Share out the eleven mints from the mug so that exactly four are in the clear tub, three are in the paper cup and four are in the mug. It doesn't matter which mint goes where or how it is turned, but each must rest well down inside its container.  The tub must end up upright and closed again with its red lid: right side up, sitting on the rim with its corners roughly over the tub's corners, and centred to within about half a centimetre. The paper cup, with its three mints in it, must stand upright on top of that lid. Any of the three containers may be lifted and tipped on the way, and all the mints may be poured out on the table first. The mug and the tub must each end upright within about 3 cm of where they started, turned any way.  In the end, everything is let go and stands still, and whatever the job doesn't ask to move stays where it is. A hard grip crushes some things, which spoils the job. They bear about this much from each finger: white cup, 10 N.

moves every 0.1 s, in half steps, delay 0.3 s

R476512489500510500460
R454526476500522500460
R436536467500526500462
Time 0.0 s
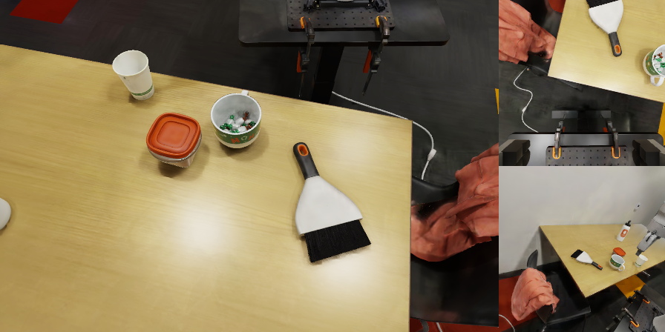C563 R567578398500600498400500501078e566494513

R441534465502524501483
R446528469500524500505
R443528470500524500500
R441532469500524500500
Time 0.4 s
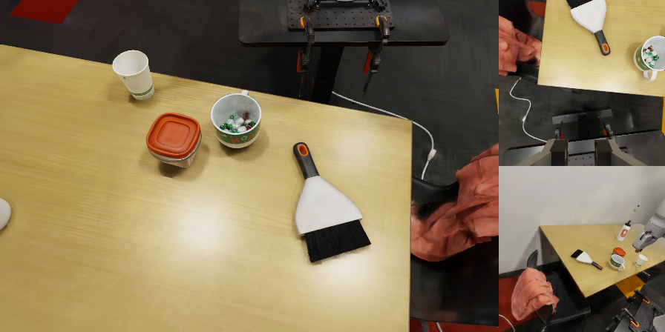C563 R557584393501600498402501518021e567491506

R443532470502524501500
R444530468502524501500
R443530470502524501500
R441530469500526500500
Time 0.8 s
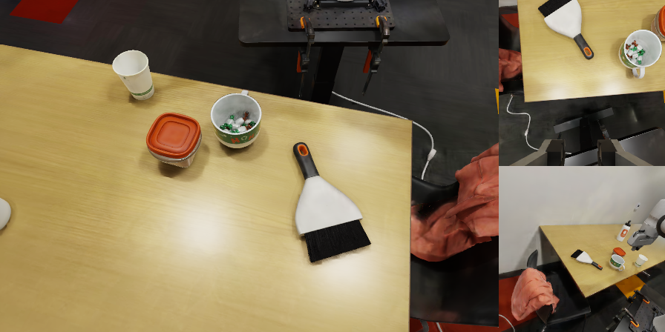C563 R545590387501600498407501536025e567488494

R441532469500526500500
R444532468500524500500
R444530468500524500500
R444530468500524500500
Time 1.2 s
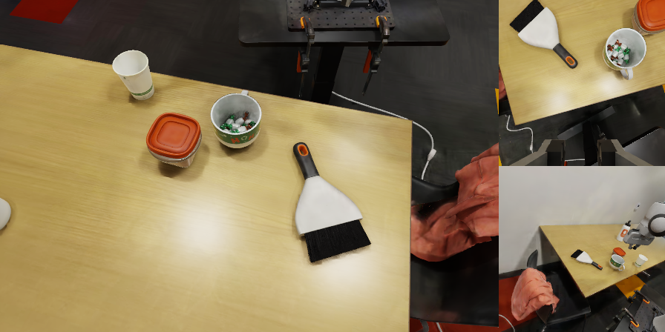C563 R533596381500600498415501553025e564488481

R443530470500524500500
R444532468500524500500
R444532468500526500500
R444532468503526499500
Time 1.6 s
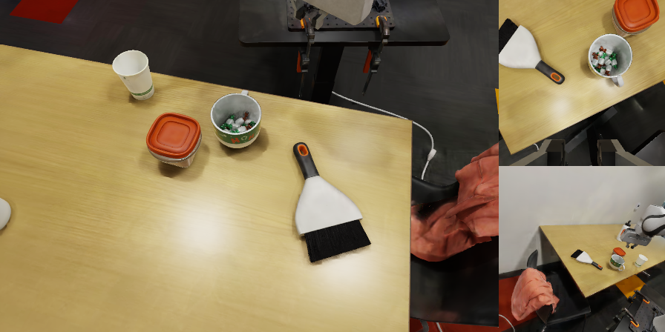C563 R521602375500600499426501567025e560489469

R444530468503524499500
R444530468500524500500
R443530470500524500500
R443532470500524500500
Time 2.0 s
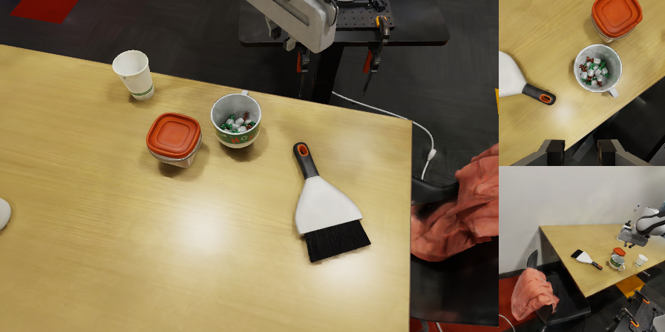C563 R511608370500600499438501578025e555491459

R442532467501526498500
R442532467500526500500
R443532470500524500500
R444530468500524500500
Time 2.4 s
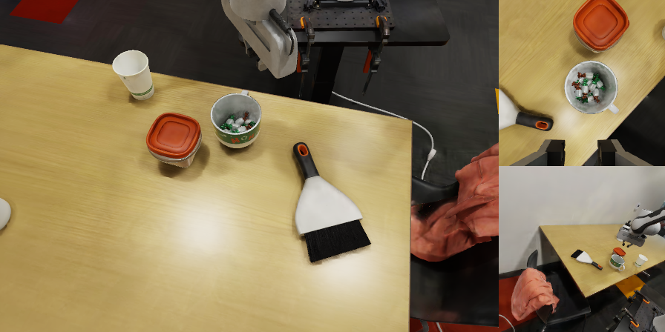C563 R498615363500600499456501590025e550497446

R444532468501524498500
R441532469503524499500
R443532470503526499500
R444530468500526500500
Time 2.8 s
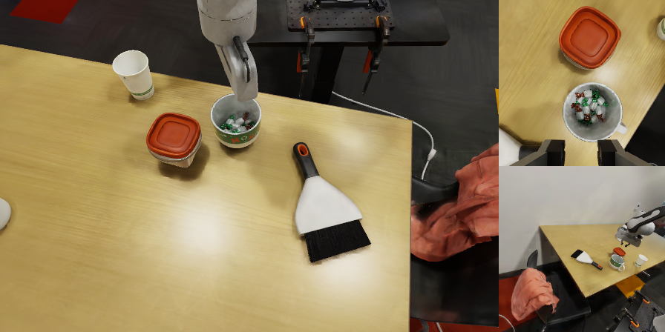C563 R486621357500600499473501596025e544504437

R443530470500524500500
R441532469500524500500
R441532469503524499500
R442532467503524499500
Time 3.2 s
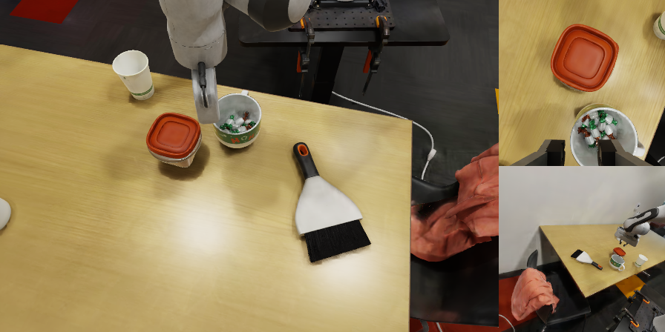C563 R475628351500600499491501600025e539514428

R442530467501526498500
R467518481500514500500
R472516485500512500500
R472514483500514500500
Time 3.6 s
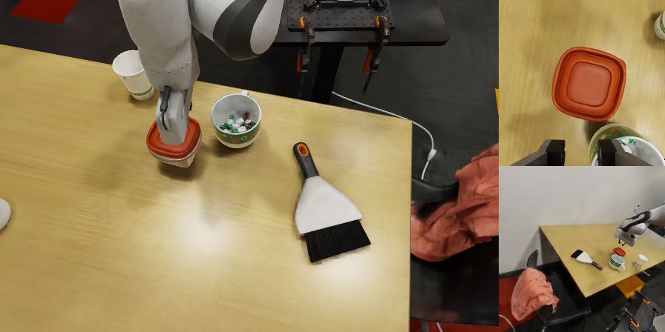C563 R463634345500600500510500600025e534523422

R461520479500516500500
R476518489503508499500
R484510492503506499500
R486506491500508500500
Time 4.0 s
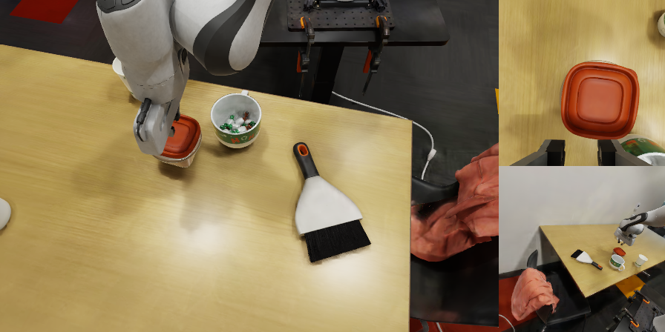C563 R456637342500600499519501598025e530530419

R478510490500508500500
R483514494500506500500
R488508493500506500500
R489506494500506500500
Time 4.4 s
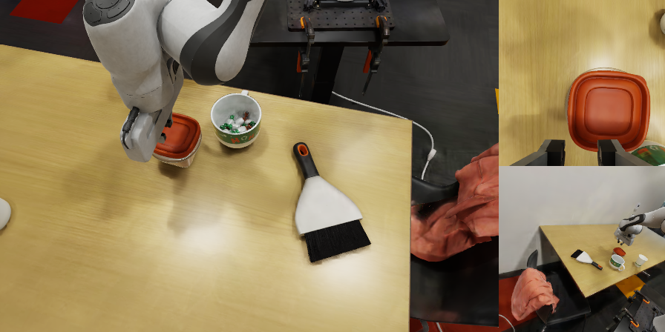C563 R453639340500600500524500597025e528535418

R488508493501506498500
R486508492
R491504495
hold
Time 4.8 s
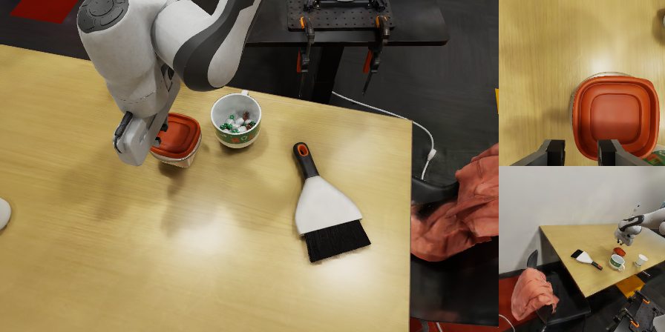C563 R451641339500600500528500596025e527538417

hold
hold
hold
hold
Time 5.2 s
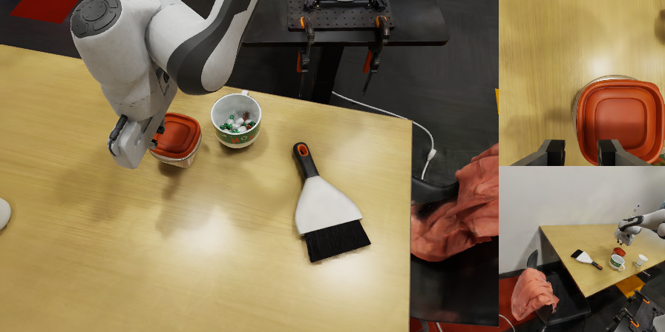C563 R450641338501600500528500596025e526541416

R502526501
R504544501
R503542499
R500528496
R499518497
R500526500
R501528498
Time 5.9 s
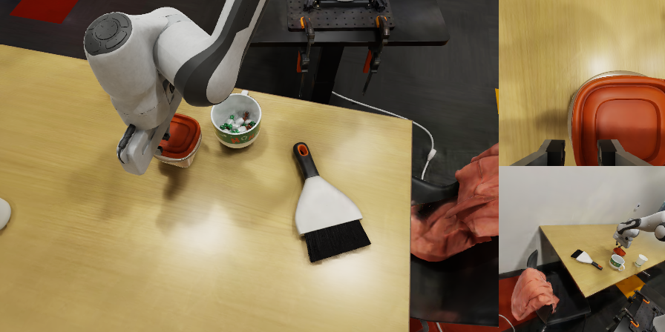C563 R451648339500600500529500596025e525545415

R500516496
R499510497
R496512499
R498514499
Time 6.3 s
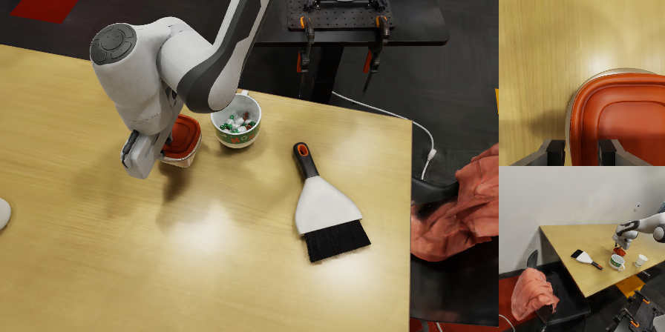C563 R451653339501600500529500596025e525547415

R499514497
R499512497
R499510497500500500495
R500508500500500500495
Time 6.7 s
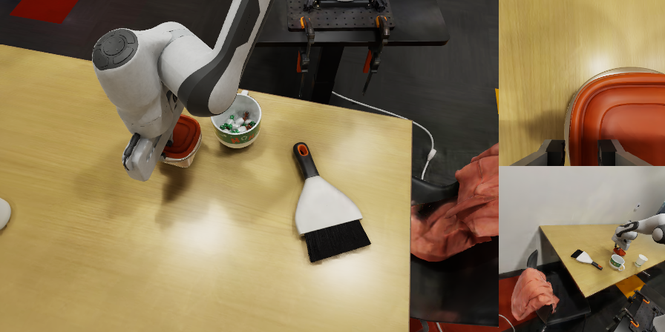C563 R451655339500600500529500596025e524549414

R501508503500500500491
R499506502500500500493
R501506503500500500493
R501506503500500500495
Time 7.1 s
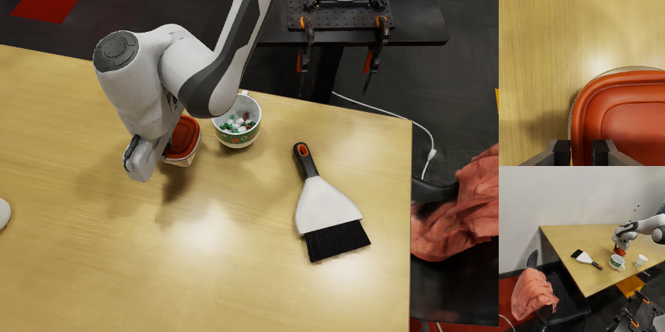C563 R451655338500600500529500596015e524549414

R501506503500500500495
R501506503500500500495
R501506503500500500506
R501504503
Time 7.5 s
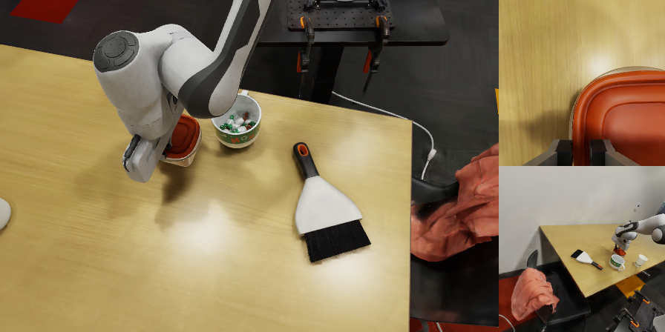C563 R451656338500600500529500596013e524549414

R501504503
R501506503
R501506503
R501504503
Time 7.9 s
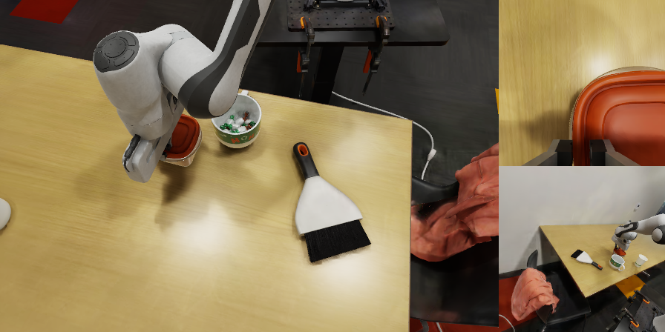C563 R451656338500600500529500596013e524549414

R501504503
R501506503
R501506503
R502504501
R501504503
R499504502
R501506503
R502496501
R500484500
R502470501
R500456500
R501468503
R499488502
hold
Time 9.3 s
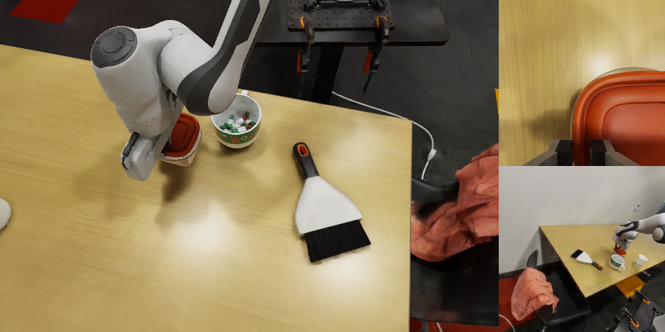C563 R451651338501600499529500596012e524547415

hold
R499494497
R498496499
hold
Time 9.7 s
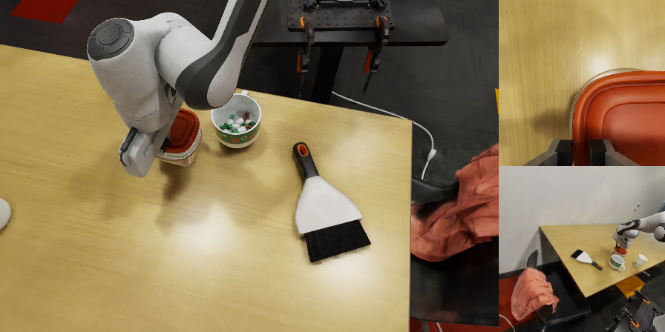C563 R451650339501600500529500596012e525545415

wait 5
R521492484
R543486467
R559484456500502500500
R555488461
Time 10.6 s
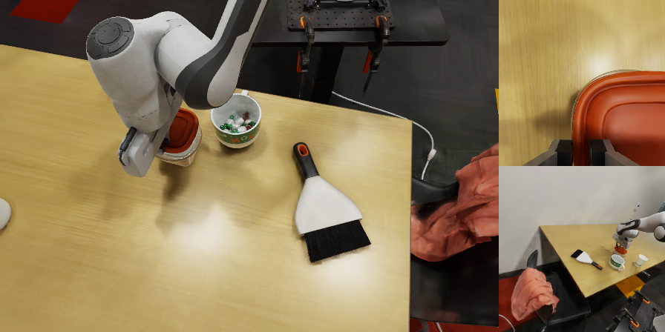C563 R451650338500600500529500596012e526545414

R546496468
R548496465500502500500
R554498460
R554500460502502501500
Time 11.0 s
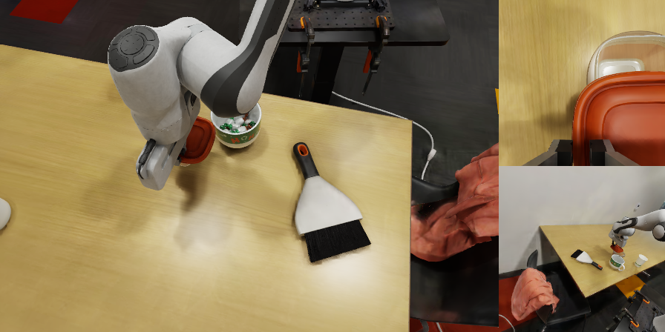C563 R463647329500600500529500596012e531544412

R548512463
R544522463500504500500
R535540470
R526554476
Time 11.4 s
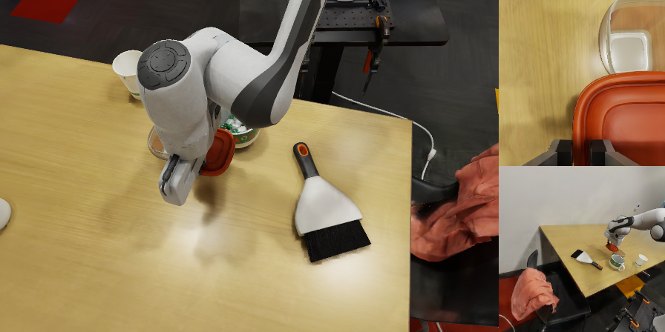C563 R474647321500600501530499595012e536545410

R511560487
R503552493
R497538497498502499500
R498520495
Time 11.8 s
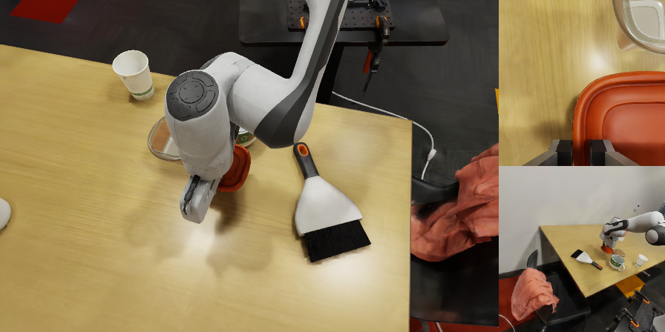C563 R480657317500600501532499595012e537551407

R500518496
R501520496
R501522498
R499522497
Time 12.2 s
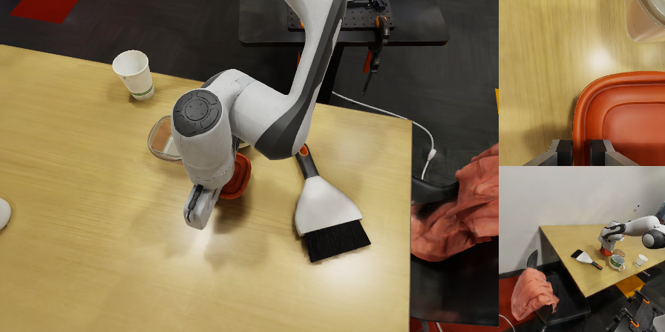C563 R480662317500600501532499595012e537557406

R500516496
R500514496
R501516498
R501514498498502499500
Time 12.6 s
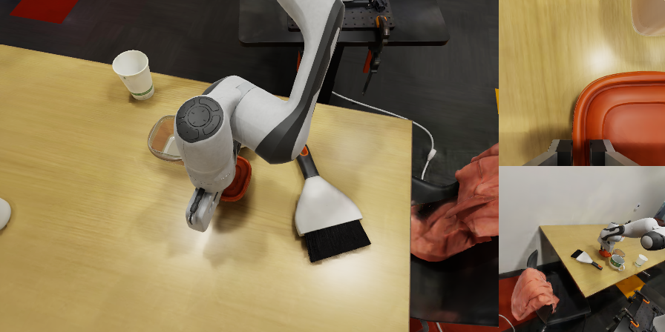C563 R480666317500600501532499595012e536560406

R499510497
R499504497
hold
hold
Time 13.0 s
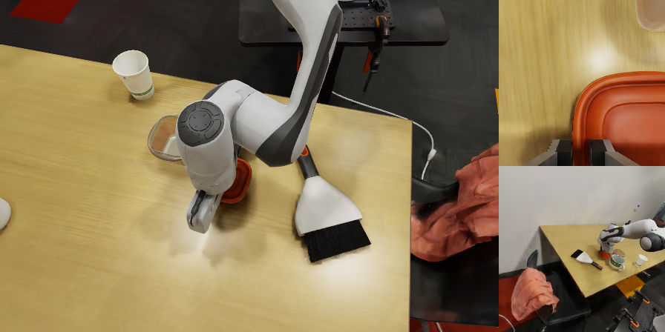C563 R480669317500600501533499594012e536562406

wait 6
R501516498500500500490
R501530498
R501530498
R498518499
R499500497500502500514
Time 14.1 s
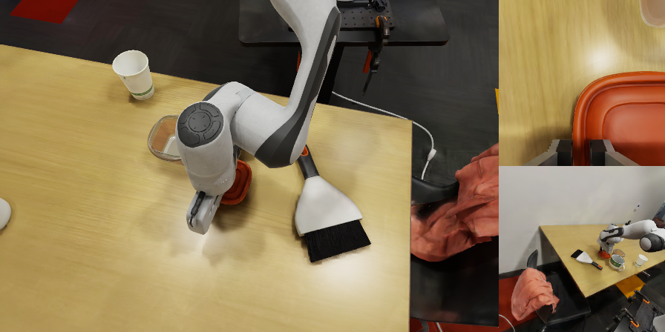C563 R480672317500600500533500594012e536563406

R502502501501502498511
R502500501500500500511
hold
hold
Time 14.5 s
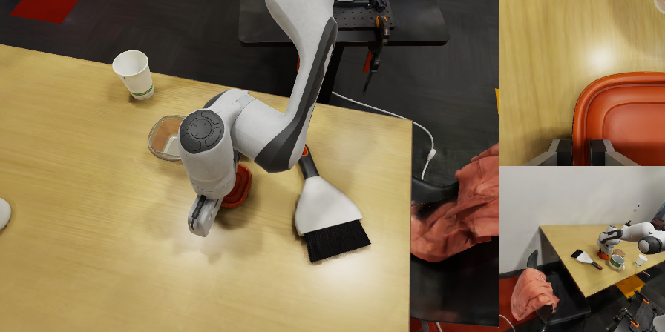C563 R480674316500600500533500594018e535566406

hold
hold
hold
R502464507503500503500
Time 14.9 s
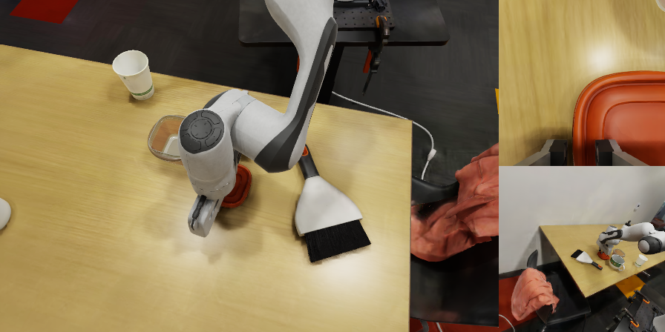C563 R480674316500600500533500594021e535566406

R501428513503500508500
R510410536507500520500
R517426558512502530500
R520448570514502537509
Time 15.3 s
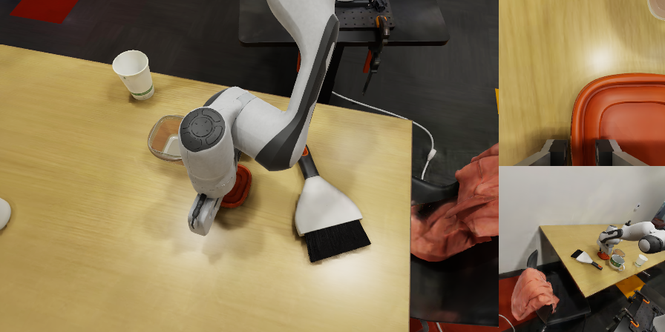C563 R480667317498600501533500594021e539560406

R518446565511500538509
R513448561510500536506
R511458560511502534500
R514478554509502527500
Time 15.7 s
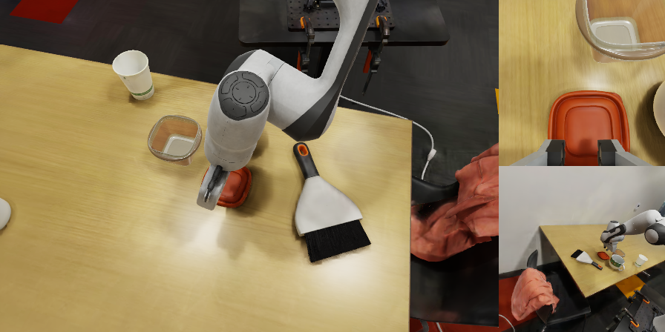C563 R483653329475596509533499594029e552542406

R513484545507500520500
R507488537504500512500
R500490522501500509500
R502496516502500507500
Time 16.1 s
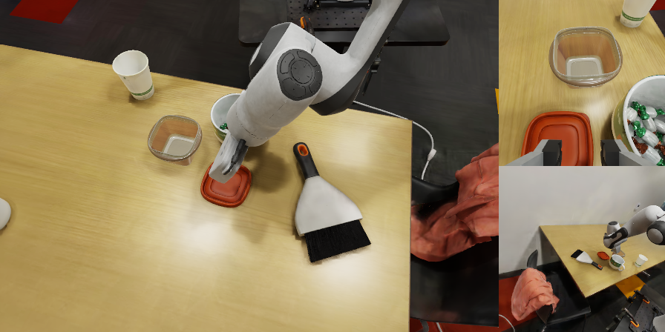C563 R486647340457589516534499594029e565534408

R504498519503500508500
R506498519503500510500
R505498515501500509500
R503500514502500507500
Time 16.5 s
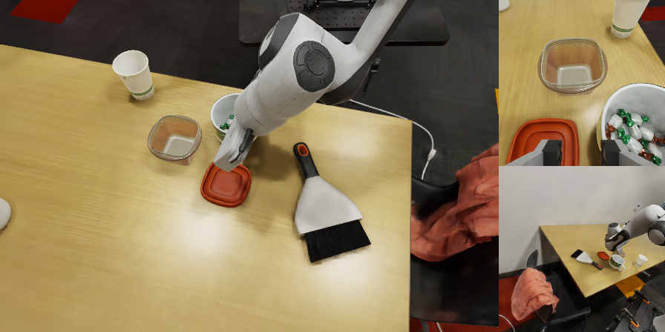C563 R487646345452586518534499594029e570532409

R501500513502500507500
R499498513502500507500
R503500510502500507500
R500500504
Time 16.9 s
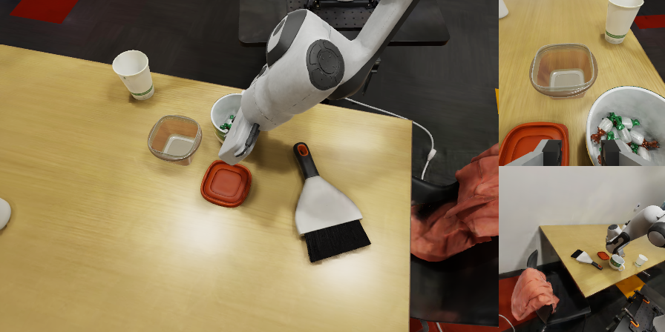C563 R487645348448583519534499594029e574532409

hold
hold
hold
hold
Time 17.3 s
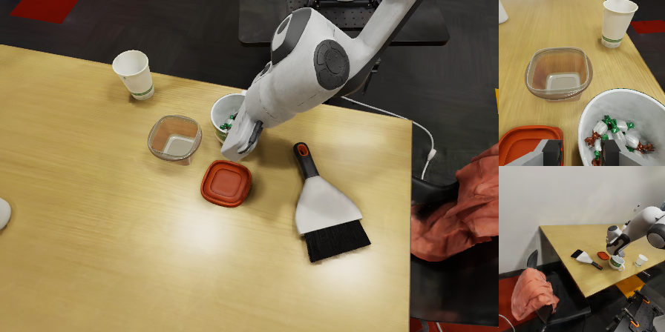C563 R488645350446582520534500594029e576533409

hold
R493522502
R488540504
R488546504
R491534501
R494520500
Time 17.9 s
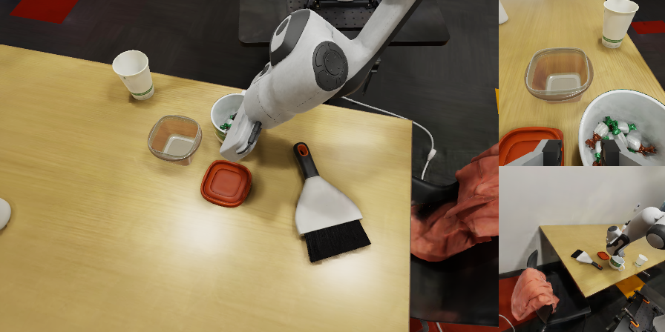C563 R487649350446581520534500594029e576534408

R493518502
R493520502
R496516500
R496512499
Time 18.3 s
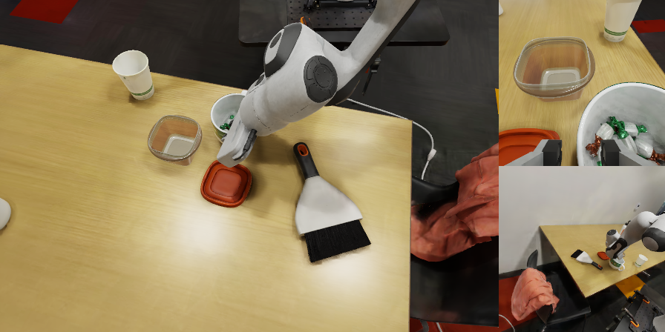C563 R485655351445581520534500594029e574539406

R494512500
R493514502
R495510502
R498504499499500497471
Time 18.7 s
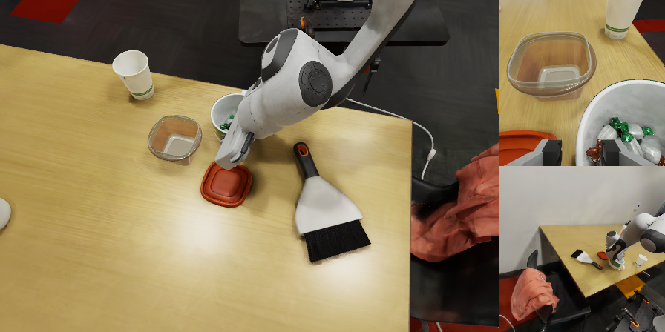C563 R484657351445581520534500594029e573541405

R501500498499500497471
R501500498499500497485e504502500
R502502501500500500494
R502502501500500500494
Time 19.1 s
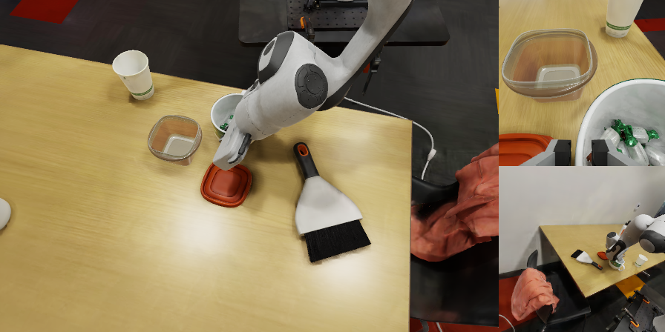C563 R483658351446582519534500594007e572542405

R502502501500500500494
hold
hold
hold
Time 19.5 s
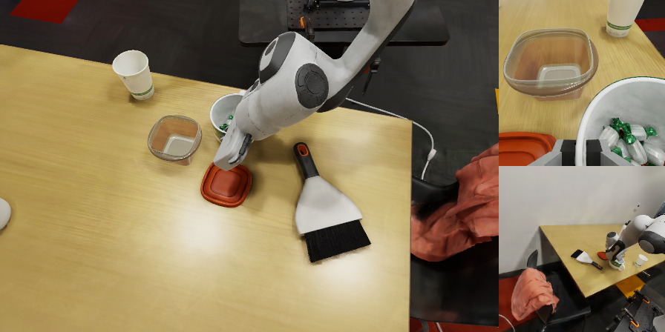C563 R483658351446582519534500594007e573543405

hold
R500486500
R500472500
R507460498
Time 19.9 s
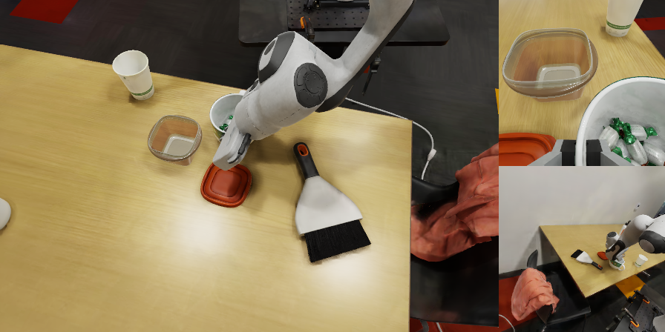C563 R483658351446582519534500594007e573542405

R512456496501500498494
R534462494496500488494
R550466491491500477494
R562468489489502472494
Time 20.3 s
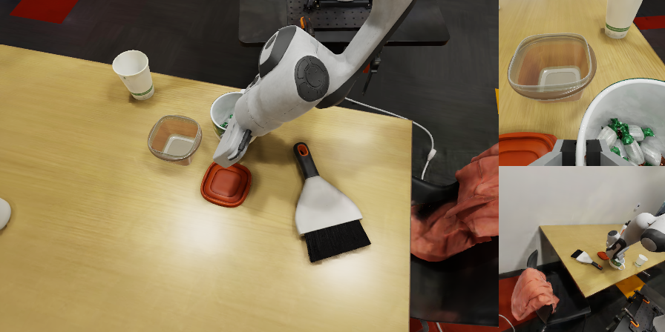C563 R484654351447583519534500594007e573537407

R560470489491502473494
R562478489492500476494
R563480487493500478494
R562484489492502476494
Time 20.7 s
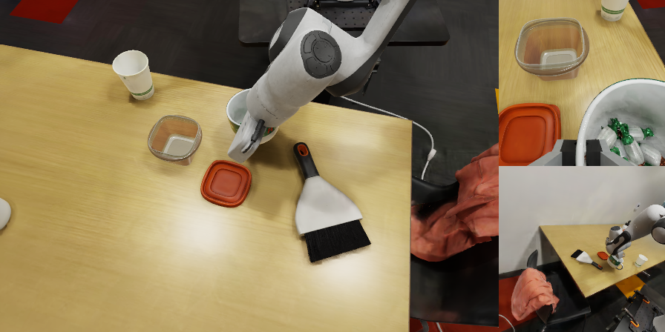C563 R497649349463592513536501593007e571527412

R564486488490502470494
R563490487489502468494
R562490489490502470494
R565494486491502473494
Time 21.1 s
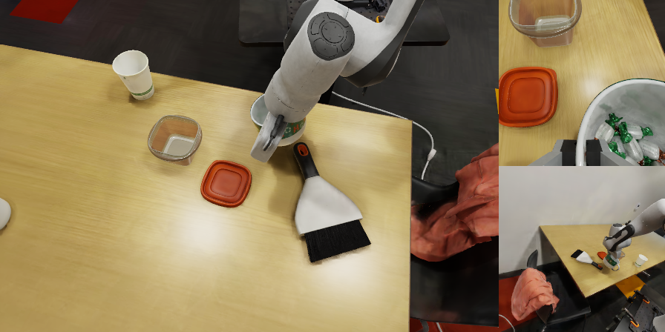C563 R509647347477597509537500593007e568521416

R568494485491502473494
R565492486491502473494
R563492487491500473494
R564492488490500470494
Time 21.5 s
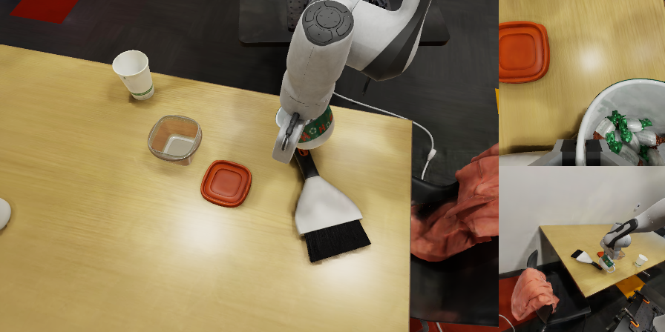C563 R525647344500600501539499592007e562516419

R564492488488502470494
R535492492492502482494
R528492494493500485494
R533492491494500483494
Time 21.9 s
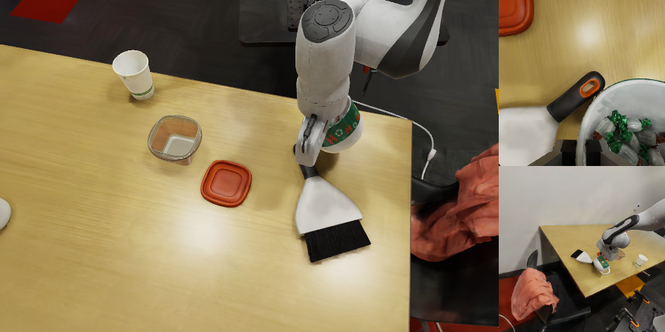C563 R537647342518598495540498592007e559515421

R535492492494500481494
R523492491495500490494
R520494493498500493494
R522494493498500495494
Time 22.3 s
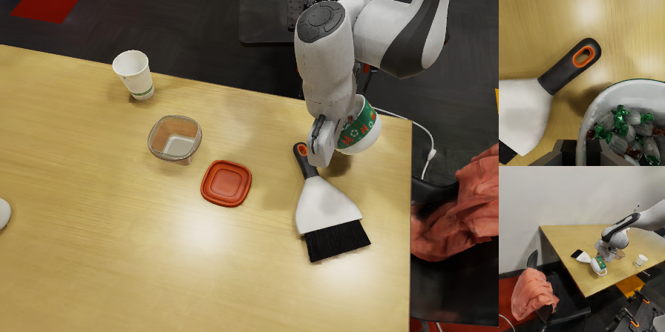C563 R545647340531595490540497592007e556515421

R517496494498500495494
R511494494
R513496494500500496494
R513494494498500495494
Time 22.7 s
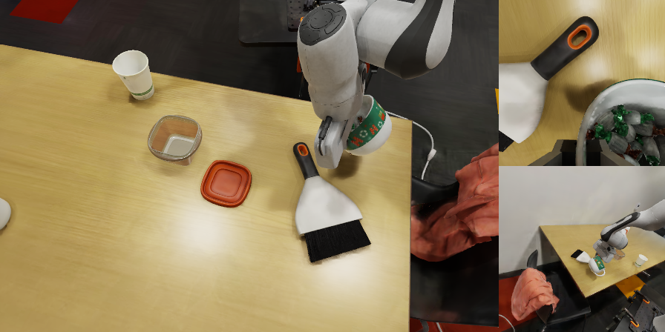C563 R549647340535593488540496591007e555515421

R513494494
R504494495
R501494496
R499494497
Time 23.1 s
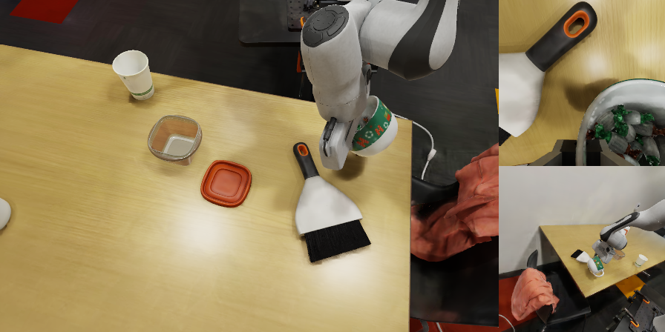C563 R552647339537592488541496591007e555515421

R499494497
R499494497
R499496497
hold
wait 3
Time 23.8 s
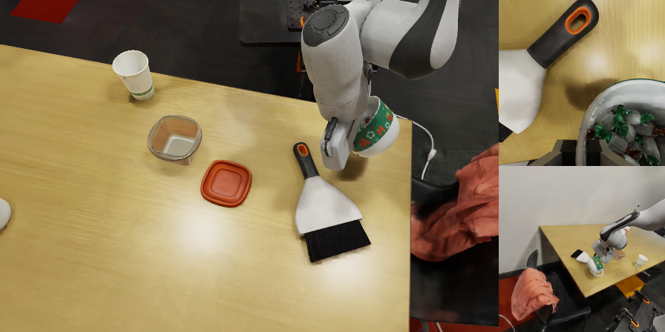C563 R552646339537592487540497591007e555515421

hold
R497508503496500488494
R494518504491500477494
R486528503487500472494
R485530501487500473494
R496528499487502473494
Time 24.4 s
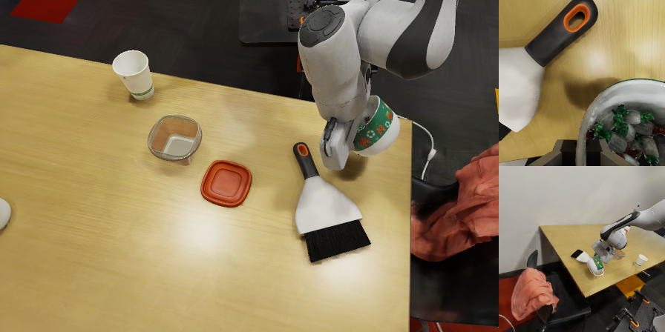C563 R552647339544588485540495592007e552516421

R496526500487502473494
R490528503485500471494
R488526504484500468494
R487526501484502468494
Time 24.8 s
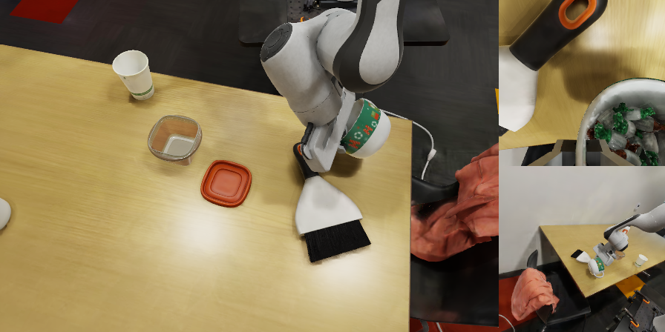C563 R549653340560577478539496592007e541522420

R490526505486502469494
R496514499487500472494
R500504494487500472494
R526496495492502482494
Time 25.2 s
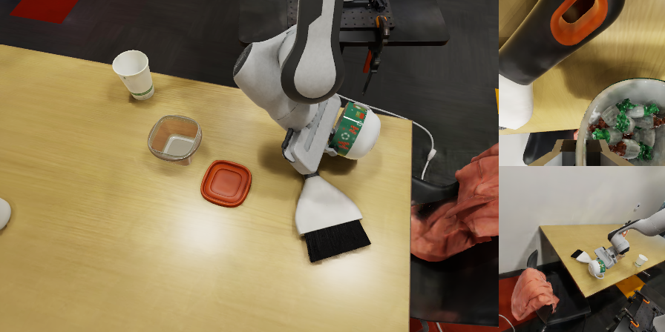C563 R546658342575559470539497592007e530529420

R551500500497502490494
R562502496499500497494
R553500486499500497494
R527500469498502495494
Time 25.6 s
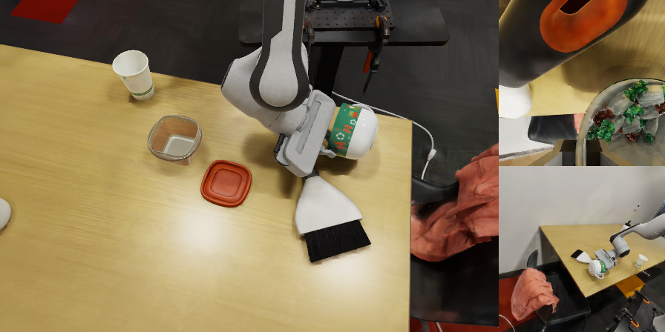C563 R550658342582546467538498592007e525535420

R517504461498504493494
R511504444498502493494
R508502439
R508502439500500496494
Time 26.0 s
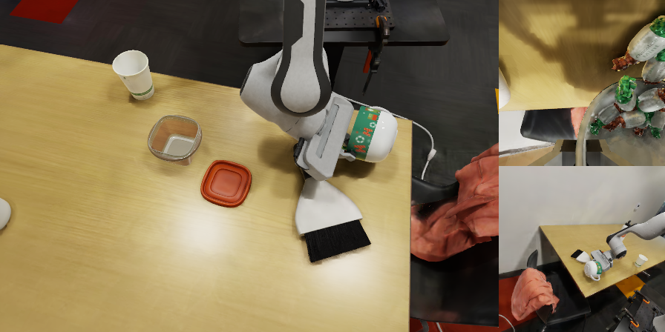C563 R557658337584543466538498593007e527536418

R509504443500500494494
R506506468
R514504475500500496494
R522500481
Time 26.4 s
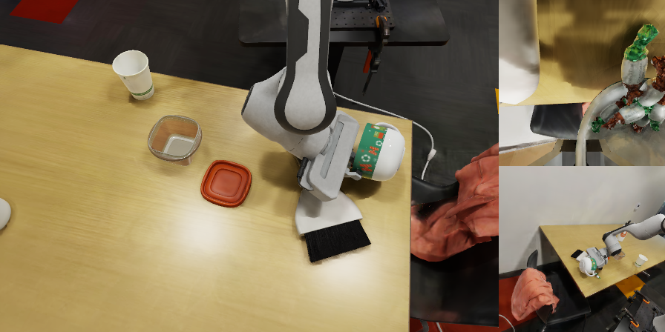C563 R559658325585540466538498592007e528542414

R522500481
R519506488504502506494
R518506498506504511494
R522502500506502513494
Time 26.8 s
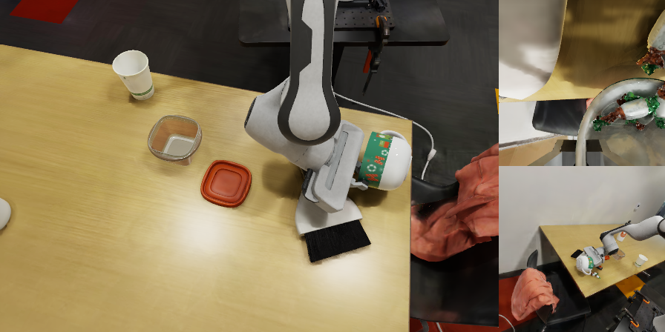C563 R562658320586539466537499593007e530545412

R522498500506502511494
R515502499505502508494
R512506502504502506494
R516504504505502504494
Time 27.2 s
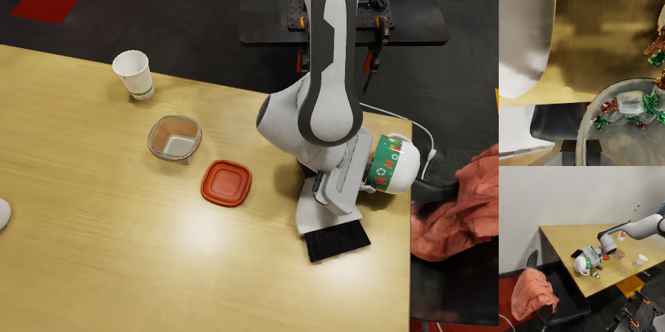C563 R566658320582547467538498593007e533543411

R513502501
R506500500
hold
hold
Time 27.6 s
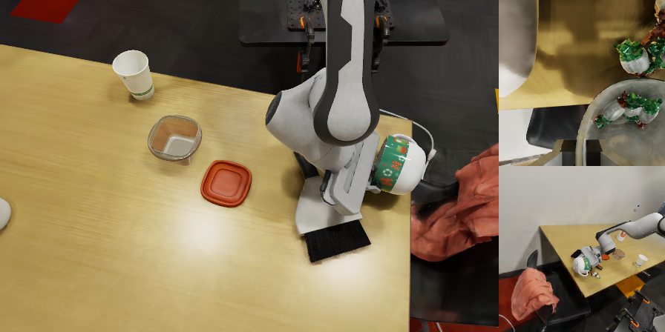C563 R568658320580551468538498592007e536542411

hold
hold
hold
hold
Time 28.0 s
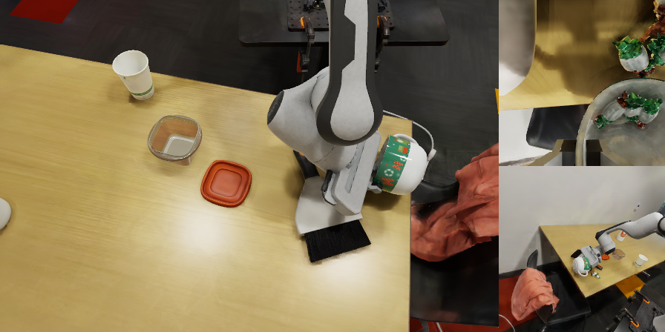C563 R568658320580551468539498592007e536541411

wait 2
R510500495506500517494
R520498493514500531494
R530486490519498539494
R527478491518498537494
R506480496516500536494
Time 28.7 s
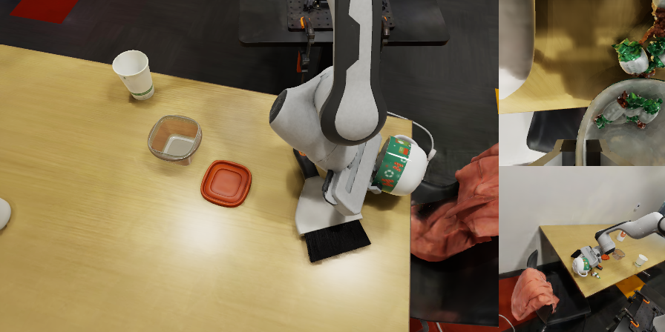C563 R569659319574560470540498592007e541539410

R503478499517500534494
R510468495517498534494
R513462494518498537494
R510460497518500537494
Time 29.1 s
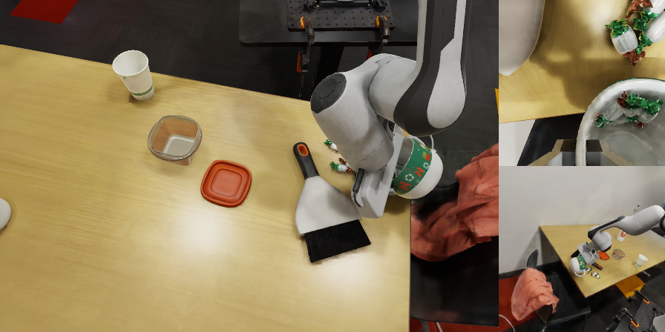C563 R574655317556580478540497592007e555532410

R505458498516500536494
R476466508511498528494
R443476519507498520494
R423488528506500513494
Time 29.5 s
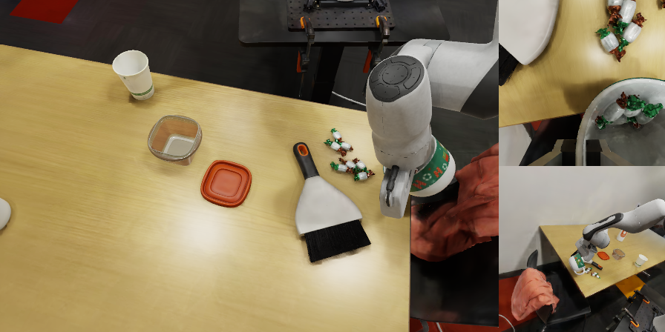C563 R577648316537592487541496591007e567527412

R428488526505498510494
R442488523506496517494
R439494526510496525494
R434496526512498526494
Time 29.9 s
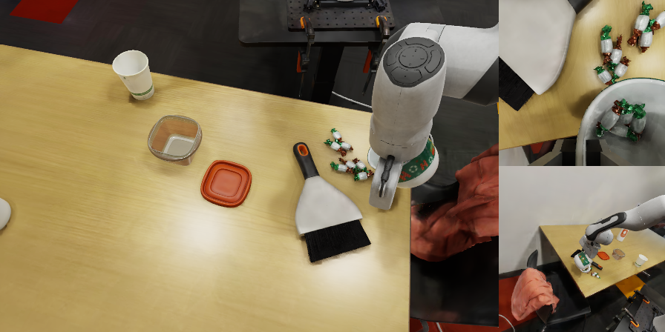C563 R566644320525597492541497591007e570523414

R439496524509498521494
R433494524506498517494
R432494526506498517494
R435494524506498517494
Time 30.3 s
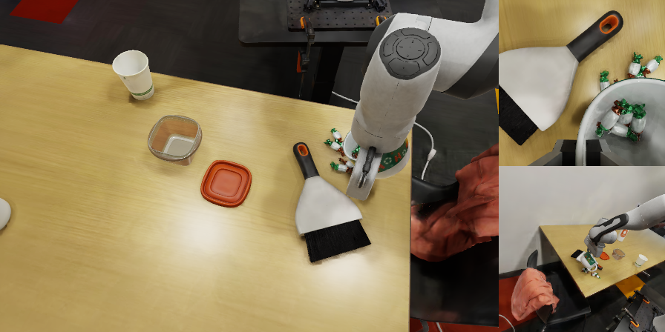C563 R552644325509600500540497592007e571521416

R438496523508496518494
R436496523508496518494
R434496522507498520494
R434496522506498519494
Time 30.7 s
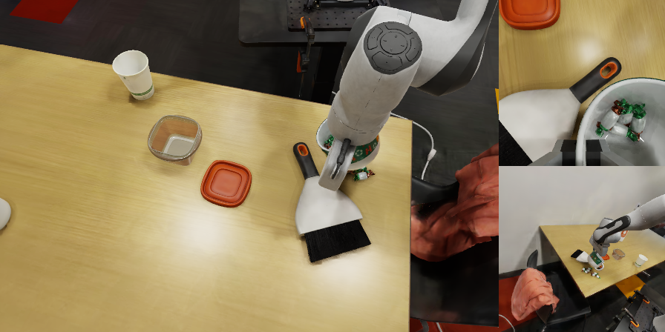C563 R539643331497600504539497592007e571520416

R436496523506498519494
R435498524508498518494
R433496524508496518494
R434498522507496520494
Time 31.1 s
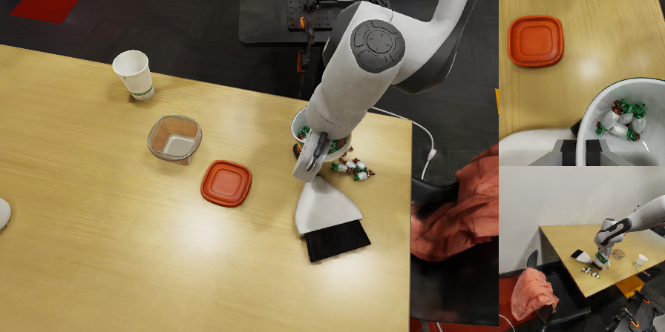C563 R526643336485598509539498592007e572521416

R434498522509496523494
R436504523507498522494
R436506521506498517494
R435508520506496517494
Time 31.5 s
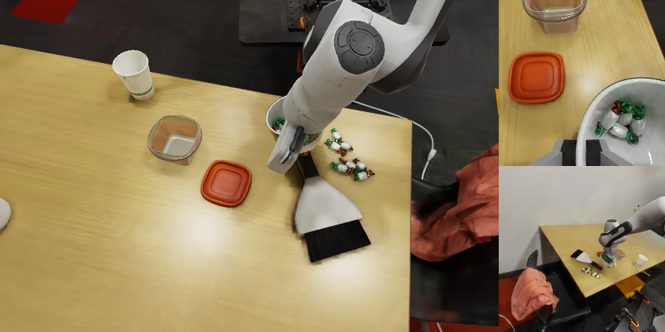C563 R512643341472595514537497593007e572523414

R434508522509496516494
R437514519506496517494
R437516519506498517494
R437516519507498520494
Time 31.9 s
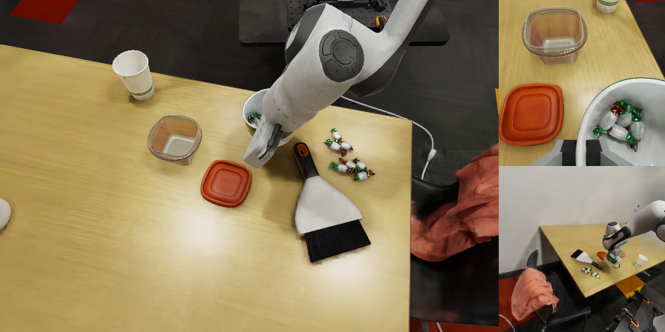C563 R499646346461590518537497593007e573528411

R447512516508496518494
R461506507506496513494
R477510504502498507494
R485516501
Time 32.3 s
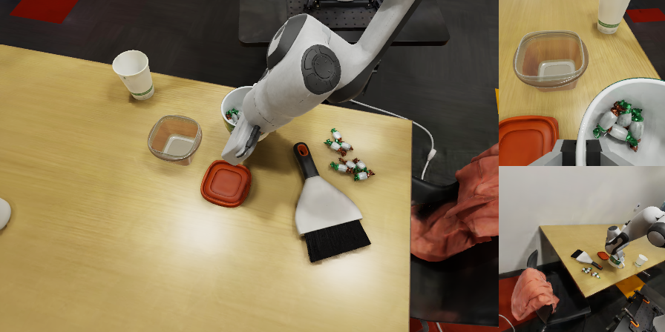C563 R487650350451584522537497593007e573534408

R489520500
R492516499501498503494
R491508496
R493508497
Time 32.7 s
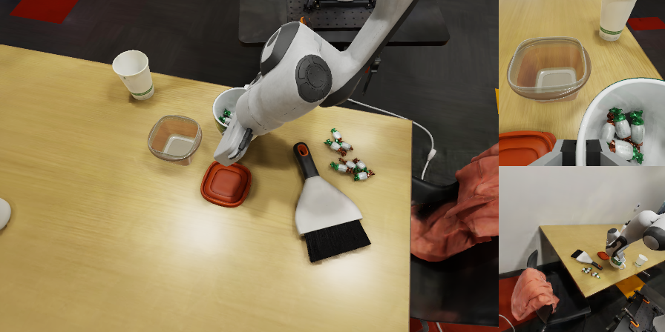C563 R485654352449583523537497593007e573538406

R492506499
R494504498
R497502497
R497504497
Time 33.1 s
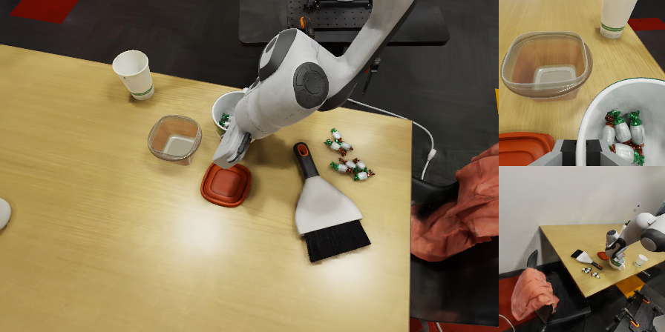C563 R484657352448582523537497593007e572541405

R496506499
R494502498501498503522
R495498496501498503522
R497498497502498501521
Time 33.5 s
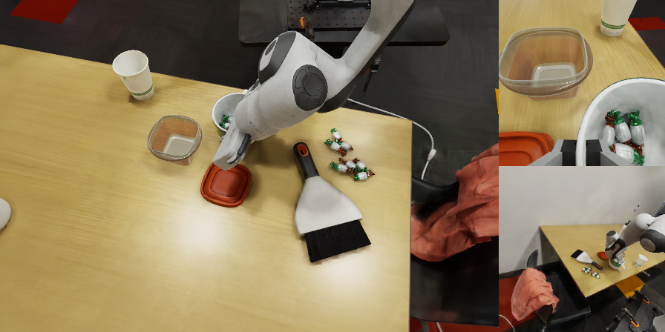C563 R484658352448582523537497593007e572542405

hold
hold
hold
hold
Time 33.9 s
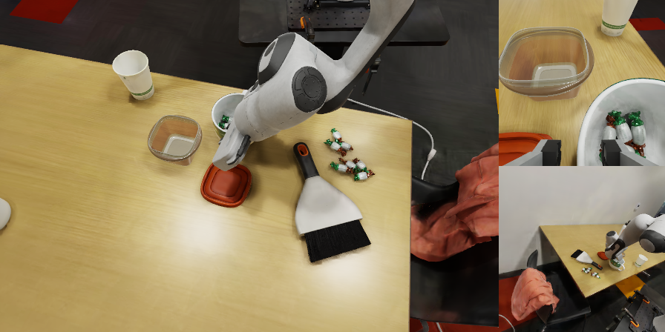C563 R483658352448582523536497593027e572542405

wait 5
R503490499
R508480497
R517460496
R523446496
R537456499502492494500
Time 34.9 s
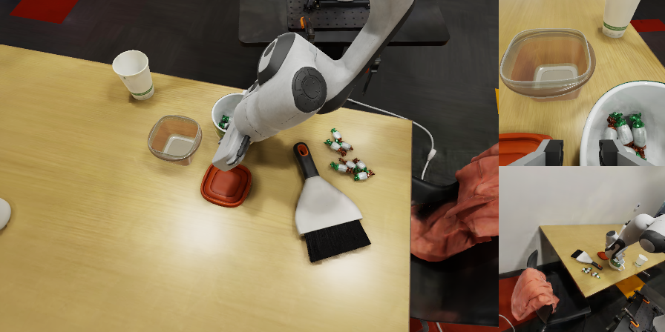C563 R483657351447582523536497593027e573540405

R551474502504484489500
R564494507504478484500
R570498507505474481500
R572498508506472479500
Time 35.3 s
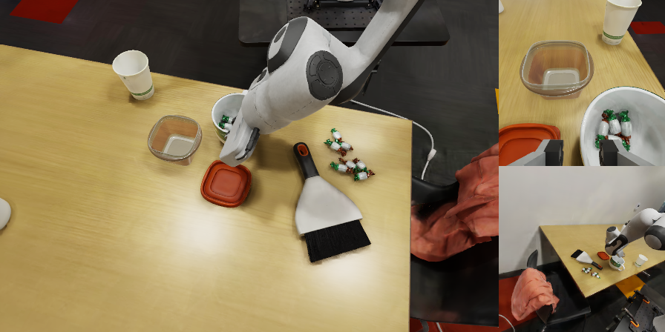C563 R490648350449583522530494595027e575533409

R570498507506472479500
R570498507505472481500
R570500507505474481500
R573498506506474479500
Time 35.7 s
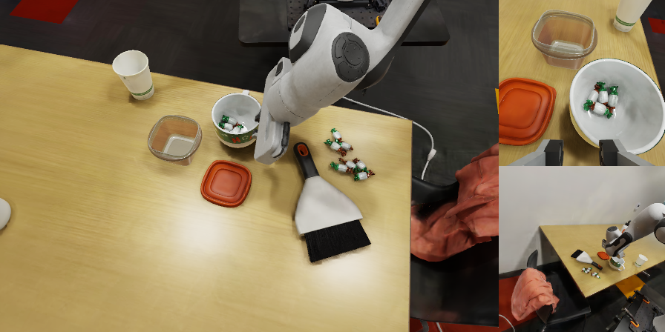C563 R503648350456588517511487598027e576526413

R571498506506472479500
R570498507506472479500
R572498508503472480500
R573498506501472481500
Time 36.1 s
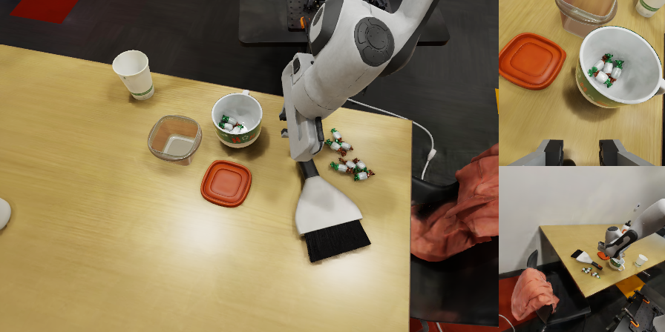C563 R519648351467594513486482597027e574518418

R570498507498470482500
R570500507498470484500
R573500506498470484500
R573498506498470482500
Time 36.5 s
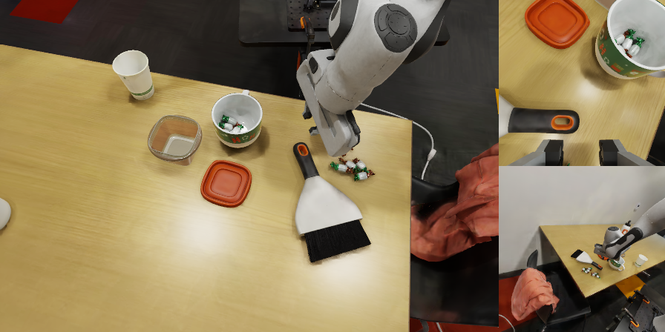C563 R534648352477597509463483591027e572513422

R573496506496470481500
R539496504498484489500
R536498505499486491500
R540498502500482489500
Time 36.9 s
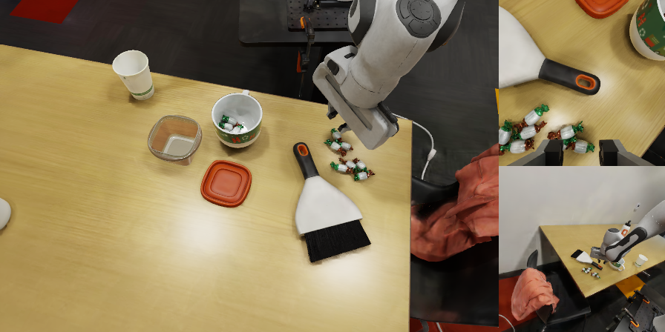C563 R549647353487599503441489580027e571510425

R550498504499482487500
R526498506498490493500
R516498504498492495500
R523498502498490495500
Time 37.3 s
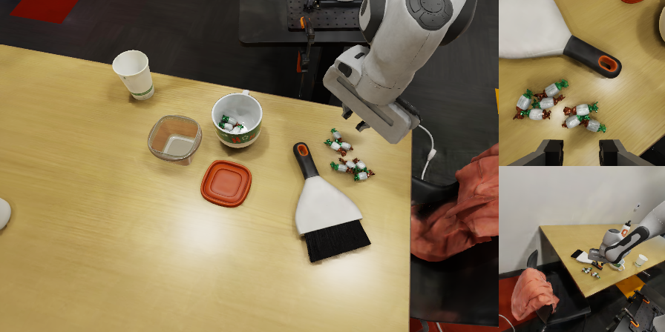C563 R556647354492600502433493574027e569509426

R526496504500492494500
R520496503500494496500
R515496501500494496500
R516498502500494496500
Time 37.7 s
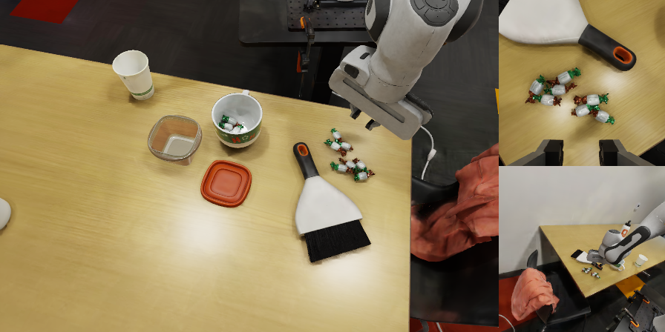C563 R561647354496600501427497569027e568509427

R516498504500494496500
R516498504500494496500
R512498502
R506498502
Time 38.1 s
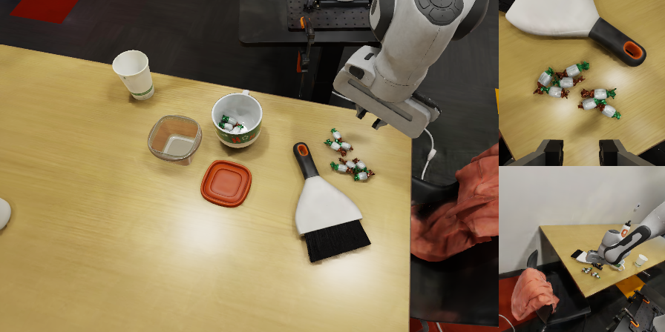C563 R564647354498600501424498565027e568508427

hold
hold
hold
hold
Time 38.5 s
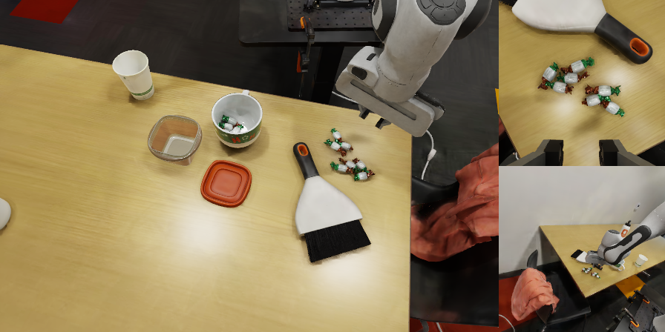C563 R565647354499600501423499564027e567508427

R493510506498484499509
R485526511498468499509
R478538513500462500505
R479538511500462500500
R484532509500462500500
R483532511500462500500
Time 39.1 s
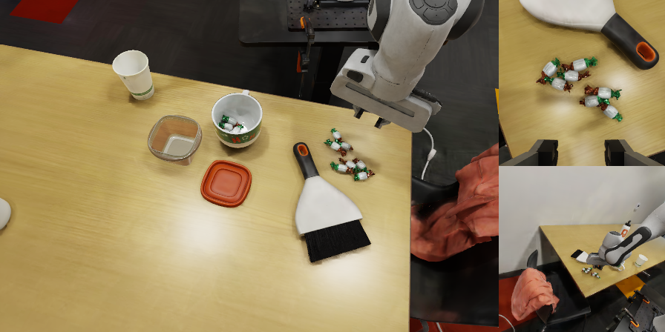C563 R562651357500600500412500548035e565510426

R481534512500462500500
R481534510500462500500
R481534510500464500500
R483534511500464500500
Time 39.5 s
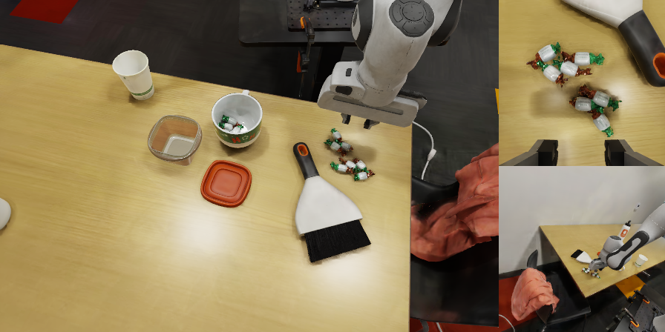C563 R559658359500600500402500521035e560514422

R485532507498462499500
R487528506500462500500
R490528503500478500500
R496530500500492500500
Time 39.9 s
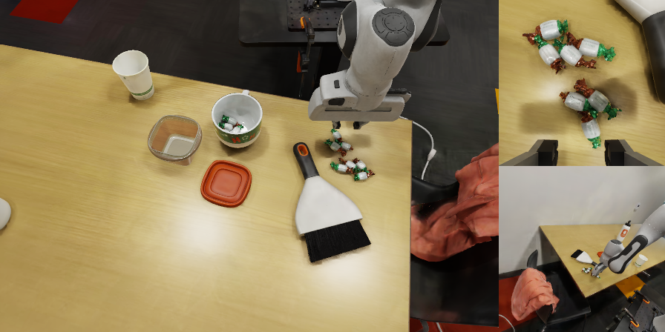C563 R555664362500600500400500493035e556518419

R498528499
R496522500
R494516500
R498514499500498500500
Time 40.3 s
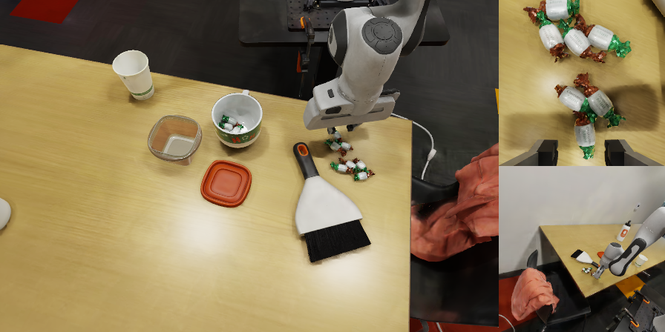C563 R554670362500600500401500483035e553522416

R498516499
R498516499
R498516499
R499510497500498500495
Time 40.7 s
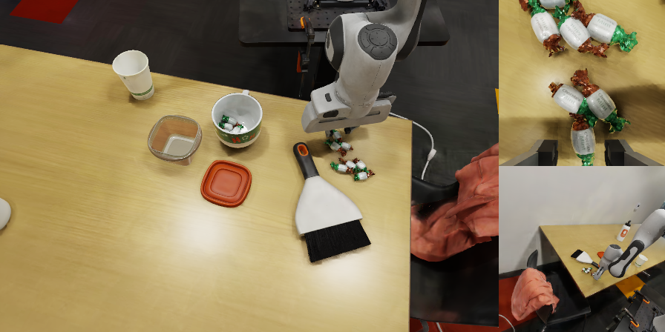C563 R553673363500600500402500483035e553524415

R499506497500500500495
R499502497499500502495
R500502500502500501495
R500502500502500501495
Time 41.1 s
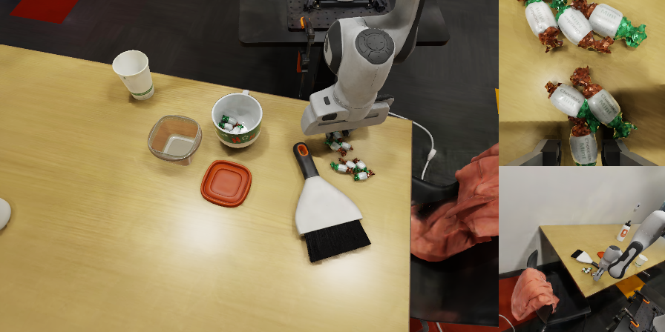C563 R553675362501600500402501482026e553526414

R500502500500500500495
R500502500500500500495
R502502501500500500495
R499502502500500500495
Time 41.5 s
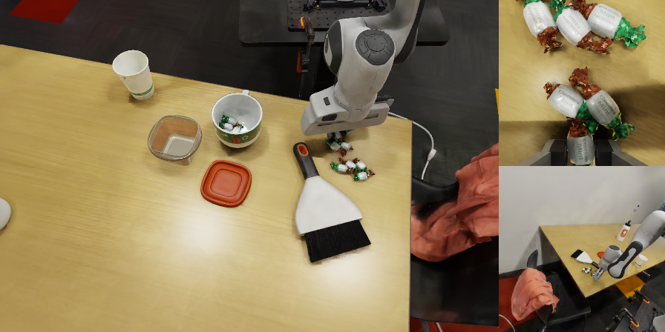C563 R553675362500600500402500482018e553526414

R499502502500500500495
R499502502500500500509
hold
hold
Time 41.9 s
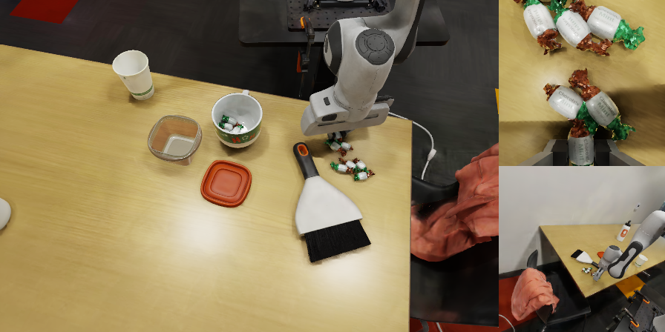C563 R553675362500600500402500482018e553526413

hold
R490458505
R480414507500498500500
R450390513500494500500
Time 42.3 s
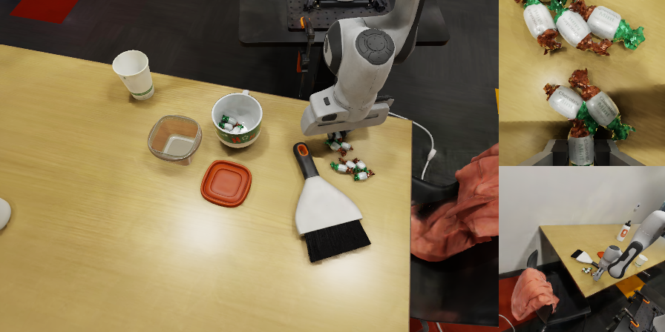C563 R553675362500600500402500482018e552523416

R430404520502490501500
R420428525500490500500
R423428522498490499500
R429420522500490500500
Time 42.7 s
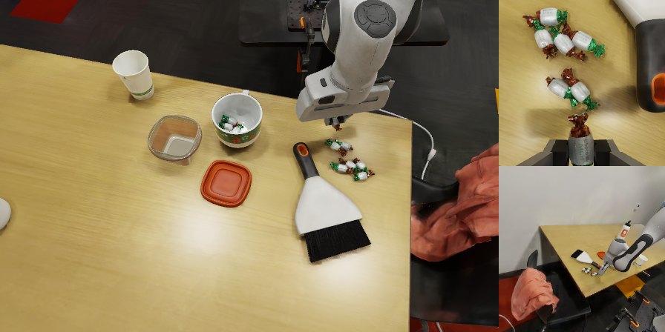C563 R546659364500600500402500480018e549514424

R431424523501492498500
R437444519501492498500
R442458517501492498500
R442474517500494500500
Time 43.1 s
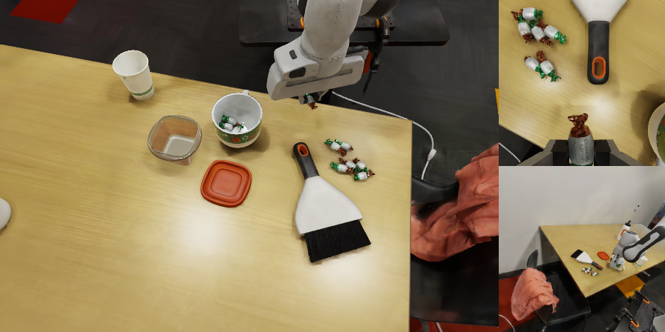C563 R530645369499600500404500473018e543505437

R439478515498494499500
R433486517498494499500
R435490518501494498500
R436494516500494500500
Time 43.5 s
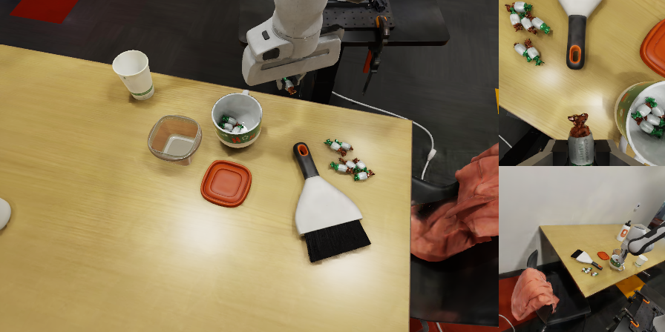C563 R515638373500600500405500468018e540501445

R434496516500494500500
R432498517500492500500
R432496517500492500500
R432496515498494499500
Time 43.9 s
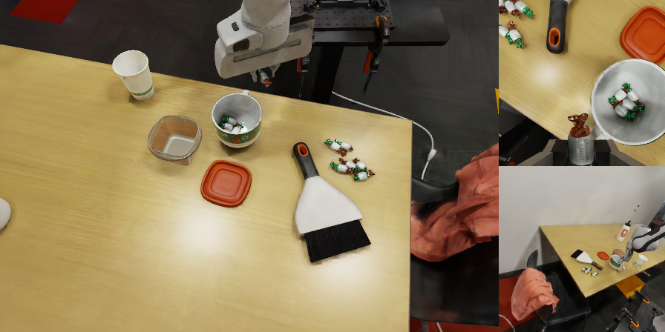C563 R501637378500600500407500464018e536501447

R434496516498494499500
R433498517501494498500
R432498515500494500500
R432498515500494500500
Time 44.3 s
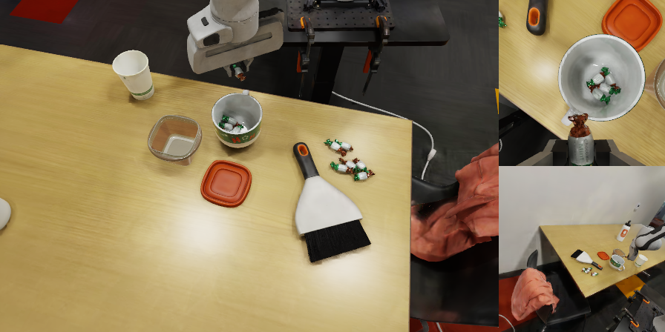C563 R487637382500600500409500460018e531503449

R432500515500494500500
R433502517500494500500
R432502515498492499500
R433504517498492499500
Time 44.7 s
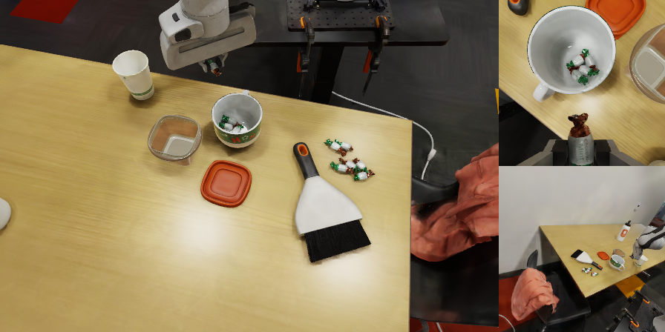C563 R473638386500600501410500456018e525506450

R432502515500494500500
R433502513500494500500
R433502513500494500500
R432504517500494500500
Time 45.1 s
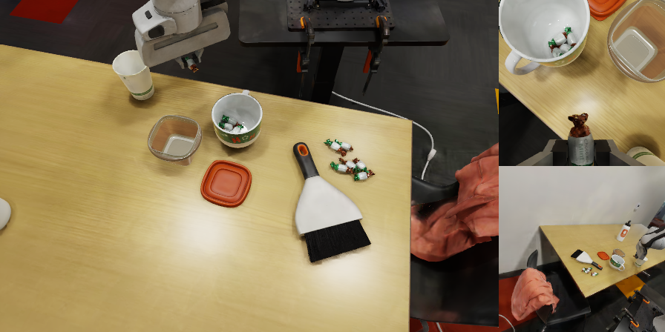C563 R459639390500600500412500452018e519510451

R429504518500494500500
R432502515500492500500
R432502515500492500500
R459498508
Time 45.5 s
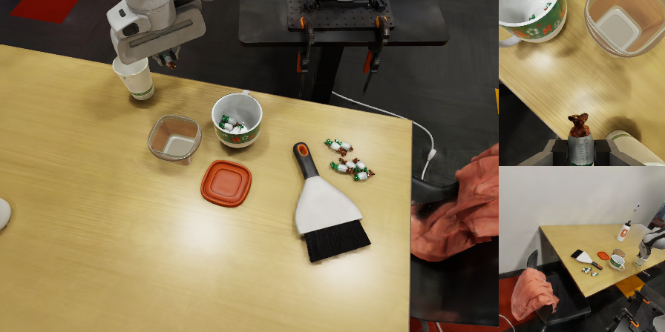C563 R445641394500600500414500448018e513514452

R464498505
R466498504500496500500
R456500509
R470500506
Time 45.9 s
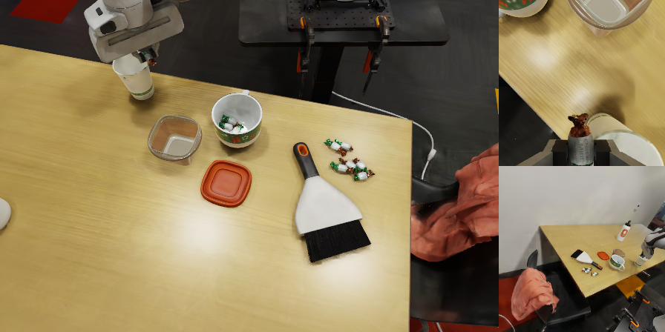C563 R436642397500600500416500446018e508519453

R480496501498496499500
R483494500
R477494504
R480498501
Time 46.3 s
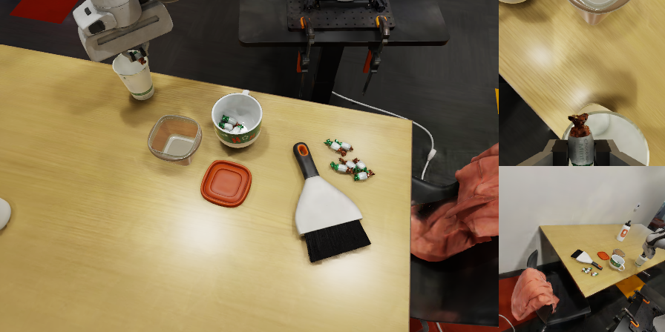C563 R429643398500600500417500444018e505522454

R486496497500498500500
R488494498
R485494501
R484496502500496500500
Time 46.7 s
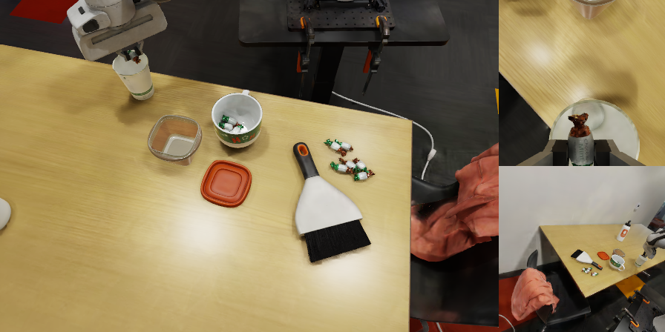C563 R425644399500600500418500443018e504524454

R489496500
R494494498
R500492496
R500492496
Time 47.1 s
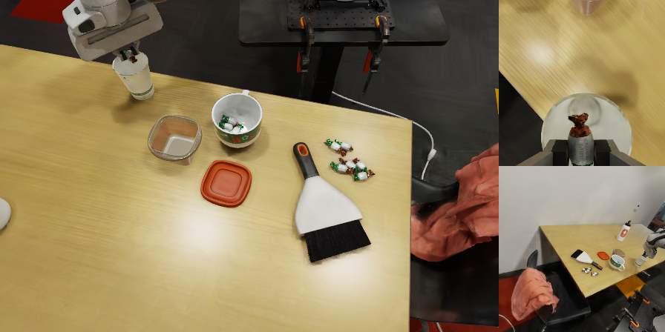C563 R423644400500600501418501442018e503525454

R499492497
R499492497
R501494498
hold
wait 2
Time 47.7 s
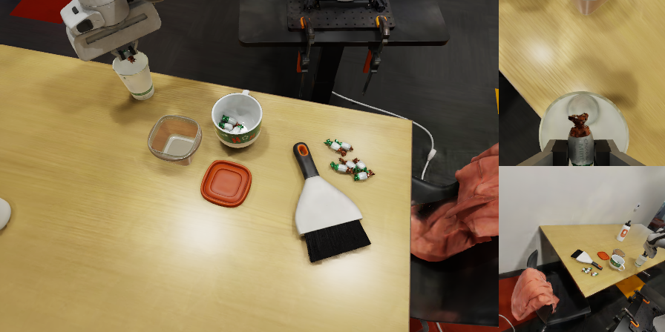C563 R423643400500600501419500442018e503525454

hold
R497520503
R492542503
R490550503
R492542499
R496528499
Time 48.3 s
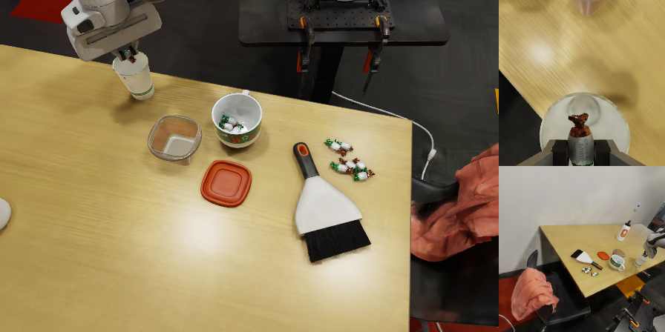C563 R423645400500600501419501442018e502526454

R498530499
R496536499
R496536499
R496520499499502502514
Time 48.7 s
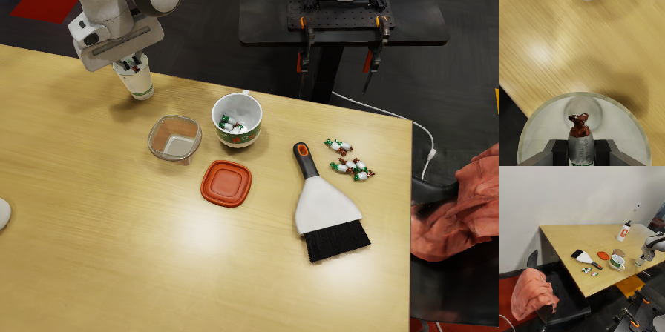C563 R422654400501600500419501442018e499531453

R496506499499502502506
hold
hold
hold
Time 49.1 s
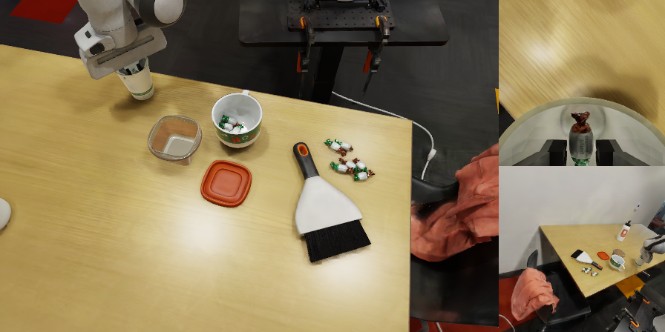C563 R422658400500600500418500442027e498535452

hold
hold
hold
R502458501
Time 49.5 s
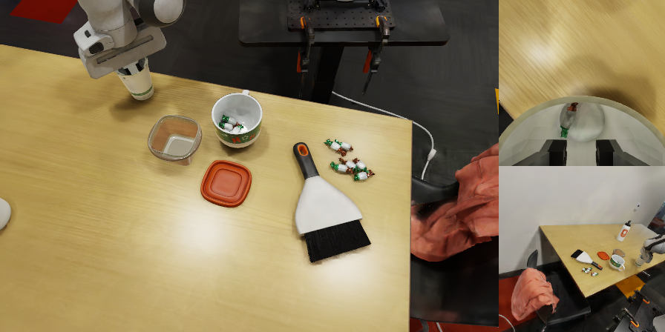C563 R422658400500600499418500442022e499533452

R503414499
R531412492501496498500
R558450483501494498500
R572502478498492499500
R566506478497494501500
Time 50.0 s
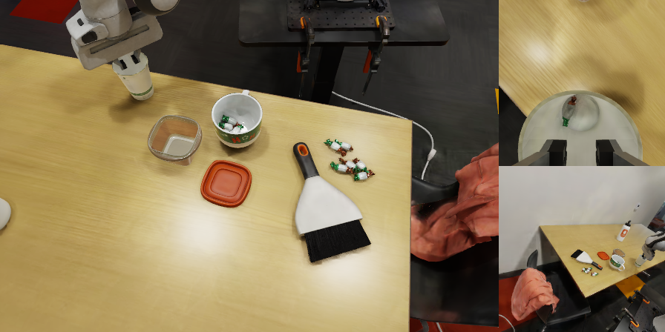C563 R423644399500600501419500442022e502528453

R562496483500494500500
R563494481500492500500
R566500478500492500500
R565502480499494502500
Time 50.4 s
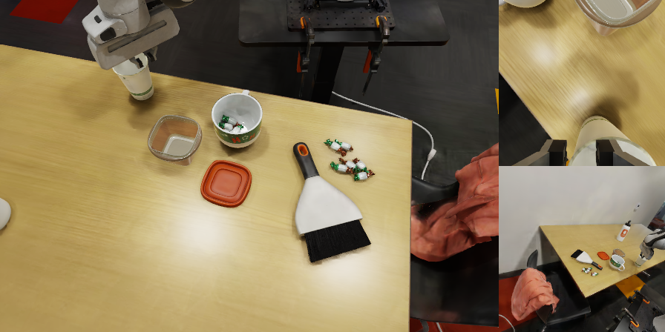C563 R437644395501600500422501437022e507520452

R565500482499494502500
R565498480499494502500
R565498480500494500500
R563498481500492500500
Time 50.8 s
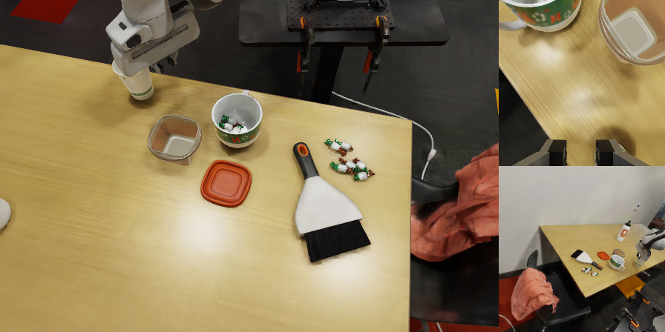C563 R450645390500600500426500433022e512516451

R565498482498492499500
R565498482497494501500
R565498480499494502500
R565498480500494500500
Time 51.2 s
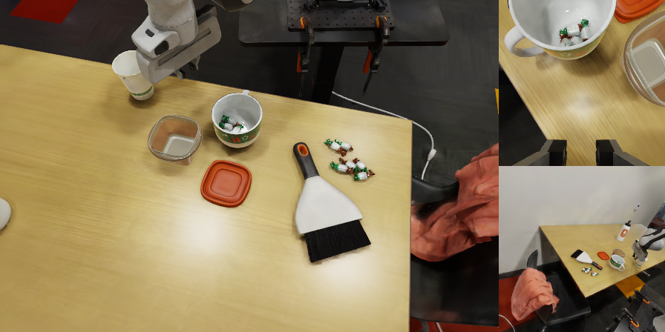C563 R462644386501600501429501430022e516513449

R564500479500494500500
R563500481500494500500
R565500482499492502500
R565498480499492502500
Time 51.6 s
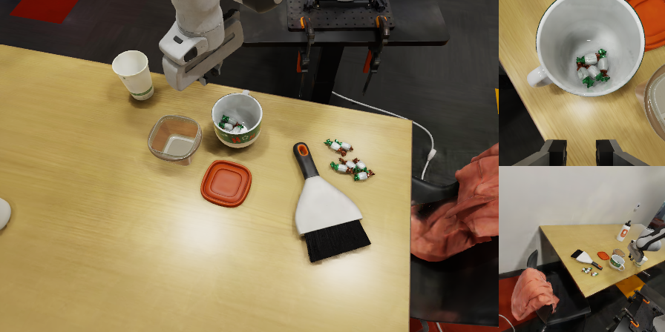C563 R477644381501600500433501426022e522510447

R563498481497494501500
R563498481498494499500
R564498479500494500500
R565498480500494500500
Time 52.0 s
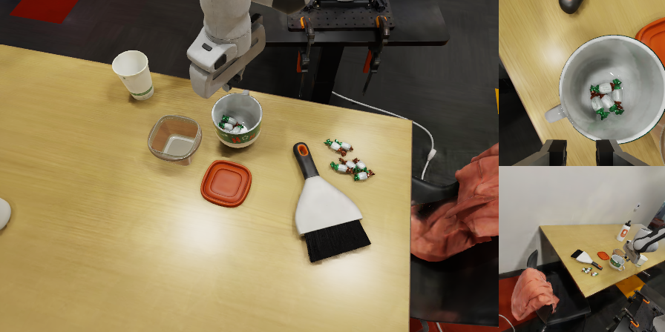C563 R490645377500600500437500422022e526508445

R565498480500492500500
R563500481500492500500
R561500480499494502500
R564500479499494502500
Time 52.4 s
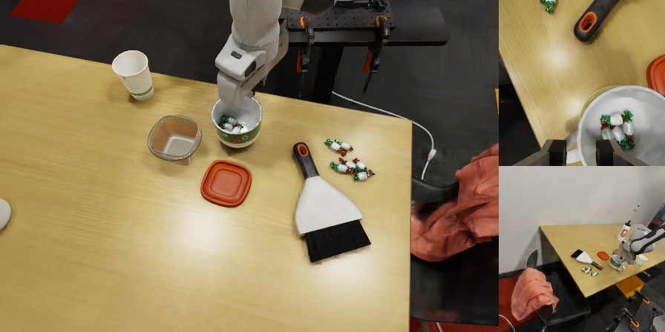C563 R504644373501600500441501419022e531507442

R565502482500492500500
R563504481500492500500
R561510480498494499500
R564516479498494499500
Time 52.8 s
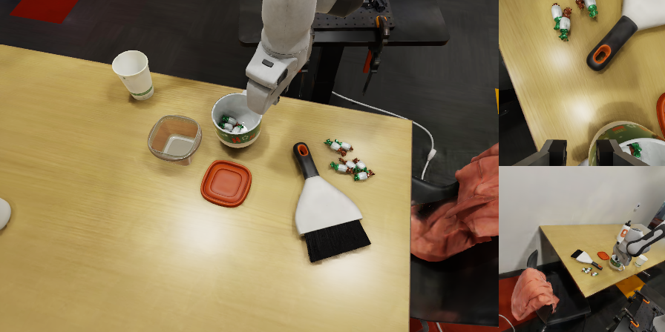C563 R517645368500600501446501416022e535506439

R561520480498494499500
R559520480500494500500
R558522477499494502500
R558524477500494500500
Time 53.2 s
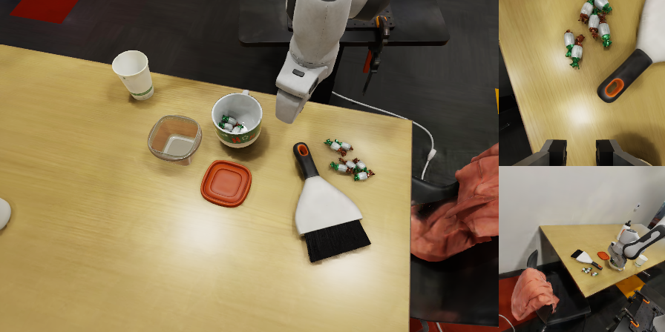C563 R530647364501600500450500413022e539508435

R553522479500494500500
R542518484500494500500
R533514487
R518508492
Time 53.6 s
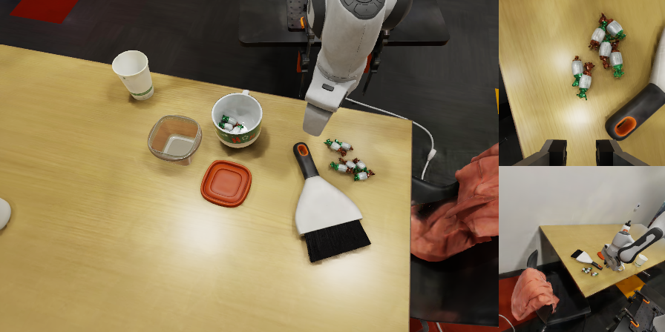C563 R541651361501600500454501411022e542510430

R515508493498498499500
R515506493
R519510494e515506489
R517508494500498500500e517504489
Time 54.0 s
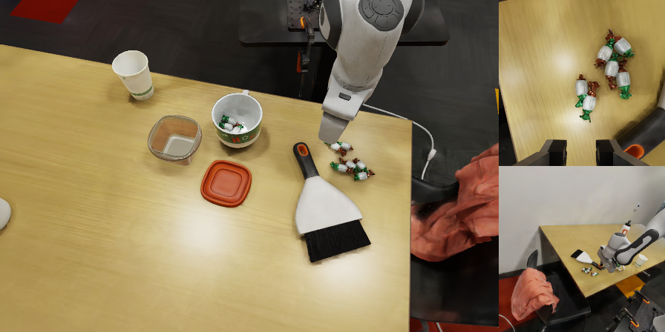C563 R548653358500600500456500410022e544512427

R513504494
R513504494
R510506495500498500500
R513506494
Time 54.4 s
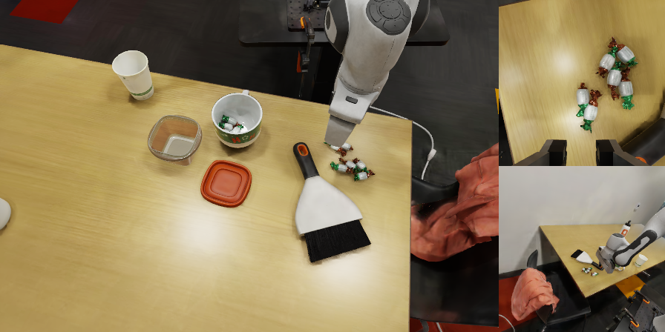C563 R551655357500600500457500410022e546513425

R508504497
hold
hold
hold
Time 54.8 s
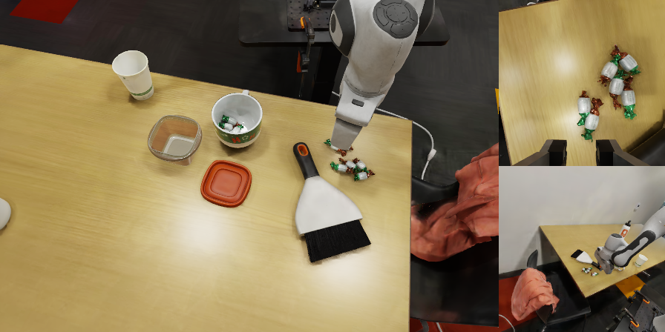C563 R554655356500600500458500409022e547514424

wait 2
R514522492500500500506
R527542485500500500506
R538556480
R533552481
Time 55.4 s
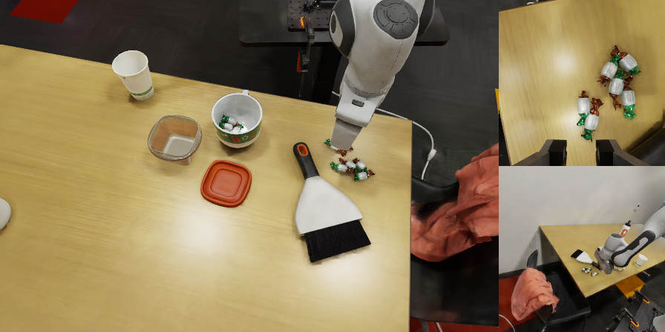C563 R554656356500600500458500409024e548516422

R520538486
R512536490
R505532493
R501530496
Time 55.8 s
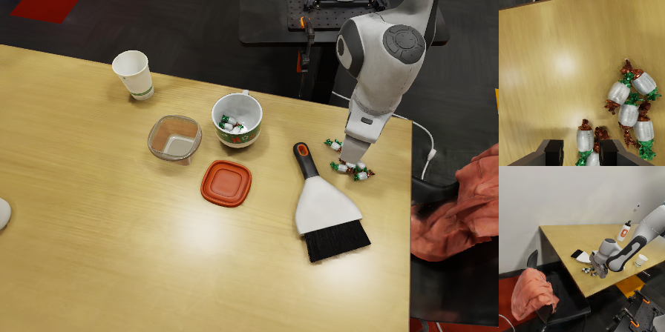C563 R561667353501600501458501409027e550523416

R496524500
R493520502
R483512504
R480504507
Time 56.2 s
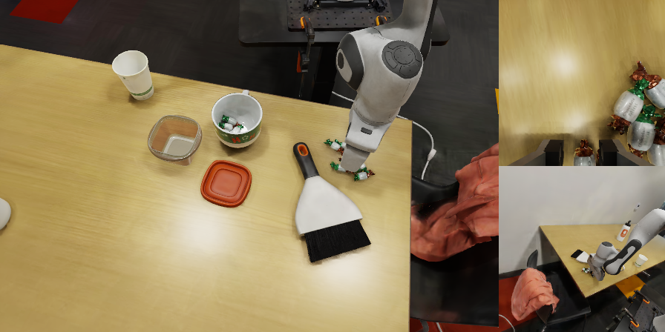C563 R562673353501600501458501409027e551528413

R485498507
R487498506
R489496506
R486498508
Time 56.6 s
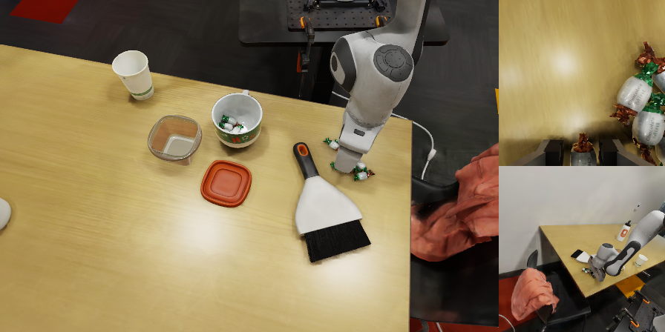C563 R558675354500600500458501409027e550529412

R486498508
R499498502
R508498497
R510498495500500500495
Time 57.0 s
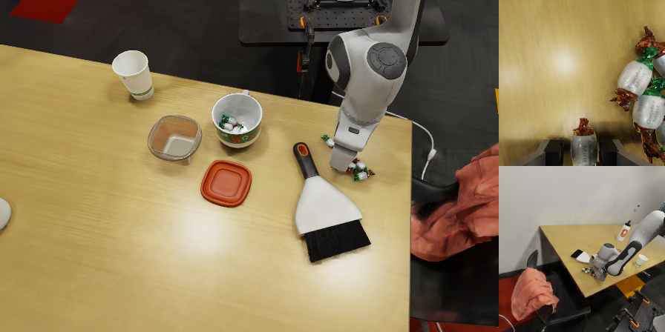C563 R556675355500600500458500409027e549529412

R503498497500500500495
R498500499500500500495
R498500499500500500495
R500500500500500500495
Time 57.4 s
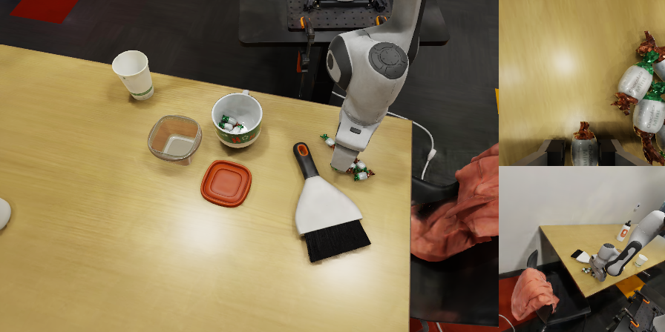C563 R557675354500600500458500409019e549529412

R500500500500500500495
R500500500500500500495
R500500500500500500495
R500500500500500500509
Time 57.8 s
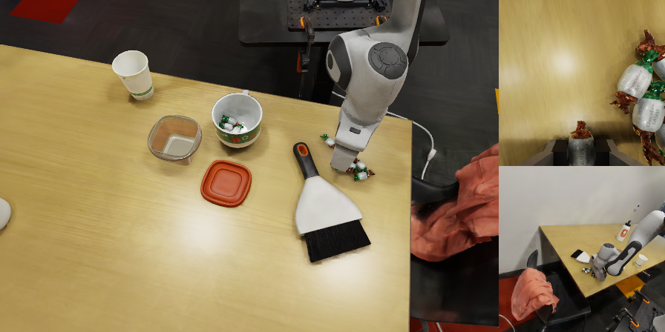C563 R557675354500600500458500409017e549529412

hold
hold
hold
R490456503
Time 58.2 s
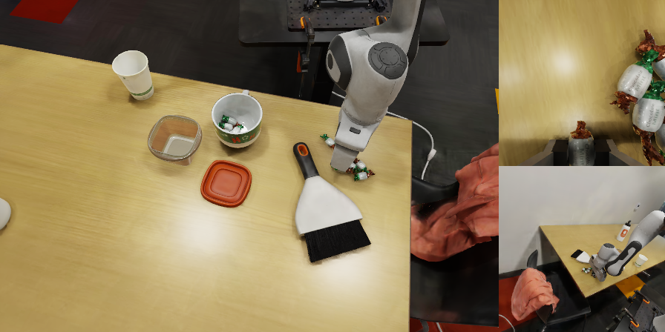C563 R557675354500600500458500409017e549529412

R481412506
R452392520500502500500
R430410531502504501500
R423434535
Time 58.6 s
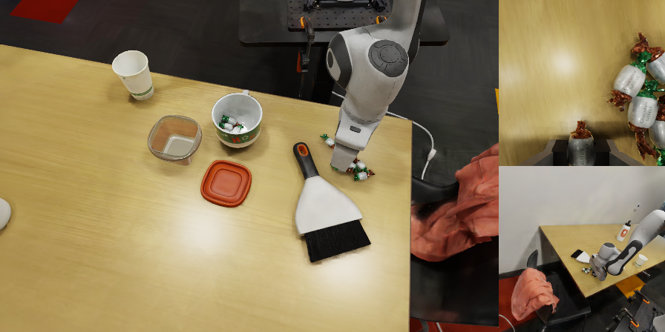C563 R555667354500600499458499409017e548524416

R425430529501504498500
R432424528
R434428528501504498500
R439450526
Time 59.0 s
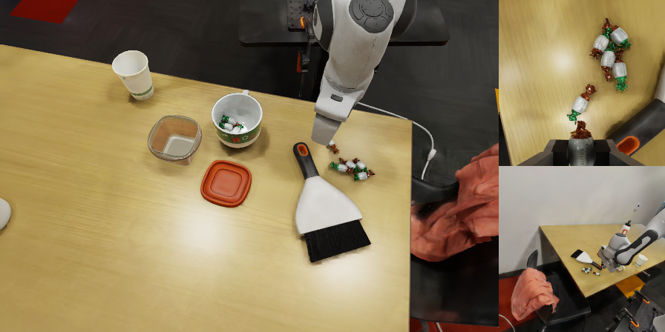C563 R540651359500600500456499410018e543511430

R442462523
R444476524500502500500
R441482525
R437490525502502501500
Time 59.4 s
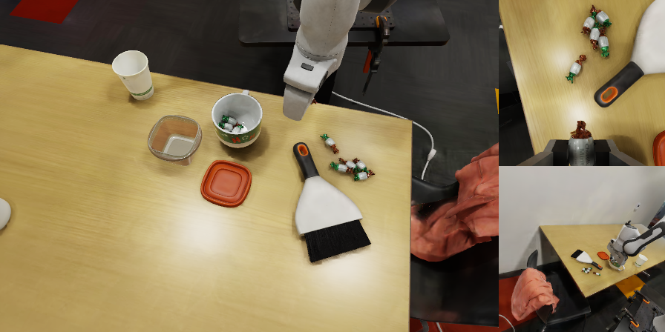C563 R526639364500600500454500411017e540503440

R435496524
R434498522501502498500
R434500522
R433500524500502500500
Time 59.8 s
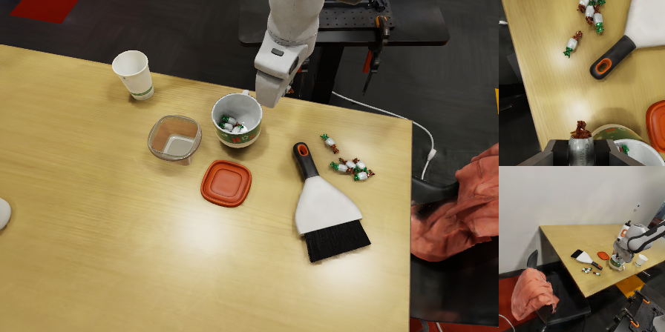C563 R513637369500600500453500412017e537502445

R436500523
R438500521500502500500
R434502522
R431502523501504498500
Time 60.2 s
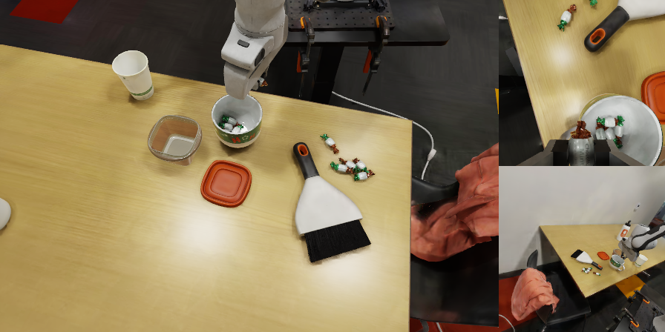C563 R499636374500600500451500413017e533503447

R434500522
R436500521
R435502520
R434504522500502500500
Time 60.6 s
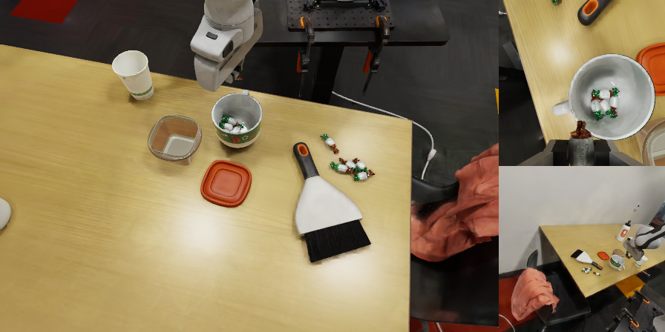C563 R485637379500600500449500414018e528504449

R434504522
R436506523500504500500
R434506522
R434508522
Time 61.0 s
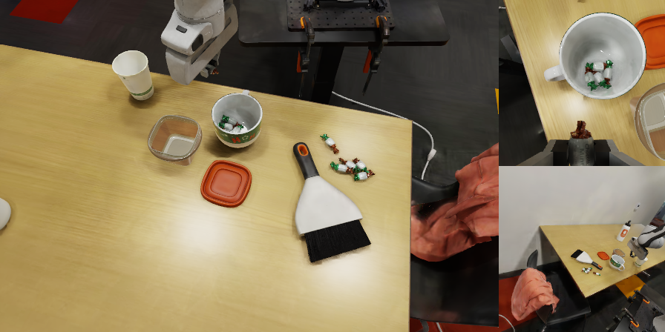C563 R471637383500600499448499414018e523507451

R434508522501502498500
R435508520
R435508520
R435508520500502500500
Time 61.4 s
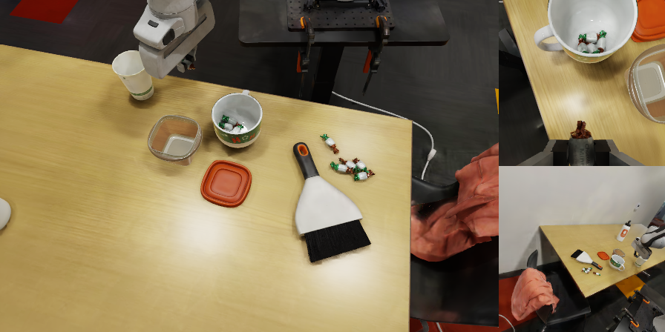C563 R458639388500600499447500415018e517511452

R434508522
R434508522500502500500
R434508522501504498500
R462504511
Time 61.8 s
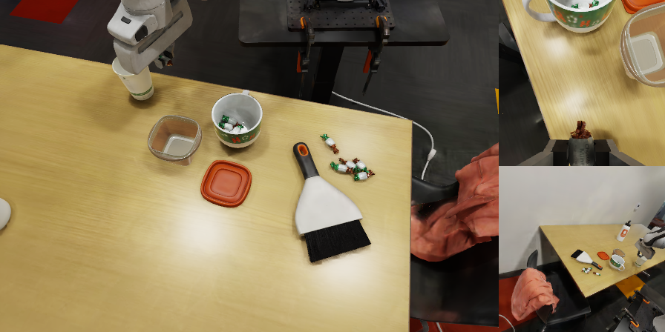C563 R444640393500600499446499416018e512515453

R467502509
R467502509
R456504515
R472506511
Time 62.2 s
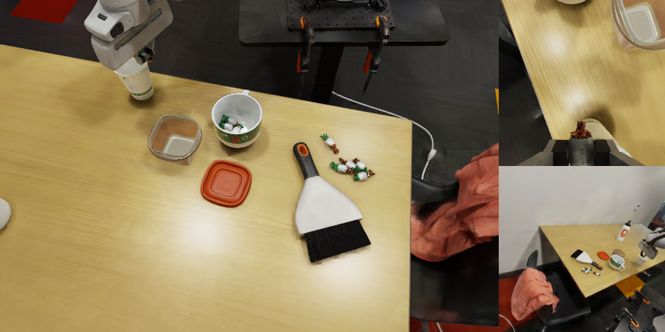C563 R434642396500600500444500417018e507520454

R483502504
R484498502502502501500
R477500509
R482504508
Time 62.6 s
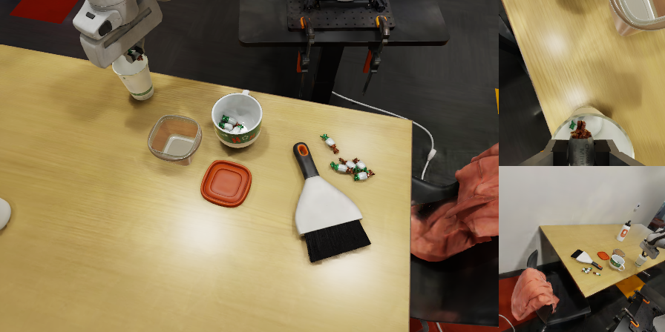C563 R428643398500600500444500417018e504523455

R488504504
R485500505
R485500505
R485502505
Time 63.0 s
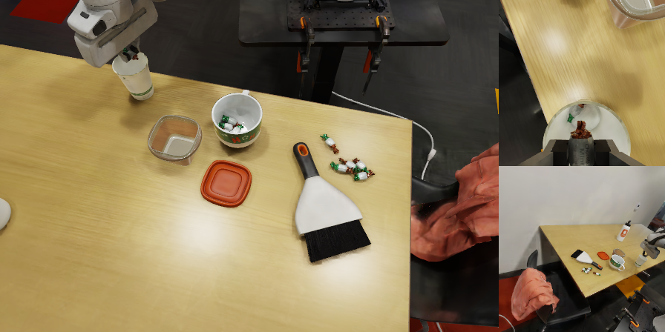C563 R424643399500600500443500418018e503524455

R492502503
R495500502
hold
hold
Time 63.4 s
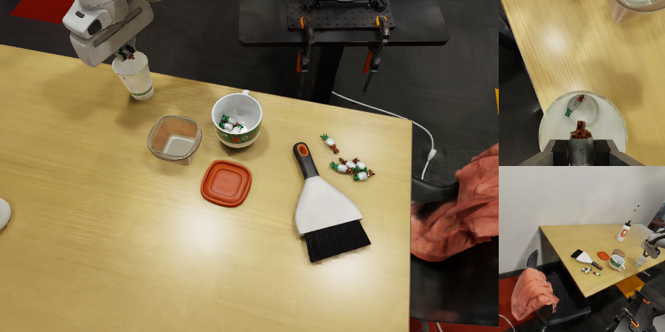C563 R422643400500600500443500418018e502525455

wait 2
R500520500
R498540499
R498548499
R496538499
R498526499
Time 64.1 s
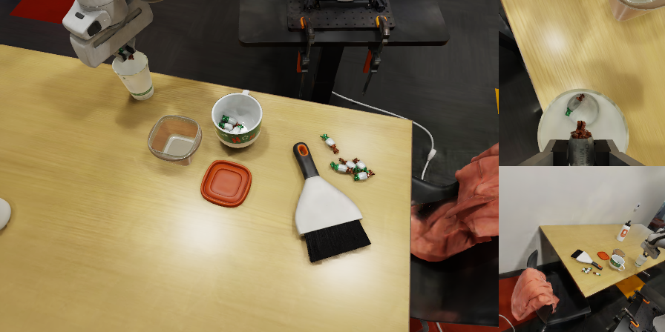C563 R422647400501600500443501418018e501527455

R498528499
R498536499
R498536499
R498518499499502502514
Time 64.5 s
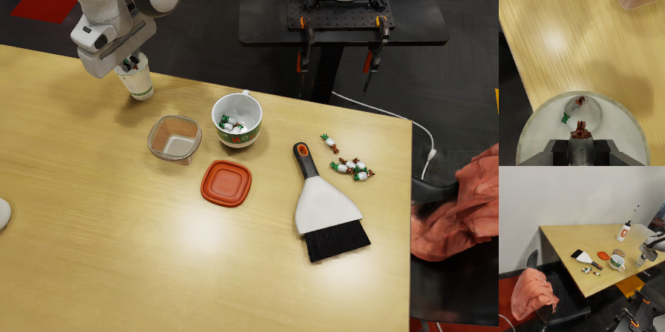C563 R422654400501600500444501417018e499532453

R498504499499502502506
R498496499
hold
hold
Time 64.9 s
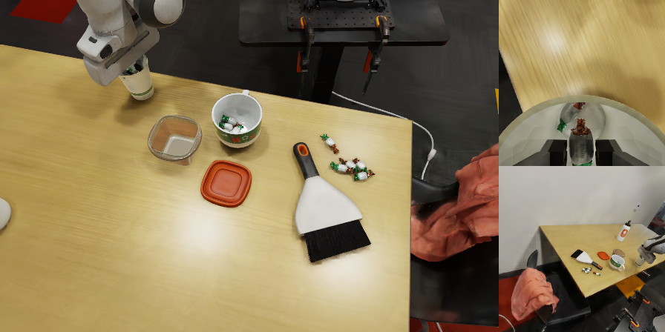C563 R422659400500600500443500418024e498535453

hold
hold
hold
R502454501
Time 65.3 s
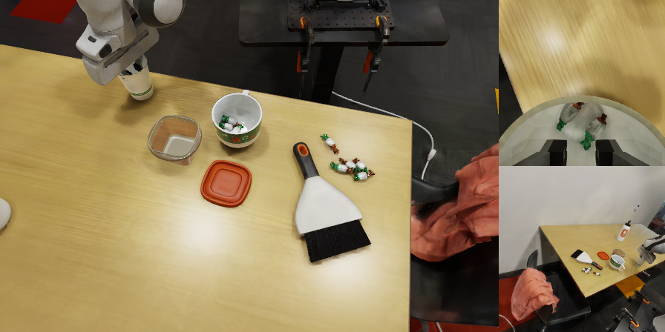C563 R421658400500600500443500418022e498534453

R504412500
R529414492
R556454483
R571502478499502497500
R566504478498504499500
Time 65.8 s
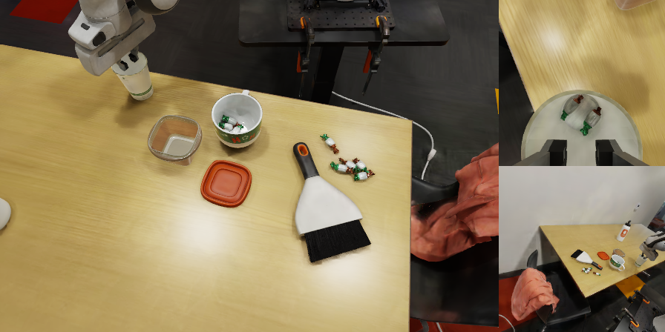C563 R423644399499600500443500418022e502528454

R561494480500504500514
R561498480499504502514
R564502479499502502508
R563502481
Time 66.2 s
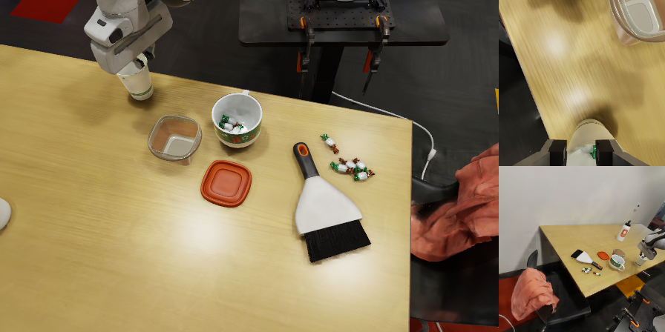C563 R437644395501600500441501419027e507520453

R563498481500502500500
R562498479
R564500479500504500500
R563500481
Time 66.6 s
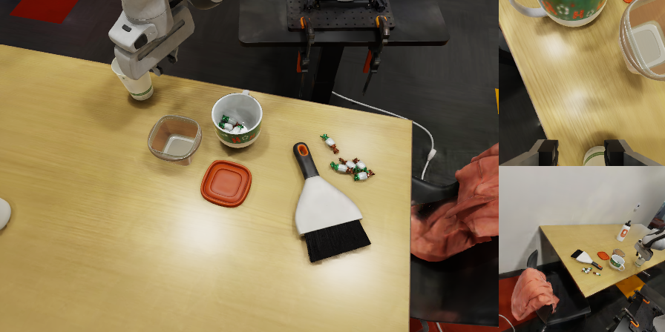C563 R450644391500600500440500420035e512516451

R563500481
R562498479499504502500
R562500479
R564500479
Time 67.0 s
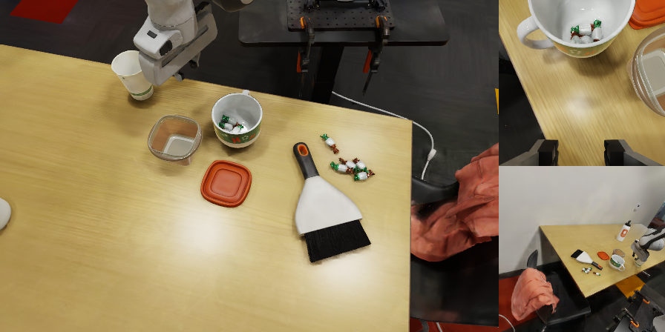C563 R463644386501600501439501421035e517512448

R561500480500502500500
R561498480
R562498479498504499500
R564500479
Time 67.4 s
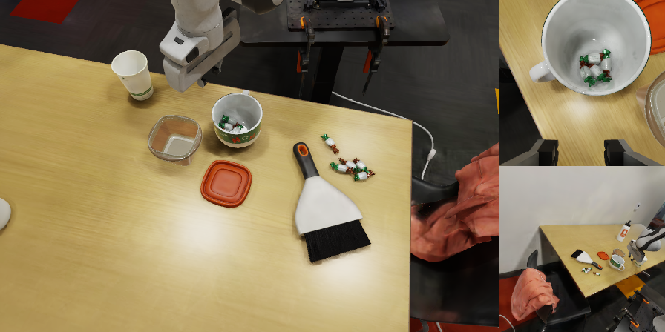C563 R477645382500600501437501422035e523510446

R564500479
R562500479500502500500
R562498479499504502500
R562498479
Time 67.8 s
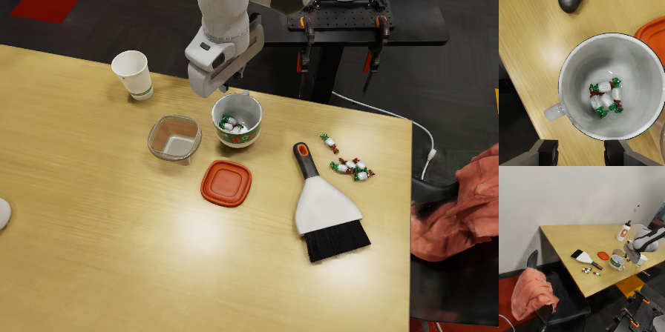C563 R490645378501600500436500423035e527508444

R563500481500502500500
R561502480500504500500
R560504478
R562506477
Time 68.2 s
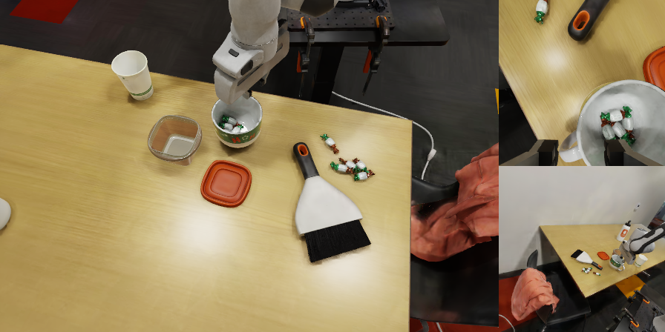C563 R502644374500600500435500424035e532507441

R562510479500502500500
R557514479
R557520479500504500500
R557524479
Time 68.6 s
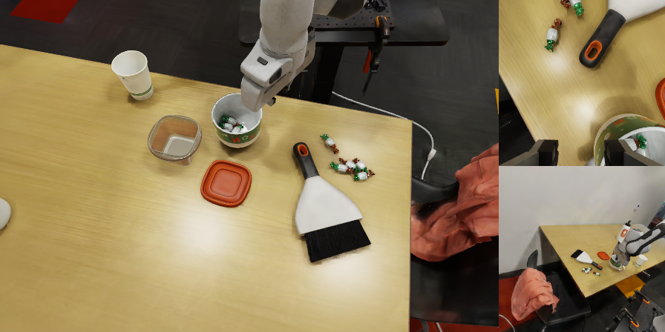C563 R516645369500600500433500426035e537507438

R558524477
R556524476499502502500
R531514486
R526512488
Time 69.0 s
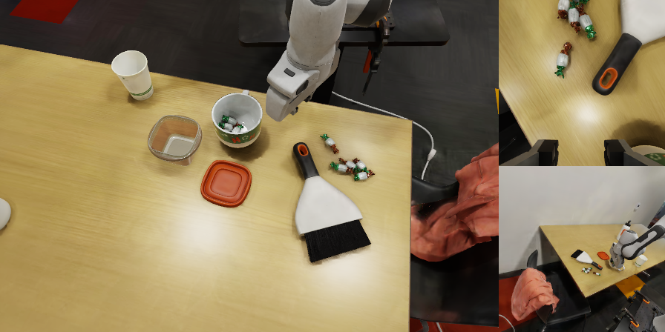C563 R528649365501600500432501427035e540508434

R526512488498502499500
R538516485
R526512488
R510506491500502500500
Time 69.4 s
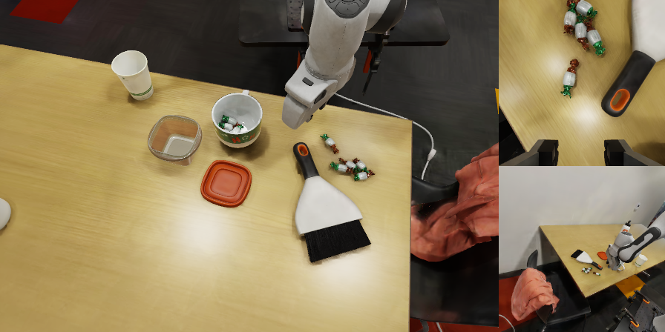C563 R536652362500600500431500428035e544510430

R510506491
R521510491
R518508492
R511506494
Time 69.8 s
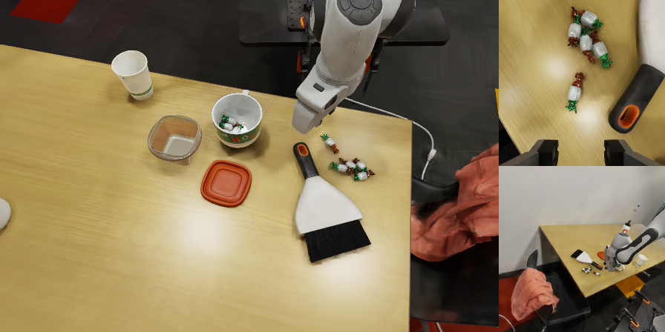C563 R541654361500600500430500428035e545511427

R509506493
R514508492499502502500
R512508492
R504504495
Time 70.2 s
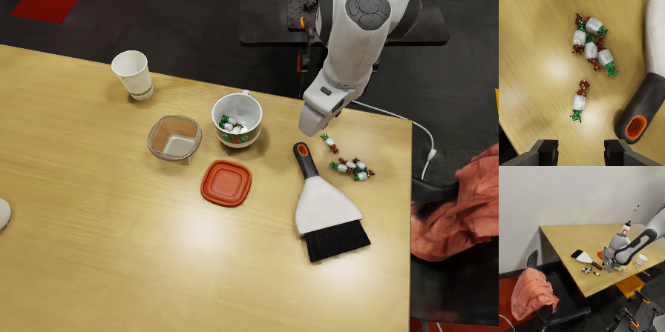C563 R544655360501600500430501428035e547512426

R499502497
R496502499
hold
hold
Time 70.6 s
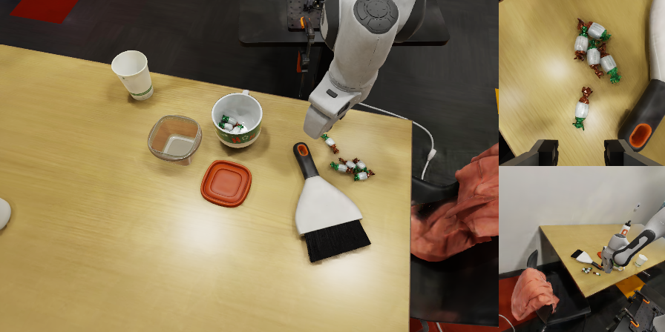C563 R546655359500600500429500429035e548513425

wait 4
R504524495500510500500
R507548492500520500500
R511562489500522500500
R511552489500518500500
R505530491500514500500
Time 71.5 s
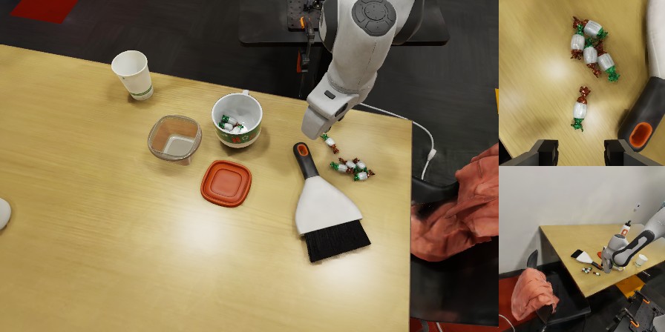C563 R546660358500600500425500434035e548516423

R501524496500508500500
R501524498
R500522500
R501518498
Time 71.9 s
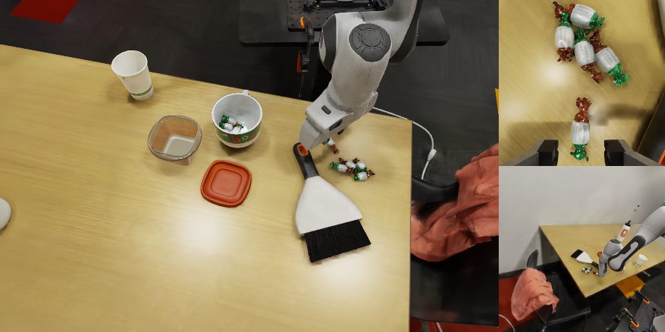C563 R548668357500600500419500442035e549523416

R501512498
R501510498
R501512498
R500512500
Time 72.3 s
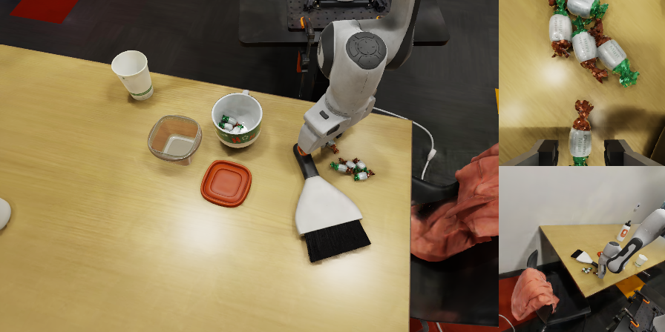C563 R548672357500600500419500442035e549526414

R500512500
R501506498500500500495
R501500498500500500495
R501498498500500500495
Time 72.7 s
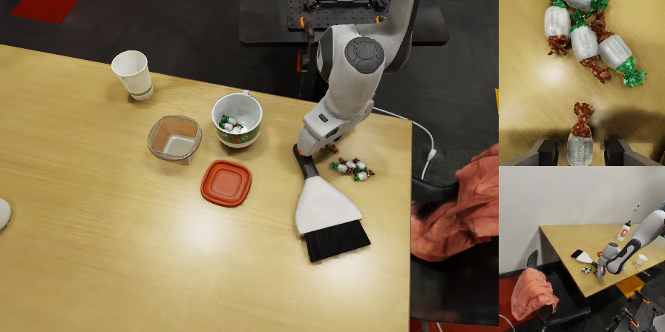C563 R548675357500600500418500442035e549527413

R502498501500500500495
R502498501500500500495
R502498501500500500495
R502498501500500500495
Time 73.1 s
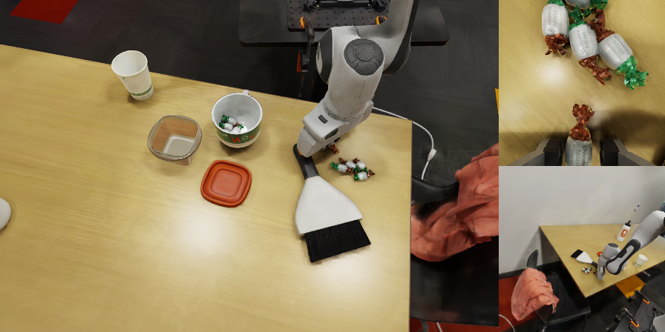C563 R548675357500600500419500442018e549528413

R500498500500500500495
R500500500500500500495
R499500502500500500495
R499500502500500500509
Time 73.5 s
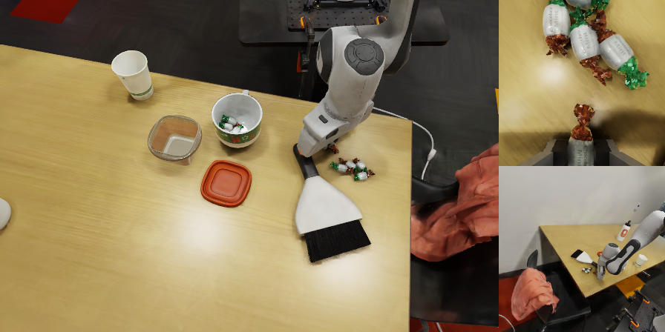C563 R548675357500600500419500442018e549528413

hold
hold
hold
hold
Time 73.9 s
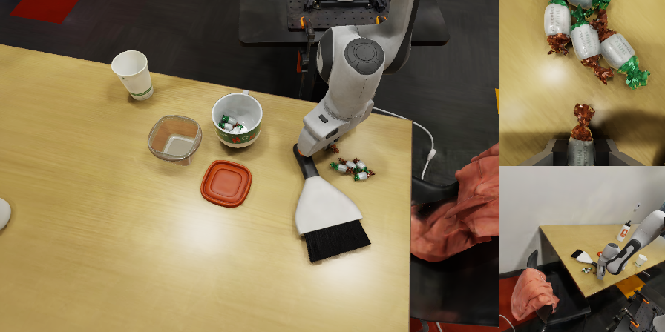C563 R548675357500600500419500442018e549528413

R490458503
R481414506
R454396519502496501500
R434414528503492499500
R424438531501492498500
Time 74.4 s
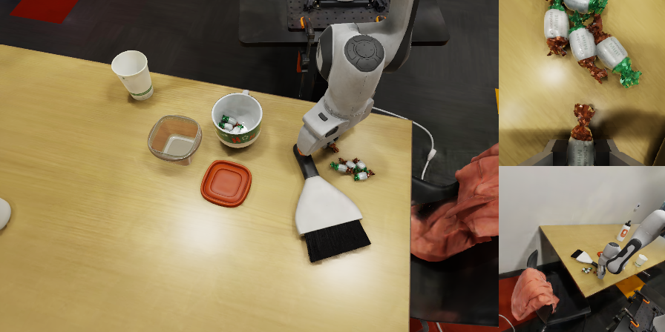C563 R546667357500600499419499442018e548523417

R425434527501492498500
R440440522502494501500
R450454519501496498500
R447478521501496498500
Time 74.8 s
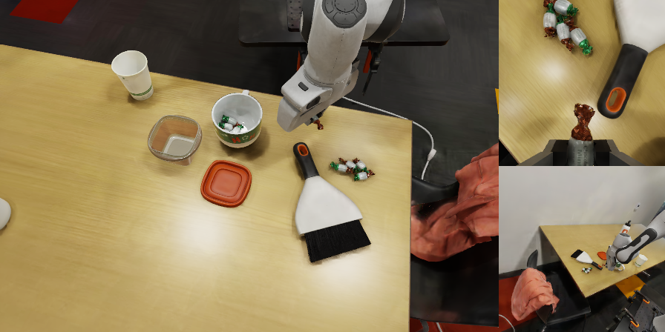C563 R530651363500600500422499437018e543511429

R440482522501494498500
R436486521500494500500
R441492520501494498500
R438500521501494498500
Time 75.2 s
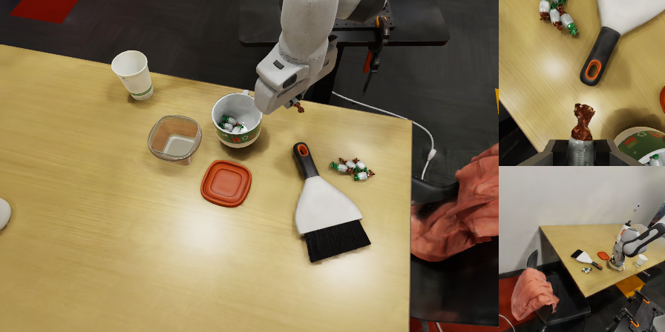C563 R518644367500600500424500435018e539506437

R435500520
R435502518500496500500
R437502519501494498500
R437502519
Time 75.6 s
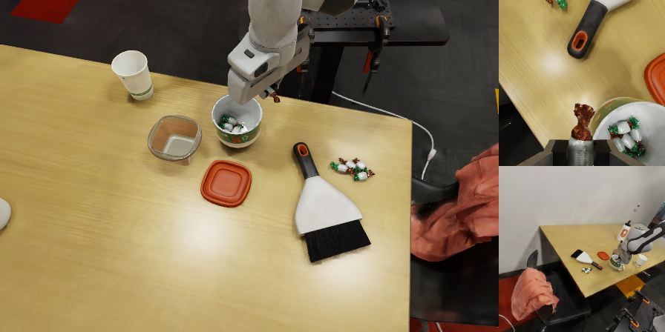C563 R504643372500600500426500432018e535505441

R435502520501496498500
R437502519500494500500
R437502519500494500500
R435502518500494500500
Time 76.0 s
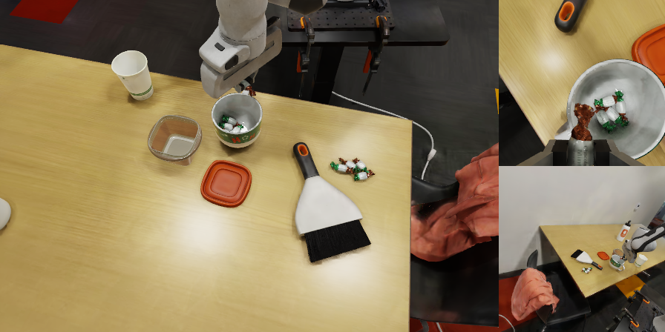C563 R491643377500600500429500430018e529507444

R433502519
R433502519501496498500
R435502520501494498500
R435500518501494498500
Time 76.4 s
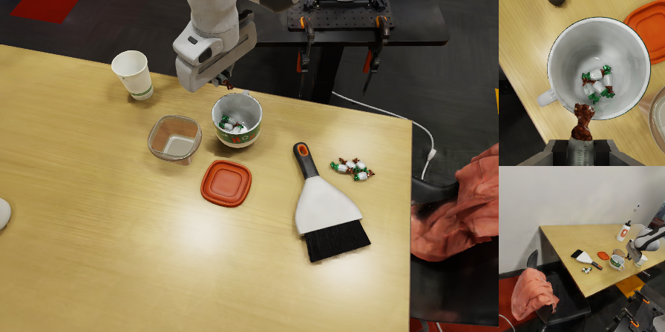C563 R477643381500600500431500427018e524509446

R435502518500494500500
R437502519
R435502518500496500500
R435502520501494498500
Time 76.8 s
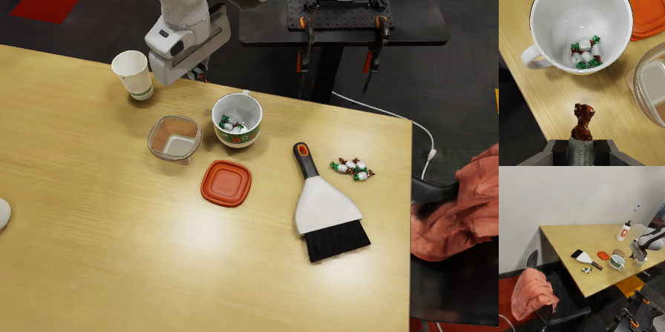C563 R464643386500600500434500424018e519511448

R433502519501494498500
R435502520
R435502518499496497500
R435502518501494498500
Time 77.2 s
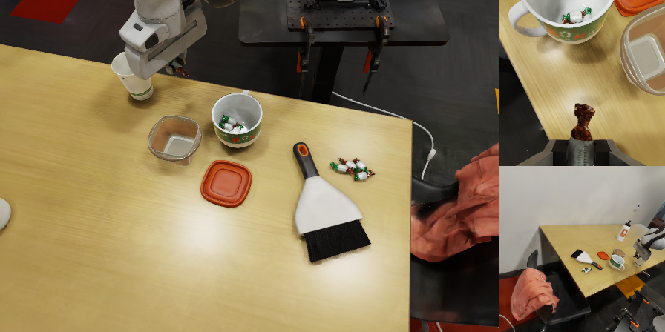C563 R450643391500600500437500422018e514515451

R433502517500494500500
R440502516
R449502515500496500500
R460502510
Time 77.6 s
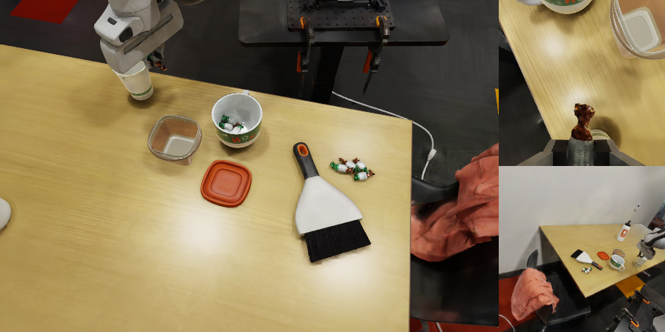C563 R436643395500600500440500420018e508519453

R477502504
R483502504501498498500
R483500504
R476500506
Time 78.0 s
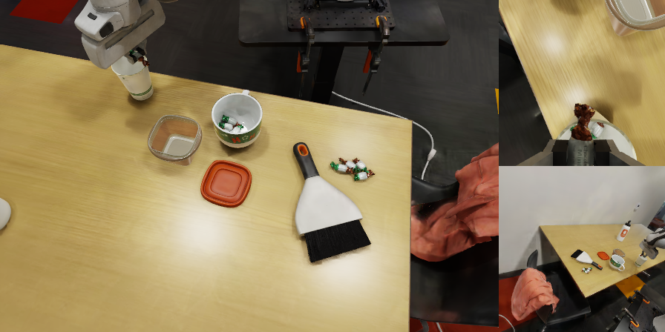C563 R428643398500600500441500419018e505522454

R481502504500498500500
R487504501
R487502501
R483500504
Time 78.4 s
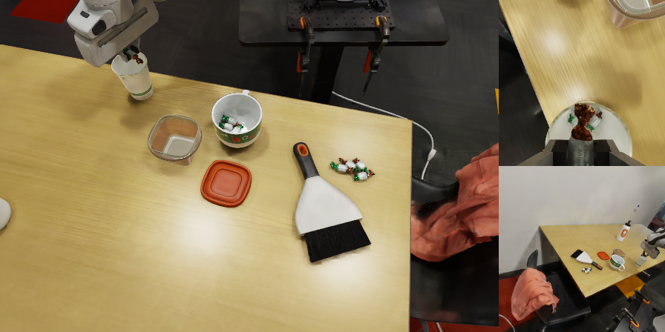C563 R424643399500600500442500418018e504524455

R485502505501498498500
R491502501
R496502499
hold
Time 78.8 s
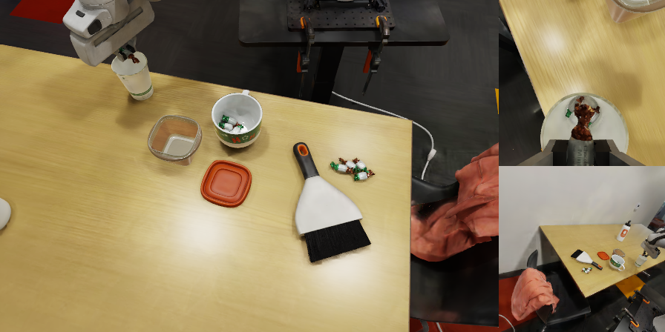C563 R422643400500600500443500418018e503525455

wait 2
R499522497
R497542497
R497550497
R496538499
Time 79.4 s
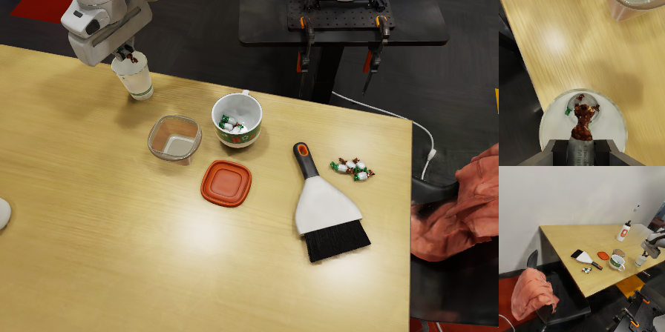C563 R422644400500600500443501418018e501527455

R497526501
R497528501
R497536501
R498536499
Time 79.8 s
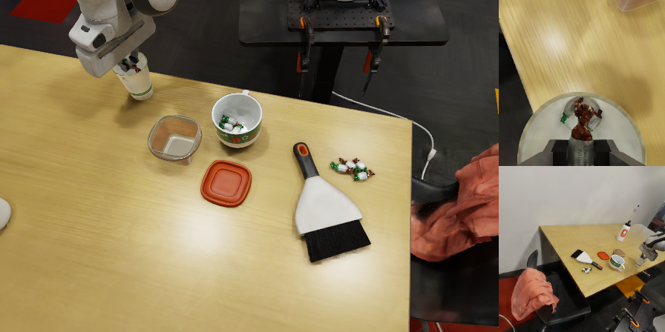C563 R421652400501600500443501418018e499532454

R498518499499500502514
R498504499499500502506
R497496501
hold
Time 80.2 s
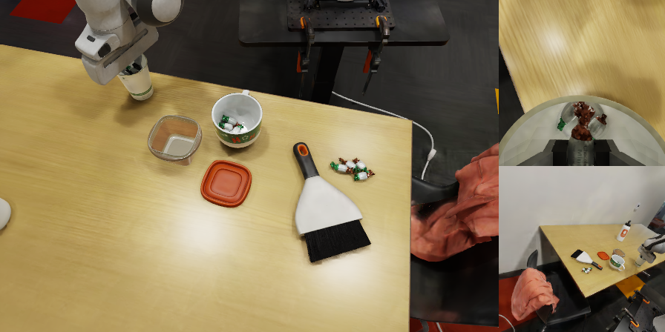C563 R421658400501600500443500418020e498535453

hold
hold
hold
hold
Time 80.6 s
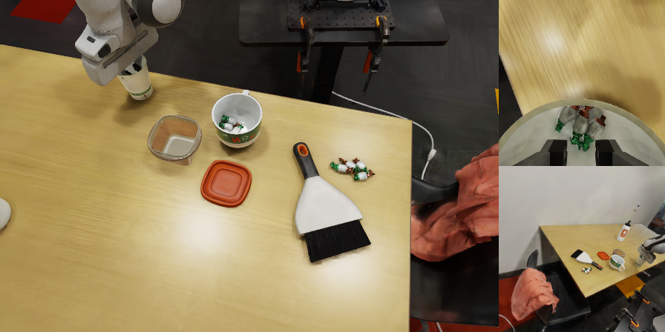C563 R421658400500600499443500418022e498534453

R503456499
R503410497
R531412486501498498500
R556454476501496498500
R570506467
R561508468499496502500
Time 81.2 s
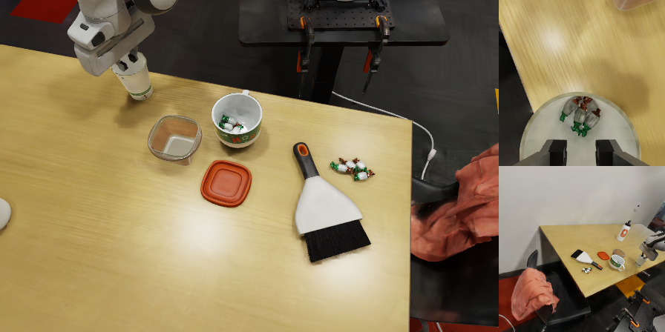C563 R422644399500600500444500417022e501528453

R559496473500494500500
R560496472
R563500470500496500500
R561502468499494502500
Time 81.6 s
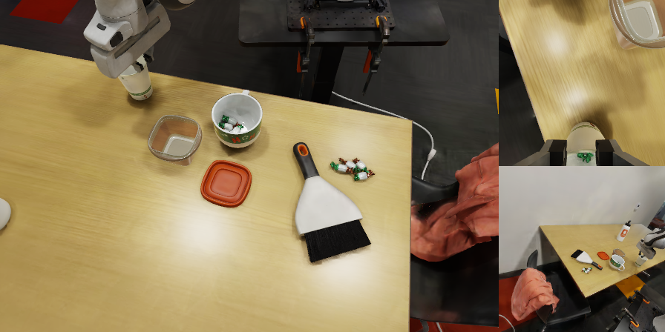C563 R436644392501600500447501415022e507522452

R563500468
R563500470500496500500
R562498472500494500500
R559498469
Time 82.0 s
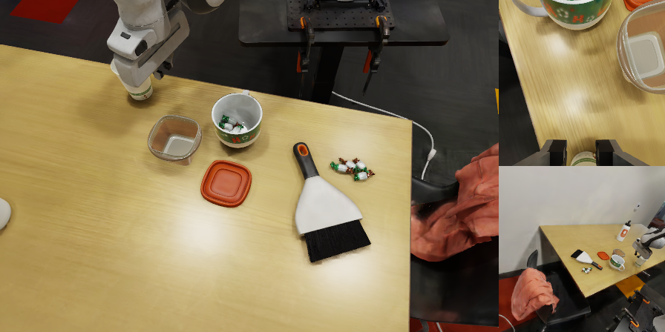C563 R449645386500600500450500414022e511518449

R561500470497496501500
R563502470500494500500
R561500470
R561498470500496500500
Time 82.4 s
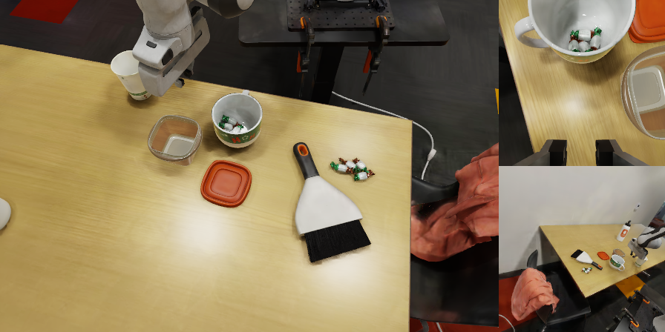C563 R462645380500600500453500412022e516515447

R561498468499494502500
R562500472
R560500472500496500500
R561498470498494499500
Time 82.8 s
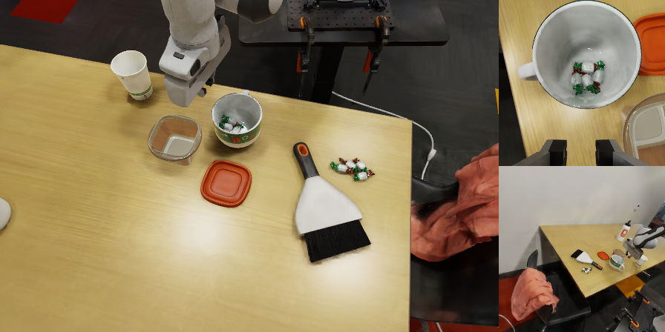C563 R475645373500600500457501410022e520513444

R559498469
R561500470500496500500
R563500470500496500500
R561500468500496500500
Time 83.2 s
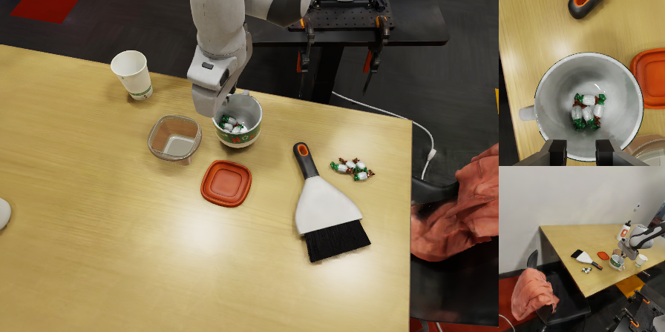C563 R488644367501600500460500409022e524512441

R561500470500494500500
R561500470
R561504470500496500500
R559506469499494502500
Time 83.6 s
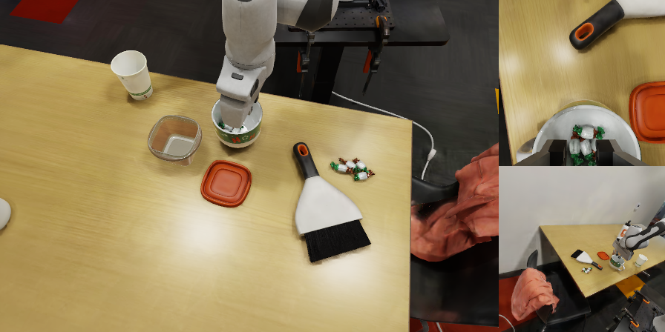C563 R501644361501600500463500407022e528511437

R559512469
R560516467500496500500
R557520468
R555522468500496500500
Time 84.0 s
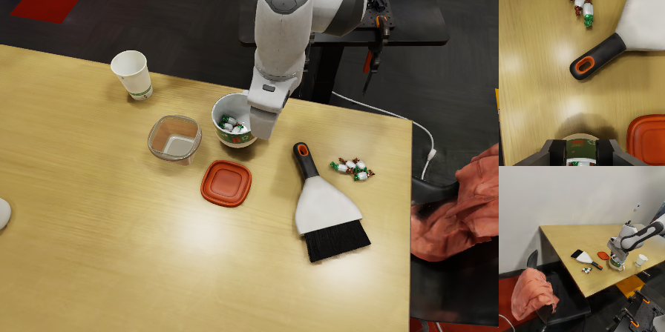C563 R514645355500600500467500406022e532512434

R555522468500494500500
R555524468
R531516480
R528514483499498502500
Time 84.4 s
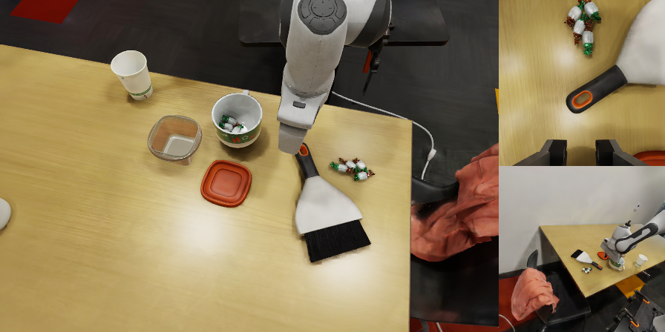C563 R527649349501600501470501405022e536515429

R526512482497496501500
R538516478
R523512485
R511508489500498500500
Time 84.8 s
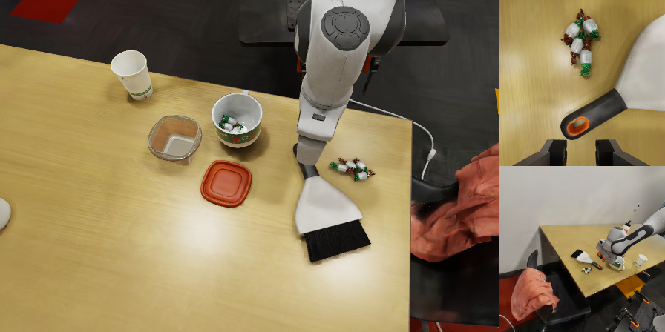C563 R534652345500600500472500404022e538517425

R511506489
R519510488
R517508489
R512506490
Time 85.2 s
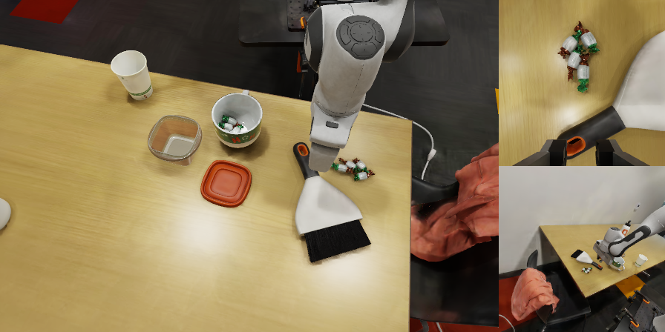C563 R538654343500600500474500404022e540519423

R510506491500498500500
R512508492
R512508492
R507504494
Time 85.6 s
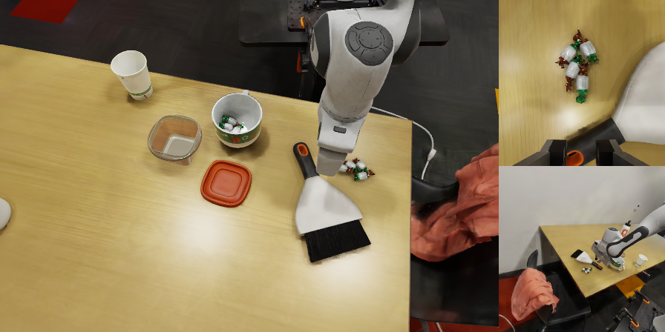C563 R541655342501600500474500403022e541520421

R502502494
hold
hold
hold
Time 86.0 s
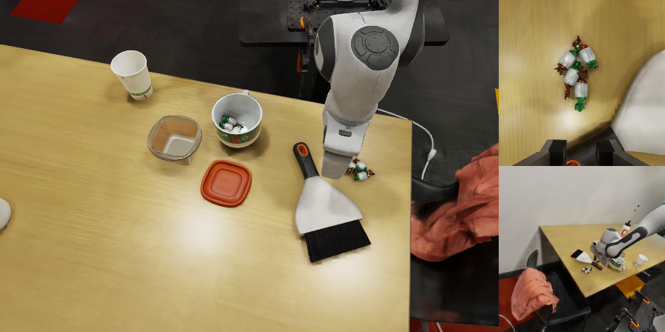C563 R543656341501600500474500403022e541522420

hold
R508528495500500500508
R517554494500500500508
R523568491500500500505
R519562490
R507540492
R501534496
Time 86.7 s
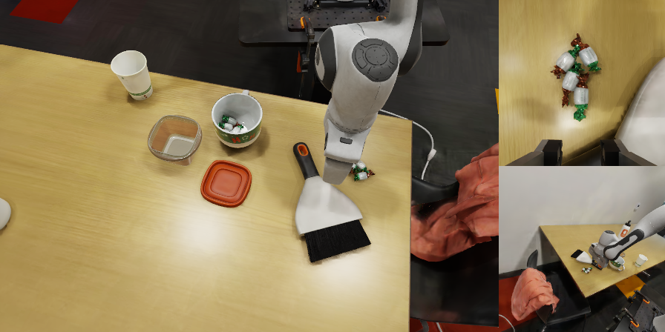C563 R546665340501600501475501403029e542526416

R501530498
R501530496
R515518493
R522506493
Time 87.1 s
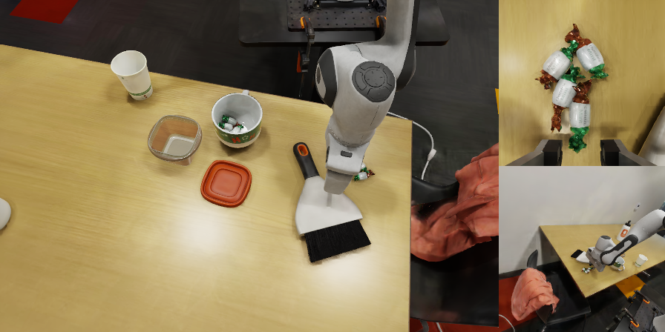C563 R547672340501600501474501403029e543533412

R517496494
R512496496
R508498497
R514500497
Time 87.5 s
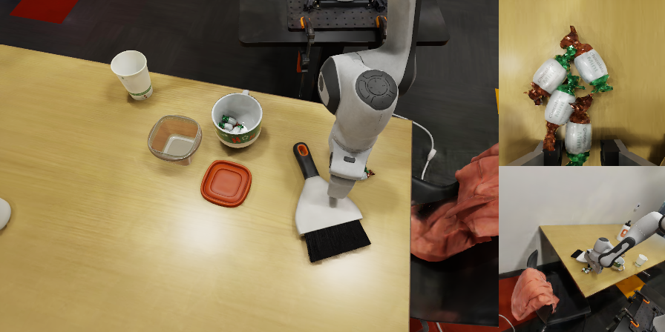C563 R551675338501600500475500403029e544536410

R517500496
R503500499
R489500502
R489500502
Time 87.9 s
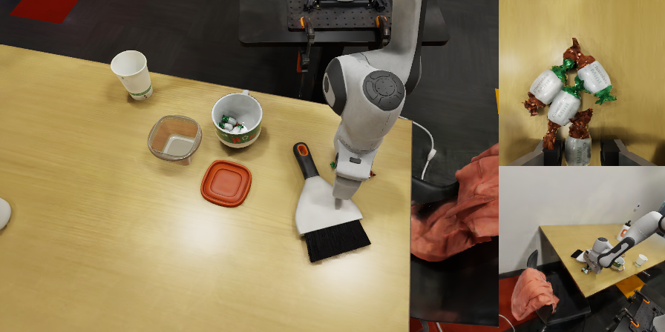C563 R553675338500600500475500403029e545536410

R497500501500498500495
R504500500500498500495
R502500501500500500495
R497500501500500500495
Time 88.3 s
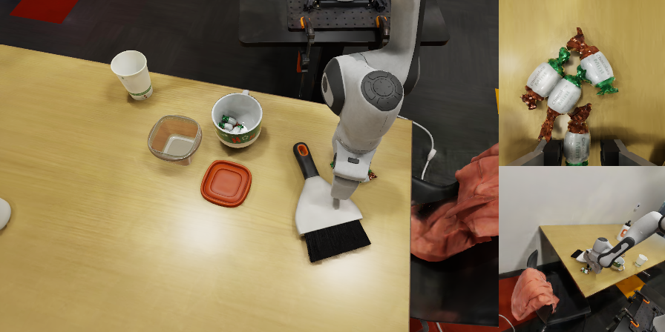C563 R552675338500600500475500403025e545536410

R498500499500500500495
R500500500500500500495
R500500500500500500495
R500500500500500500495
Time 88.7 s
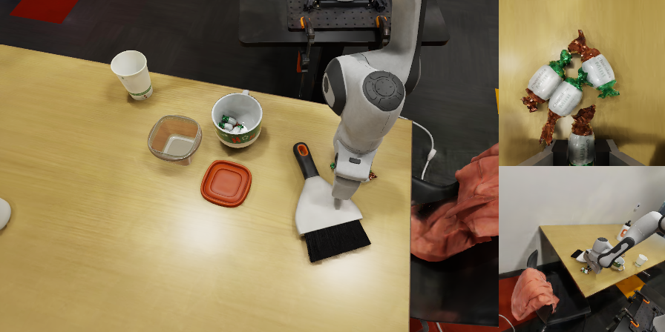C563 R552675338500600500475500403017e545536410

R500500500500500500509
hold
hold
hold
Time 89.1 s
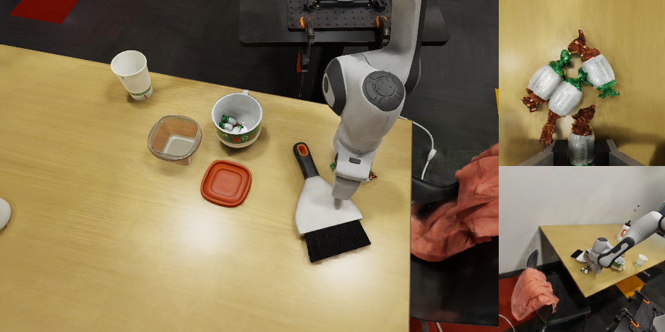C563 R552675338500600500475500403017e545536410

R491456501
R480414503
R451394509
R430412516
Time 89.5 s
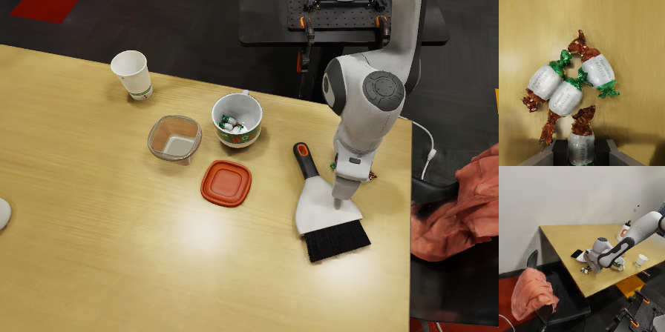C563 R552674338500600500475500403017e545534411

R426446515
R435454514
R444460511
R443468510
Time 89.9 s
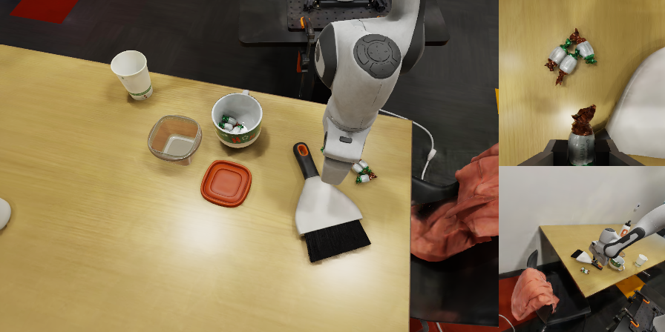C563 R538655339499600500475500403017e541522420

R436484510
R434490511
R434494509
R435498507
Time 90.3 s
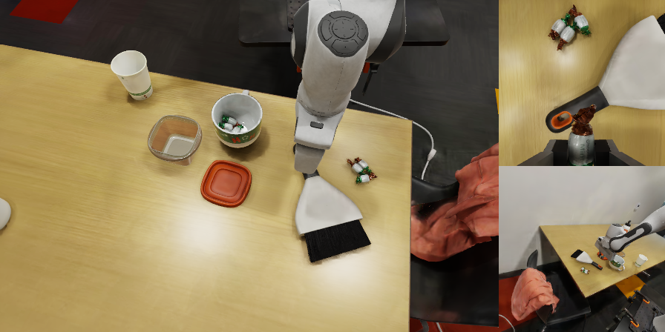C563 R525649341500600500475500403017e535518425

R433502507
R433502509
R433500509
R433500509
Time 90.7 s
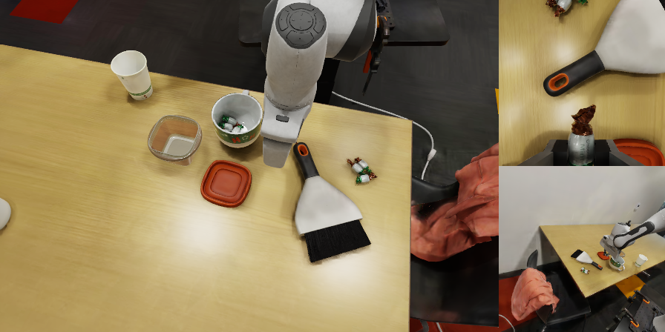C563 R511648343500600500475500403017e530519428

R433502507
R431502506
R431500508
R433500509
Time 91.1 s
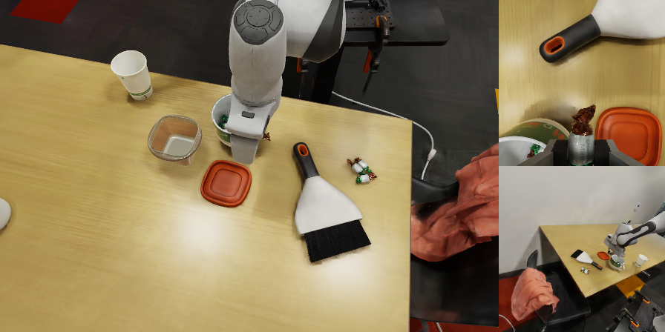C563 R497648345500600500475500403017e525521430

R433504509
R433506507
R431508506
R431508506
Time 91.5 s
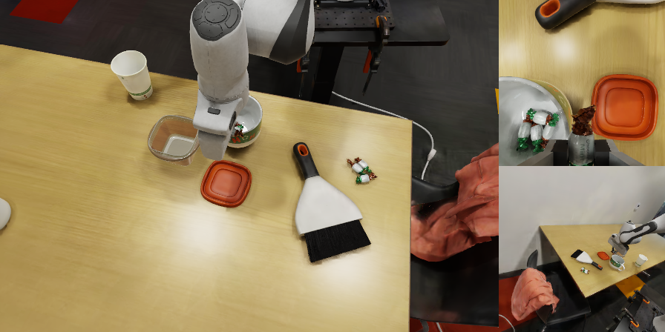C563 R483648348500600500475500403017e519524432

R460504504
R467504502
R467502502
R456504504
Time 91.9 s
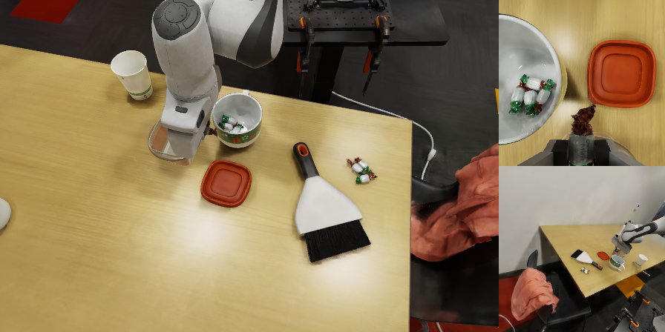C563 R469650349500600500475500403017e515529433

R471506504
R485504501
R485500499
R478500502
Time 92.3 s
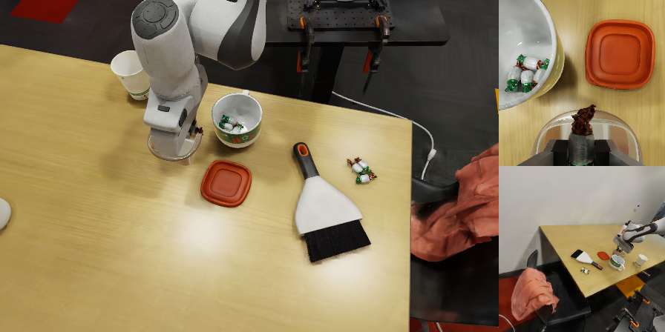C563 R463650350500600500475500403017e512531433

R480504503
R485504501
R485502501
R484500502
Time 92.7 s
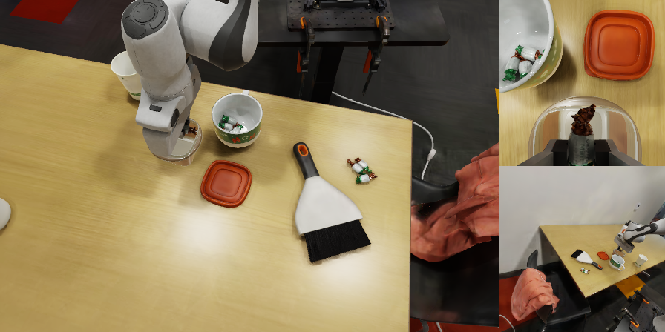C563 R459651350500600500475500403017e511533433

R486502503
R494502500
hold
hold
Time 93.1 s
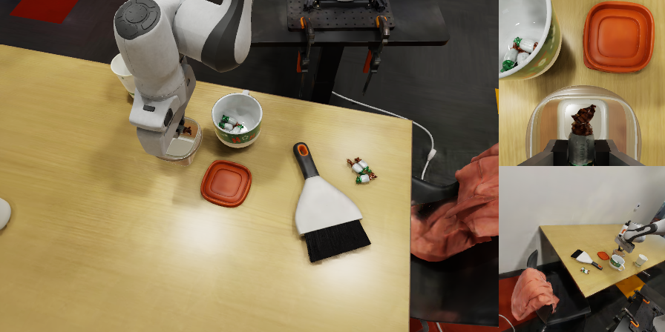C563 R457651351500600500475500403017e510534433

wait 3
R497528503
R493556506
R492574503
R496568500
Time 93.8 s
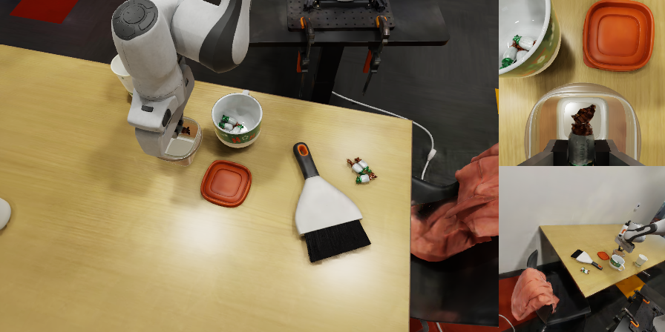C563 R456652351500600501475501403017e509537433

R499540497
R499526497
R496510499499500502514
R498504499499500502510
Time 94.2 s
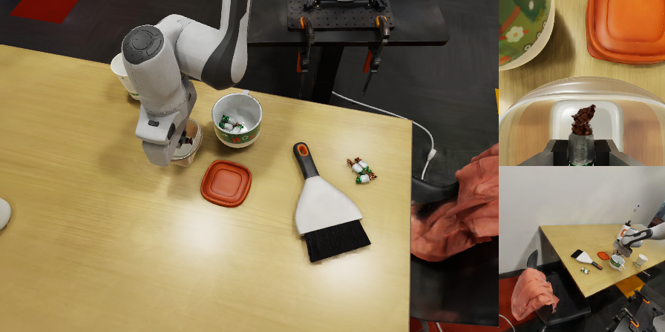C563 R456665352501600500475501403017e507543431

R498498499500500500506
hold
hold
hold
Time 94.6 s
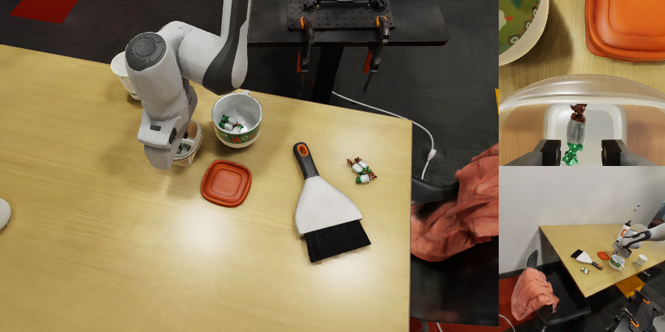C563 R456667351500600500475500403024e507546430

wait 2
R502456501
R502414501
R525402501
R549430500500502500500
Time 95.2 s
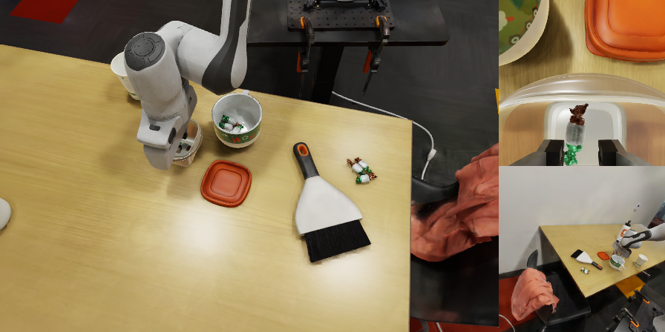C563 R455666351501600500475500403026e507544431

R570478497
R568492496500504500500
R563494498
R563494496
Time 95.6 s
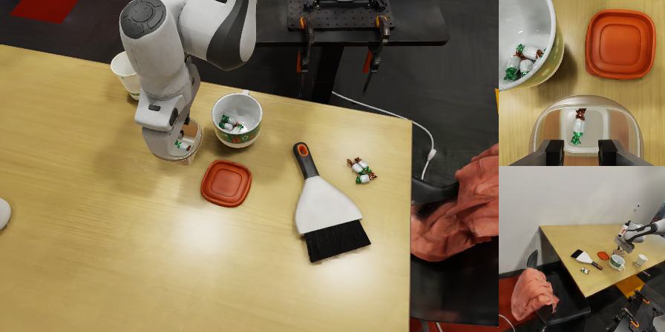C563 R462651351500600500475500403026e511532434

R566498495
R568498496499504502500
R566498495
R565500497
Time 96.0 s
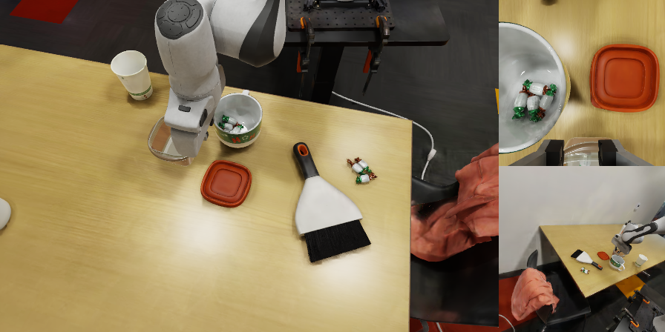C563 R477650349501600500474501403026e517526432

R563502496
R563502496
R563502496499504502500
R563502496
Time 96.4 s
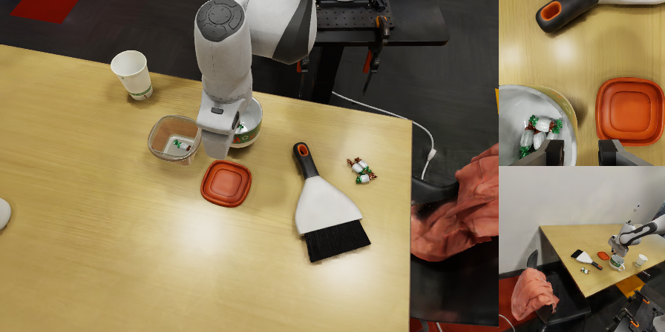C563 R491650348501600500472500404026e522523431

R563504496
R563506496502504501500
R562506496
R562506496
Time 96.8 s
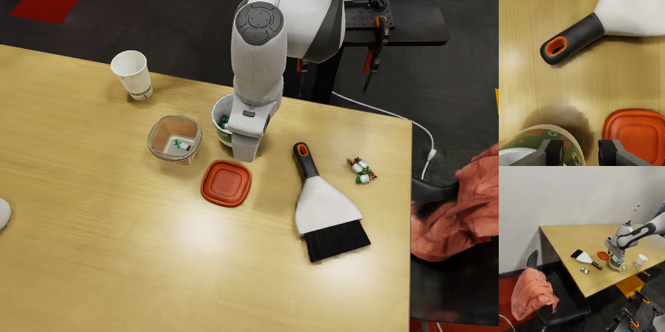C563 R505651347501600500471500404026e527521429

R562506496
R563506496499504502500
R562506496
R562506496
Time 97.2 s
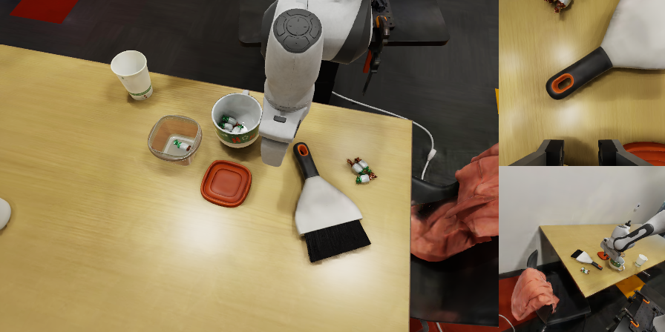C563 R519652346501600501470501405026e532520426

R562506496
R562506496
R535502498
R529502498499504502500
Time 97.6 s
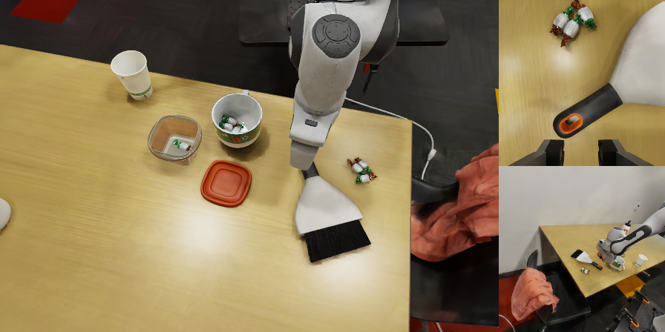C563 R531654345501600500469501405026e536519424

R527502497
R542504497
R525502497
R511502498
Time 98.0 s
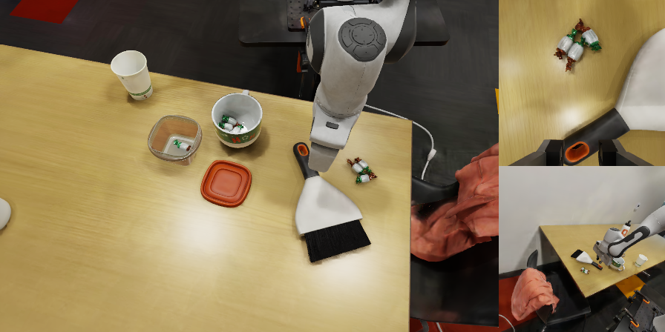C563 R541655344501600500467500405026e541519422

R509502499
R520504497
R520504499
R511504498
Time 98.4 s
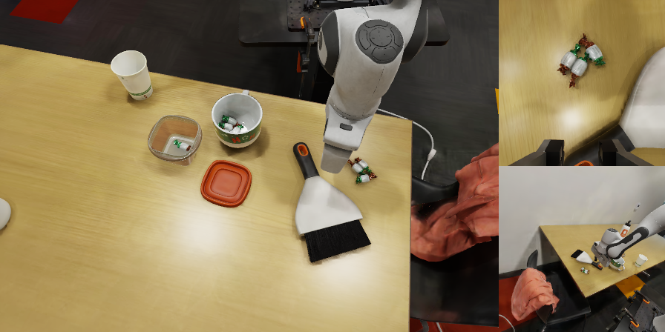C563 R546655343500600500467500405026e543519421

R510502497
R511502498
R511502498
R505502498
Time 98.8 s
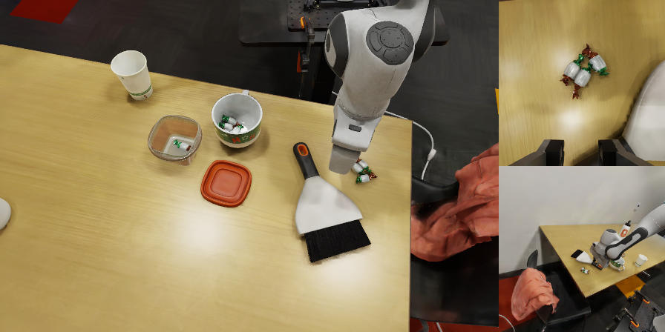C563 R549655343500600500467500405026e544519420

hold
hold
hold
hold
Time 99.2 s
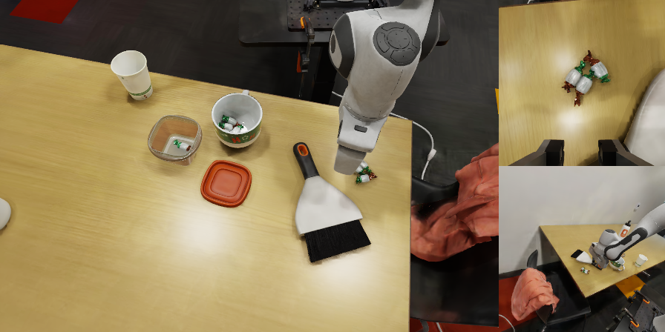C563 R551656343500600500467500405026e545519420

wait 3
R508512486500486500506
R517526472500472500506
R522534464501466498500
R518532464503464499500
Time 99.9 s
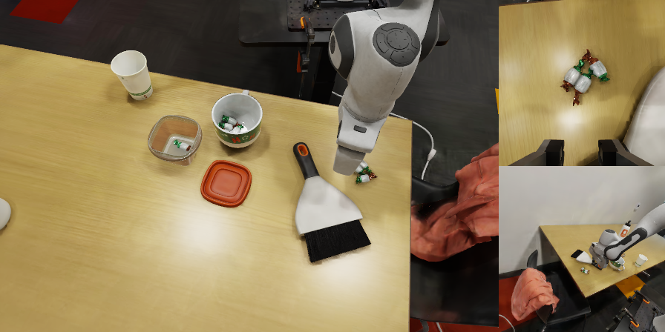C563 R551656342500600500469500405027e545520419

R515526465500464500500
R518528464500466500500
R518530470500466500500
R514526473502468501500
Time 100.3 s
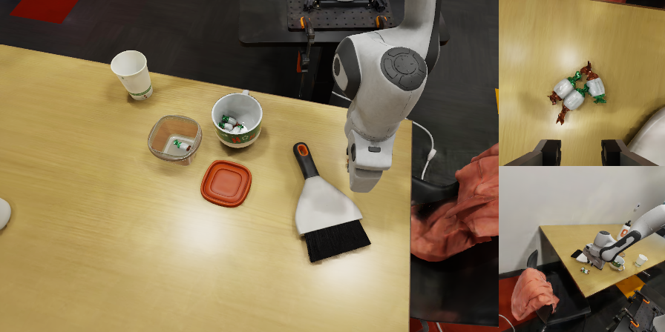C563 R555663335500600500497500400030e545529414

R509524482500482500500
R506526489
R501530496
R499530497
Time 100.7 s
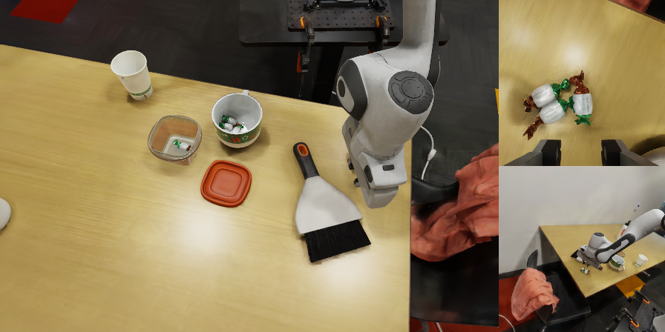C563 R558669330500600500517500402030e544536410

R509518499
R519508501
R527500502
R524498505
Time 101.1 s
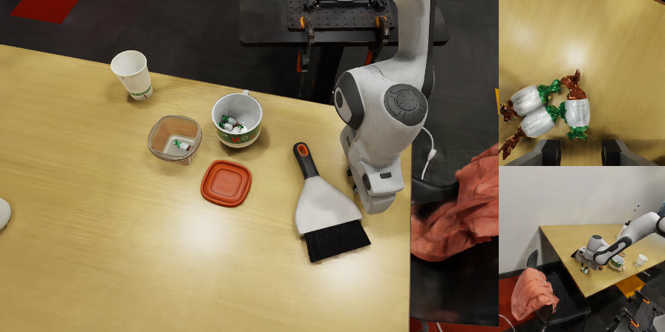C563 R559675329500600500518500402030e545540408

R515498506
R511498504
R511498504
R516498504
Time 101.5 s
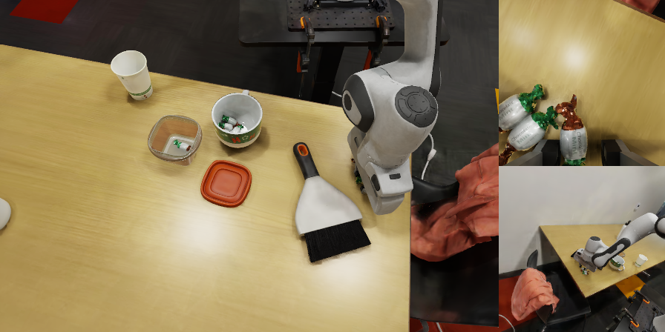C563 R564675330500600500518500402030e547541407

R514496503
R497496501
R487498499
R489498500
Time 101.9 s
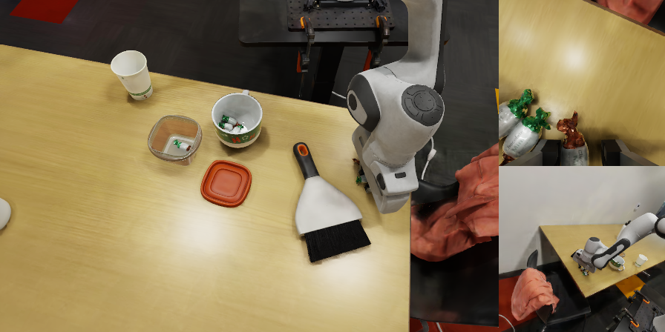C563 R567675330500600500518500402030e548540407

R498498499501500498495
R502498501501500498495
R500498500503500499495
R500500500503500499495
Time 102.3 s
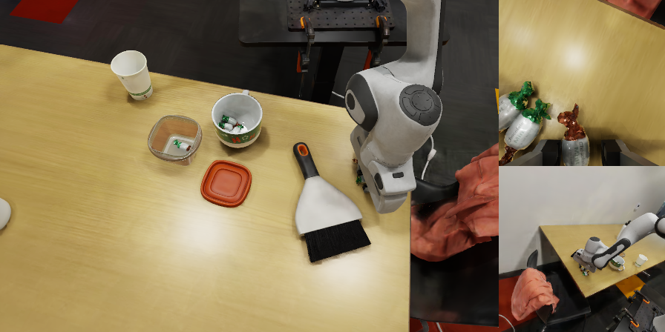C563 R565675330500600499517500402028e548540407

R503498499501500498495
R502500501500500500495
R499500502500500500495
R499500502500500500495
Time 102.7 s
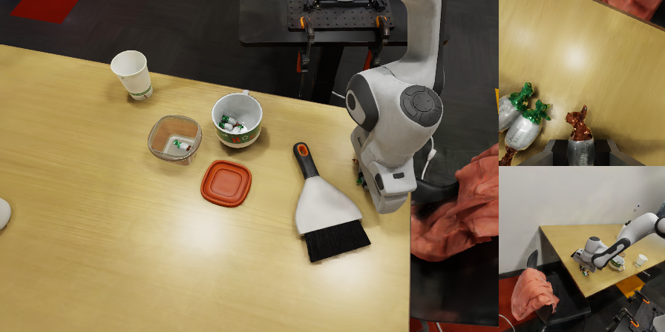C563 R566675330500600500517500402018e548540407

R500500500500500500509
R500500500
R500500500
hold
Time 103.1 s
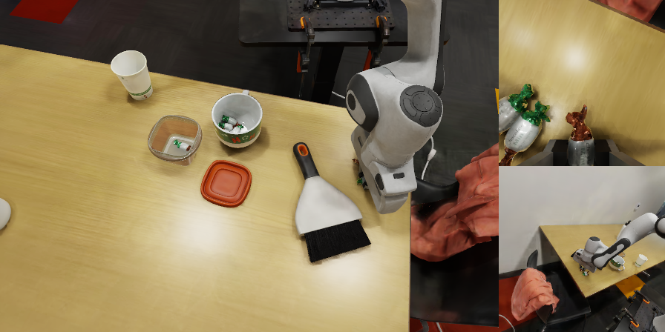C563 R565675330500600500517500402018e548540407

R489462502
R477424504
R453424510500504500500
R440458516502508501500
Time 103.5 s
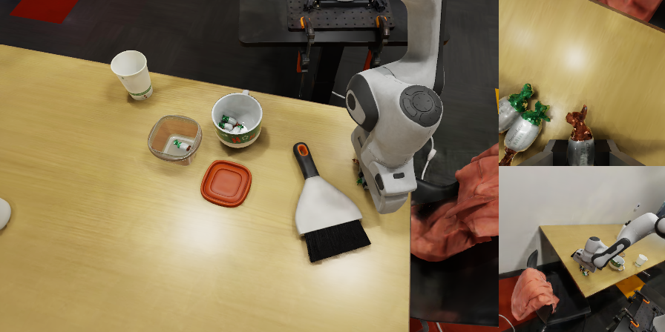C563 R565674330500600500517500402018e547538409

R436492516501508498500
R436486512499506497500
R436472510500506500500
R439472513500508500500
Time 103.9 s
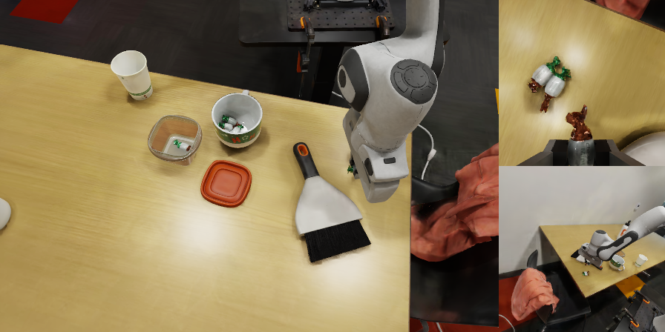C563 R553663333500600500513500401018e542530414

R440476511500508500500
R440478511501506498500
R437476513501506498500
R437476513500506500500
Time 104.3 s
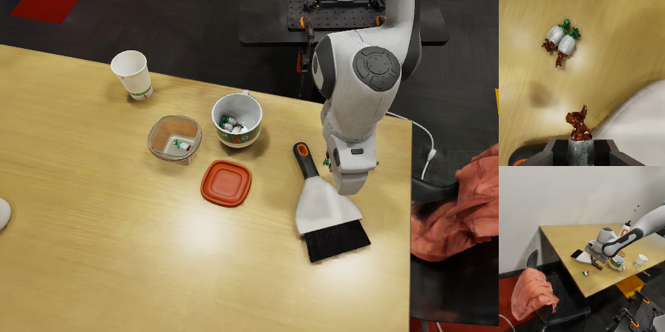C563 R540658335500600500507500400018e537527418

R437476513500506500500
R439478513502508501500
R438478511501508498500
R437478508500506500500
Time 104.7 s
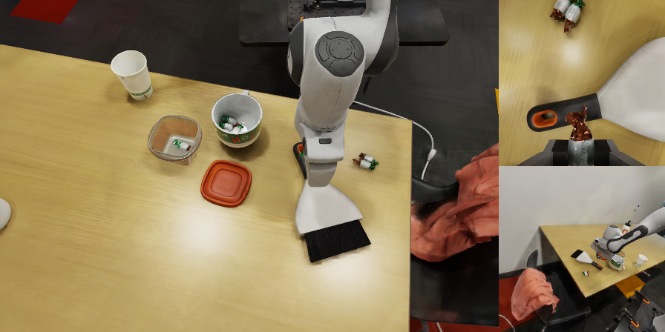C563 R526653337500600500503500400018e532524423

R436484510500506500500
R436486512502508501500
R436492512501508498500
R432494510500506500500
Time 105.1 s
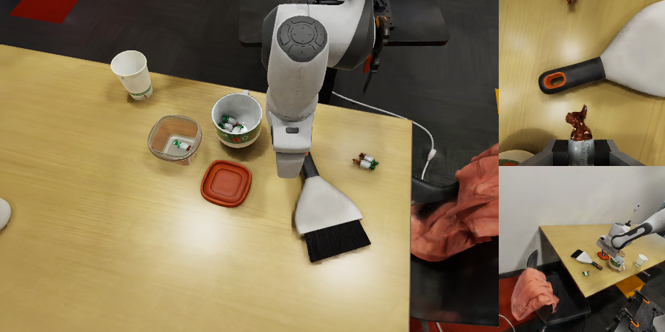C563 R512649340500600500497500400018e528522427

R432498510500506500500
R434502509500506500500
R433502509501506498500
R430500510500506500500
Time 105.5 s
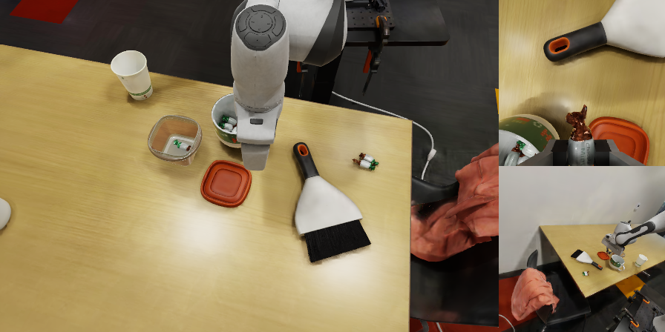C563 R500648342500600500492500400018e524522429

R430502510502508501500
R435502507502508501500
R435504507501506498500
R431506508500506500500
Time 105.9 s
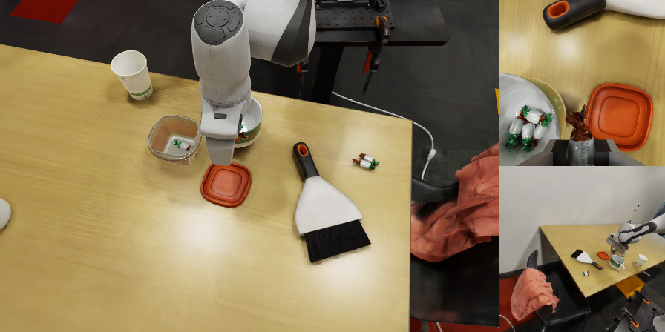C563 R484648345500600500486500401018e519525431

R429508512500506500500
R433508509500506500500
R440506507501506498500
R447506505500506500500
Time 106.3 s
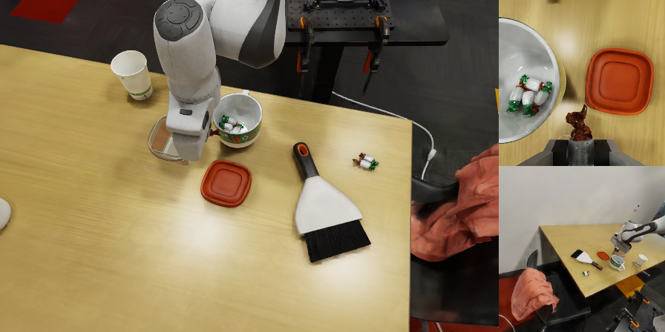C563 R469649348500600500481500402018e514529433

R458506503
R478504500500502500500
R482502502
R480502501502502501500
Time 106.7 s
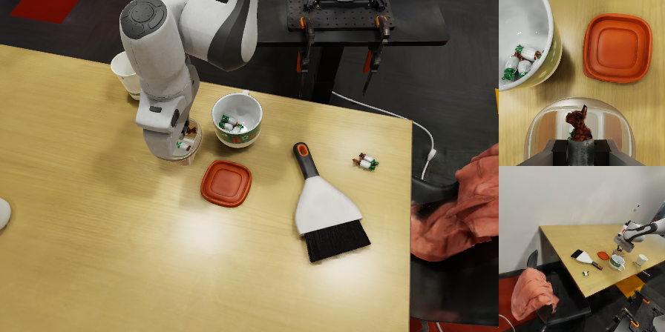C563 R458650349500600499478499403018e511533433

R478504502
R480504501500504500500
R485502501
R485500501
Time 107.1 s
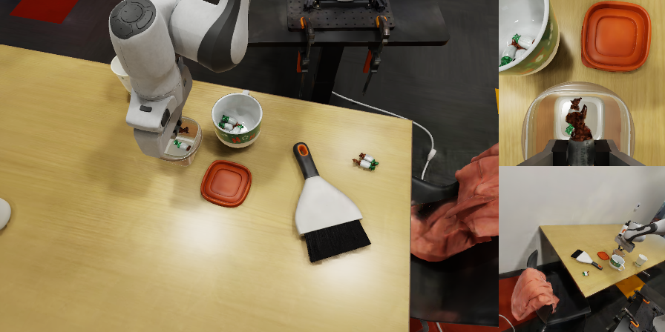C563 R455651350500600500476500403018e509535433

R487502501
R485502501
R489502500
R496502500
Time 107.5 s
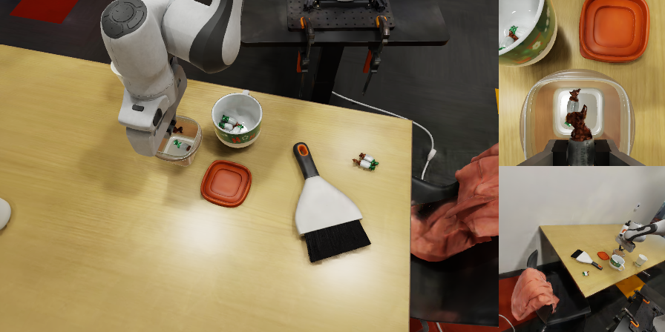C563 R452651350500600500475500403018e508537434

hold
hold
hold
hold
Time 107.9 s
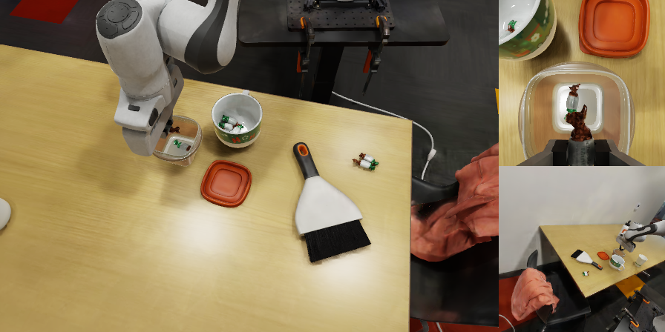C563 R451651351500600500475500403018e507539433

R501526498
R501554498
R499574497
R496570499
R496542499
R496524499
R497508497502502501514
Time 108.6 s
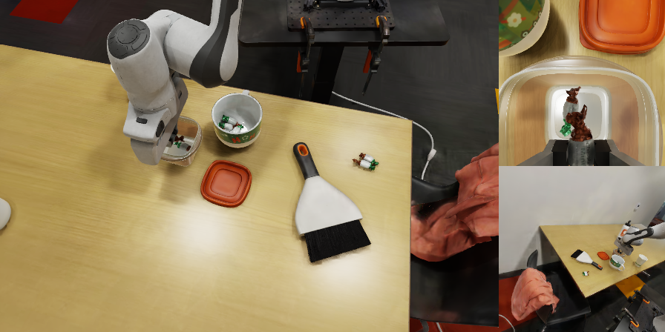C563 R451664351501600500475500403018e506545431

R498502499502502501510
R498500499502500501506
hold
hold
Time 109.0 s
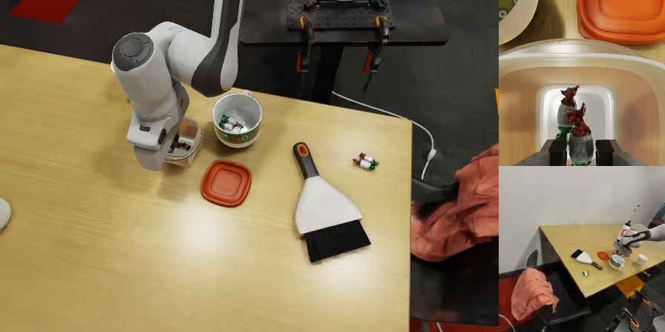C563 R451667350501600500474500403026e506548430

hold
hold
hold
R502456501
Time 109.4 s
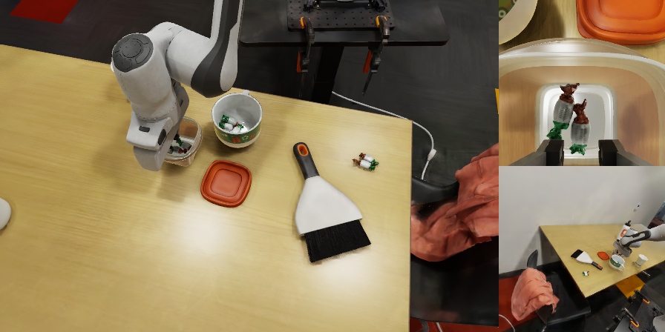C563 R451667350500600500475500403026e506548430

R503412499
R530402501500504500500
R555430502499508497500
R575482501499508497500
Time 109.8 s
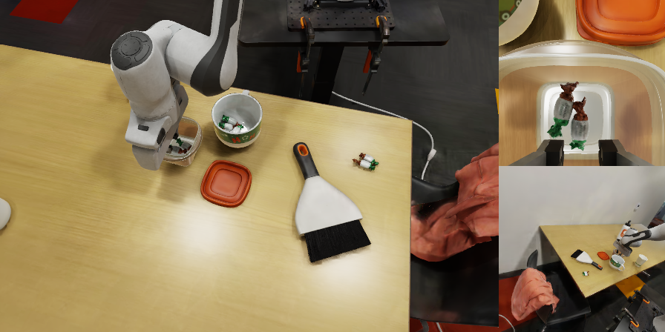C563 R450659350499600500475500403026e507544431

R572494497498506499500
R569494498500508500500
R569494498500512500500
R569498498500512500500
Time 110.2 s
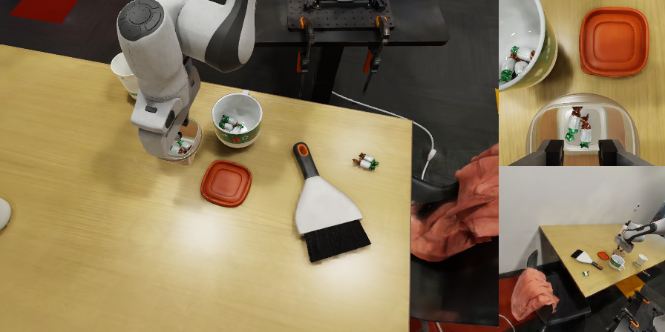C563 R463650349500600501470501405026e512532433

R569498498497510501500
R568498500497508501500
R568498500500508500500
R569500498500510500500
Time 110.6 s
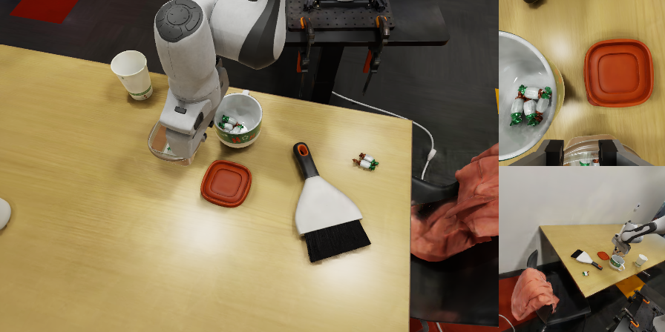C563 R477650348500600501462501407026e517527431

R570500497500510500500
R568498500498508499500
R566498500500508500500
R566498500499510502500
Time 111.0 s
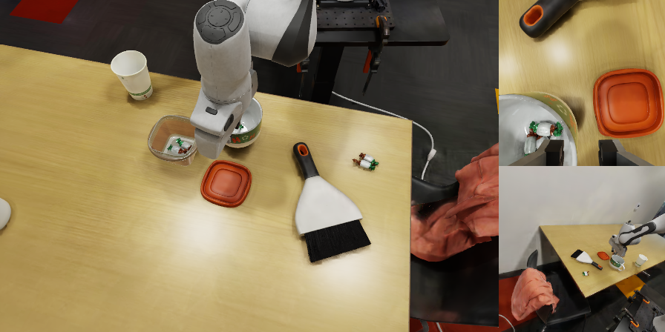C563 R489650348500600501457501410026e522523430

R569502498499510502500
R569502498498508499500
R566502500500508500500
R566504500500510500500
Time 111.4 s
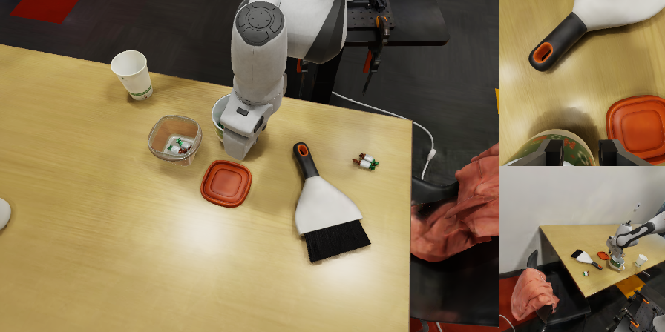C563 R506650347500600501451500413026e529520428

R569504498500510500500
R567506498498508499500
R565506499498508499500
R567506498499510502500
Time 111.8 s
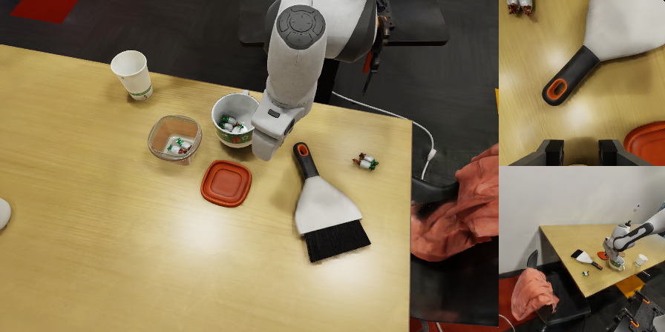C563 R520651346500600501445501416026e535518426

R569506498499510502500
R567506498500510500500
R564506501500510500500
R563506498500508500500
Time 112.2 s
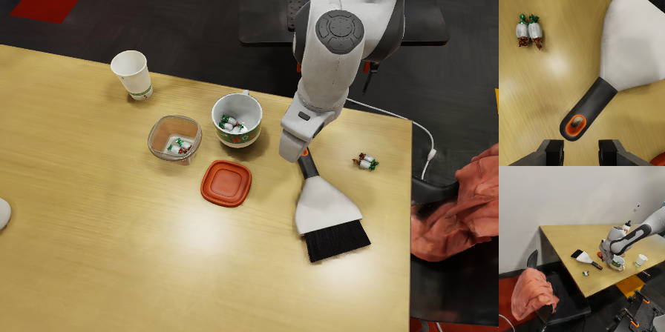C563 R532652345500600500440500420026e540518424

R568506496498508499500
R540504500
R532504501500506500500
R530506501500506500500
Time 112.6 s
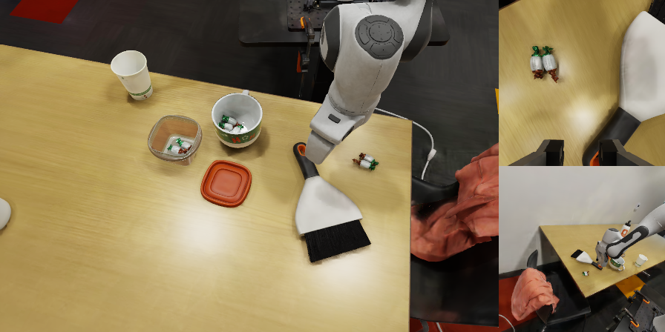C563 R548654344500600500435501424026e547517421

R546506498500504500500
R529504498
R513502499500504500500
R513502499
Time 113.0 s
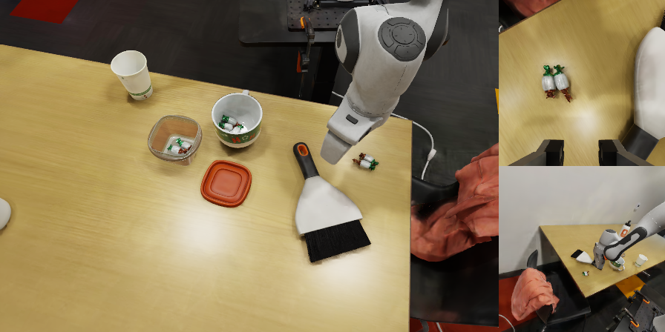C563 R556655344500600501432501426026e550518420

R525504501500502500500
R522502500498502499500
R513502499
R511502500500504500500
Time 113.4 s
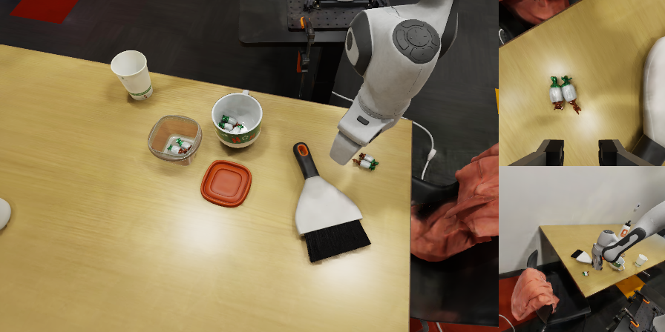C563 R560655344500600501431501427026e553518419

R515504501
R517502500
R508502501
hold
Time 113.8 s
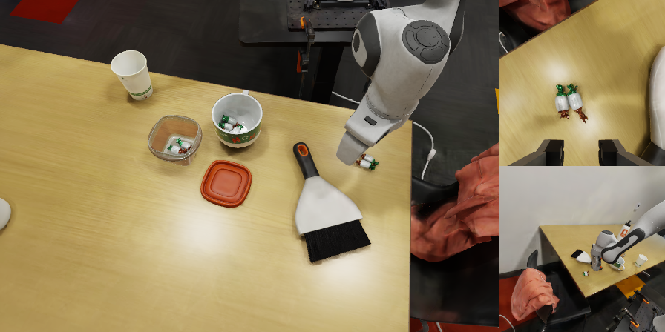C563 R562655344500600500430500429026e554518419

hold
hold
hold
hold
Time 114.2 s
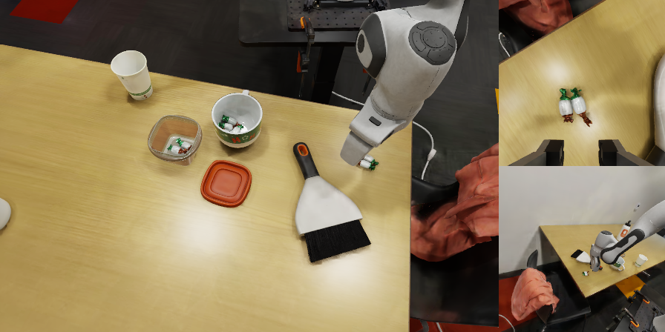C563 R563656344499600501430500429026e555519418

R494520500499484497500
R487538501499470497500
R480552501498464499500
R480548501500464500500
R490538498500470500500
R490534498500478500500
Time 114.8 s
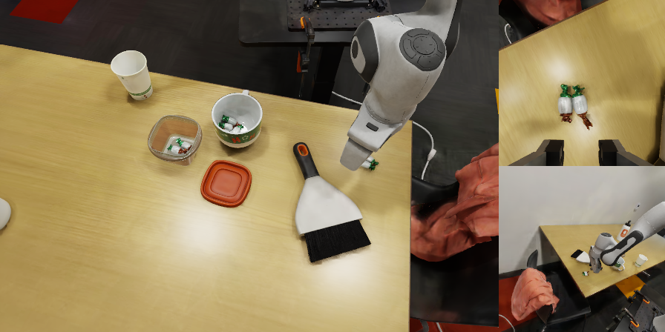C563 R561662345501600500444500417026e553522416

R493532497500488500500
R496532499
R501528496
R504524495
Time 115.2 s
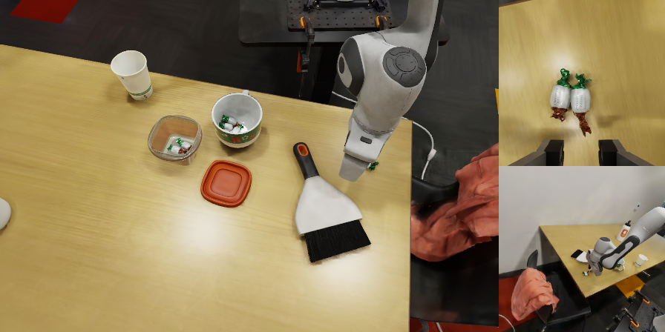C563 R559670345501600501458501409026e550528413

R514512490
R522502487
R527498485
R524500488
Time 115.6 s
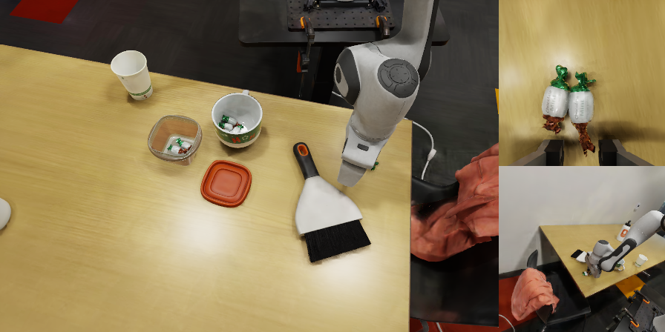C563 R560675344501600501458501409026e550532410

R514502492
R510502495
R511500494
R516500491
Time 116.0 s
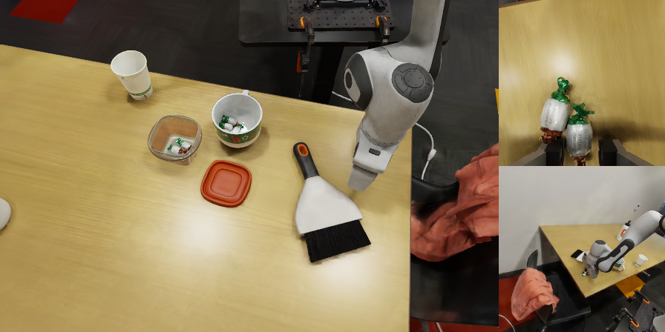C563 R565675342501600500459501409026e553533409

R514500492
R500500500
R490500505
R490500505
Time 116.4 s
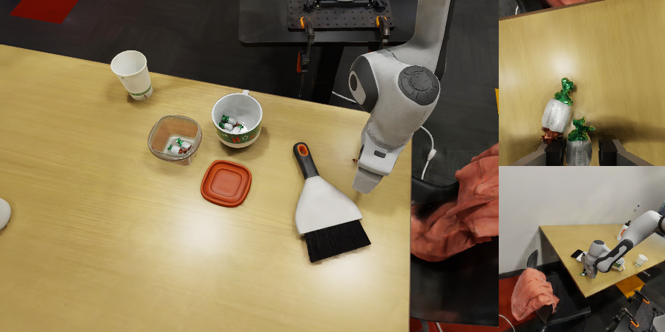C563 R568675341501600500459501409026e554534409

R495500502500500500495
R500498500499500502495
R500498500499500502495
R500498500499500502495
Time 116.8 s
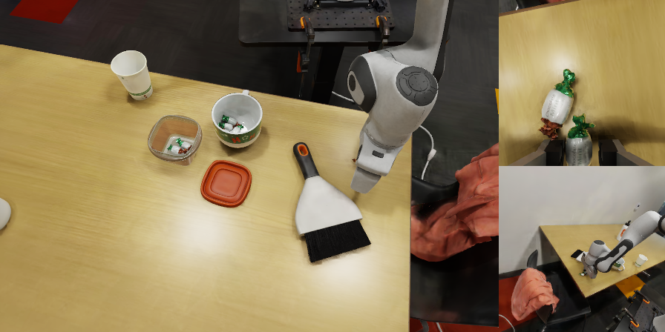C563 R567675341501600501458501409025e553534409

R498498499500500500495
R497498501500500500495
R499500502500500500495
R502500501500500500495
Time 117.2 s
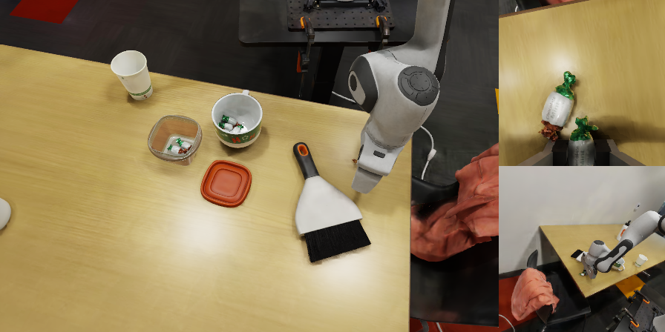C563 R567675341500600500458501409018e554534409

R501500498500500500509
R500500500
hold
hold
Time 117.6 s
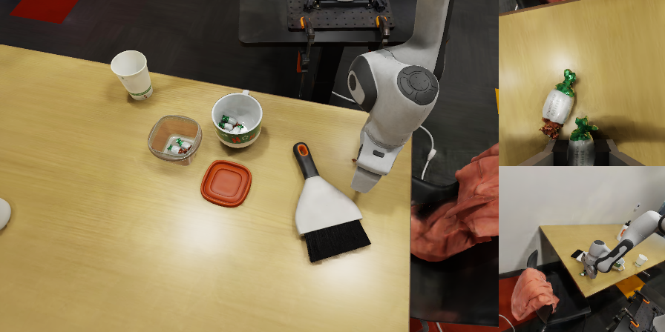C563 R567675341500600500458501409017e554534409

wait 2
R489462500
R476424502
R452424507500502500500
R438458511
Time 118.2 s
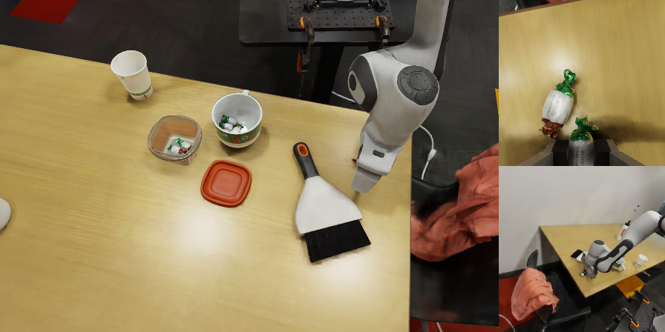C563 R566674341500600500458500409018e553531410

R436492510
R438488506
R438476506499502497500
R439474509
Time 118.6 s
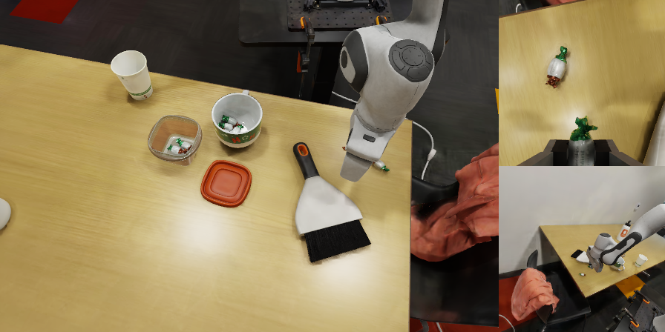C563 R554663342500600500457500410018e548524416

R437478508
R438478506501502498500
R438478506
R438476506
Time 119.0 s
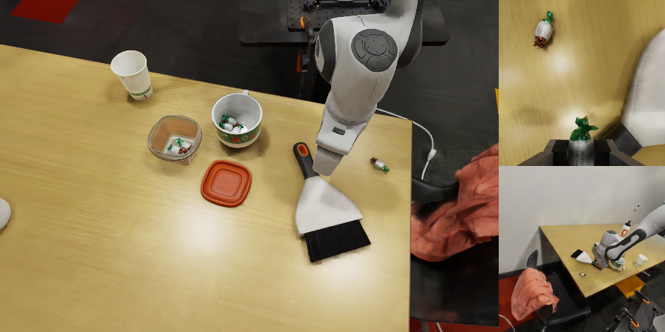C563 R541658343500600500456500410018e541521420

R438478506
R438478506500502500500
R438478506
R438480506
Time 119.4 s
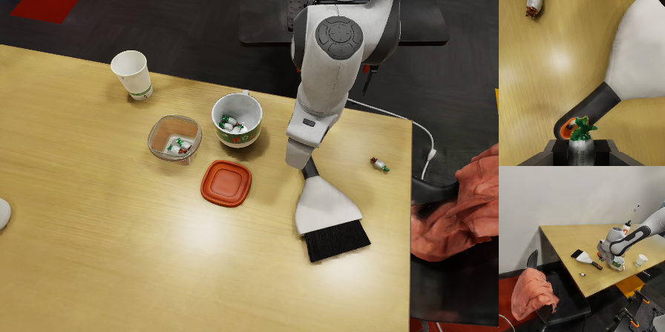C563 R527653345500600500455500410018e536519424

R436484506
R434488505501502498500
R434492505
R434498505
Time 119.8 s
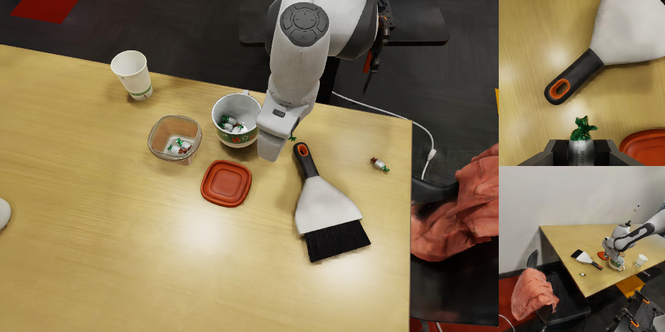C563 R513649346500600500455500411018e532518428

R434502505
R432502504501502498500
R433502502
R433502502
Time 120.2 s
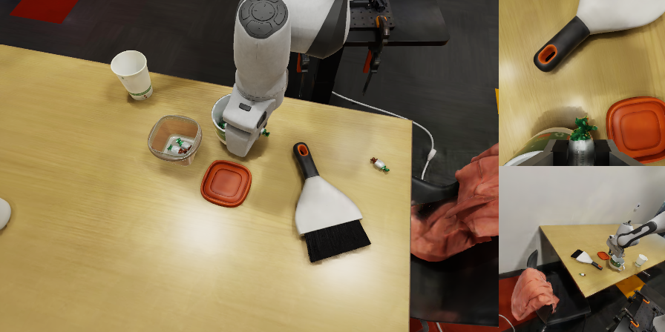C563 R499648348500600500454500411018e526519430

R432504504498502499500
R430504505
R432504504
R433506502
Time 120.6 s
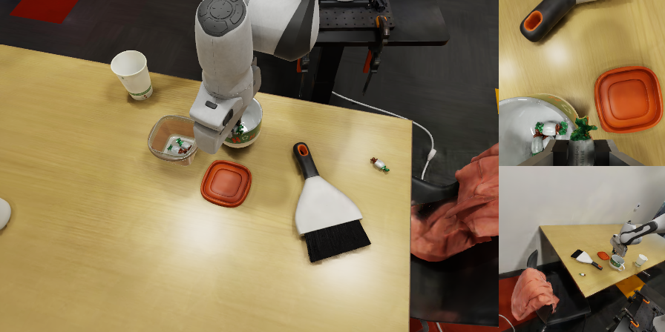C563 R484648349500600500452500412018e521522432

R433508502501502498500
R430510503
R437510504
R448508502
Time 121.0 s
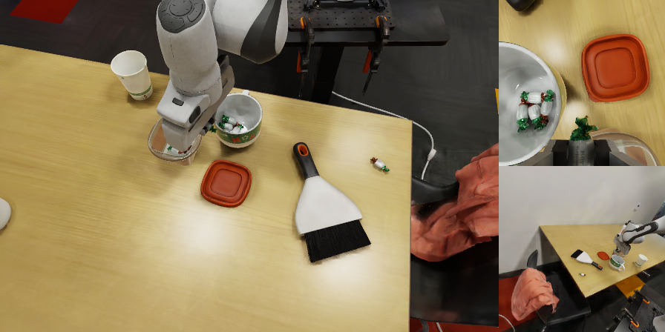C563 R470649351500600500451500413018e516527433

R461506500
R479504498
R481504499
R481504499500502500500
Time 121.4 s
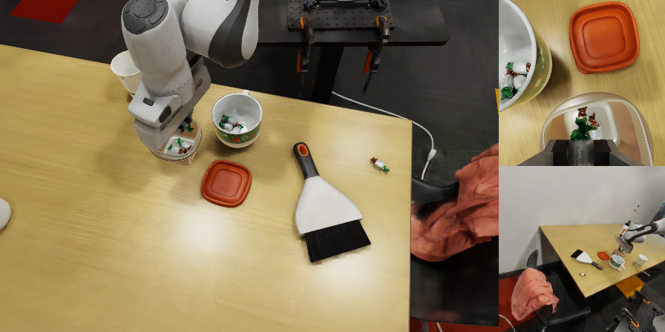C563 R459650352500600500451500413018e512532433

R477504500
R483504500
R487504499
R485504499
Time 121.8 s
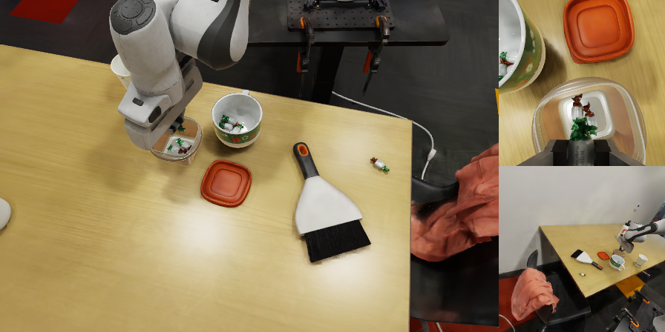C563 R454650352500600500450500413018e510534433

R485504501
R485504499
R492502499
hold
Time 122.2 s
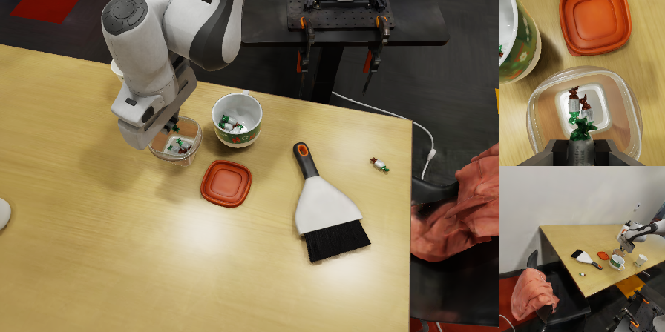C563 R452651353500600500450500413018e509535433

hold
hold
hold
hold
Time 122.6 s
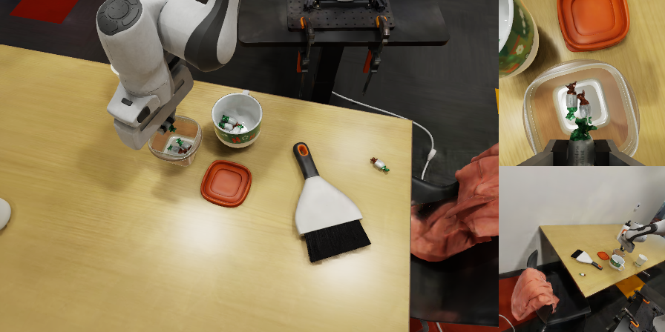C563 R451651353500600500450500413018e509536433

hold
R500526500
R500552500
R500570500
R499564497
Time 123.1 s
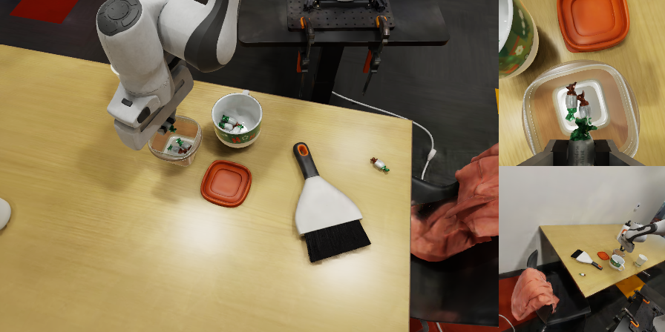C563 R451651353500600500450501413018e509537433

R497536497
R497522497
R498508499499500502514
R499504502500500500510
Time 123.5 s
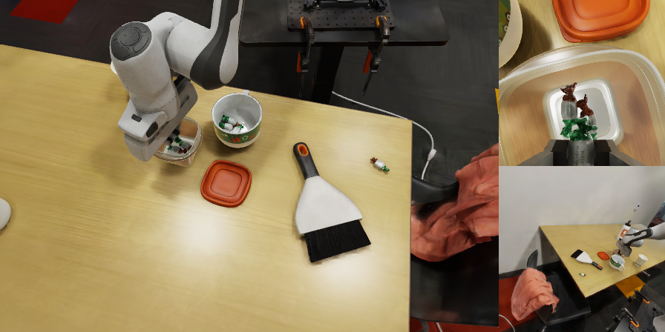C563 R451665353501600500450501413018e507545431

R499498502500500500506
hold
hold
hold
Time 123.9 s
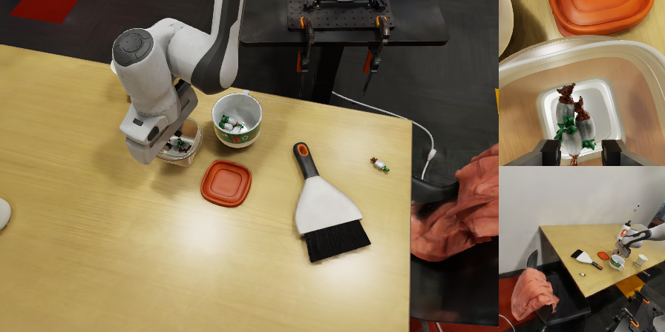C563 R451666353501600500450500413024e507546430

hold
hold
R502456501
R504412500
R530408499
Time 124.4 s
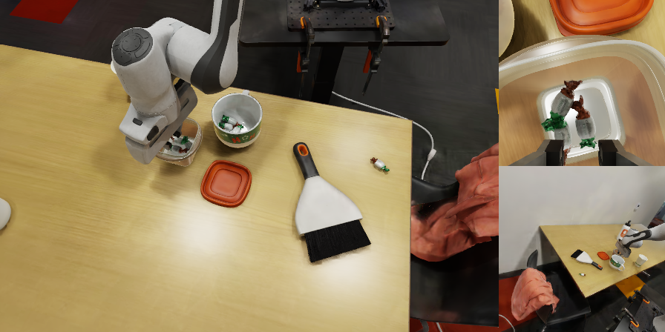C563 R451666353501600500450500413026e507544431

R558440501
R573490500500502500500
R569498498
R565494499499504502510
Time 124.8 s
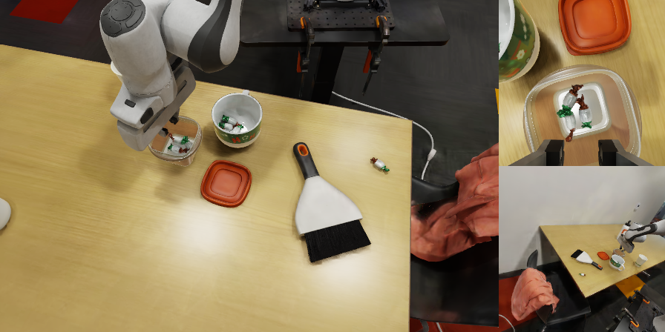C563 R456650352501600501451501413026e510534433

R566496500499504502510
R568500500499502502506
R566500500
R565500499
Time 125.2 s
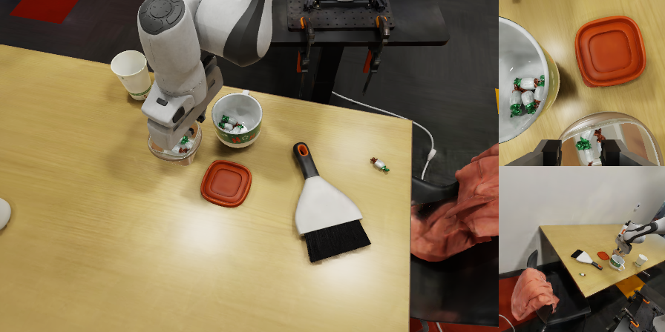C563 R469650352501600500449501414033e515528433

R565500499500504500500
R566500500
R567500498
R567498498
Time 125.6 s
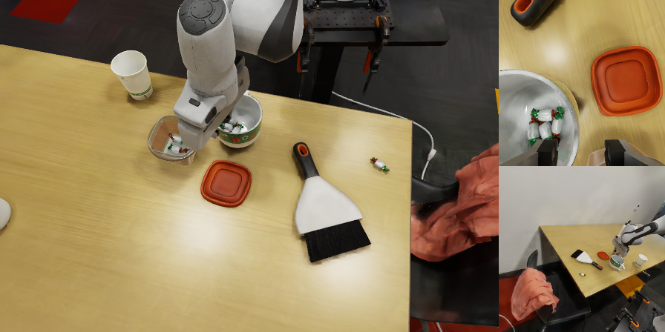C563 R485650351501600500448501414035e521522432

R565500497
R565500497499504502500
R567502498
R566504500
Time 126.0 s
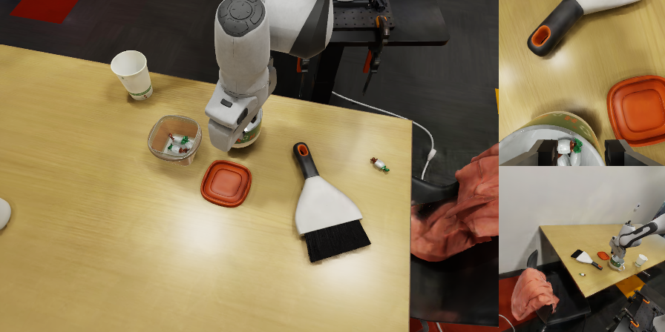C563 R497650351501600501448501415035e526519431

R565506499
R563506498
R563506496499504502500
R563506498
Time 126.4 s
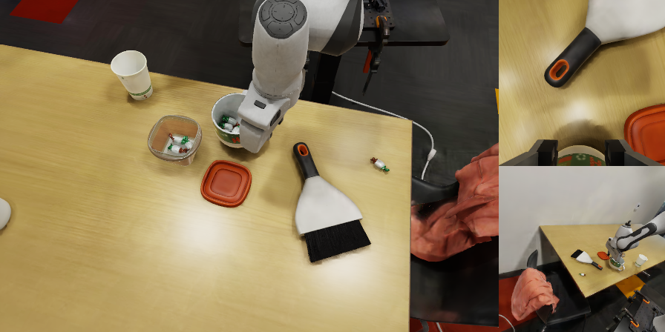C563 R513650351501600501447501415035e532517429

R563508498
R565508499
R565506497500502500500
R563506496
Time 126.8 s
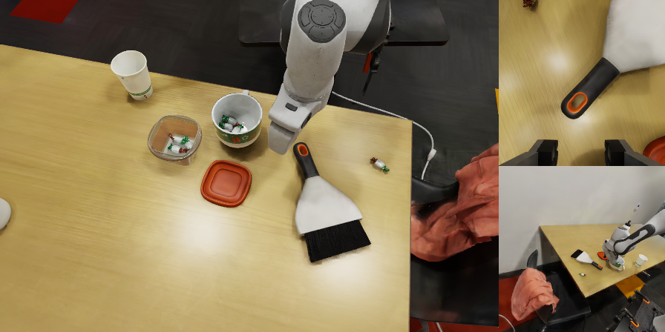C563 R526652350501600501446501416035e537516427

R563506496497504501500
R565508497
R565508499
R557506496
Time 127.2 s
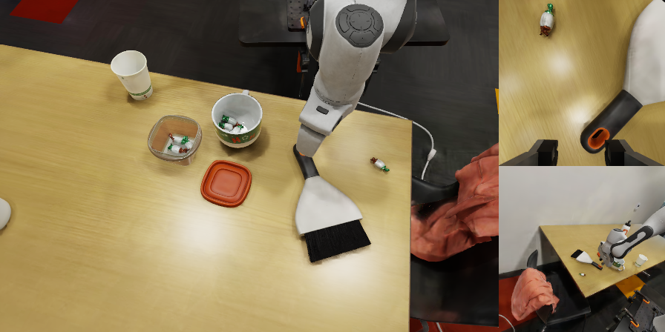C563 R542653349501600500445501417035e543515424

R546506496500502500500
R537506497
R518506498
R516504498
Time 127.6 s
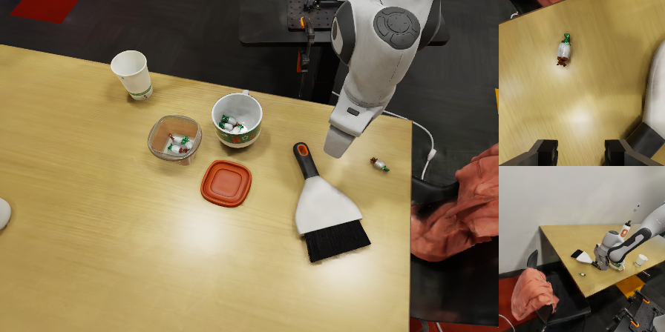C563 R554654349501600500444500417035e548516422

R516504498
R523506496499502502500
R519504496
R510504495
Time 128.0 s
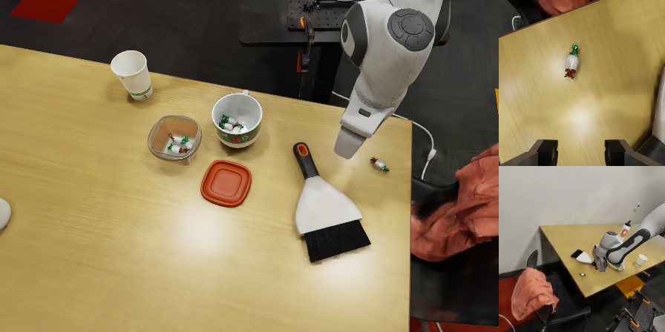C563 R559655349501600500444501417035e551516422

R510504497
R512504496
R514504497
R506502496
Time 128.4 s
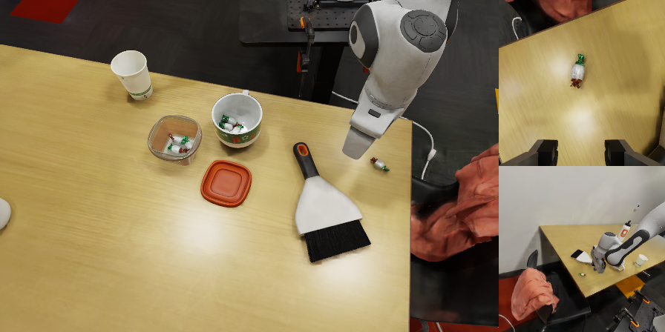C563 R562655349500600500444500417035e553516421

R500502496
R497502497
R499504497
R499504497
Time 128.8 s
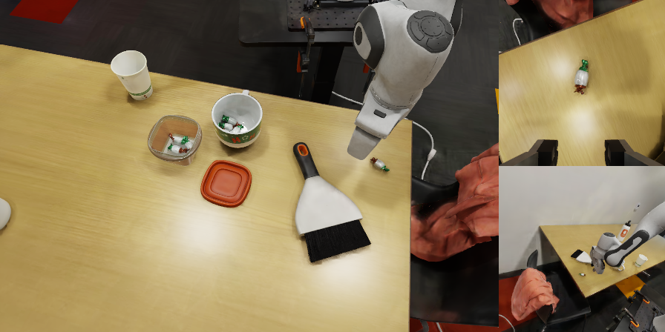C563 R564655349500600500444500417035e554516421

R499502497
hold
hold
hold
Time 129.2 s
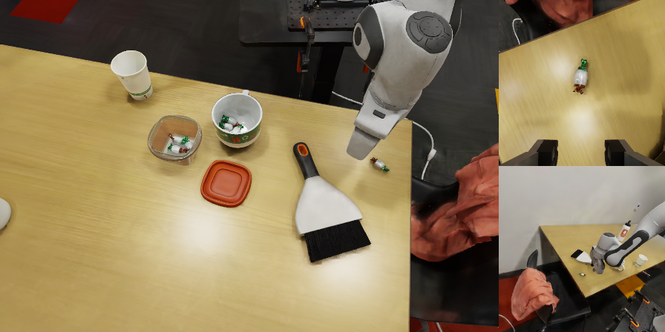C563 R564656349500600500443500418035e554516420

hold
R515516489500504500500
R531532480500508500500
R542544473500508500500
R540542474500508500500
R530536477500508500500
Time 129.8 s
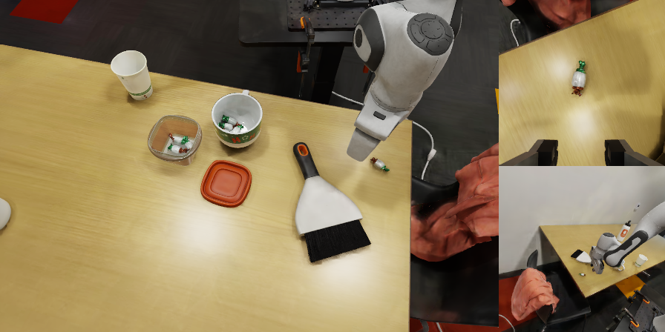C563 R567658347500600500441500419035e555519418

R527532480501508498500
R520526486
R510522491
R504522495
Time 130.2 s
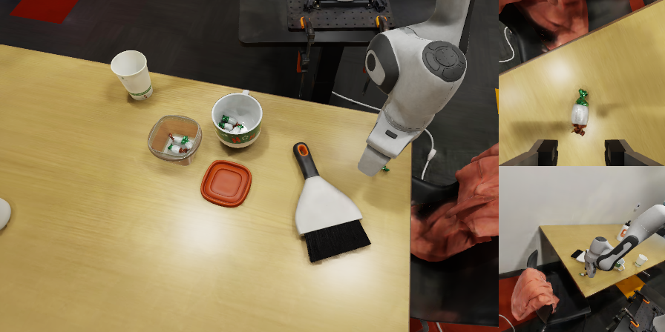C563 R574667343500600500437500423035e559526413

R503522497
R503518497
R501512498
R501508498
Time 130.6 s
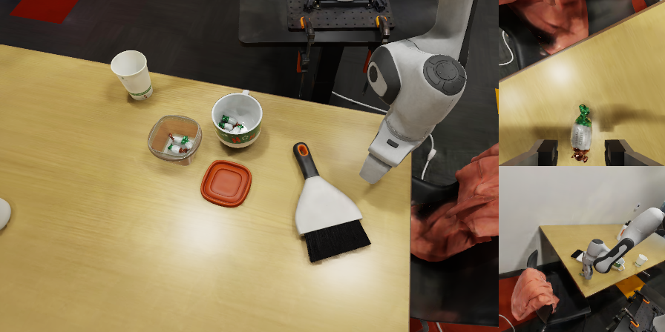C563 R576671342501600500436501423035e560530410

R501512498
R501514498
R500512500
R500506500500500500495
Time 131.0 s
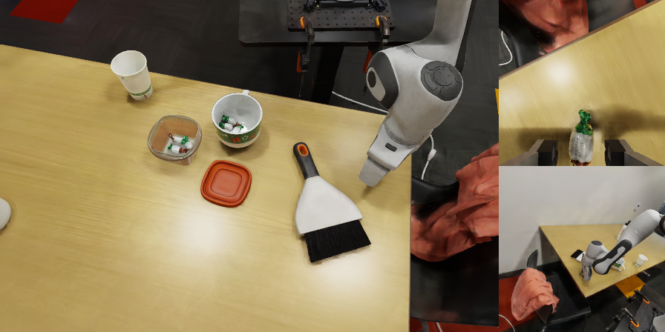C563 R576673341501600500436501423035e560532409

R500500500499500502495
R500498500500500500495
R500498500500502500495
R500498500500502500495
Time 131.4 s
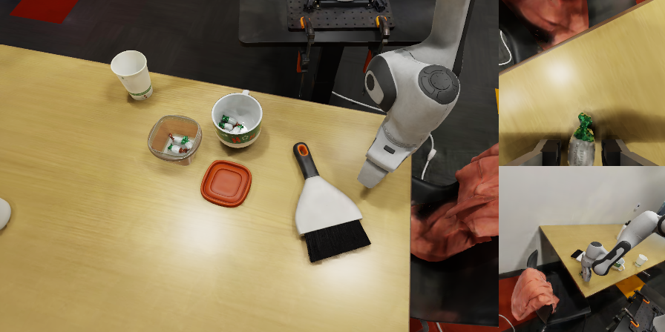C563 R576675341500600500436500423026e561534408

R500498500500500500495
R500498500500500500495
R500500500500500500495
R500500500500500500495
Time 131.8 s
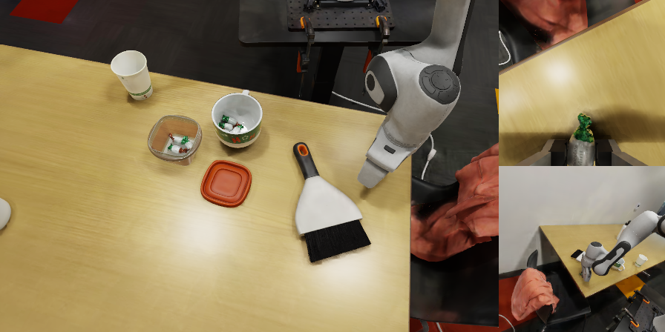C563 R576675341500600500436500423018e561534408

R500500500500500500495
R500500500500500500509
hold
hold
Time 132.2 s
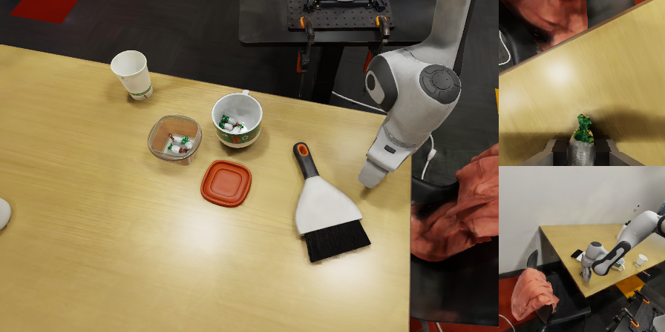C563 R576675341500600500436500423018e561534408

hold
hold
R491456501
R480414501
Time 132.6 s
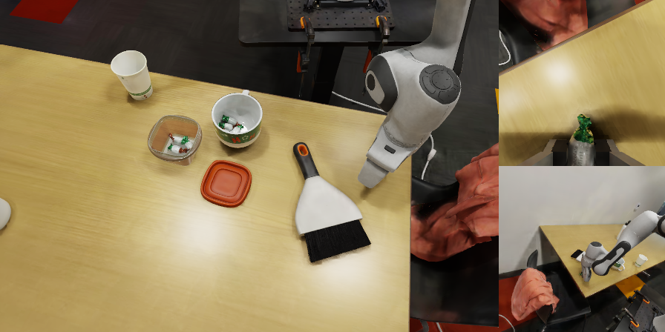C563 R576675341500600500436500423018e561532409

R448396506501498498500
R427414511503496499500
R421448511
R435454507501496498500
R447460505
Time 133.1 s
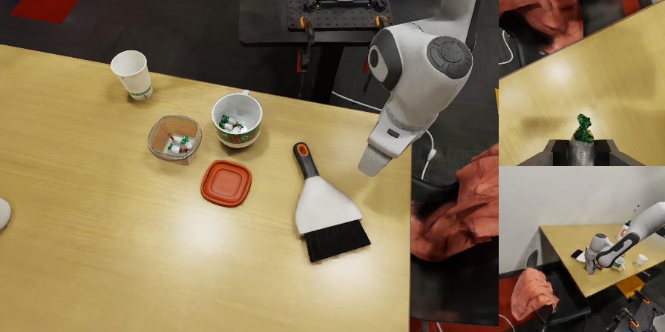C563 R566657342500600500437500422018e557521416

R440470507
R433484507500496500500
R435492507
R436496506500496500500
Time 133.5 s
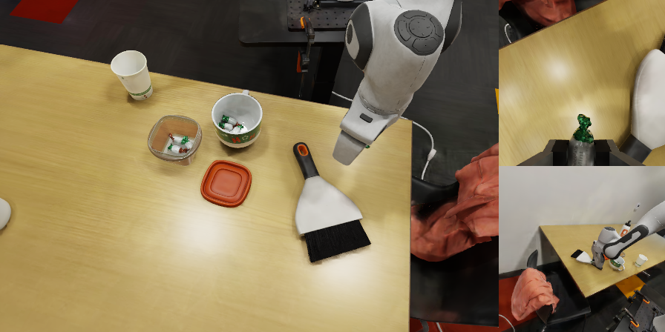C563 R553649343500600500438500421018e550515422

R434498505
R430500503
R432502504501496498500
R433502502
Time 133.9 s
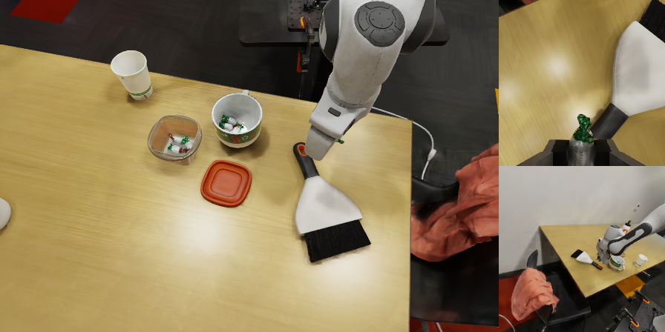C563 R539648344500600500440500420018e544515425

R433502502
R433500502500498500500
R433502502
R433502502500496500500
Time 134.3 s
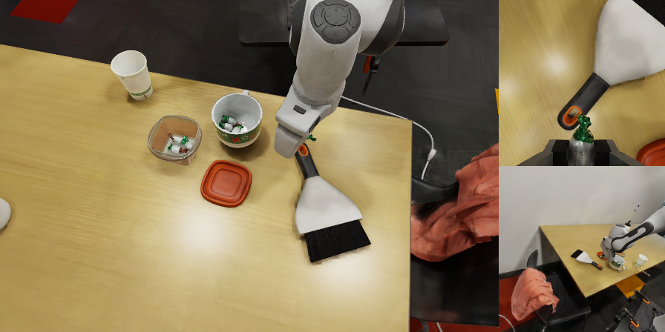C563 R524648346500600500441500419018e538516427

R431502502
R430502503501496498500
R430502503
R431502502
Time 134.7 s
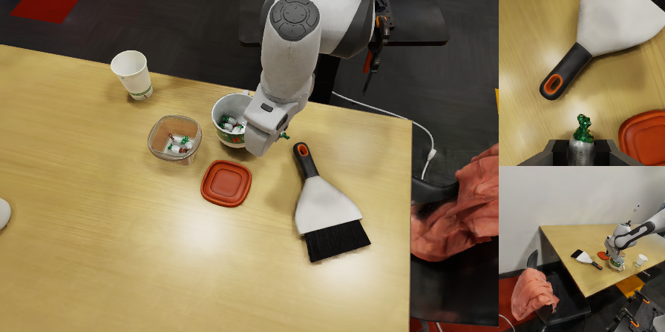C563 R510648347500600500443500418018e532517428

R433502502500498500500
R433502502
R430502503500496500500
R428502503
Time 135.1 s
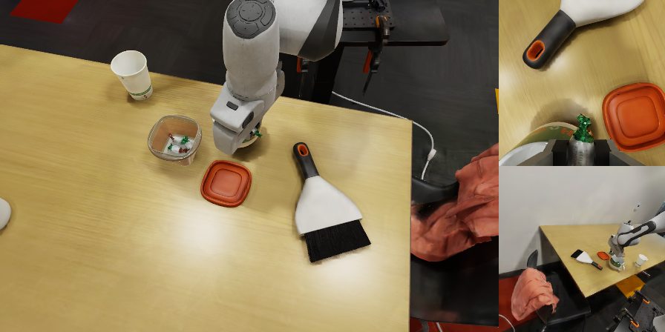C563 R495648348500600500445500417018e526520430

R431504502501496498500
R431506502
R431506502
R430508503500498500500
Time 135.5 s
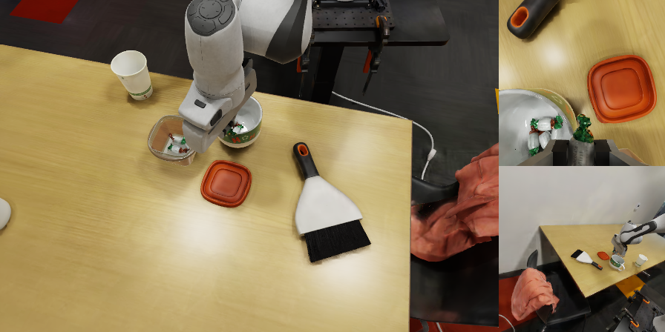C563 R481648349500600500447500415018e521524431

R430508503
R435508501500496500500
R444508500
R457506501
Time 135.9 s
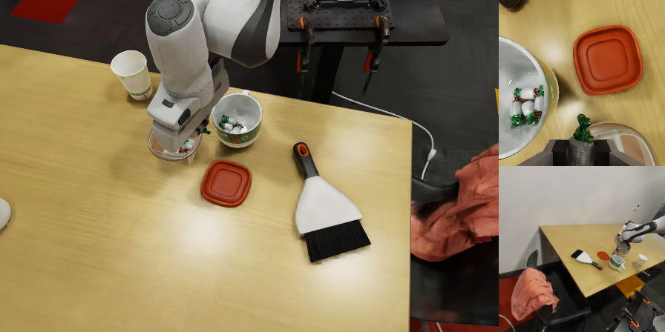C563 R467649350500600500448500415018e515529432

R478504500
R481504499
R480504501
R474504501
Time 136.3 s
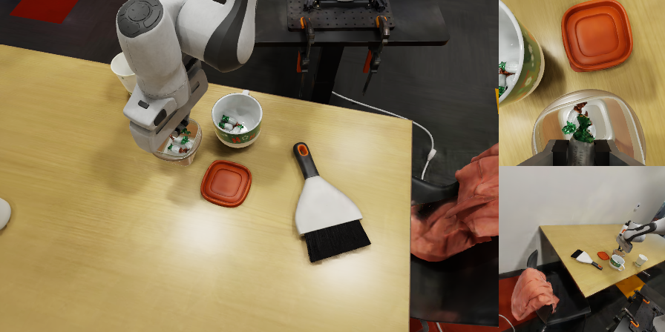C563 R458650351500600500449500414018e512533432

R478504502
R483502500
R485504499500498500500
R482504502
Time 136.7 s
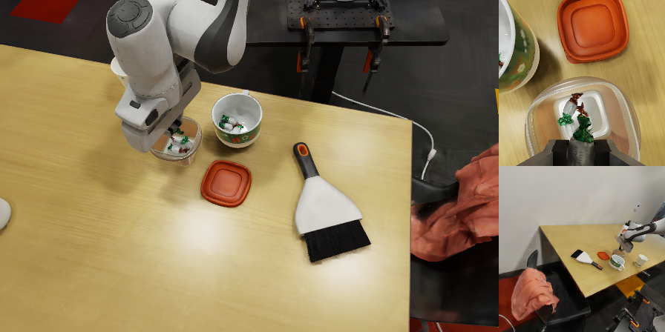C563 R454651351500600500449500414018e511535432

R482504502
R489502500
R496502499
hold
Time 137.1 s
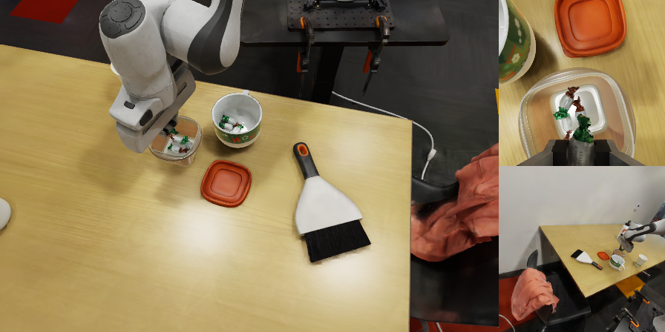C563 R451651351500600500450500413018e510536432

hold
hold
hold
hold
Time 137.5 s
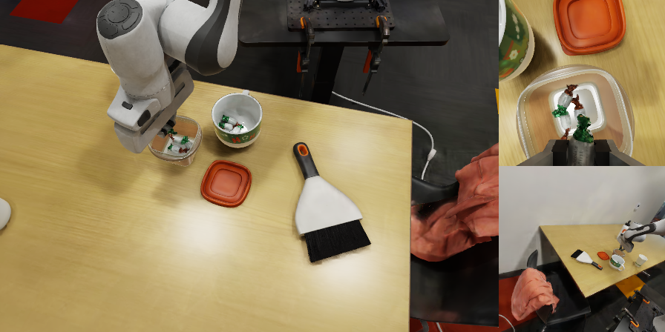C563 R451651351500600500450500413018e509537432

hold
R497524501
R497550501
R497564501
R496560499
R496534499
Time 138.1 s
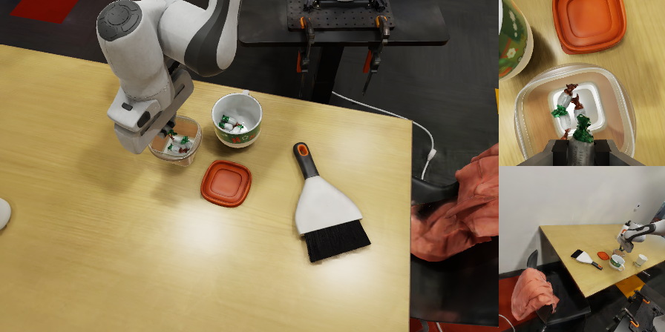C563 R451654351501600500450501413018e509539432

R499522497
R498508499502500501514
R498502499502500501510
R498498499500500500506
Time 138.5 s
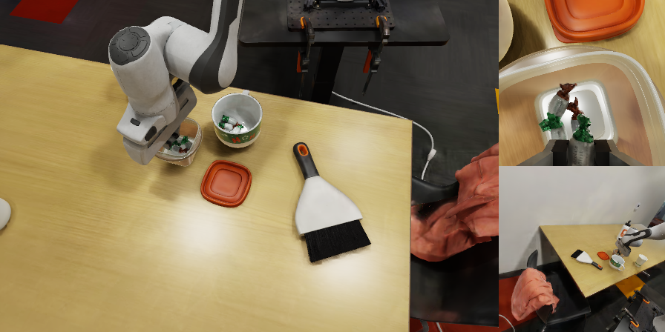C563 R451665351501600500450500413018e507546430

hold
hold
hold
hold
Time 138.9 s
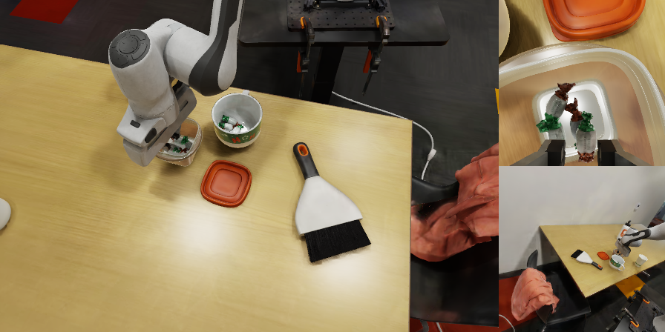C563 R450665351501600500450501413026e507547430

hold
R503460499
R503418497
R520420480500496500500
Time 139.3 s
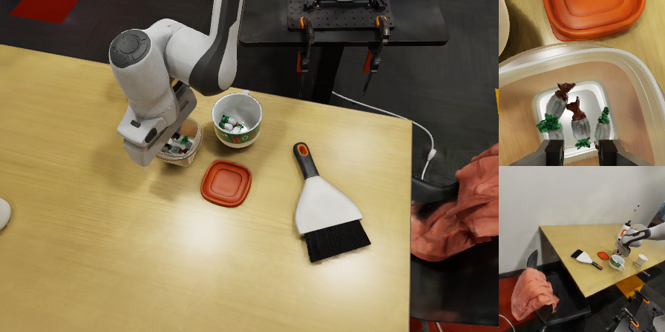C563 R450665351501600500450501413026e508545430

R537458465503494499500
R546506451500492500500
R540508451500494500500
R533498453499494502500
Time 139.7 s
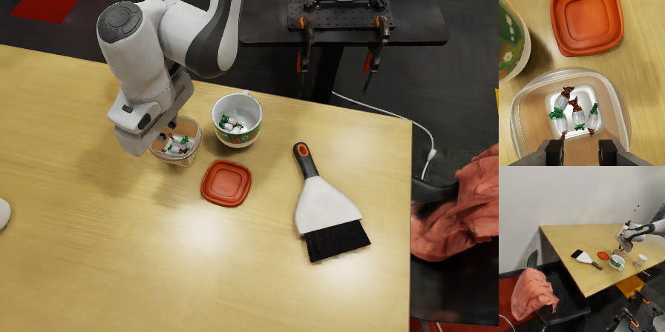C563 R454651347501600500452500412026e510539430

R537500454502494501500
R540508451502492501500
R540508451502492501500
R536510451500494500500
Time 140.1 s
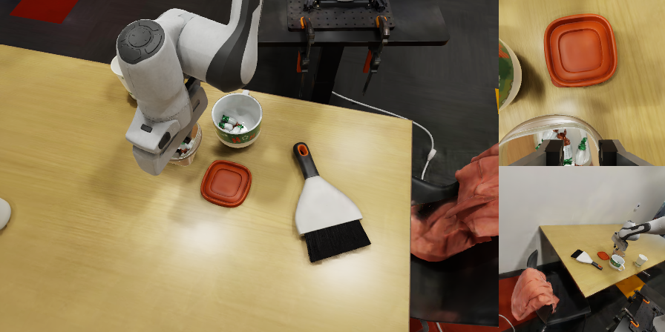C563 R463652337500600500457500410026e513541426

R537512454500496500500
R533516457500494500500
R527514463
R520510471502496501500
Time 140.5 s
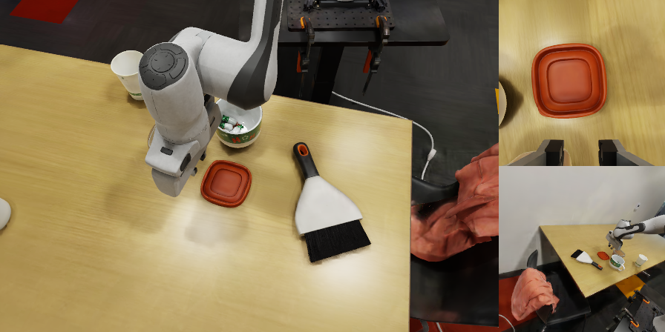C563 R470654328501600500461500408026e516545422

R508506484
R509506488
R509506488
R512508485500498500500
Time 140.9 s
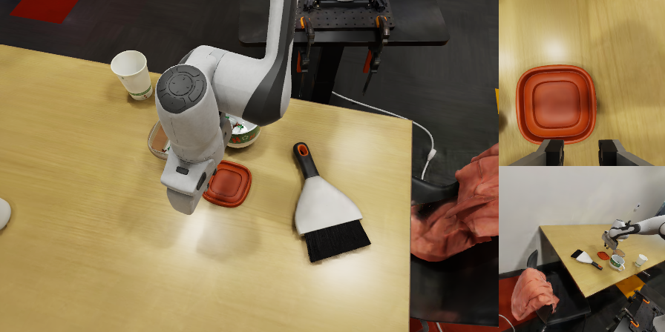C563 R476656321500600500464500407026e519550418

R510506485
R507506488
R506506489502498501500
R509506488
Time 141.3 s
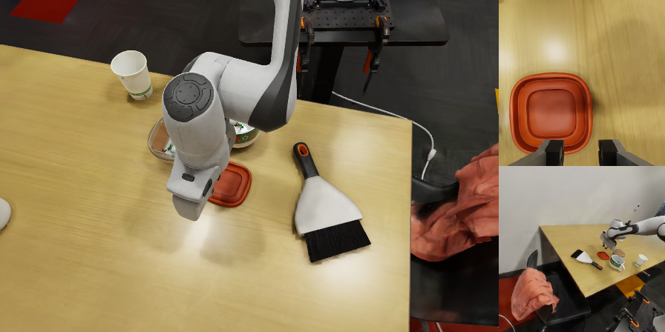C563 R478658319500600500465500406026e520552416

R506504489
R502502494
hold
hold
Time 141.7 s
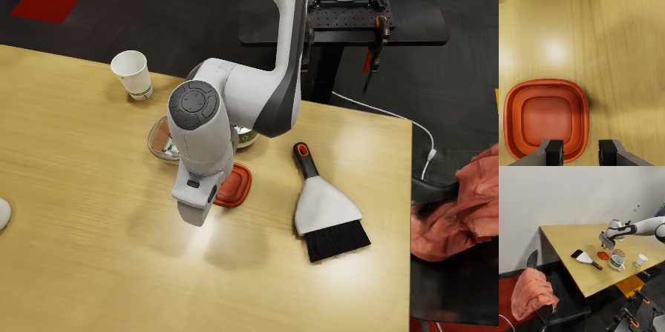C563 R480658317500600500466500406026e521553415

hold
R498526499500498500500
R496546500
R496542499
R494530498
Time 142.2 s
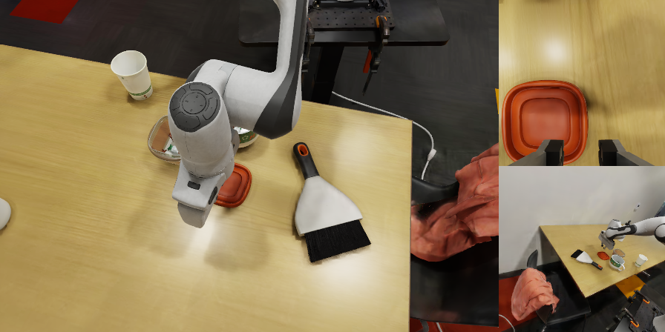C563 R480659317500600501466501406026e521555415

R497520497500498500500
R498528499
R498530499
R496514499
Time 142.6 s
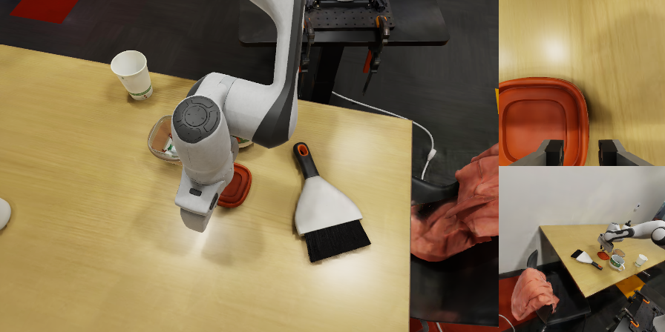C563 R479667317501600500467501406026e521561414

R499508497
R498512499
R498516499
R498512499
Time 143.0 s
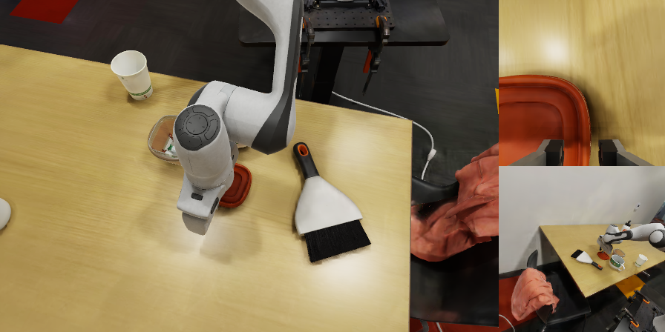C563 R479671317501600500467501405026e521565414

R499508497
R499508497
R498508499499498502495
R497506501499498502495
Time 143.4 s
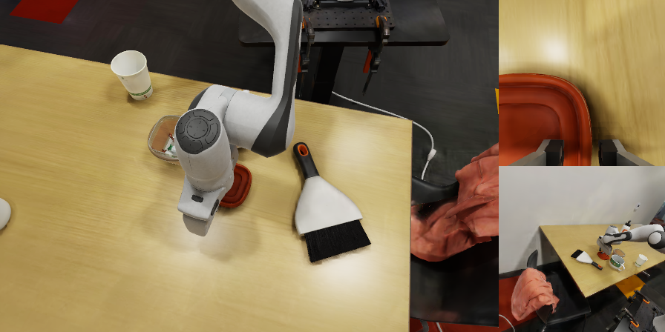C563 R479674317501600500467501405026e521567413

R499506502500498500491
R501506503500500500492
R501506503500500500492
R501506503500500500495
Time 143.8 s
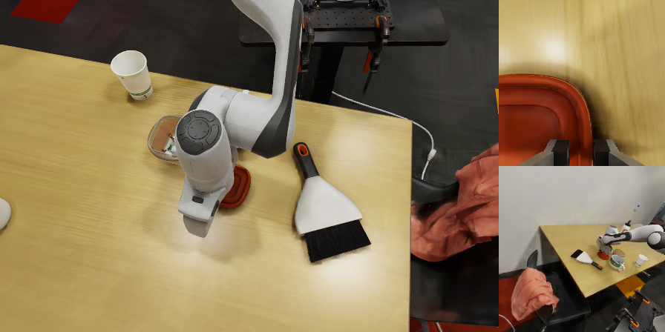C563 R479674316500600500468500405018e521568413

R501506503500500500495
R501506503500500500495
R501506503500500500506
R501506503
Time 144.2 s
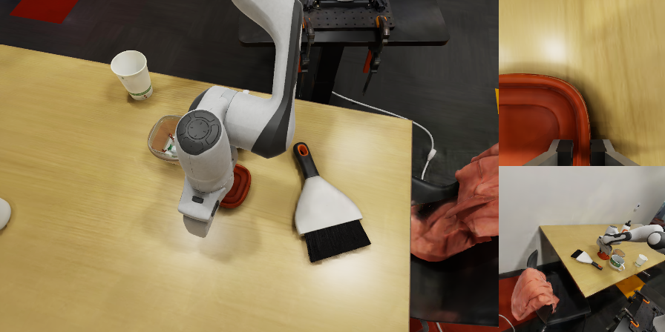C563 R479674317500600500468500405012e521568413

R501506503
R501506503
R501506503
R501506503
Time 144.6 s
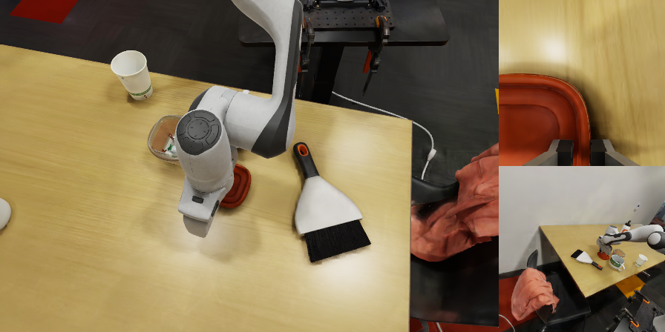C563 R479674317500600500468500405012e521567413

R501506503
R501506503
R501506503
R501506503
R501506503
R501506503
R501506503
R501492503
R501478503
R501462503
R500454500
R501428503
R499402502501498498500
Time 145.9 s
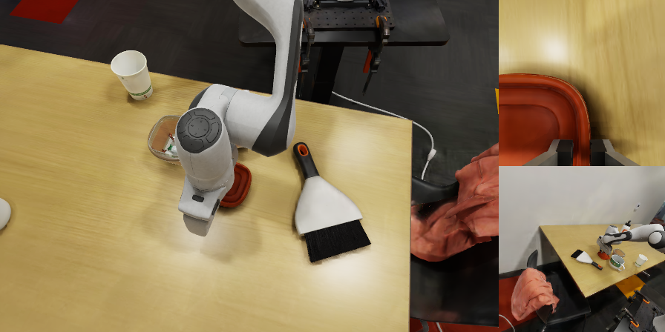C563 R479671317500600500468500405012e521563414

R478398517
R458422531501496498500
R444474541
R443492536499496497500
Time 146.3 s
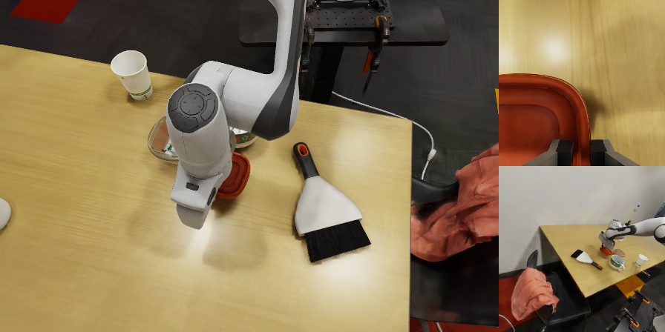C563 R477652317500600500469500405012e520553416

R447496533
R445496532
R442498536500498500500
R442498534
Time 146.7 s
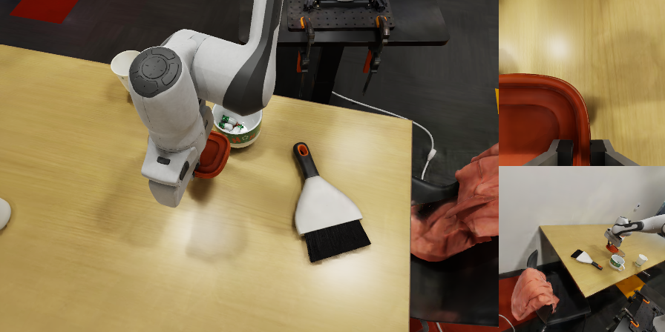C563 R465649325500600500471500404012e515548421

R443496532500496500500
R442498534
R446498531
R454498525
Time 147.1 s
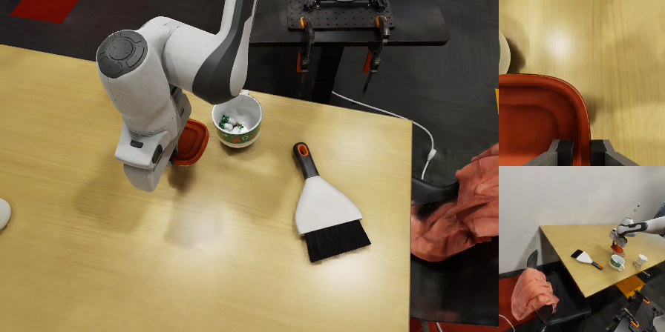C563 R453649333500600500472500404012e511548425

R466498517
R482496508
R485498507
R484498509500498500500
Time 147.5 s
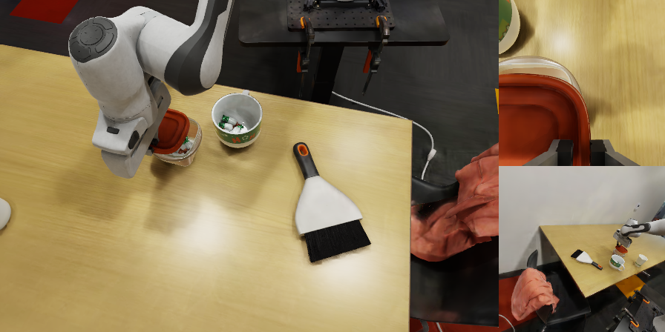C563 R443649339500600500473500404012e508550427

R481498512
R484498509
R488496504
R488496504
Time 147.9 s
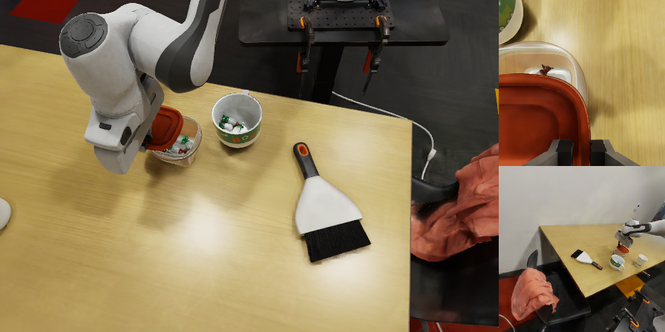C563 R440649341500600501473500404012e507551428

R486498508499498497500
R486498508
R492498503
hold
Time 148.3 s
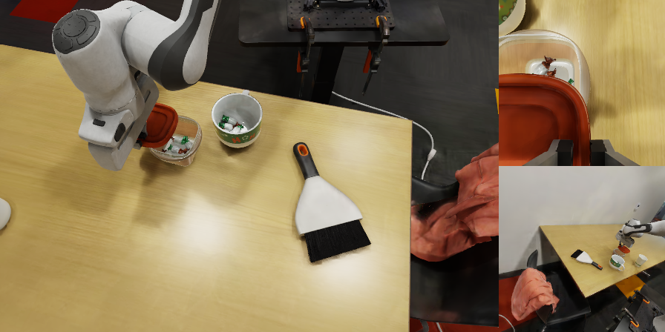C563 R438649342500600501474500404012e506552429

R503498497
hold
hold
hold
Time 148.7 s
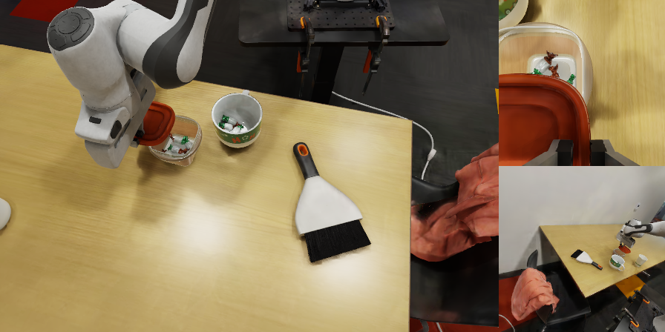C563 R436649343500600500474500403012e506552429

R526500493500500500490
R555504485
R572510480
R566512484
R531518497
R510520502
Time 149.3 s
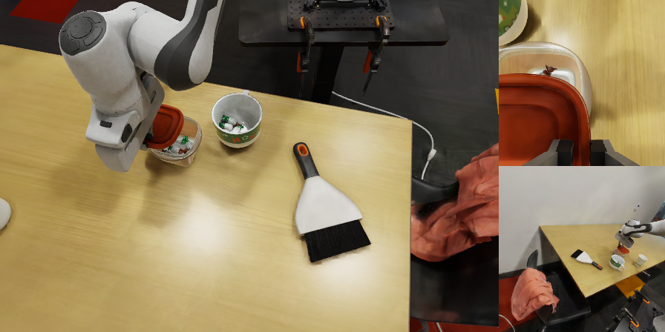C563 R446650340501600500475500403012e507549428

R497516503
R498512499
R498506499499500502514
R498502499501500503510
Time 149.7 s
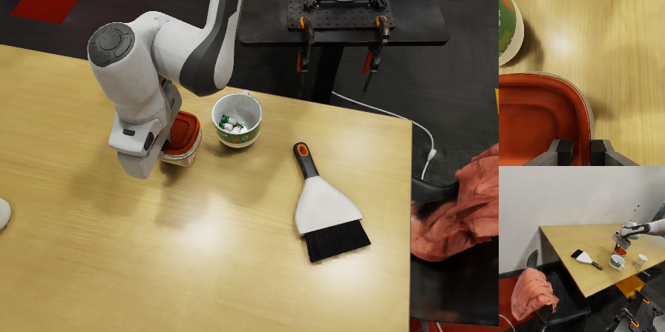C563 R450654339501600500474500403012e509548427

R498502499501500503510
hold
hold
hold
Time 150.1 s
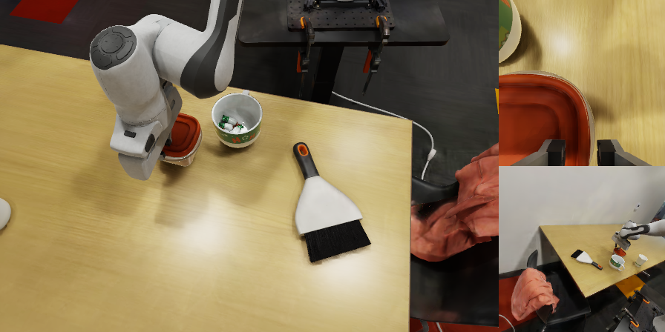C563 R450654339501600500474500403023e509548427

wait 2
R497474501
R496448505
R484432530503500499500
R474438552504500495500
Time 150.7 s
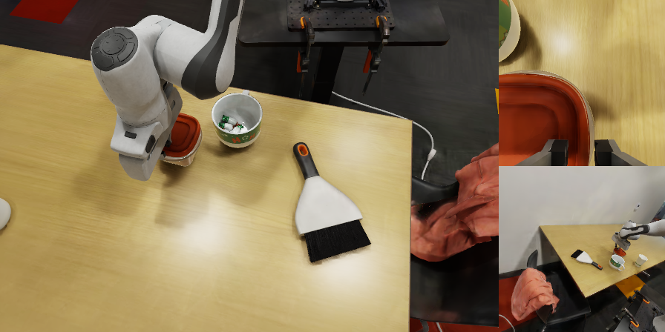C563 R450654339500600500474500403020e509546428

R464466566
R464482561503500497500
R472494558505498498500
R468496556
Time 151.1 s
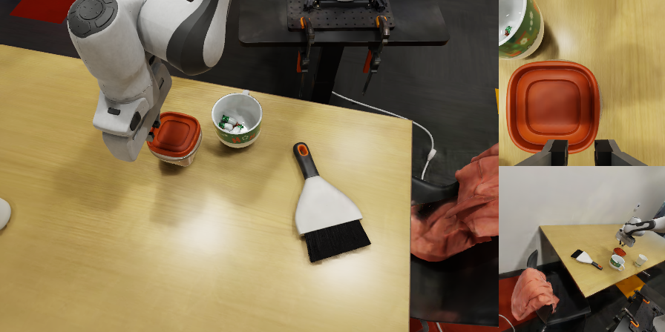C563 R443641348500600502474503404020e508539432

R465498559503500497500
R463498563503500497500
R467498558505500498500
R467498558
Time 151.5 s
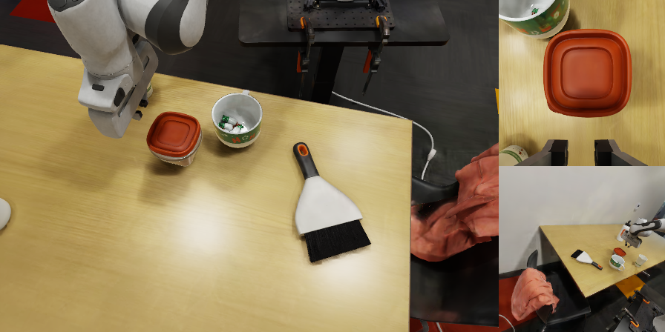C563 R436641360502600506474506404020e506536437

R466498560504498500500
R466500562
R481498533
R485498528503500499500
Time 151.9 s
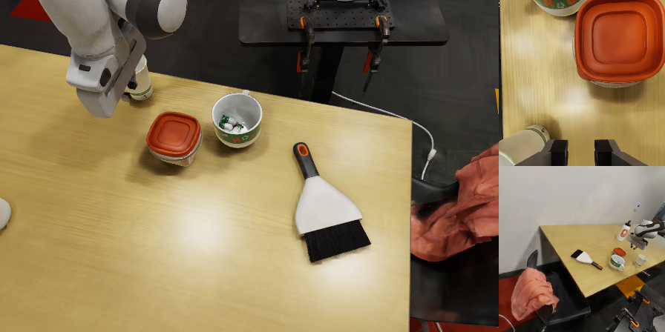C563 R428641372502600509474509404020e503535442

R485498528
R476498540503500497500
R486498525
R492498514
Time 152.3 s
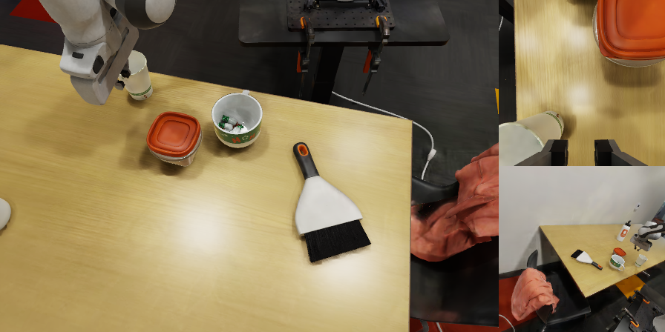C563 R424641379503599511474511404020e502535445

R495500509
R488500519
R491500518501498498500
R493500512
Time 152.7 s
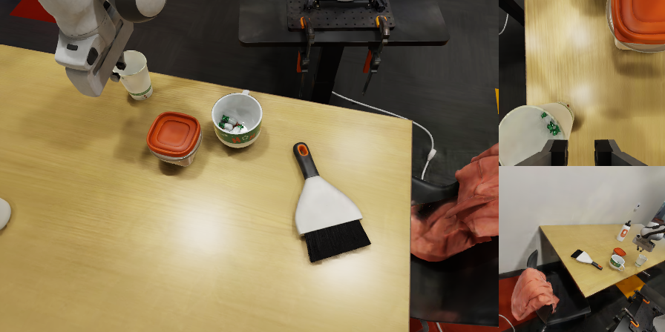C563 R421641384503599512474512404020e501535446

R495500509
R491500512502500501500
R492500514
R497500507
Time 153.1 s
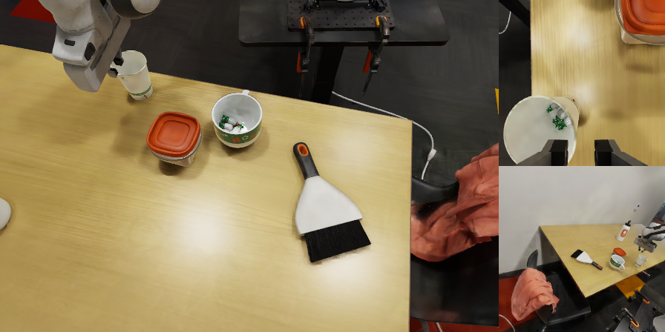C563 R419641387504599512475513404020e500535448

hold
hold
hold
hold
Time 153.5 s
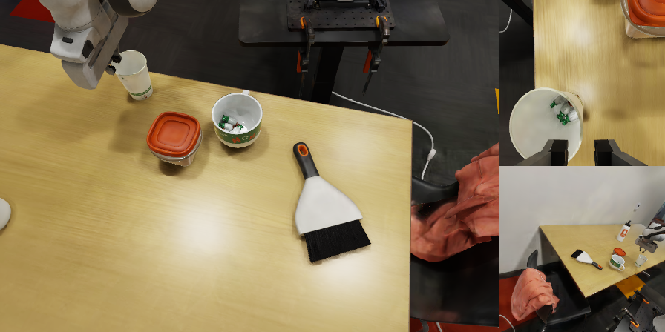C563 R418641389503599513474513404020e500535448

hold
R501522503
R500540504
R499546504
R496534505
R497520503
R497520501
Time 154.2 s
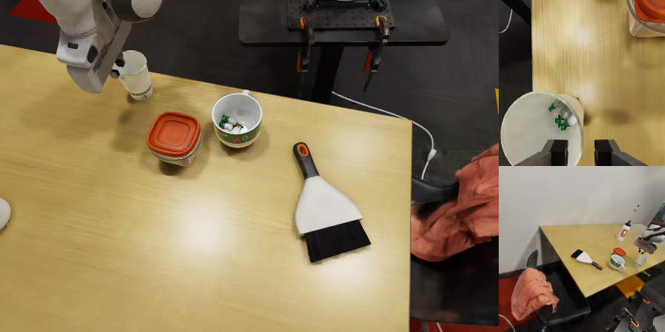C563 R418647389504599513475513404020e499537448

R497524501
R497520501
R497512501
R498510499
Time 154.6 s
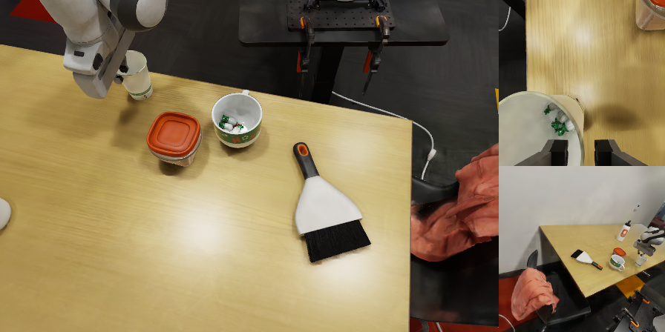C563 R418651390504599513475513404020e498540447

R497514501
R497516501
R497510501500500500488
R498502499500500500488
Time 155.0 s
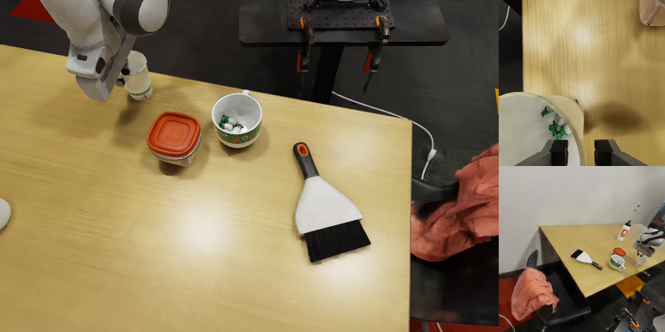C563 R419654390504599513475513404020e497541447

hold
R500500500500500500505
hold
hold
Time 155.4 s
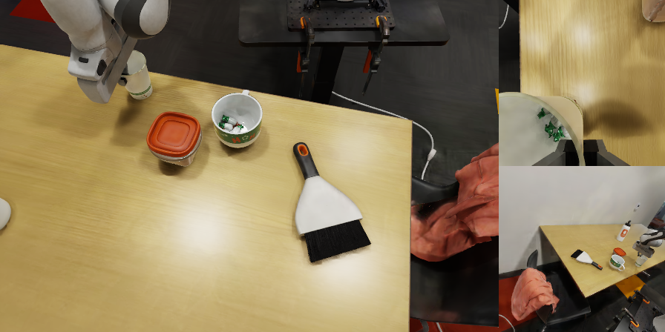C563 R418655390504599513475513404004e497542447

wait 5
R500498500502500501500
R500494500504500500500
R500488500
R500484500
R500470500
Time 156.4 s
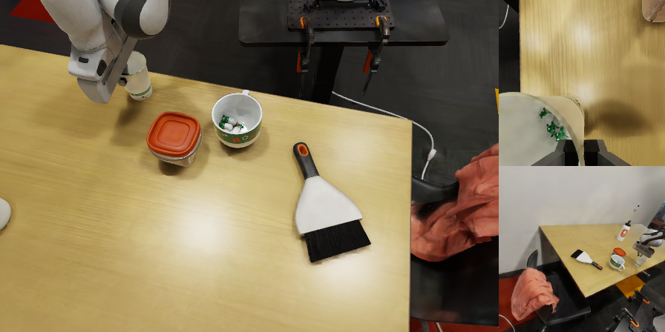C563 R418655390504599513475514404004e497542447

R503458499
R520438476
R537432452
R548428435
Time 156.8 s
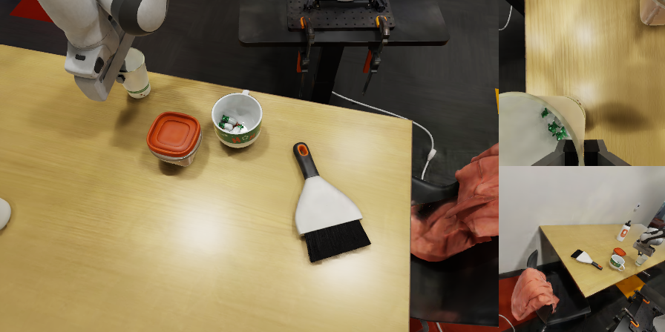C563 R418649390504599514475515404004e499539446

R546430434
R538444444
R534460451
R534476451
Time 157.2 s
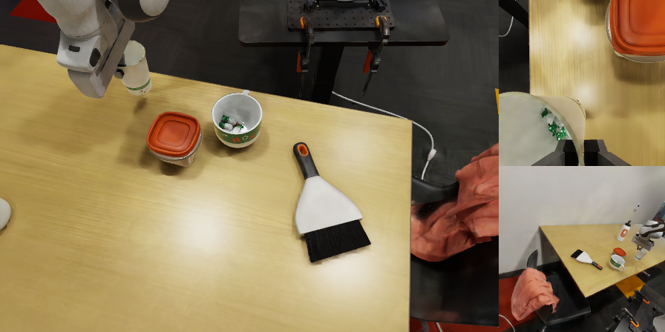C563 R426635378504599514475515404004e504532444

R536480450
R538486446
R538492444
R537500443
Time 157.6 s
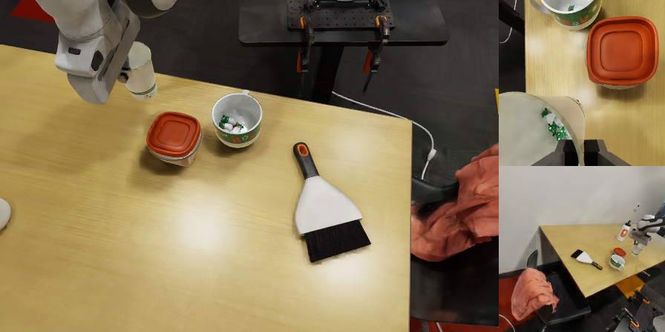C563 R434628367504599514475515404004e507530440

R537502443
R533500448
R528498455
R522498465
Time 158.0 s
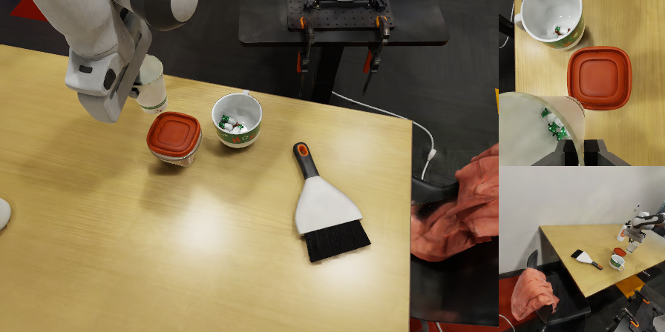C563 R442627355504599514475515404004e510532435

R511500483
R508500486
R508500484
R512500479
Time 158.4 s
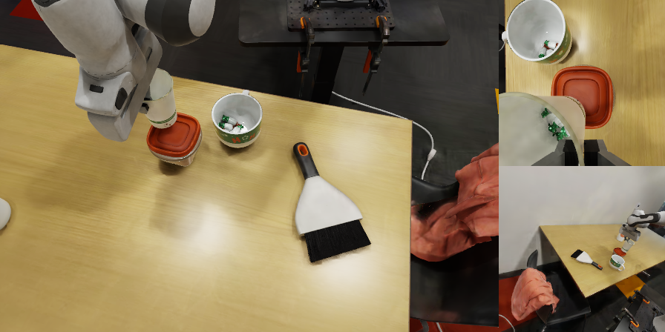C563 R447627348504599514475515404004e512534432

R511500483
R506500489
R505500491
R509500488
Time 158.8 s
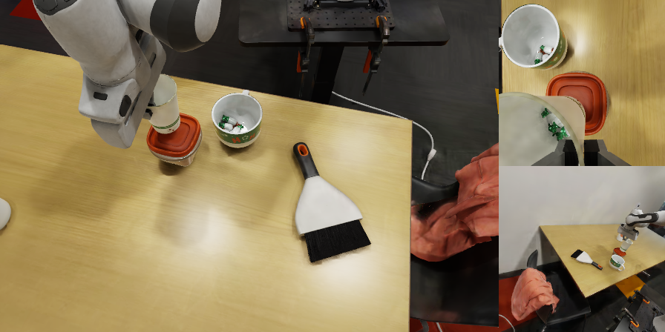C563 R449627344504599514475515404004e512536430

R509500486
R504500491
hold
hold
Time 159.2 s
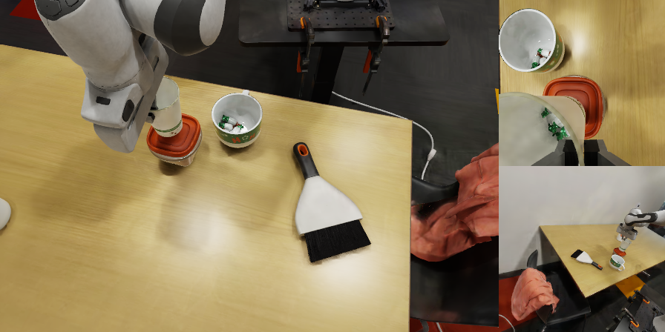C563 R451627342504599514475515404004e513537429

hold
hold
hold
R502520501501502496500
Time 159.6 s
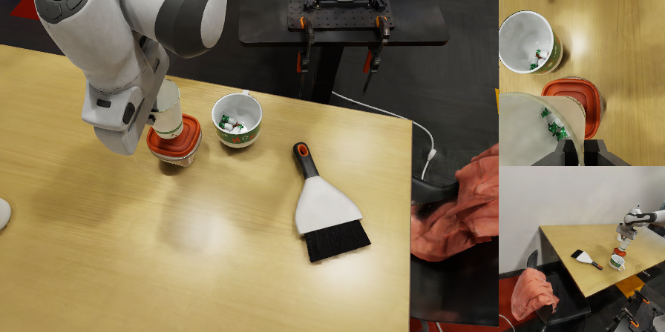C563 R451627342504599514475515404004e513538428

R501540503502502494500
R500538500
R496516499
R499498497
R500502500
R502510501
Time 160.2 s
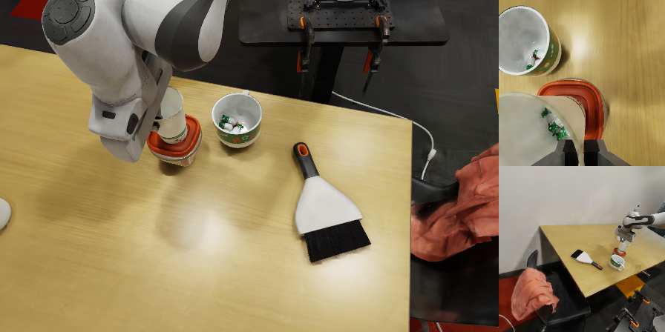C563 R451633342507599515474516405004e512542427

R500510500
R498506499
hold
R497502501500500500515
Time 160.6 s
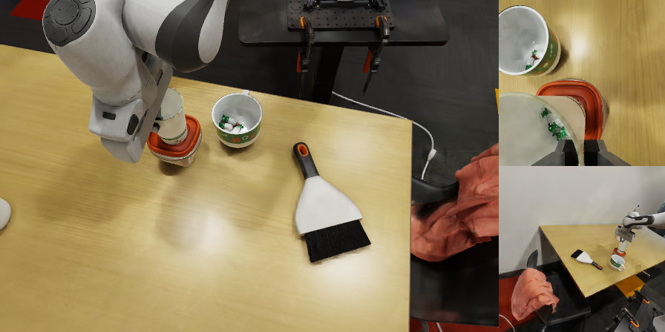C563 R451634342507599515474517405004e512542427

R497502501500500500515
R497500501499500502509
hold
hold
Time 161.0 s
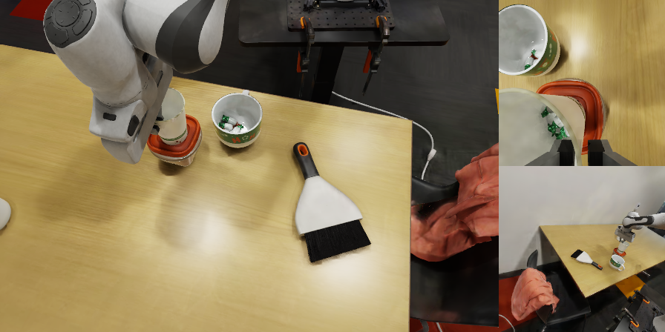C563 R451635342507599515474517405020e511542427

hold
hold
hold
R501484498
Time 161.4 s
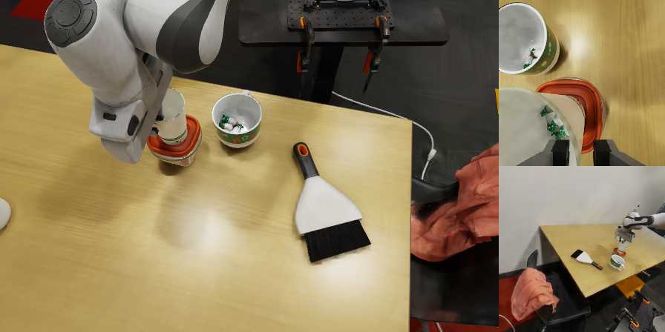C563 R451635342506599515474516405018e512542427

R500468496
R498456493501500498528
R498458493501500498528
R498438493499500497516
R500412496
R501432498
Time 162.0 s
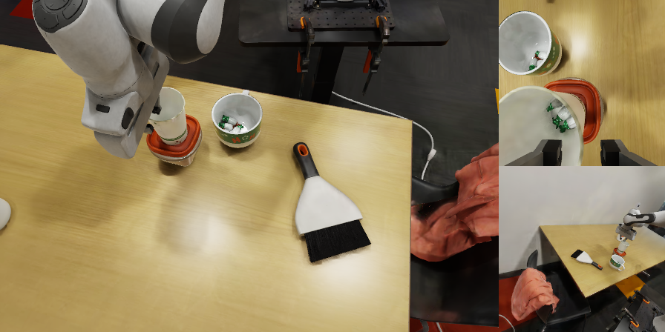C563 R450627341506599515474516405047e513539428

R502478501
R500520500
R499512497
R498494499
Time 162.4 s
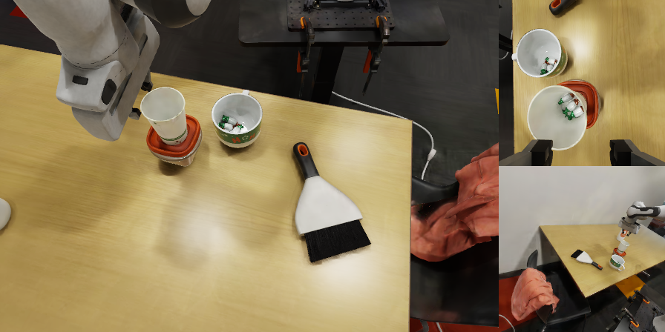C563 R450615341507599515474516405043e514535428

R500496500
hold
hold
hold
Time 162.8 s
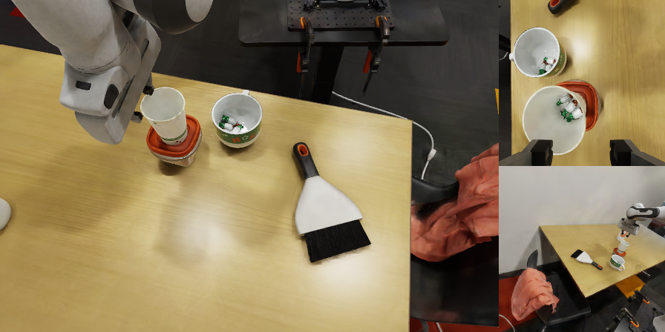C563 R450616340507599515474516405043e514536428

hold
hold
hold
hold
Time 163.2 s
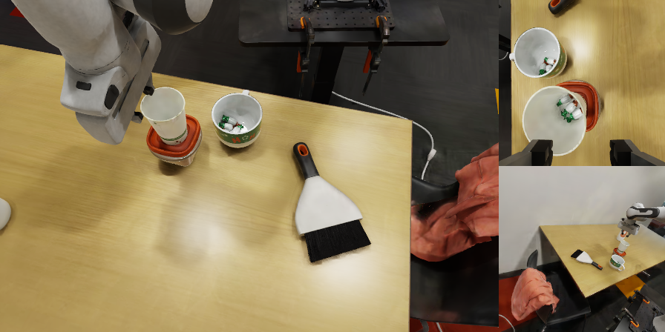C563 R450616340507599515474516405043e514536428

hold
hold
hold
hold
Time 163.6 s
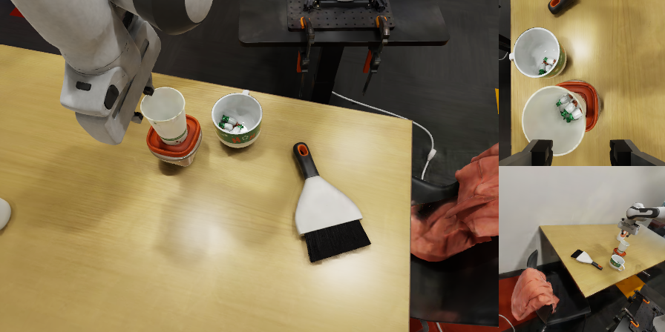C563 R450616340507599515474516405043e514536428

hold
hold
hold
hold
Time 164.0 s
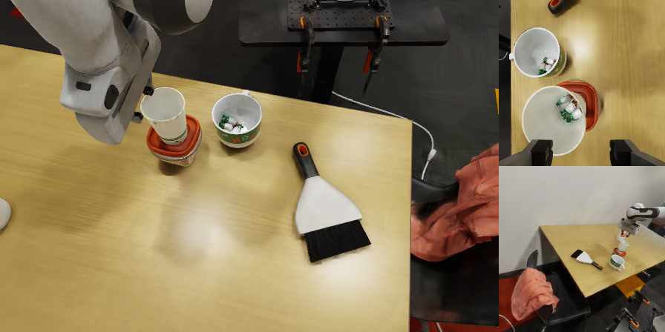C563 R450616340507599515474516405043e514536428

hold
hold
hold
hold
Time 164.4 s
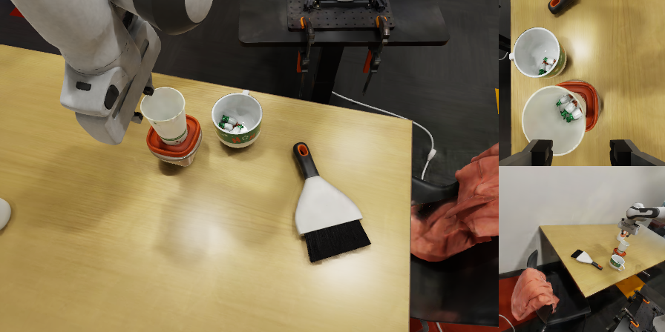C563 R450616340507599515474516405043e514536428

done
